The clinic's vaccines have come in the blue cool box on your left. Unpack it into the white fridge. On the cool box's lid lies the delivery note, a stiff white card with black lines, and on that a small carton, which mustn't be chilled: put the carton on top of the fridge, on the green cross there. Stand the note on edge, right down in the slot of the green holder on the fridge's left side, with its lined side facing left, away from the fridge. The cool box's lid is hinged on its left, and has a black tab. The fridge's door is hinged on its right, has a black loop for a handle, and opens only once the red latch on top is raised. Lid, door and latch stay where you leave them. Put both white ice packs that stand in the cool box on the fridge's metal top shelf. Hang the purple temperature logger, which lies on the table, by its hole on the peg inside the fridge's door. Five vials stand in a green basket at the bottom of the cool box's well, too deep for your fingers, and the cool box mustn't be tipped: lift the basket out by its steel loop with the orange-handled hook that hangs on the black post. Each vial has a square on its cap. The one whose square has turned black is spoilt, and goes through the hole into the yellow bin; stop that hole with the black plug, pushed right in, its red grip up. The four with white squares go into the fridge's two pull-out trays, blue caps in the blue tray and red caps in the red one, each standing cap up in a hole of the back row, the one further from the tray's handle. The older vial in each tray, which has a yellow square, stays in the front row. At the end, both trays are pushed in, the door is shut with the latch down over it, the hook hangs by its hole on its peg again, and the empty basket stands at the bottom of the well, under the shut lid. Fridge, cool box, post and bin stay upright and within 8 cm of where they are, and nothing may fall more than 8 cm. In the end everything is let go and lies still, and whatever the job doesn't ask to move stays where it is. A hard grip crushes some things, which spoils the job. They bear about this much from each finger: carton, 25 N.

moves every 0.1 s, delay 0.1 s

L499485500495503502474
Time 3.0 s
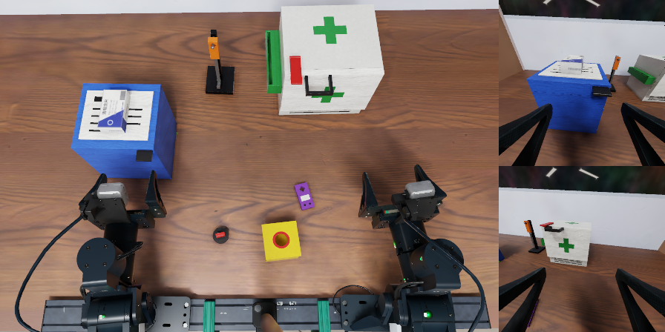C570 R564678311488504599599496513092 L442682310499511599600493502092

L498470500490505504474
L492450507485506506488
L489438514484507506500
L489451531486506507500
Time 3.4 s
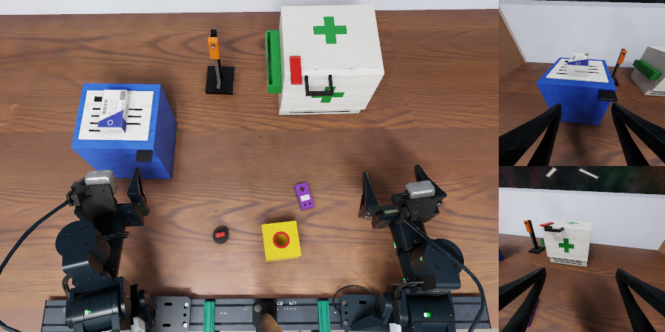C570 R564678311488504599599496513092 L436673311497533594600495505067

L492465544489506507500
L494485544490505505500
L493493539492503503500
L495492524497502502500
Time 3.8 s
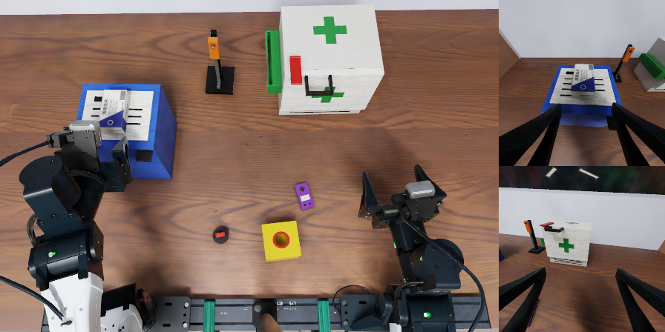C570 R564678311488504599599496513092 L433669324502549587600497500067

L498487513
L500484505504501503500
L500483504505500503500
L500485504504500502500
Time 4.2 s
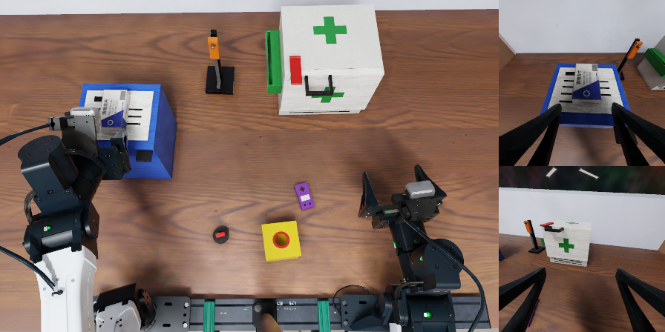C570 R564678311488504599599496513092 L433671327502552586600497500067

L500486504504500502500
L500487503504500502500
L500492502
L500496501
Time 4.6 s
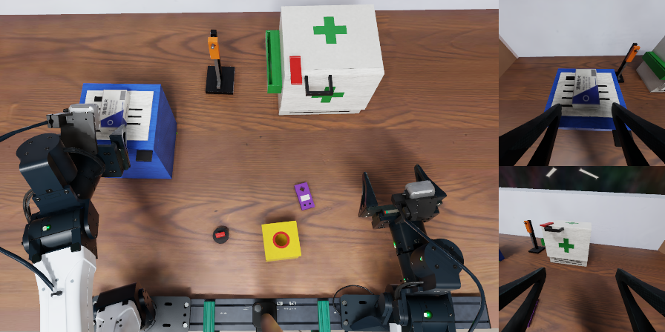C570 R564678311488504599599496513092 L433668328501549587600499499067

L500497500
hold
hold
hold
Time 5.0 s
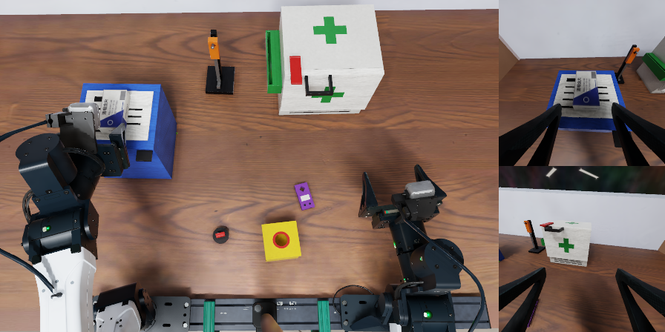C570 R564678311488504599599496513092 L433667328501548587600499499067

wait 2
L500514505498501499500
L501528510496501498500
L501532516496501498500
L502534518495501498500
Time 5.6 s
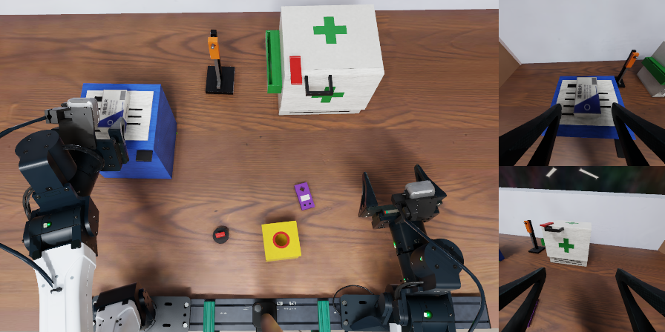C570 R564678311488504599599496512092 L433667332502546589600500498067

L501531518496501499500
L501529518497501499500
L500527509496500498500
L501526500494500498500
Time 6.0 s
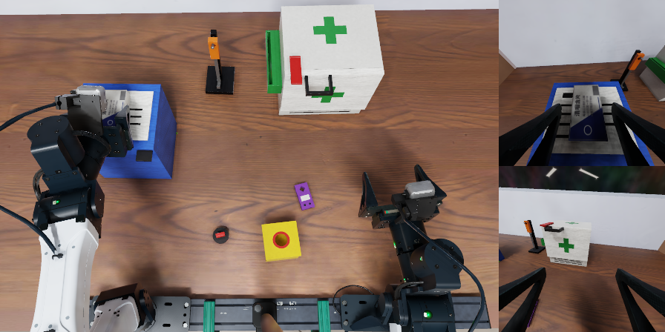C570 R564678311488504599599496513092 L433671340503544590600501496067

L501522495494499498500
L501520495495499498500
L500520495495499498500
L500520495495499498500
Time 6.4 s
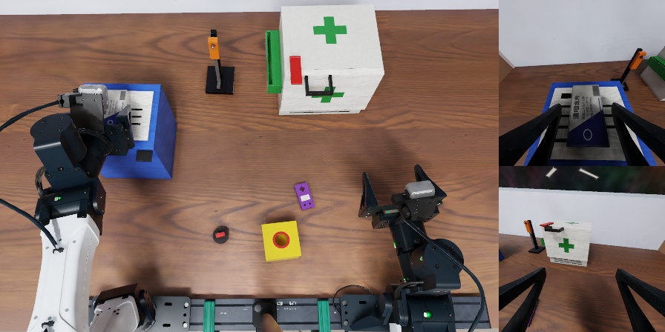C570 R564678311488504599599496513092 L433672339503545589600501496067

L500516496496499498500
L500511498497499499500
L500505499
L500503500
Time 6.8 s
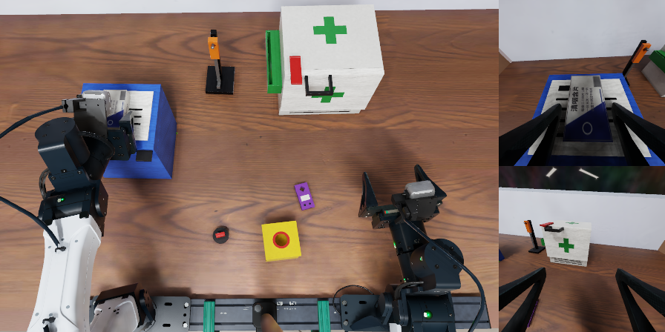C570 R564678311488504599599496513092 L433675339503548588600500497067

hold
hold
hold
hold
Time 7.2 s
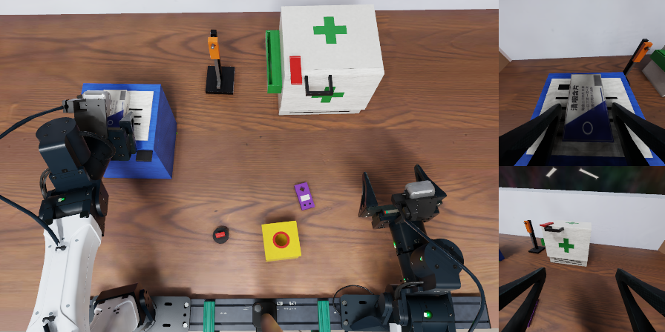C570 R564678311488504599599496512092 L433676339503548588600500497067

hold
L500500500500500500495
L500500500500500500495
L500500500500500500494
L500500500500500500494
L500500500500500500494
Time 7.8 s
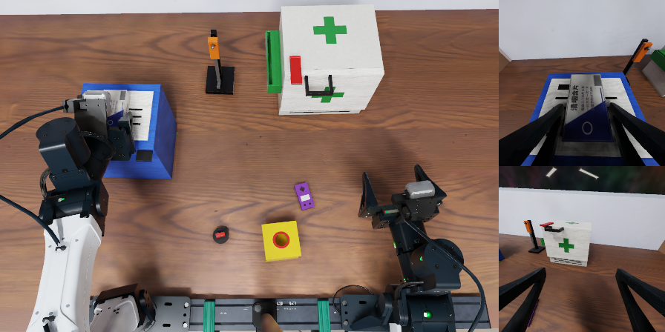C570 R564678311488504599599496513092 L433676339503548588600500497058

L500500500500501500494
L500500500500500500494
L500500500500500500494
L499499500500500500494
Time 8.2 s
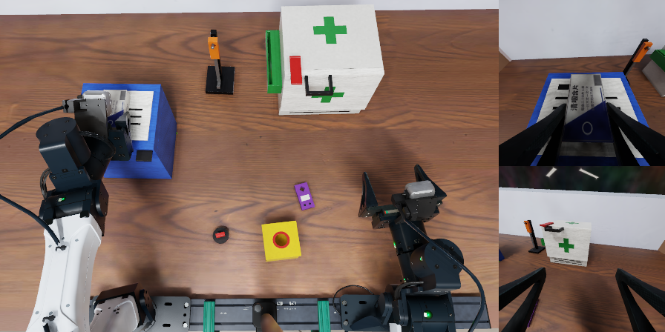C570 R564678311488504599599496513092 L433676339503548588600500497049

L500499500500500500494
hold
hold
hold
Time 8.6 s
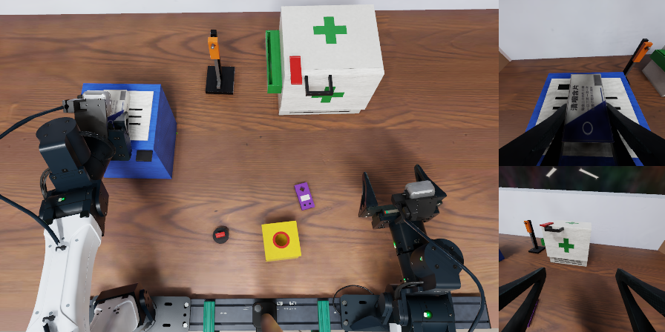C570 R564678311488504599599496513092 L433676339503548588600500497046

hold
L501482502502500500500
L502464504504500500500
L505465504503500500500
L507467504504500500500
L505475503504500501500
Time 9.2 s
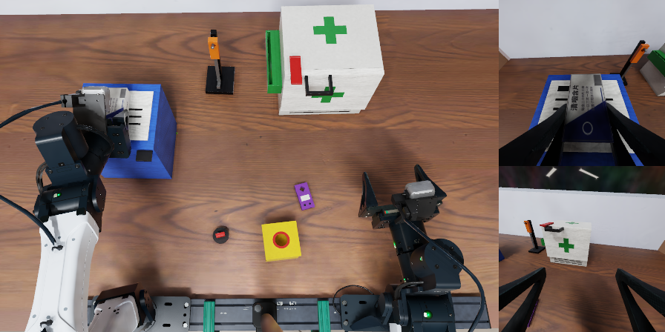C570 R564678311488504599599496513092 L435672338504551586600499496046

L501479503504500501500
L499479503505500501500
L499479504505500501500
L499480504505500501500
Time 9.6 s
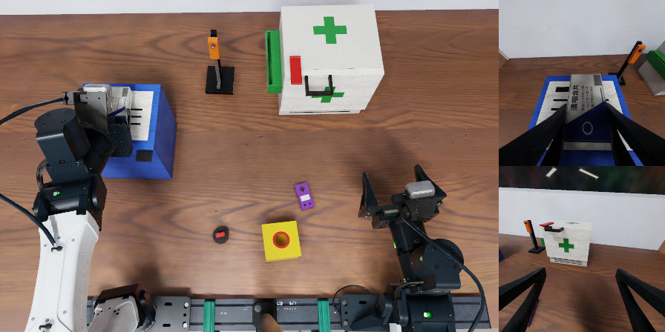C570 R564678311488504599599496513092 L435672338504552585600498496046

L499480504505500501500
L500484503505500501500
L500490501503500501500
L500495501
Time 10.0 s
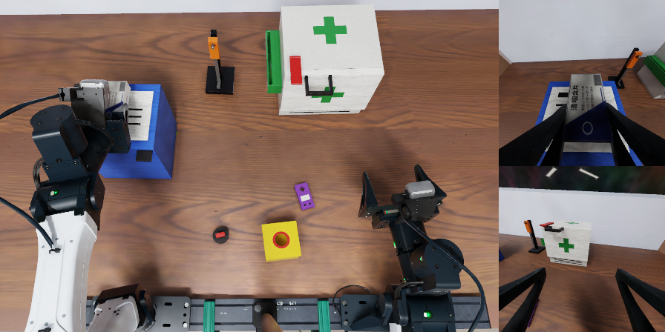C570 R564678311488504599599496513092 L435668339504549587600499496046

L500497501
hold
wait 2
L512501508500500500495
L523504516499501500507
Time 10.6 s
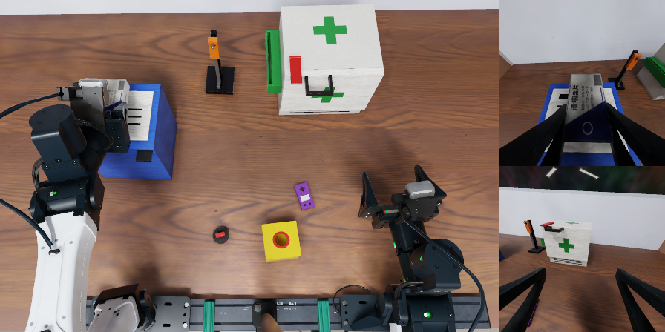C570 R564678311488504599599496513092 L436667340503548588600500496046

L544503525498504499500
L556504529497506499500
L565501531497508499500
L567500532498508499500
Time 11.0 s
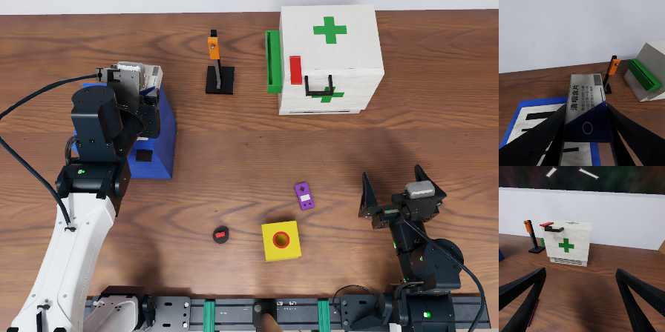C570 R564678311488504599599496513092 L456666349514548587599501484046

L568500533498508499500
L568502533498508499500
L568503532497508500500
L569504532497509500500
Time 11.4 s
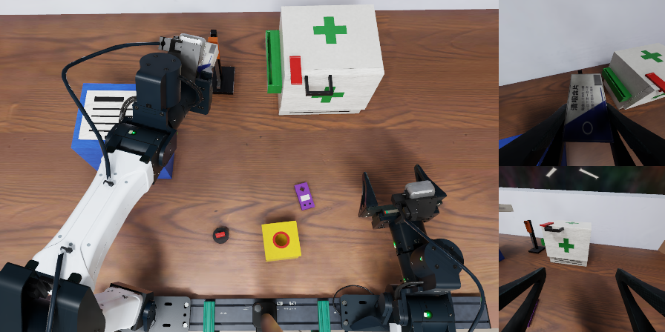C570 R564678311488504599599496513092 L481663360526547584595500470046

L570505531497510501500
L571506530496511501500
L573507530497512501500
L575506530498514501500
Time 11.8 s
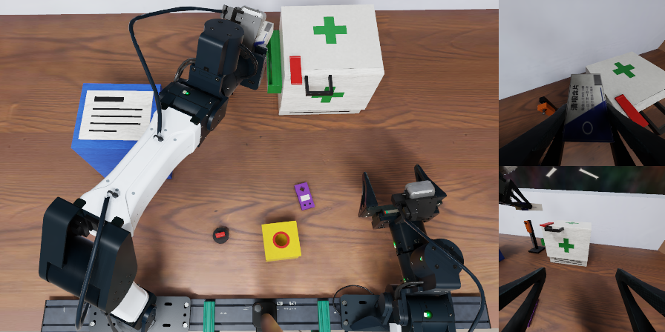C570 R564678311488504599599496513092 L507661371537547580591500458046

L574507529497514501500
L574508529497513502500
L566511527498511501500
L558515525499509501500
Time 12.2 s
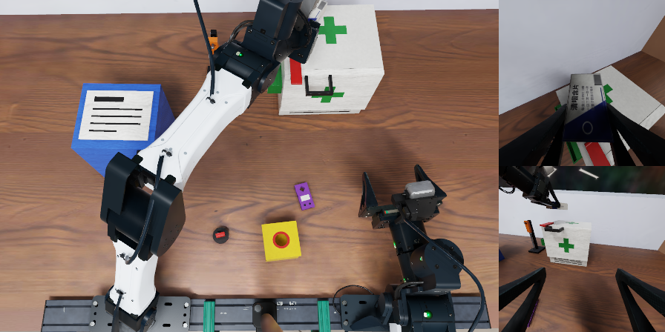C570 R564678311488504599599496513092 L531658382547547575585500447046

L535535515498506502500
L517551507497504503500
L505554500495502504500
L501555497493502505500
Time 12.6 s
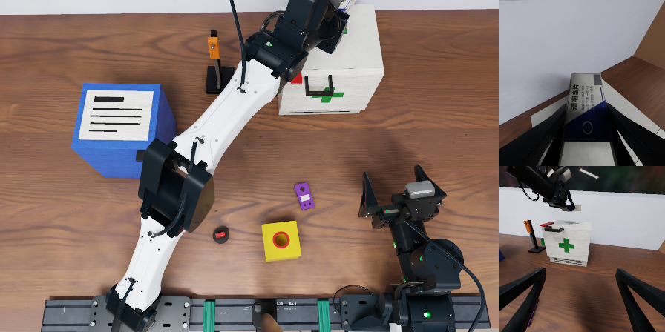C570 R564678311488504599599496513092 L540663387550545574583500444046

L501539498495502504500
L502525499498502502500
L502522499498502502500
L501525497496502503500
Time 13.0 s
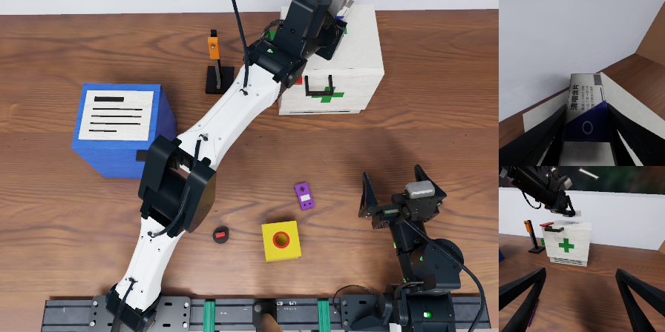C570 R564678311488504599599496513092 L540666387550543575583500444046

L500526496495502504500
L500525497496502503500
L501525497496502503500
L501525496495502504500
L501520497496502503500
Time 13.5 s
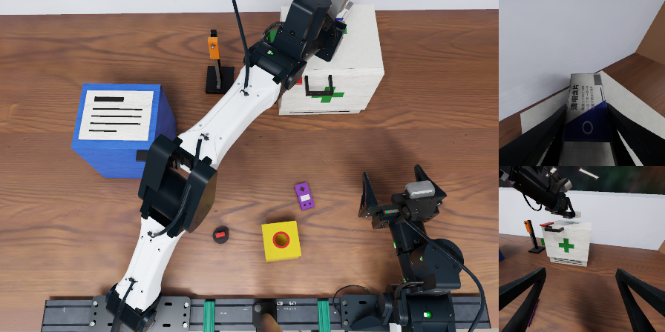C570 R564678311488504599599496513092 L540668387550545574583500444046

L501515498497501502500
L501513499
L501510500
L501507500
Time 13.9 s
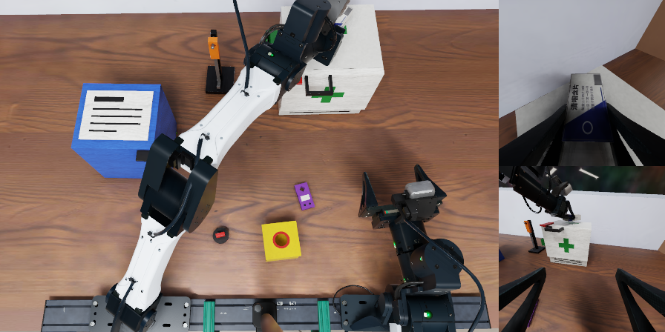C570 R564678311488504599599496513092 L540671386550547572582500443046

L500505500
L500503500
hold
hold
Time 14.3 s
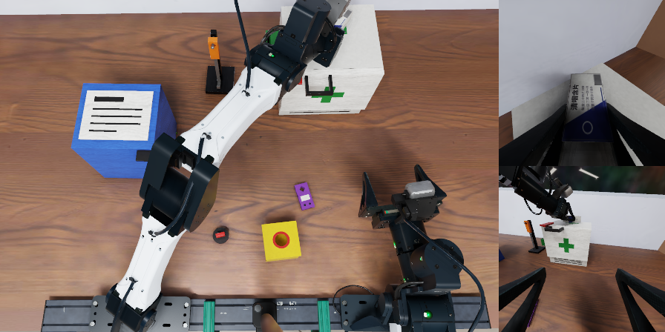C570 R564678311488504599599496513092 L540672386550548572582500443046

hold
L500500500500500500523
L500500500500500500523
L500500500500500500512
hold
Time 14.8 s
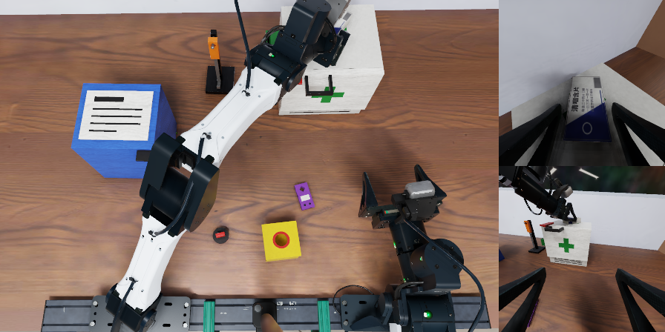C570 R564678311488504599599496513092 L540672386550548572582500443068

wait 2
L495492496
L490484492499500501500
L484472487
L480452484503499498500
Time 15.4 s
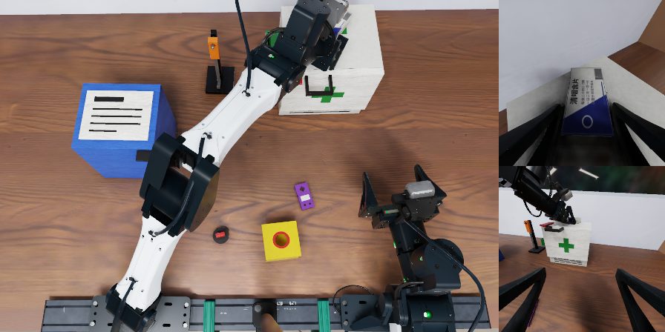C570 R564678311488504599599496513092 L539675384549553570582500443068

L463445476501496497500
L445440471500493496500
L426449472497490497500
L416461476494487498500
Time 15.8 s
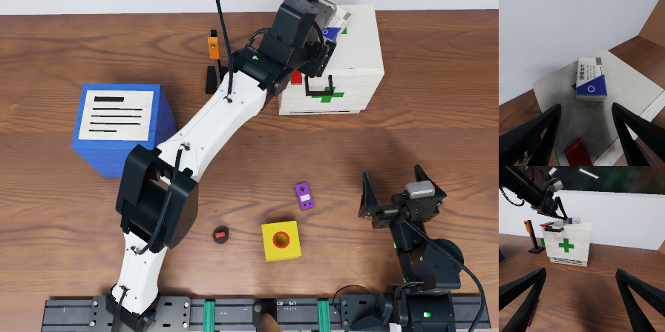C570 R564678311488504599599496513092 L525667374545558568584499446068

L414475477491487500500
L416485476490488501500
L418486475491488501500
L419484474492489501500
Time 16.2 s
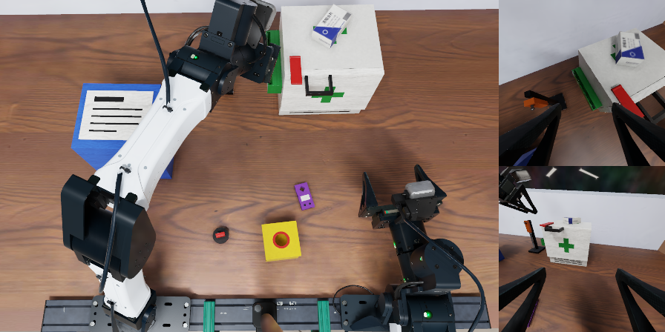C570 R564678311488504599599496513092 L496667366531572562591495459068

L420482474493490501500
L420483475493490502500
L420478477495491503500
L421473480497491503500
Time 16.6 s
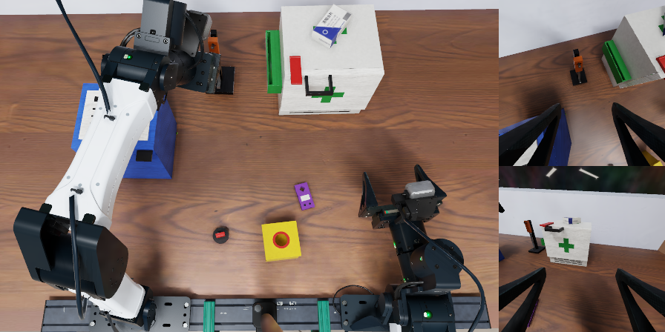C570 R564678311488504599599496513092 L468667357520582553596494474068

L421479481495491504500
L421483483494492505500
L419484482494492506500
L417488483494491507500
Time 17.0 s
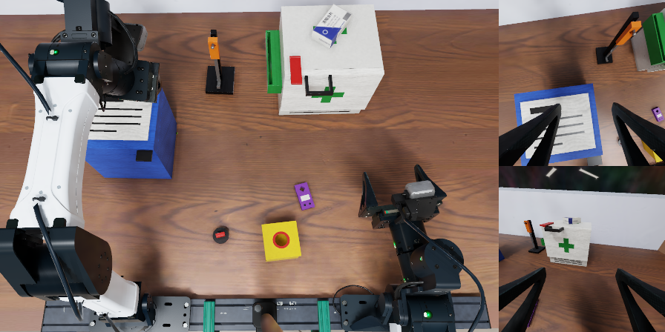C570 R564678311488504599599496513092 L441667348510590541599495488068

L421492484494492507500
L426494484495493507500
L447506491498497505500
L465518497501500503500
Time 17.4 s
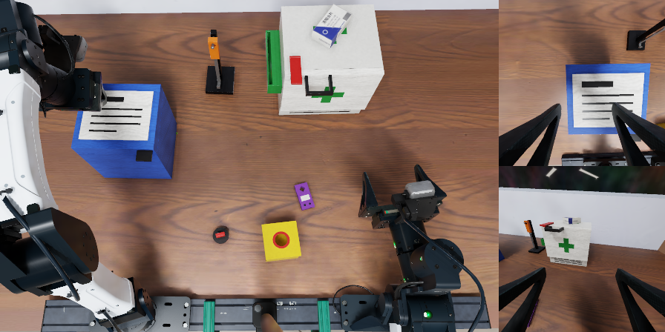C570 R564678311488504599599496513092 L417669342503595532600497499068

L483515500
L494509497
L496497499
L496495500
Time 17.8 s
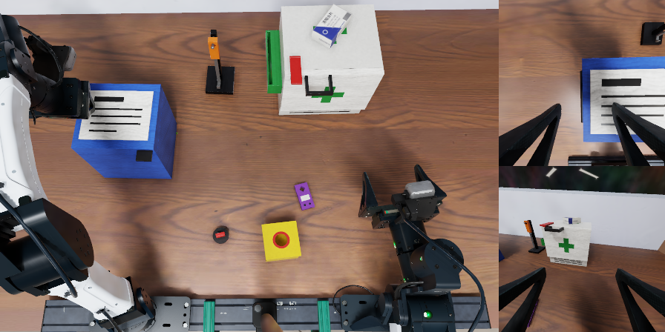C570 R564678311488504599599496513092 L414674342502595532600499497068

L496495500
L496495500
L497495500
L498496499
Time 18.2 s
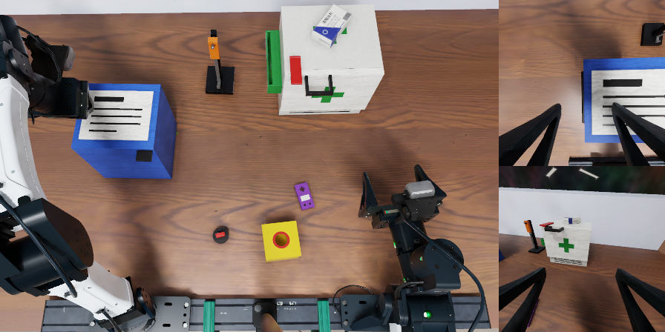C570 R564678311488504599599496513092 L414674342502595532600499497068

L500496499
L500496499
L500495499
L500495500
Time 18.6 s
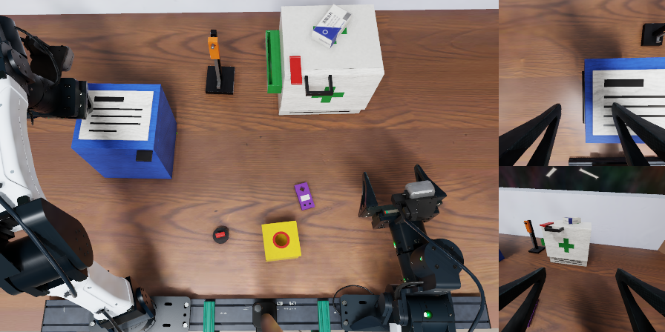C570 R564678311488504599599496513092 L413674342503595533600498497068

L500496500
L500497500
hold
hold
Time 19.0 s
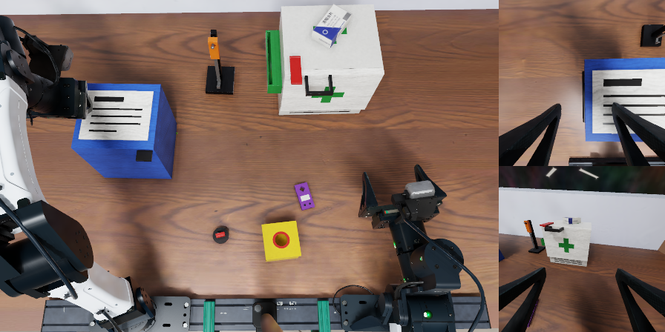C570 R564678311488504599599496513092 L413673342502594533600499497068

hold
hold
L501500500500500500460
L501501500501500501460
L502505500501500500460
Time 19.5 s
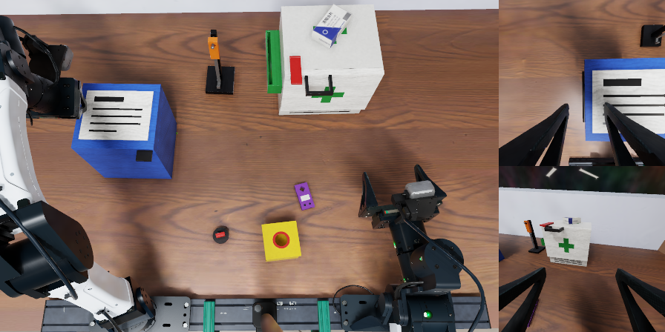C570 R564678311488505599599496513092 L413673342502594534600499497029

L503509499499500500472
L503513499498500499486
L503514500
L503513500
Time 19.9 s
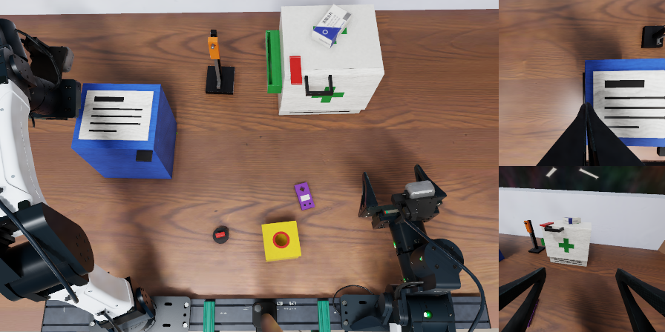C570 R564678311488505599599496513092 L413675342502594535600499497000

L503512500
L503511500
L503511499
L503509499
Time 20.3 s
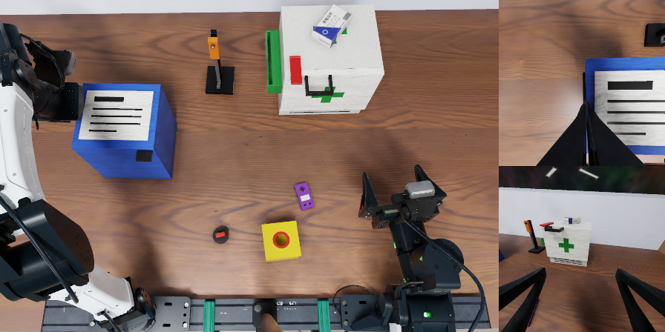C570 R564678311488505599599496513092 L413678342502594535600499497000

L503506499
L503503499
L503503499
L503503499
L503503499
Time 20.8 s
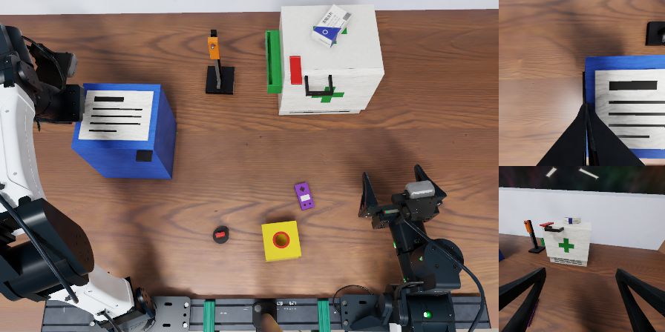C570 R564678311488505599599496513092 L413679342502594534600499497000

L502502500
hold
hold
R494496502499503508460 L509501500499499501500
R489492504498506517460 L517502500498498502500
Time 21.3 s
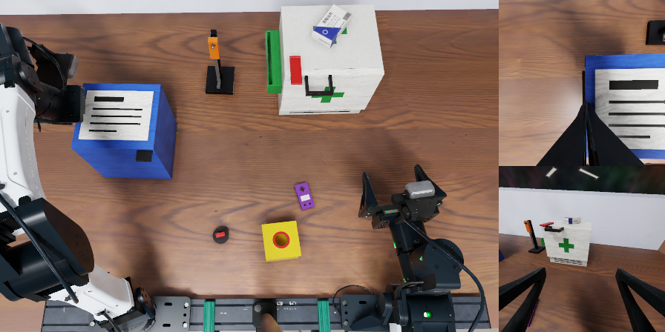C570 R563678311486504599599497514071 L414679342502594534600499497000

R472492507495505526460 L521502499498498502500
R463492509492506532477 L519502498498498501500
R451493510489504537489 L516502498499497501500
R446494511488504540500 L516502498499497501500
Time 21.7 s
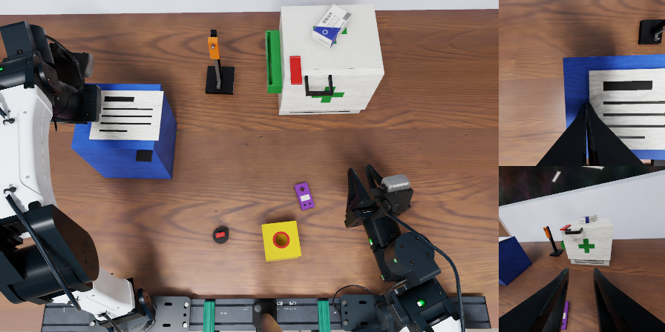C570 R544678312475508596595523522030 L422679342502594533600500497000

R441495512487502541500 L517502498
R435496512485500542500 L518502498
R432495511485499542500 L514492501501499501500
R428493510486497543500 L511482503502501501500
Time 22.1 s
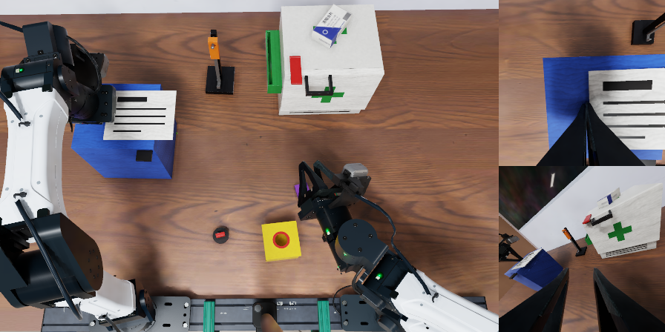C570 R520679315466513593578559521030 L429679342502594533600499496000

R425495508485495543500 L502480497506506498500
R421494507484493543500 L497479493512511495500
R421494506484492542500 L496477482524521492500
R420494506484492542500 L496480470533528490500
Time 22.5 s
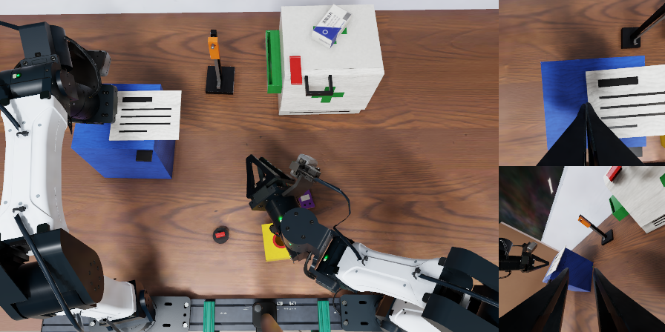C570 R495679318455510589547587514030 L428673340508589545599496490000

R424494505485492540500 L497481463538532490500
R426495505486492537500 L499479463540534491500
R444497505489494528500 L498486469532528493500
R459499504492496520500 L496491476526521494500
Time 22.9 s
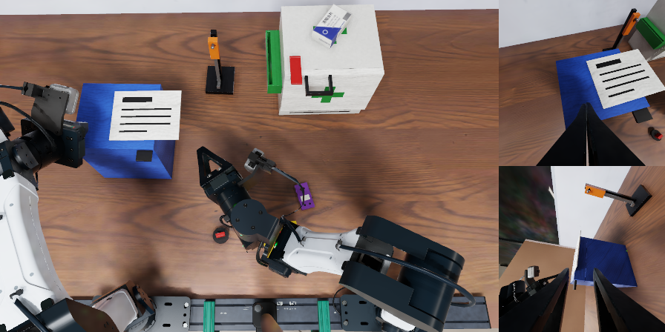C570 R472680321447504585512599503030 L422669326527566570595495468000

R477498502496498512500 L501493488518515497500
R486496499498498508500 L504493496512511499500
R491496498499499505500 L505493501508508500500
R492496498500499503500 L502495501505505500500
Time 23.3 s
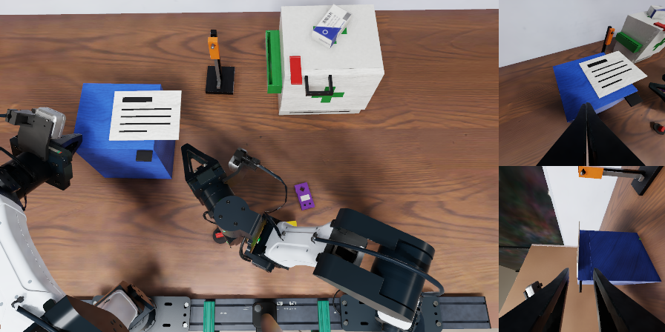C570 R469680322446503584504600499030 L422668323537555575590498457000

R492496498 L500497500503503500500
R492497498 L499498500
R494498498
R497499499
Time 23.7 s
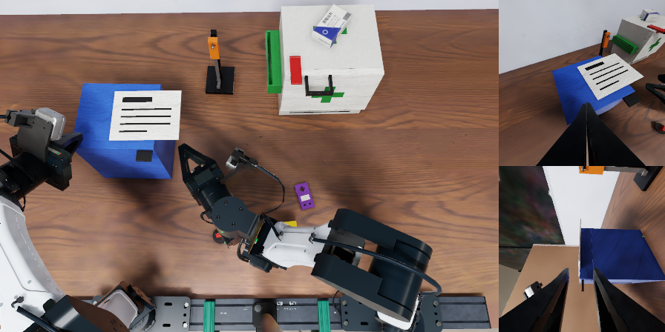C570 R467680322445502584502600499030 L422667323538553576589500455000

hold
hold
hold
hold
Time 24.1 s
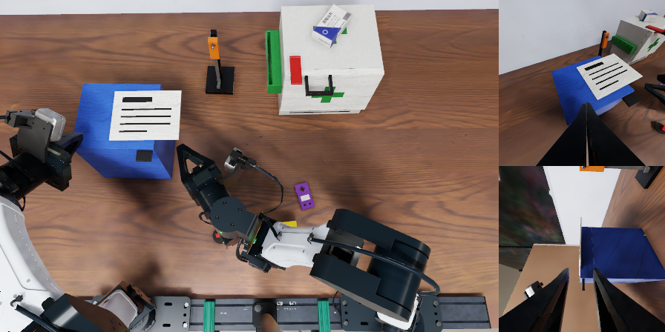C570 R467679322445501584502600499030 L422668323539553575589499455000

hold
hold
L499498501
L499498501
L499498501
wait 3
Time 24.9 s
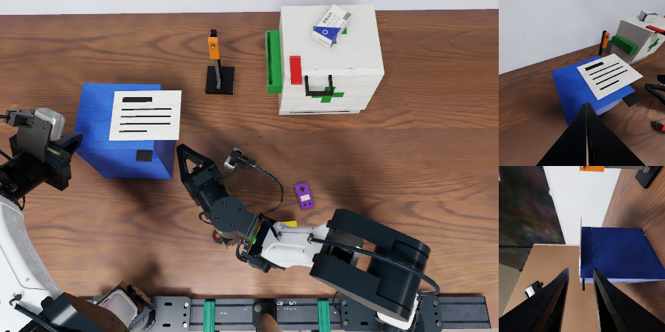C570 R467679322445501584502600500030 L422667323539553575589499455000

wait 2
R499501512
R497502525
R494501530500499499500
R493501531
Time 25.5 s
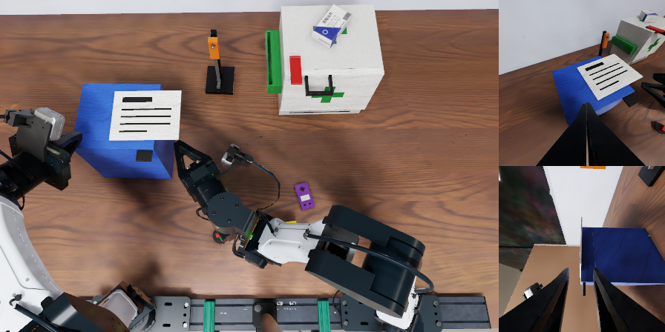C570 R465679327446500584501600500030 L422667323539553575589499455000

R487499522500496499500
R482498516500495500500
R488500510500496500500
R495502506
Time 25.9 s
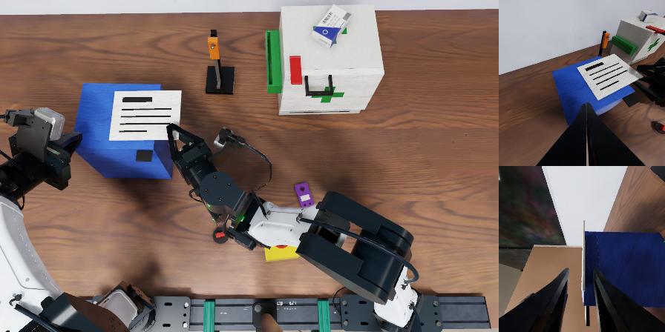C570 R460678332443499582499600501030 L422667323539553575589499455000

R501504504
R502503504
R502502505
R502502505
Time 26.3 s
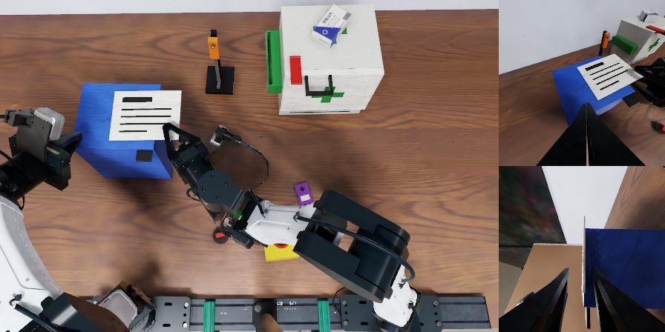C570 R459678332442499582500600500030 L422667323539553575589499455000

R502502504
R501502502
R500502500
hold
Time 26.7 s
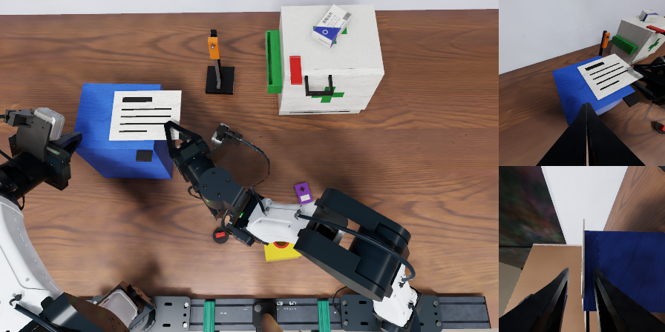C570 R460678333442500582500600500030 L422667323539553575589499455000

hold
R500501500500500500469
R500501500500500500469
R500500500500500500491
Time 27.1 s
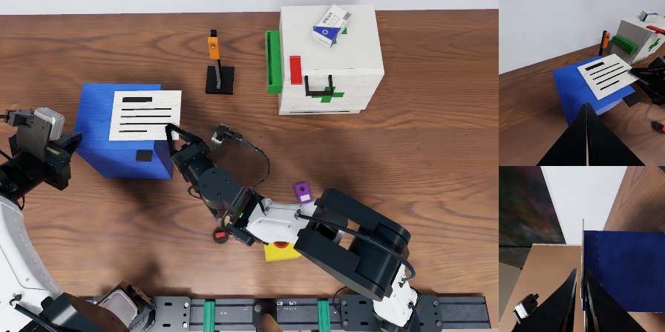C570 R460679333442500582500600500002 L422667323539553575589499455000

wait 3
R508492497500500499498
R516486493499500498498
R529472489500499495498
R539461487502499493498
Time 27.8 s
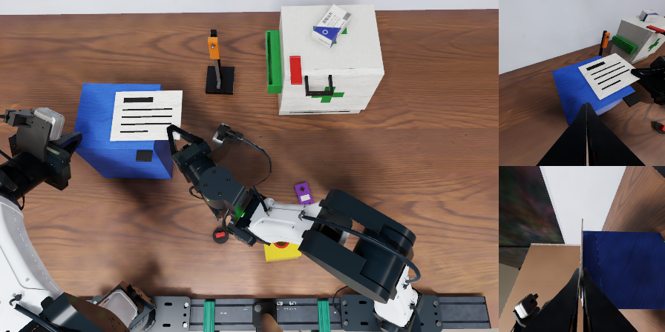C570 R463677332442504581504600498002 L422667323539553575589499455000

R543446494506499485498
R542436501509499477498
R541443507510499468498
R536447511511498464498
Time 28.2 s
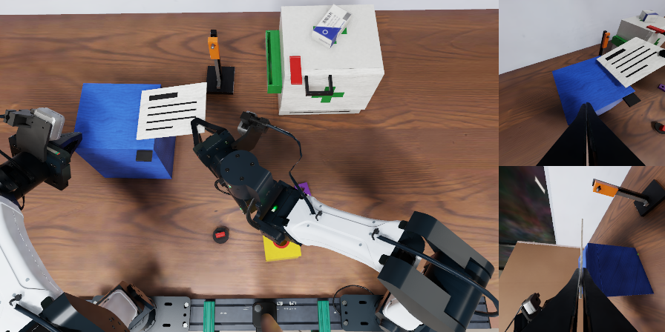C570 R477666333446522581532595496002 L422667323539553575589499455000

R535453514511499459498
R537457517511500456498
R536462520510500453498
R536467522510500451498
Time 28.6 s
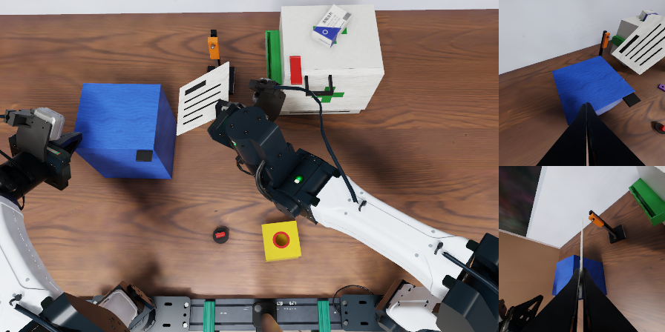C570 R489658337460546580573568498002 L422667323539553575589499455000

R536470526510500450498
R537477529508500448498
R539481540507500451498
R539480550506499455498
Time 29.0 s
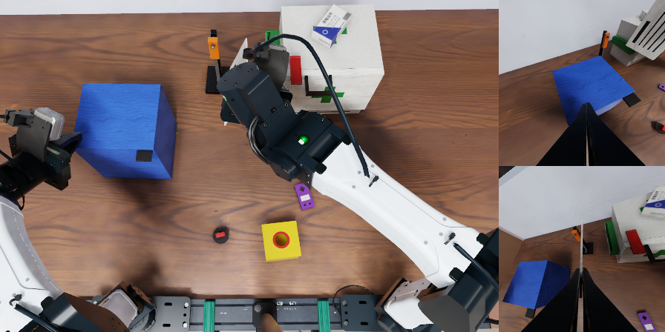C570 R499652346484558580597524502002 L422667323539553575589499455000

R532489562505499469498
R523497569505498483498
R517510561503499492498
R511517550502499497498
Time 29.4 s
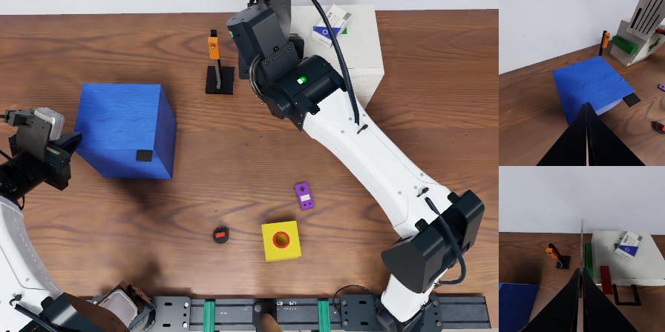C570 R509652368499557582600500501002 L422667323539553575589499455000

R504523527
R501525511501499499498
R499519499
R501514495
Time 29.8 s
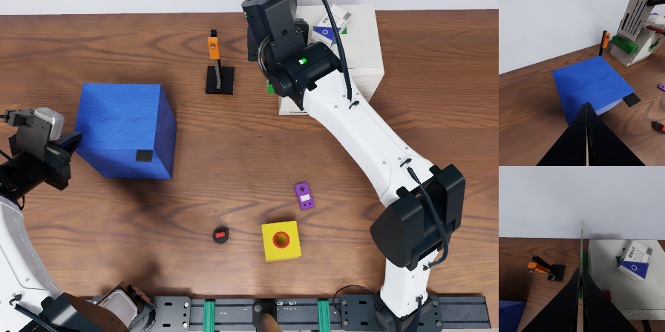C570 R510660376499557582600500501002 L422667323539553575589499455000

R500503497
R500500497
R500500497
R500500497
R500500497
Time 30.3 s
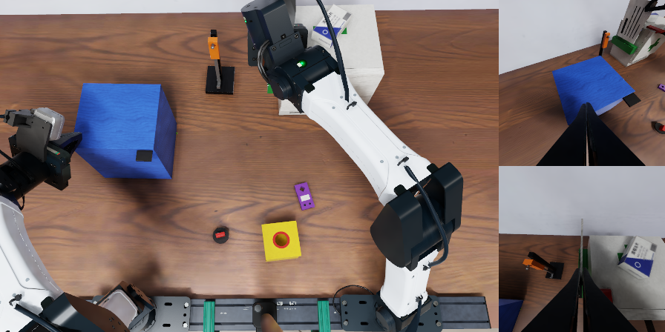C570 R510662376499557582600499501002 L422667323539553575589499455000

R500498497
R500495497
R500494498
R501493498
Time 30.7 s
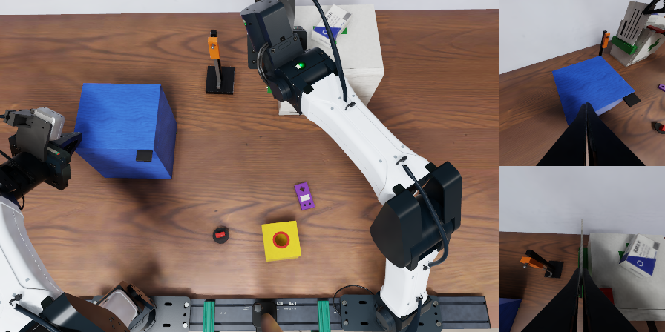C570 R510663375499558581600499502002 L422667323539553575589499455000

R501493499
R502494499
R501496499
hold
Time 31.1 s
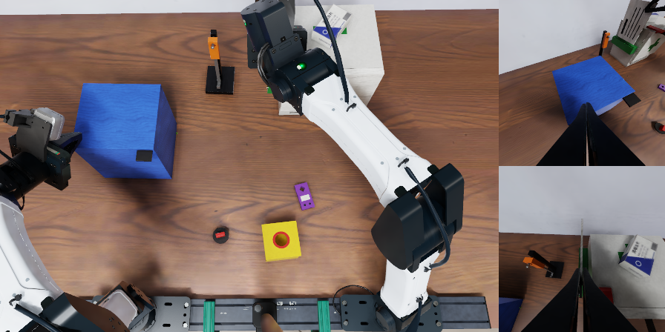C570 R510661375499557582600499502002 L422667323539553575589499455000

hold
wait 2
R498502499
R496503498
R496504498
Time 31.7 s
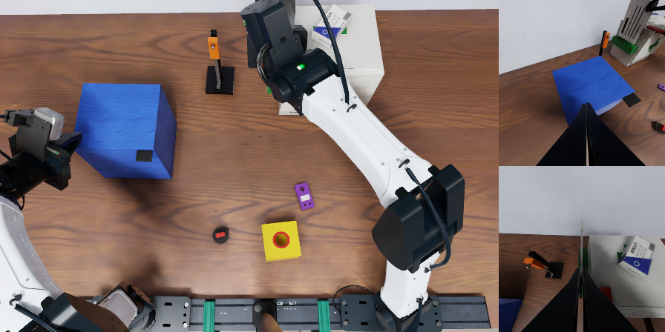C570 R510661375499557582600499502002 L422667323539553575589499455000

R498505499
R500504500
R501503500
hold
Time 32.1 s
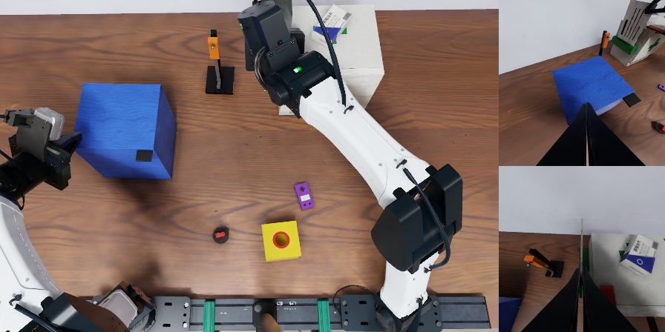C570 R509662374499557582600498502002 L422667323539553575589499455000

hold
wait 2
R502502501
R504505502
R504508502
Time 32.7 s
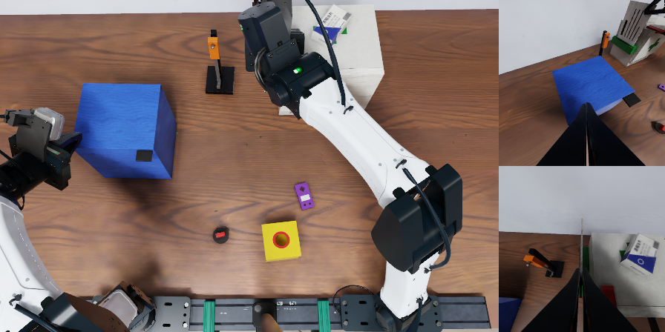C570 R509663374499557582600499502002 L422667323539553575589499455000

R504510502
R503513501
R503516501
R503517501
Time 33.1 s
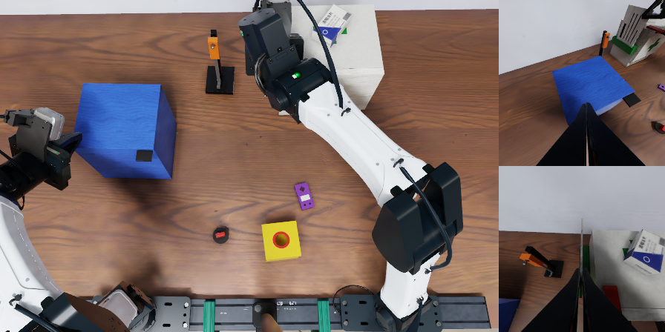C570 R509666374499556583600499502002 L422667323539553575589499455000

R504518501
R503511501
R503506501
R503501502
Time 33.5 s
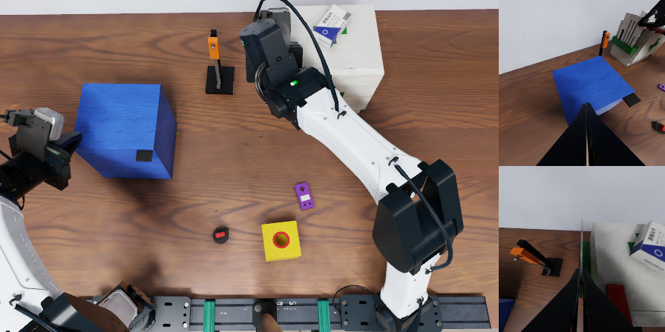C570 R510671374499557582600498502002 L422667323539553575589499455000

R503501502
R503501502
R502501501
hold
R500501501500500501514
R500501501500500501509
R501501501500500501505
hold
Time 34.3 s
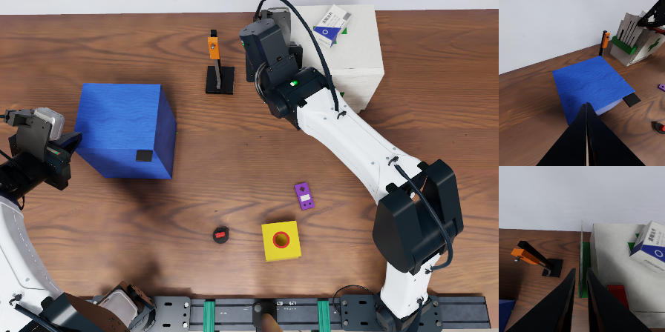C570 R510671374499556583600499502011 L422667323539553575589499455000

hold
hold
hold
R500497489500501500500
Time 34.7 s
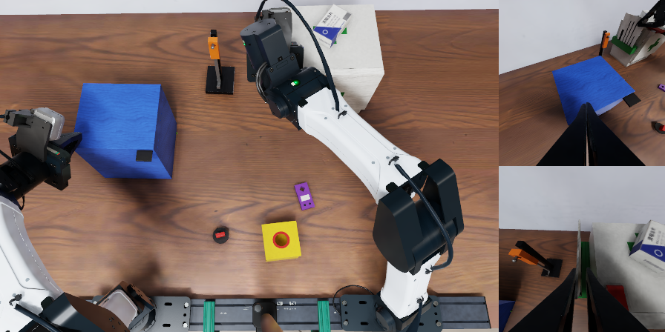C570 R510671374499556583600499501011 L422667323539553575589499455000

R503493478500503499500
R504488470502503499500
R503484466504503499500
R507496463511502497500
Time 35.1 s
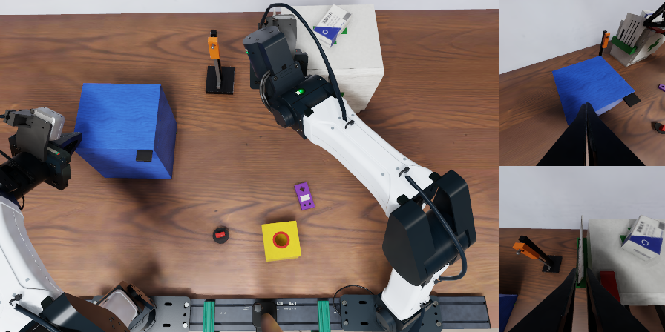C570 R512669366500556583600500500011 L422667323539553575589499455000

R513507462518502495500
R518521460519503493500
R519528460517504491500
R518533472514505489500
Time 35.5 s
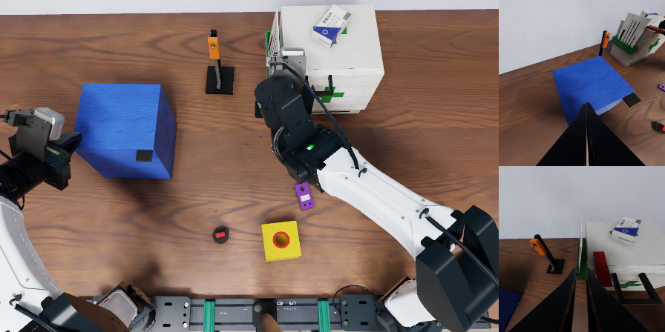C570 R514670354498533594600505501011 L422667323539553575589499455000

R517536483511505488500
R519535496509507489500
R520536504507508489500
R513534506506506491500
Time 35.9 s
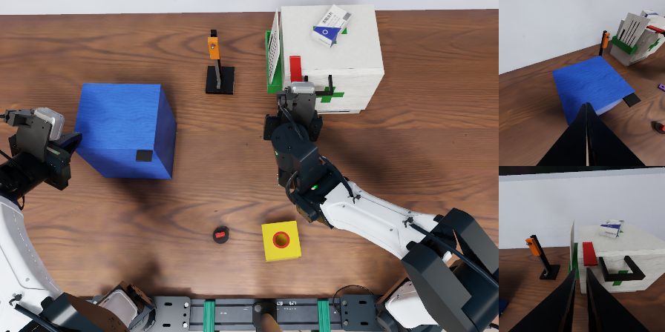C570 R519675351502514599600506497011 L422667323539553575589499455000

R507528505506503493500
R503522503502502493500
R502520502498502492500
R502517501497502493500
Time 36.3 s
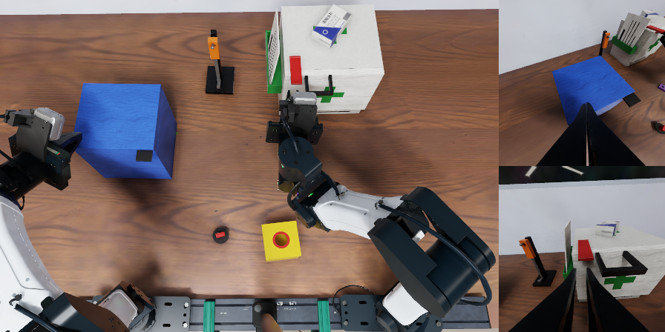C570 R520678352503506600600505497011 L422667323539553575589499455000

R502515501497502494500
R502516501496502494500
R502516501496502495500
R502513501497502496500
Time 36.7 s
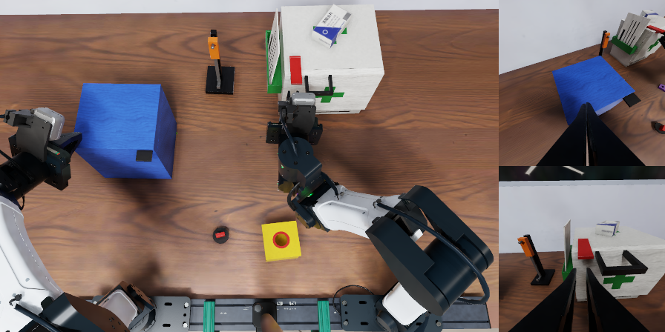C570 R520679352504507600600503496011 L422667323539553575589499455000

R501509501498501497500
R501505500
hold
hold
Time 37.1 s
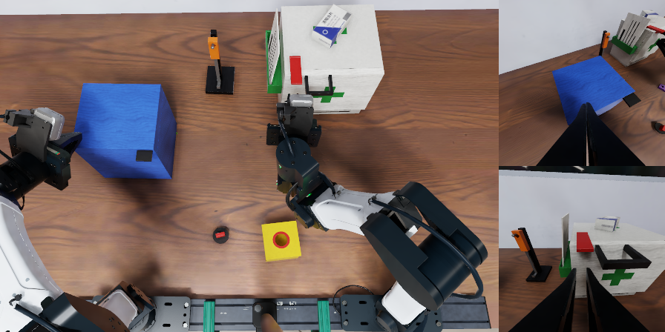C570 R521681352505508600600500495011 L422667323539553575589499455000

hold
R495494508501498501500
R489487516502497502500
R489484521502497502500
R490481523504496503500
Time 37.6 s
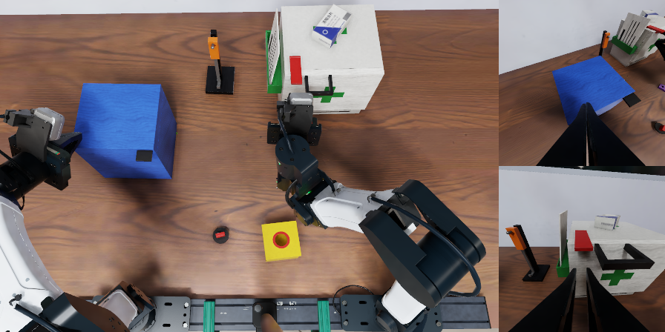C570 R521682355506509599600499494011 L422667323539553575589499455000

R493471516505496504500
R494463510505496504500
R493453506505496504500
R494442505507497506500
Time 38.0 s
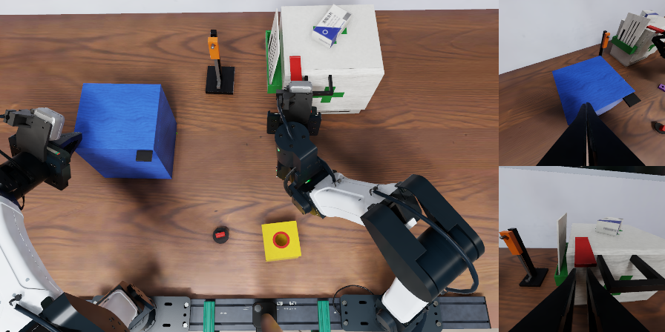C570 R521680358506512599600497494011 L422667323539553575589499455000

R495435506508497508500
R496434506508498508500
R498435503506501516500
R500436499504504523500
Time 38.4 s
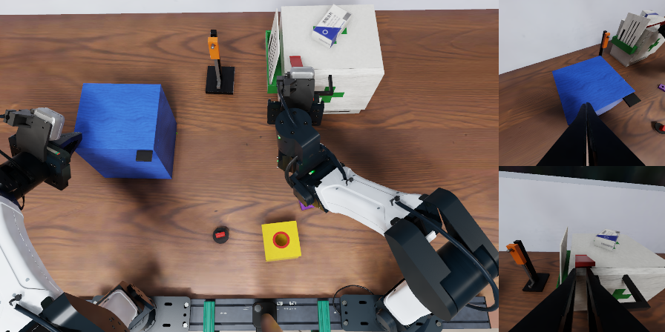C570 R521669359507513599600497494011 L422667323539553575589499455000

R501450494499509535500
R502459491494515544500
R505472493490519549500
R505480497488521552500
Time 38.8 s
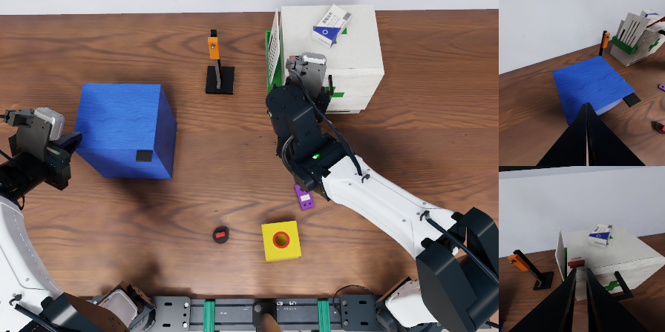C570 R524667357515535593596515478011 L422667323539553575589499455000

R505482497487524554500
R501485497485525555500
R497490496483525555500
R494494494480525554500
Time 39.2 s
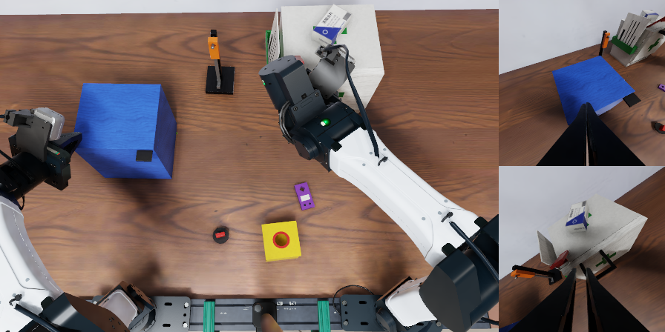C570 R529666352520563575575540447011 L422667323539553575589499455000

R492494493479524554500
R491494493478524553500
R492495492478524550500
R493495492478523547500
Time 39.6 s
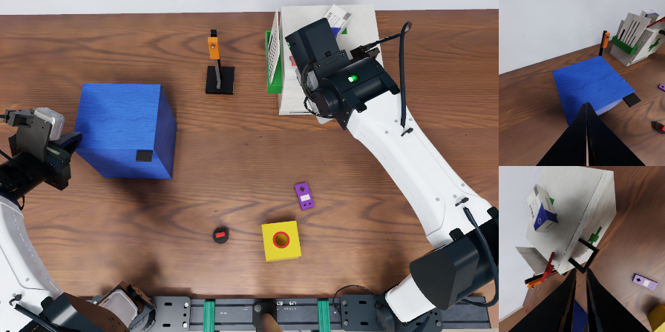C570 R534667349505586551535546418011 L422667323539553575589499455000

R494509499483517534500
R496523506489511521500
R493519506494505512500
R493512502496502507500
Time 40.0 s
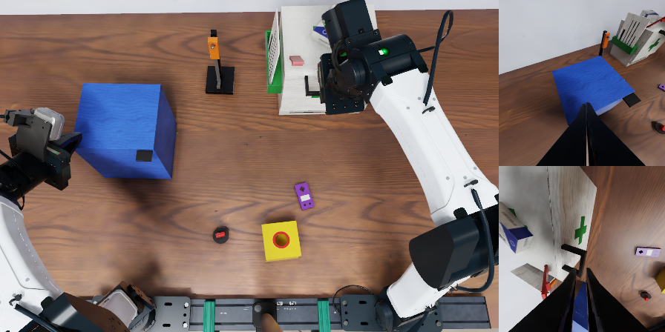C570 R536673349492593537510538408011 L422667323539553575589499455000

R492502500499501506500
R493498501500501505500
R494498501501501504500
R494497501501500504500
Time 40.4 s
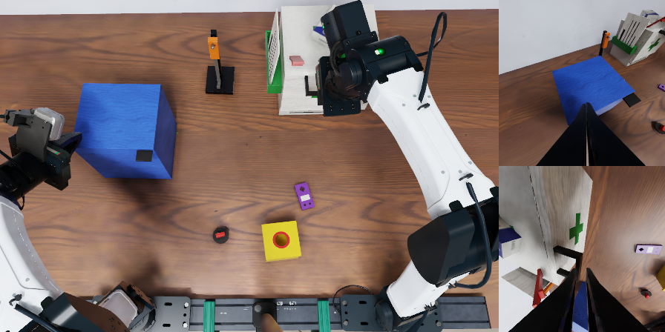C570 R535674349490593536508537407011 L422667323539553575589499455000

R496498501
R497498500
R498498500
hold
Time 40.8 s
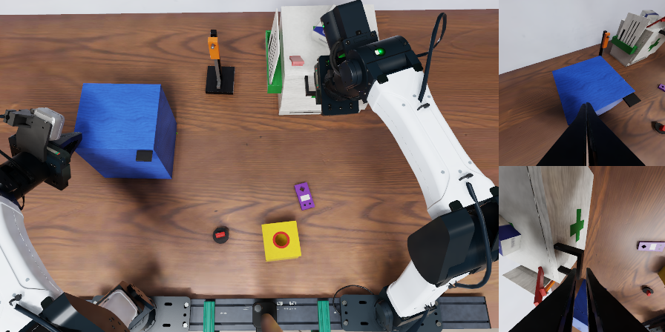C570 R534674349487592536507537407011 L422667323539553575589499455000

hold
hold
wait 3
R499505502500500500523
R498511504500500499523
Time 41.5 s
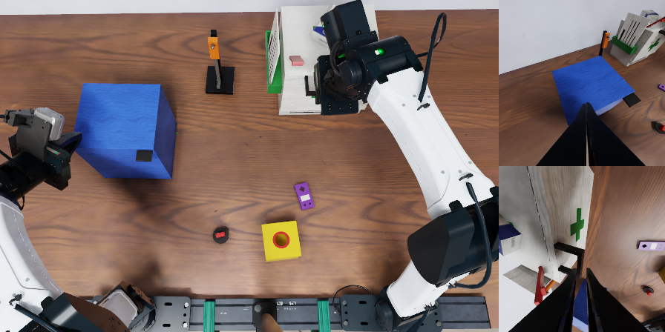C570 R534674350487592537507538408022 L422667323539553575589499455000

R497516505500500499511
R497520506
R497522506
R497524506
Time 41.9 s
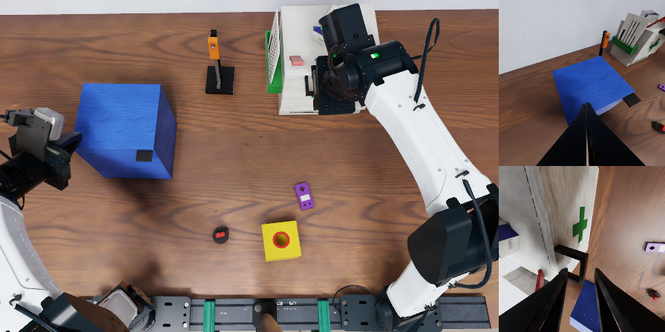C570 R533677352486591539507540409033 L422667323539553575589499455000

R498520504497500498500
R499515501497500498500
R504505493498495496500
R509499485499491494500
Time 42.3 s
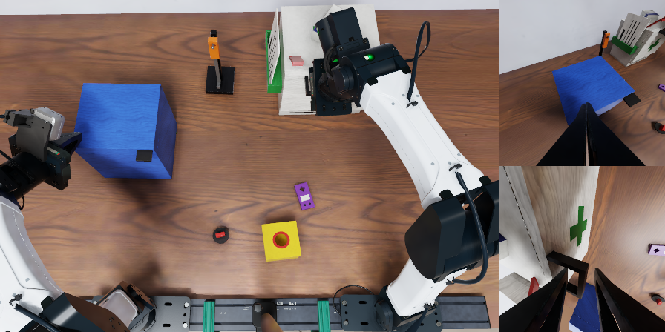C570 R533681353486592537507539408033 L422667323539553575589499455000

R516498474499481489500
R521494467501473486500
R529494462502461482500
R537497459503453478500
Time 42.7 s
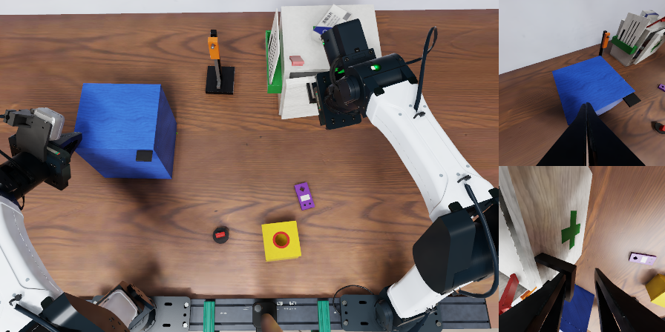C570 R538681343489594533530535412033 L422667323539553575589499455000

R545499462503448475500
R550500465502446474500
R554500473501445473500
R556500478501444473500
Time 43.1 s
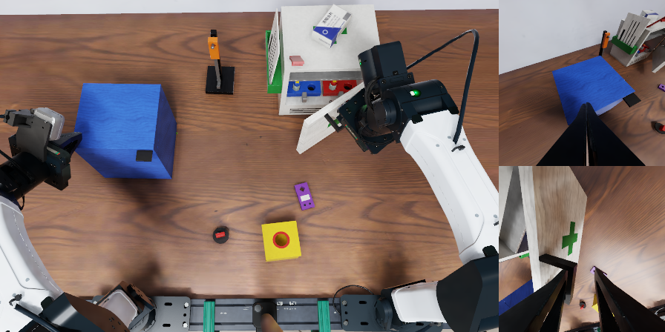C570 R553681332493595532574526437033 L422667323539553575589499455000

R557496489501444472500
R558492496502444471500
R558493509502444471500
R559494518501444471500
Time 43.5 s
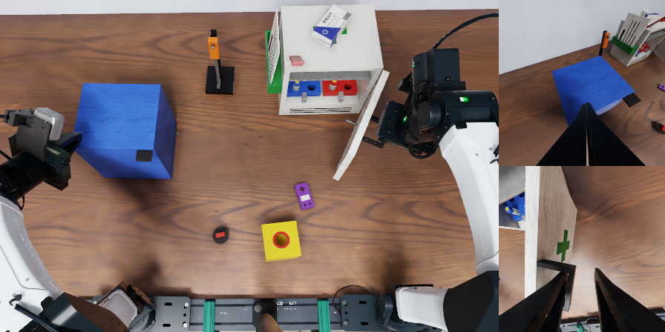C570 R572680330500595532598507481033 L422667323539553575589499455000

R557494527501445471500
R555496534500445471500
R550495541500446471500
R546495546500447472500
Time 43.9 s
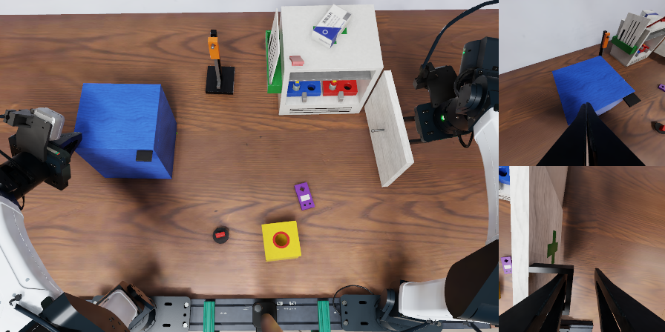C570 R590680338507594534594482530033 L422667323539553575589499455000

R538495551501448472500
R532495554501448473500
R518494558502449473500
R506494562503449473500
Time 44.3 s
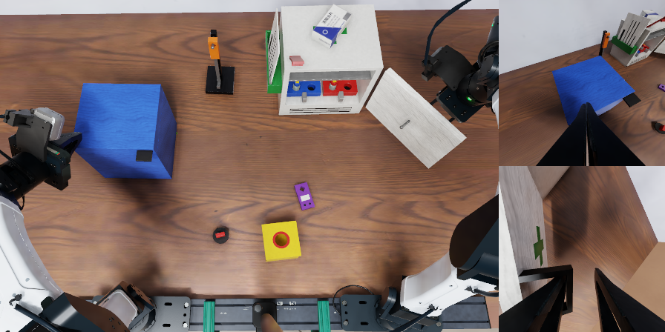C570 R602680354512591540562461568033 L422667323539553575589499455000

R498495557504456476500
R492496552504462479500
R491497541504470483500
R492498535503475486500
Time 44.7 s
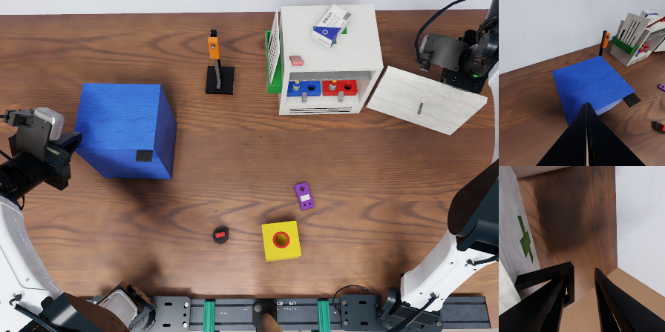C570 R605679370515585550523447582033 L422667323539553575589499455000

R492506527501481490500
R492513523500484493500
R492513516499489496500
R493513512498491496500
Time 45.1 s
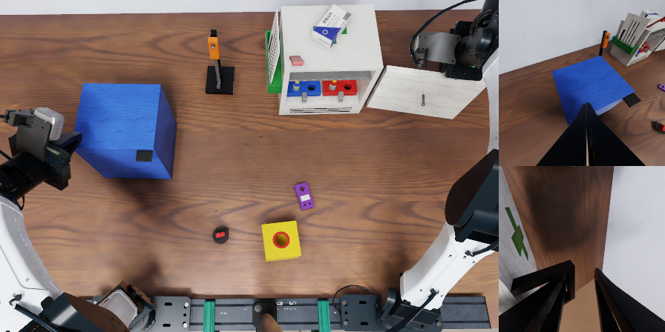C570 R604679375514583554510444582033 L422667323539553575589499455000

R494499506499493496500
R495486501500494496500
R495477498501494496500
R495468497503495496500
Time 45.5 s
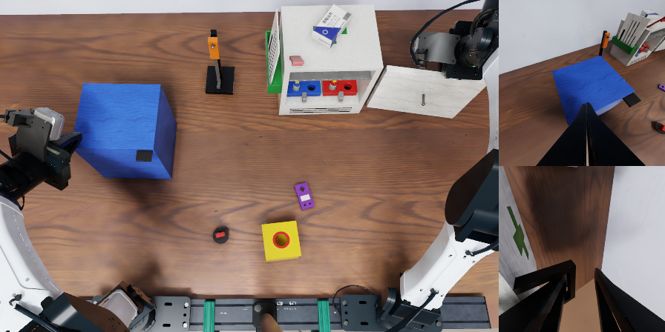C570 R604678374514584553507446584033 L422667323539553575589499455000

R496465499505496497500
R496463500506497497500
R496467501506498498500
R497470503506498498500
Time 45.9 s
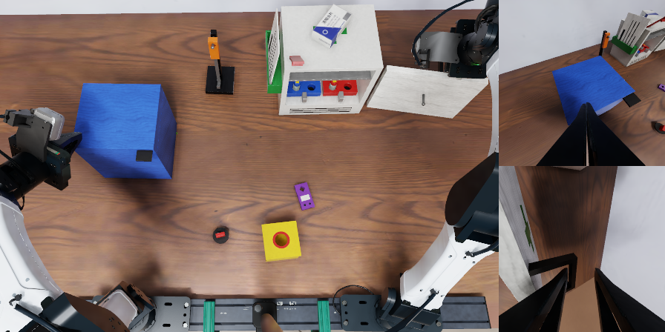C570 R604676373514584552505447584033 L422667323539553575589499455000

R497471503506498498500
R497473503506498498500
R497474503506498498500
R497475503506498498500
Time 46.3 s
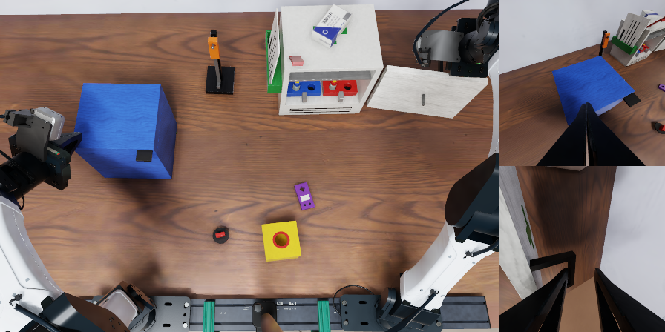C570 R603674373514584553505446584033 L422667323539553575589499455000

R497477503506498498500
R497483503504499498500
R497496501
R498507501
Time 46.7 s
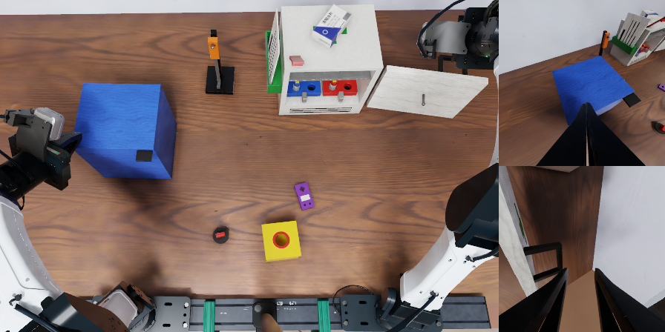C570 R603666374515579559502440580033 L422667323539553575589499455000

R500510499
R501510499
R501510499
R501510499
R501509500
R501509500
R501508500
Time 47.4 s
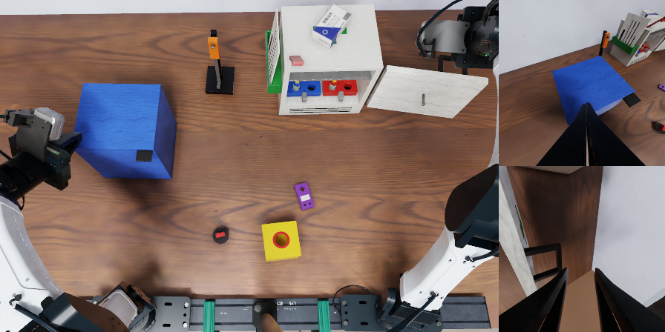C570 R602666374515580558502441581033 L422667323539553575589499455000

R501507500
R500505500
R500503500
R500503500
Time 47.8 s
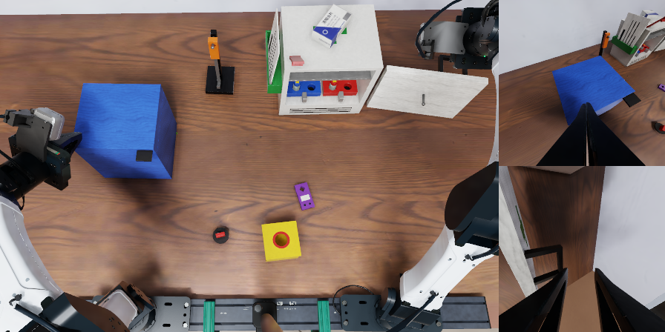C570 R603667374515580558502441581033 L422667323539553575589499455000

R500502500
hold
hold
hold
R494491485501504501518
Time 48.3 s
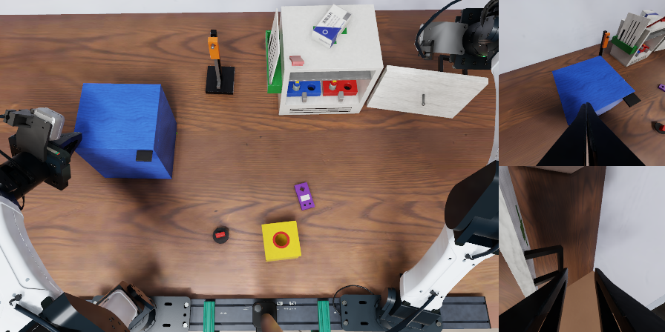C570 R603668374515581557503442581033 L422667323539553575589499455000

R489481471501507501518
R484472449500513502508
R484457435503517502500
R479467430502525504500
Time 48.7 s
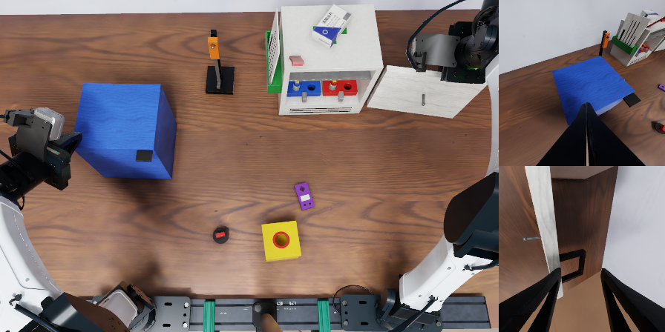C570 R597667361517585550510448585051 L422667323539553575589499455000

R475486431500530506500
R466513439496535509500
R463528445494539511500
R457535453492541511500
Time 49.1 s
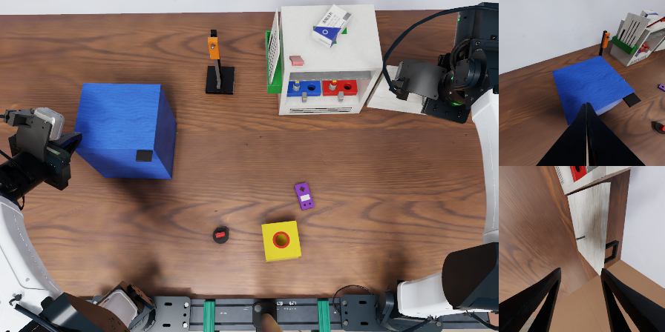C570 R584669339523591535536459584051 L422667323539553575589499455000

R452538459492542511500
R444536464493542512500
R437538466491541513500
R434538467490541513500
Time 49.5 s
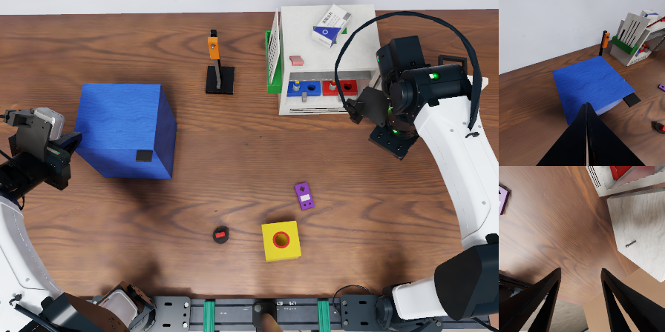C570 R565682325524596512565474571051 L422667323539553575589499455000

R432537467489541513500
R431537467488541513500
R429537467487540513500
R438540470487535512500
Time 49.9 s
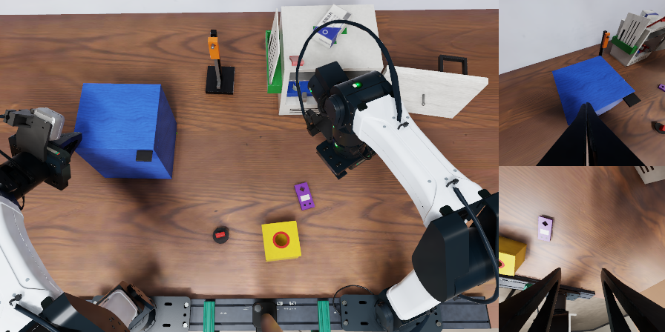C570 R543695315517598493587489548051 L422667323539553575589499455000

R446542474488531510500
R468541483492521507500
R485540488494511504500
R495524493496506503500
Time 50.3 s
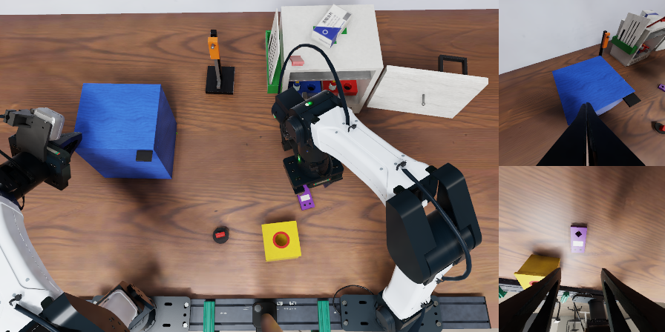C570 R531709309509598481596497529051 L422667323539553575589499455000

R497511495498503502500
R496502498500502503500
R496500500500502503500
R496499500500501503500
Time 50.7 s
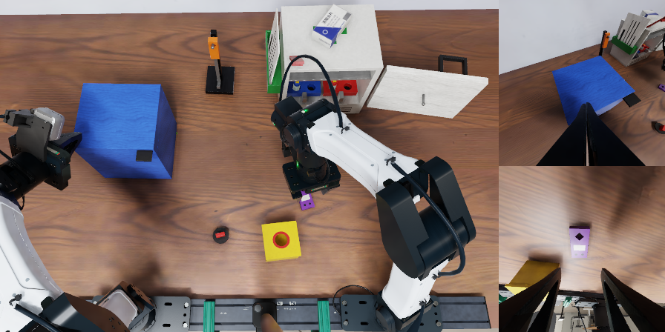C570 R531712308509597479596497527051 L422667323539553575589499455000

R496499500500501503500
R497499500
hold
hold
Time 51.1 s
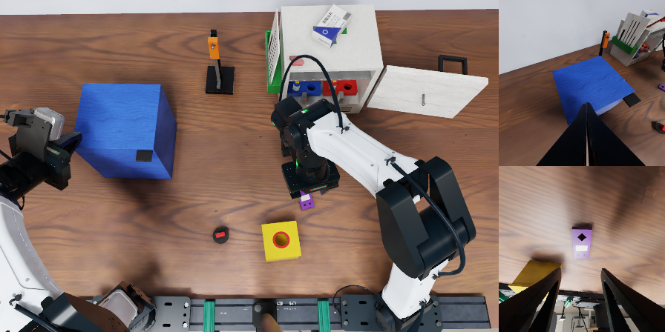C570 R530712308507597478596499527051 L422667323539553575589499455000

hold
hold
R501498501
R501498501
R501498501
hold
R500498501
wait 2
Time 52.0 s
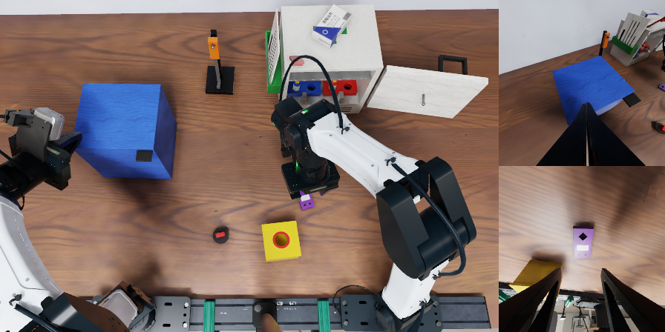C570 R530712308507597478596499526051 L422667323539553575589499455000

hold
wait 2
R500508501
R501516501
R503523499
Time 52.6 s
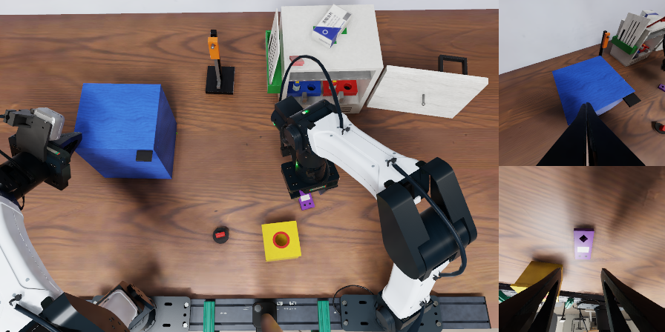C570 R529714309505598481596500526051 L422667323539553575589499455000

R504527498
R504530497497500498500
R505532496496500497500
R506525494495500497500
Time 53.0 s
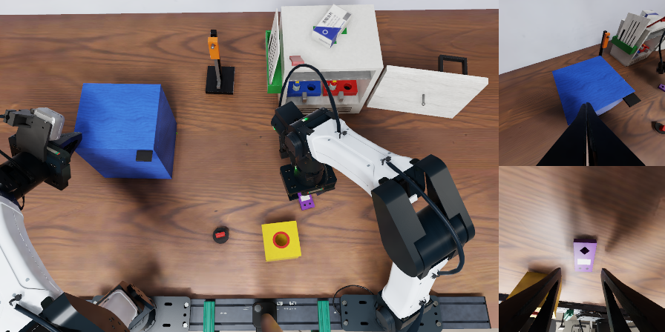C570 R529720310504598483596501526051 L422667323539553575589499455000

R505517495495500497500
R504511497496500498500
R503510497497500498500
R503510497497500498500
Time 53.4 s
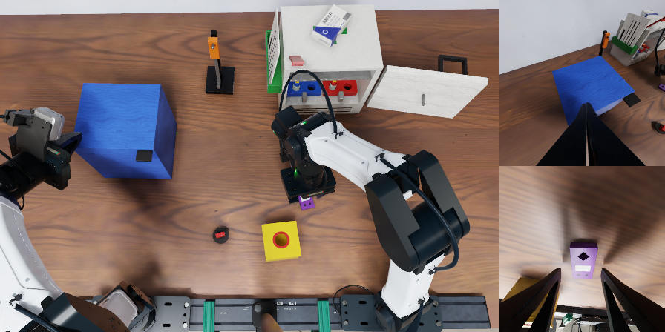C570 R530722309505598482597500526051 L422667323539553575589499455000

R503510497497500498500
R503508497497500498500
R502505498
R501502499
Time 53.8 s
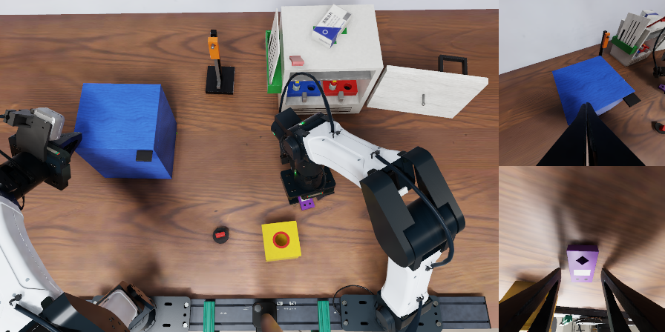C570 R530724308506598479597500526051 L422667323539553575589499455000

hold
hold
R501500500500500500468
R501500500500500500468
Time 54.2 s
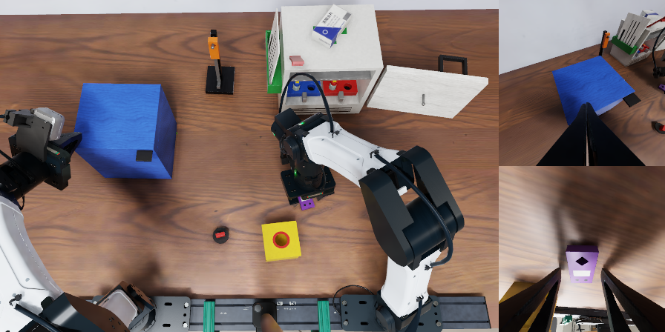C570 R530724308506598479597500526034 L422667323539553575589499455000

R501500500500500500485
R500500500500500500491
R500500500500500500491
R500500500500500500491
R502479508504500500490
R503459515507500500490
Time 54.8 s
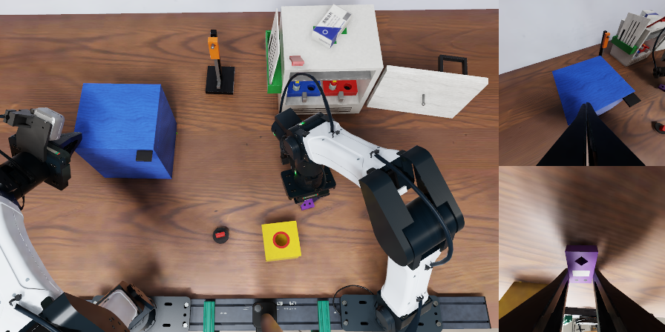C570 R531724308506597478597499526029 L422667323539553575589499455000

R520450521518502499490
R533447530531502500490
R551457530540505499490
R560470528543506497490
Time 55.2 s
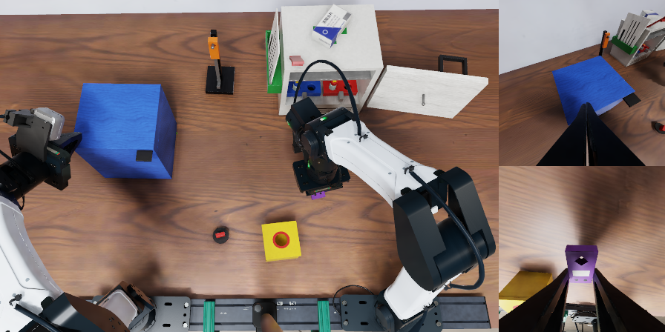C570 R539711315503600502598497520029 L422667323539553575589499455000

R564478526543507496490
R564479524542507495490
R559480522541507497490
R553481520539506499490
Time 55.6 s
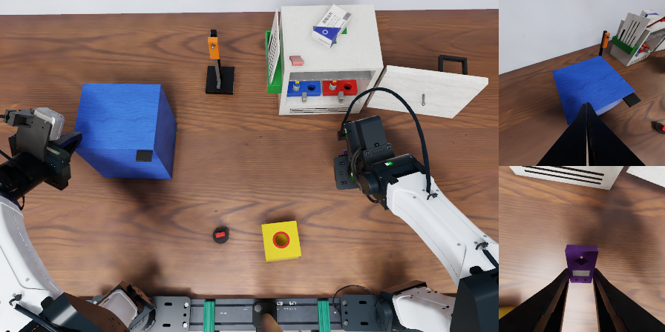C570 R559706325504585553600492505029 L422667323539553575589499455000

R548484517535505499490
R543486515532504499490
R535493512526502500490
R530498511522501500490
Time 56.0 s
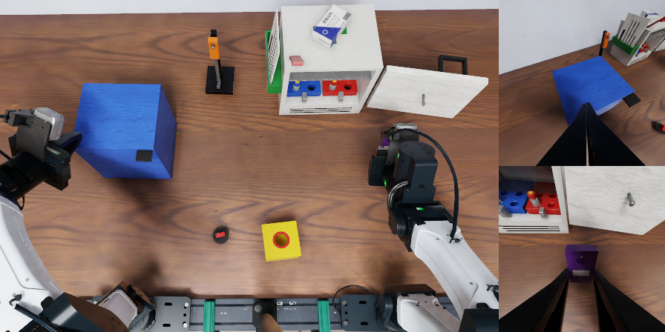C570 R575702332512558581599492491029 L422667323539553575589499455000

R525501510519500501490
R522502509518500502490
R517494515517500502490
R514490522517499503490
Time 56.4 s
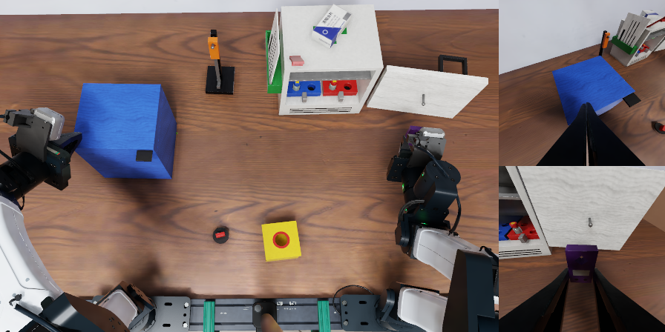C570 R587700337517533593598495483029 L422667323539553575589499455000

R510489528513499503490
R510490533509499503490
R503491531506498502490
R498495526503497502490
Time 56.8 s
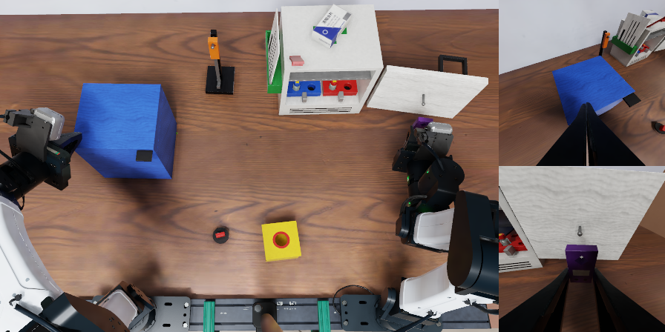C570 R591700345518523596598498482029 L422667323539553575589499455000

R495497516502497502490
R496492512503498502490
R496490510504498501490
R496488510504498501490
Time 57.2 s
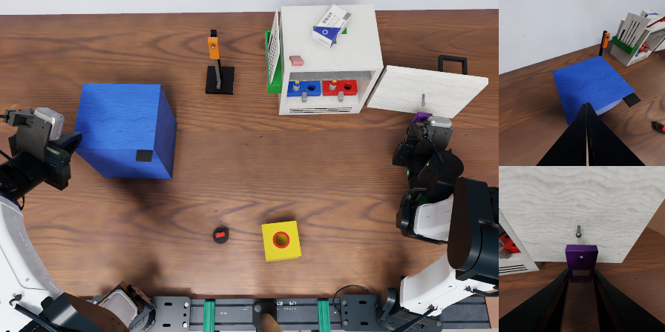C570 R592703346518525595598498482029 L422667323539553575589499455000

R496488510504498501490
R496487510504498501490
R496489508504498501490
R497493504
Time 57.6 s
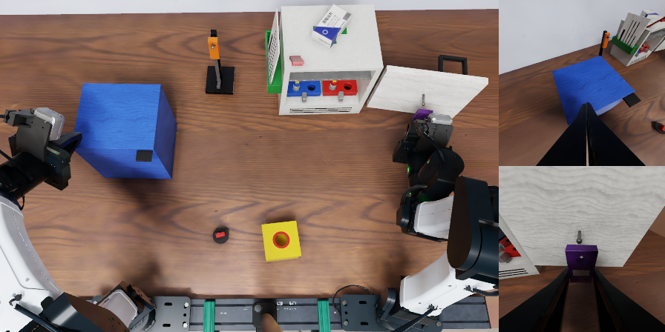C570 R591701348517523596599499483029 L422667323539553575589499455000

R498496502
R499496501
R500496501
R500497501
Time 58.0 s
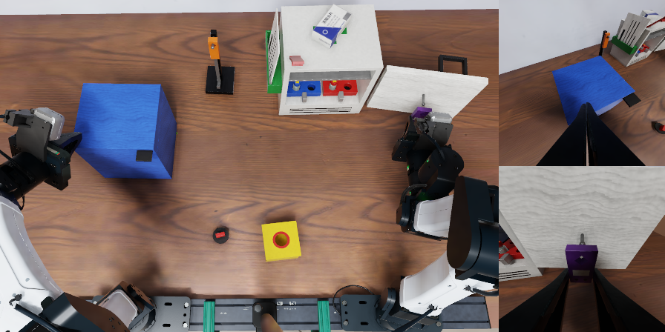C570 R591700349515522596599500484029 L422667323539553575589499455000

R500497501
R500498500
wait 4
R501499502
R502499504
R502499506
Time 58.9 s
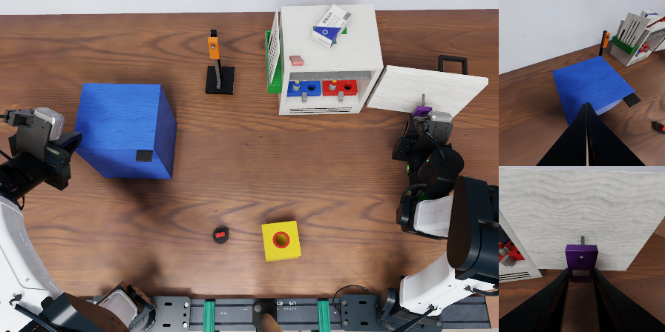C570 R591699349515521597599500484029 L422667323539553575589499455000

R502501507
R502504508
R502506509
R502508510497501501490
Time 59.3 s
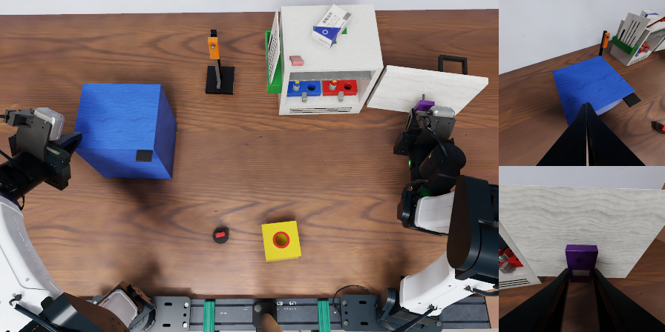C570 R591697351516519597599499484029 L422667323539553575589499455000

R503508514497501501490
R503508516
R502508516
R501507512
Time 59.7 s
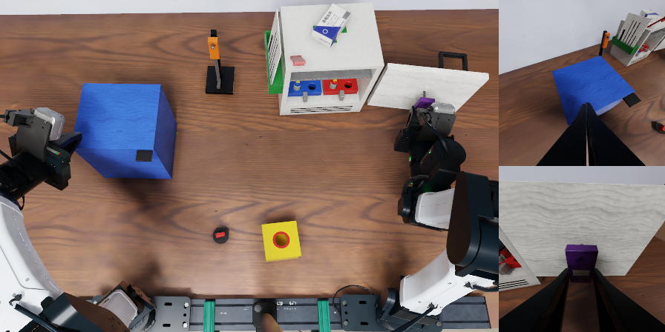C570 R592698354516520597599500483029 L422667323539553575589499455000

R500507509
R500507507
R500507507
R500506507
R499507507
R499506507
R499506507
R500507494
R499508481497501500490
R498509474497501500490
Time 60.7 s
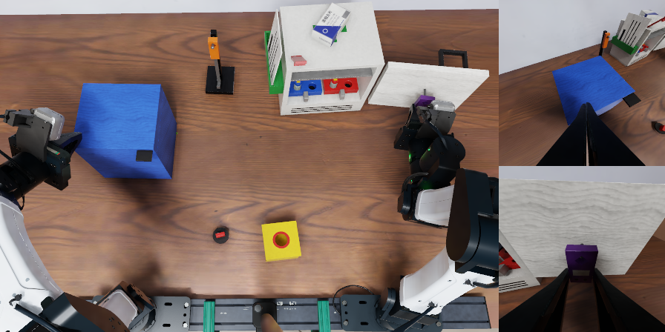C570 R592698353517520597599500483029 L422667323539553575589499455000

R497508470497501500490
R498504477
R499504482
R500504488
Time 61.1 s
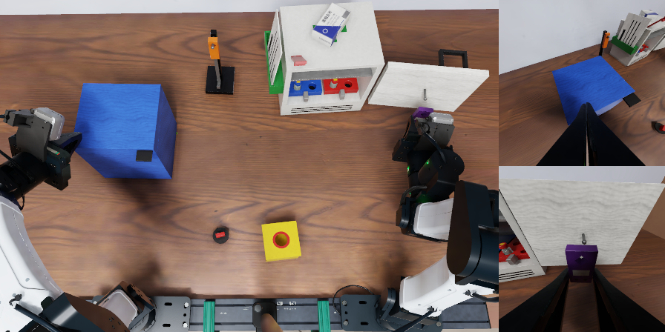C570 R590698347517521596599500483029 L422667323539553575589499455000

R501506491
R502507501498500500490
R502507509
R502507509
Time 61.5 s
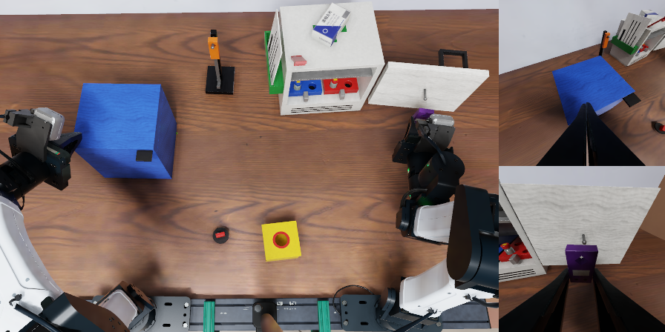C570 R590698347517520597599500483029 L422667323539553575589499455000

R501507506
R500510501496500500490
R500510500496500500490
R501510500497500500490
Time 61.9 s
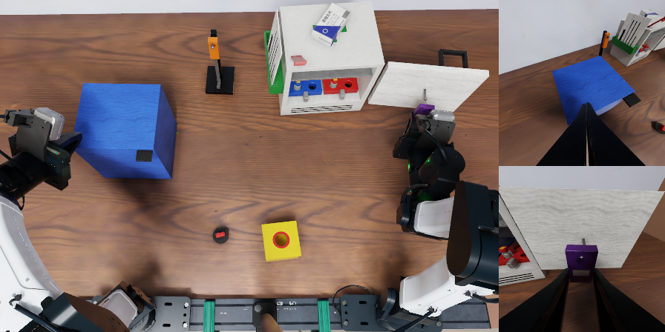C570 R591697349516520597599500483029 L422667323539553575589499455000

R501508500
R501508500
R501504500
R501502500
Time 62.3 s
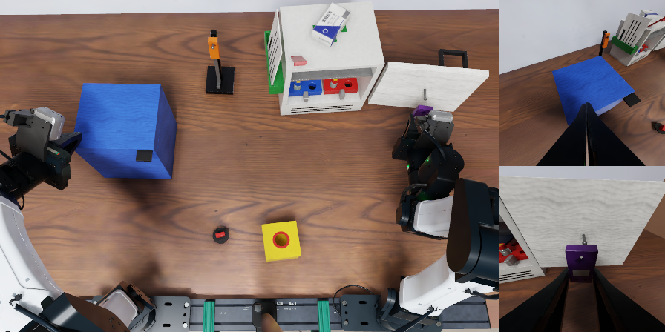C570 R591699349516522596599500483029 L422667323539553575589499455000

hold
hold
hold
R501501502
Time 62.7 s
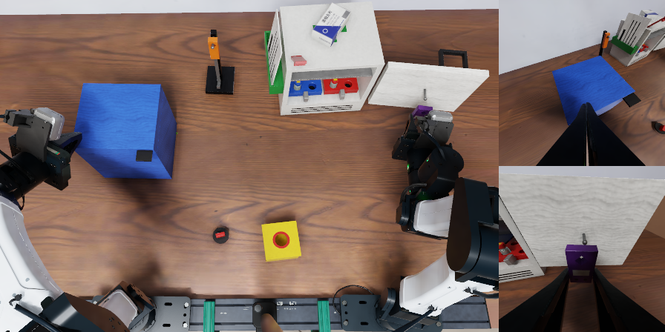C570 R591699349516522596599499483029 L422667323539553575589499455000

R501501504
R501501506
R501500507
R501500508
R501500509
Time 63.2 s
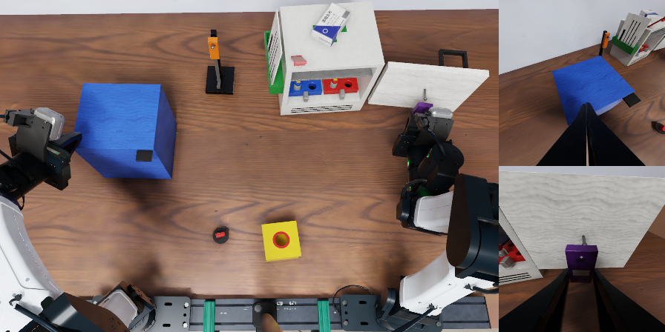C570 R591699351516522596599499483029 L422667323539553575589499455000

R501501509
R501501509
R500502508
R500502508
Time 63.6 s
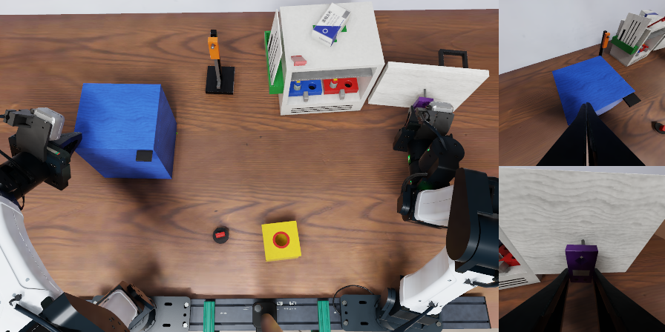C570 R592699355516522596599499483029 L422667323539553575589499455000

R500501506
R498501504
R498501501
R497501500
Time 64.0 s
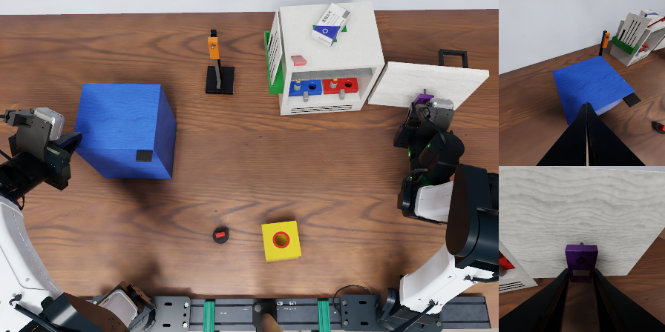C570 R593700356517522596599499483029 L422667323539553575589499455000

R497501500
R498501500
R498501500
R498501500
R498501500
R498501500
R498501500
R498501500
R498501500
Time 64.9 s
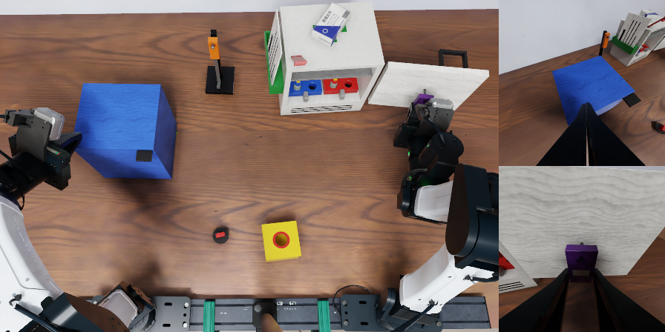C570 R592700356517522596598499482029 L422667323539553575589499455000

R498501500
R498501500
R498501500
R498501500
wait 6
R502501502499498500490
R506501505499496500490
R506501508499496500490
R504501509499496500490
R504501506
R505500502
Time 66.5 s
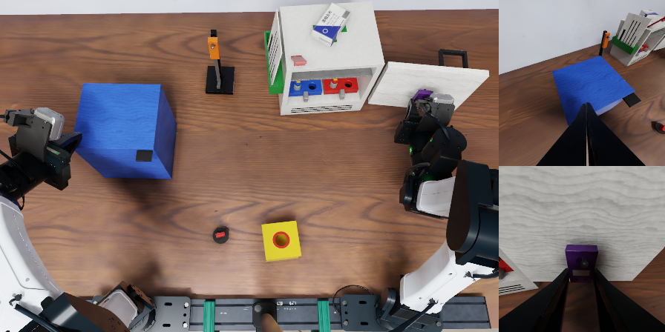C570 R592699359513522597599501487029 L422667323539553575589499455000

R506501500
R506501499
R506501499
R506501499
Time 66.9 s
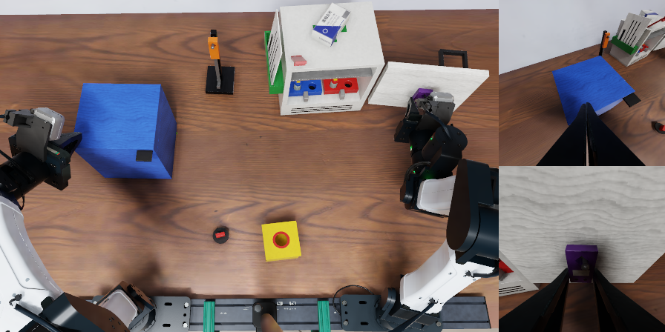C570 R592700359512522597599501487029 L422667323539553575589499455000

R505501499
R505501499
R505501499
R504500499
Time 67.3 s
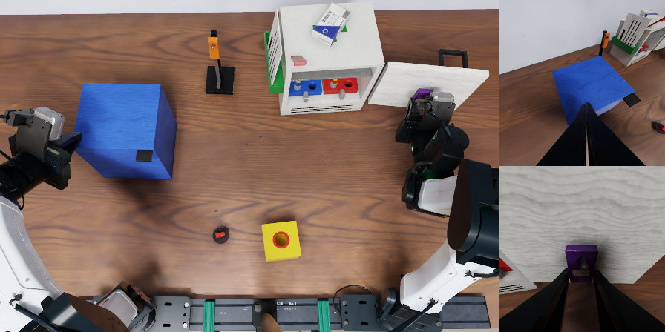C570 R593700359511523597599500488029 L422667323539553575589499455000

R503500499
R503499500
R503499500
R502499500
R502499500
R502499500
R502499500
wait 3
R501499500500501500519 L503505499498494510527
R501499500500501500519 L506509498495488520527
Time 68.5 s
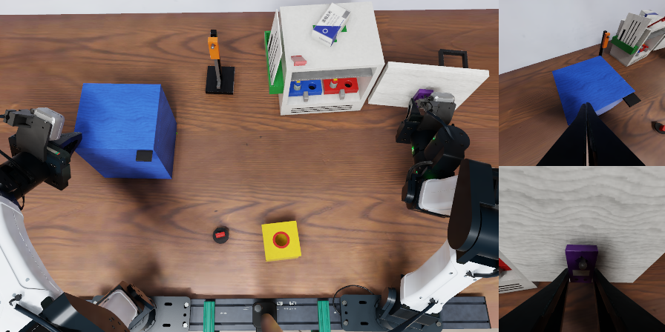C570 R593700359512523597599500488034 L422667324537553576589502455011

R501499500501501500513 L514509492496483530516
L514508488497479536500
R497499486500499500500 L511508486498478535500
R493499472499498500500 L505507487499476534500
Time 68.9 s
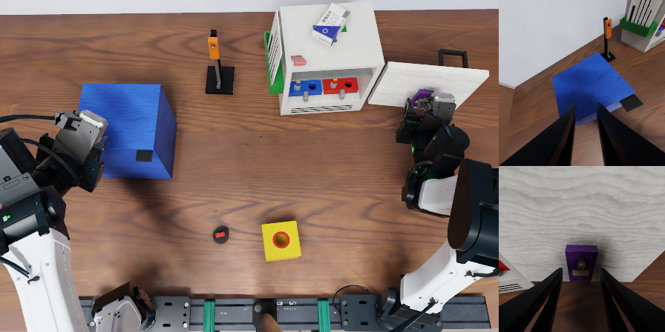C570 R593700359512523596599500487047 L434666322512559580585535461027

R497491462498496499500 L500507488501476533500
R504477463499495498500 L498505488503476533500
R514473460497494498500 L496506487504476534500
R517476456494493499500 L496506487504476535500
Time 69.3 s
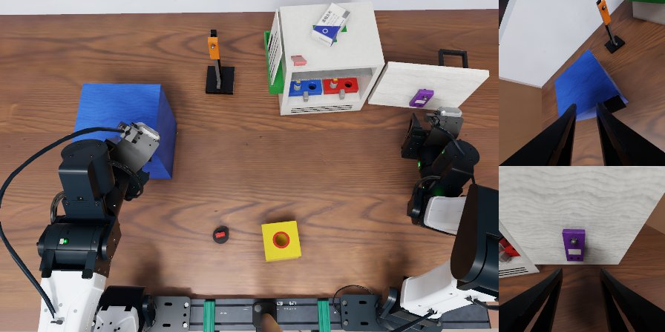C570 R597698346513530594599500486047 L444668319487557581571562467027

R518481462494494500500 L496506483507477537500
R515482472496494499500 L497502479511479539500
R504488487499494499500 L501507476513483541500
R498485499503493498500 L505507475515487543500
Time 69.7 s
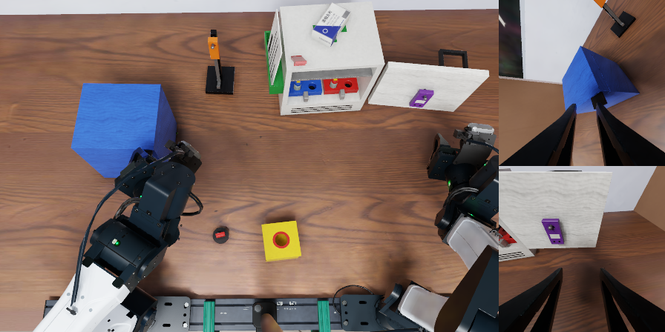C570 R606697334514541590599501484047 L452673314464544582544586474027

R495484504505494498500 L500507484512492536500
R494487503504495498500 L497504495510495527500
R495488503503496498500 L487501503508494516500
R496488503503496498500 L483505506505494512500
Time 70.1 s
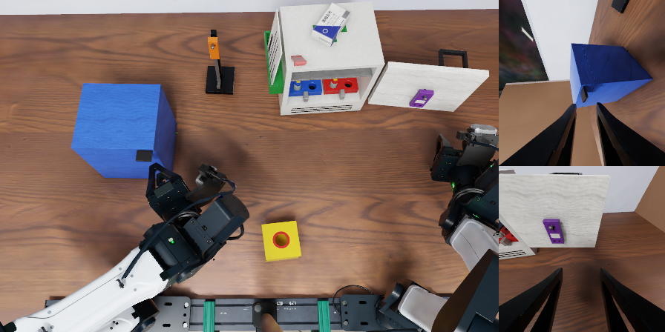C570 R605695334512540591599500487047 L456679312452527583519596480027

R497490502503497499500 L483504503501495510500
R498494501502498500500 L485503498498496511500
R499498501 L490500497499497508500
R500499500 L491499497501497506500
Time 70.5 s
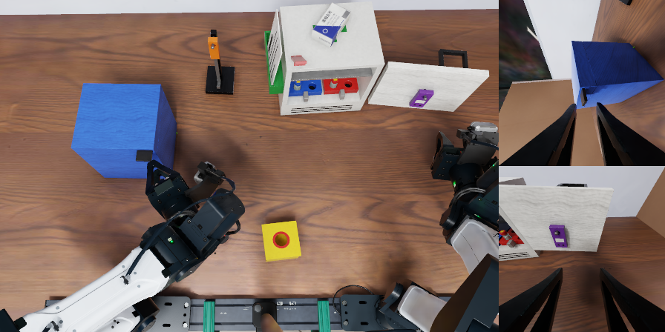C570 R604693335510538592599500490047 L453680313450525583515597480027

L492499497501497505500
L492498497502496505500
L493497498502497503500
L494499498501498502500
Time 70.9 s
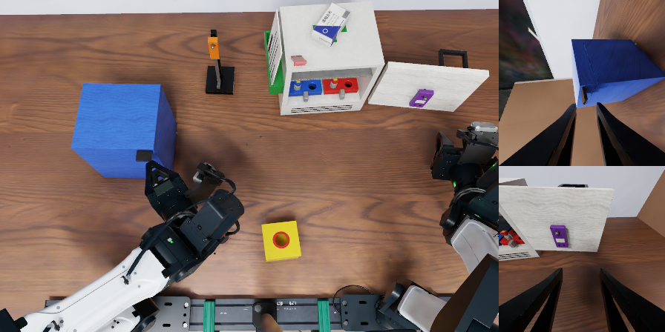C570 R604693335509538592600500490047 L452680313447523582512597481027

L497500499
hold
hold
hold
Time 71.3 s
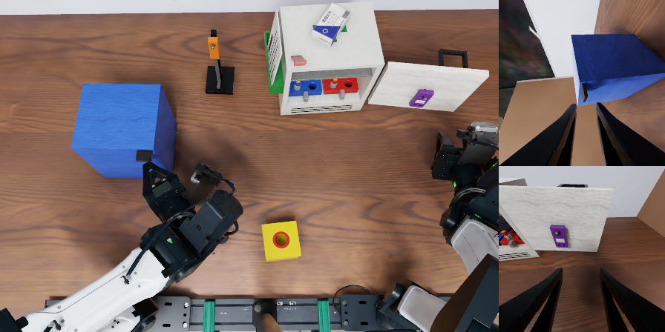C570 R604693335509538592600500490047 L451680313446522581511598481027

hold
hold
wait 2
L500501503499501500500
L500501507498503499500
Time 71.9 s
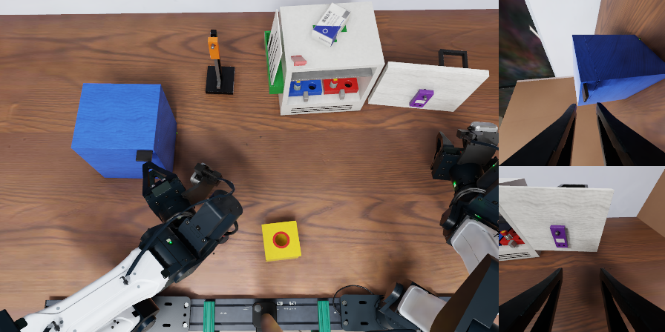C570 R604693335509538592600500490047 L451680313446521582512598482027

L498503508497503500500
L497506508495504502500
L498511509494503504500
L498513510493503505500
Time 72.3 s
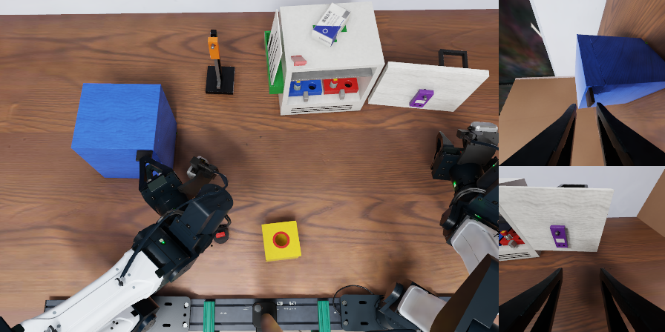C570 R604693335509537592599500490047 L449679316447521582515598485027

L495511510495502505500
L492509509497500504500
L495507506496500504500
L499508503495502504500
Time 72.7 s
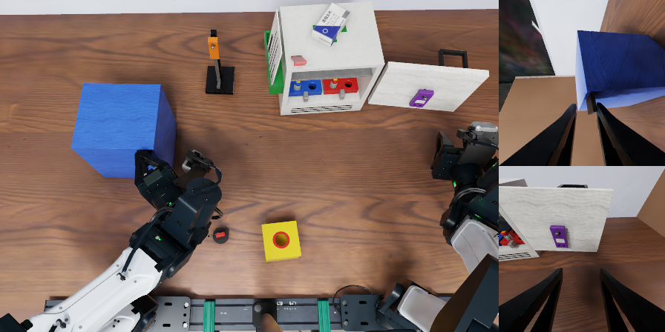C570 R604693335509537592599500490047 L447680319444519581513598486027

L504490505500504490500
L506472507505505477500
L503453508510506463500
L501442509513506454500
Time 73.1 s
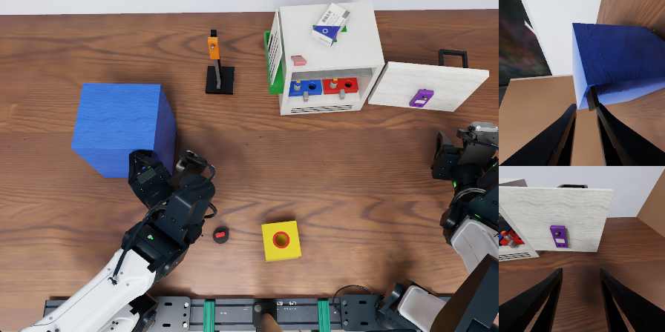C570 R604693335509537592599500490047 L444676318447527580523596482027

L495443508513506453500
L493446507512506454500
L492453507510506458500
L492457507510507461500
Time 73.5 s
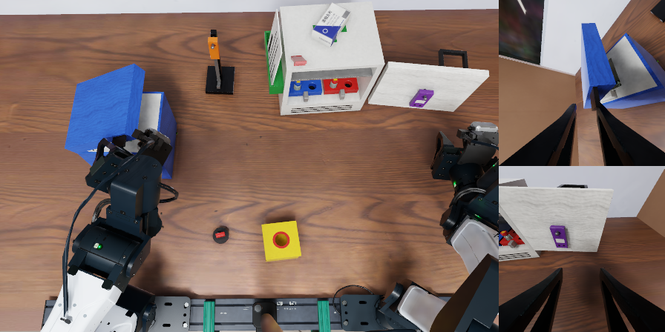C570 R604693335509537592599500490047 L435661318457540581560580493027

L492465509508507463500
L493471511506508465500
L494473511505509467500
L494474511506510469500
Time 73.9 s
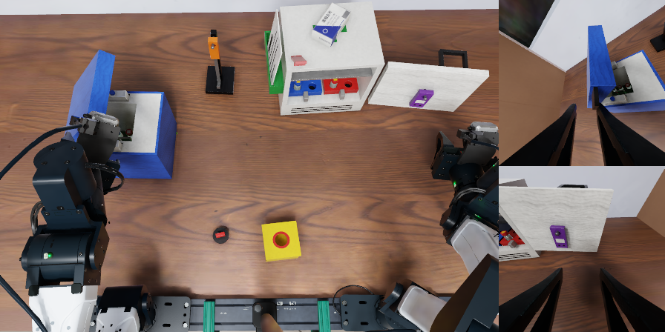C570 R604693335509537592599500490047 L424654317468548581583556500027

L492476510506510469500
L491477510506511469500
L487478510506512468500
L484479510507512467500
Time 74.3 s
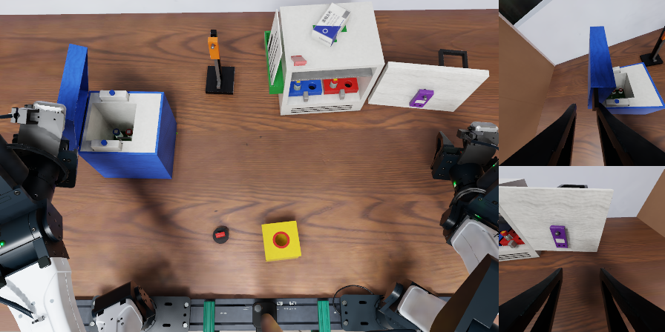C570 R604693335509537592599500490047 L414652318482556581596529501027

L476483510507511464500
L470489510507511461500
L471494510507509464500
L473496510508508469500
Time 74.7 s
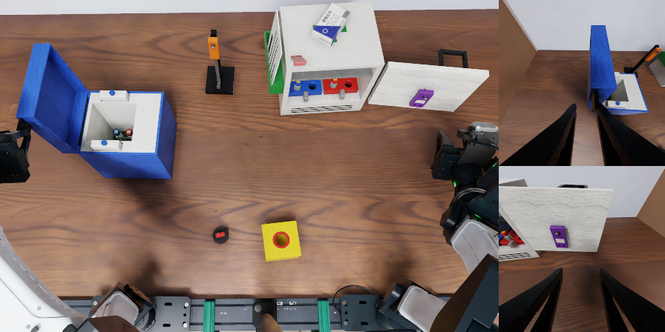C570 R604693335509537592599500490047 L399655318506560580599486503027

L480502508507506473500
L482508506505504476500
L491503506505504485500
L497494507506504493500
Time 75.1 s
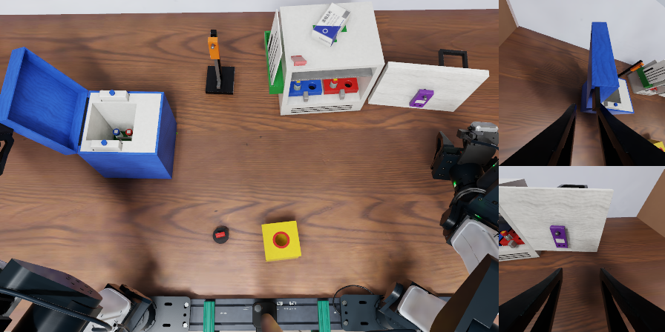C570 R604693335509537592599500490047 L392661318523557579591459504027

L500481499507505500500
L500475491508505503500
L497473487507504504500
L497472486507503503500
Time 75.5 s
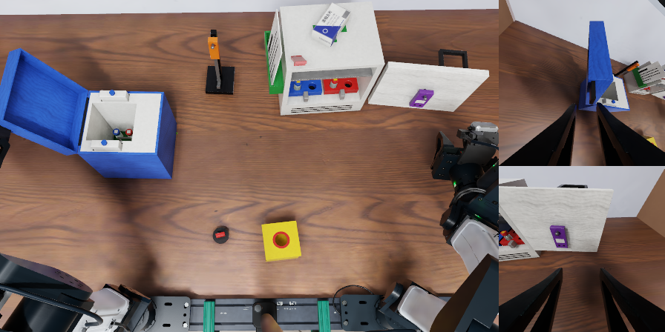C570 R604693335509537592599500490047 L392659314524557579591458503027

L498476494507503503500
L499482501507504503500
L502487505507504501500
L501487506506503500500
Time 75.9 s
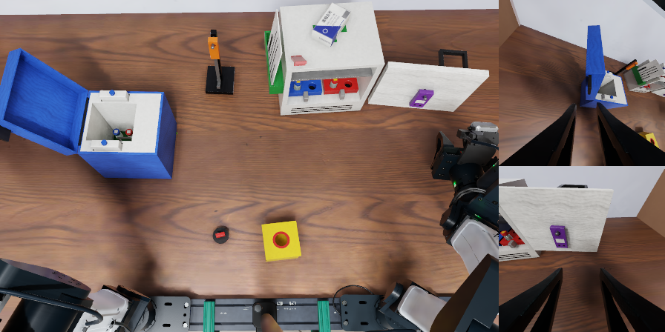C570 R604693335509537592599500490047 L391656311522557579592461502027

L501488506506503499500
L501488506506502499500
L501491505505502499500
L501495503503501499500
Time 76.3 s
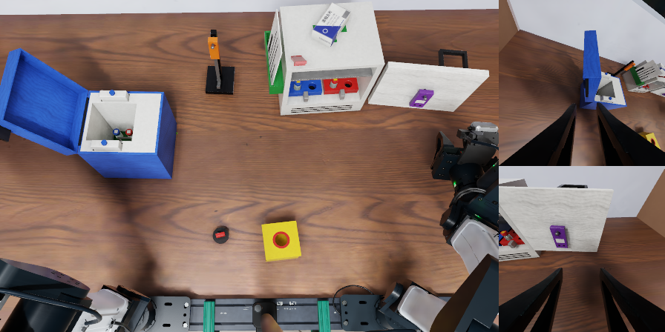C570 R604693335509537592599500490047 L391653312524554581592461499027

L500497502
hold
hold
hold
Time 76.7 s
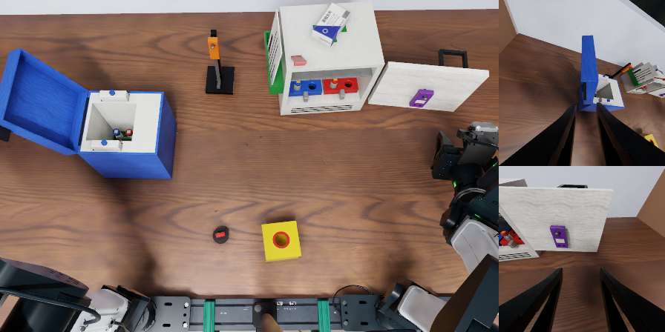C570 R604693335509537592599500490047 L391652313524552582592461498027

hold
L513511496491499506540
L525521492483499512540
L542526486475498522526
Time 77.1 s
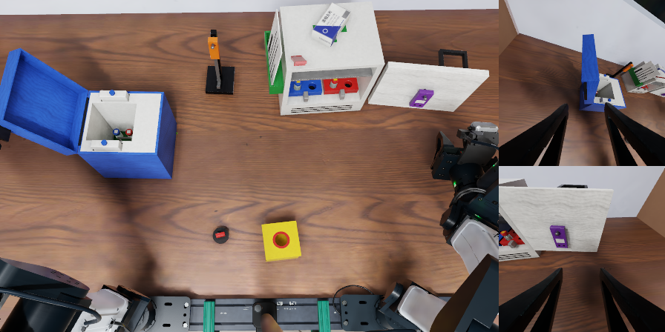C570 R604693335509537592599500490047 L394654313523557579594465498066

L550527481471495529508
L552523491468494529500
L548521502467491526500
L539535520463491516500
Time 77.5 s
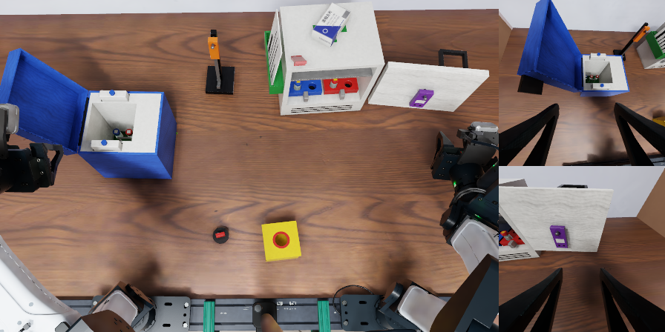C570 R604693335509537592599500490047 L418658314509580560600494492074

L531544532461490510500
L511544530473491507500
L500542521485493505500
L492521507496493505500
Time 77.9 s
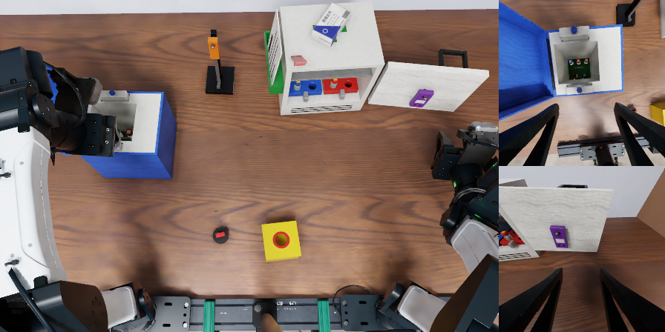C570 R604693335509537592599500490047 L429671325506595531600496492074

L494513498497495504500
L497510495496496503500
L497509495497497503500
L497509495497497503500
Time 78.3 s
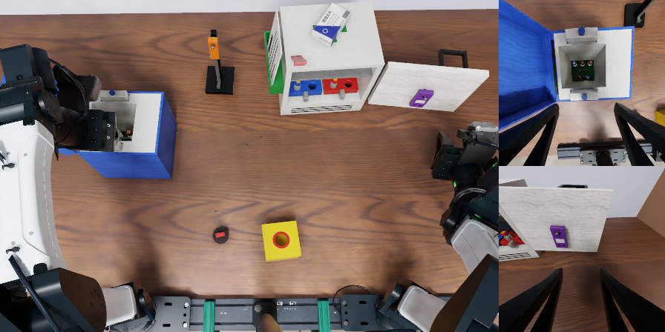C570 R604693335509537592599500490047 L428672326504595531600497494074

L497509495497497503500
L497506496497497502500
L498503498
L499502499
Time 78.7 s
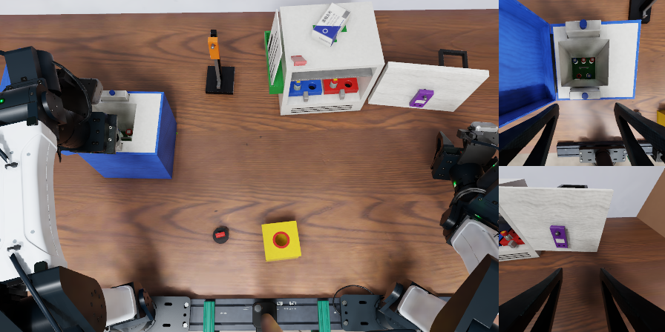C570 R604693335509537592599500490047 L427674325502596528600499497074

hold
hold
hold
hold
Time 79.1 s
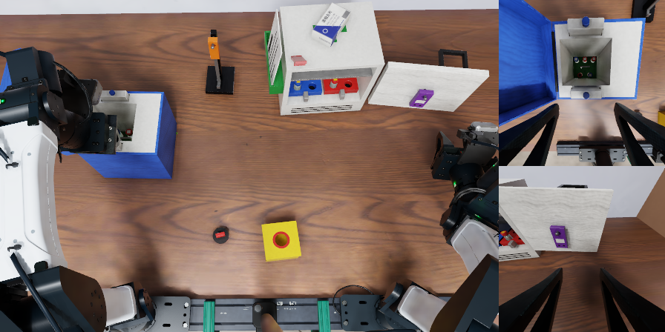C570 R604693335509537592599500490047 L427675325502596528600499498074

L500506501
L500513503
L500518504
L501519503
L501519503
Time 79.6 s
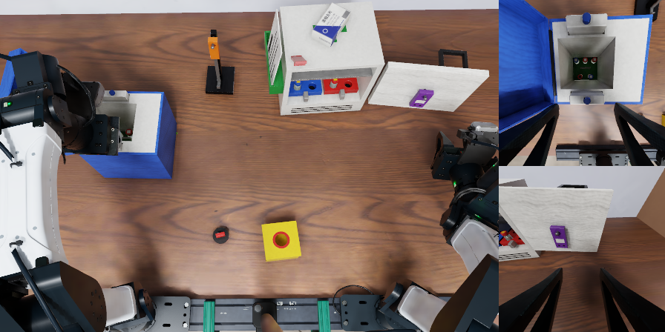C570 R604693335509537592599500490047 L427680326502596528600499497074

L501519503
L500513502
L500507500
hold
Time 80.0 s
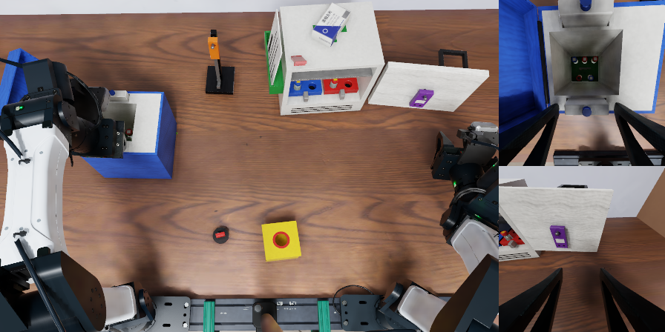C570 R604693335509537592599500490047 L427684326502596528600499497074

hold
hold
L500500501500500500472
L500500501500500500472
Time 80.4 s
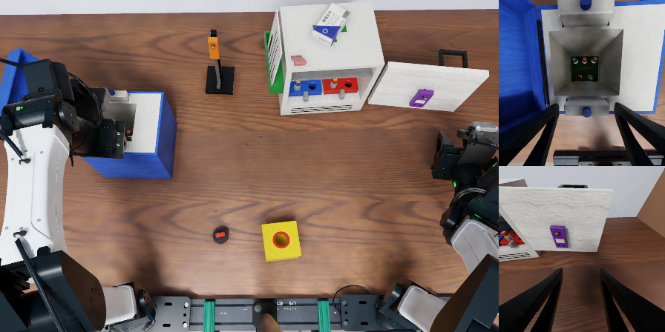C570 R604693335509537592599500490047 L427684326502596528600499497059

L500500500500500500487
L500500500500500500492
L500500500500500500492
L500500500500500500492
L499490503502500501490
L499480505503500501490
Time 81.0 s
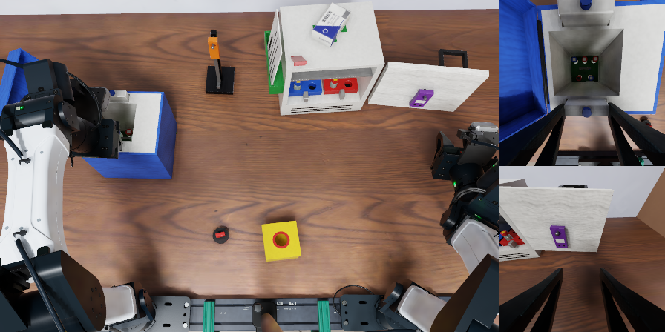C570 R604693335509537592599500490047 L427684326502596528600499497055

L499474505503500501490
L498470506504500501490
L498466505504500501490
L498463504504500501490
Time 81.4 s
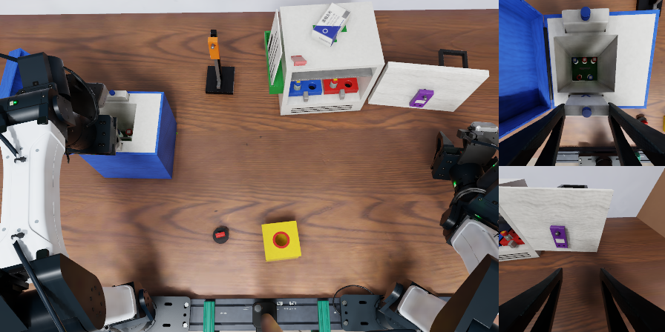C570 R604693335509537592599500490047 L427680326502596527600499497055

L498459504504499501490
L498458504504499501490
L501453504505499501490
L505447503506498500490
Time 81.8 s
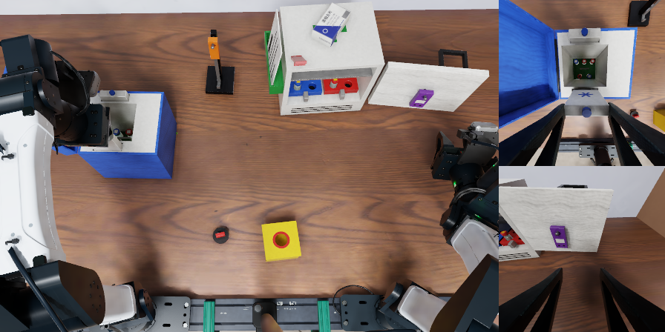C570 R604693335509537592599500490047 L428668326502596527600499498055

L530462503513498499490
L555481503520499498490
L573496498522500497490
L574499493522499496490
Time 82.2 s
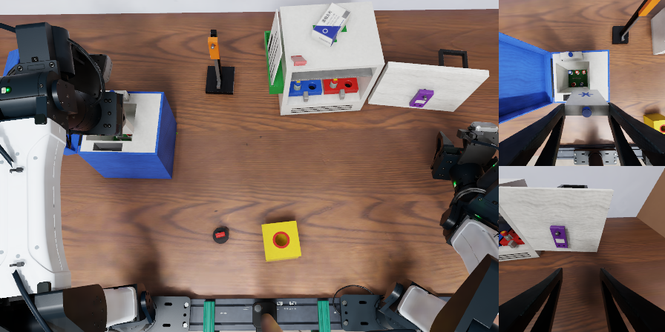C570 R604693335509537592599500490047 L444662329504590544600499493055

L570501496522497496490
L567503497522496496490
L566507499521495497490
L564510502520495498490
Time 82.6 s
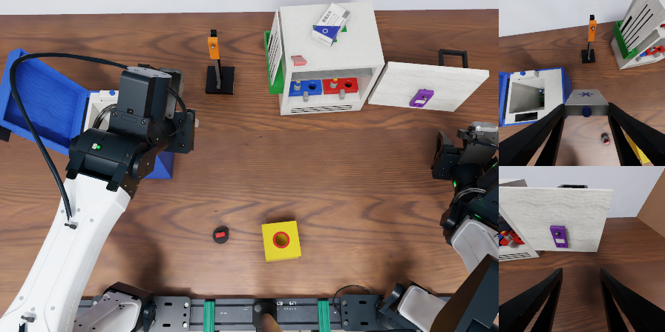C570 R604693335509537592599500490047 L473665330512575565599498484055

L562508503521495499490
L561506504522495500490
L558509505525494501490
L555510506527492502490
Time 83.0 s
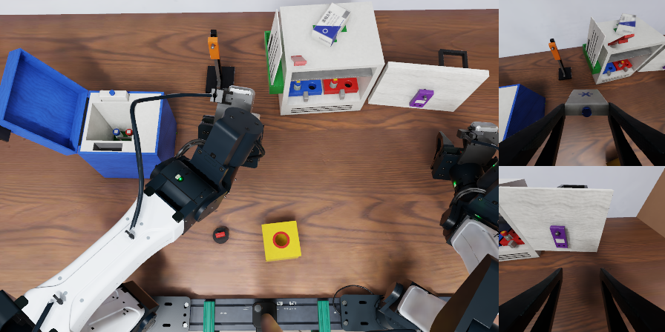C570 R604693335509537592599500490047 L502668331520555581598497478055

L544512505527490504490
L536513505527488506490
L524513506526487507490
L518514505524487508490
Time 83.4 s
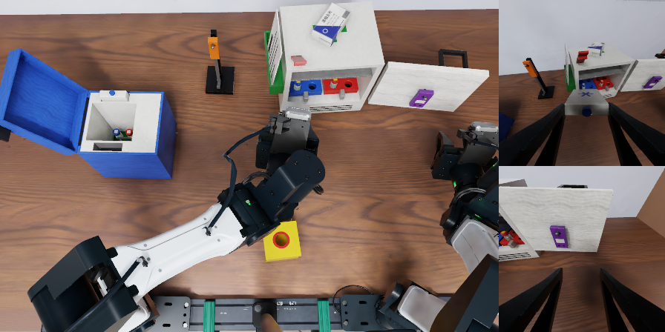C570 R604693335509537592599500490047 L523673333519525595598496482055

L517508507522487507490
L521502508521488506490
L515501518518489505490
L511498528516490505490
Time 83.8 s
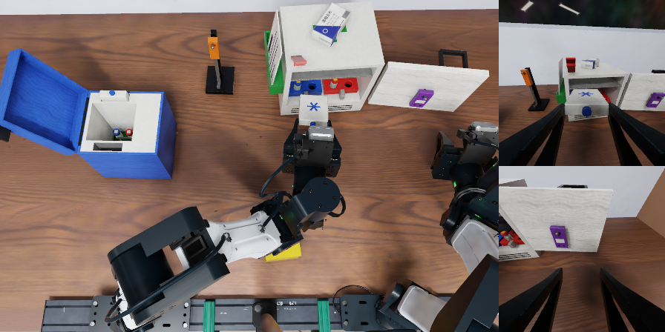C570 R604693335509537592599500490047 L531677336510499600599495490055

L505503529509493505490
L501509529504496506490
L499503519502498504490
L502494512
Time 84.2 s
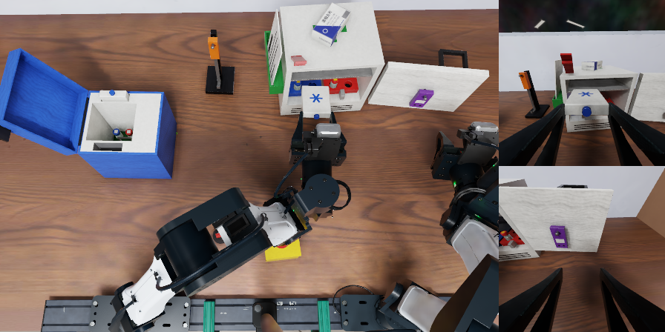C570 R604693335509537592599500490047 L531683343504494600600501496056

L505488507
L505487506503502499490
L505488506
L504489506
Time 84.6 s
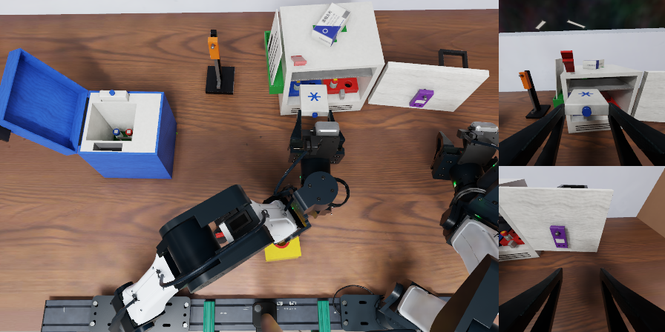C570 R604693335509537592599500490047 L532682343504493600600501496056

L503491505
L502494503
L501496501
L501498500
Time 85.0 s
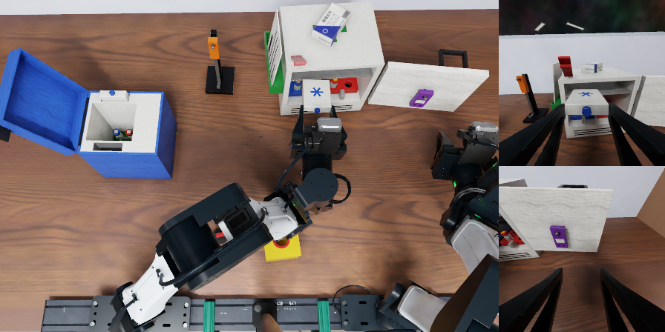C570 R604693335509537592599500490047 L533680345505492600600501495056

hold
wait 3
L500500504
L500500508
L500502511
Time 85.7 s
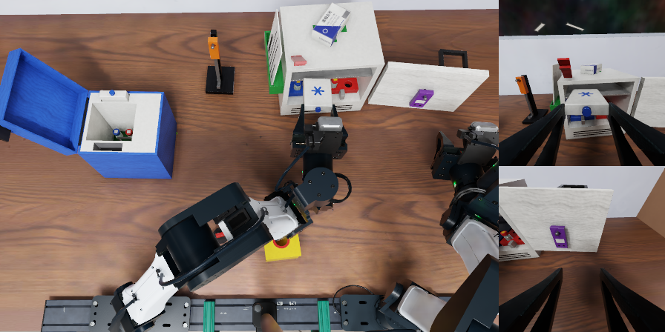C570 R604693335509537592599500490047 L533679346505491599600500495056

L500505512
L501508514500500501490
L502508516
L502508518501500501490
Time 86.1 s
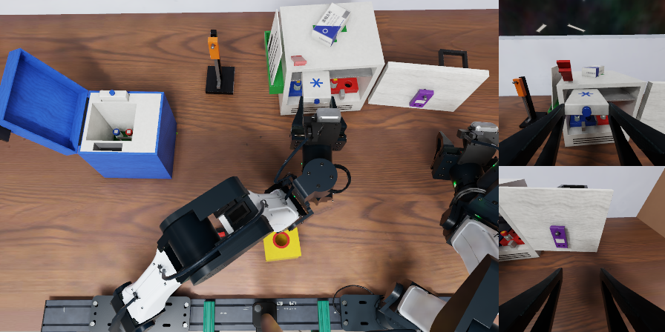C570 R604693335509537592599500490047 L532679350504490599600499496056

L502506519
L502506520
L503507520500500502490
L503508519
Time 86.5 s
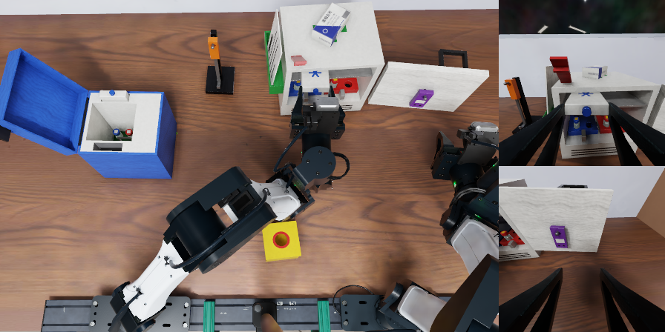C570 R604693335509537592599500490047 L532680357503488599600498497056

L503510519500500503490
L502509519
L502508519
L501506519500500502490
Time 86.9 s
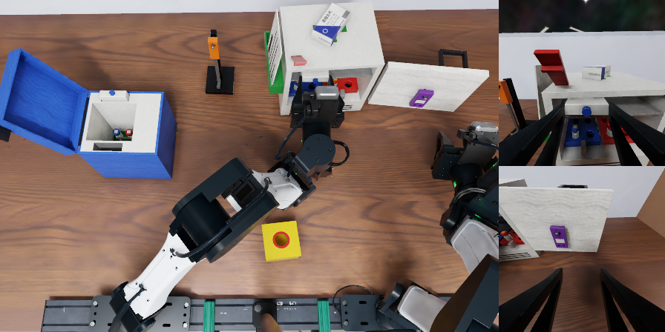C570 R604693335509537592599500490047 L532682364502487599600500498056

L501505519501499500490
L502505512
L501505506
L502504501
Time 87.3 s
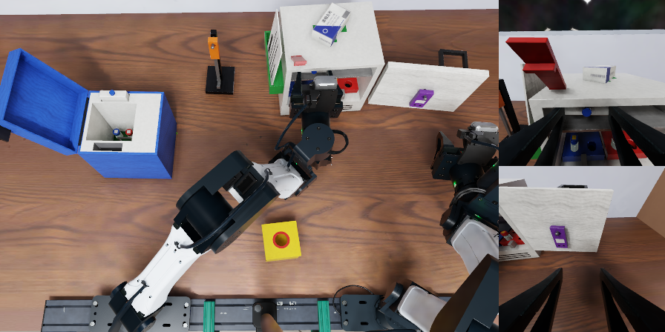C570 R604693335509537592599500490047 L532682369501486599600499499056

L502504501
L502504501
L502504501
L502504500
L501503500
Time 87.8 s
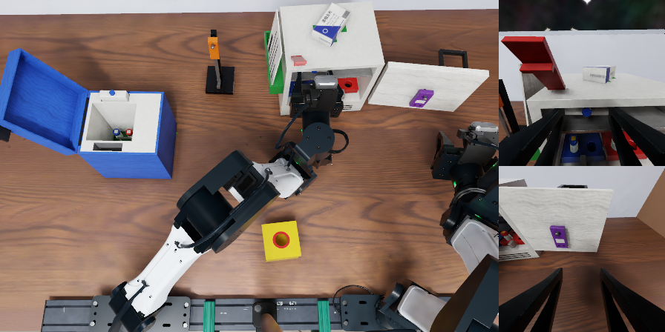C570 R604693335509537592599500490047 L533682369501486599600499499056

L500503500
hold
hold
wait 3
L500500500500500501514
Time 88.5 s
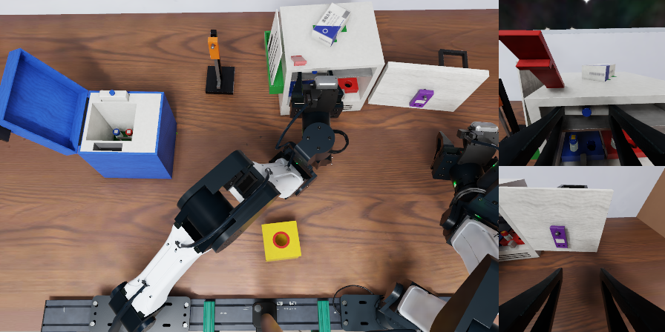C570 R604693335509537592599500490047 L533683369501486599600499499056

L500500500500500501513
L500500500500500500508
hold
hold
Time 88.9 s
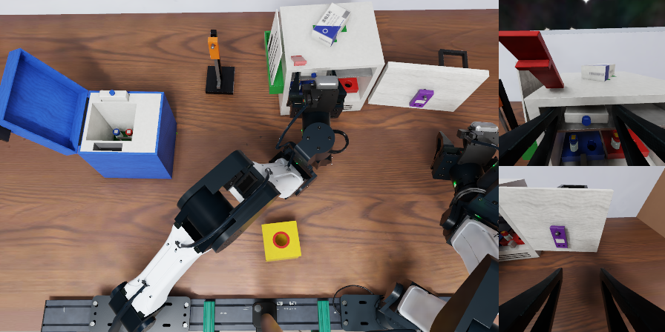C570 R604693335509537592599500490047 L533683369501486599600500499067

hold
L501497486
L502494472500499499500
L499493462500499498500
L499487456500499497500
L482476453495501495500
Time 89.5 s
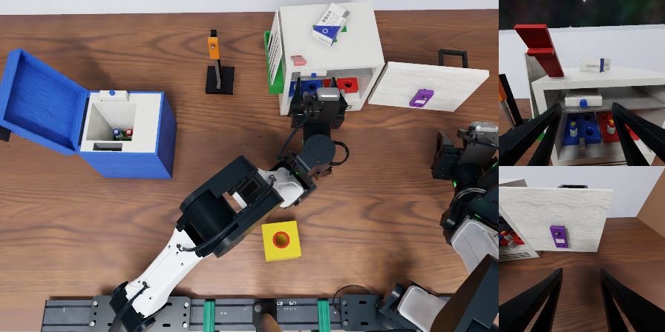C570 R604693335509537592599500490047 L534685360504488599600501497067

L465472452489503495500
L444469467483504494500
L433467484480505491500
L428472492477506491500
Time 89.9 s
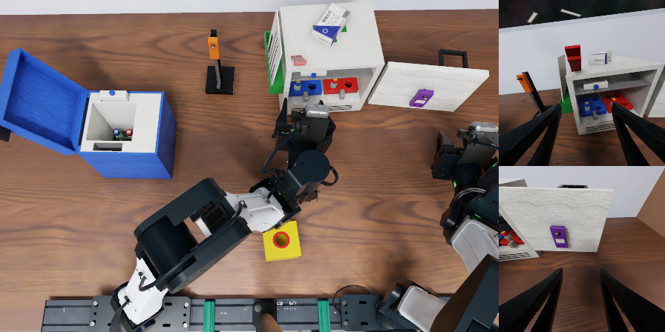C570 R604693335509537592599500490047 L519681349506511599599509493067

L430476492476508491500
L437469489476511492500
L441462490477513493500
L440461490478513494500
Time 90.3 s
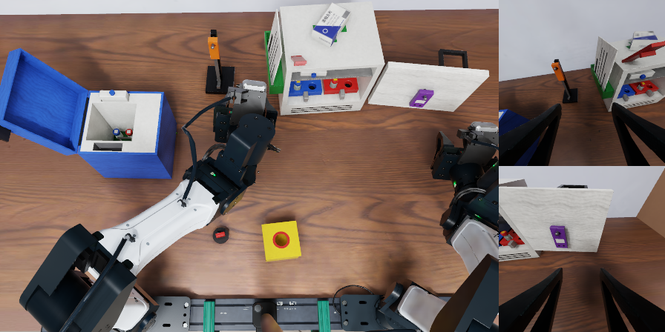C570 R604693335509537592599500490047 L490676346507545589599508488067

L440458492479513495500
L437469495477511498500
L435479500476510500500
L432486508476505500500
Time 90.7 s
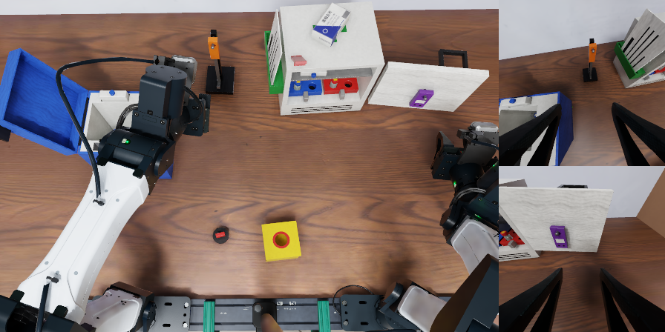C570 R604693335509537592599500490047 L462667344508572569599502486067

L429494514476501501500
L429499520477496502500
L428501524479492504500
L450515522486495503500
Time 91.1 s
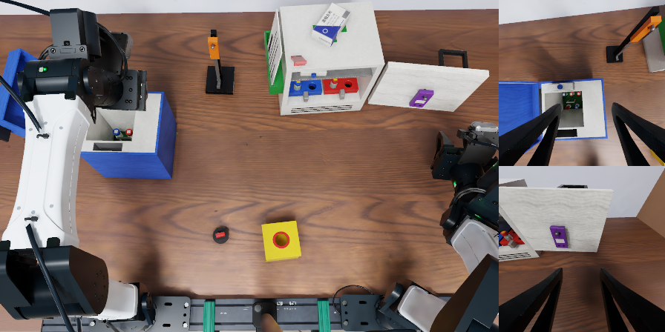C570 R604693335509537592599500490047 L436668348503591540600499495067

L470527519492497501500
L489521507496500501500
L496507504
L498498501
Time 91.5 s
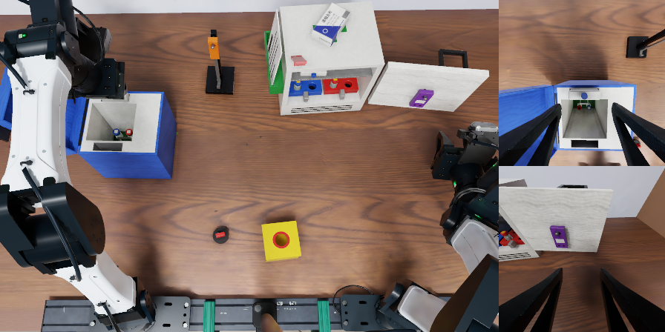C570 R604693335509537592599500490047 L429675353502594533600498498067

L498498500
L498498500
L498498500
L498498499
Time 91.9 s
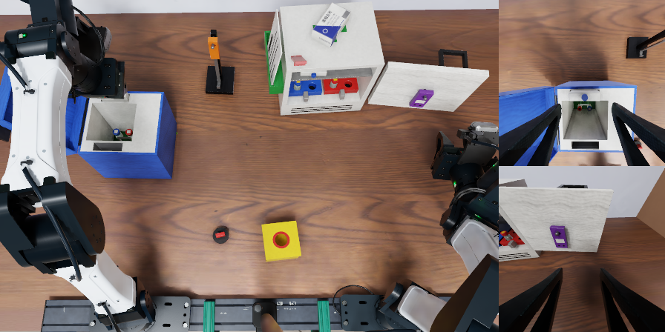C570 R604693335509537592599500490047 L428675353502594534600499497067

L499499499
L499499499
L499499498
L499499498
L500499498
L500499498
L500499498
hold
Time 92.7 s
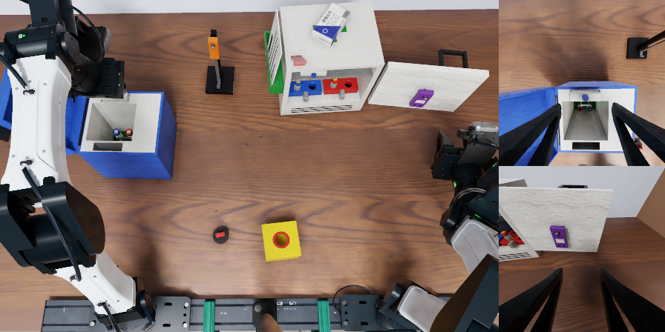C570 R604693335509537592599500490047 L428675353502594534600499497067

L500498499
hold
hold
hold
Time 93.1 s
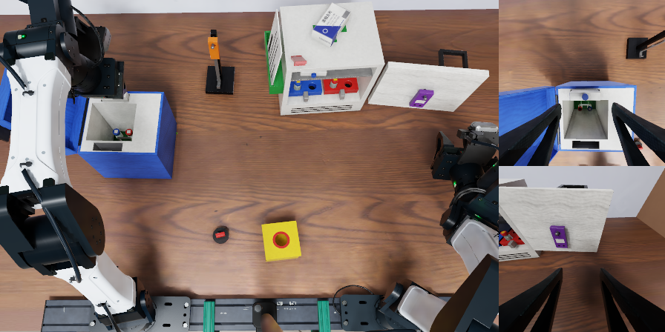C570 R604693335509537592599500490047 L428675353502594534600499497067

hold
L501507501500500500507
L502513503500500500507
L503517503
L503519504
L503519504
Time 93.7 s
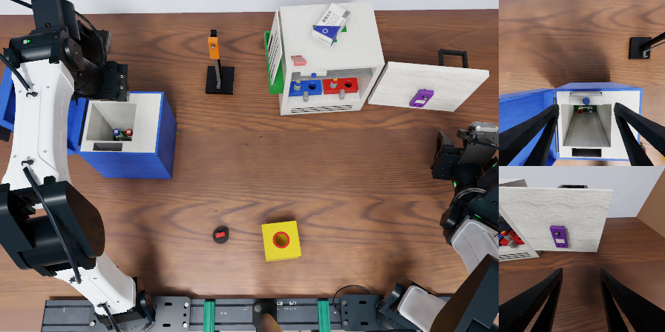C570 R604693335509537592599500490047 L428679354501594535600500497074

L502520504
L502515502
L503510501
L503507501
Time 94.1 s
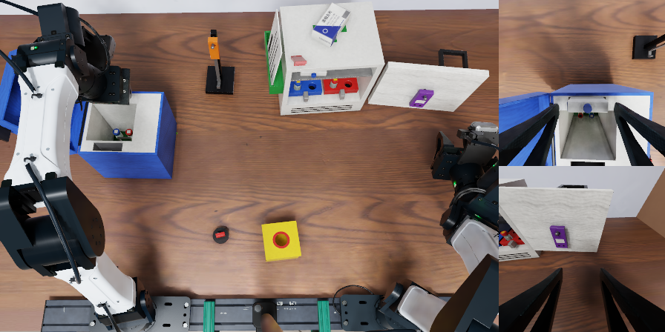C570 R604693335509537592599500490047 L428682354501594535600500497074

L503506502
L503506501
L503506502
L502506501
L502506501
L502506501
L502506501
L501505501
L500503500
hold
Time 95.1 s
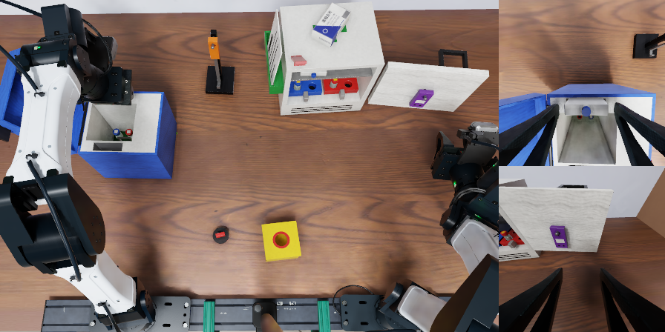C570 R604693335509537592599500490047 L428684355502594534600499497074

hold
hold
L500499500500501500473
L500500500500501500473
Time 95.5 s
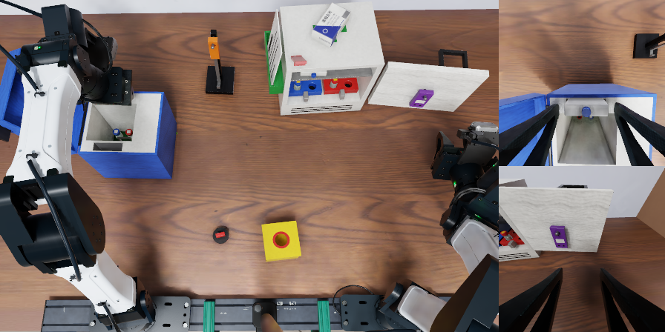C570 R604693335509537592599500490047 L428684355502594534600499498060

L500499500500501500487
L500499500500501500492
L500499500500501500492
L500499500500501500492
L500489502501500501490
L499480505503500501490
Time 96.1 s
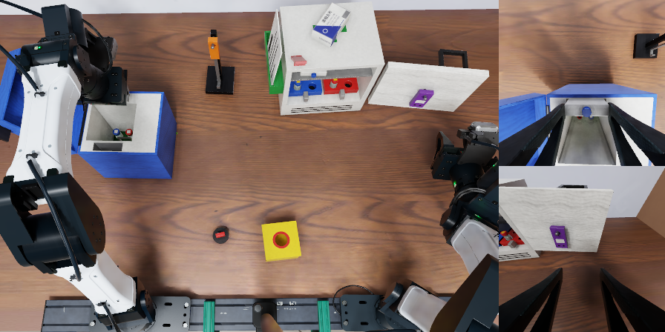C570 R604693335509537592599500490047 L428684354502594534600499498056

L499474505503500501490
L499471505504500501490
L499467504504500501490
L498464504503500501490
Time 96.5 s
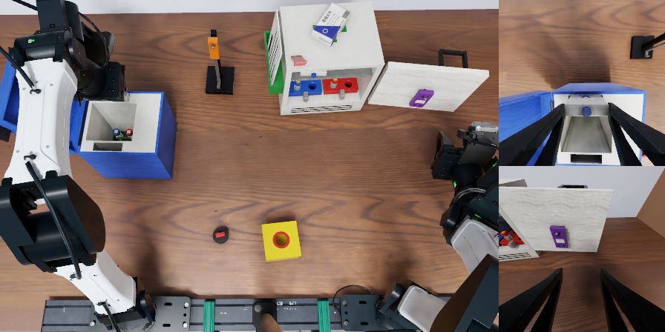C570 R604693335509537592599500490047 L428678354502594534600499498056

L498460503503500501490
L498460503504500501490
L502455502504499500490
L506449501504498499490
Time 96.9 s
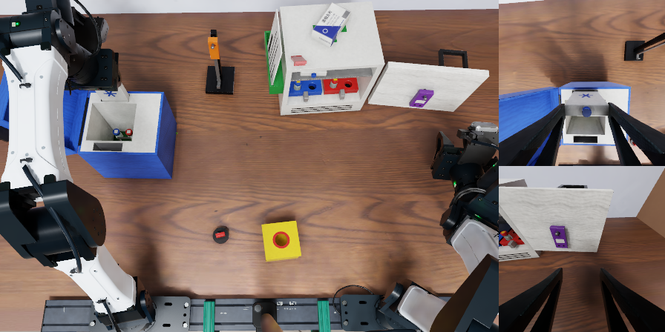C570 R604693335509537592599500490047 L429668353502595532600499498055

L529461497511498499490
L553477491516498498490
L572490479516499497490
L575490473518499496490
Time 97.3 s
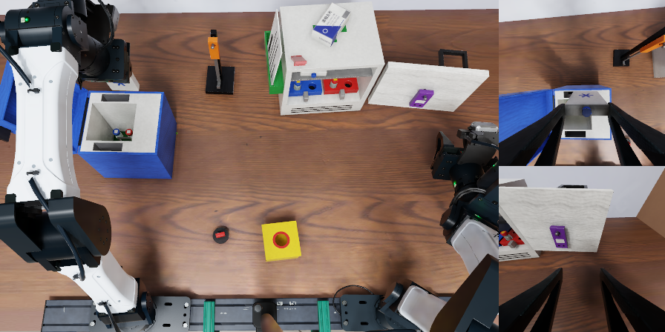C570 R604693335509537592599500490047 L444663353504590543600499494055

L570491474519497496490
L567496475517496496490
L566498477517495496490
L564498479518495496490
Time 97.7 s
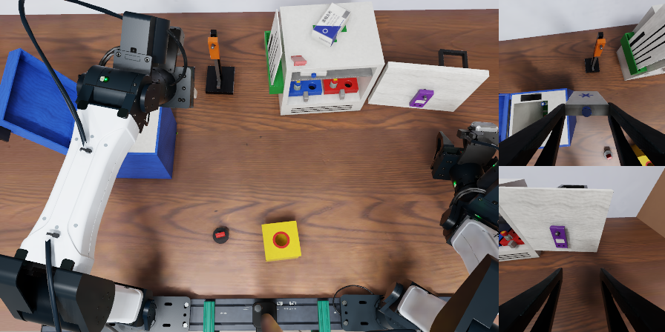C570 R604693335509537592599500490047 L472664346510580560599498487055

L563500480518494497490
L562501482517494497490
L561502483517494497490
L560502485518494498490
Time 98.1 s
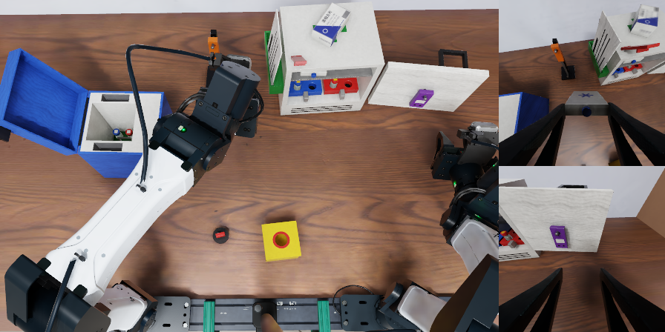C570 R604693335509537592599500490047 L499666339516567572598497481055

L560505486519494499490
L560508487520494501490
L555508491524492502490
L551508494528491502490
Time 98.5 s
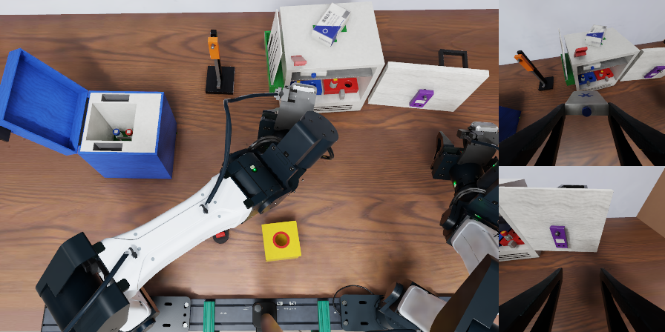C570 R604693335509537592599500490047 L527670334521549585597498477055

L537510498529489503490
L526513501528488506490
L518507505526487506490
L518500506524487506490
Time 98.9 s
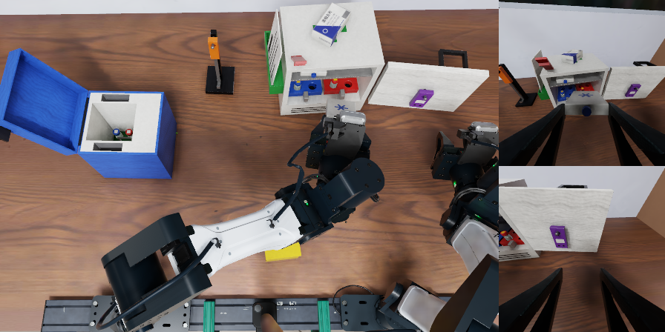C570 R604693335509537592599500490047 L544673334518516597598496482056

L516502505521488506490
L518503505520490506490
L515502516518492505490
L513502527516493505490
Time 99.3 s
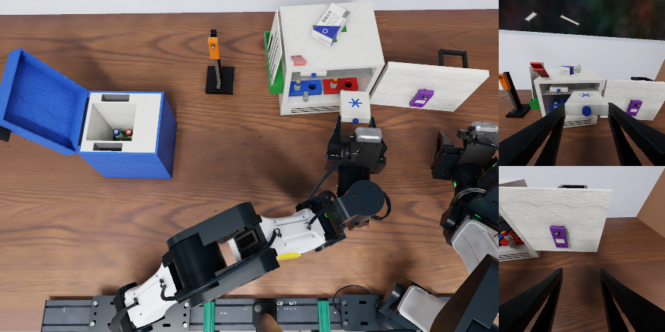C570 R604693335509537592599500490047 L551676336509491599599494490056

L506506529509495507490
L498510531504495507490
L498501521502498503490
L502493511
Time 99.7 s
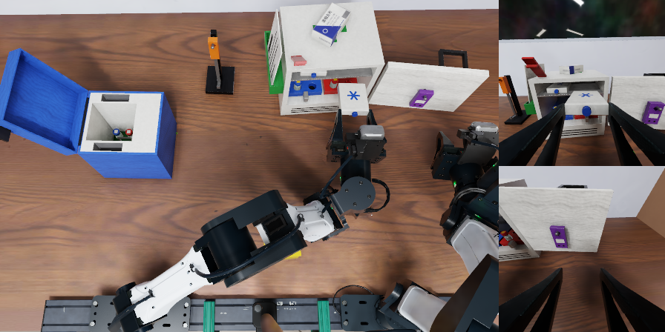C570 R604693335509537592599500490047 L550683345503486599600502497056

L505488504503502498490
L506487503503502498490
L506488503503502498490
L506488503503502498490
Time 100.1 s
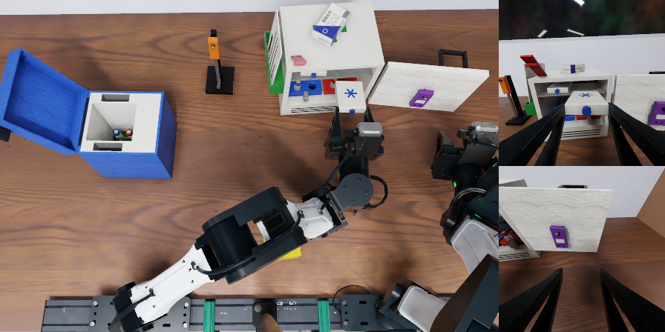C570 R604693335509537592599500490047 L551682345504486599600501497056

L504491503
L502496502
L500499502
L499500502
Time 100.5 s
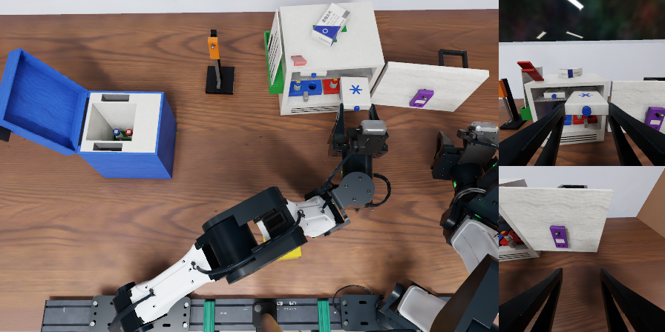C570 R604693335509537592599500490047 L552680345505484599600500495056

hold
hold
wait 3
L501501504
L501503508498500500490
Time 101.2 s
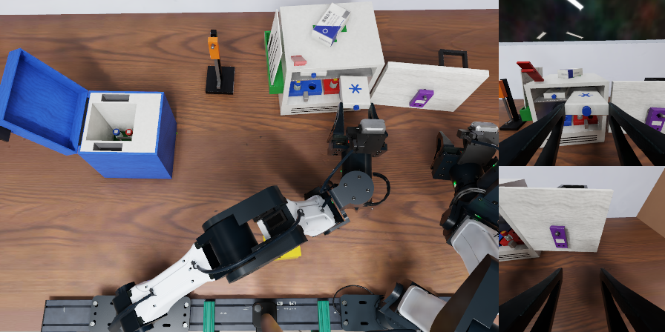C570 R604693335509537592599500490047 L552679346505483598600500495056

L501503511
L500503512
L500502514
L501504516500500499490
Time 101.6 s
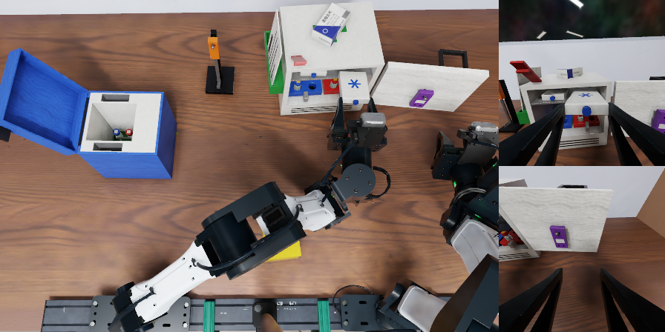C570 R604693335509537592599500490047 L552680350504485599600502496056

L501505518
L502505519501500500490
L502504519
L502504519
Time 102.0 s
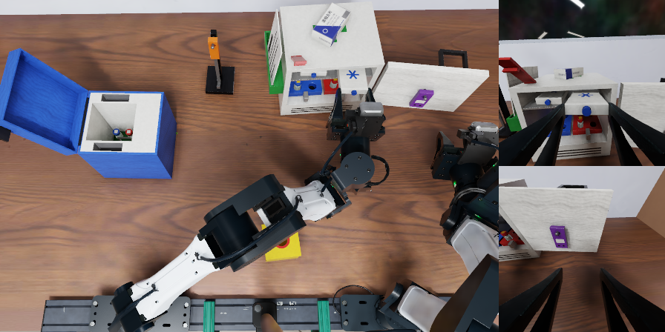C570 R604693335509537592599500490047 L552681357503483599600501497056

L502504519501500500490
L502503519
L502504519
L502504519501500501490
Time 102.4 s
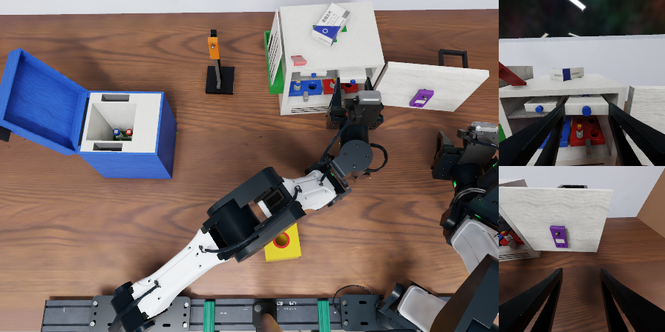C570 R604693335509537592599500490047 L552682363502482598600501498056

L501502519502500499490
L500502519
L501503512
L501501505
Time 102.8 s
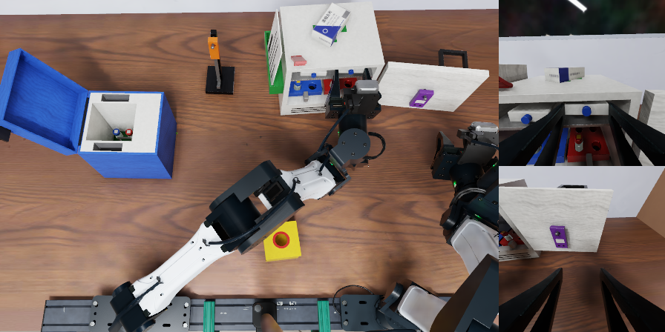C570 R604693335509537592599500490047 L551683370501480598600500499056

L502501500
L503501499
L503501499
L503501499
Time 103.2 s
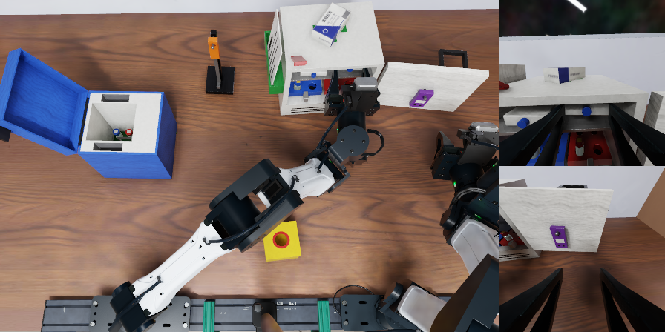C570 R604693335509537592599500490047 L551683370502480598600500498056

L502500499
L502500499
L502500499
hold
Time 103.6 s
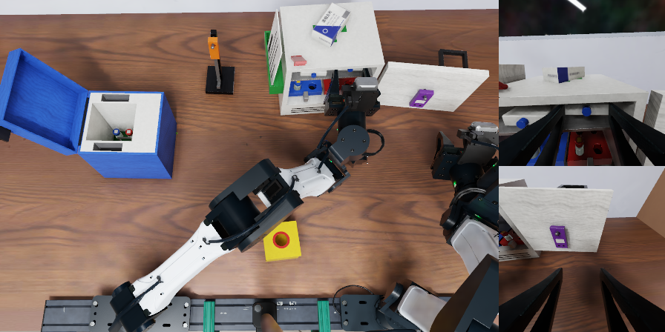C570 R604693335509537592599500490047 L551683370502481598600501498056

hold
L501500499500500499514
L500500499500500499513
L500501500500499500508
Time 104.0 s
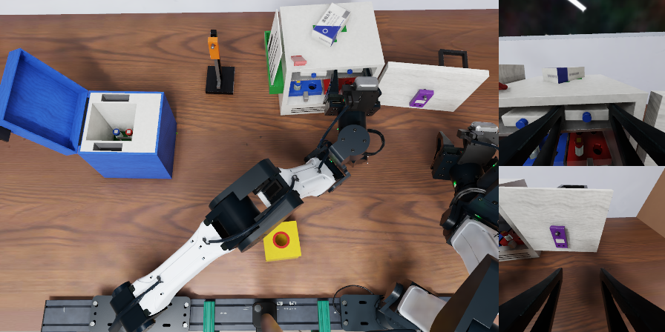C570 R604693335509537592599500490047 L552682370502480598600500498067

L499502500
L499502500
L499504500
L499503486
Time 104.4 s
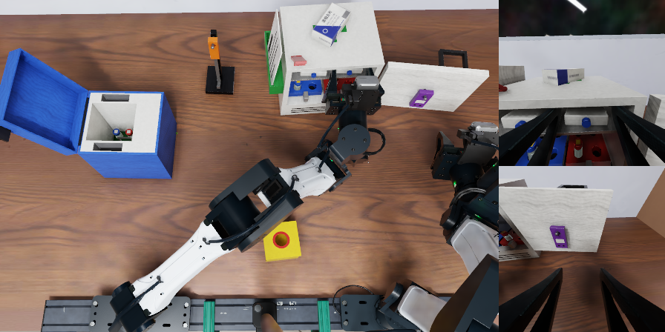C570 R604693335509537592599500490047 L552682370502480598600500498067

L499502472498498503500
L498503463498498502500
L497492460
L480479461495499497500
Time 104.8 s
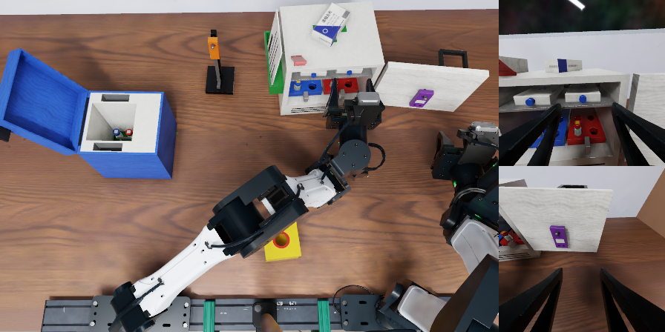C570 R604693335509537592599500490047 L553688360503482598600502497067

L465471462491500494500
L441467483485501491500
L424470505481502489500
L414477517478501489500
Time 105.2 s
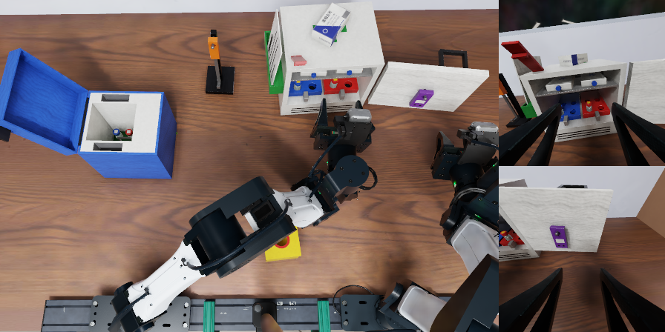C570 R604693335509537592599500490047 L539686352505503600599510495067

L415481519477502488500
L424485512477504489500
L431487508477506490500
L433480511479506492500
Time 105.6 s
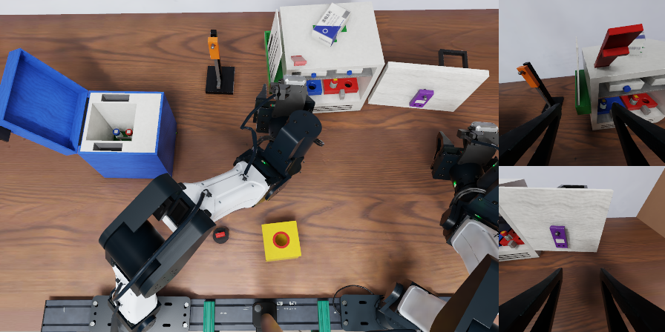C570 R604693335509537592599500490047 L509683359502533594600507495067

L434473514480507493500
L441481522483505494500
L450486531487505495500
L468494535494504496500
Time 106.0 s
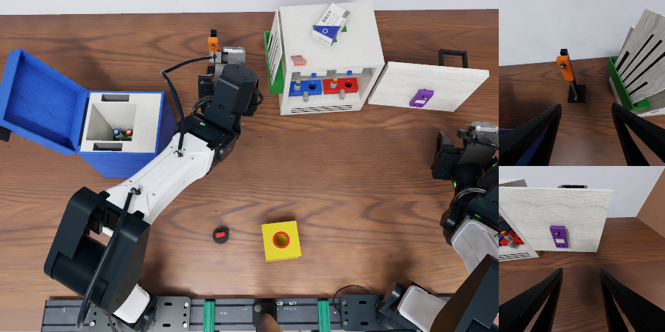C570 R604693335509537592599500490047 L484681366502556583600502496067

L481504537498502498500
L494508522
L498503510
L499492504
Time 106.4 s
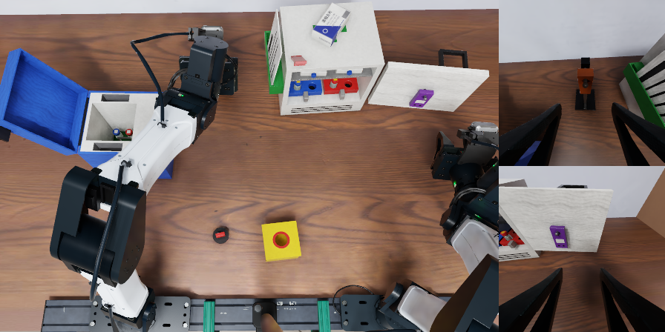C570 R604693335509537592599500490047 L480685374504560580600500495067

L498489504503501500500
L497489504
L497490503
L497491503
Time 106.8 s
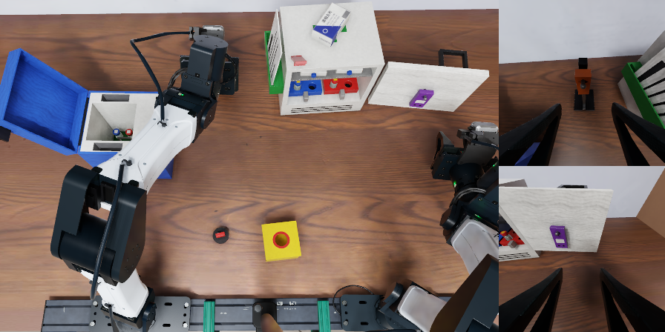C570 R604693335509537592599500490047 L480684375504559581600500495067

L498493501
L499494501
L499495500
L500495500
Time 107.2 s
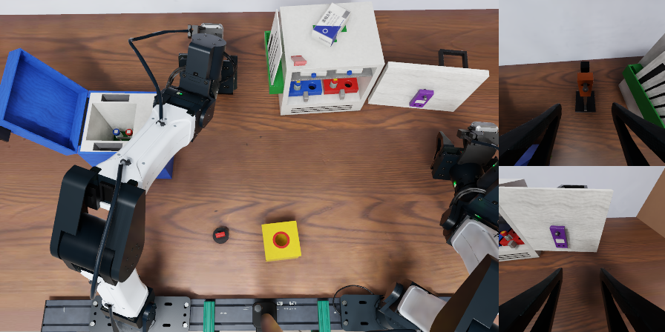C570 R604693335509537592599500490047 L479684375504558581600500494067

L500496500
L500496500
L500496500
L500496499
L500496499
L500497499
L500498500
hold
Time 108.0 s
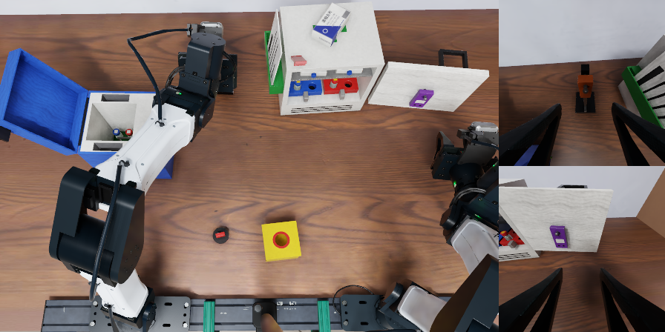C570 R604693335509537592599500490047 L479682375504558582600500494067

hold
hold
L500505506500500500471
L501509512500500500471
L501514517499500500487
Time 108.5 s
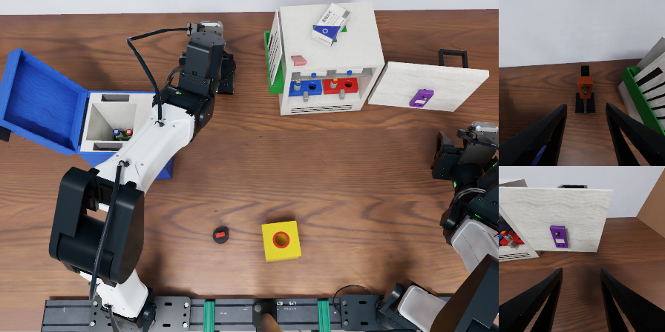C570 R604693335509537592599500490047 L479680377505555583600499495039

L501525519
L500534519495500501500
L501535519496500502500
L501528513496501502500
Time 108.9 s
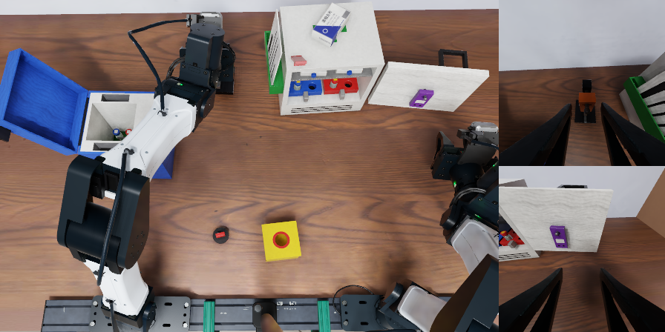C570 R604693335509537592599500490047 L479683383504555584600499496039

L501523506496501502500
L500518502497501501500
L500518501496501501500
L500519501496500501500
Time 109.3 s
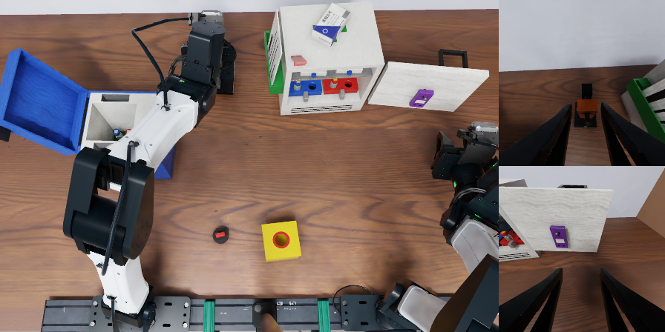C570 R604693335509537592599500490047 L479684384504554584600499495039

L500520501496500502500
L500518500496500502500
L500512499
L500505499
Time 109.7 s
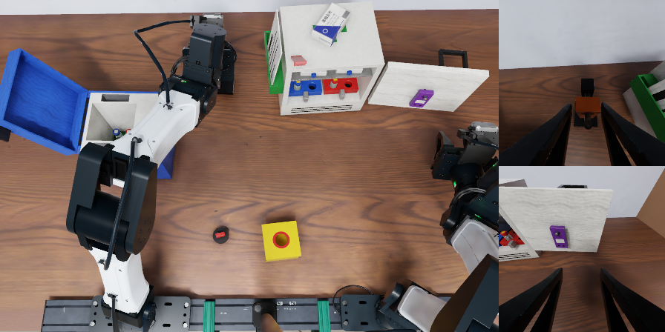C570 R604693335509537592599500490047 L479688385504557582600500495039

hold
hold
L501502500
L501501500500500500472
L501501500500500500472
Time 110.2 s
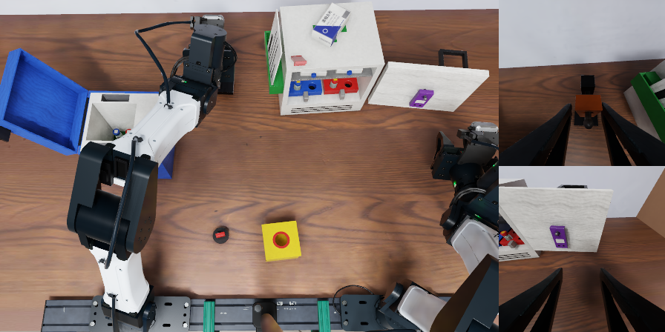C570 R604693335509537592599500490047 L479689385504557582600500495024

L501500500500500500487
L500500500500500500492
L500499500500500500492
L500499500500500500492
L500492499502500499490
L500484498503501499490
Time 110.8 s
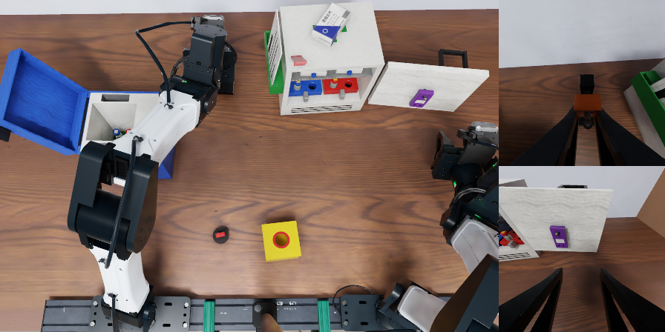C570 R604693335509537592599500490047 L479689384504558582600500495020

L500493492501501500490
L499501487499501500490
L502501483
L505500479
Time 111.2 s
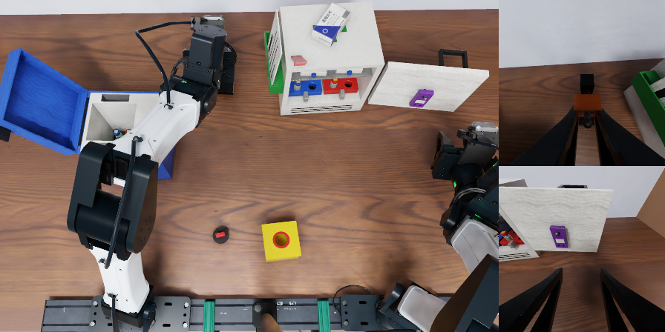C570 R604693335509537592599500490047 L479689384505558582600500494020

L503500479
L502500479
L503501479
L503501479
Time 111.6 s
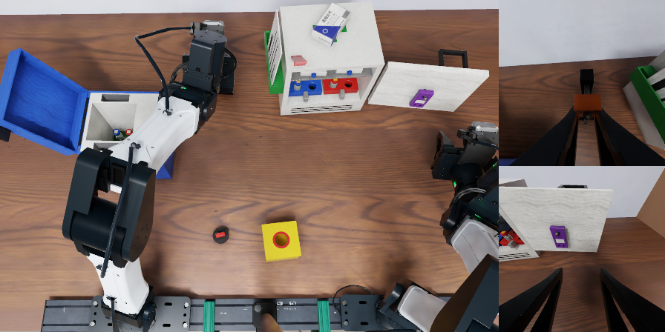C570 R604693335509537592599500490047 L479689380504558582600501495020

L501501478
L500500477
L500496478
L500492481501500498490
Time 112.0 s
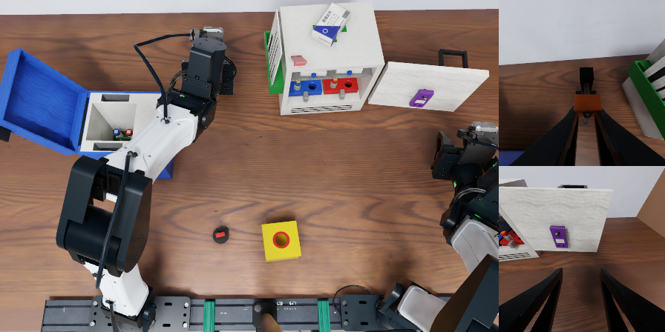C570 R604693335509537592599500490047 L479688377504558581600501494020

L500493485
L500492489
L500491492
L500490492
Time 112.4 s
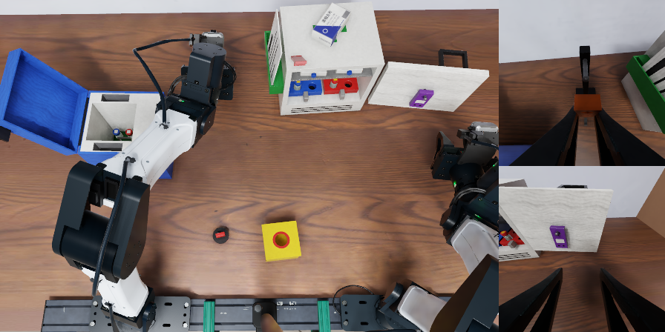C570 R604693335509537592599500490047 L479689374504559581600502494020

L500490492
L500490492
L501491495
L501495497
hold
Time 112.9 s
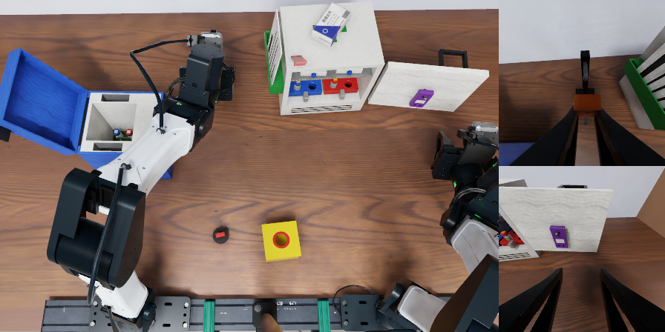C570 R604693335509537592599500490047 L479686373505557582600500494020

L500502499
hold
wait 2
L500480496501500500490
L500461491503499500490
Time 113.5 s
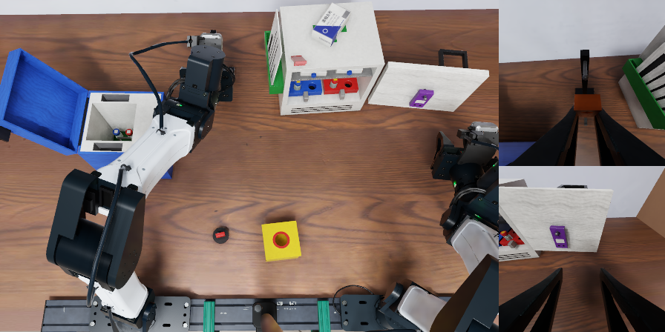C570 R604693335509537592599500490047 L479687372505558581600500494020

L500436487504499499490
L500417489506499498490
L496405494506499498490
L491403497506500498490
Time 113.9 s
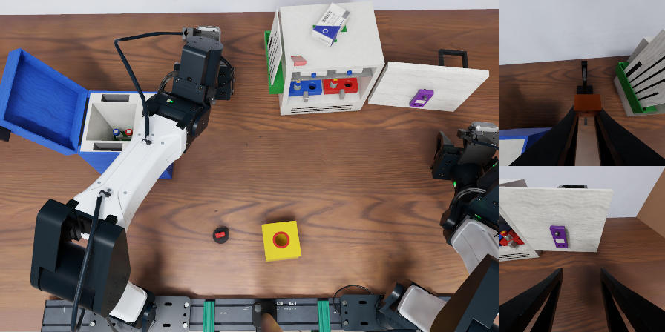C570 R604693335509537592599500490047 L478668365505560580600500494020

L474419492506502499490
L458435485505503499490
L440468477501504501490
L436489475499505502490
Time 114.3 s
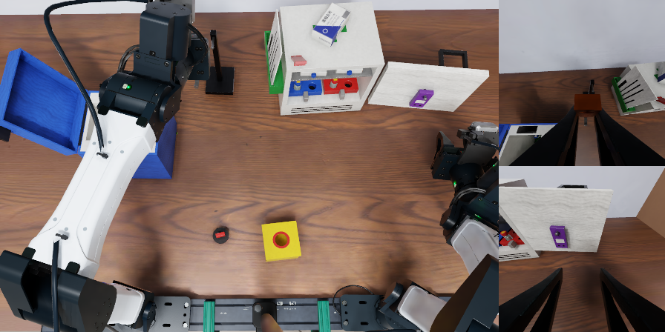C570 R604693335509537592599500490047 L465646360504557582600498496020

L434502472498506503490
L436508472497507503490
L436507474497506502490
L436505475498505502490
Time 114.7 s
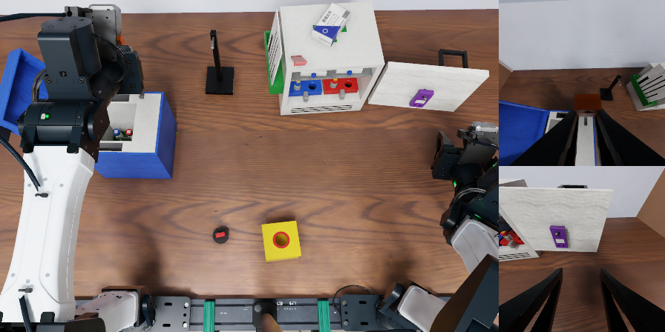C570 R604693335509537592599500490047 L439645350501557582600499499020

L457522487500504501490
L478541498500504501490
L499561506497506500490
L506571509494506499490
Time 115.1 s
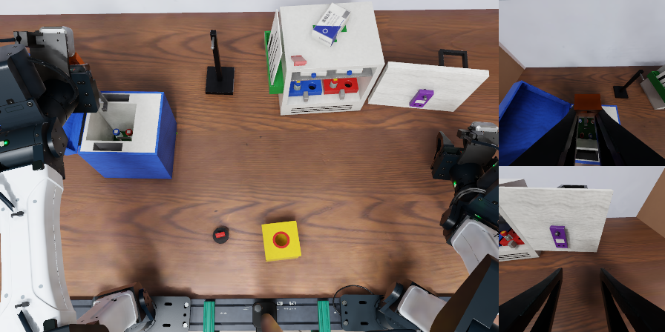C570 R604693335509537592599500490047 L427654348500555584600500500020

L504566507494504499490
L502563506494503499490
L503554503495502499490
L503545501495502499490
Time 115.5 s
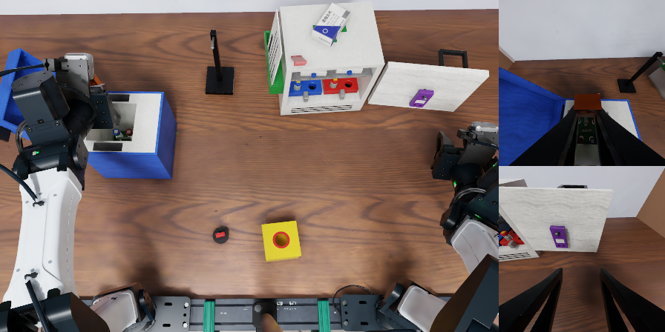C570 R604693335509537592599500490047 L427672349501556583600500499020

L502535500497502500490
L501529500
L502523500
L501518500497502500490
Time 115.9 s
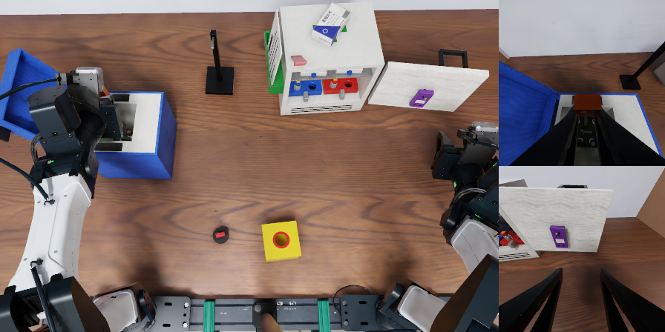C570 R604693335509537592599500490047 L428679348501556583600500499020

L501513501
L501512501497502500490
L501511501497502500490
L501510502497502500490
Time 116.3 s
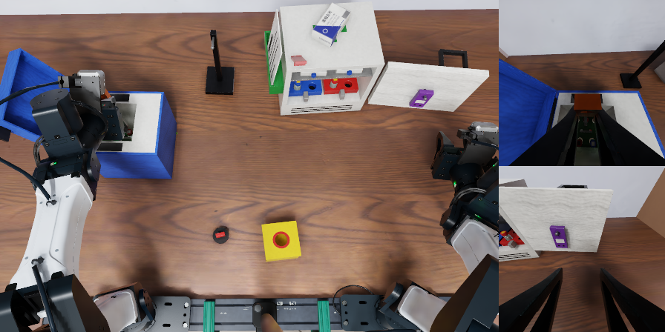C570 R604693335509537592599500490047 L428680348501556583600500499020

L501509501
L501505501
hold
hold
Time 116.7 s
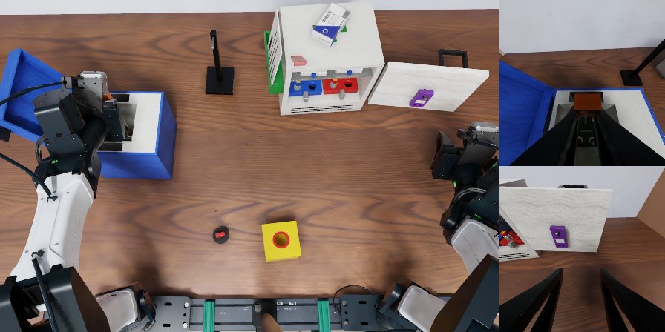C570 R604693335509537592599500490047 L428682349502557582600500497020

hold
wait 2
L494496494502498500490
L490492488503497501490
L491494484503497500490
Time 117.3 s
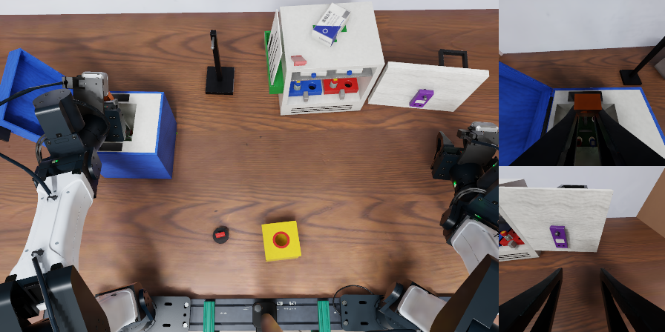C570 R604693335509537592599500490047 L428683348502558582600500497020

L494493484503498501490
L501501485501500500490
L505508486499501500490
L503506490
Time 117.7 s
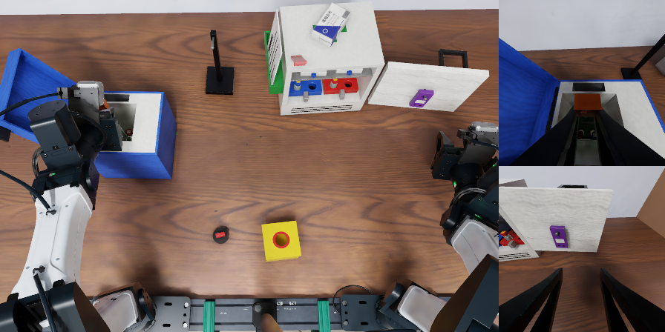C570 R604693335509537592599500490047 L427684343502558582600500498020

L501500494
L500480501503500501490
L499465505505500501490
L499457507506500502490
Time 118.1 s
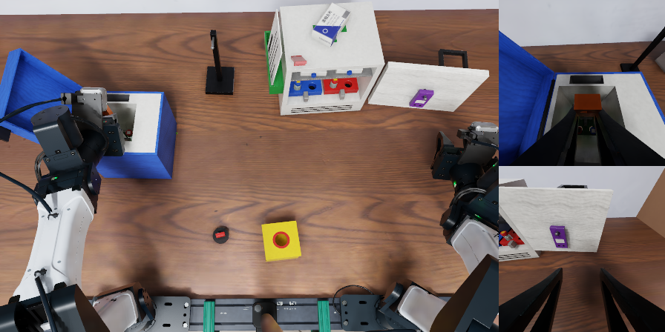C570 R604693335509537592599500490047 L428684342503560580600499498020

L499454507507500502490
L499450504506500502490
L499445503506500502490
L498433504508500502490
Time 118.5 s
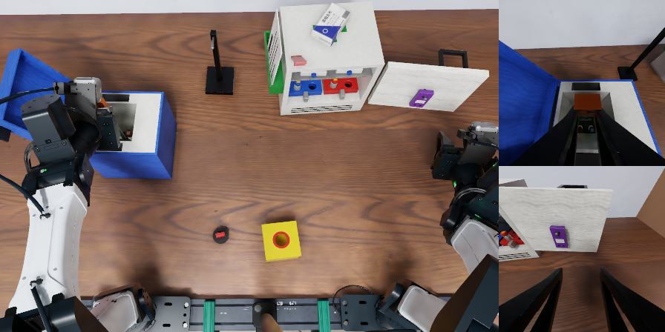C570 R604693335509537592599500490047 L428678342503561579600498497020

L498422505510500503490
L498421505510500502490
L498426506508500502490
L498428505508500502490
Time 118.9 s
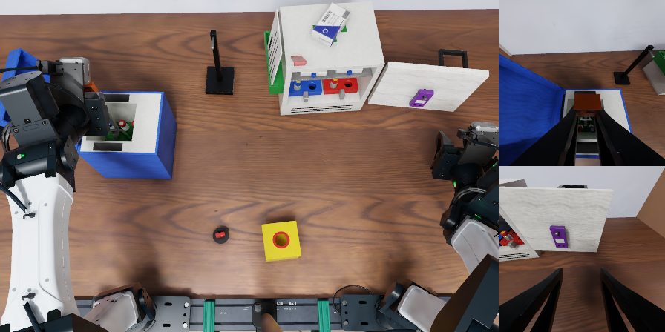C570 R604693335509537592599500490047 L428661343503562579600498497020

L497430505508499502490
L498439500506499501490
L499446497505499501490
L499460498505499501490
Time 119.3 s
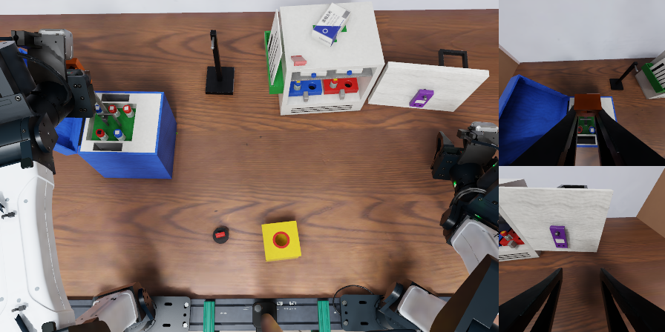C570 R604693335509537592599500490047 L428646342503562579600498497020

L498471500506499501490
L497480500505499501490
L498482500505499501490
L498482500505499501490
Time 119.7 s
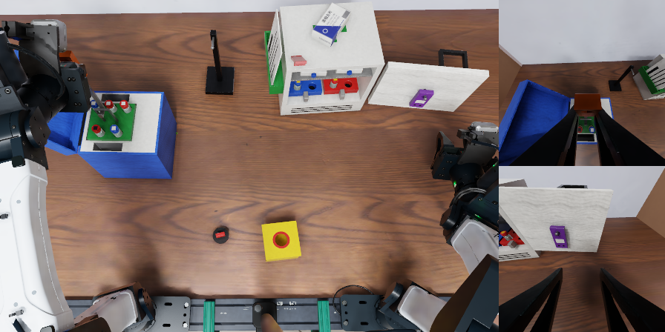C570 R604693335509537592599500490047 L428643343503561579600499497020

L498482500505499501490
L498483500505499501490
L498487499504499501490
L499492499
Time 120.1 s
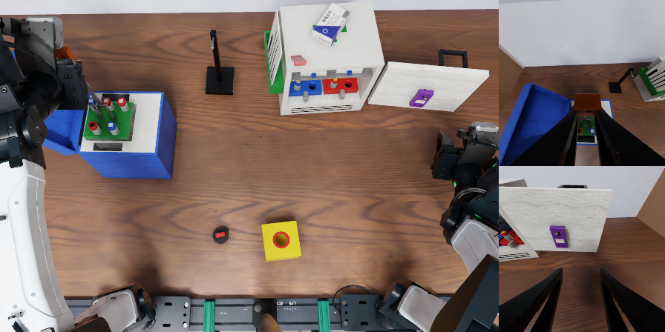C570 R604693335509537592599500490047 L428640343502559581600499497020

L500493499
L500493499
L500494499
L500496498
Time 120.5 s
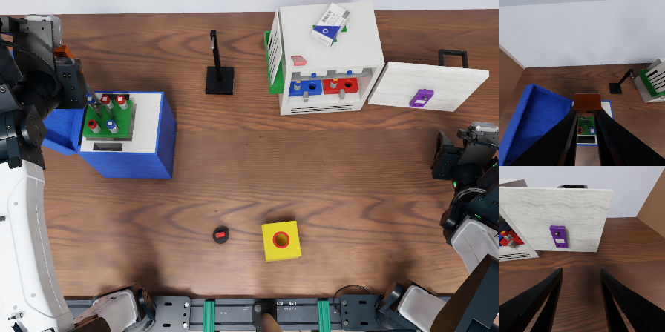C570 R604693335509537592599500490047 L428639343502558581600500497020

L500498499
hold
hold
hold
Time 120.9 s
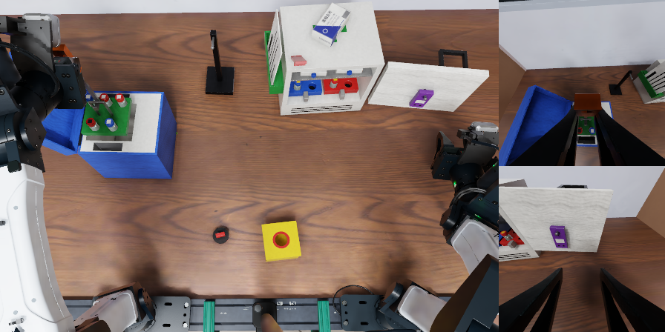C570 R604693335509537592599500490047 L428638343502557582600500498020

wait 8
L513492496
L526483493501498500490
L544490489500502500490
L555499485499506499490
L560504482498509499490
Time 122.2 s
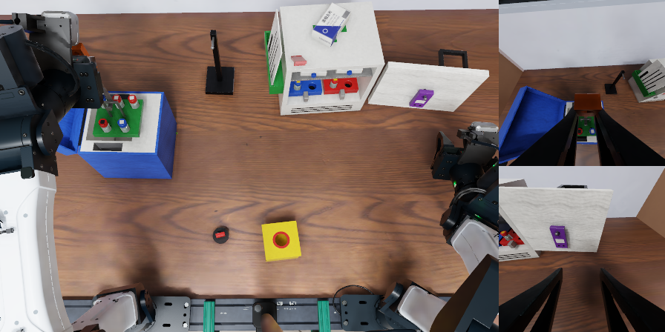C570 R604693335509537592599500490047 L440635341506556583600501493020

L561511483496509499490
L562515485496510500490
L562514486497511500490
L562519484497515500490
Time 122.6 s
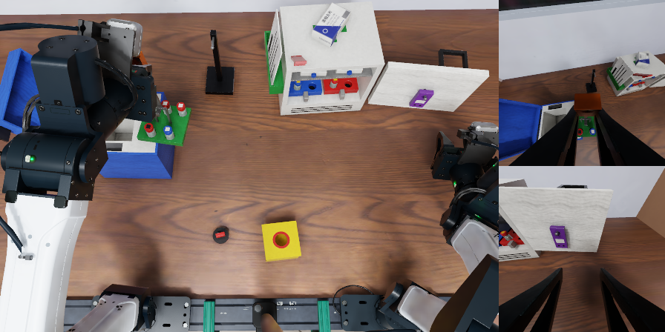C570 R604693335509537592599500490047 L461634336518556581598500479020

L562523483498519500490
L554539483498524501490
L546551484497528502490
L534562485497528504490
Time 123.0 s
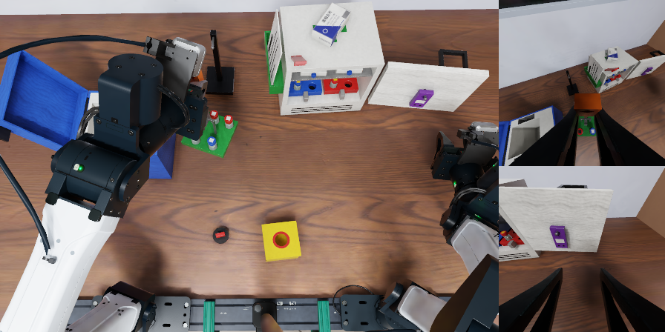C570 R604693335509537592599500490047 L482642332537554575590499456020

L529565485497527504490
L523566485497522504490
L518566486497517503490
L511566488496512503490
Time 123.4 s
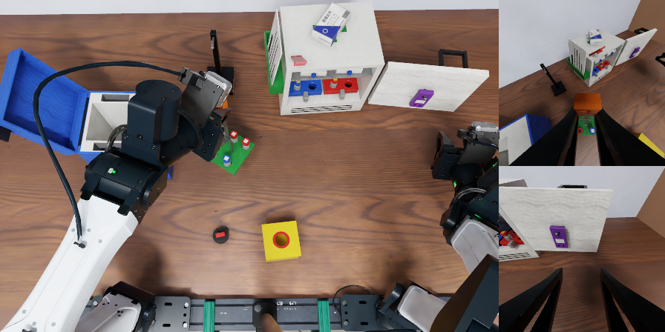C570 R604693335509537592599500490047 L488662331550555566580500440020

L507567489495508503490
L505557490495506503490
L504550491494505503490
L504540491495504502490
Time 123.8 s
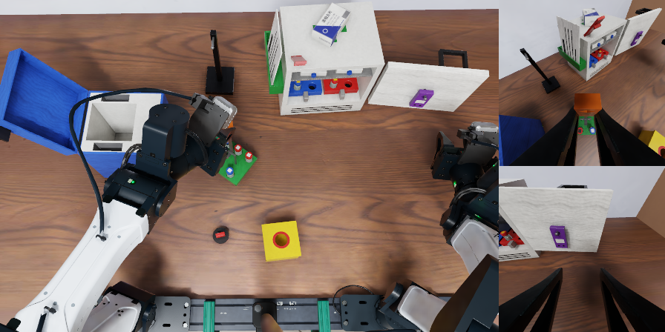C570 R604693335509537592599500490047 L489677330552556564578500437020

L504533492496504502490
L505525494497504502490
L506519497498504501490
L505516496498504501490
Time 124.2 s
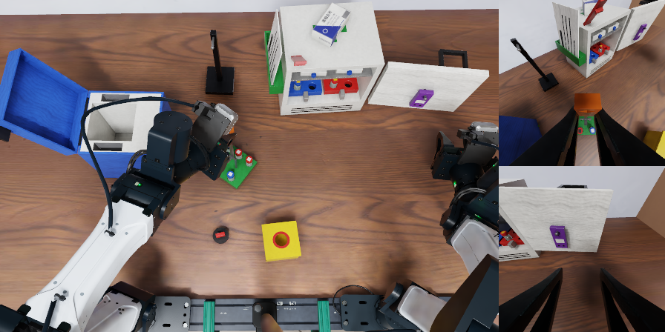C570 R604693335509537592599500490047 L489680331552555565578500437020

L504517494497504502490
L504518492496504502490
L503518492496504502490
L503517492496504502490
L504517492496504502490
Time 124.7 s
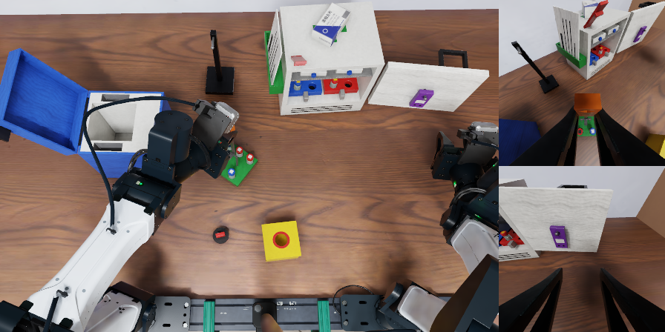C570 R604693335509537592599500490047 L490680332553555565577500437020

L503515493497503502490
L502515494497502502490
L500511496497501502490
L499507497
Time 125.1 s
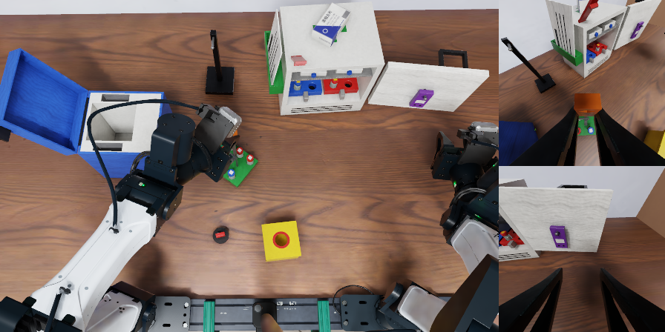C570 R604693335509537592599500490047 L491683330554556563575500434020

L499504498
L499503499
L499502499
hold
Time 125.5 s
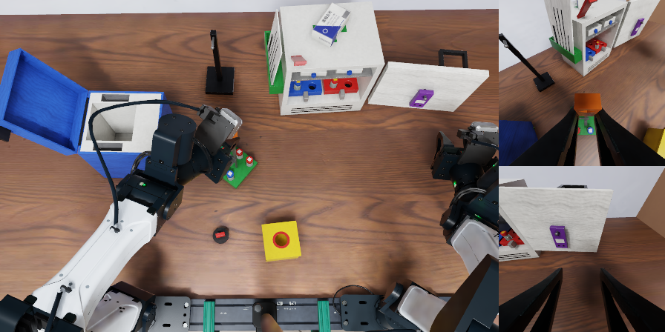C570 R604693335509537592599500490047 L490684330554557562575500434020

hold
hold
hold
L501500504501499498490
L502499507502498496490
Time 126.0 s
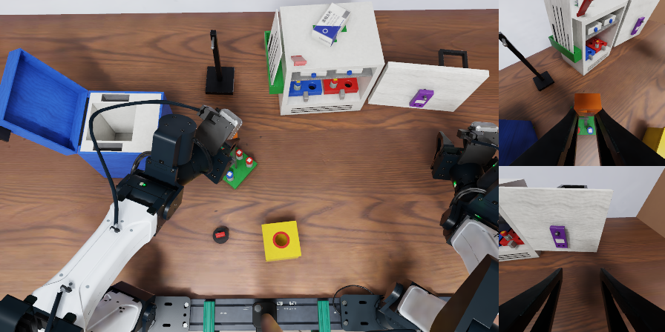C570 R604693335509537592599500490047 L490684330554557562575500434020

L503499509503498496490
L504496510503498495490
L504496510504498496490
L504496510504498496490
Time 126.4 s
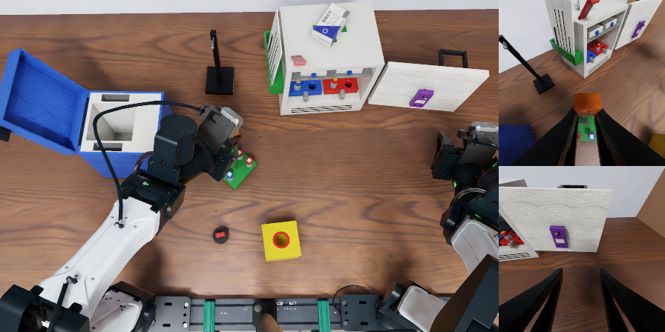C570 R604693335509537592599500490047 L492684333555553564576501435020

L502497507503498497490
L500497505501498498490
L500496504
L500495504
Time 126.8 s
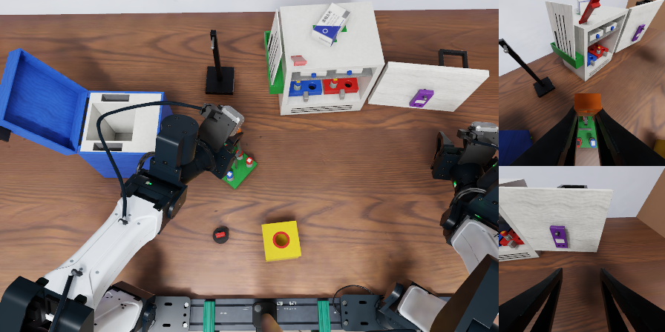C570 R604693335509537592599500490047 L492685333556552565576501435020

L500495504
L500495504
L500495504
L500495503
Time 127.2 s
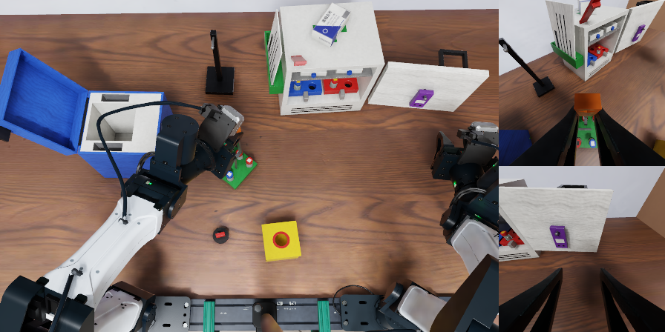C570 R604693335509537592599500490047 L492685334556551565576500435020

L500496503
L500496502
L500496502
L500497502
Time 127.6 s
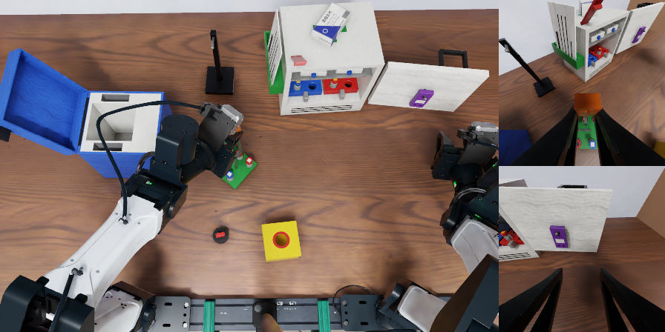C570 R604693335509537592599500490047 L492684334556551566577500436020

L500497501
L500497501
L500497501
L500497501
L500497501
L500497501
L500497501
L500497501
L500498501
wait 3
L500475504503499500490
L499451509505497499490
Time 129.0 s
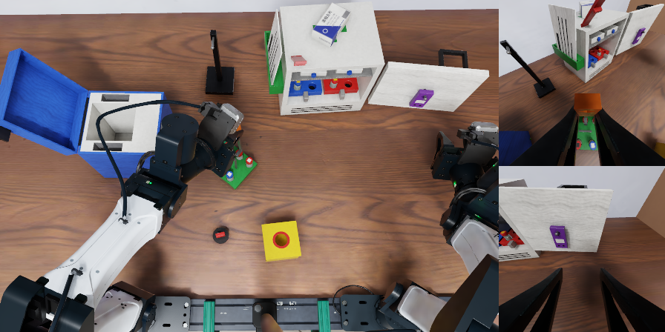C570 R604693335509537592599500490047 L492684334555552565577499436020

L491447522504487499490
L484456531502479500490
L470485547497464500490
L460506561495453498490
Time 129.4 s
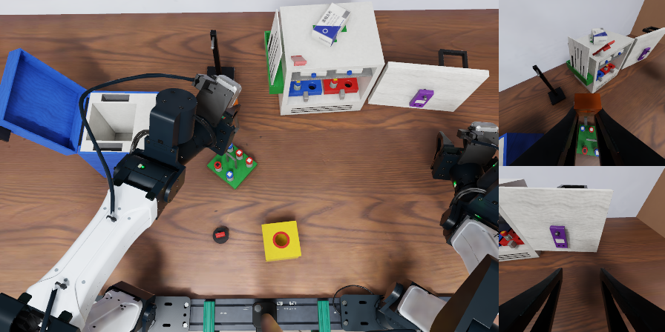C570 R604693335509537592599500490047 L490666344544548576586502449020

L455524566493450499490
L452529565493451499490
L465531555496466499490
L478534546499480499490
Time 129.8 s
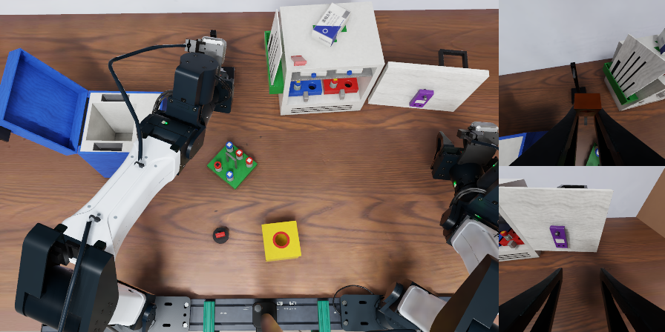C570 R604693335509537592599500490047 L480675365508554584600500490020

L491528535500492499490
L501520528499498499490
L503517517497500500490
L502520509495500500490
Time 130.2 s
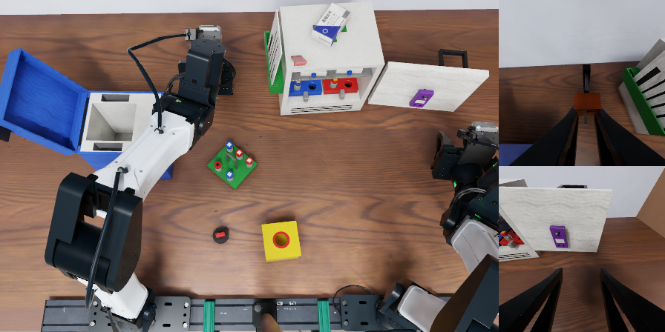C570 R604693335510537592599500490047 L479682375503554584600500496020

L499519503495500500490
L498517501496500500490
L498511500
L498509500
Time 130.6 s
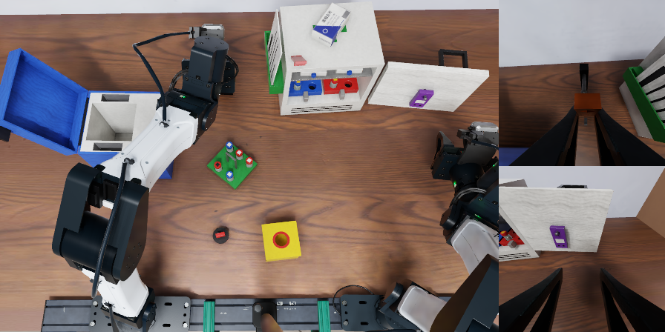C570 R604693335510537592599500490047 L480684376503556583600500496020

L498509500
L497509500
L498508500
L499507499
L500504499
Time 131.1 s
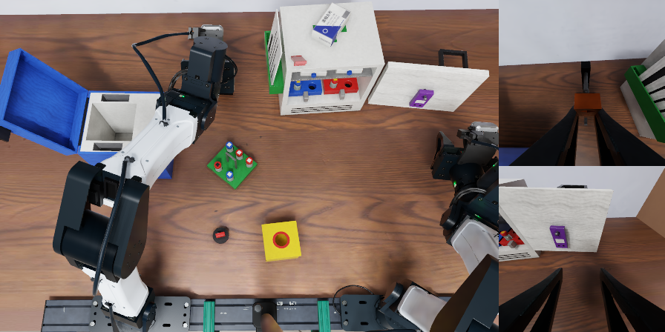C570 R604693335510537592599500490047 L479685376503557582600500496020

L500503499
L499503499
L499503499
L499502499
L499502499
L499502499
L499502499
L499502499
L500502499
L500502499
L500502499
L500502499
L500502499
L500502499
L500502499
L500502499
L500502501
L500502504
L500501504
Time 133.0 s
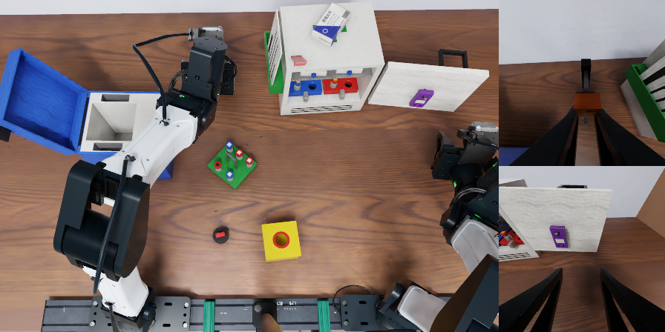C570 R604693335510537592599500490047 L479687376503558582600500496020

L500498504
L500494504
L500492504
L500492504
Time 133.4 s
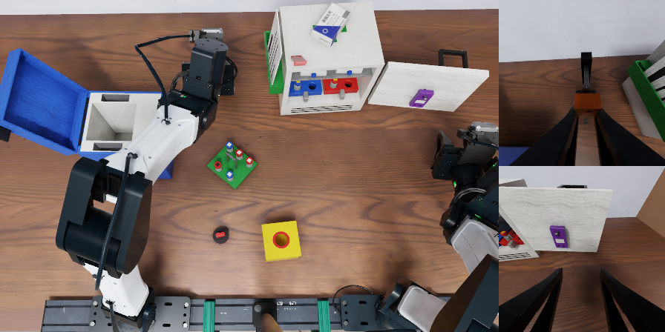C570 R604693335510537592599500490047 L479688376503558581600500496020

L500492504
L501493503
L501493503
L502493503
L502493503
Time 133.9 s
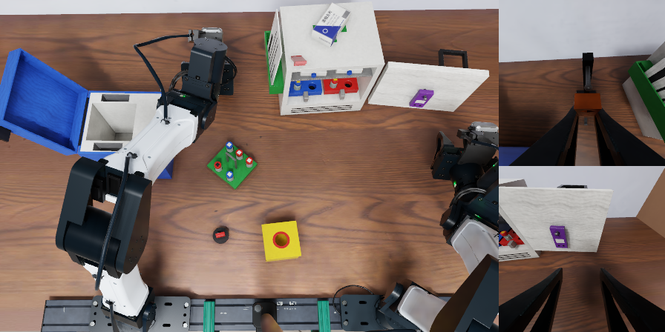C570 R604693335510537592599500490047 L479688377503558581600500496020

L501495502
L501498501
hold
hold
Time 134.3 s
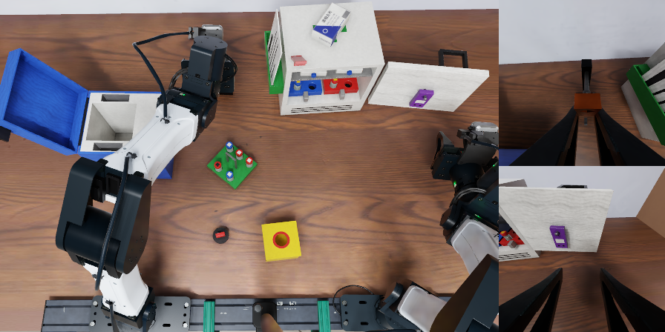C570 R604693335510537592599500490047 L479687377503557582600500496020

L500499502
L500498504500501501490
L500499506
L500502508
L500504509
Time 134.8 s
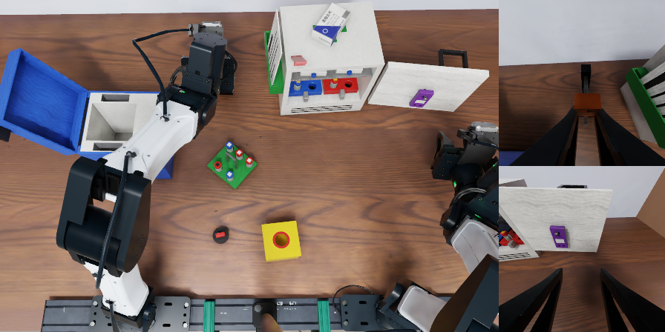C570 R604693335510537592599500490047 L479686379503557582600500496020

L500506509
L499506508
L499506508
L500503509
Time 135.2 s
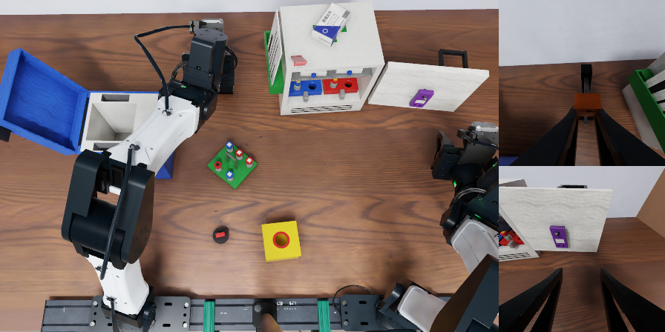C570 R604693335510537592599500490047 L479688381503558581600500496020

L501500510
L500501506
L500504503
L500503501
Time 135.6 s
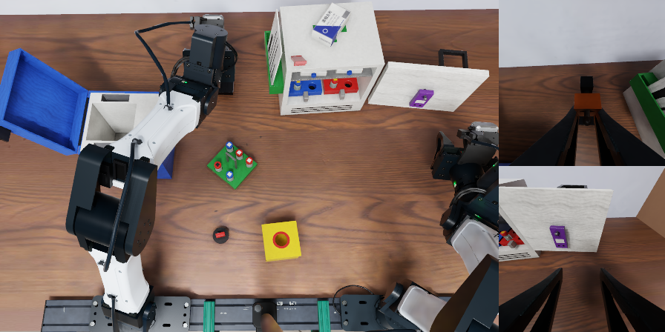C570 R604693335510537592599500490047 L479688384503557582600500496020

L500502501
L500502501
L500502501
hold
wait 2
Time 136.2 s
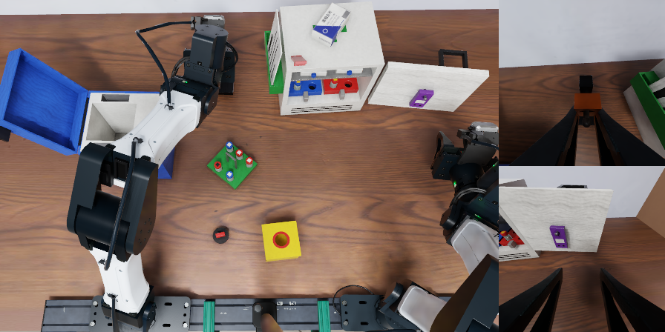C570 R604693335510537592599500490047 L479688384503558582600500496020

hold
hold
R484510498498500501492 L500500500500500499526
R468519497496501502492 L500500500500500499526
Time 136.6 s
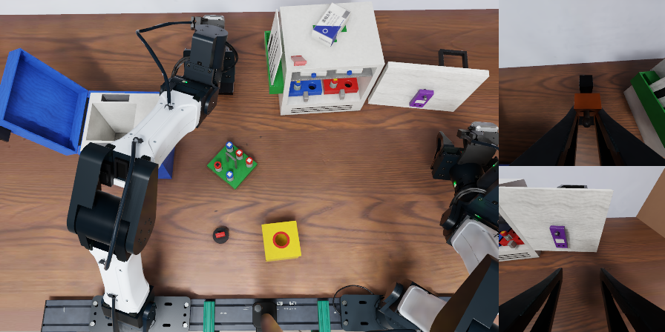C570 R603693335510537592599500490044 L479688384503558582600501495028

R447522498495499502500 L500500500500500499516
R438516501496498502500
R435514503497498501500 L505497484499501500500
R435517503497499500500 L509493469499503501500
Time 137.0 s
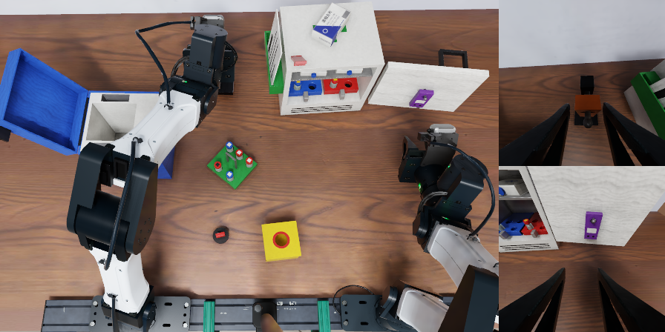C570 R581699336500542591600500500040 L479688384503558582600500496044

R434511508498499501500 L507487458498505501500
R434505513500499501500 L505478453498507501500
R435504520502500501500 L482476449495512502500
R434503527504500501500 L462481443491517504500
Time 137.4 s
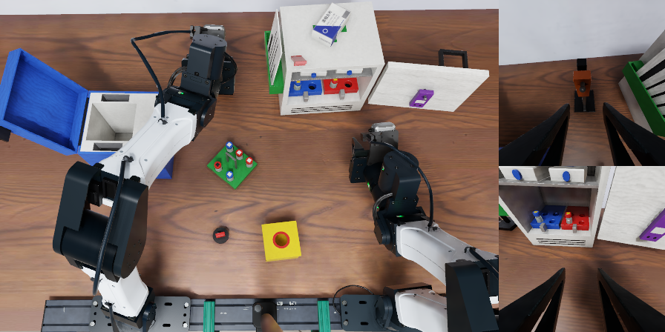C570 R554702339491543590599499511040 L479683372507561579599501490044

R439513534504501501500 L451485438488521505500
R443518540504502502500 L451485436488524505500
R464517543503503501500 L459479438490527505500
R480513543503503501500 L462474442492529506500
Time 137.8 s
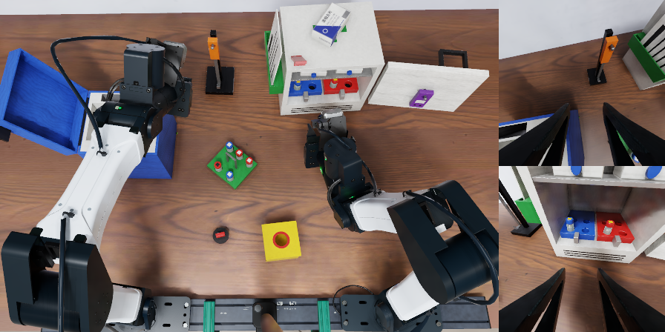C570 R534709351487541591599499514040 L457677352515574566597503475044

R493508538502502500500 L461475444493528506500
R496507533 L461472448495528505500
R498501530501500500500 L467476457496522503500
R497496529502499501500 L474482466497517502500
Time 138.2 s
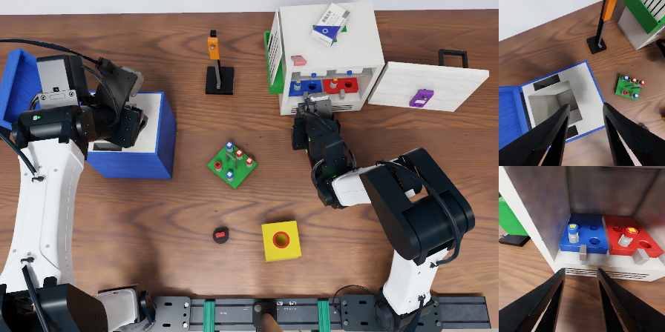C570 R532711363490538592599499511040 L440672333523585548591499458044

R496496520 L489488482500512501500
R496499510 L499493492502509501500
R496504504 L506496497502507500500
R496505503 L506499496501504499500
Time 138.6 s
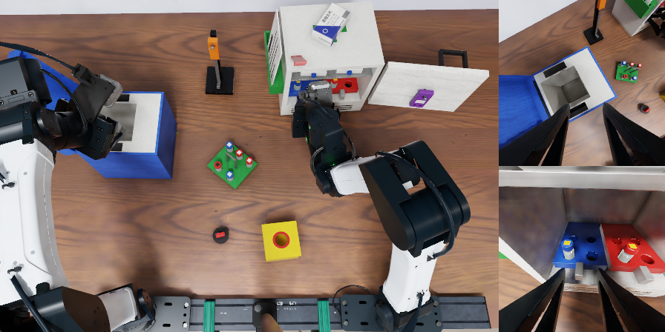C570 R532709367490536593599500511040 L436670329525585545587501451044

R496505503 L505499497500503499500
R497504503 L505499497
R497503502 L504499497
R498501501 L503498498
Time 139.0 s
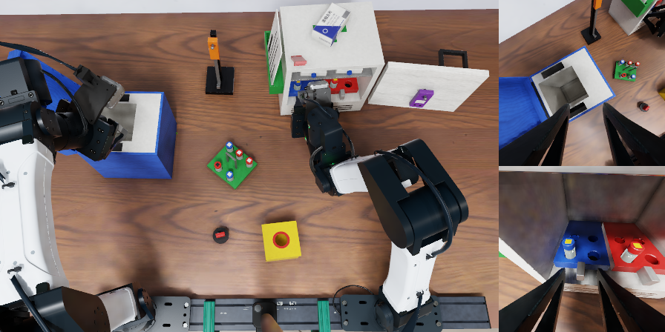C570 R531710367489537592599500512040 L436670328527585545586500449044

L502498499
L502499499
L501498499
hold
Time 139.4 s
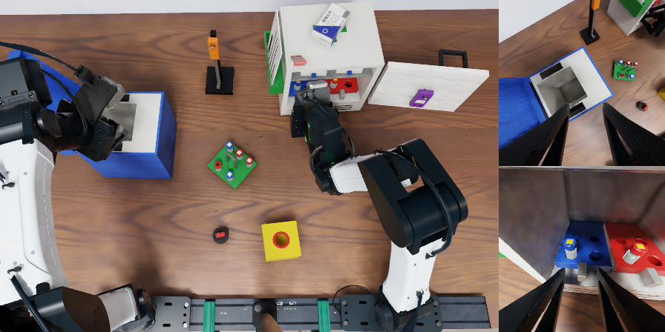C570 R531710367488537592599500513040 L437670328527585545586499449044

hold
hold
hold
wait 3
R500500500500500500467
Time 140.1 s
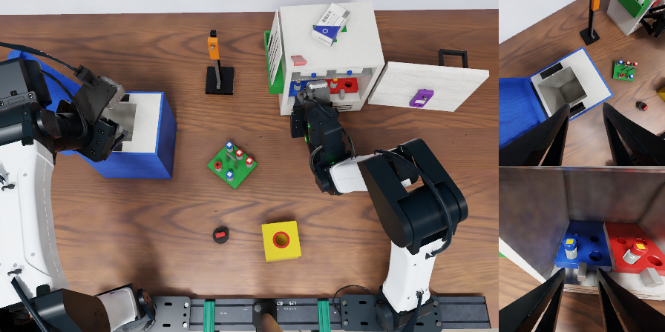C570 R531710367488537592599500513040 L437669328527585545586500449044

R500500500500500500467
R500500500500500500486
hold
hold
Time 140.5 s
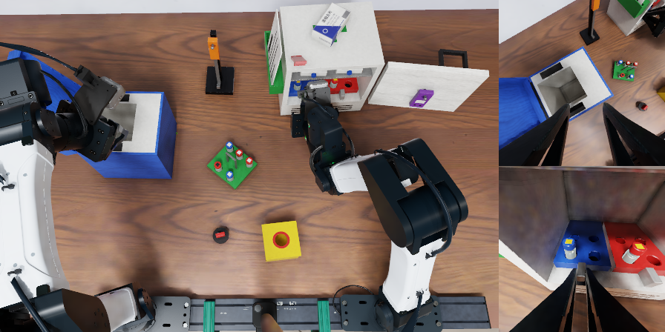C570 R531710368489537592599500512010 L437669328527585545586500449044

hold
R500502481498501500504
R500504461495501500500
R504505446493502500500
R505505441492501500500
R506506442492501499500
R506506443492501499500
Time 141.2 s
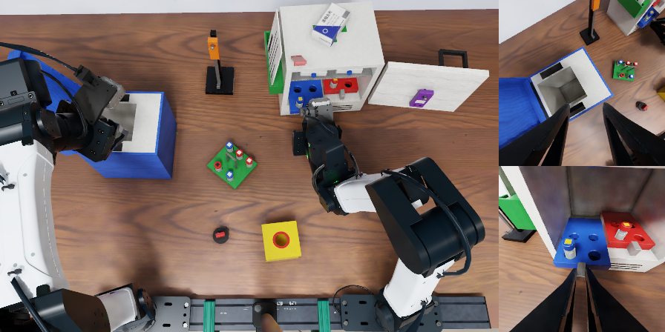C570 R532710352490543590599499511010 L437669328527585545586500449044

R504504451493500499500
R502502460494498499500
R501502474496498500500
R500502483498498500500
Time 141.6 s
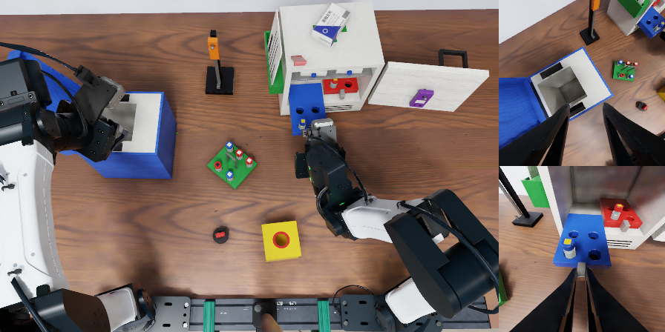C570 R533710340491549587599499511010 L437669328527585545586500449044

R500502489
R500502489
R500502489
R500502489
R500502492
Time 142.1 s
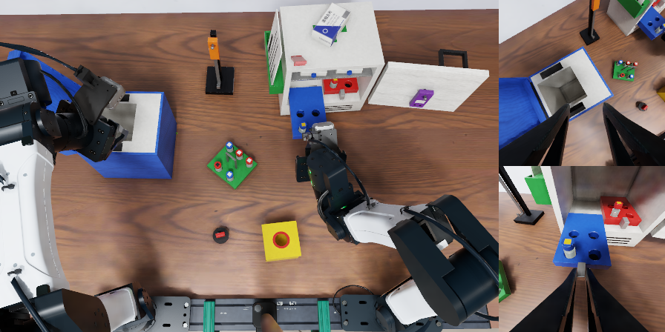C570 R533710339490549587599500511010 L437669328527585545586500449044

R500502495
R499502497
R499502498
R500502499
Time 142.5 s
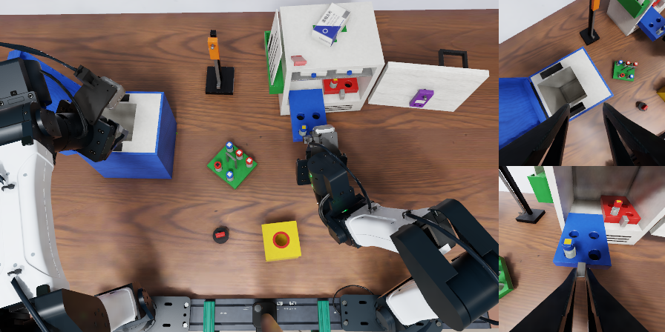C570 R533710338490549587599500512010 L437669328527585545586500449044

R500502499
R499502499
R499502499
R500502499
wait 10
R499502500499499500523
R499502500499499500523
R500498503500501500513
R503493507503504500500
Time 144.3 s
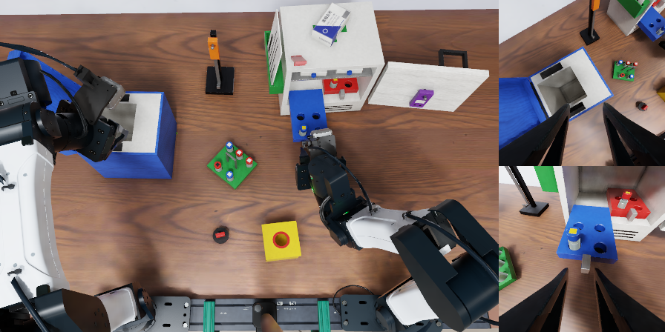C570 R532712336486552584599500517032 L437669328527585545586500449044

R503492507503504500500
R503492507503504500500
R501482501502502500500
R498472493501500500500
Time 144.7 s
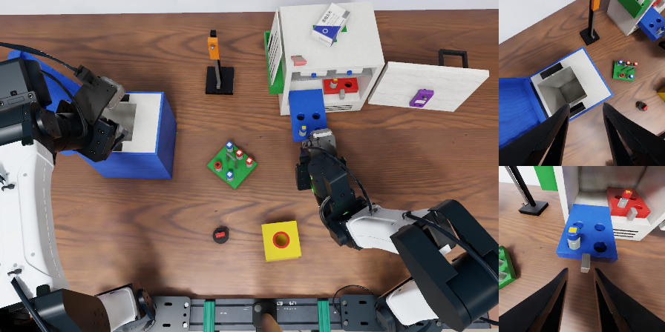C570 R533713335488554583599498516032 L437669328527585545586500449044

R517465500504495502500
R534463512507492504500
R552478533509492502500
R552492545509490500500
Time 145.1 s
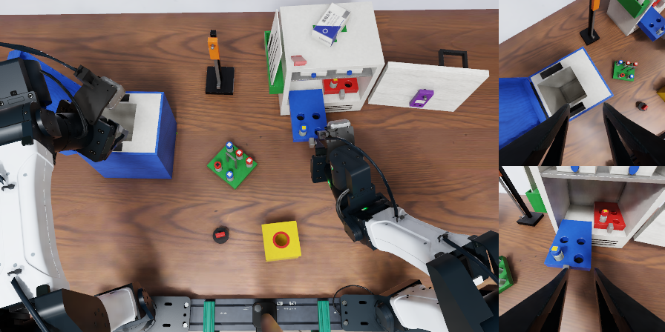C570 R546701341489547588599500513032 L437669328527585545586500449044

R528508556509491500500
R504513564510493501500
R488513556508493501500
R490513543504496501500
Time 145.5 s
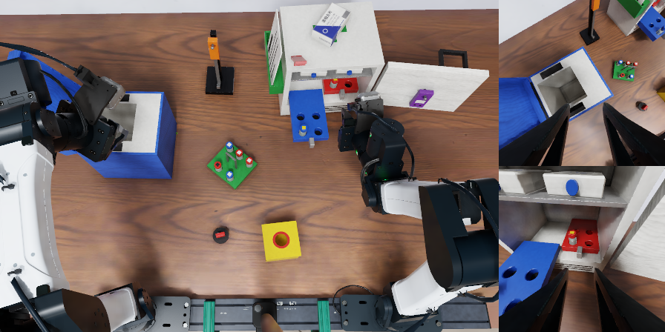C570 R554706361486538592599499515032 L437669328527585545586500449044

R493509528502497501500
R495508519501497501500
R496505510
R497501505
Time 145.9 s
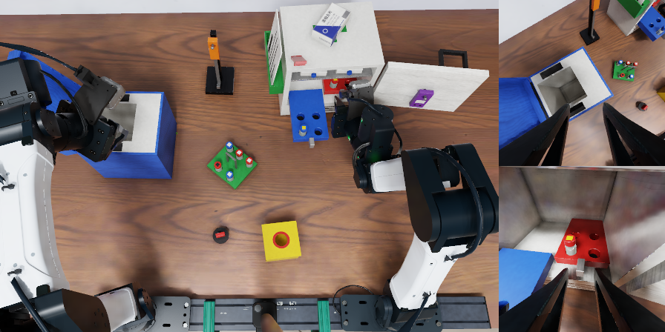C570 R553711368485538591599499516032 L437669328527585545586500449044

R497496504
R498495504
R498496504
R498496503
R498497502
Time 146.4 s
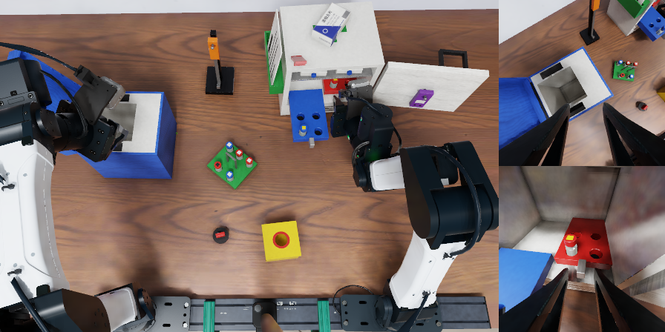C570 R553710369484537591598499517032 L437669328527585545586500449044

R499499501
hold
hold
hold
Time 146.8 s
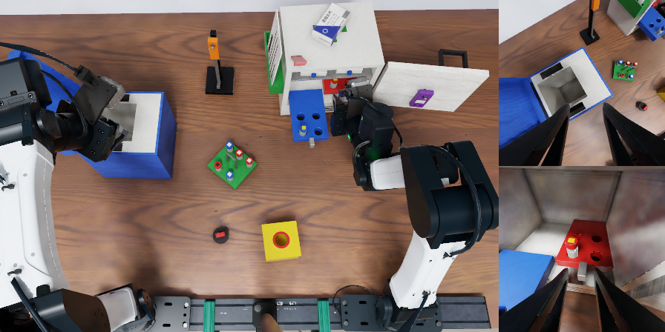C570 R552710369483537591598500518032 L437669328527585545586500449044

hold
R500500500500501500474
R500500500500501500474
R500500500500501500490
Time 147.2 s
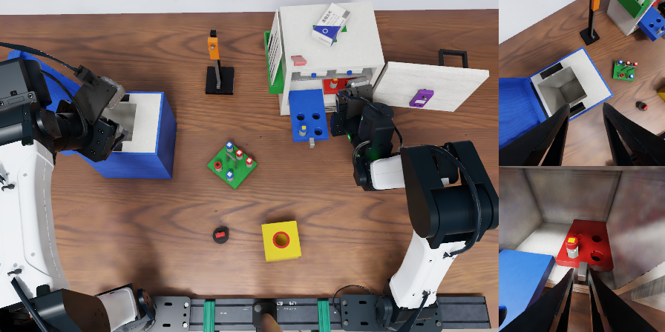C570 R553710369484537591598500518011 L437669328527585545586500449044

hold
hold
hold
R500504481496500499490
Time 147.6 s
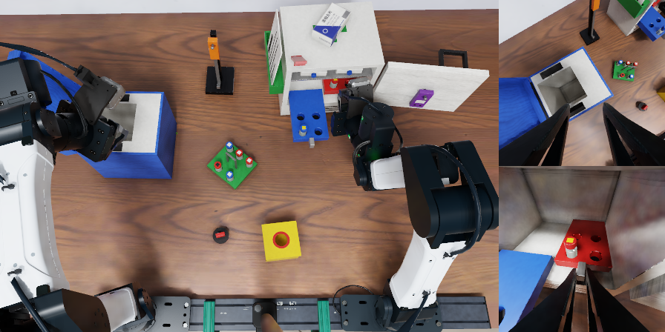C570 R553710369484537591598500518011 L437669328527585545586500449044

R498508461493500497490
R499508445491500497504
R500509440490500497500
R501509441490499498490
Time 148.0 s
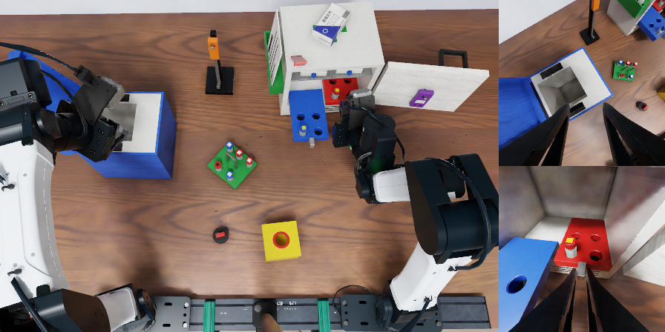C570 R554710357486542590599499516010 L437669328527585545586500449044

R502509441490498498490
R502505450492498499504
R501501460494498499500
R501501475497498499490
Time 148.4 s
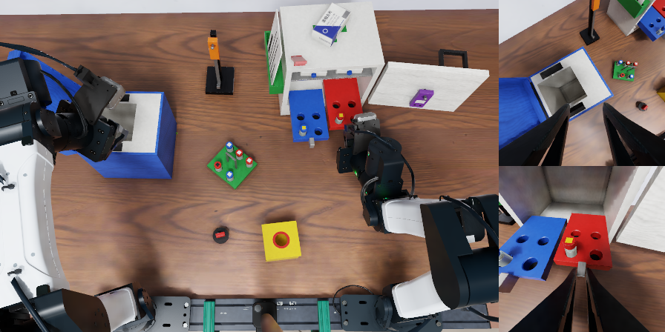C570 R555710343486549586599500517011 L437669328527585545586500449044

R500501484
R499501490499499500504
R499502490
R499502491
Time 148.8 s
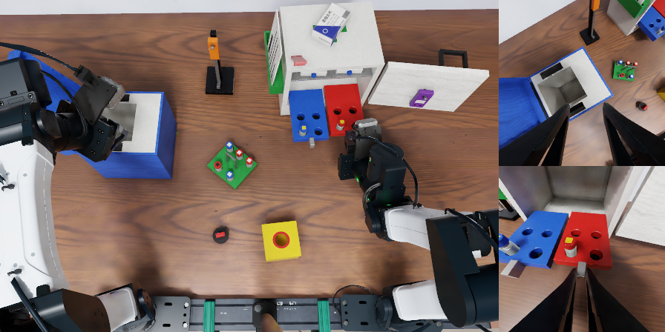C570 R555710341486549586599500517010 L437669328527585545586500449044

R499502491499499500490
R499501493
R499501495499499500504
R499501497
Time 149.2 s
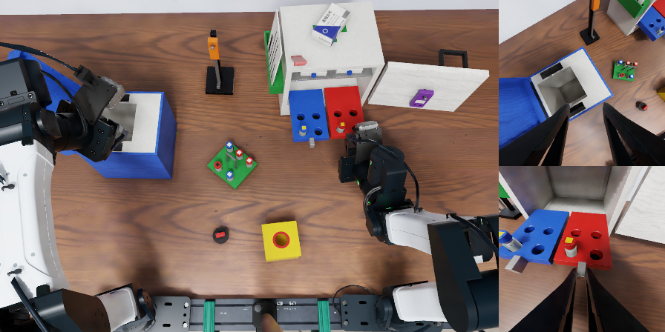C570 R555710339485550586599500517010 L437669328527585545586500449044

R499501499
R499501499500499500490
hold
R499501499500499500504
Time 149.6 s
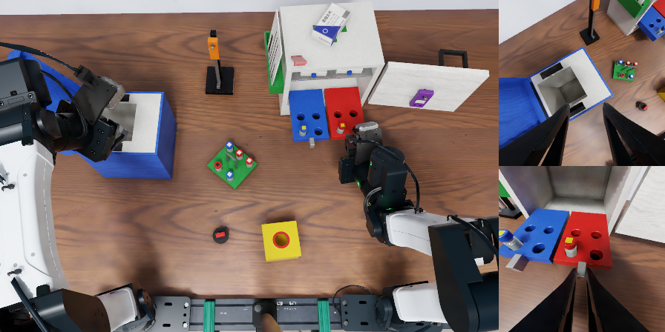C570 R555710339485550586599500517010 L437669328527585545586500449044

hold
hold
R499501499500499500490
hold
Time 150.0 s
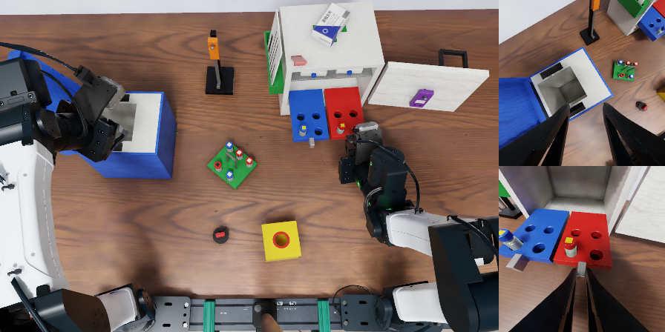C570 R555710339485550586599500517010 L437669328527585545586500449044

R499501500500499500504
R499501500499499500520
R499501500499499500520
R500501501500500500512
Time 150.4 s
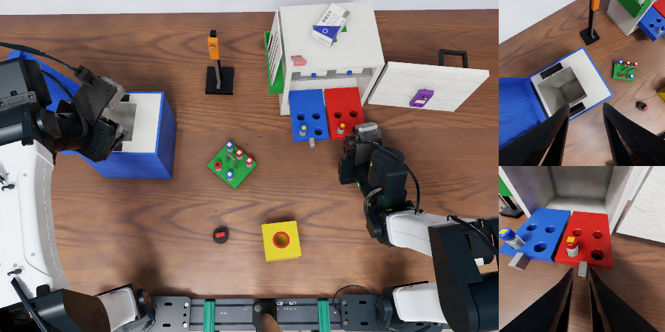C570 R554711339483550585598500520029 L437669328527585545586500449044

R503500502
R504500502
R503500502
R502486500
R501472499502501499500
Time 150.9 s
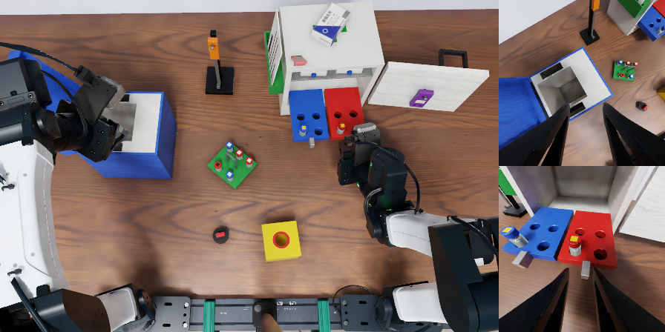C570 R554712337483552583598500520029 L437669328527585545586500449044

R485461501503493498500
R469457504504485497500
R445471503499473494500
R429482500495464492500
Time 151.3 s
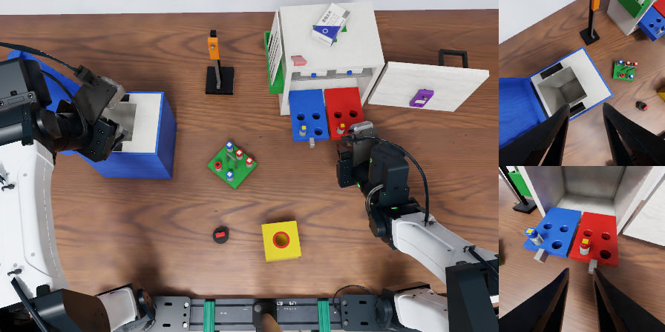C570 R547705335476557578595498531029 L437669328527585545586500449044

R418486499493458490500
R414487497493456490500
R412485497494455490500
R412484496494455491500
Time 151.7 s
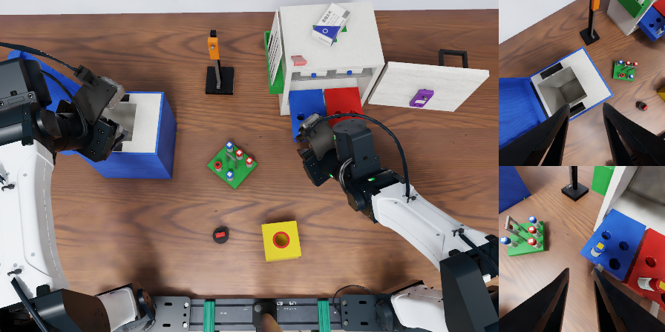C570 R522704333454572552572496569029 L437669328527585545586500449044

R420491495493458491500
R428498493492461491500
R452508495496474495500
R470515499500484499500
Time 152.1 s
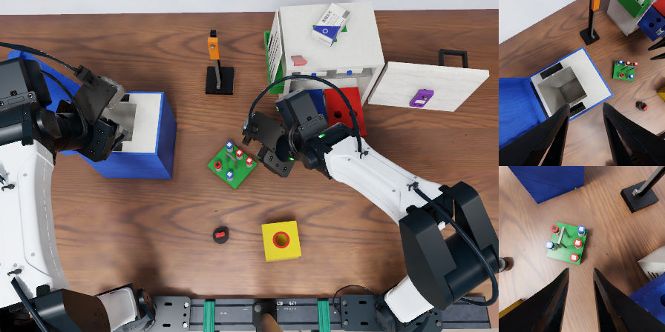C570 R500706330449583522539500592029 L437669328527585545586500449044

R486510500501493501500
R490503501501496501500
R491498500501497502500
R492497500501497502500
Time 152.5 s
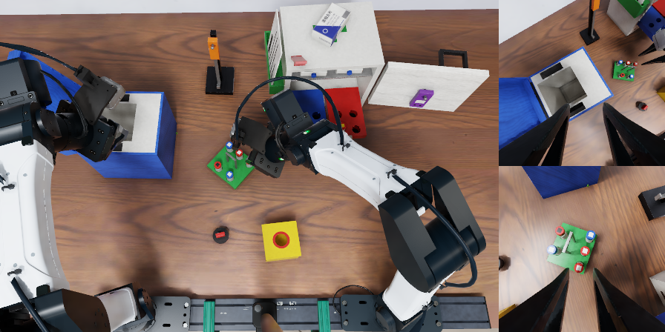C570 R499709330449584520536499593029 L437669328527585545586500449044

R492497499500497502500
R493498499
R493498499
R495497501
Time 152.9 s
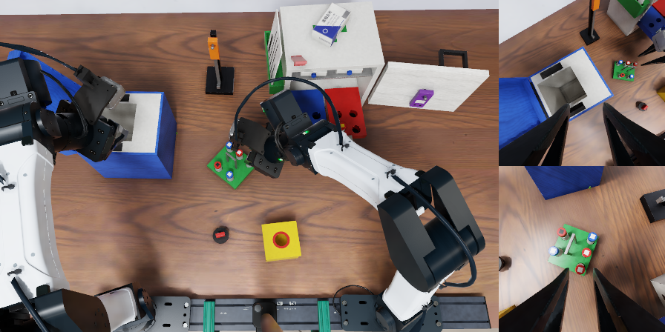C570 R498710330448583519534500594029 L437669328527585545586500449044

R496496502
R498497502
hold
hold
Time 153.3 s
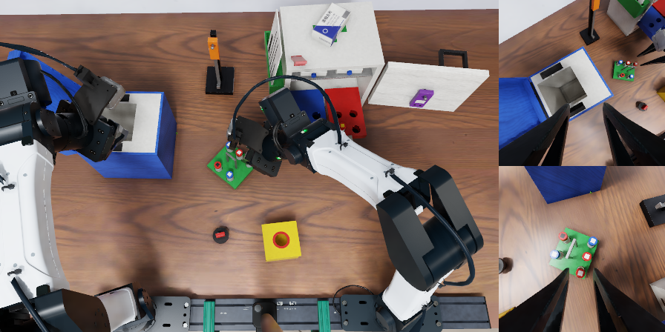C570 R497709330447582519533500594029 L437669328527585545586500449044

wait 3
R502507499500501499500
R502513498500502499500
R502518498
R505525494498502498500
R507529494497503497500
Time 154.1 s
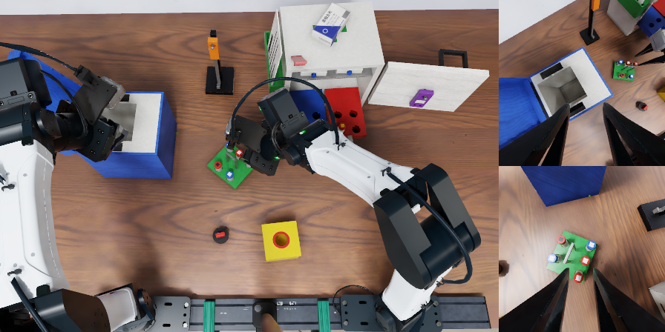C570 R496710331445581520533498595029 L437669328527585545586500449044

R506528495497503497500
R506521495498503497500
R507515495498502497500
R507511495498503498500
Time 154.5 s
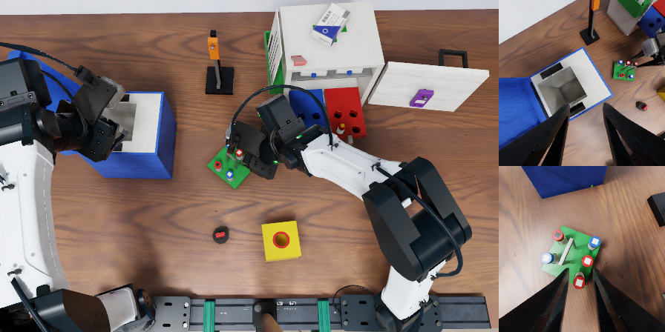C570 R495715331446582520533499595029 L437669328527585545586500449044

R507510496499503498500
R507510496499503498500
R508510495498503497500
R507507497499502498500
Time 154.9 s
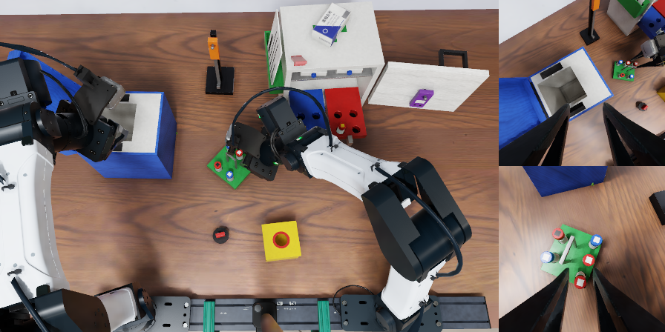C570 R496716330446582519533499594029 L437669328527585545586500449044

R504504499
R502502500
hold
hold
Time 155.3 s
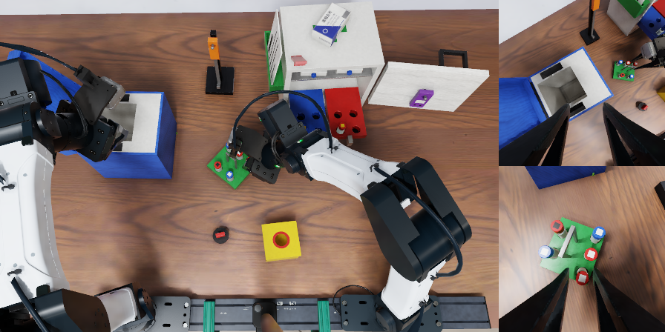C570 R497718330448583519534500594029 L437669328527585545586500449044

hold
hold
hold
R500499500500500500478
R500499500500500500478
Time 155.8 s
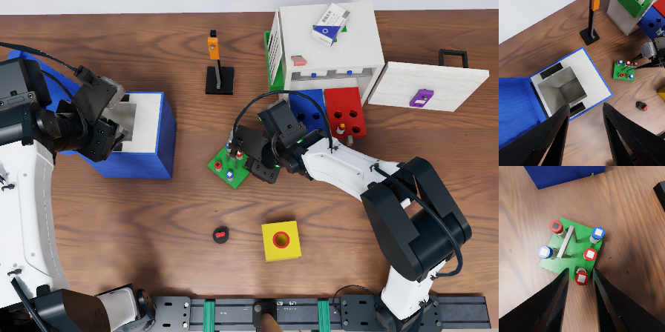C570 R497718330448583520535499594017 L437669328527585545586500449044

R500499500500500500491
R500499500500500500494
R500499500500500500494
R500499500500500500494
R496485505502500501490
R492470510504500503490
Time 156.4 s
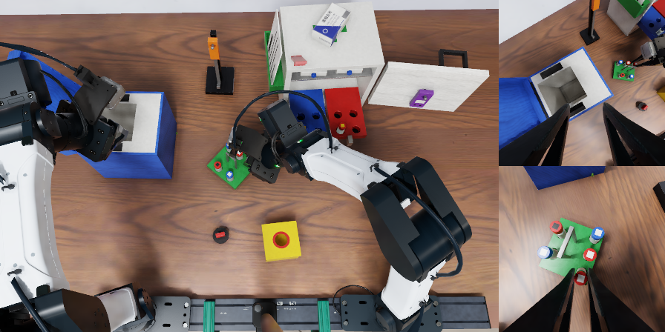C570 R497718330448583520535499594014 L437669328527585545586500449044

R491464511505500503490
R490461511506500504490
R494448510505501504490
R497437508504503503490
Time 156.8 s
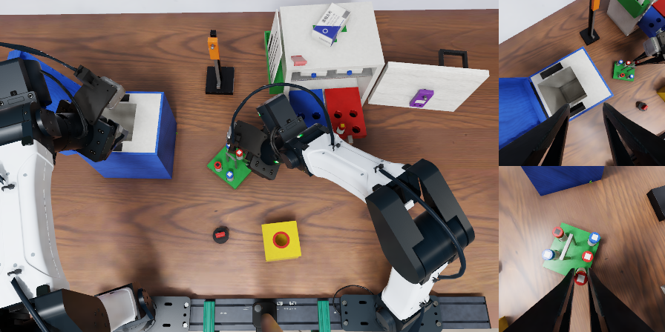C570 R497712330449584519535500594014 L437669328527585545586500449044

R513436515506517504490
R528441522508530504490
R534453523509543506490
R536468522509550508490
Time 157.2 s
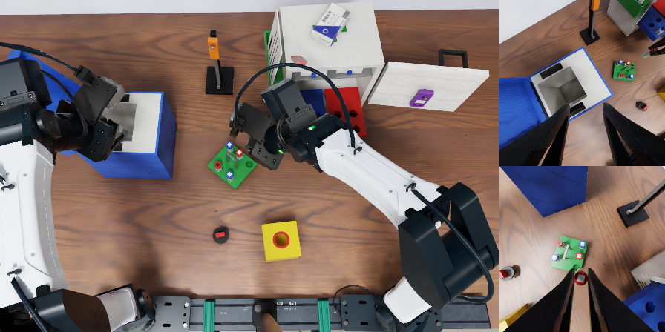C570 R501694334451580535554495584014 L437669328527585545586500449044

R538477522509554510490
R542479521509555510490
R551478524510554510490
R560476529511552510490
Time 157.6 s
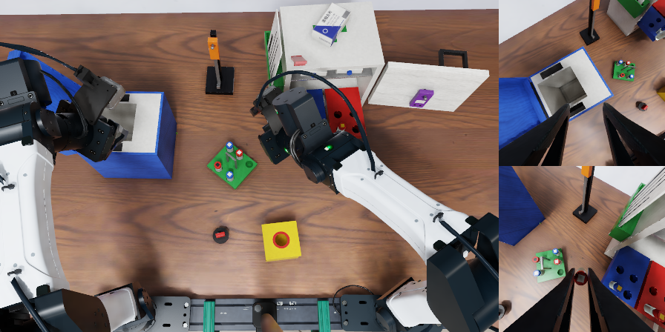C570 R511689340470572563588495547014 L437669328527585545586500449044

R568481530511535508490
R573487529510519506490
R577497527508508502490
R571505525506500500490
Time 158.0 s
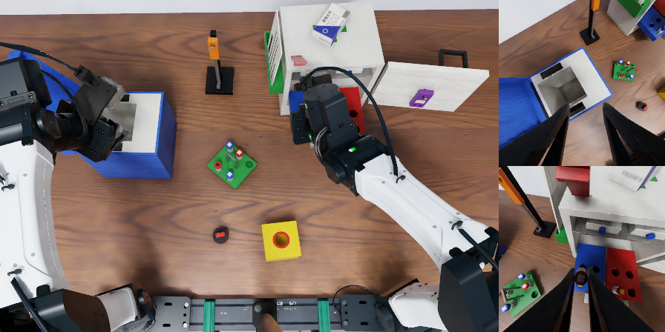C570 R535686351489562578599499515014 L437669328527585545586500449044

R548521519503496499490
R527533514501495499490
R507541506497494499490
R501541499496496500490
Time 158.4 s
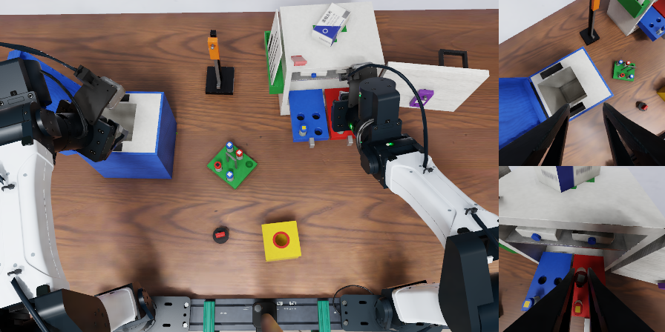C570 R549693358490559580599499514014 L437669328527585545586500449044

R500523498498497500490
R501511498
R501504500
R501502500
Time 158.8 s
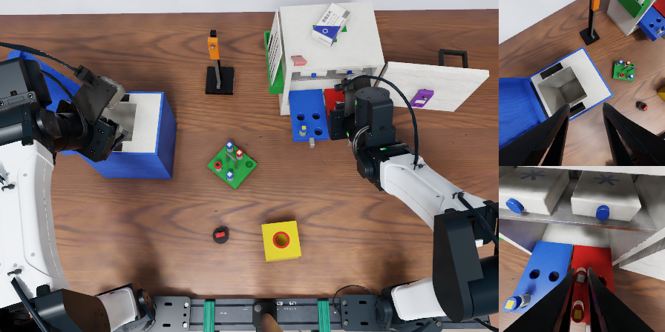C570 R549699357488560579599499515014 L437669328527585545586500449044

R501502500
R501503500
R501502500
R500502500
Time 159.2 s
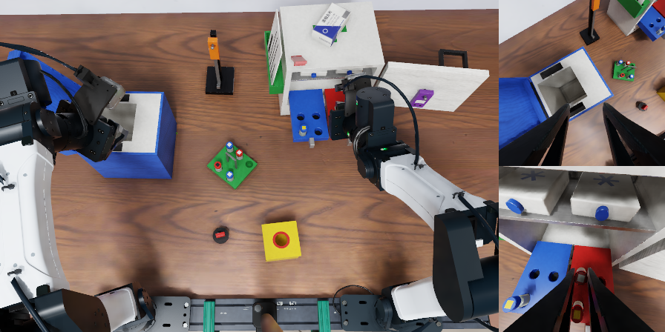C570 R549699357488560579599499516014 L437669328527585545586500449044

hold
hold
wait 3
R500504498
R500507497
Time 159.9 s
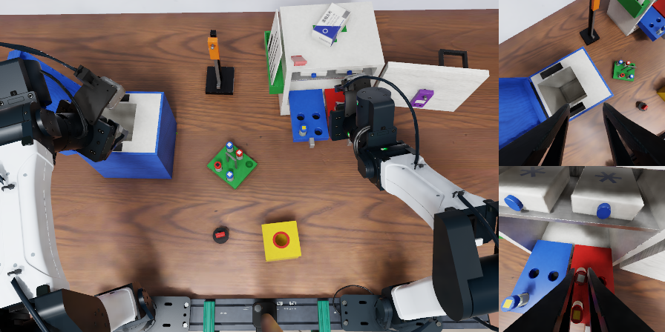C570 R549699357487560579599499517014 L437669328527585545586500449044

R500509495
R499510494
R499507493
R500506492
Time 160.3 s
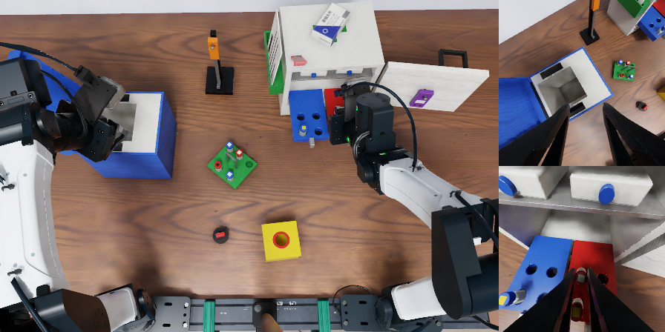C570 R549702356487559579599499517014 L437669328527585545586500449044

R502507490
R502508488497500500490
R502509490493500499490
R502506495490501498490
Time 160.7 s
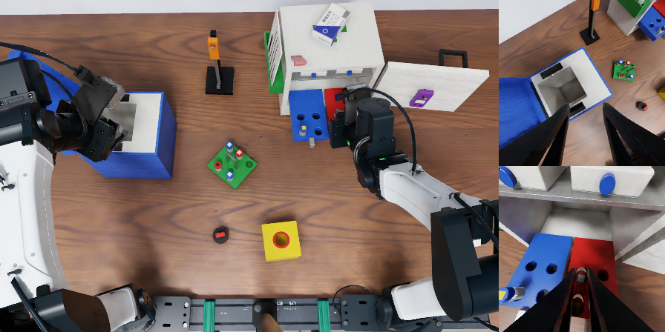C570 R549703354487559579599499517014 L437669328527585545586500449044

R501505499488501498490
R501507501488501498490
R500507501491501499490
R500507500494500499490
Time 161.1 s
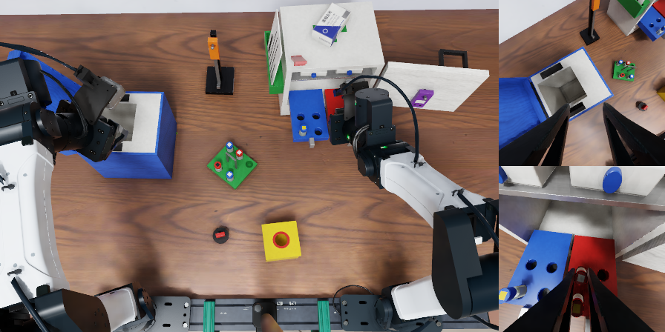C570 R549703355488568573599499517014 L437669328527585545586500449044

R500505501495501499490
R500503502495501499490
R500503502496500499490
R500502501
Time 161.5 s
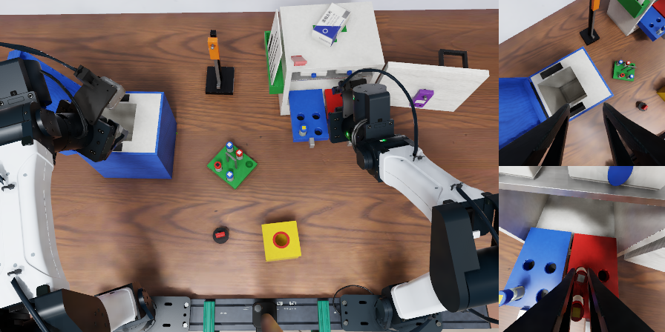C570 R549704355489570570599499517014 L437669328527585545586500449044

hold
hold
hold
hold
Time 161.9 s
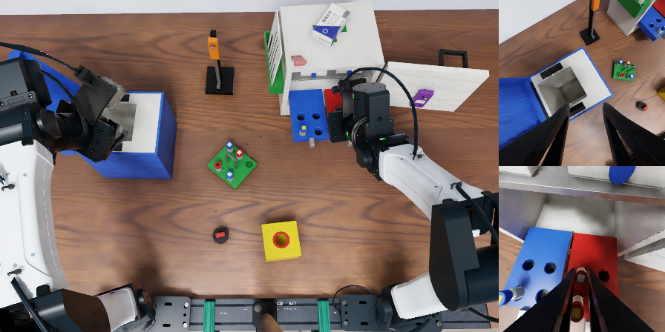C570 R549704355489571570599499517014 L437669328527585545586500449044

hold
hold
hold
hold
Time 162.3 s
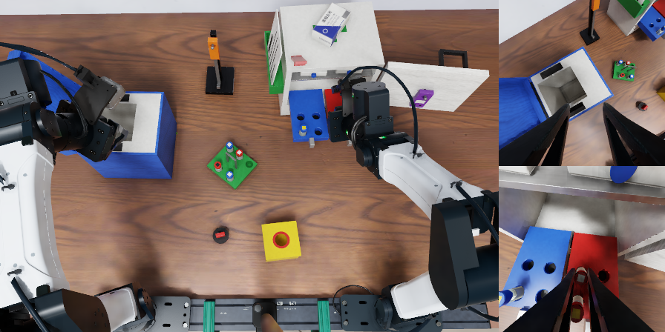C570 R549704355489571569599499517014 L437669328527585545586500449044

R500501500500501500514
R500501500500501500512
R500500500500501500509
R500494502
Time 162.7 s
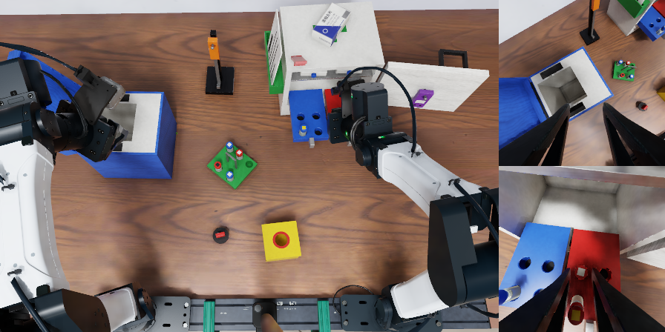C570 R549706355489573568599499517026 L437669328527585545586500449044

R500493502
R500493502
R499480500503500501500
R497467498504499501500
R492463483503496501500
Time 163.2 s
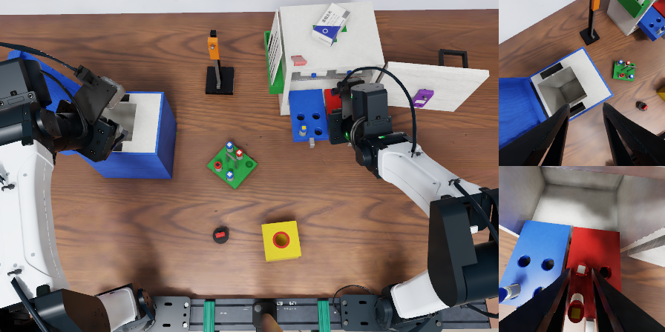C570 R550705353490575566599499517026 L437669328527585545586500449044

R488463471502493500500
R463467471503478499500
R442475477503464497500
R428497479499454495500
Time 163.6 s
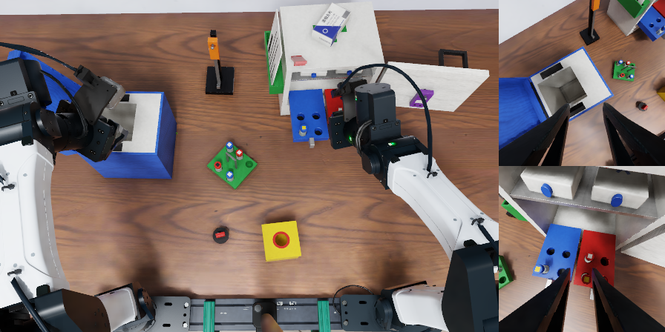C570 R542694345481574565595498531026 L437669328527585545586500449044

R422507482498450495500
R420512483497448495500
R421514480497447495500
R421509480499447496500
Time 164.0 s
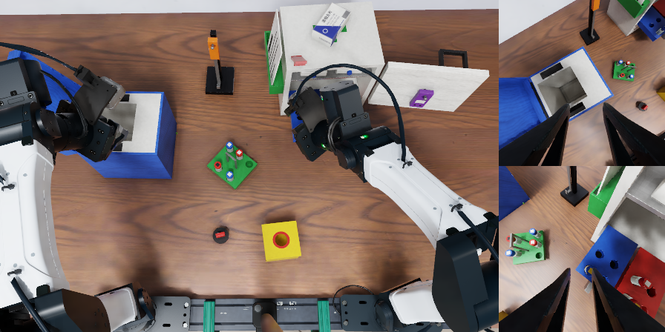C570 R520699340458579544569497572026 L437669328527585545586500449044

R421506480500447498500
R428507483499452498500
R435510486499456499500
R457518493500470501500
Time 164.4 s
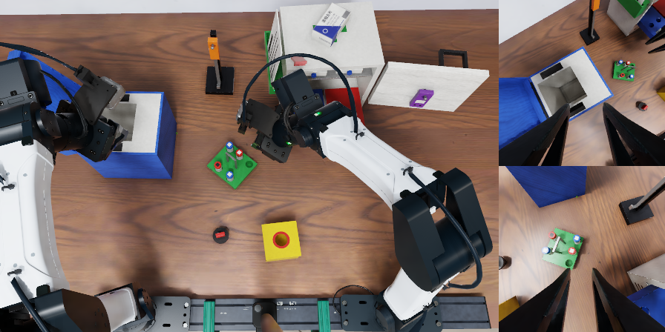C570 R498702335448584516528499596026 L437669328527585545586500449044

R474525497500482502500
R488520497500491502500
R491510497500494502500
R493503496500496502500
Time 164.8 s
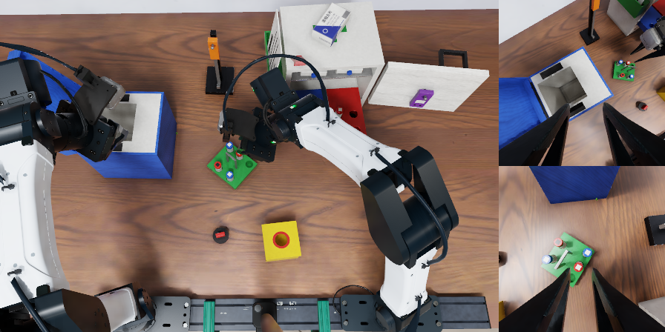C570 R493708336446584510516499599026 L437669328527585545586500449044

R493502495499496502500
R493502495499496502500
R493502495499496502500
R494502496499497502500
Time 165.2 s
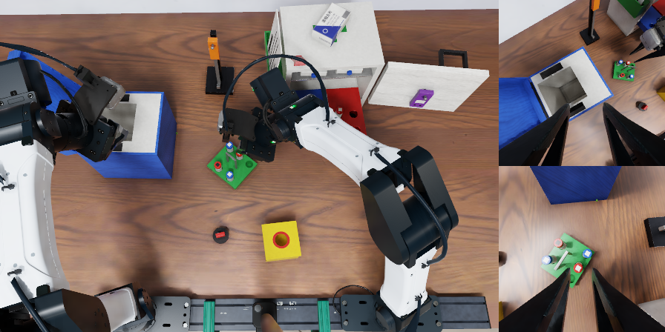C570 R493708335446583509515499599026 L437669328527585545586500449044

R496502497
R498501498
hold
hold
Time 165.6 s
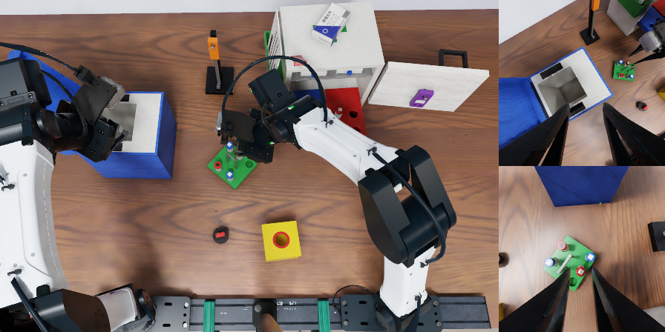C570 R491708334444583508513499599026 L437669328527585545586500449044

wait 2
R502508500
R503514500
R504520498
R505524495498500498500
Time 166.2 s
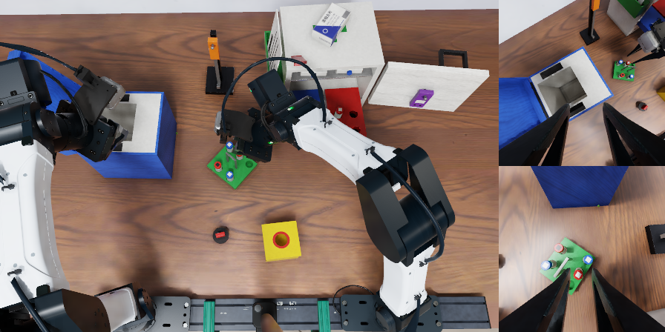C570 R491710335443582509513498599026 L437669328527585545586500449044

R504523496498500498500
R503522497
R503515497
R503510496
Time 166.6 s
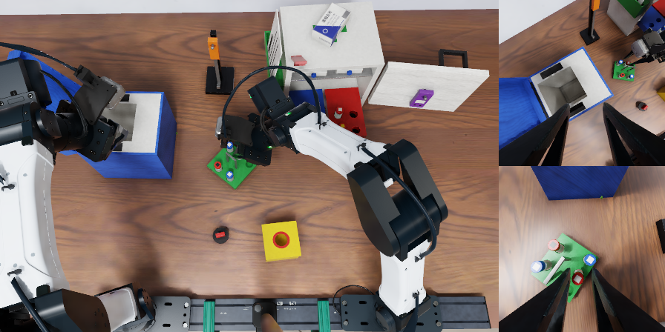C570 R491716336444582508512498599026 L437669328527585545586500449044

R503506496
R503505496
R503505496
R504505496
R503504497
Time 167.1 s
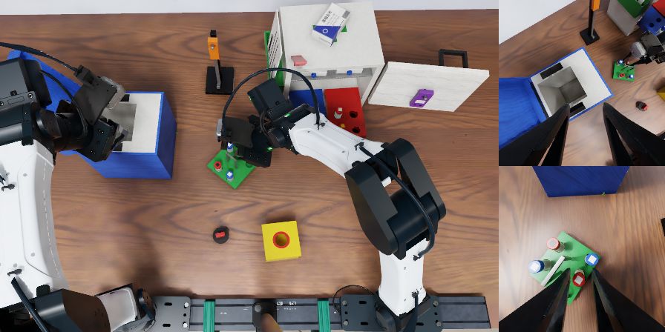C570 R491717335444583508512499599026 L437669328527585545586500449044

R502502499
hold
hold
hold
R501500500500500500482
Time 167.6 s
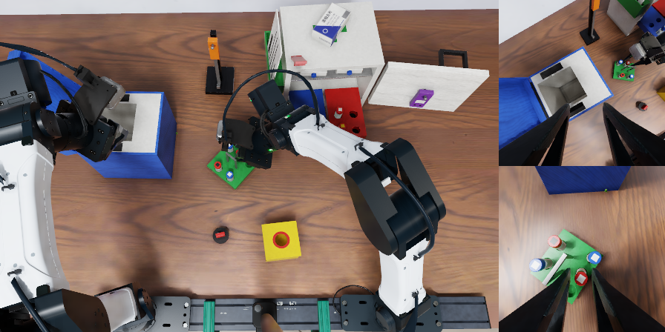C570 R491717334444583507512500599026 L437669328527585545586500449044

R501500500500500500482
R501500500500500500492
R501499500500500500494
R501499500500500500494
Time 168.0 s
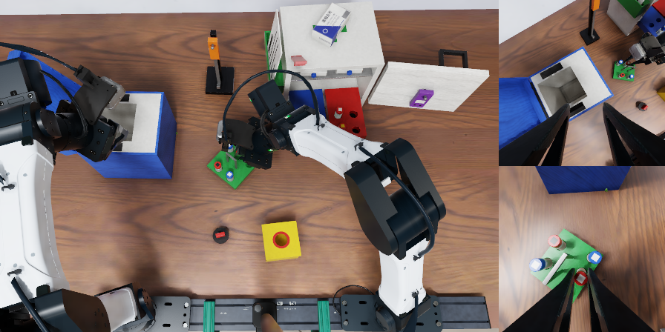C570 R491718334444583507512500599015 L437669328527585545586500449044

R501499501500500500494
R497484505502500501490
R493469510505500503490
R492463511505500503490
R491458512506500504490
R494442511506502504490
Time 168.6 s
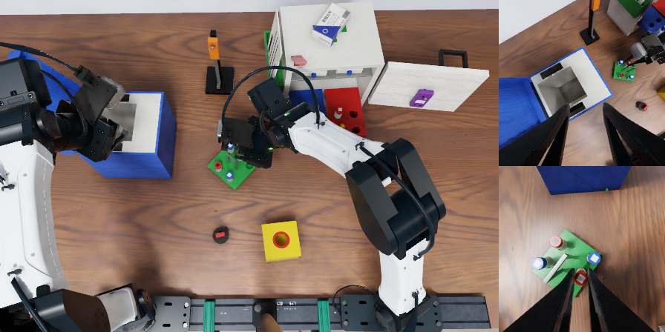C570 R491715334445584506512501599014 L437669328527585545586500449044

R496428511506504503490
R513427518507521504490
R530435525508538505490
R538452519508551507490
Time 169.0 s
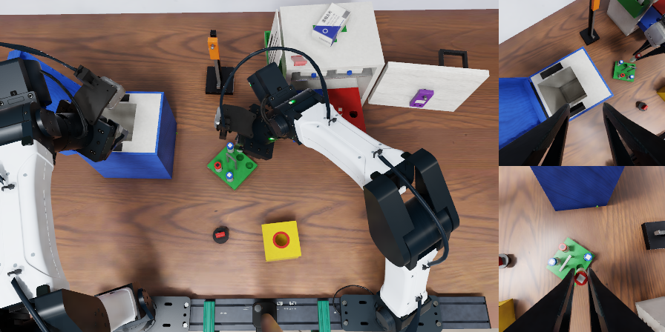C570 R492701336445583512520499598014 L437669328527585545586500449044

R541468514506557508490
R543477513505560510490
R545477514506561511490
R546474514507560512490
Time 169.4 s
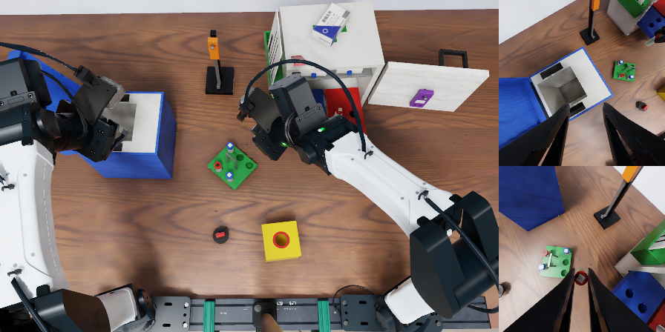C570 R504692339456575550570494571014 L437669328527585545586500449044

R548472515509559513490
R562473520511551511490
R576476525511544510490
R583481527510526506490
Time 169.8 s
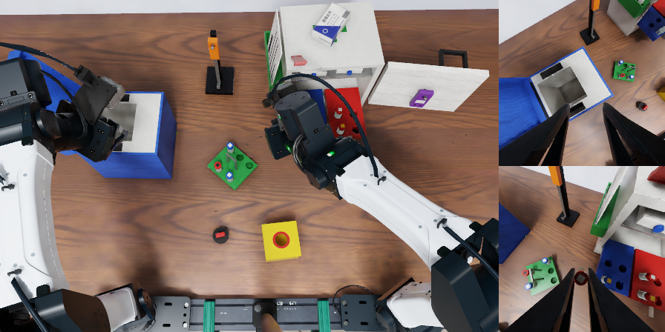C570 R519688343480568571596498529014 L437669328527585545586500449044

R582485527510510503490
R579495525508501501490
R572503523505497500490
R551516520503496500490
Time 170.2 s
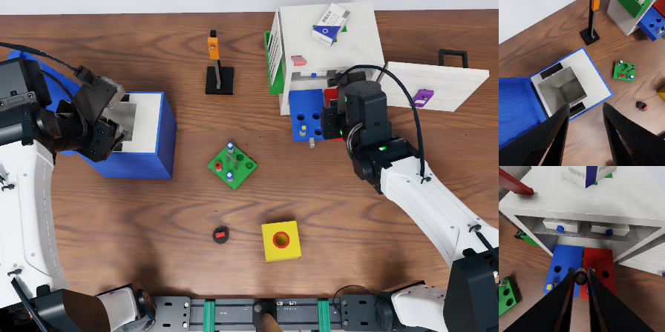C570 R550687354490561579599499513014 L437669328527585545586500449044

R530527518502495500490
R510536508499495499490
R503534501498496500490
R501517500
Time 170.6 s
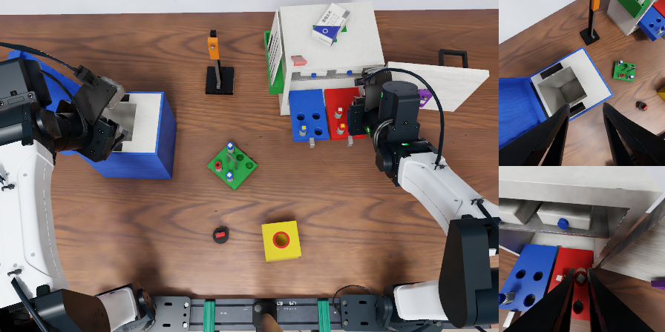C570 R558698357488560579599499516014 L437669328527585545586500449044

R502505501
R502498502
R502496503
R502498502
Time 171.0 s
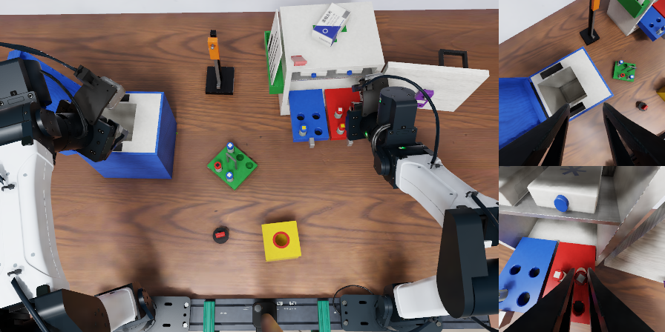C570 R558700357487561579599499517014 L437669328527585545586500449044

R501498501
R501498501
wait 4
R500502499
R500505497
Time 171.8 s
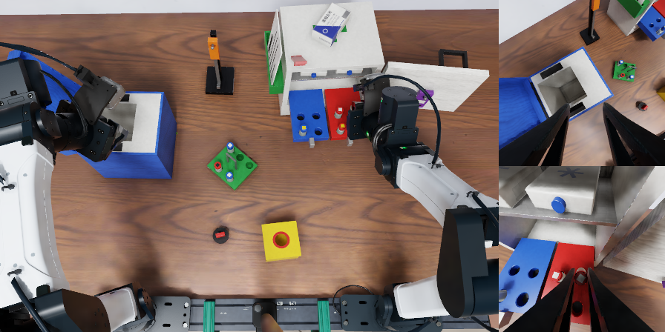C570 R558699358487560579599500516014 L437669328527585545586500449044

R500509494
R501513491
R501511490
R502509489
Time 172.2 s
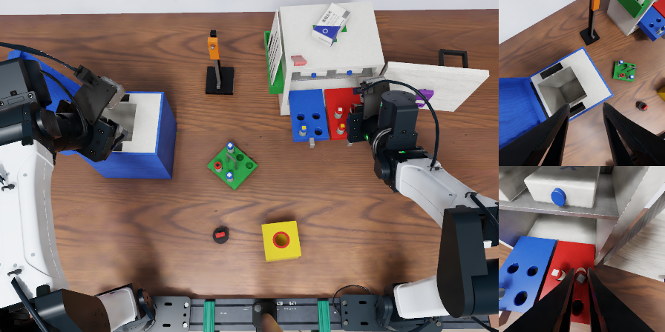C570 R558701356487559579599499516014 L437669328527585545586500449044

R502507490
R502508488497500499490
R501508491494500498490
R499505495491500498490
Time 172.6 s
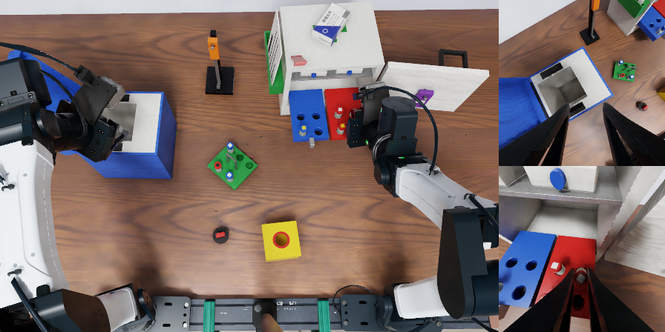C570 R558703355487559579599499517014 L437669328527585545586500449044

R499505498489500498490
R499507500488500497490
R500507500491501498490
R501508499494501498490
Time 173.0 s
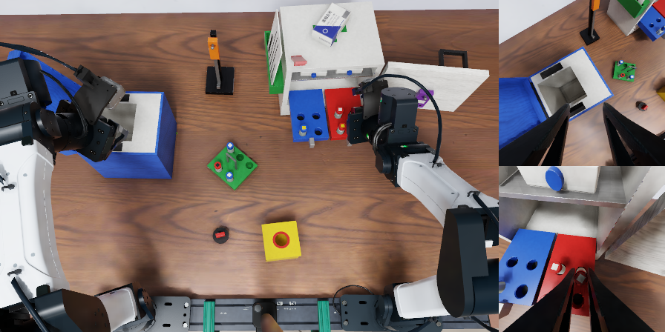C570 R558702355487567573599500517014 L437669328527585545586500449044

R500507500495501498490
R500506502494501498490
R500506501495501498490
R499504501497501498490
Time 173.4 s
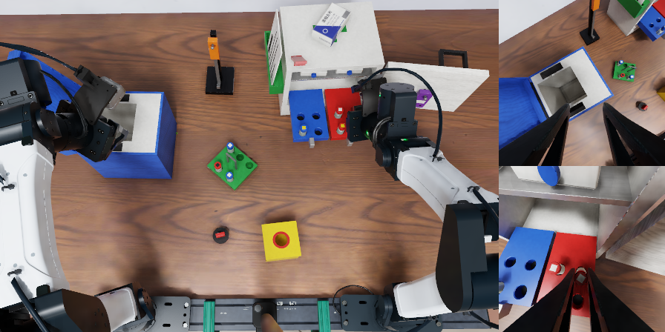C570 R558703356487570571599500517014 L437669328527585545586500449044

R499503500
R499503500
R499503500
R499503500
R499502500
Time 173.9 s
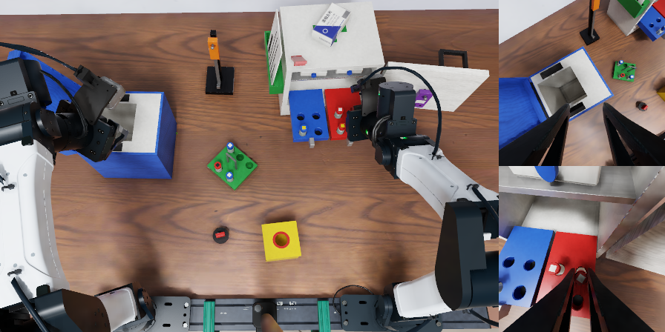C570 R558704356488570570599500517014 L437669328527585545586500449044

hold
hold
hold
hold
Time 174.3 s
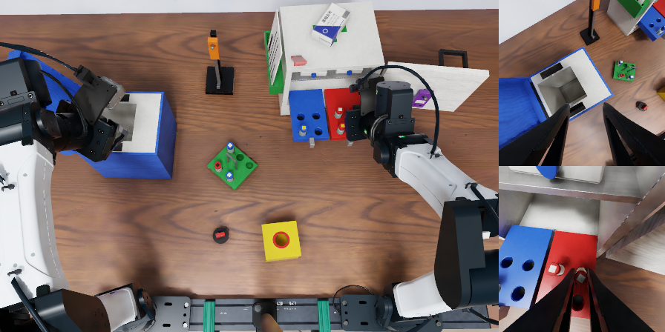C570 R558704356489571570599499517014 L437669328527585545586500449044

hold
R500501499499500501517
R500501499499500501517
R500500500500500501513
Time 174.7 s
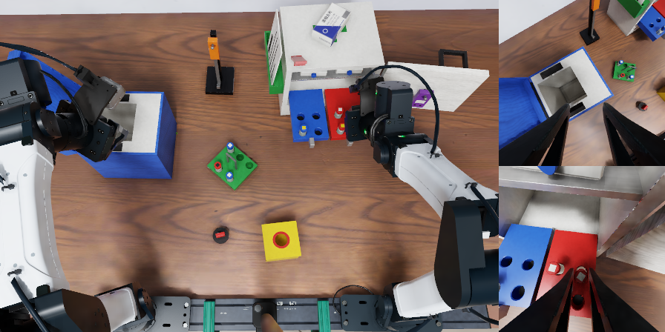C570 R558705355489573568599499517030 L437669328527585545586500449044

R500496503
R500495503
R500496503
R500482500503500500500
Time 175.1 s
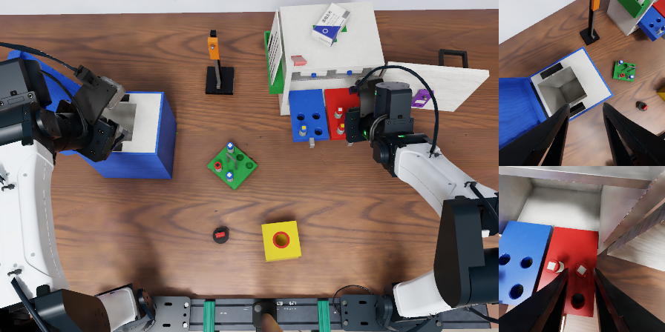C570 R558705355489572568599499516030 L437669328527585545586500449044

R500469498504499500500
R493464479502493500500
R484460466502487501500
R459467472503470499500
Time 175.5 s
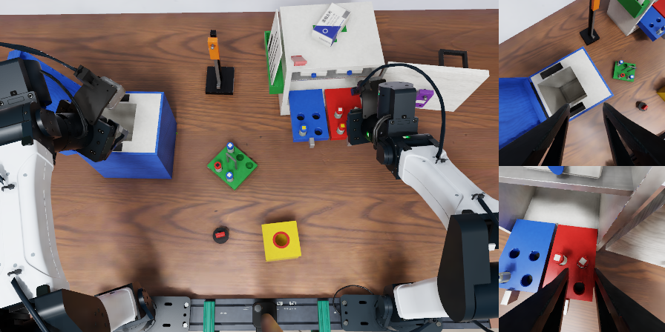C570 R558698350487573567598499519030 L437669328527585545586500449044

R436482482502455497500
R423498487500446495500
R420499491502443495500
R420501489503443496500
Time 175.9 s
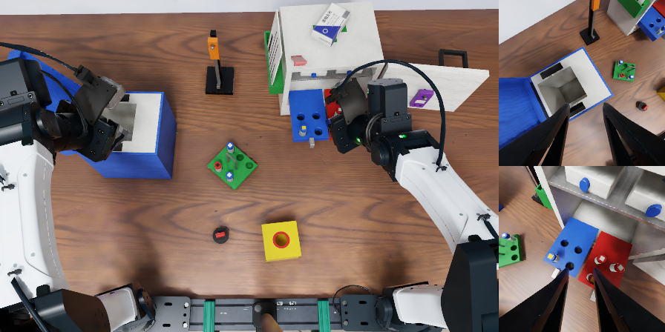C570 R538695345462576553580498560030 L437669328527585545586500449044

R421501487503442496500
R422501487503442497500
R423500488504442498500
R424500488504443499500
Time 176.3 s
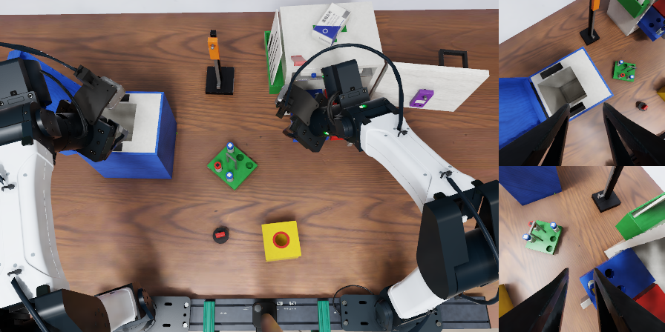C570 R514698342445580522535498594030 L437669328527585545586500449044

R425501488505444499500
R432505491504449499500
R439510494504454499500
R460522497503469501500
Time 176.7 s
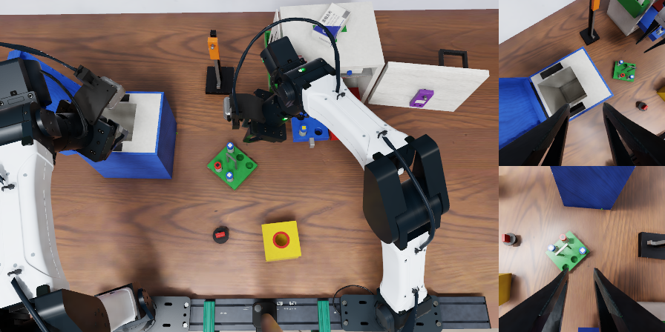C570 R494700339446584493489502599030 L437669328527585545586500449044

R478531499503483503500
R493522497500492502500
R498511496499495502500
R500507493497496501500
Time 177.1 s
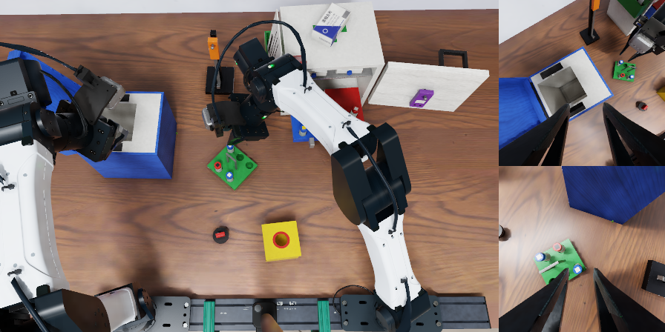C570 R486707340447584486471498596030 L437669328527585545586500449044

R499506493497497501500
R499506494497498501500
R499506494497498501500
R500505494497498501500
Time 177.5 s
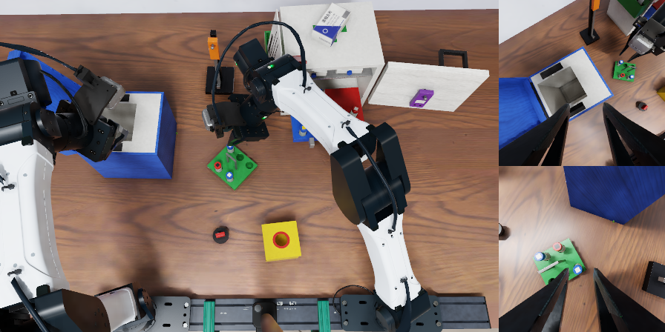C570 R486708340447584485470498595030 L437669328527585545586500449044

R500504495497498501500
R500503496
R500501498
hold
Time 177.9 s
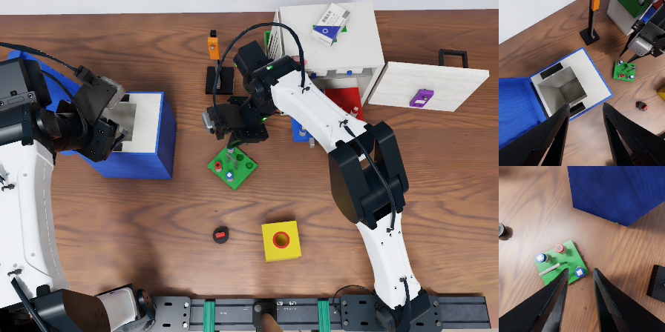C570 R486709339446583483468499595030 L437669328527585545586500449044

hold
hold
R502506500
R504513500500501499500
R505518499
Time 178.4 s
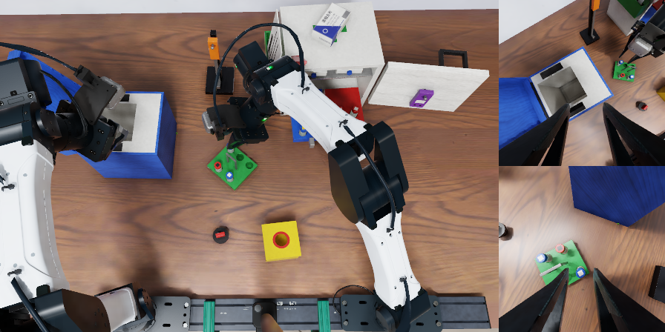C570 R486710338447583482468500595030 L437669328527585545586500449044

R504518501
R501518503
R499518504
R500514503
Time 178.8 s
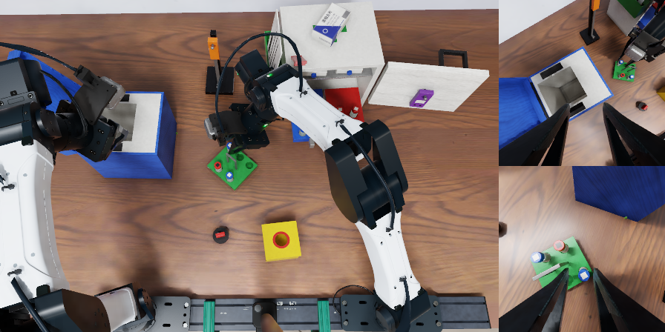C570 R486715338447583482468500595030 L437669328527585545586500449044

R501508502
R501503503
R500501503
R500501503
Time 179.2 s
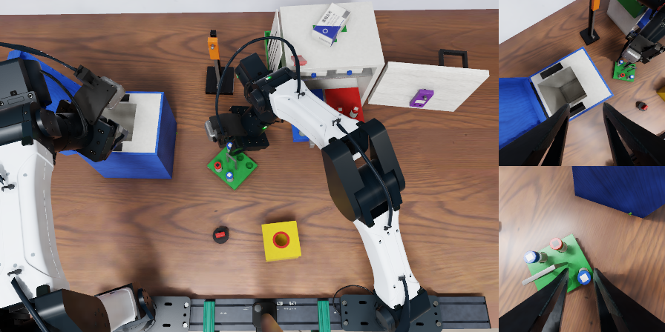C570 R486717337447583481468501595030 L437669328527585545586500449044

R500502503
R501502502
R501502502
R502501501
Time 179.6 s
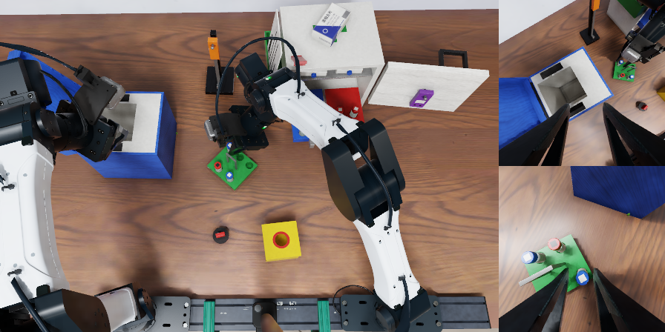C570 R486717338447583482468500595030 L437669328527585545586500449044

R501501501
R501501501
R501501502
hold
hold
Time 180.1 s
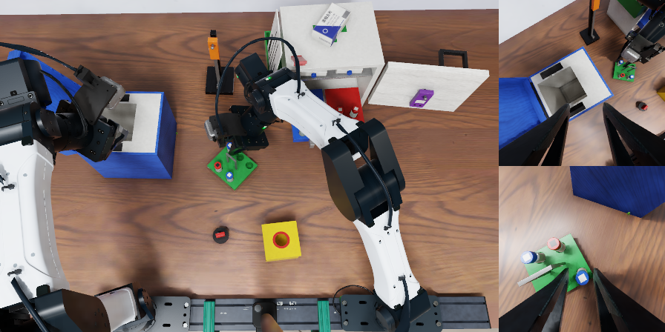C570 R486717338447583482469500595030 L437669328527585545586500449044

hold
hold
hold
R500499500500500500477
R500499500500500500477
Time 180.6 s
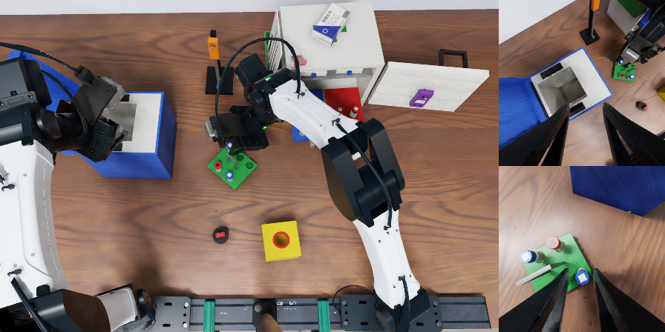C570 R487718338447583482469500595018 L437669328527585545586500449044

R500499500500500500490
R500499500500500500493
R500499500500500500493
R500499500500500500494
R497486504502500502490
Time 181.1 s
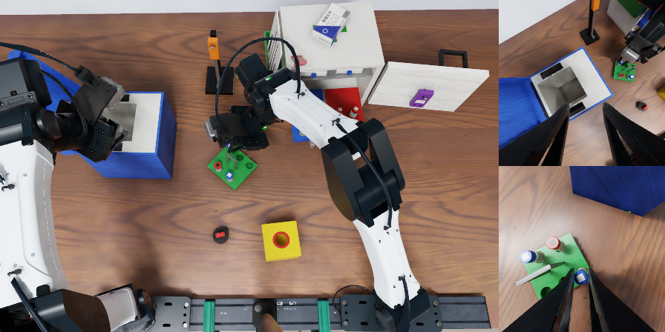C570 R486718338447583482469500595015 L437669328527585545586500449044

R494472508504500503490
R493465509505500503490
R492461509506500504490
R496449505504502503490
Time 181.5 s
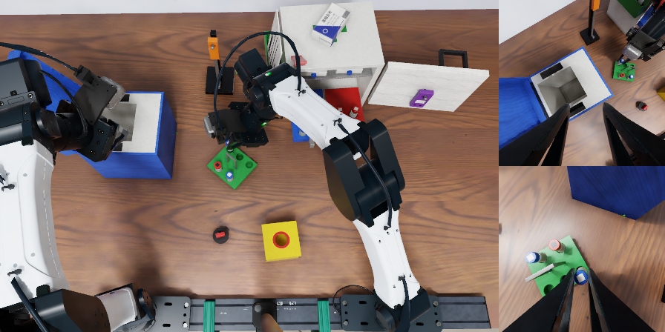C570 R486713340447583483469499595015 L437669328527585545586500449044

R499435503502503502490
R513435511504520504490
R527441520506535505490
R542455517504549507490
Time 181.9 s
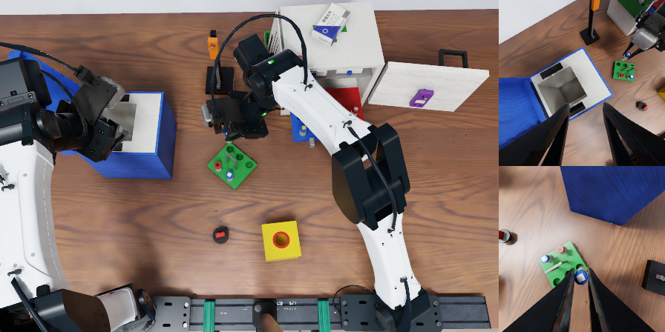C570 R488700341444583492482497598015 L437669328527585545586500449044

R548468517502556508490
R548478512501558510490
R548481511500559511490
R543481508501558512490
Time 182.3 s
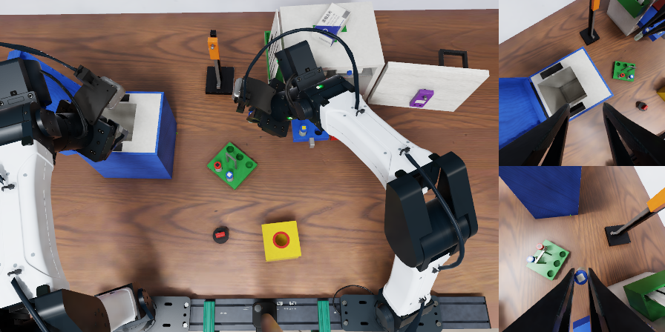C570 R502694348442575532537490592015 L437669328527585545586500449044

R540479507503557513490
R544478509505558514490
R546478510506559514490
R545480510507555514490
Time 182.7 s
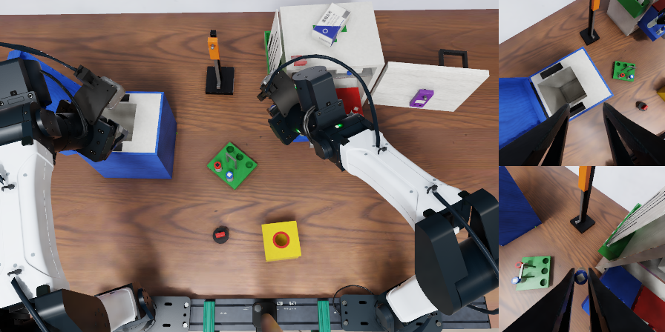C570 R513690350461567563581493558015 L437669328527585545586500449044

R544481511508552513490
R540502513506537509490
R537521516504523505490
R527532509501512501490
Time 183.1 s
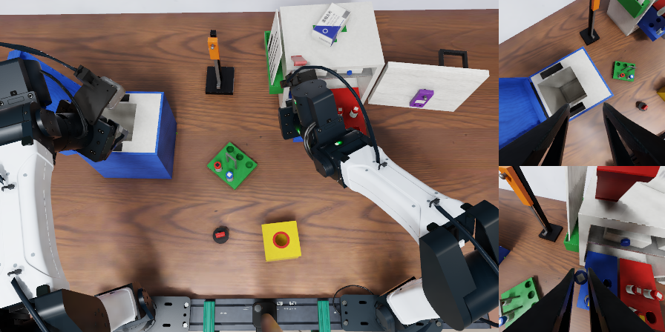C570 R523690355482559579598500522015 L437669328527585545586500449044

R518538502498506499490
R509522498499503499490
R504506498
R503498499
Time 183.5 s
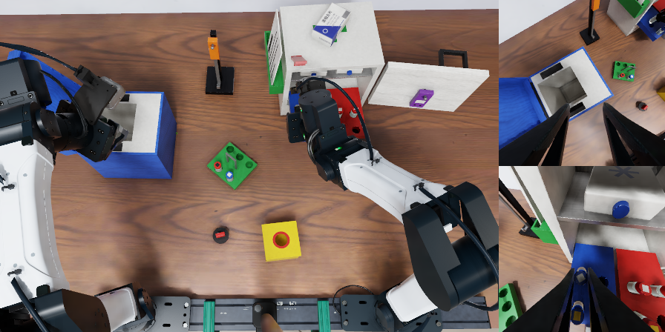C570 R527700356486562577598500517015 L437669328527585545586500449044

R503497500
R503497500
R503497500
R503497500
R503497500
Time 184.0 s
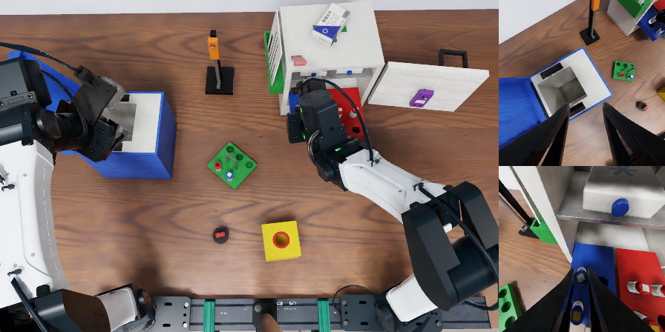C570 R528700356487562578599500517015 L437669328527585545586500449044

R502496500
R501496500
R500495500
R500496500
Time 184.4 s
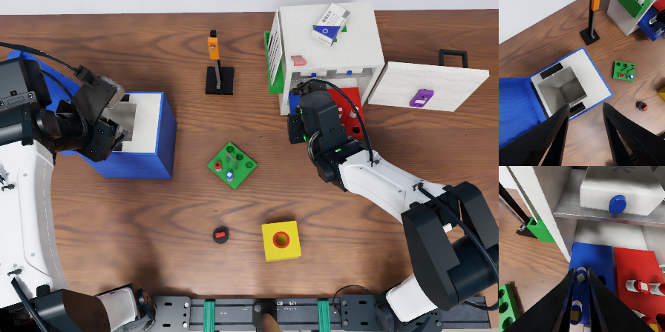C570 R528701355488561578599499516015 L437669328527585545586500449044

R500496500
R500496500
R499497500
R499498500
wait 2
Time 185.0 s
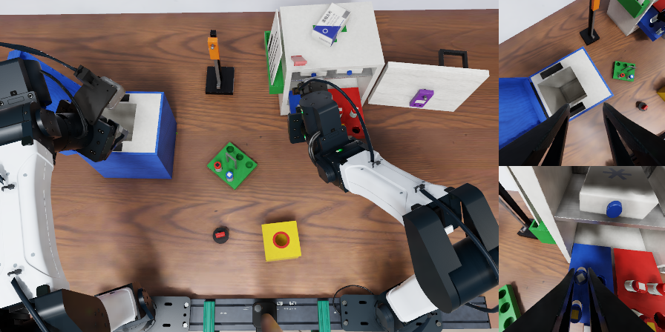C570 R528700356488561578599500516015 L437669328527585545586500449044

R499503498
R498506496
R499509494
R498510493
R498509492
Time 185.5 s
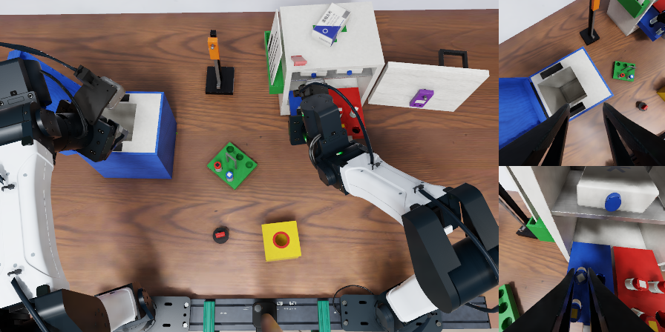C570 R529701355488560579599500515015 L437669328527585545586500449044

R497508490
R498509488
R498510489497498499490
R499510493493499498490
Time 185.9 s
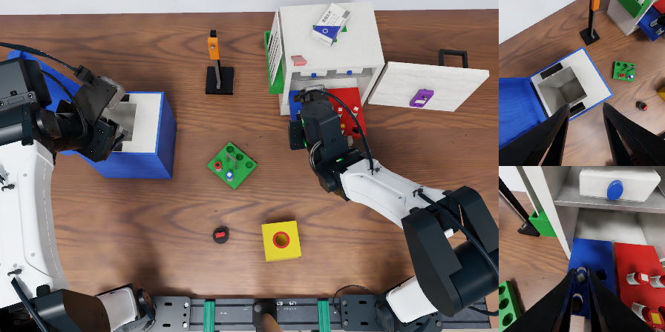C570 R528702353487559580599500516015 L437669328527585545586500449044

R500511497490499498490
R500510501488499497490
R499512503487499497490
R498513502490499498490
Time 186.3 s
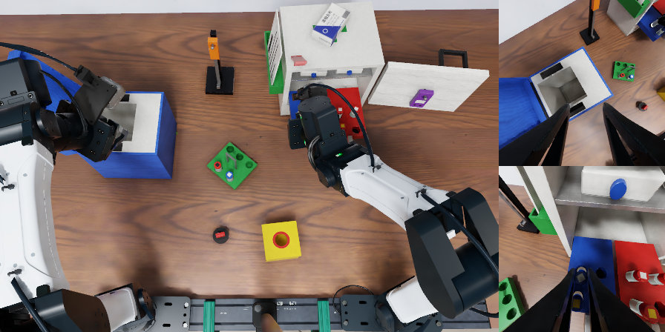C570 R528701352489566574599499516015 L437669328527585545586500449044

R498515502493499499490
R497514503493499499490
R497513505492499499490
R497513505493498500490
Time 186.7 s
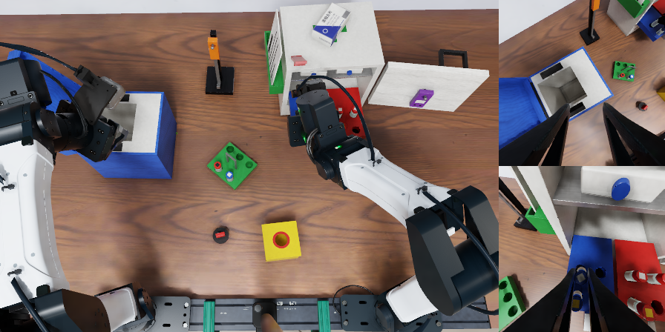C570 R528701353490569572599498515015 L437669328527585545586500449044

R498512504495498500490
R497512502496498500490
R498512502496499499490
R498512502496499499490
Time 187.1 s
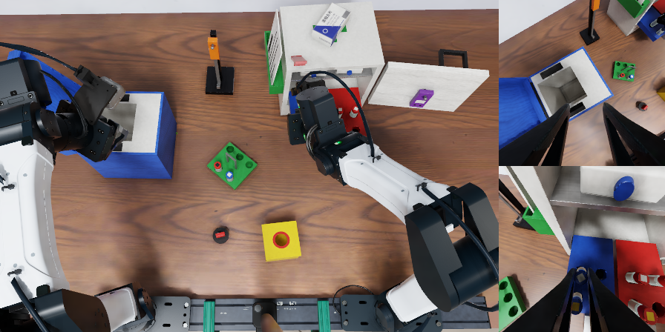C570 R528702353489569571599499516015 L437669328527585545586500449044

R498512502496499499490
R499510501496499499490
R500507500
hold
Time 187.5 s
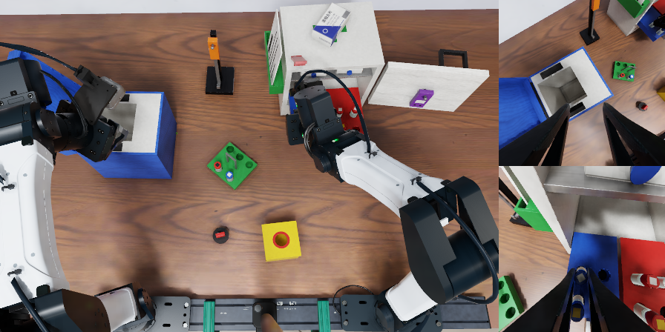C570 R528704354489572569599499516015 L437669328527585545586500449044

hold
hold
R500500500500500500517
R500500500500500500517
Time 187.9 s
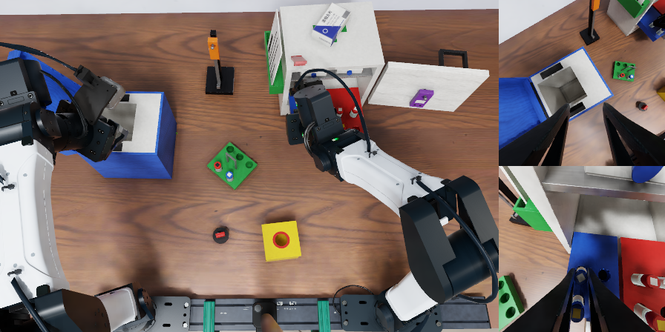C570 R528705354489572569599499516018 L437669328527585545586500449044

R499500500500500500513
R498497501
R498497501
R498497501
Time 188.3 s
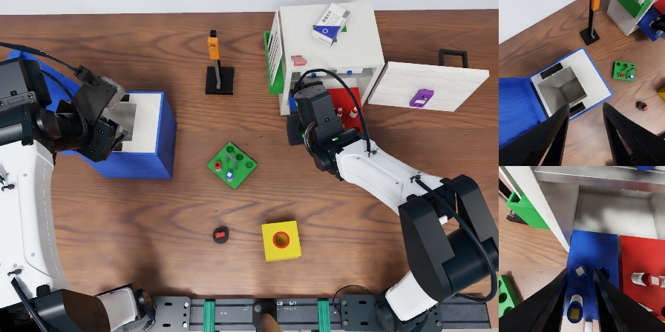C570 R528705354490573568599499516030 L437669328527585545586500449044

R496484498502499501500
R494470495504499501500
R498465481503501500500
R499460469503503500500
R479465466503506502500
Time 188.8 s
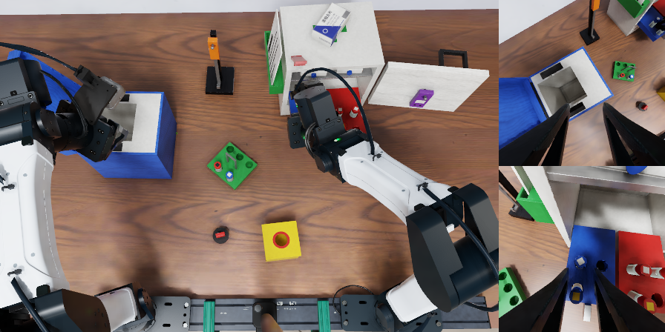C570 R528700348490575566598498517030 L437669328527585545586500449044

R460477467501509503500
R445493467498510503500
R440497470498512504500
R440505469497512503500
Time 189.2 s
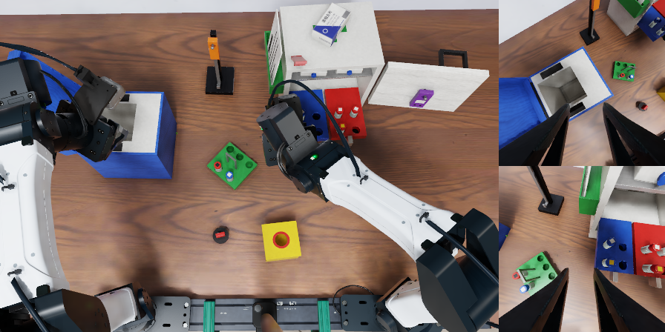C570 R510696335491578562599498516030 L437669328527585545586500449044

R440508468496512503500
R445511473496511504500
R450515477496511504500
R471523488498509503500
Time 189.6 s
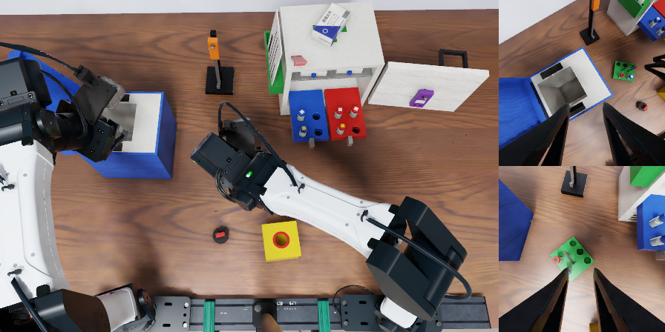C570 R490701323495583555599498512030 L437669328527585545586500449044

R486529496501506502500
R498520501502504501500
R505513499502503498500
R507509497501503497500
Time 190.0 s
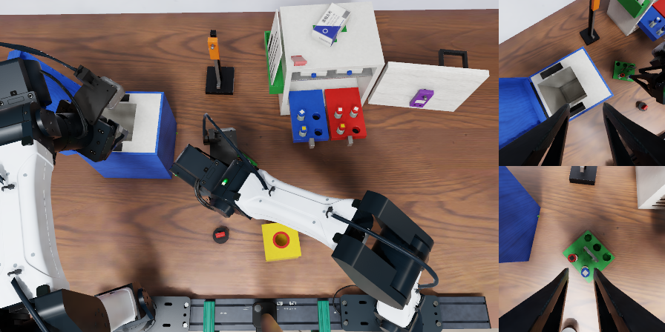C570 R485707323494583555600502509030 L437669328527585545586500449044

R507507498501502497500
R506507498501502497500
R506507498501502497500
R505507498501502498500
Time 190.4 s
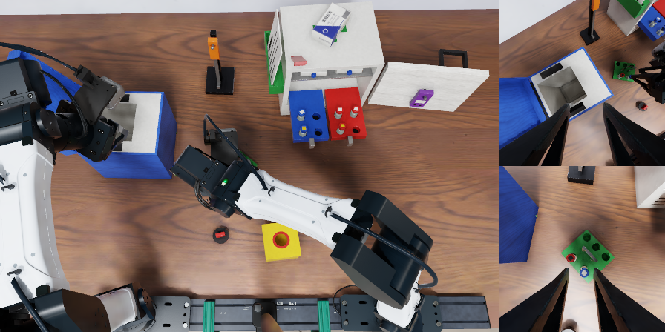C570 R486708323495583555600501507030 L437669328527585545586500449044

R504505498
R502502499
hold
hold
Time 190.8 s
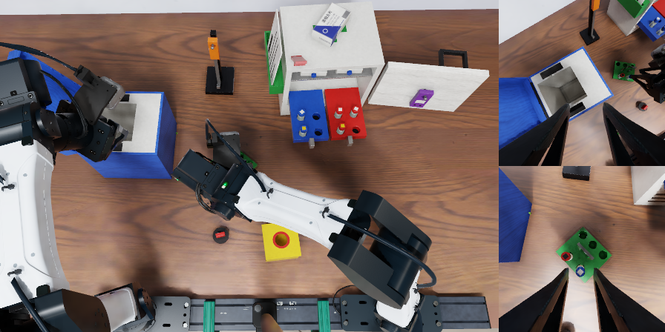C570 R487709322497583556600499506030 L437669328527585545586500449044

hold
R500505499
R500512499
R501516498
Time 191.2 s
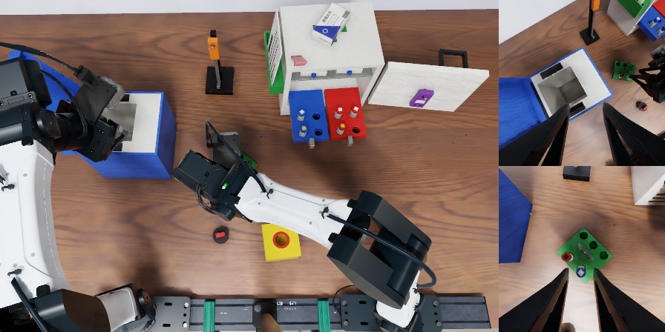C570 R487710322496582557600500506030 L437669328527585545586500449044

R501519499
R501519500
R500518501
R501511501
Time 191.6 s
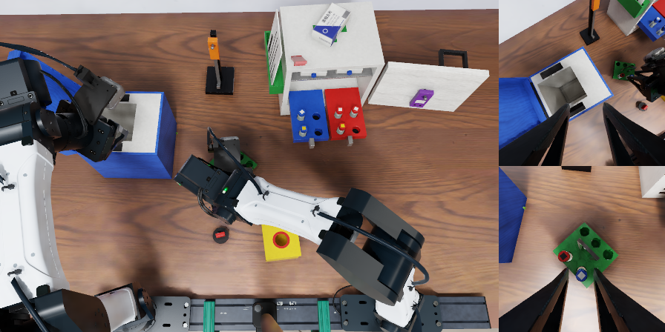C570 R487716322496582557600500506030 L437669328527585545586500449044

R501506501
hold
hold
hold
R500501501500500499477
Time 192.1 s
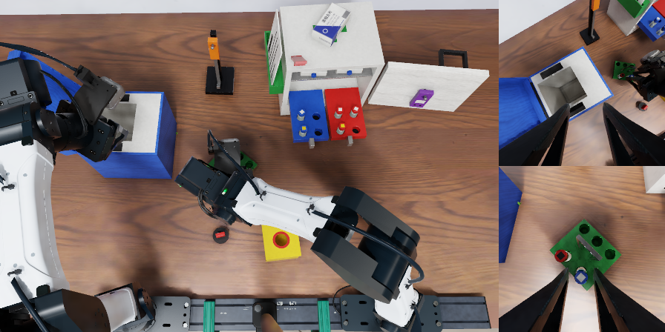C570 R487717322497583556600500506030 L437669328527585545586500449044

R500501501500500500477
R500500501500500500490
R500500501500500500494
R500499501500500500494
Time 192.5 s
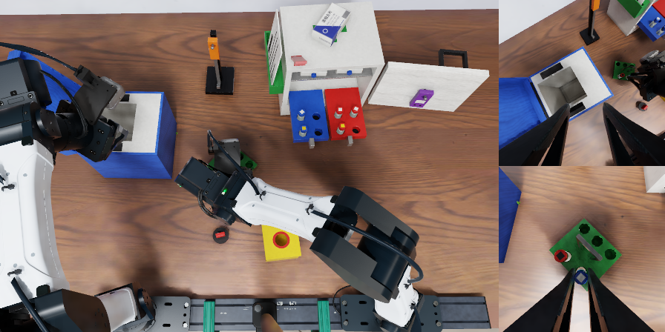C570 R487718322497583556600500506014 L437669328527585545586500449044

R500499501500500500494
R495485505501500502490
R491470509503500504490
R490465509503500505490
R491464509503500505490
R495452507503499504490
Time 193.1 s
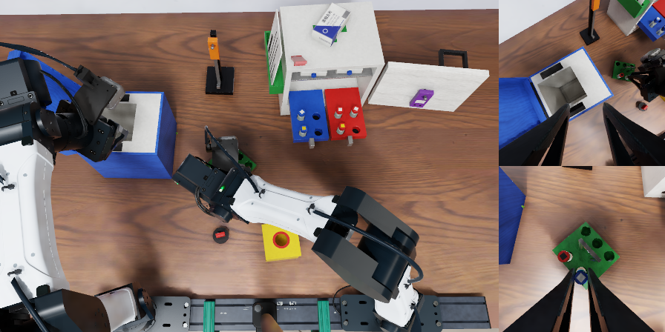C570 R486715323498583556600499506014 L437669328527585545586500449044

R497437506503499505490
R501421510505498505490
R504412514507497506490
R526435523509494505490
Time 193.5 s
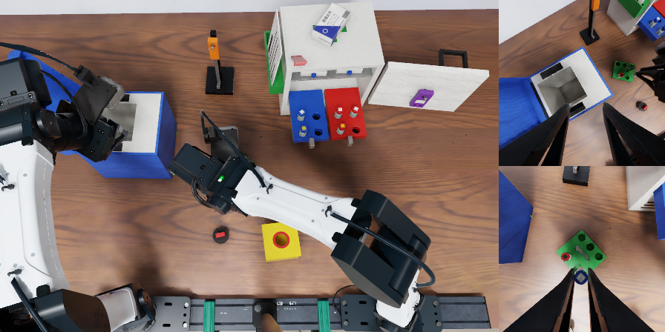C570 R488699324499583556600497507014 L437669328527585545586500449044

R547461530511491503490
R564479534512490500490
R568488533511489497490
R564485533512487498490
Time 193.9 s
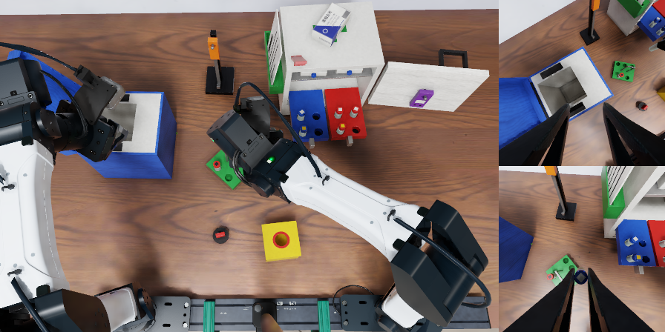C570 R506690338493573568600501509014 L437669328527585545586500449044

R561482534513486499490
R559485533513487499490
R556489531513488499490
R540512521507490498490
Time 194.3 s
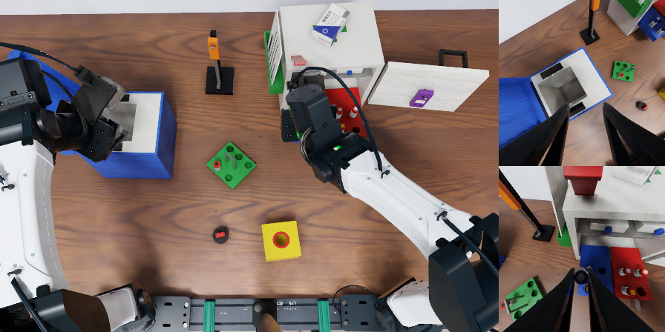C570 R530687353491561579599500511014 L437669328527585545586500449044

R524530513501493498490
R506536503498493499490
R499538497497495500490
R497521495498495501490
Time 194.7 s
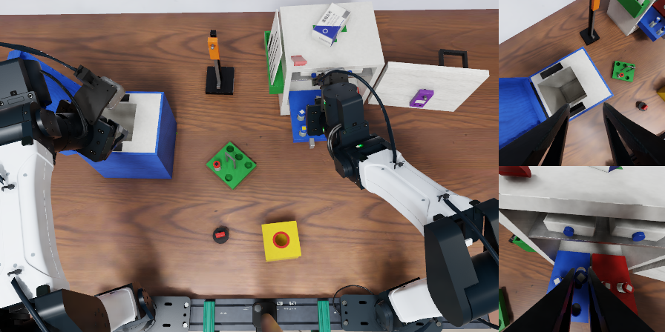C570 R537697357491559580599498513014 L437669328527585545586500449044

R497508496499496501490
R496500498500497502490
R496499498500497502490
R496499498500497502490
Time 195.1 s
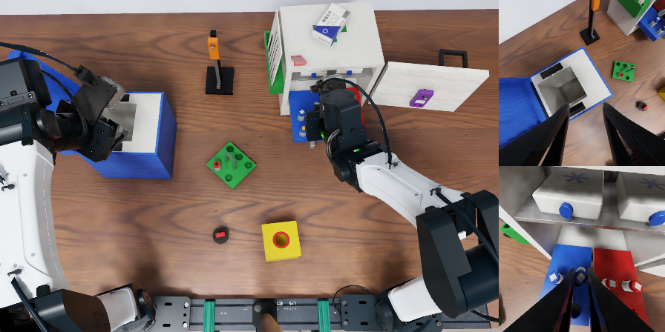C570 R537699357491560580599498514014 L437669328527585545586500449044

R496500498500497502490
R497499498500497502490
R498499498
R499498499
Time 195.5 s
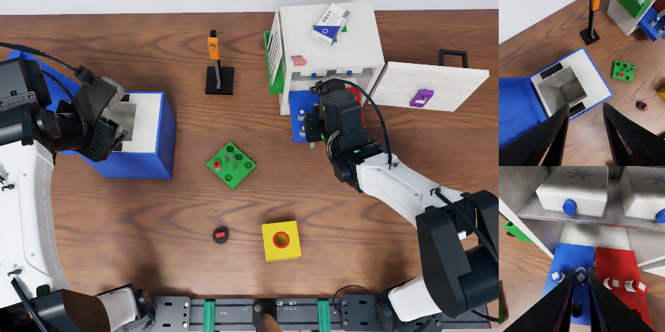C570 R537700356488560579599499516014 L437669328527585545586500449044

R499496500
R500496501
R501496501
R501496501
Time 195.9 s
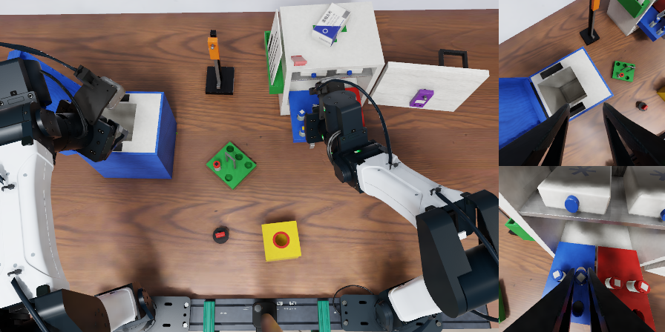C570 R537700356487560579599500517014 L437669328527585545586500449044

R500496501
R500496500
R500496500
R500497500
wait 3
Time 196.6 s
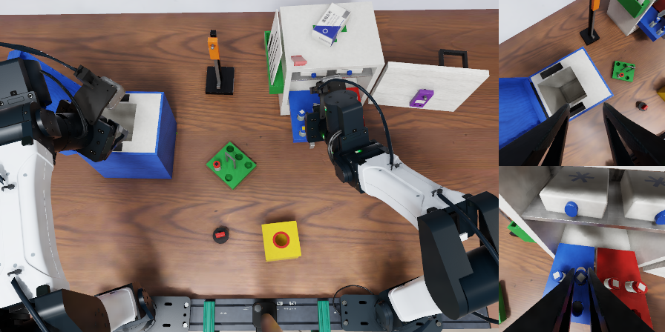C570 R537699356487560579599500517014 L437669328527585545586500449044

R499503498
R498507495
R500510493
R500511492
R500509492
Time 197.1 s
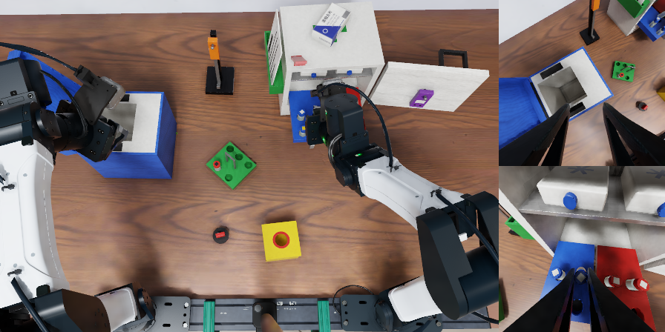C570 R537701355487559579599500517014 L437669328527585545586500449044

R500507491
R499507490498500500490
R499507490
R500508494494501499490
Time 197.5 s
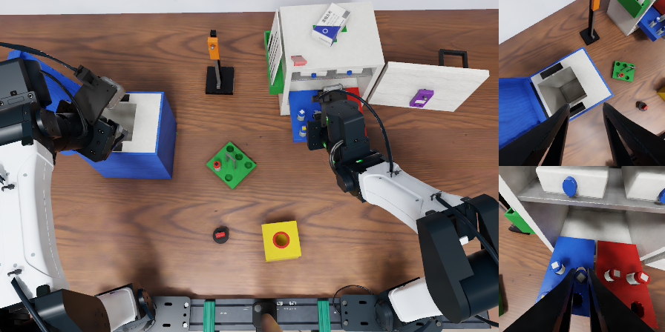C570 R537702353486559580599500517014 L437669328527585545586500449044

R501509497490501498490
R500509501488501498490
R500510503487501498490
R500513501490501499490
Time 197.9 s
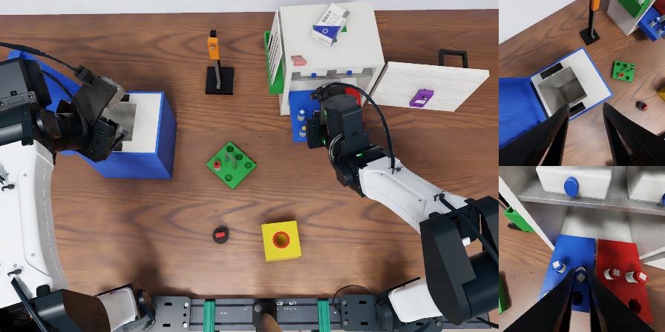C570 R537701353488565575599499517014 L437669328527585545586500449044

R499513501493501499490
R499513503493501500490
R499512505493501500490
R499511505494501500490
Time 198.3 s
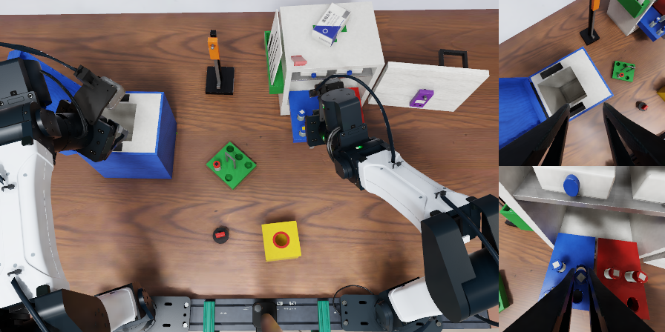C570 R537701353489568572599498517014 L437669328527585545586500449044

R499511504495501500490
R499510503495501500490
R500510502496501500490
R499509502496501501490
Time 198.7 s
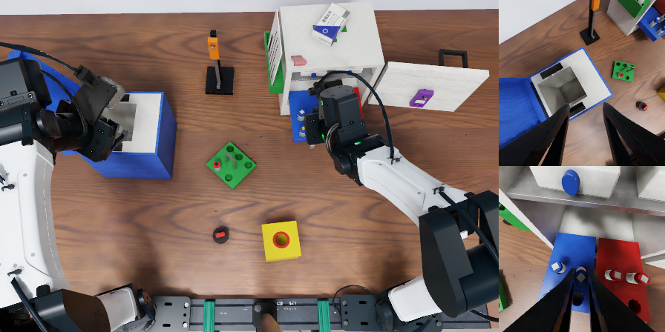C570 R537702354489569571598498517014 L437669328527585545586500449044

R500509502496501501490
R500507502497501500490
R500504501
R500502500
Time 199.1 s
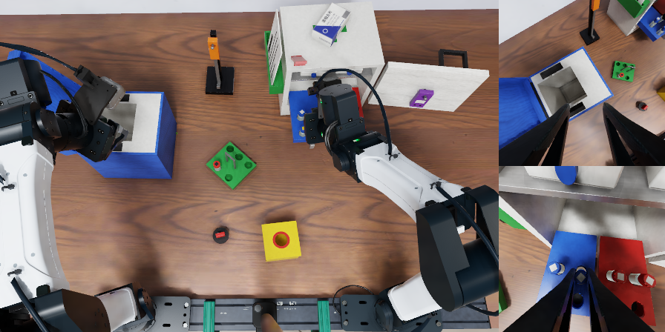C570 R537704354489571570599499517014 L437669328527585545586500449044

hold
hold
R500501500500500500517
R500501500500500500517
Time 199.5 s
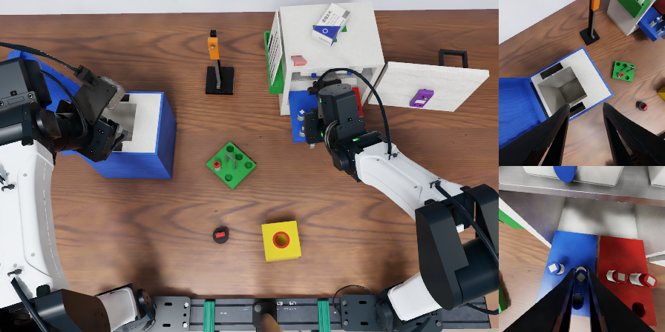C570 R537704354489571569599499516017 L437669328527585545586500449044

R500501500500500500513
hold
hold
hold
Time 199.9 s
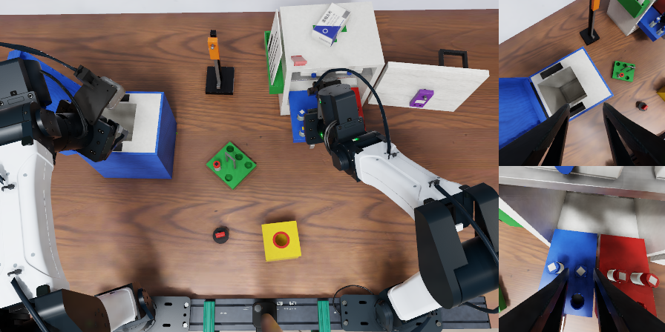C570 R537704354489572569599499516030 L437669328527585545586500449044

R498485498502500500500
R496472496503500500500
R497458486505502501500
R496443481508505502500
R476456476506511502500
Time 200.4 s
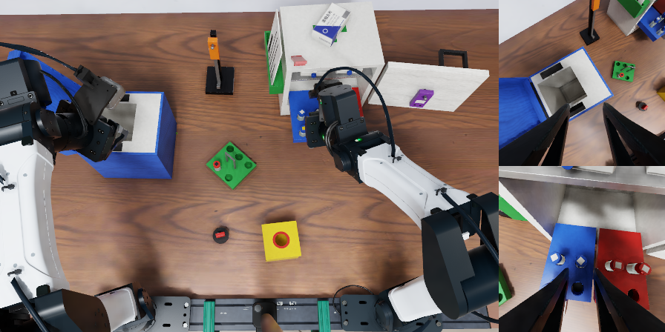C570 R537698348490574567599499516030 L437669328527585545586500449044

R458477476502517502500
R441494478499519503500
R438500482499522504500
R437502485500523504500
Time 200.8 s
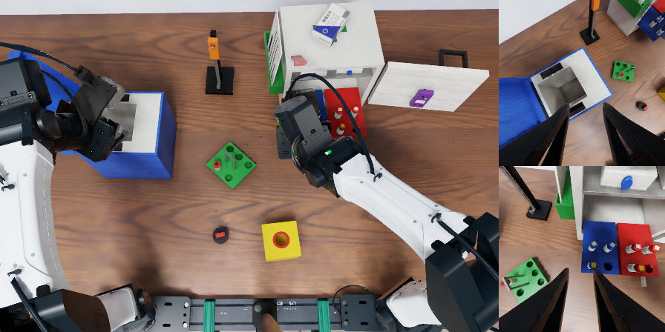C570 R517696338497577563600499507030 L437669328527585545586500449044

R435501485501524505500
R433501485500523506500
R431502484500522507500
R437507488500520506500
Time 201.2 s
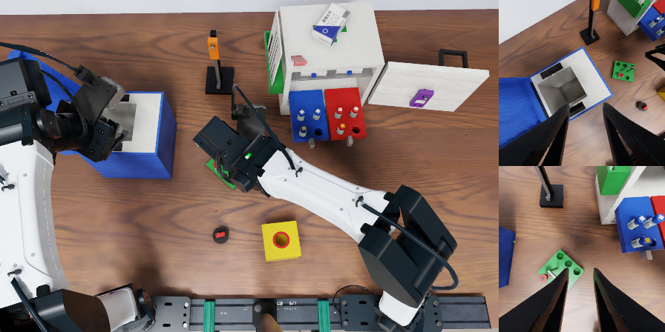C570 R494699331508582556599497490030 L437669328527585545586500449044

R444512491500518505500
R467520498501513503500
R485526502503508502500
R498517503503504500500
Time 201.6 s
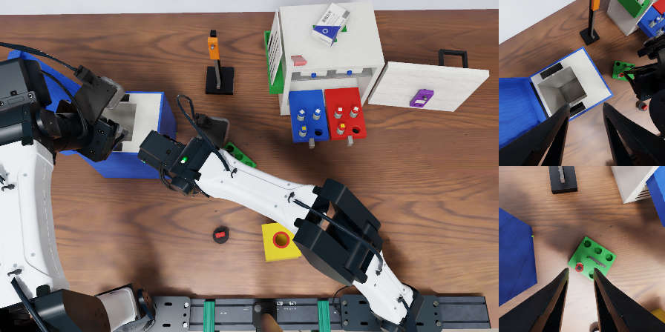C570 R480706328513584552598499478030 L437669328527585545586500449044

R501508502503502499500
R504506500502501497500
R504506500502500497500
R504506500502500497500
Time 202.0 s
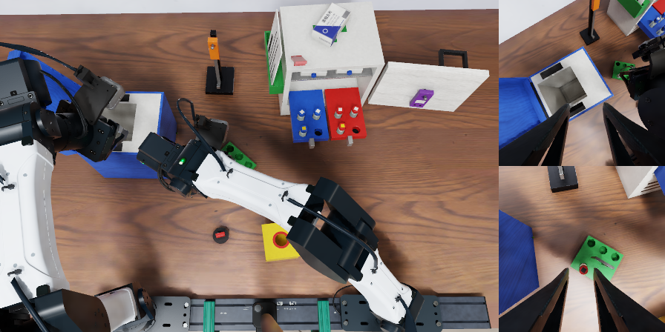C570 R479707329512584553597502476030 L437669328527585545586500449044

R505506500502500497500
R504504500502500497500
R502502500
hold
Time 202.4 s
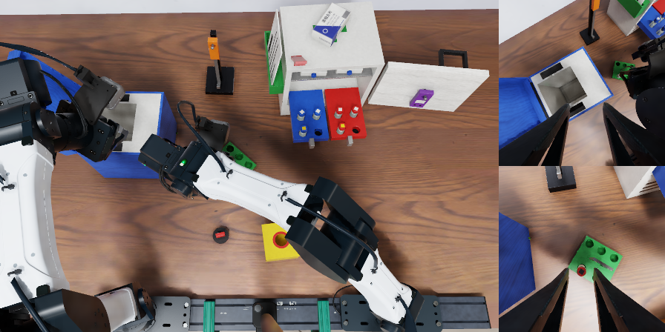C570 R480708329514583554597500475030 L437669328527585545586500449044

hold
hold
hold
hold
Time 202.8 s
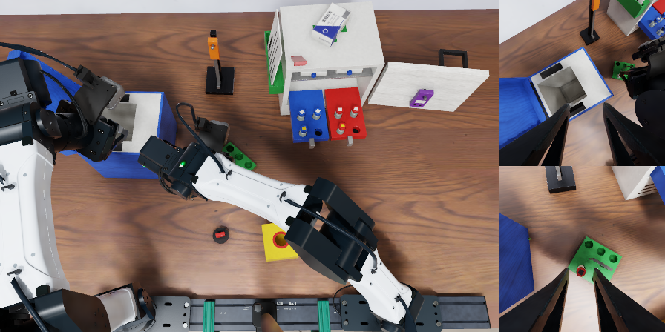C570 R480709329514583555597500476030 L437669328527585545586500449044

hold
R501507499
R501513499
R502517498
R501517499499501499500
R500516500
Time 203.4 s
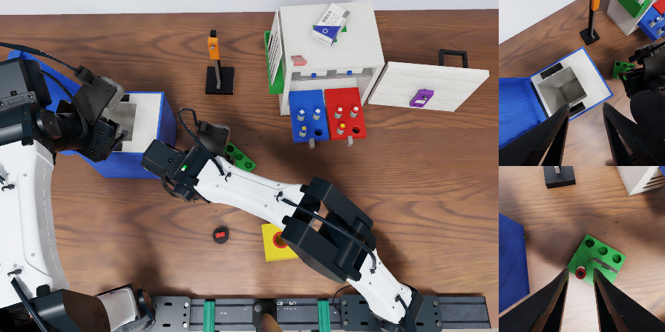C570 R480714328514583555597499476030 L437669328527585545586500449044

R498515502
R499509502
R500504501
hold
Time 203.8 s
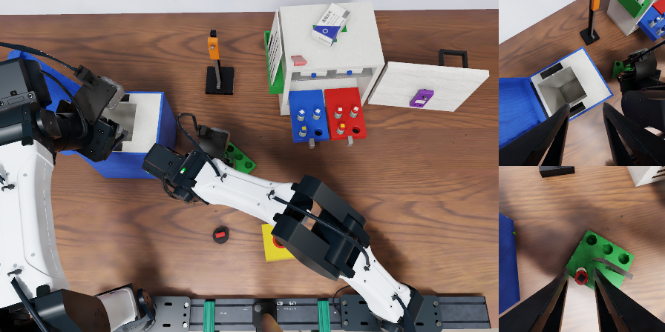C570 R480718329515583554597499476030 L437669328527585545586500449044

hold
hold
R500499501500501501477
R500499501500501501477
R500499501500500501490
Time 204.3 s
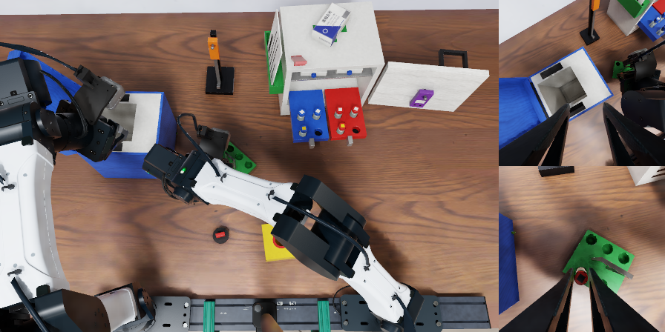C570 R480718329515583554597499475015 L437669328527585545586500449044

R500499501500500501494
R500499500500500500494
R501499500500500500494
R496484503501500502490
R492470506503500505490
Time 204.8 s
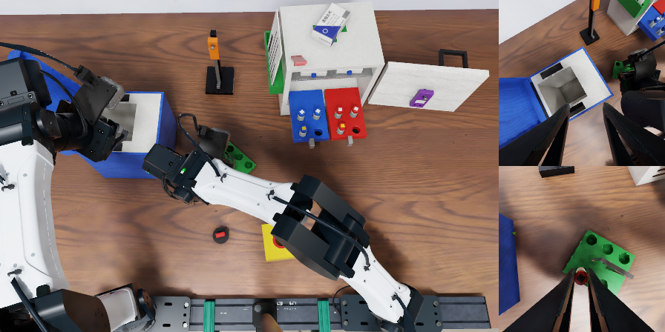C570 R480718329515583554597499475015 L437669328527585545586500449044

R491465507503500505490
R491462508503500505490
R493449506503499505490
R494437504503499505490
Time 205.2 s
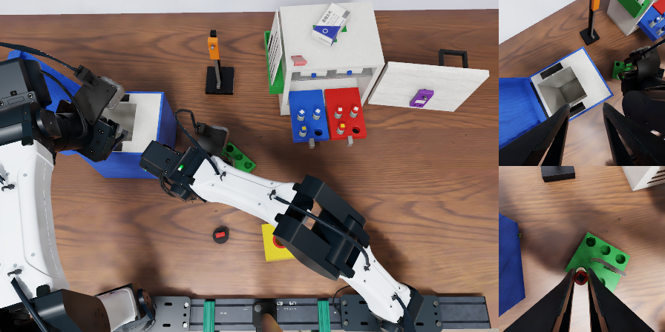C570 R479713329516583554597498475014 L437669328527585545586500449044

R494424498502494506490
R493416494501489507490
R505437479500477505490
R517463466499466503490
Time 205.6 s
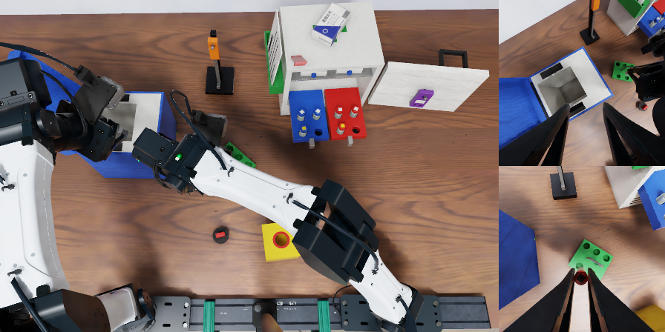C570 R480696328510583555598500482014 L437669328527585545586500449044

R531484449498455498490
R534494440498448495490
R537494438499445496490
R539492439500443498490
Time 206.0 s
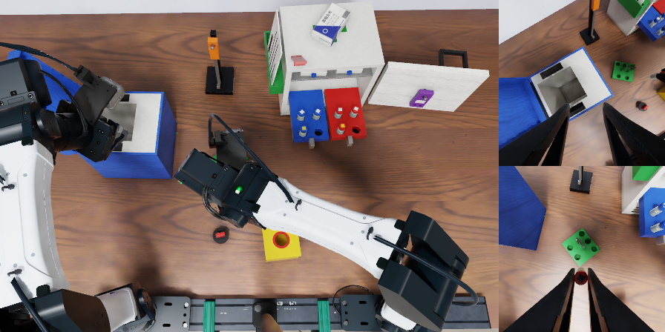C570 R494694312486583554597500524014 L437669328527585545586500449044

R539493436501442499490
R538495434501442500490
R531504441501449499490
R526512448500456499490
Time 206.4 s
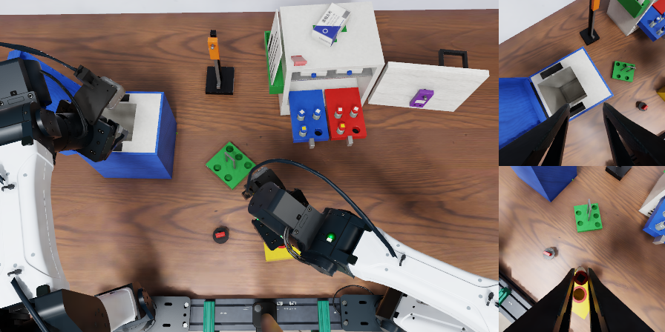C570 R509693293462583542572499569014 L437669328527585545586500449044

R515523465499471499490
R506527481499484501490
R498516491499492502490
R498506494499495502490
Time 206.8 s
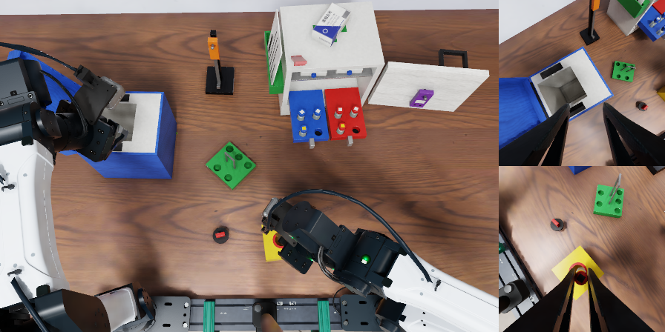C570 R515702285457584533557497582014 L437669328527585545586500449044

R496498496499496503490
R496497496499496503490
R496497496499497503490
R497497496499497503490
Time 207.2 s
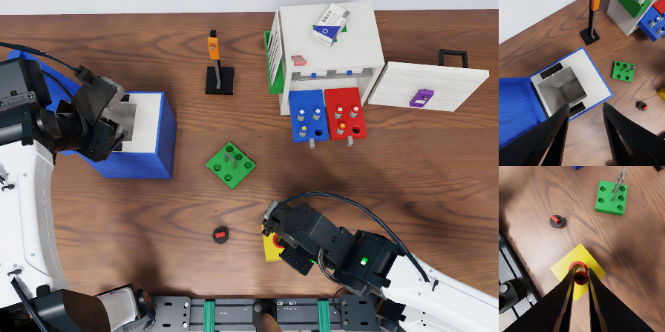C570 R514702285456584533557497582015 L437669328527585545586500449044

R497497496499497502490
R498497497
R499498499
R499498500
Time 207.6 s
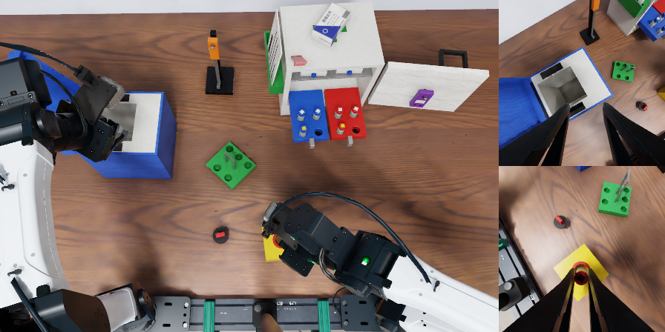C570 R514702284454583531555499584015 L437669328527585545586500449044

hold
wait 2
R501504500
R503508500
R503514499
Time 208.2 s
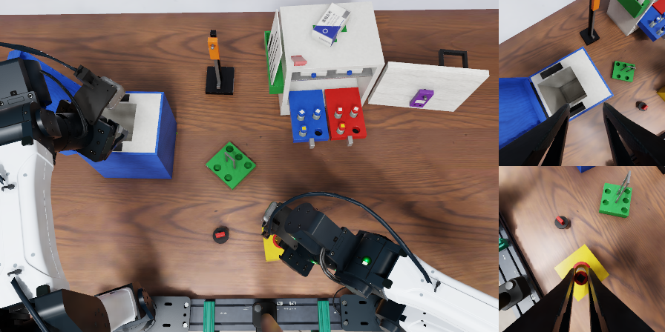C570 R514702284453583531554499584015 L437669328527585545586500449044

R503518499
R503514499
R503510499
R502507499
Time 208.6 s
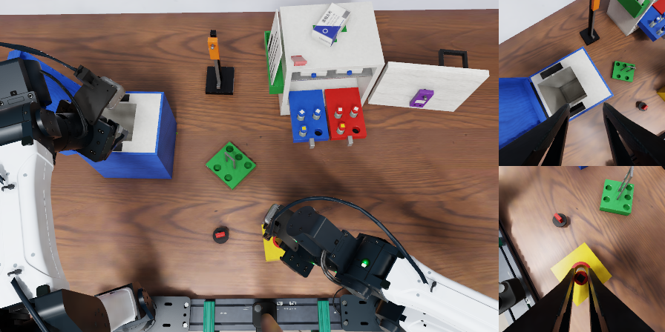C570 R514706284453582531554499584015 L437669328527585545586500449044

R501505499
R502506499
R502506499
R501505499
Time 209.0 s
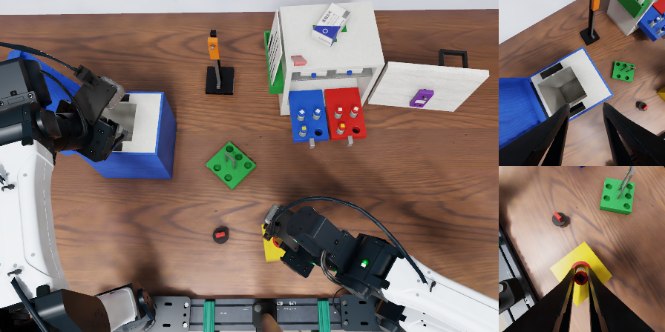C570 R514706284453583531554499584015 L437669328527585545586500449044

R500502500
hold
hold
hold
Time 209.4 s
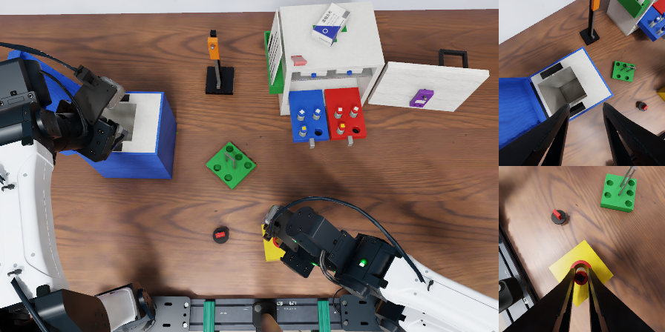C570 R515707284454583531554499584015 L437669328527585545586500449044

R500500500500501500518
R500500500500501500518
R501500500500501500513
hold
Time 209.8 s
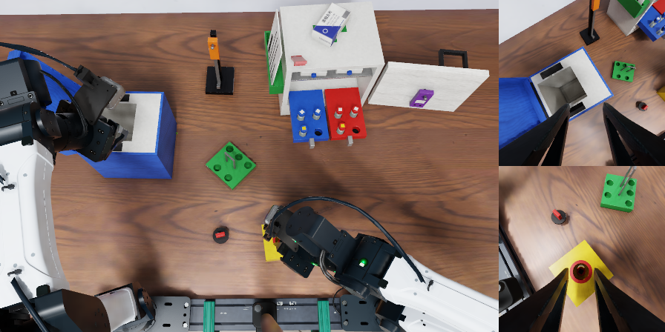C570 R515707284454583531554499584031 L437669328527585545586500449044

hold
hold
R499478504502501502500
R497456507504501505500
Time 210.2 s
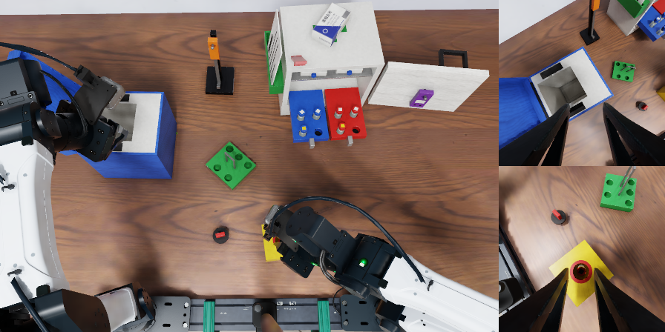C570 R515707283455584530555500584031 L437669328527585545586500449044

R510457525509508508500
R523469542513516510500
R540487552513521508500
R547497554513523506500
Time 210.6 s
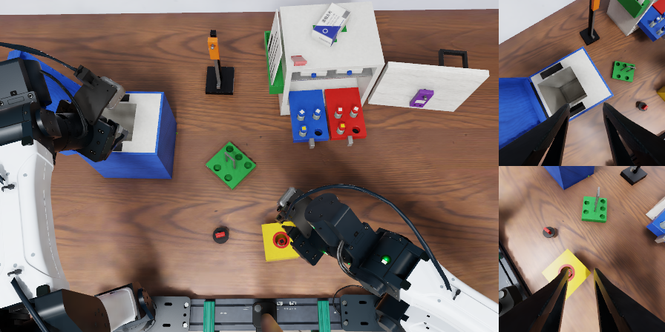C570 R522697295453575547570498572031 L437669328527585545586500449044

R549501555511524505500
R549502555510524505500
R548502554509524507500
R548504553509525508500
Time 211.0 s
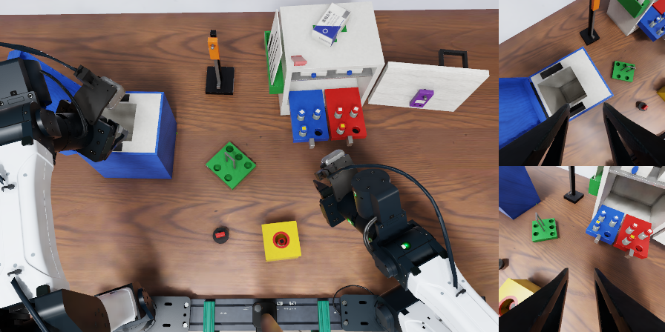C570 R540694318468560573590495543031 L437669328527585545586500449044

R545508547508523507500
R543511542507522506500
R530526523503515504500
R518539506500508502500
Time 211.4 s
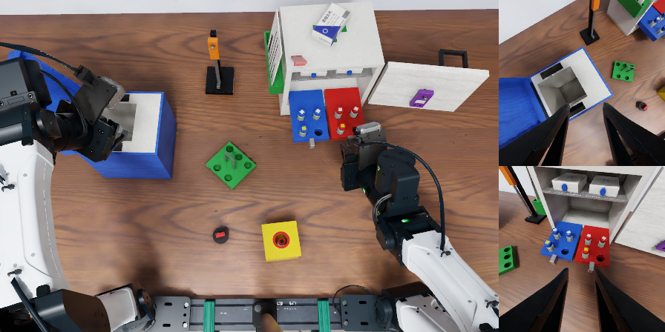C570 R553697334483547586598499520031 L437669328527585545586500449044

R507534507499503500500
R501519518501501500500
R499516518500500499500
R500520514497500499500
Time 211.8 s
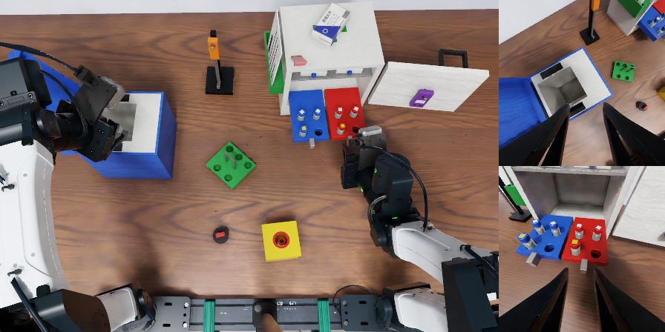C570 R554708336484548586598500518031 L437669328527585545586500449044

R500512511
R500500511
R500491511503500500500
R500490511504500500500
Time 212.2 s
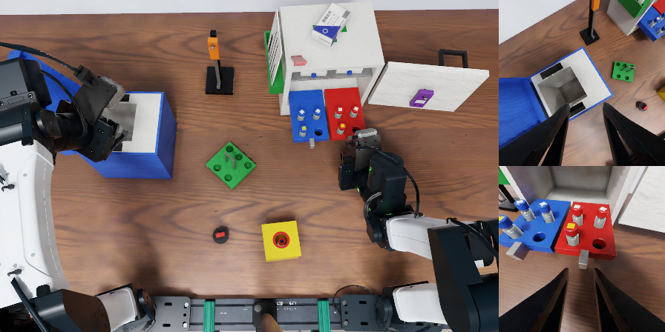C570 R555713336485552584598500518031 L437669328527585545586500449044

R500491510503500500500
R500492509
R499494507
R499498503
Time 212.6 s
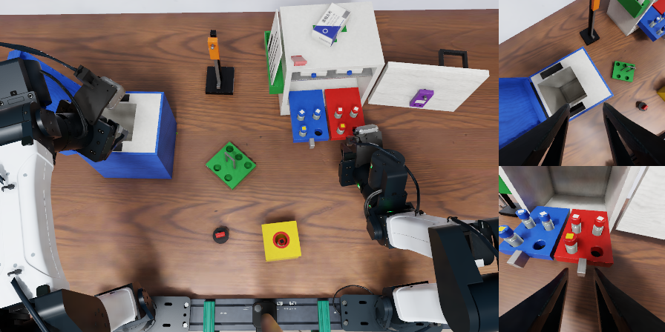C570 R555710338485550586598500517031 L437669328527585545586500449044

hold
hold
hold
hold
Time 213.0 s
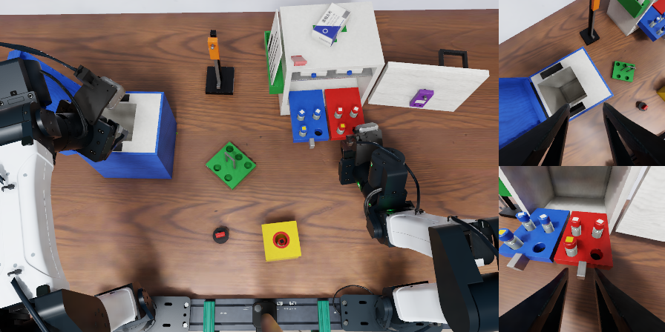C570 R555710339485550585598500517031 L437669328527585545586500449044

hold
R500500500500500499475
R500500500500500500475
R501500500500500500489
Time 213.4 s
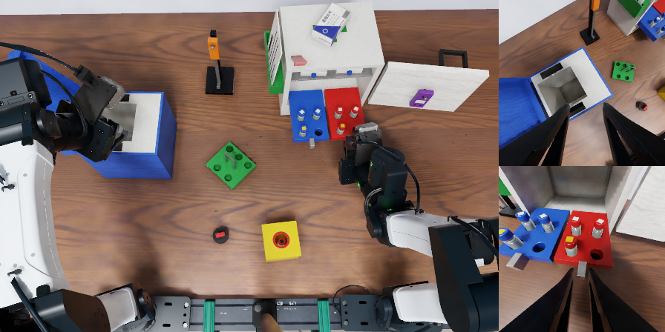C570 R555711339485550585598499517010 L437669328527585545586500449044

R500500500
hold
hold
R497499511502498501490
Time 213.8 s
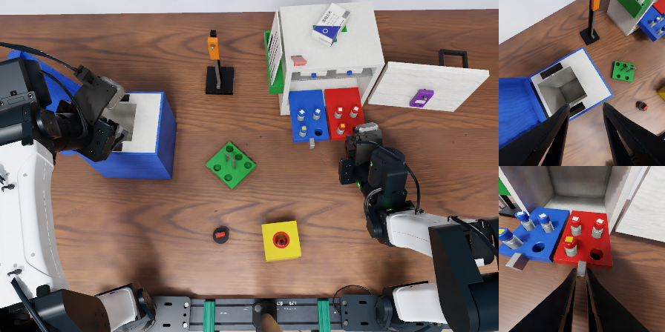C570 R555711339485550585598499517010 L437669328527585545586500449044

R494499522503497502490
R493499533505497502504
R494499537505497502500
R494499537505497501490
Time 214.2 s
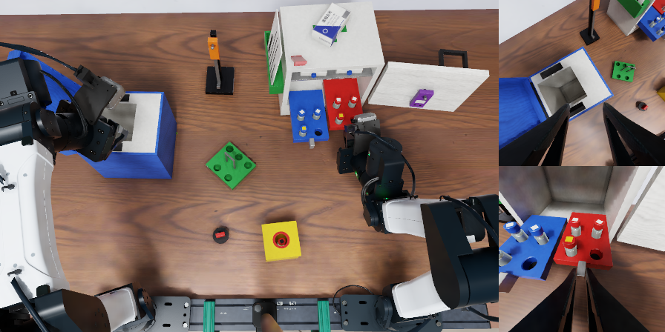C570 R554711349485546587599500517011 L437669328527585545586500449044

R495498535505498501490
R496498532505498501504
R496498530505498501500
R496498526505498500490
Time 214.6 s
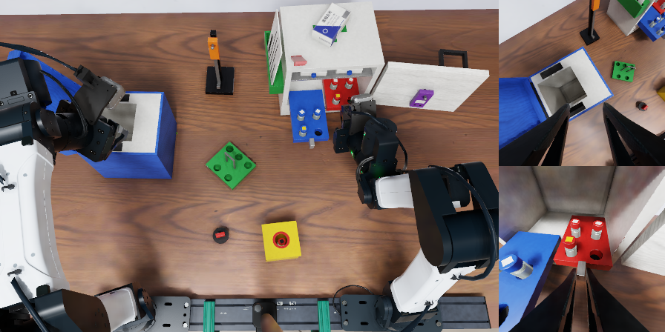C570 R553710360485542590599500517010 L437669328527585545586500449044

R497498523504498500490
R497498521504498500504
R498498519504498500500
R498499512503498500500
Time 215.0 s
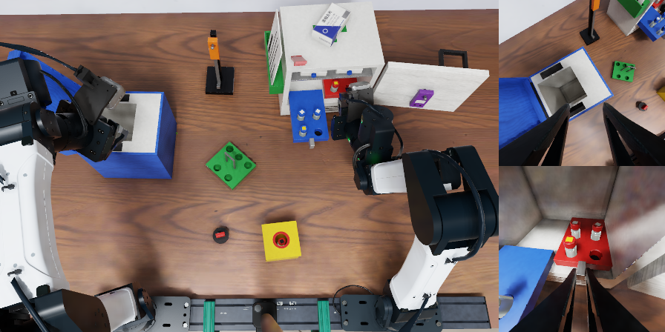C570 R553710368485539591599500516010 L437669328527585545586500449044

R498499506502498500490
R499499502
R499499502501498500504
R499499502
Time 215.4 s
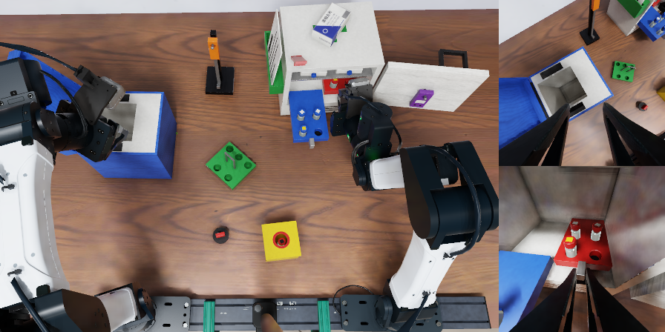C570 R553710369485538591599500516010 L437669328527585545586500449044

R499499502
R499499502501498500490
R499499502
R499499501501498500530
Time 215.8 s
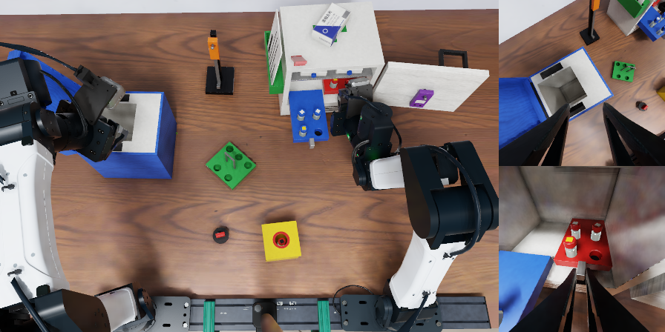C570 R553710369485538591599500516010 L437669328527585545586500449044

R499499501501498500530
R499499501501499500520
hold
hold
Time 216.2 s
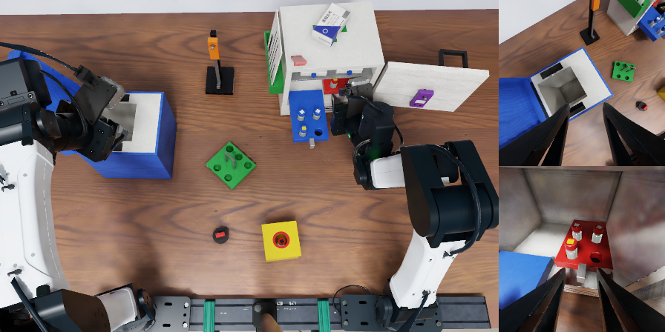C570 R553710369483537591598499519039 L437669328527585545586500449044

hold
R500499483498501500500
R500499467496501499500
R502492450495502498500
R501482444496502498500
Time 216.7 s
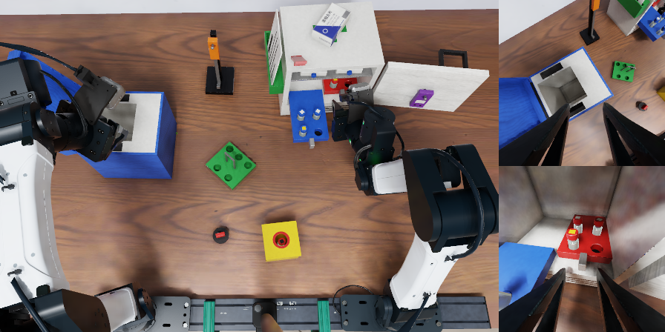C570 R553711362483541590598499519039 L437669328527585545586500449044

R504480438495503498500
R509483433493504498500
R503488435493507498500
R495490442495509499500
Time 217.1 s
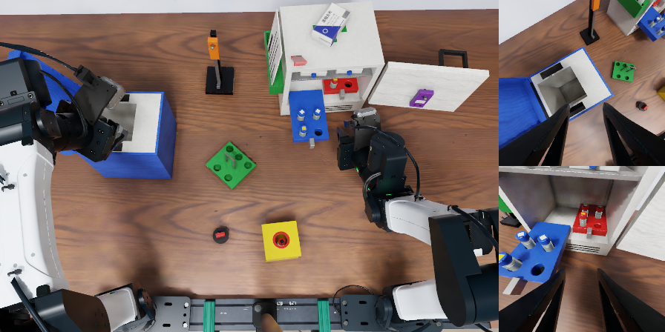C570 R553705343484548586598499519039 L437669328527585545586500449044

R479492466498509500500
R471493486501511501500
R468500498501510502500
R470502505501510502500
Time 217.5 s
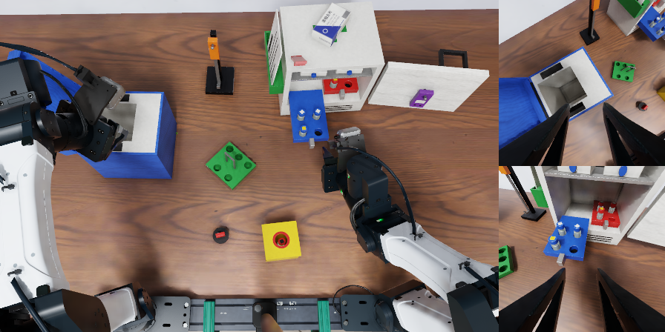C570 R540703332484551585598498519039 L437669328527585545586500449044

R481508509501508502500
R490512512502506502500
R497517512501505501500
R497519511500504500500
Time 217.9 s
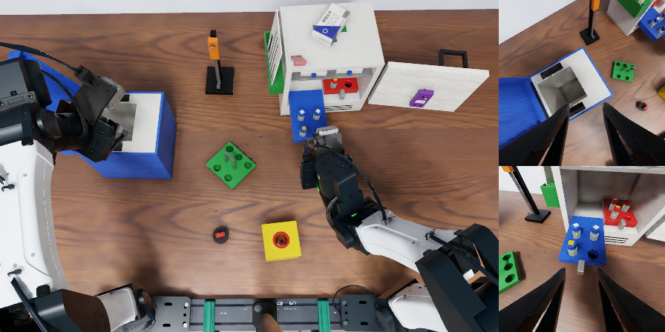C570 R533708336486550585599500516039 L437669328527585545586500449044

R499511507500504500500
R501503503501504500500
R502497501502503500500
R502497501502503500500
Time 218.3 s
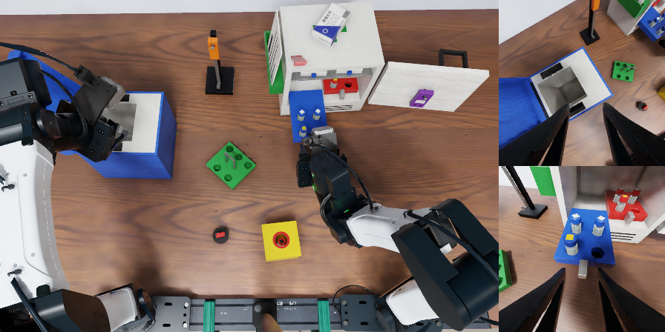C570 R533711337487551585599500516039 L437669328527585545586500449044

R502498500
R502498500
R502498500
hold
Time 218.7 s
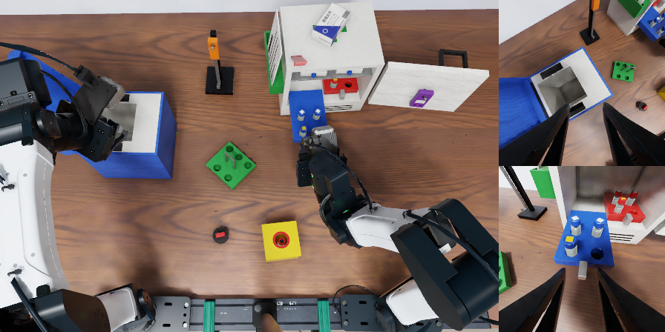C570 R533711337488550586599499514039 L437669328527585545586500449044

hold
hold
hold
hold
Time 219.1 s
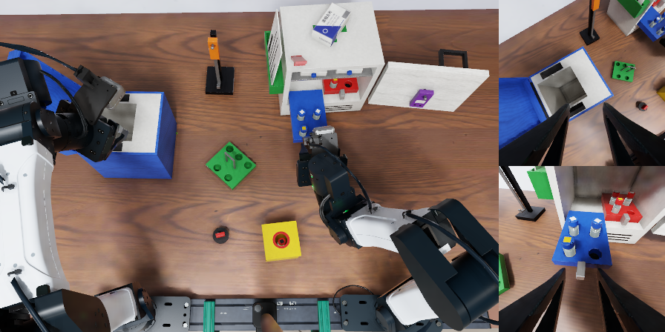C570 R533711337489550586599499513039 L437669328527585545586500449044

R499499500500500500467
R499499500500500500467
R499499500500500500487
hold
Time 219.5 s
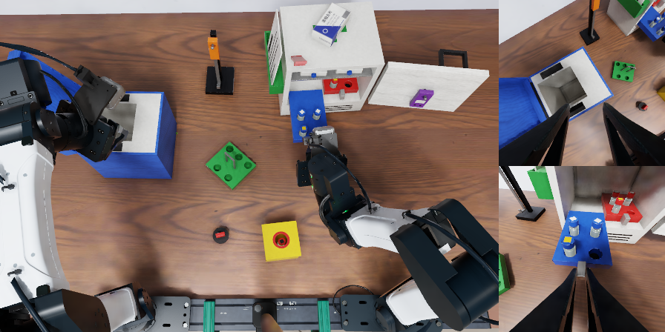C570 R533711337489550586599499513010 L437669328527585545586500449044

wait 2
R501499513501498500500
R501500525502497500500
R499499537504497500500
R499499542506497500500
R499499542506497500500
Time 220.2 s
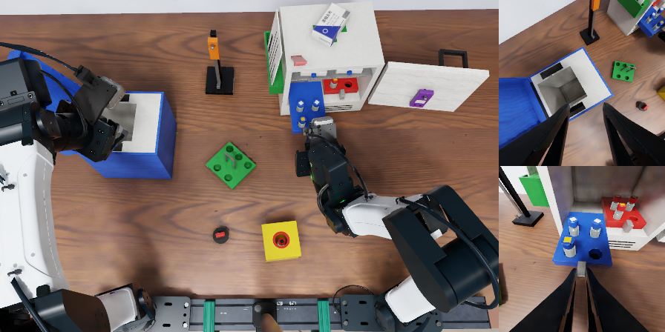C570 R533711346489547588599500512010 L437669328527585545586500449044

R500499540506498499500
R501499537505498499500
R502498535505499499500
R501498531505499499500
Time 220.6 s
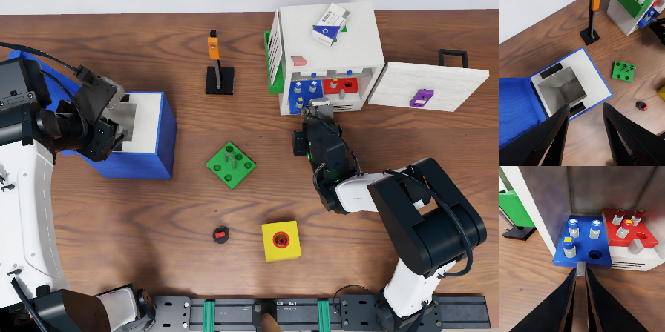C570 R532711357489543590599500512010 L437669328527585545586500449044

R501498528505499499500
R499498524505499500500
R498498522505499500500
R499498516504499500500
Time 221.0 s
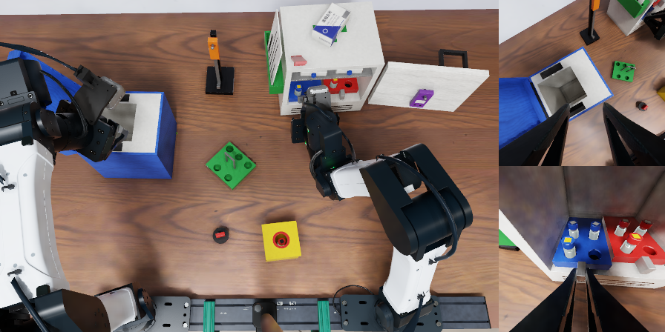C570 R532711365490539592599500511010 L437669328527585545586500449044

R499498510
R500499506
R500498506
R500499505
R500498505
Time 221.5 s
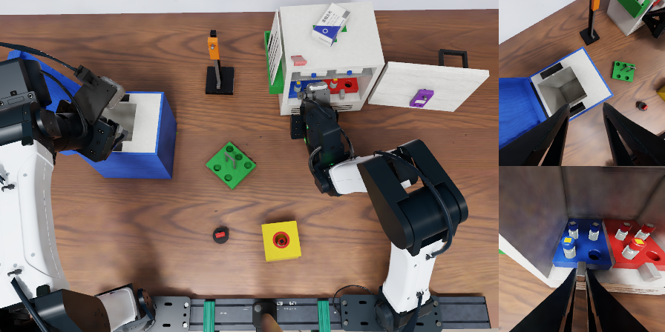C570 R531711367490538592599500511010 L437669328527585545586500449044

R500498504
R500499503
R500499502
R500499502
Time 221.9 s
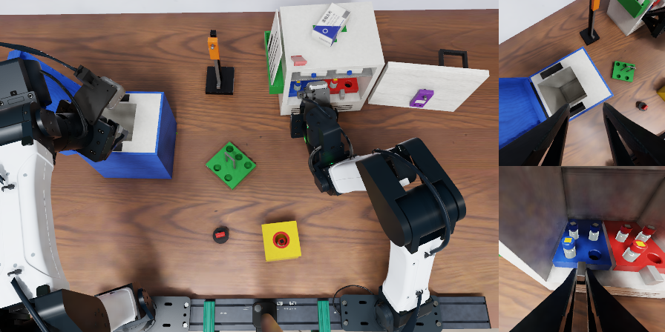C570 R531711368490537592599500511010 L437669328527585545586500449044

hold
hold
R500499501500499500519
R500499501500499500519
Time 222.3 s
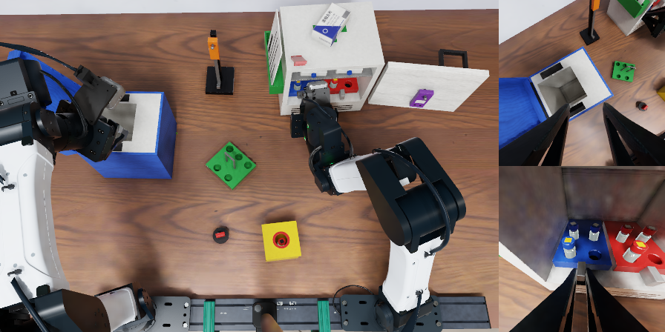C570 R531710368489536593599499512017 L437669328527585545586500449044

R500502499499500500511
R500507495
R500507495
R501506495
R502504477496501499500
R502503460495501498500
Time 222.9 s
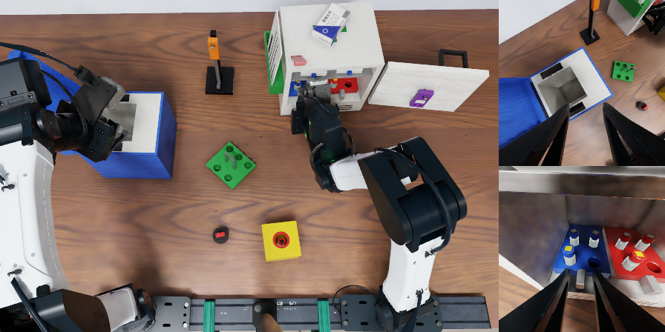C570 R532709369488536593599499513028 L437669328527585545586500449044

R504490446495499496500
R506475445497497495500
R528452468498494488500
R545436491499491482500
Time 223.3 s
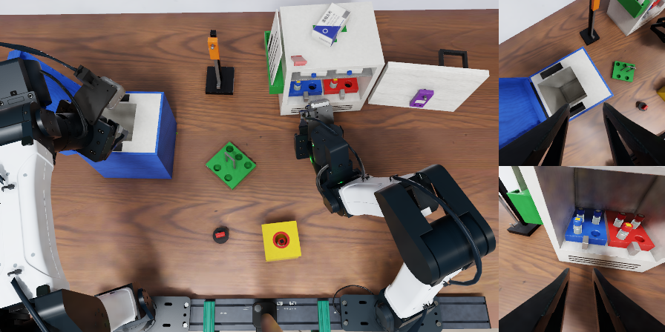C570 R534706350487547587598493518028 L437669328527585545586500449044

R557431503499488476500
R556429508500485474500
R553432506498482472500
R554435505497481470500
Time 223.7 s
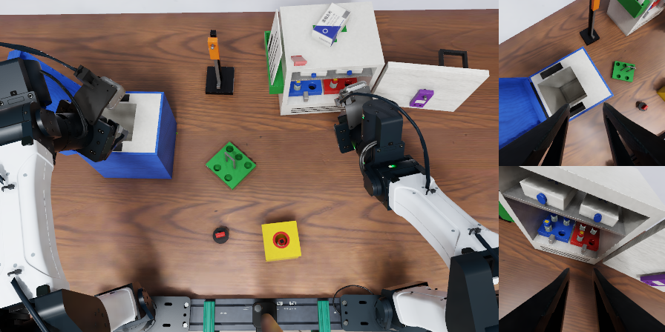C570 R558689350495560580592472527028 L437669328527585545586500449044

R555440507495480469500
R557445508494478467500
R558453515492474464500
R558464521488470461500
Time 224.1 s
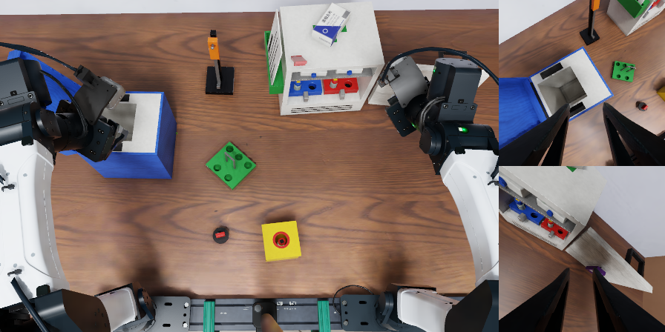C570 R579671351503570571575452545028 L437669328527585545586500449044

R553481529485466459500
R549491534484464458500
R540502537483464461500
R537508538483466464500
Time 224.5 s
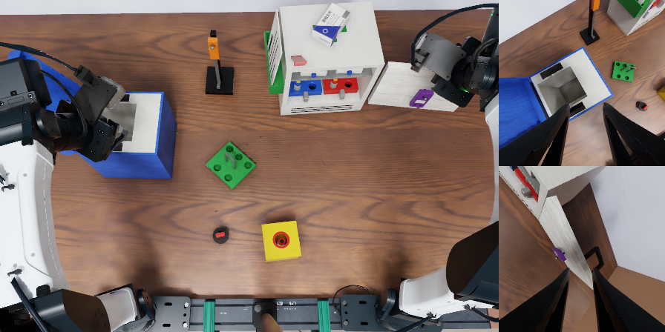C570 R595668361508581558536443574028 L437669328527585545586500449044

R527515536490476475500
R520520532496485485500
R512514519498493492500
R508505510500497495500
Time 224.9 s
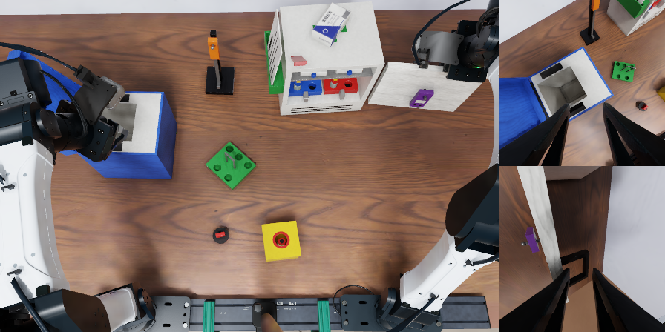C570 R601675371512584553509446584028 L437669328527585545586500449044

R506498505501499496500
R506496503501500497500
R505497503501501497500
R505497503501501497500
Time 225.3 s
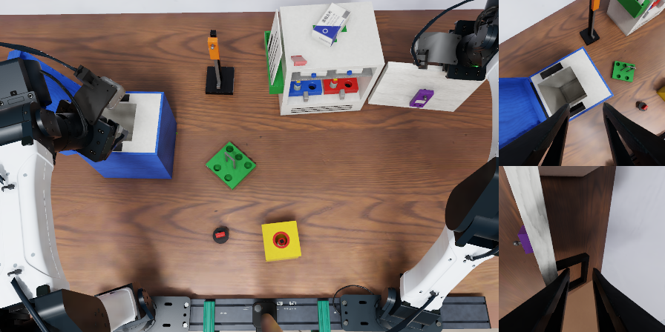C570 R602675372512584553507446584028 L437669328527585545586500449044

R504498502
R503499501
R502500501
hold
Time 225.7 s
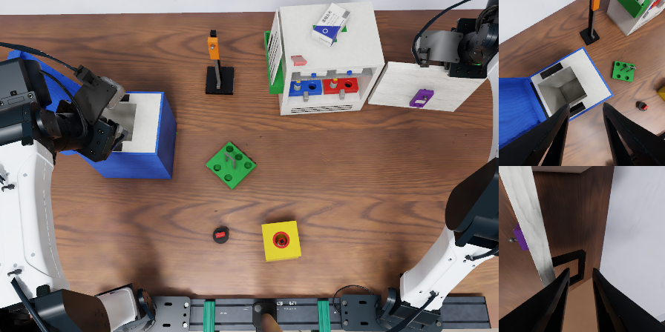C570 R603674372514583554506445583028 L437669328527585545586500449044

hold
hold
hold
hold
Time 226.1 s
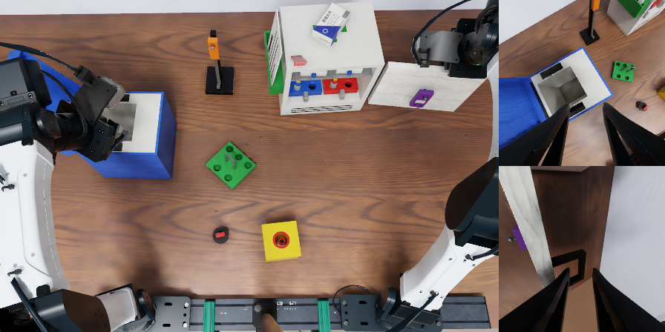C570 R603674372514583553506445584028 L437669328527585545586500449044

hold
R500516502498500501500
R501532504496500502500
R503532509497500501500
R504528511498500501500
R502518507
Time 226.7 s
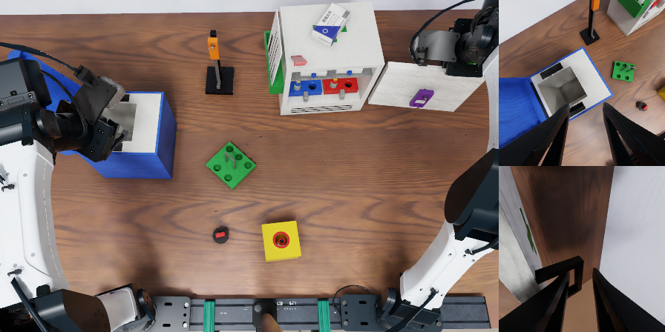C570 R605679377515582555506444582028 L437669328527585545586500449044

R499513502
R500509491497508506500
R500504481497516511500
R500505465495527519500
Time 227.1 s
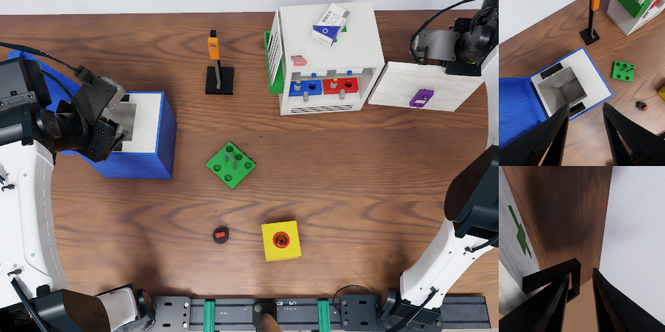C570 R605679377515582555511443581028 L437669328527585545586500449044

R499506451494536524500
R494506439494544527500
R488505433495549529500
R474505435496550529500
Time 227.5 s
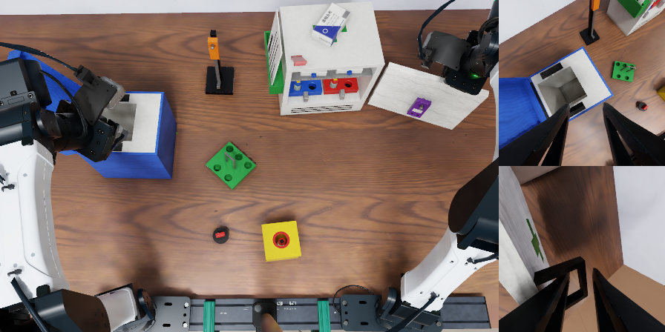C570 R605680361514589543552456573028 L437669328527585545586500449044

R462504438497551529500
R456504442499553529500
R450503446500554528500
R445501453501555528500
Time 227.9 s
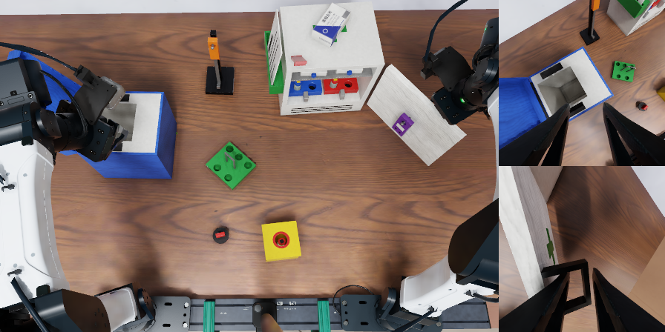C570 R594680344511593535590476537028 L437669328527585545586500449044

R442501457501556529500
R438502466501557529500
R435503472500557530500
R432501487501557531500
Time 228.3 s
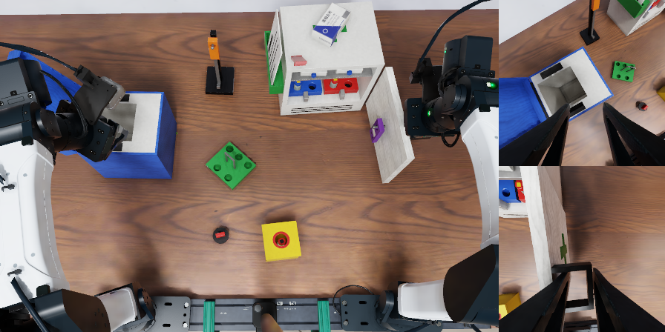C570 R576680334505595532599499487028 L437669328527585545586500449044

R432497500502557532500
R432497509501557532500
R434498515500557532500
R436498523499555531500
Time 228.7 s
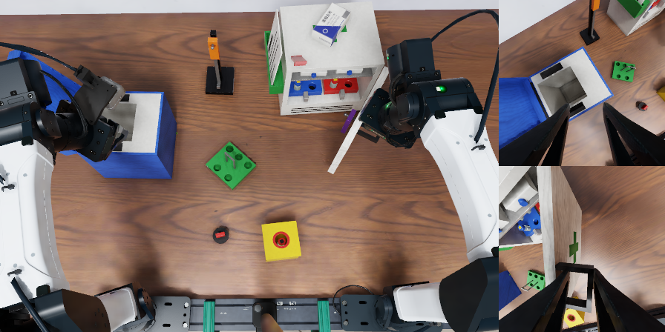C570 R555680336498594533577523440028 L437669328527585545586500449044

R439497528499554531500
R449496532499548528500
R458495533499543526500
R470494529500533521500
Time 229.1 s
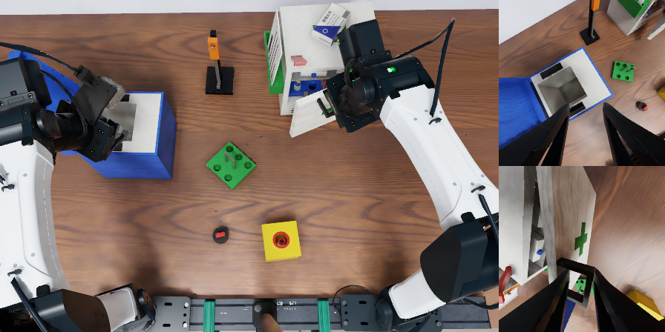C570 R540680348492593537533537413028 L437669328527585545586500449044

R477494526501524516500
R483501518500516511500
R486508514499511508500
R489508506498507505500
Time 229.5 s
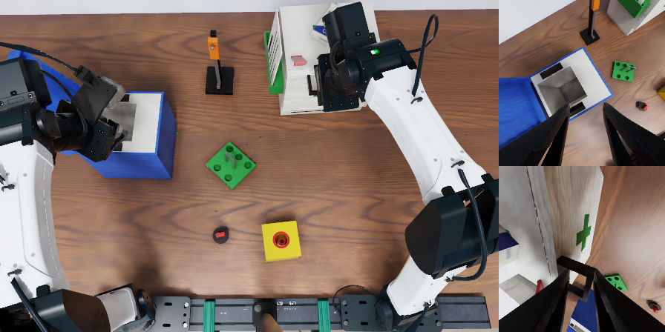C570 R536681356489591539510540409028 L437669328527585545586500449044

R491504503499503504500
R493485497502501503500
R495471492504501503500
R496464491504500504500
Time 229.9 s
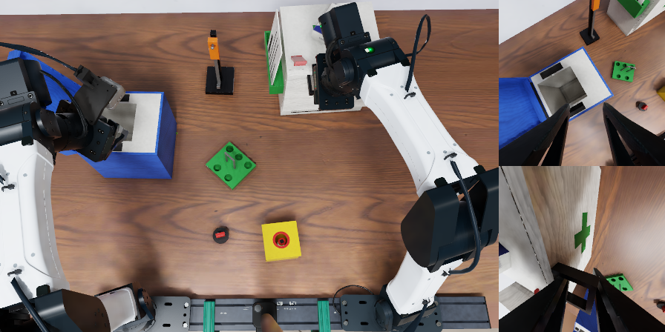C570 R535682356489592537506538408028 L437669328527585545586500449044

R496459490505500504500
R496457493507500504500
R496456495508500504500
R496462497508500504500
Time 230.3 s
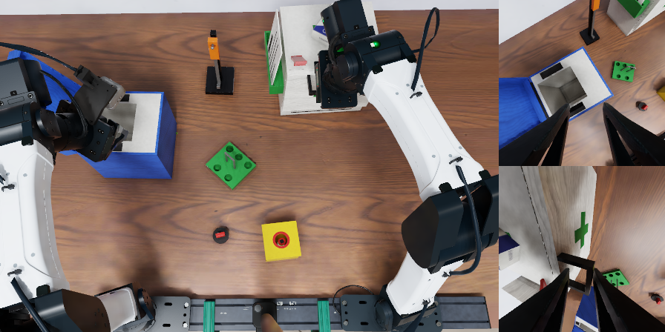C570 R536677354489593536506537407029 L437669328527585545586500449044

R495466499509500504500
R495468500509500504500
R495468500509500504500
R495468500509500504500
R495468500509500504500
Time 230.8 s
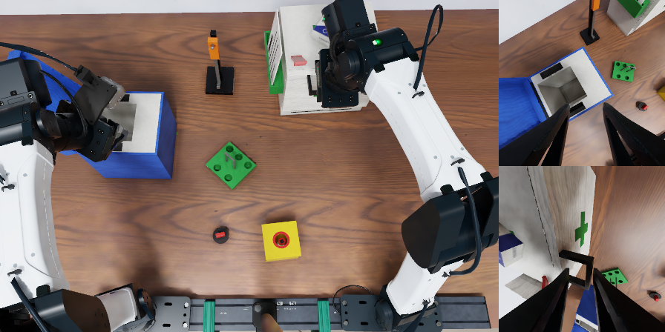C570 R536676354489593536506537407029 L437669328527585545586500449044

R496471500508500503500
R496478500507500503500
R499494495
R499508496497500499500
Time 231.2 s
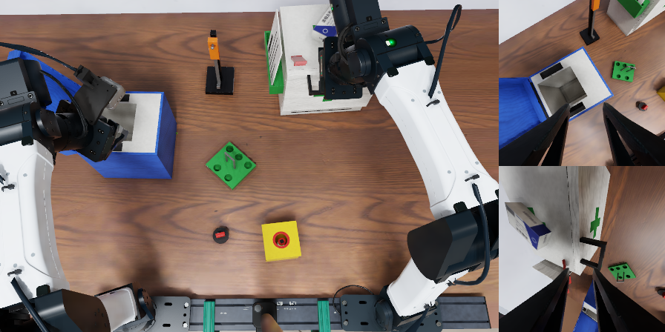C570 R534665355485587547504548412029 L437669328527585545586500449044

R500514497495500498500
R500514497496500498500
R501513498496500498500
R501513498496500498500
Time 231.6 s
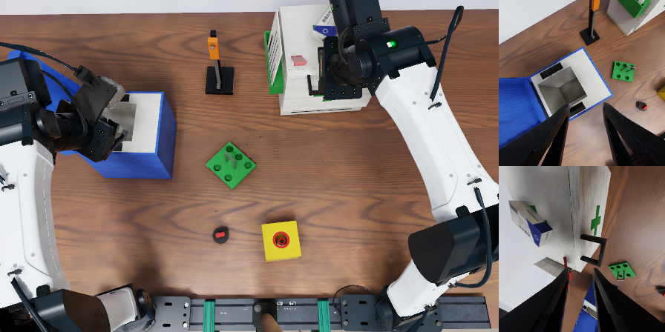C570 R534665355485588546504547412029 L437669328527585545586500449044

R501512499496500499500
R501510499497500499500
R501506499
R501502499
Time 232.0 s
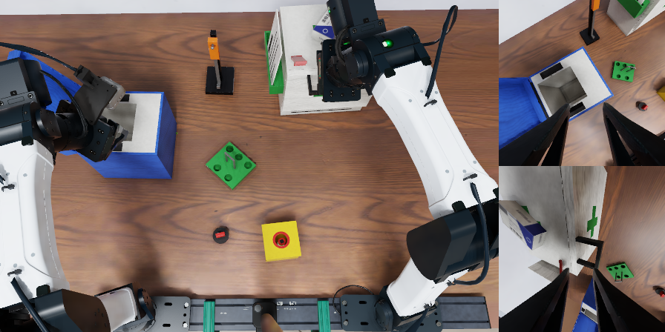C570 R534668354486589543504544410029 L437669328527585545586500449044

hold
hold
R499491501506488491500
R498482502512476483500
R495478502516464475500
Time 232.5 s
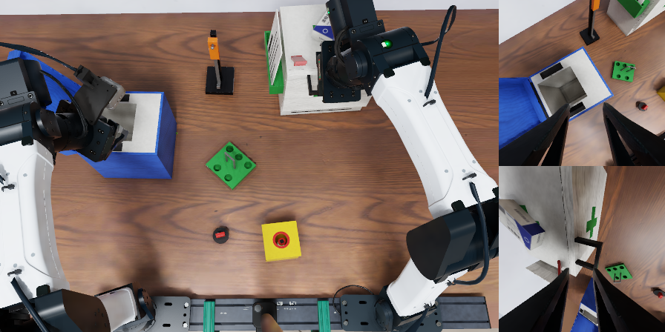C570 R534668354487589544514545412029 L437669328527585545586500449044

R494474503519458470500
R494472502520456468500
R494470500521456468500
R494470500521456468500
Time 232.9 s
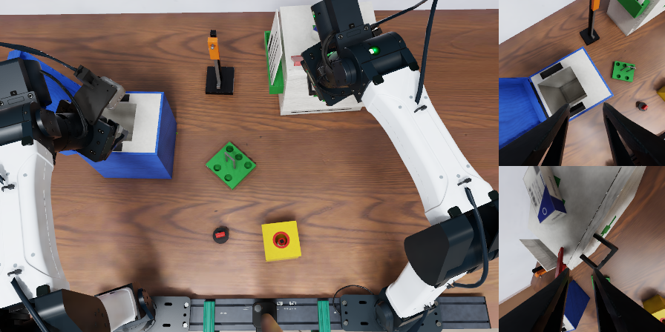C570 R530665355490585552560547435029 L437669328527585545586500449044

R494470500521456467500
R493471499520455467500
R493471499520455467500
R490471498520455468500
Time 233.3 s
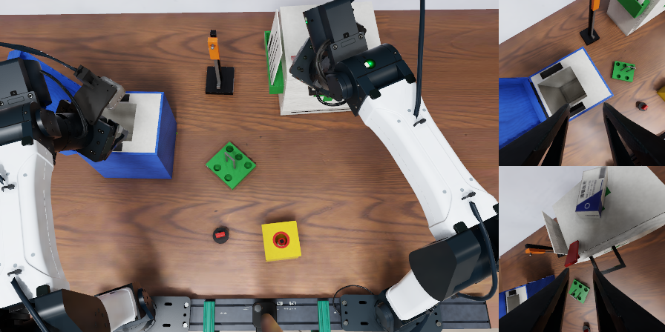C570 R526661356488578561592532477029 L437669328527585545586500449044

R487471496520454470500
R491473512519462474500
R497476529518469478500
R497495533511481486500
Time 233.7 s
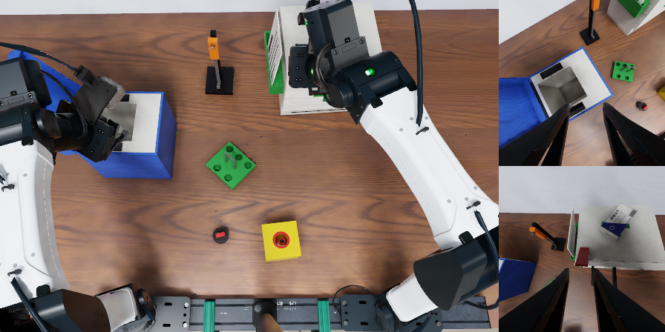C570 R523656359483571568598506518029 L437669328527585545586500449044

R496514534503490492500
R495513521500495497500
R495498513502497501500
R497482507505498503500
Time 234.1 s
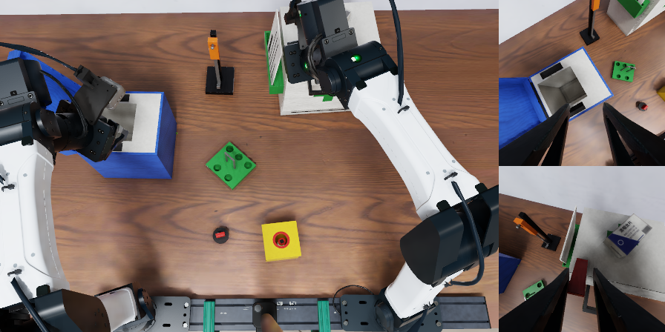C570 R523665365485574565597498525029 L437669328527585545586500449044

R498479507506498503500
R498479507506498503500
R498479507506498504500
R498483504504499503500
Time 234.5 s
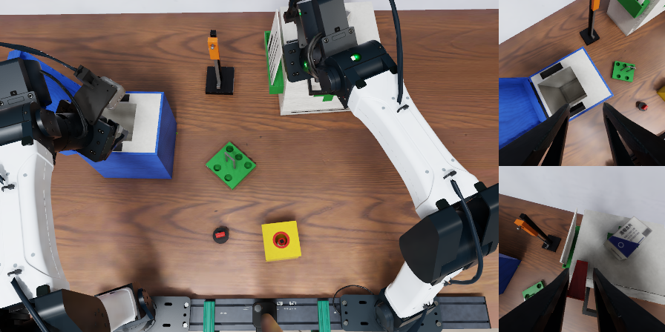C570 R523663367483572567597498526029 L437669328527585545586500449044

R499489501
R499493500
R500497499
R500498499
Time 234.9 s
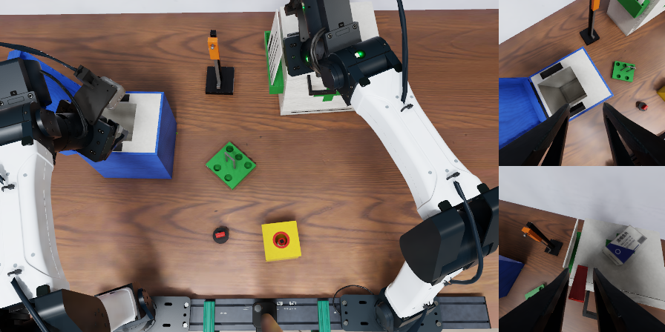C570 R522660368482571568596499526029 L437669328527585545586500449044

R501498499
R501498499
R501498499
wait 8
R498507492499499499477
R495515485498497499477
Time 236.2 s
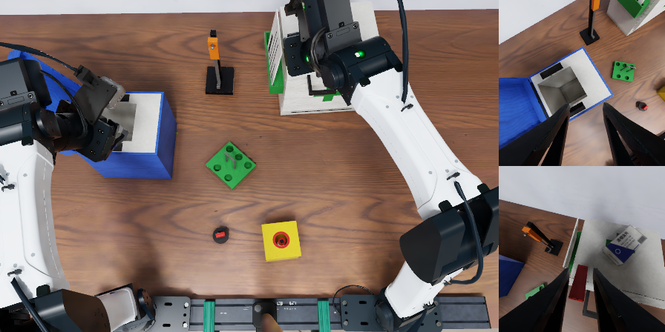C570 R522660367482571569596499526015 L437669328527585545586500449044

R495519482497497499491
R494523484497497498500
R495526484497497499500
R498529482497498499500
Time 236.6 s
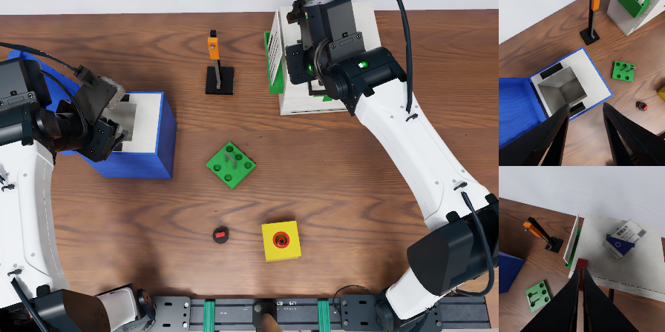C570 R523662363481570568596499527002 L437669328527585545586500449044

R501531482497499499500
R501533483497499499500
R498532489498499499500
R495530495499499499500
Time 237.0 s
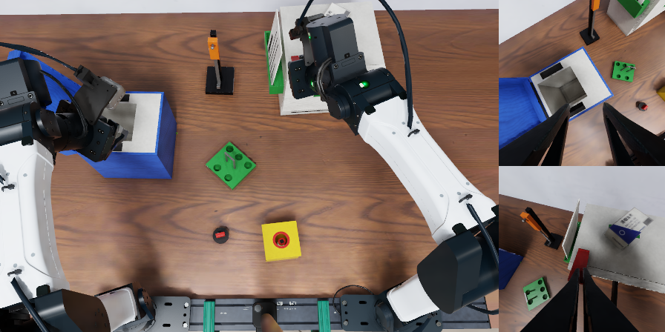C570 R524667360481569569596500527002 L437669328527585545586500449044

R494524496
R496521494497499499500
R496519494496499499500
R496517494497499499500
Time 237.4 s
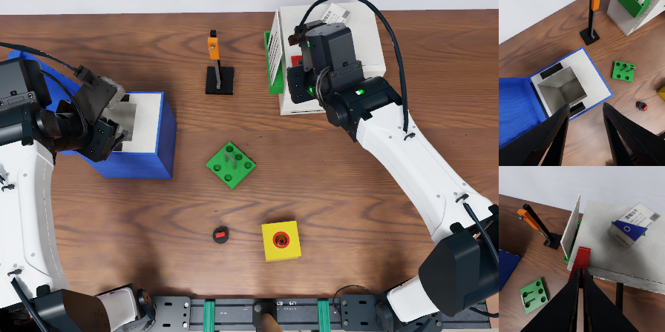C570 R524669360480568570596500528002 L437669328527585545586500449044

R496517494497499499500
R497517494497499498500
R497514495497499499500
R498509498
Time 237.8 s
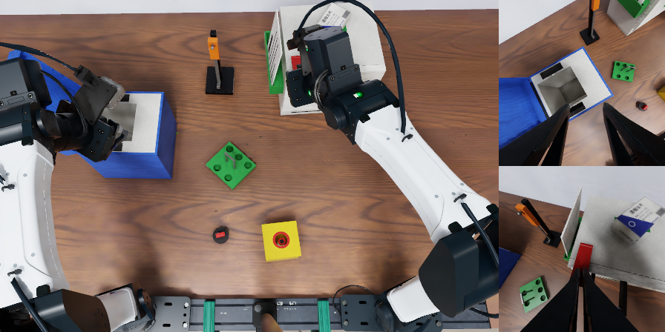C570 R523672359480570569596500528002 L437669328527585545586500449044

R499506499
R499504500
R499503500
R499502500
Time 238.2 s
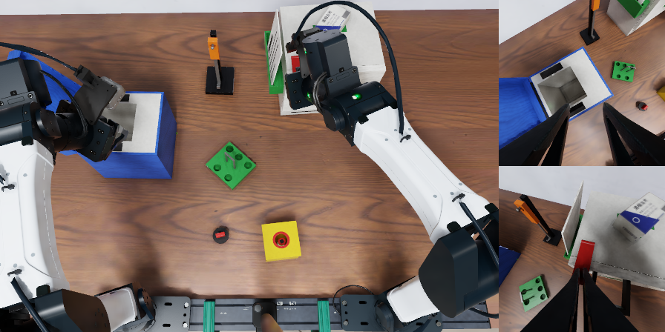C570 R523673359480570569596500528002 L437669328527585545586500449044

R499503500
R500503500
R500502500
R500502500
R500502500
R500502500
R500502500
R500502500
R500502500
R500502500
R500502500
R500502501
hold
R504482495501502500529
R508462489503504500529
R507471461501502499514
R504480438503499498500
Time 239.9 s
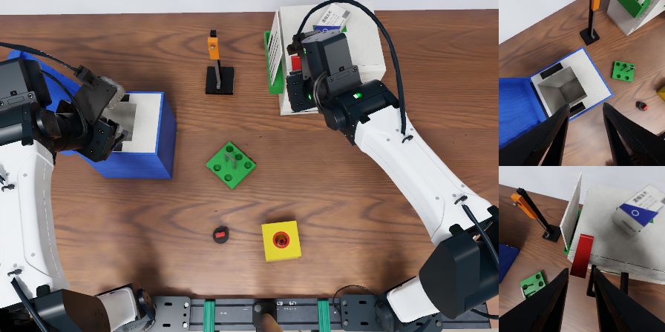C570 R524672354482574565596499528031 L437669328527585545586500449044

R492492423501486494500
R481504423498475489500
R466511439496465484500
R456514450495458480500
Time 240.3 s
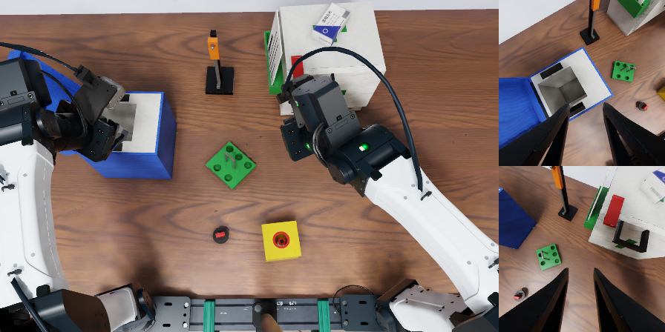C570 R518675327476580555587492549031 L437669328527585545586500449044

R452518456494454479500
R450520459493452479500
R450518459493452481500
R449517459493451482500
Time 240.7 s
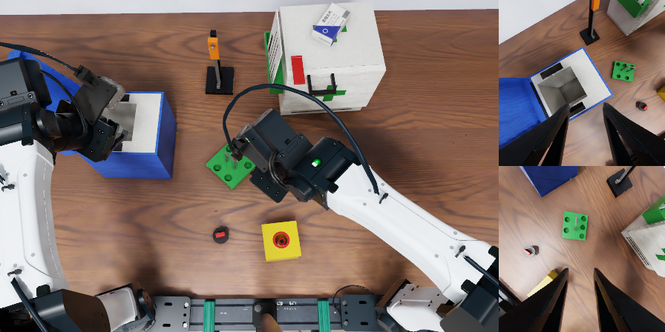C570 R504687310479593529550485585031 L437669328527585545586500449044

R449518458492451483500
R449520458491451483500
R451524461491455485500
R453528464491459487500
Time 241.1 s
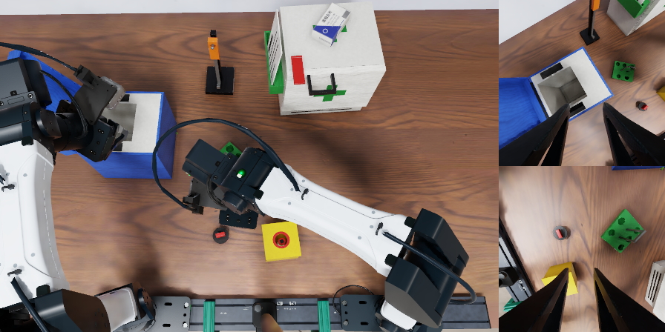C570 R489698294494600507500493600031 L437669328527585545586500449044

R470531477495473493500
R486533489498485499500
R496518499500494502500
R501507500499497501500
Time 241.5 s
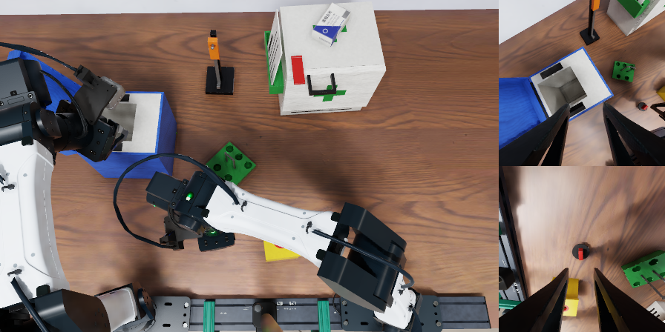C570 R483710287501600501479499598031 L437669328527585545586500449044

R498499501500497502500
R497498502
R498498502
R498497502
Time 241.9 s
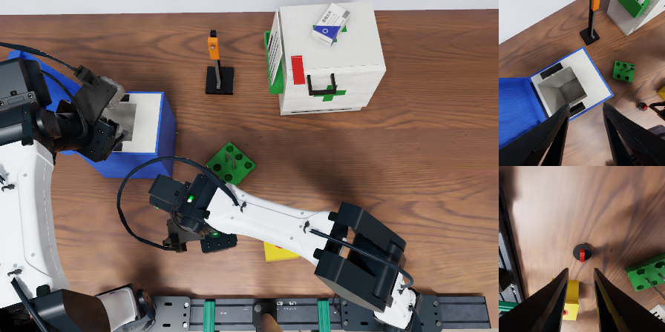C570 R483711287501600501478499597031 L437669328527585545586500449044

R499497501
R499497501
R499497501
R499497501
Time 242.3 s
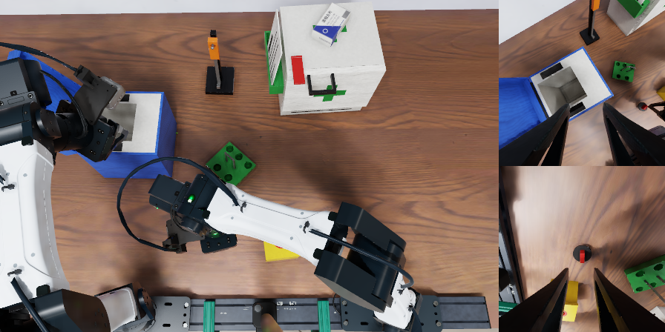C570 R483711287501600501476500597031 L437669328527585545586500449044

R499497501
R499497500
R499497500
R499497501
R500497501
R500497500
R499497500
R499498500
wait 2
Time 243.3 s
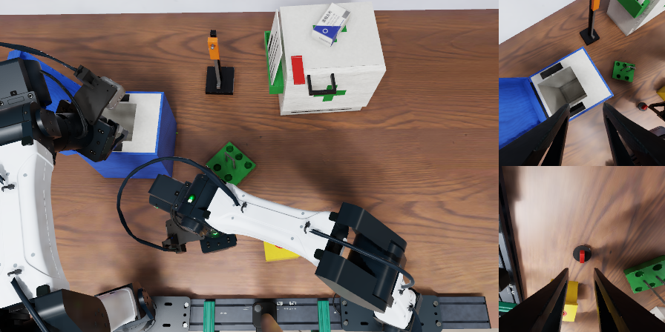C570 R483711287500600501476499597031 L437669328527585545586500449044

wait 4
R501507502
R502514504
R503521502
R504525501
R505528500499499497500
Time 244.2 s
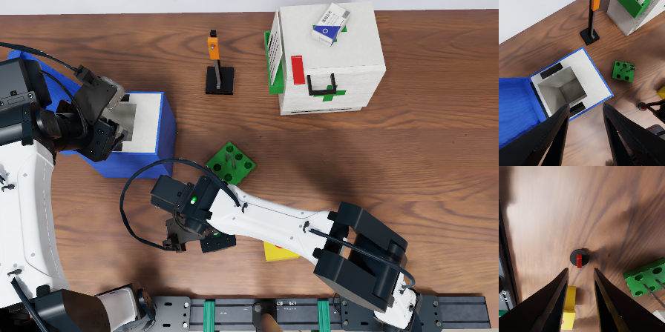C570 R481713288497600502476497597031 L437669328527585545586500449044

R506531499498499496500
R506526499498499495500
R507522499497499494500
R507517499498499495500
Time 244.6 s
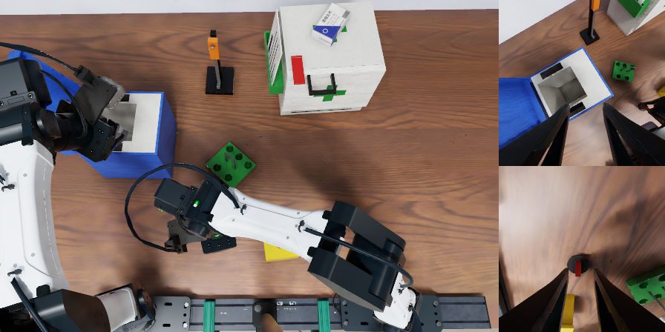C570 R481718288496600503476496597031 L437669328527585545586500449044

R506516499498499495500
R506515499498500495500
R506515499498500495500
R505512499498500496500
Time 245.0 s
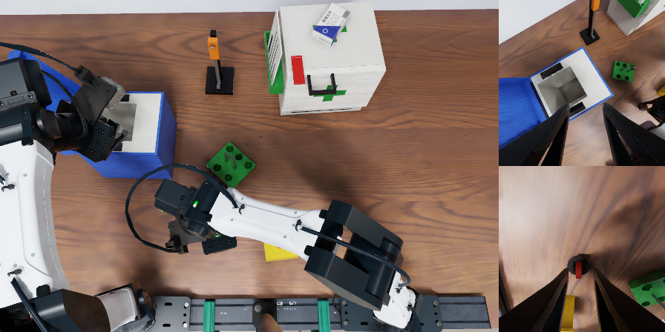C570 R482720288498600502476498597031 L437669328527585545586500449044

R503507500
R502503500
hold
hold
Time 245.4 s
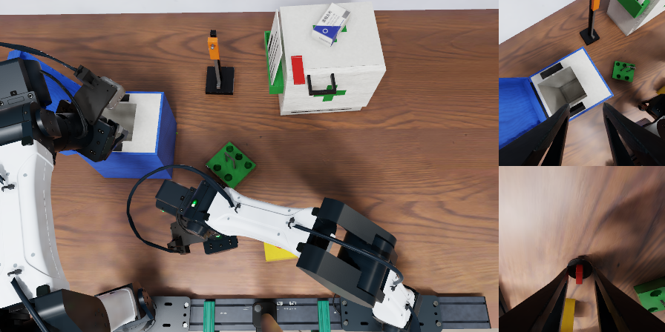C570 R483721288500600501476499597031 L437669328527585545586500449044

hold
R500500500500500500468
R499500500500500500468
R499499500500500500491
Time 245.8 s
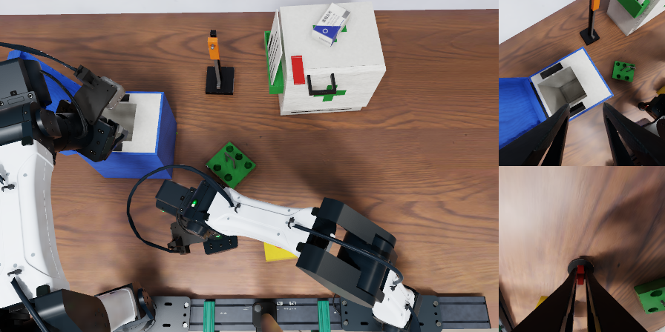C570 R483721288500600499476500597006 L437669328527585545586500449044

R500500502501500500494
R500500502501500500494
R500500502501500500494
R495476504503500503494
R490451506504500506494
R492431506504504508494
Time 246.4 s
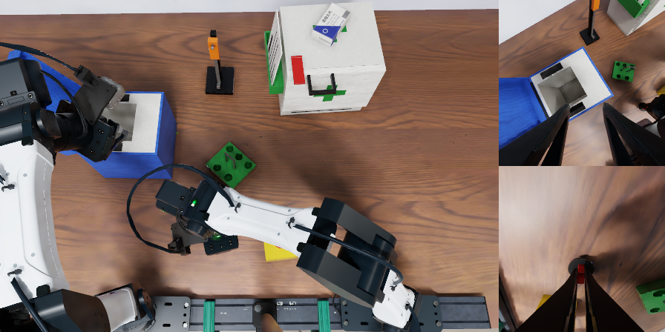C570 R484719287502600498476502597007 L437669328527585545586500449044

R494418506506507511494
R522432501507518517494
R547454497508528522494
R571471492507535523494
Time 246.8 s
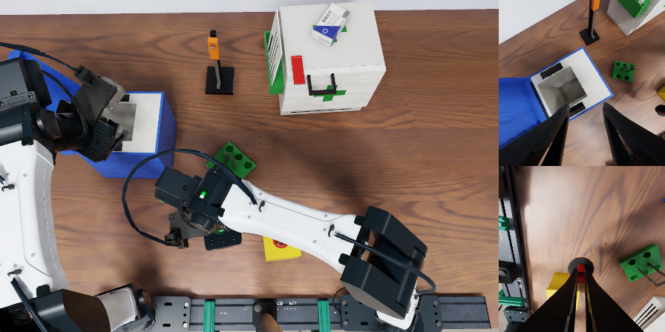C570 R490701288489599505488494599006 L437669328527585545586500449044

R576478490507537524494
R561494490505529519494
R546508492504521514494
R526522494501511507494
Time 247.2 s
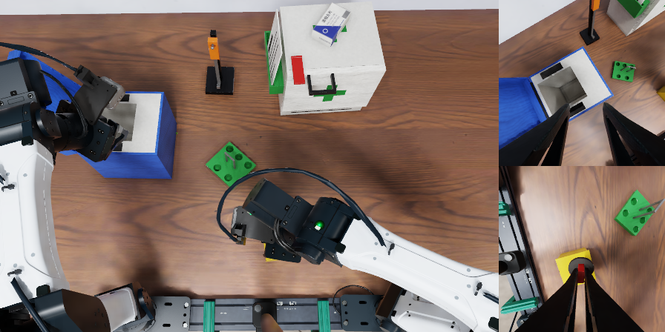C570 R512698285471594519521487597007 L437669328527585545586500449044

R516526494500506502494
R506514497500503502494
R503503498
R500497500502502503494
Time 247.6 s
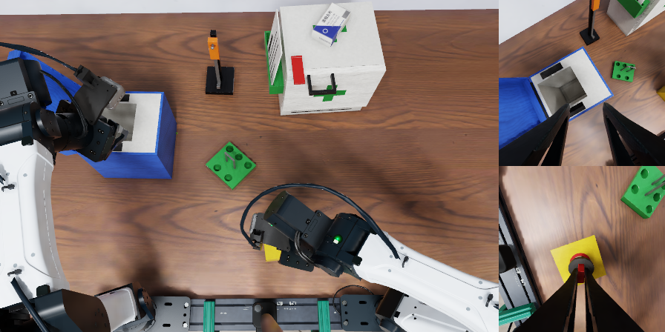C570 R516706283472594518524488596007 L437669328527585545586500449044

R499496501502502503494
R500496501502502503494
R499495501501502503494
R499496500
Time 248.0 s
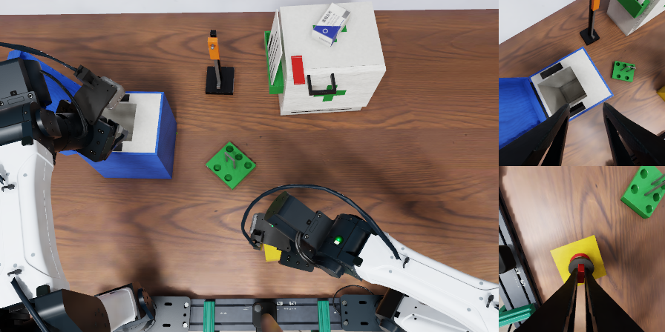C570 R516705283471594519525488596007 L437669328527585545586500449044

R499498500
hold
hold
hold
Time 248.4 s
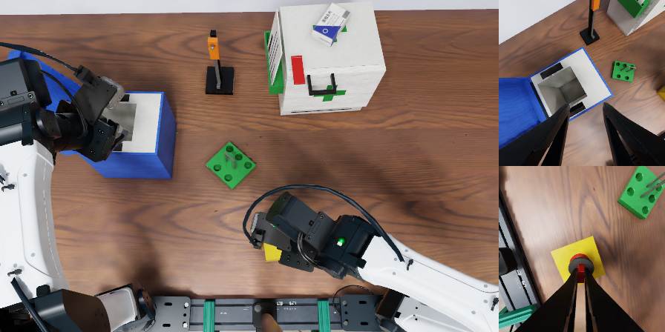C570 R516705283470593520526488596007 L437669328527585545586500449044

hold
R501503500
R502506499
R503508499
R503508499
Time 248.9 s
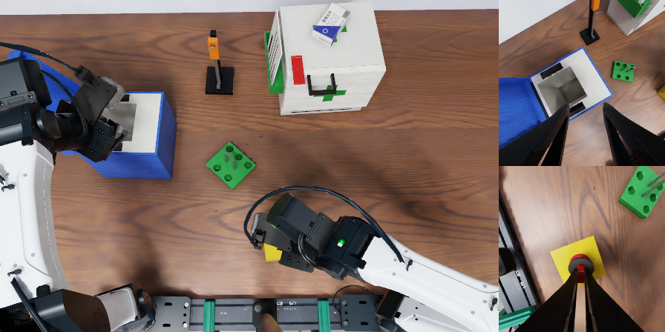C570 R516706283470593520526488596007 L437669328527585545586500449044

R504506498
R506505497
R502500500499500496494
R498498502496500492494
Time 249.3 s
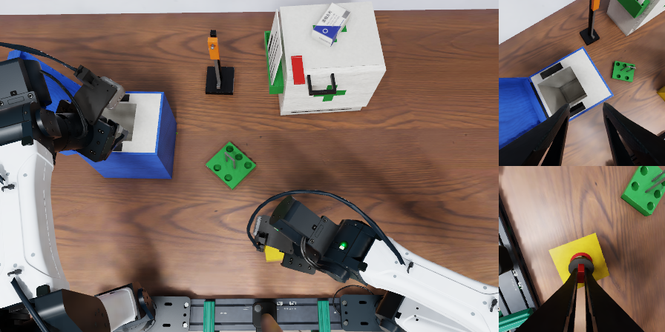C570 R517708282469593520526488596007 L437669328527585545586500449044

R496499503493499488494
R493498506492500487494
R491499506491499486494
R490499506491499486494
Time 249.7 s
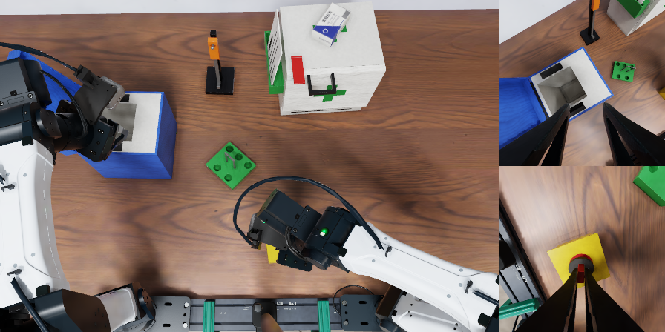C570 R517709282485598510525494597007 L437669328527585545586500449044

R493503505492499487494
R496505503493499489494
R497504502496499493494
R497503502498499496494
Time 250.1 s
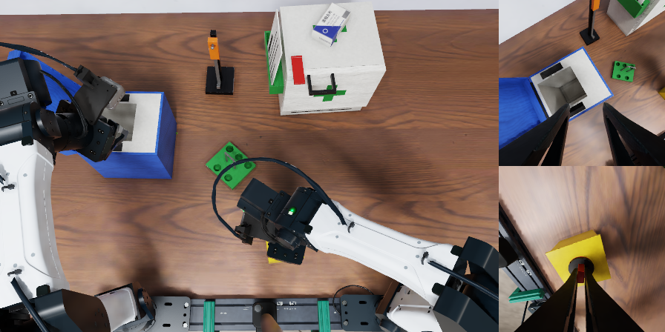C570 R517709282498600501525499597007 L437669328527585545586500449044

R497503502
R497503502
R497503502
R497503502
R497503502
R497503502
R497503502499499498524 L512513498496499502500
R497503502499499498524 L523526496491499505500
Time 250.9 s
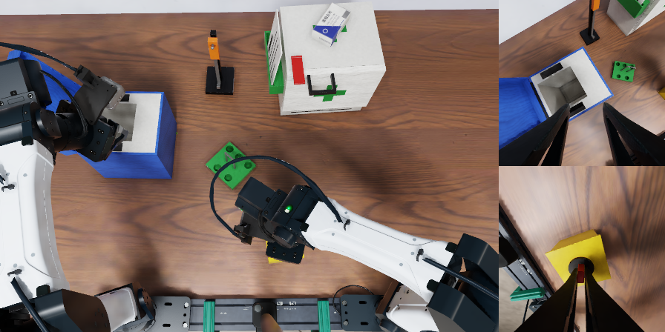C570 R517710282499600501525500597013 L438670328527585545586500448044

R497502502500499499516 L540534495488500508500
R497499503 L548534496487500510500
R497485502 L555528502490501511500
R497472502501499503500 L557525507491501511500
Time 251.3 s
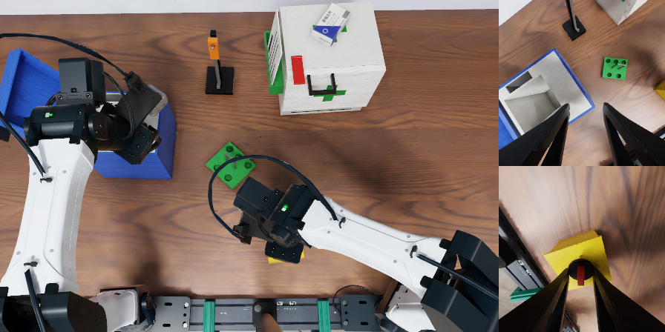C570 R516710283500600500525500597029 L456678327524591533580501440044

R502468505504501512500 L558528506490501511500
R507469507507503521500 L558528506490501511500
R511470511512506531500 L556528506490502509500
R511475512513507536500 L554531505490503508500
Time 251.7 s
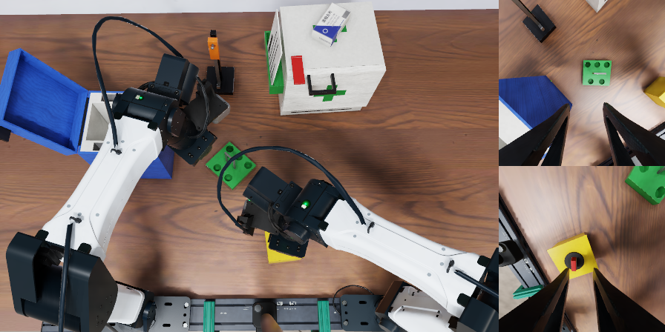C570 R517699288481597512530494595029 L479689327517597518573500432044

R511477512513507539500 L533533506494501505500
R510478511513507540500 L514534506498499503500
R510480510512507541500 L501522506501498502500
R509480509511507541500 L495516499498498503500
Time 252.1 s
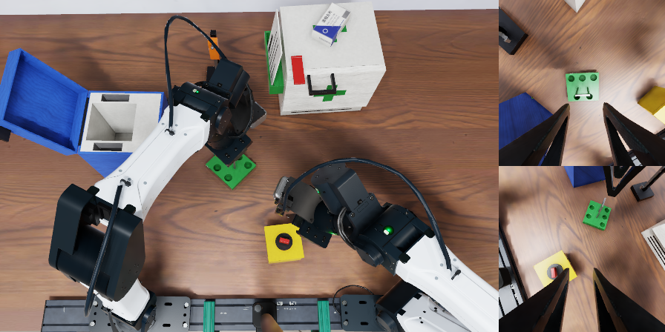C570 R521689298444573540548489587029 L489698329516598513571498429044

R508485508509506540500 L495511498498498504500
R507489508507506539500 L495509499499498503500
R507488507507504532500 L495509499499498503500
R506484508508503526500 L496509499498498503500
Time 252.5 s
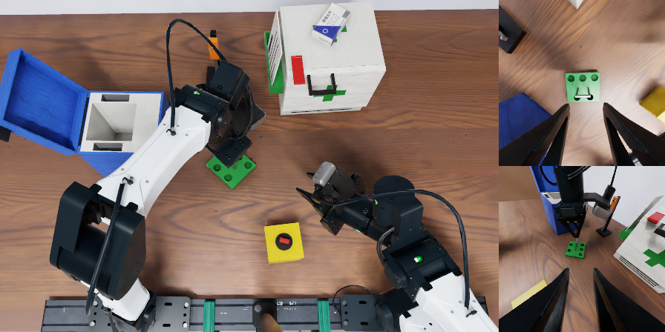C570 R525680307427532561562492578029 L488699329515598513571499429044

R502491501503500516500 L497507499498498503500
R500504495496498508500 L498504499
R499512492494497503500 L498501499
R499510493496498502500
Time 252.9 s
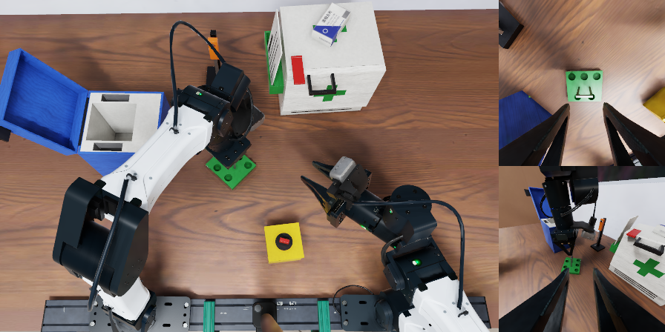C570 R525675309425519564564496577029 L487701329512598512572499431045

R499509494497498502500
R499508494497498501500
R499505495
R500502497
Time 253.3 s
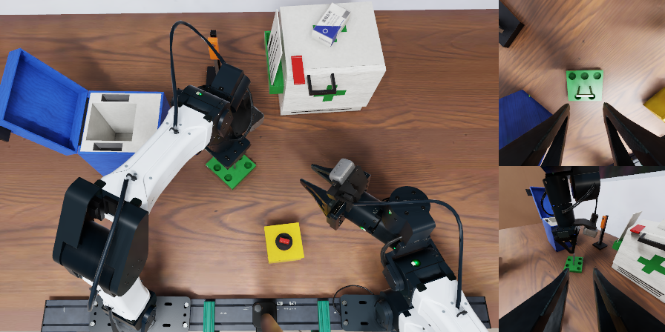C570 R525677308424519562563498578029 L487701329512599512572499431045

R500502498
R500502499
hold
hold
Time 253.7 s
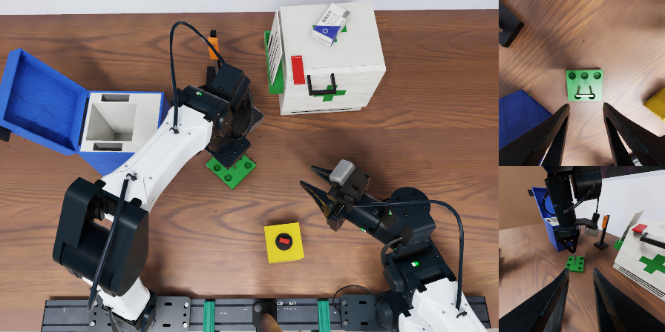C570 R525677307424520562563499578029 L487701329512599512572499431045

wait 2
L499509501
L498518501
L499525502
L499529501
L499521501
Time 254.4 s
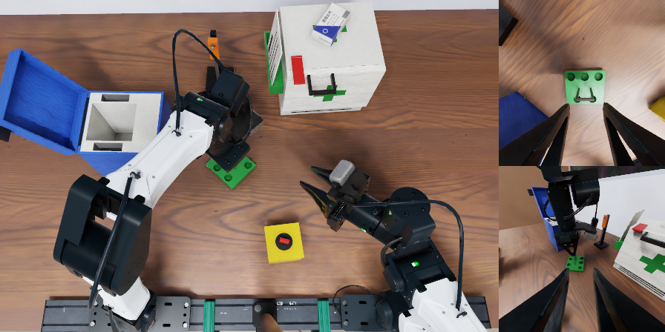C570 R525678307424520562563499578029 L487707329512598513572500431045

L498512500
L500503503
L500501504
L500502503
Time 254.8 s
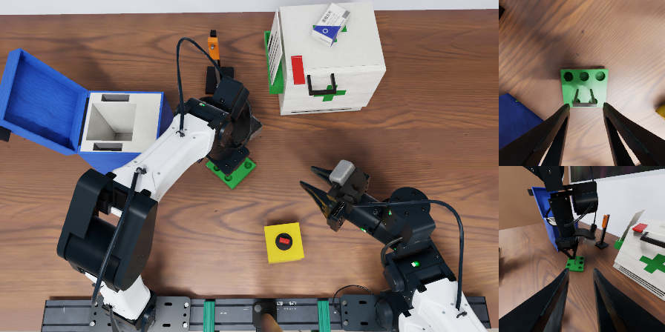C570 R525678307424520562563499578029 L487710328512599511572499431045

L500502503
L500502502
L499502501
hold
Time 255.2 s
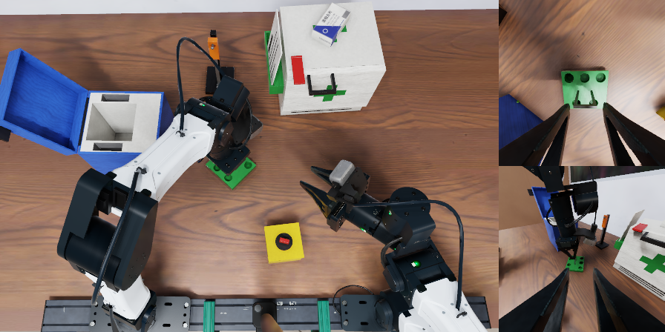C570 R525678307424520562563499578029 L487710329512599512572499431045

hold
hold
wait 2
L500500500500500500478
L500500500500500500478
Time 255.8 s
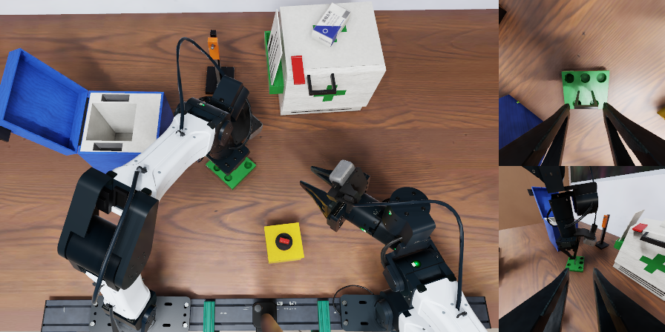C570 R525678307424520562563499578029 L487710329512599512572500431033

L500500500501500500490
L500500500500500500493
L500500500500500500493
L500500500500500500493
L501476504503500498490
L502452508505500497490
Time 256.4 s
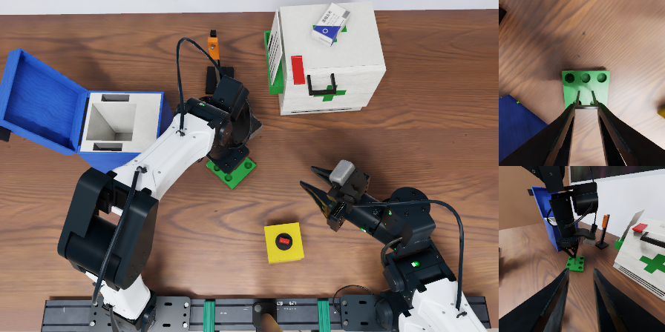C570 R525678307424520562563499578029 L487710329512599512572500431030

L501430509506499497490
L503411515510499495490
L504408515510499495504
L503414511508499496490
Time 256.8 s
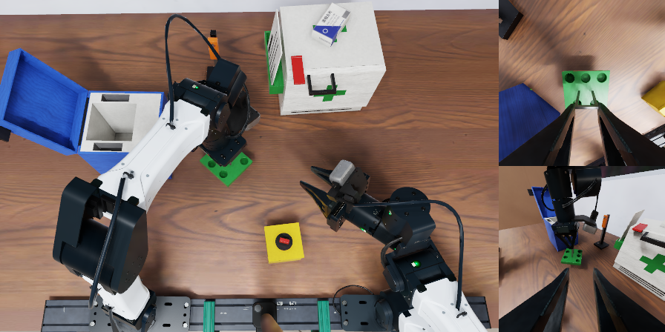C570 R525678307424520562563499578029 L485692328510599509573498432030

L497420508508496496493
L492422508508493496493
L473430509510484496493
L458438511513476495490
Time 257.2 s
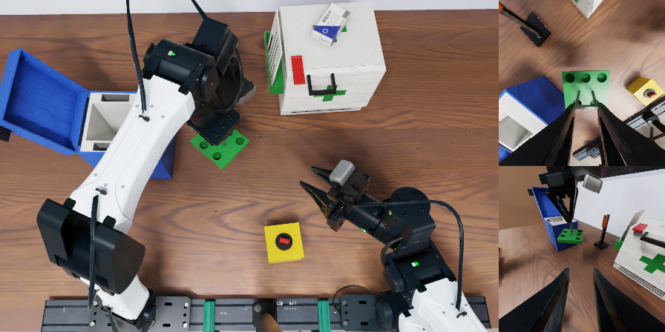C570 R525678307424520562563499578029 L481669330511598513577500436030

L443463509511468495490
L436475507511464495490
L434482505511464495490
L435487504509465496504
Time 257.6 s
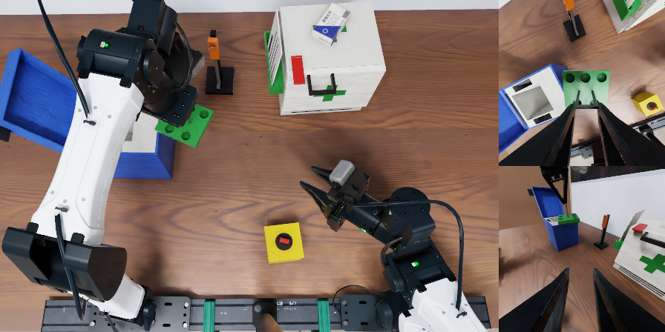C570 R525678307424520562563499578029 L461664334508596525594501467030

L443487504508472496490
L449486502508478495493
L453489502506487497493
L454492503504494500493
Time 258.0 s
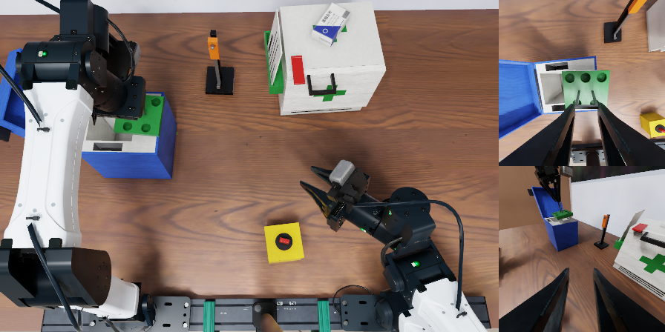C570 R525678307424520562563499578029 L440664337502595531600500495030

L463498503501499500490
L471504504499502500490
L484508506498503499490
L494507506498502499490
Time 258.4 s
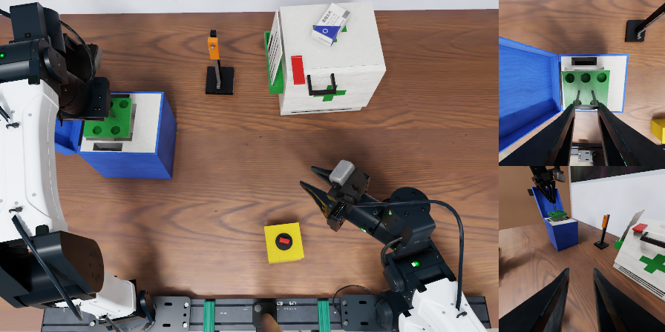C570 R525678307424520562563499578029 L427668336500596527600501499030

L501500506
L503495505502501499504
L503491504503501499500
L503490504503501499490
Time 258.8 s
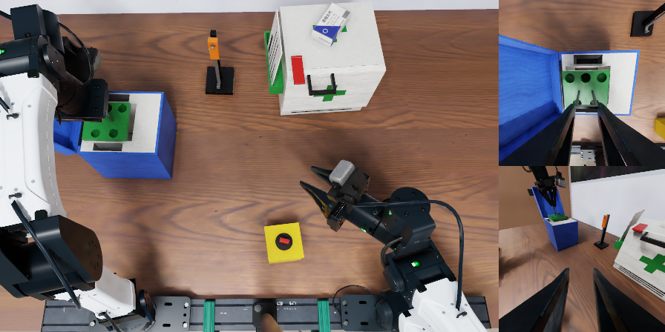C570 R525678307424520562563499578029 L427671337500597524600500498030

L503490504503501499490
L503490504503501499490
L503490503503501499490
L502492502
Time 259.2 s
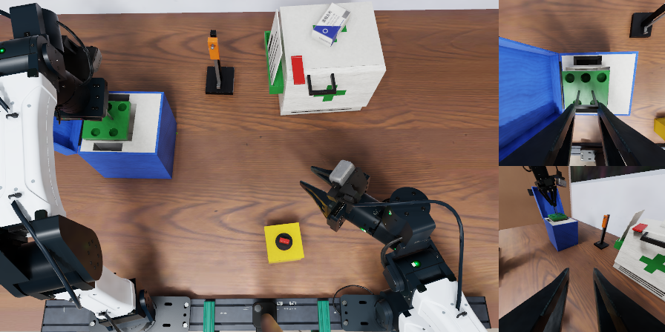C570 R525678307424520562563499578029 L427669338500597526600500498030

L502495501501500500504
L501497500501500500490
L501498500501500500493
L501499499500500500493
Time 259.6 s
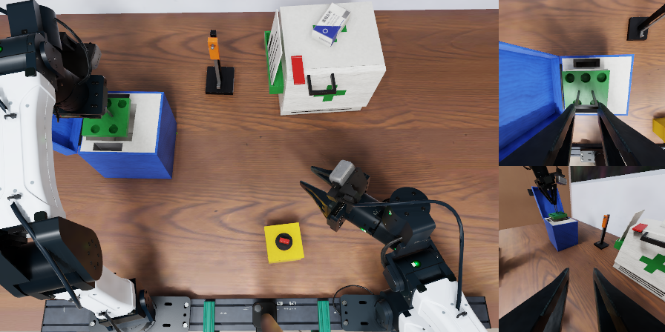C570 R525678307424520562563499578029 L427668338501596526600500497030

L501499499500500500493
L503504495499501500490
L506509491
L506510491499502500490
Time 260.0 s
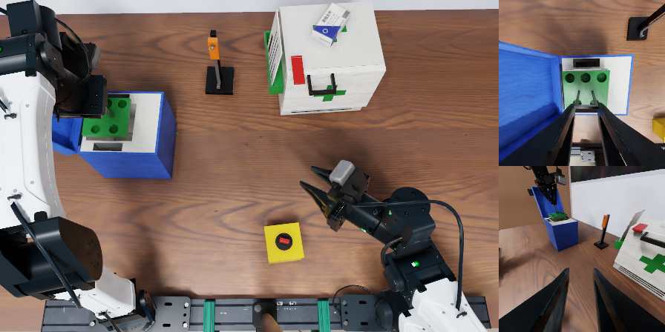C570 R525678307424520562563499578029 L427669338501596526600500497030

L507509492
L504506495
L503508493
L501515494497500501504
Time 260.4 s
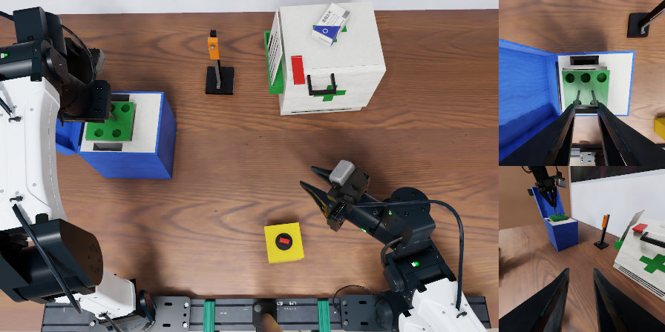C570 R525678307424520562563499578029 L428671337501596526600499497030

L500520495494500501500
L499518500494500501490
L498516504494500501490
L498514503494500501490
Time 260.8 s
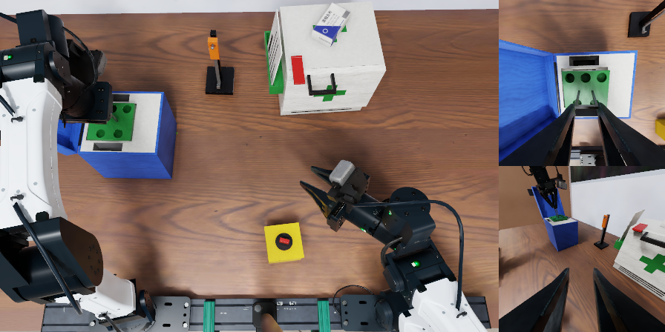C570 R525678307424520562563499578029 L428674338502597524600499496030

L498508502496500501490
L499502501
L499502501
L498503500499500502504
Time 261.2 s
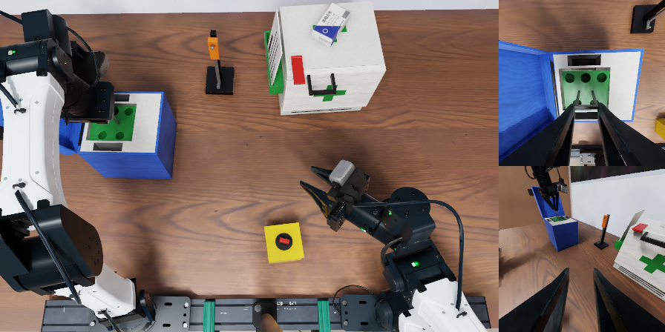C570 R525678307424520562563499578029 L428675338503597522600498497030

L499503500
L499503500499500502490
L499503500
L499502500
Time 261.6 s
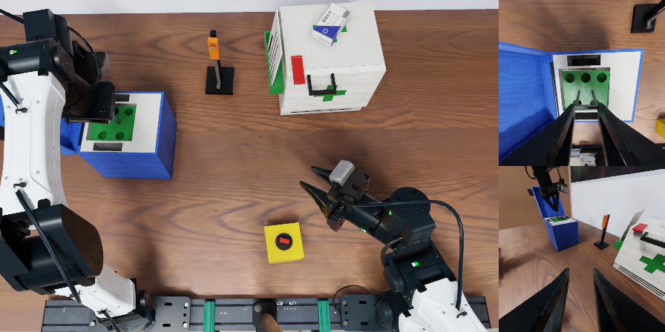C570 R525678307424520562563499578029 L428676338502598522600499496030

hold
hold
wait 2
L500520498496499499504
L500538496493498499490
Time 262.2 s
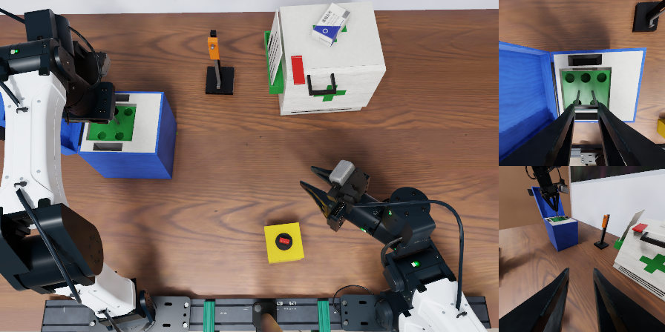C570 R525678307424520562563499578029 L428676339501598522600500496030

L501552495490498499493
L501554495489498499493
L501547496491499499493
L500542496493499500490
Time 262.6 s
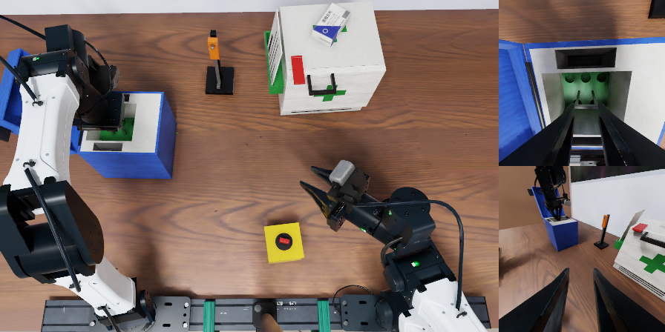C570 R525678307424520562563499578029 L428692339501599514600499496030

L501534495495499500490
L501529495496499500490
L500522498
L500517502499499500504
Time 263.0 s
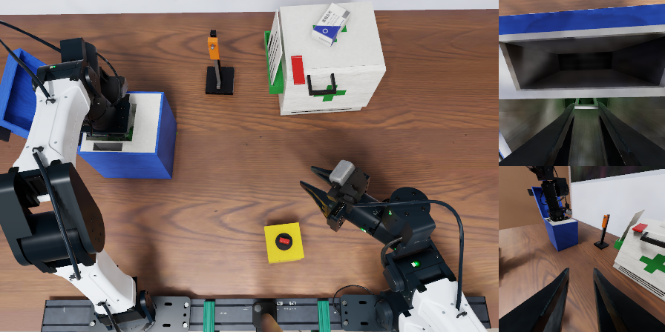C570 R525678307424520562563499578029 L428701340501599511600500496030

L500512500
L501508497499499499490
L501505497
L501505497
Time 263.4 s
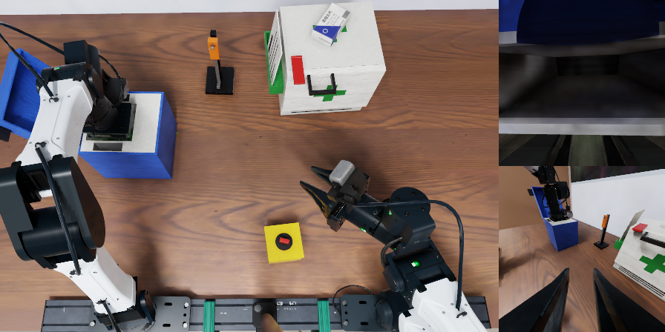C570 R525678307424520562563499578029 L427703341500599511600500496030

L501505497
L501505497
L501504497
L501503497
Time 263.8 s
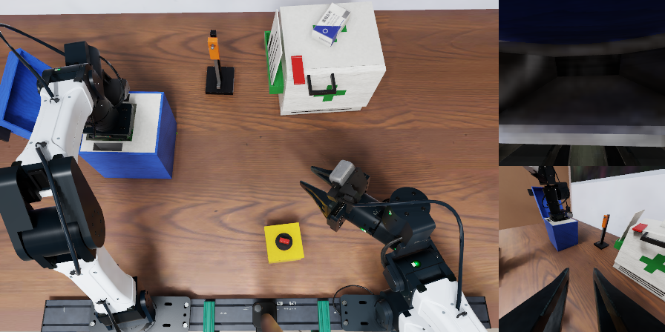C570 R525678307424520562563499578029 L427704341500599511600500496030

L501502498
hold
hold
hold
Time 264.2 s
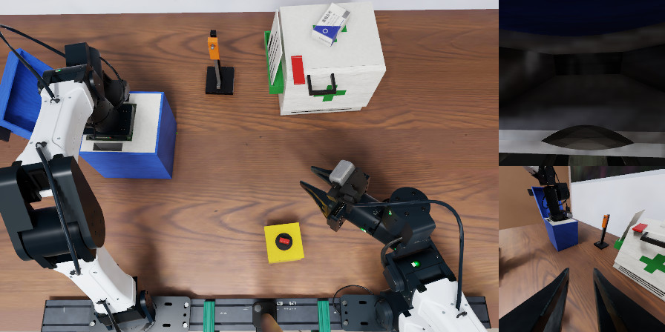C570 R525678307424520562563499578029 L427704340500599511600500497030

L500500499499500500514
L500500499499500500508
hold
hold
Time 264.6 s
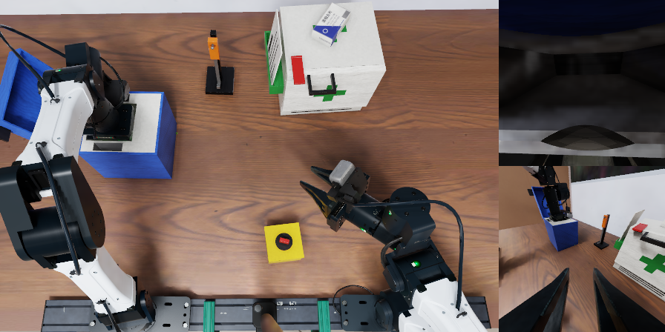C570 R525678307424520562563499578029 L427704340500599511600500497038

hold
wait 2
L499479504503500500500
L497458508506500501500
L496447510508500500500
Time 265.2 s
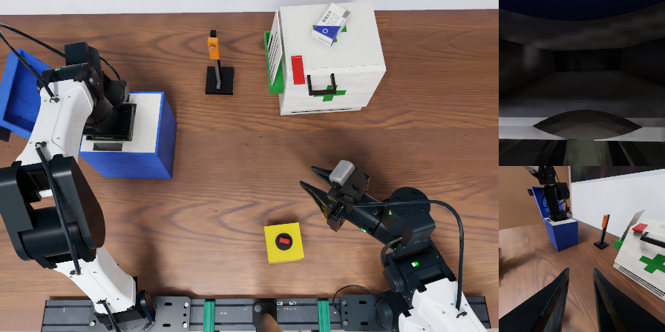C570 R525678307424520562563499578029 L428701339501600508600499497038

L496443510510500500500
L498436506515501499500
L498427504520501498500
L497428488528503498500
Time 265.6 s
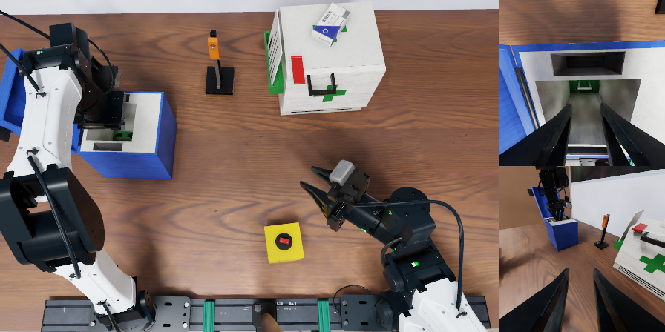C570 R525678307424520562563499578029 L428686340503599515600498498038

L497434473533505498500
L495442452539507497500
L494448442542509496500
L484452442539508494500
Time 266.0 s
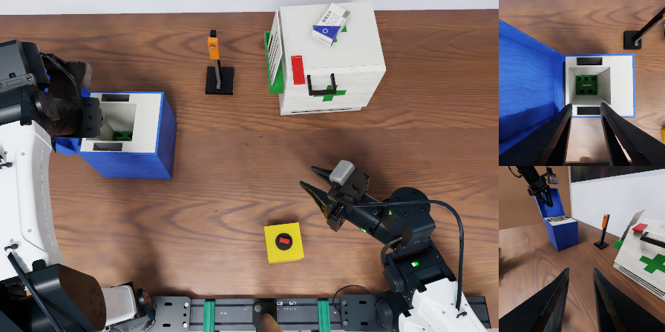C570 R525678307424520562563499578029 L423667328504584554600497498038

L478452448536509491500
L461453465529509489500
L450453475525509487500
L442453486523507486500
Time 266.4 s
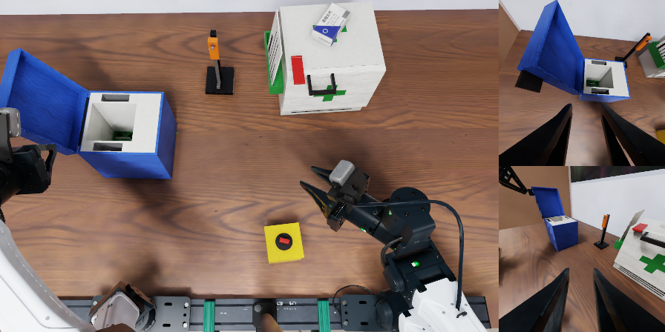C570 R525678307424520562563499578029 L407655310512567573598480503038

L438458490521504486500
L462484508515504489500
L483508525509505494500
L502509523505505497500
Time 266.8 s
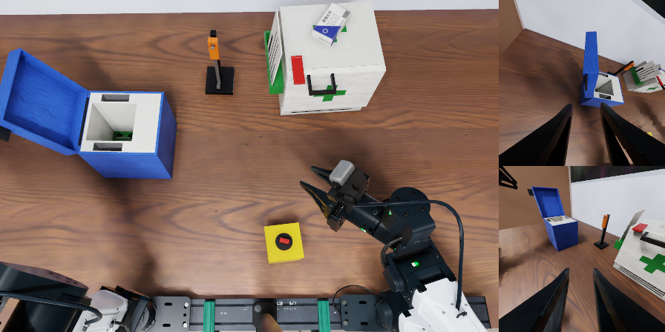C570 R525678307424520562563499578029 L389652310522555581593462501038

L508504512503503496500
L505499503503501497500
L503498502503501499500
L503498502
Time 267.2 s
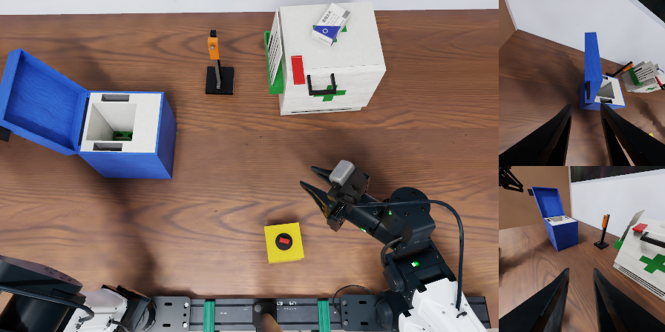C570 R525678307424520562563499578029 L390654313525554580591459499038

L503499502
L503499501
L502498501
L502497501
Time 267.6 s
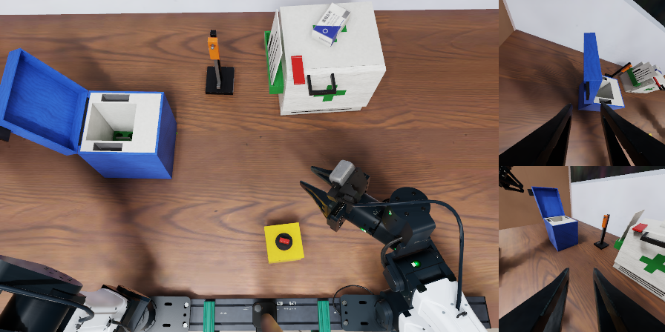C570 R525678307424520562563499578029 L391654313526553581591458498038

L501498500
L501498500
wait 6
L503502505499498501490
L505505510498497502490
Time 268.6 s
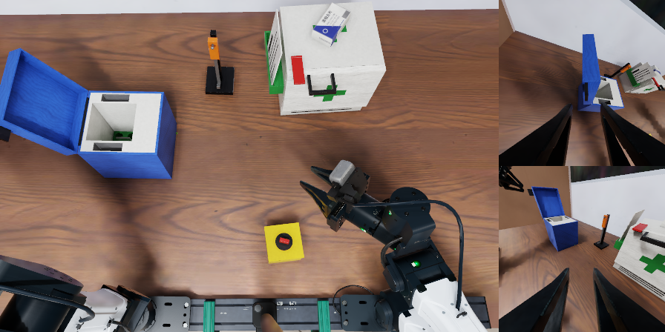C570 R525678307424520562563499578029 L391653314525552582592461496032

L508512516498498499495
L507517519498499496500
L504516513497499494500
L501511505496498494500
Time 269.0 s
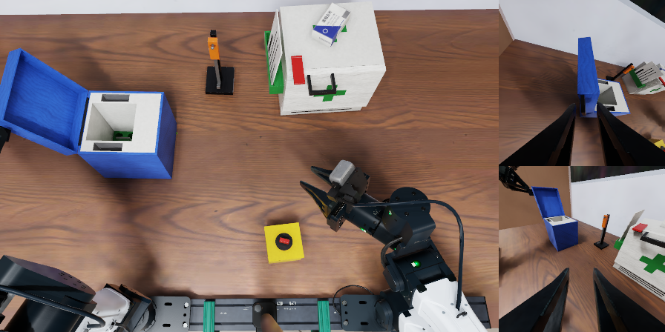C570 R525678307424520562563499578029 L394656320526551582592462494028

L504506499495495506500
L509503496493494516500
L524496493493493529500
L532489492495492539500
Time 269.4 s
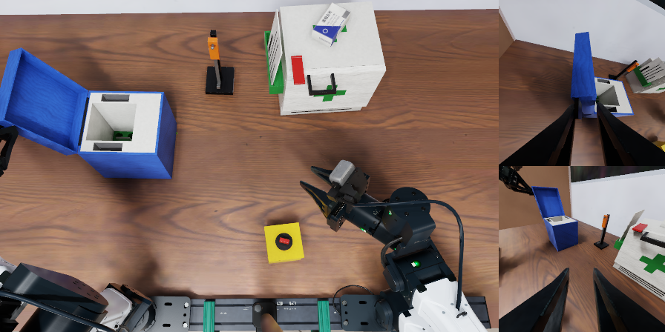C570 R525678307424520562563499578029 L398655321516555582597478496028

L536492492496492541500
L532498491497490539500
L522507492496489535500
L516512492495487532500
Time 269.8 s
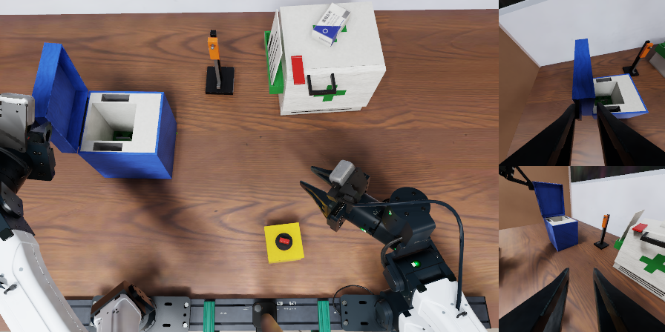C570 R525678307424520562563499578029 L417650320492553585597524494028

L511514493495487531500
L508515493496488531500
L507517493496488532500
L507518493495489533500
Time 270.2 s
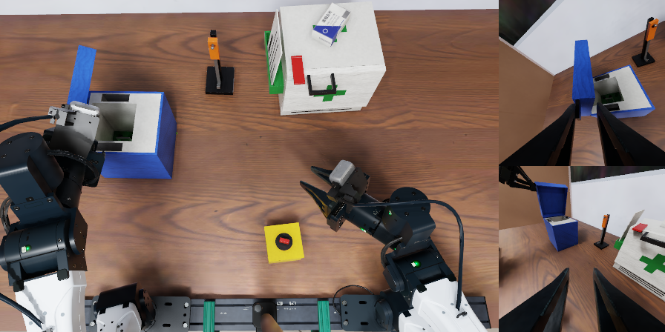C570 R525678307424520562563499578029 L429654320477547585585552493028

L508524494493490535500
L507527496493490537500
L509532495493491541500
L510536494493492544500
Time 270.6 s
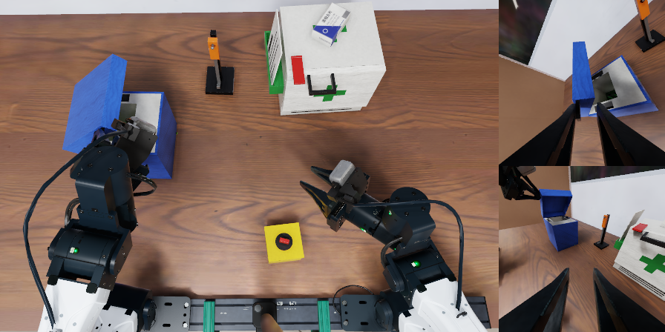C570 R525678307424520562563499578029 L440661320467540586563577489028

L507540494492492544500
L504540493492492543500
L498533494493492536500
L494528495494493529500
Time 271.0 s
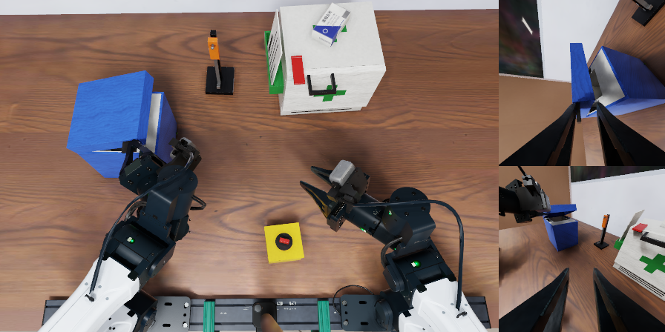C570 R525678307424520562563499578029 L449676320456529585530594483028

L492519496496493523500
L491515496497494520500
L491513496496494519500
L491513496496494518500
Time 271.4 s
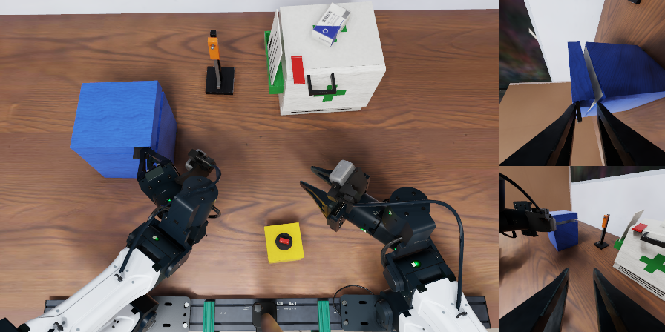C570 R525678307424520562563499578029 L449682320451523584514597482028

L493511496498494514500
L493509496500495511500
L493505496500495508500
L493504496498495507500
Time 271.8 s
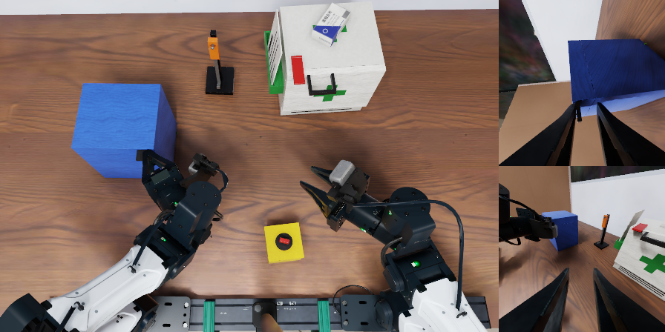C570 R525678307424520562563499578029 L449684320449518584508598484028

L493504496498495506500
L493503496498495506500
L493504496498496506500
L493504497498496505500
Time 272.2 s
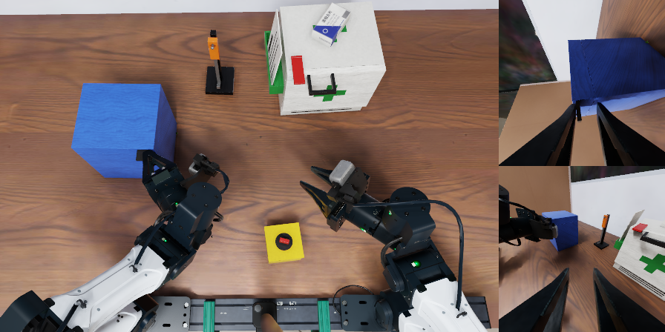C570 R525678307424520562563499578029 L449684320448517584507598484028

L493504497498496505500
L494503497498497504500
L495503497498498503500
L496503498
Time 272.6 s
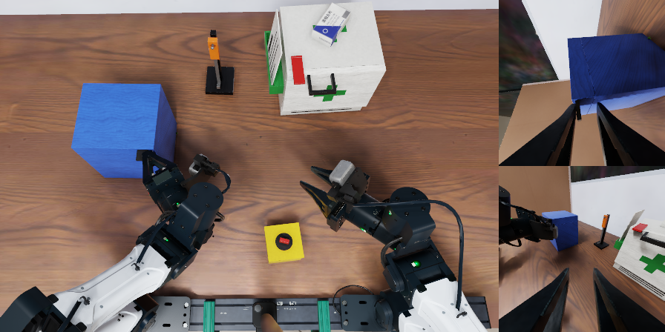C570 R525678307424520562563499578029 L449684320446516583504599483028

L497503498
L497503498
L497503498499499501517
L497503499499499501517
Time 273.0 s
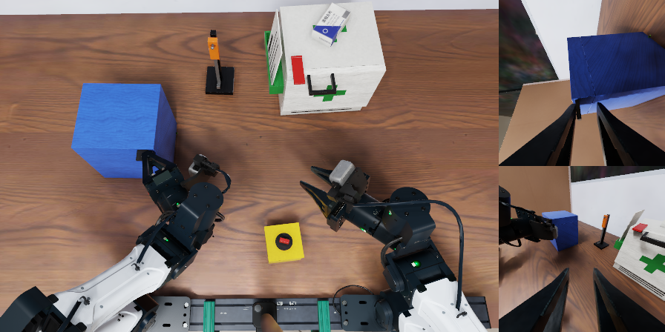C570 R525678307424520562563499578029 L448685319446517582502598482036

L498500500501499499508
L500496501
L500496501
L500496501
L503486503505499493500
L507476504509499489500
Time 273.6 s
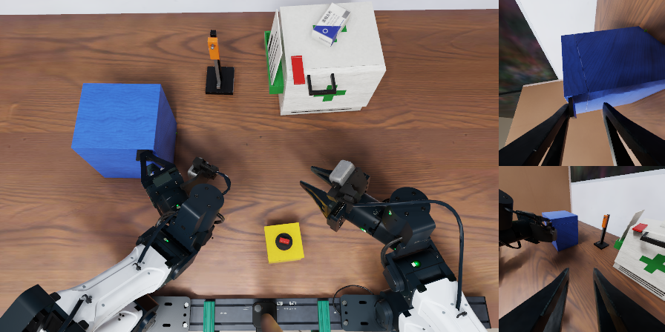C570 R525678307424520562563499578029 L448686319445517582501598480044

L508474503509499487500
L508476502508500488500
L507482500507500489500
L508484500506500490500
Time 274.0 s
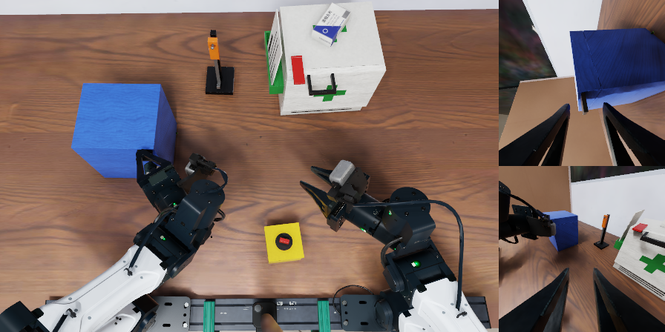C570 R525678307424520562563499578029 L448681318444518581508598483044

L510484499505501490500
L511483498505501489500
L513483497504501487500
L516484497502502485500
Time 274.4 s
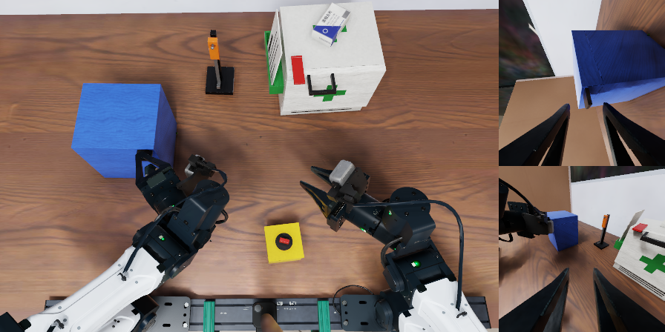C570 R525678307424520562563499578029 L448680316444523580511597480044

L518486496501502485500
L519489496499501485500
L519489494498501484500
L520488493498500483500
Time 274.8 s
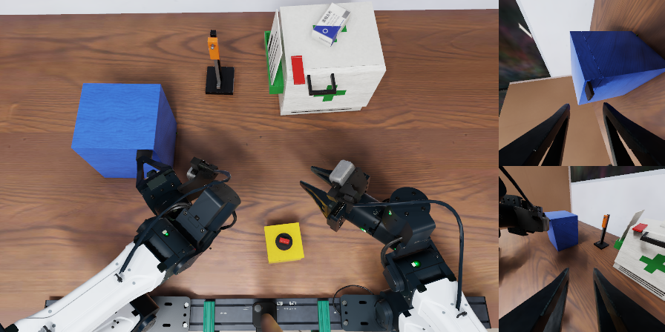C570 R525678307424520562563499578029 L451678312446532578515595472044

L517489490496500487500
L513491488495500492500
L511494493498500493500
L510496499501500492500
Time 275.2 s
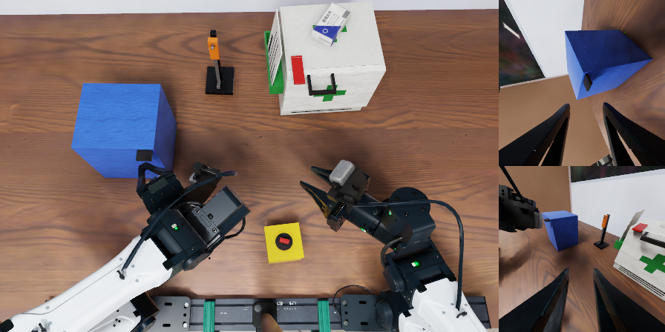C570 R525678307424520562563499578029 L452675308446539574518592464044

L509496502502501494500
L508496501501501496500
L508496501501501496500
L507496502501501496500
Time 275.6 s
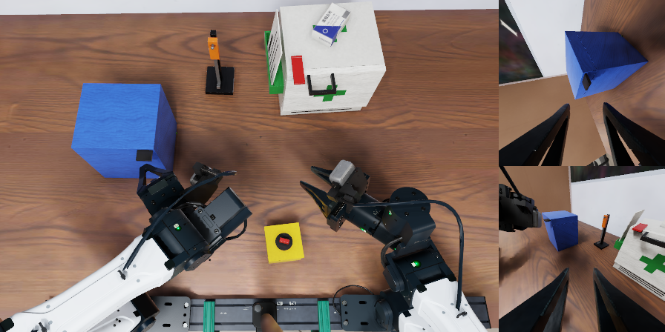C570 R525678307424520562563499578029 L453675308447540575521591465044

L506497502
L504498501
L503499500
hold
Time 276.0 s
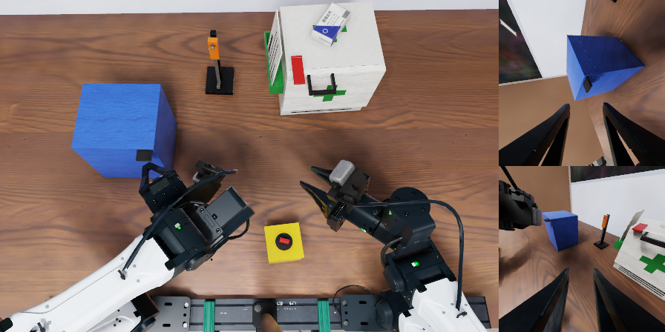C570 R525678307424520562563499578029 L455674308449541575523591466044

hold
hold
hold
hold
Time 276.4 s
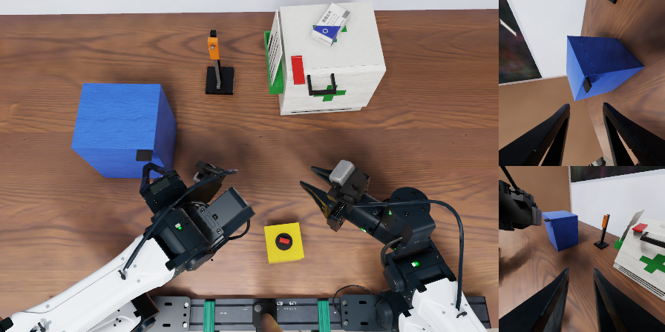C570 R525678307424520562563499578029 L455674308449541575523591466044

hold
hold
hold
hold
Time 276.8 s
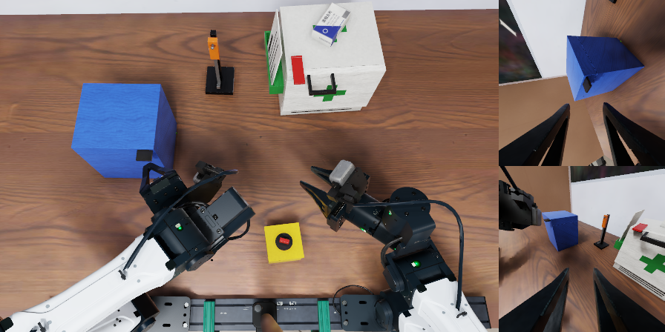C570 R525678307424520562563499578029 L455674308449541575523591466044

hold
hold
hold
hold
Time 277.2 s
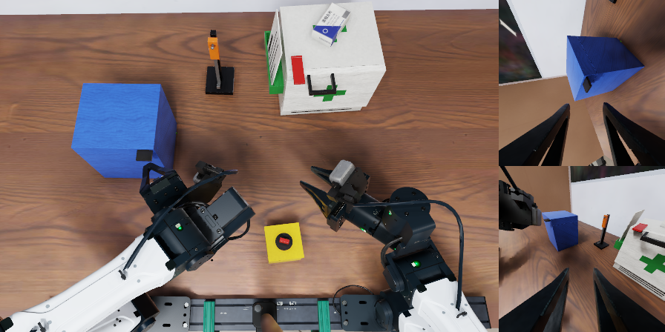C570 R525678307424520562563499578029 L455674308449541575523591466044

hold
hold
hold
hold
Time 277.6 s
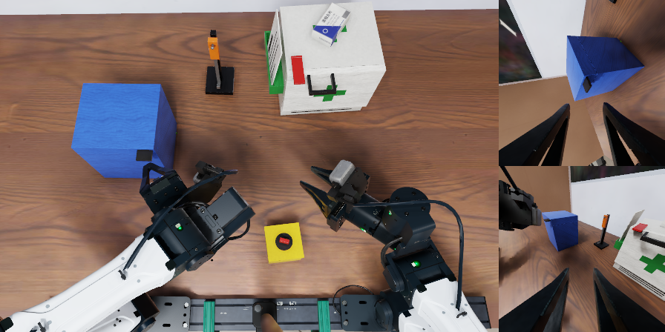C570 R525678307424520562563499578029 L455674308449541575523591466044

done
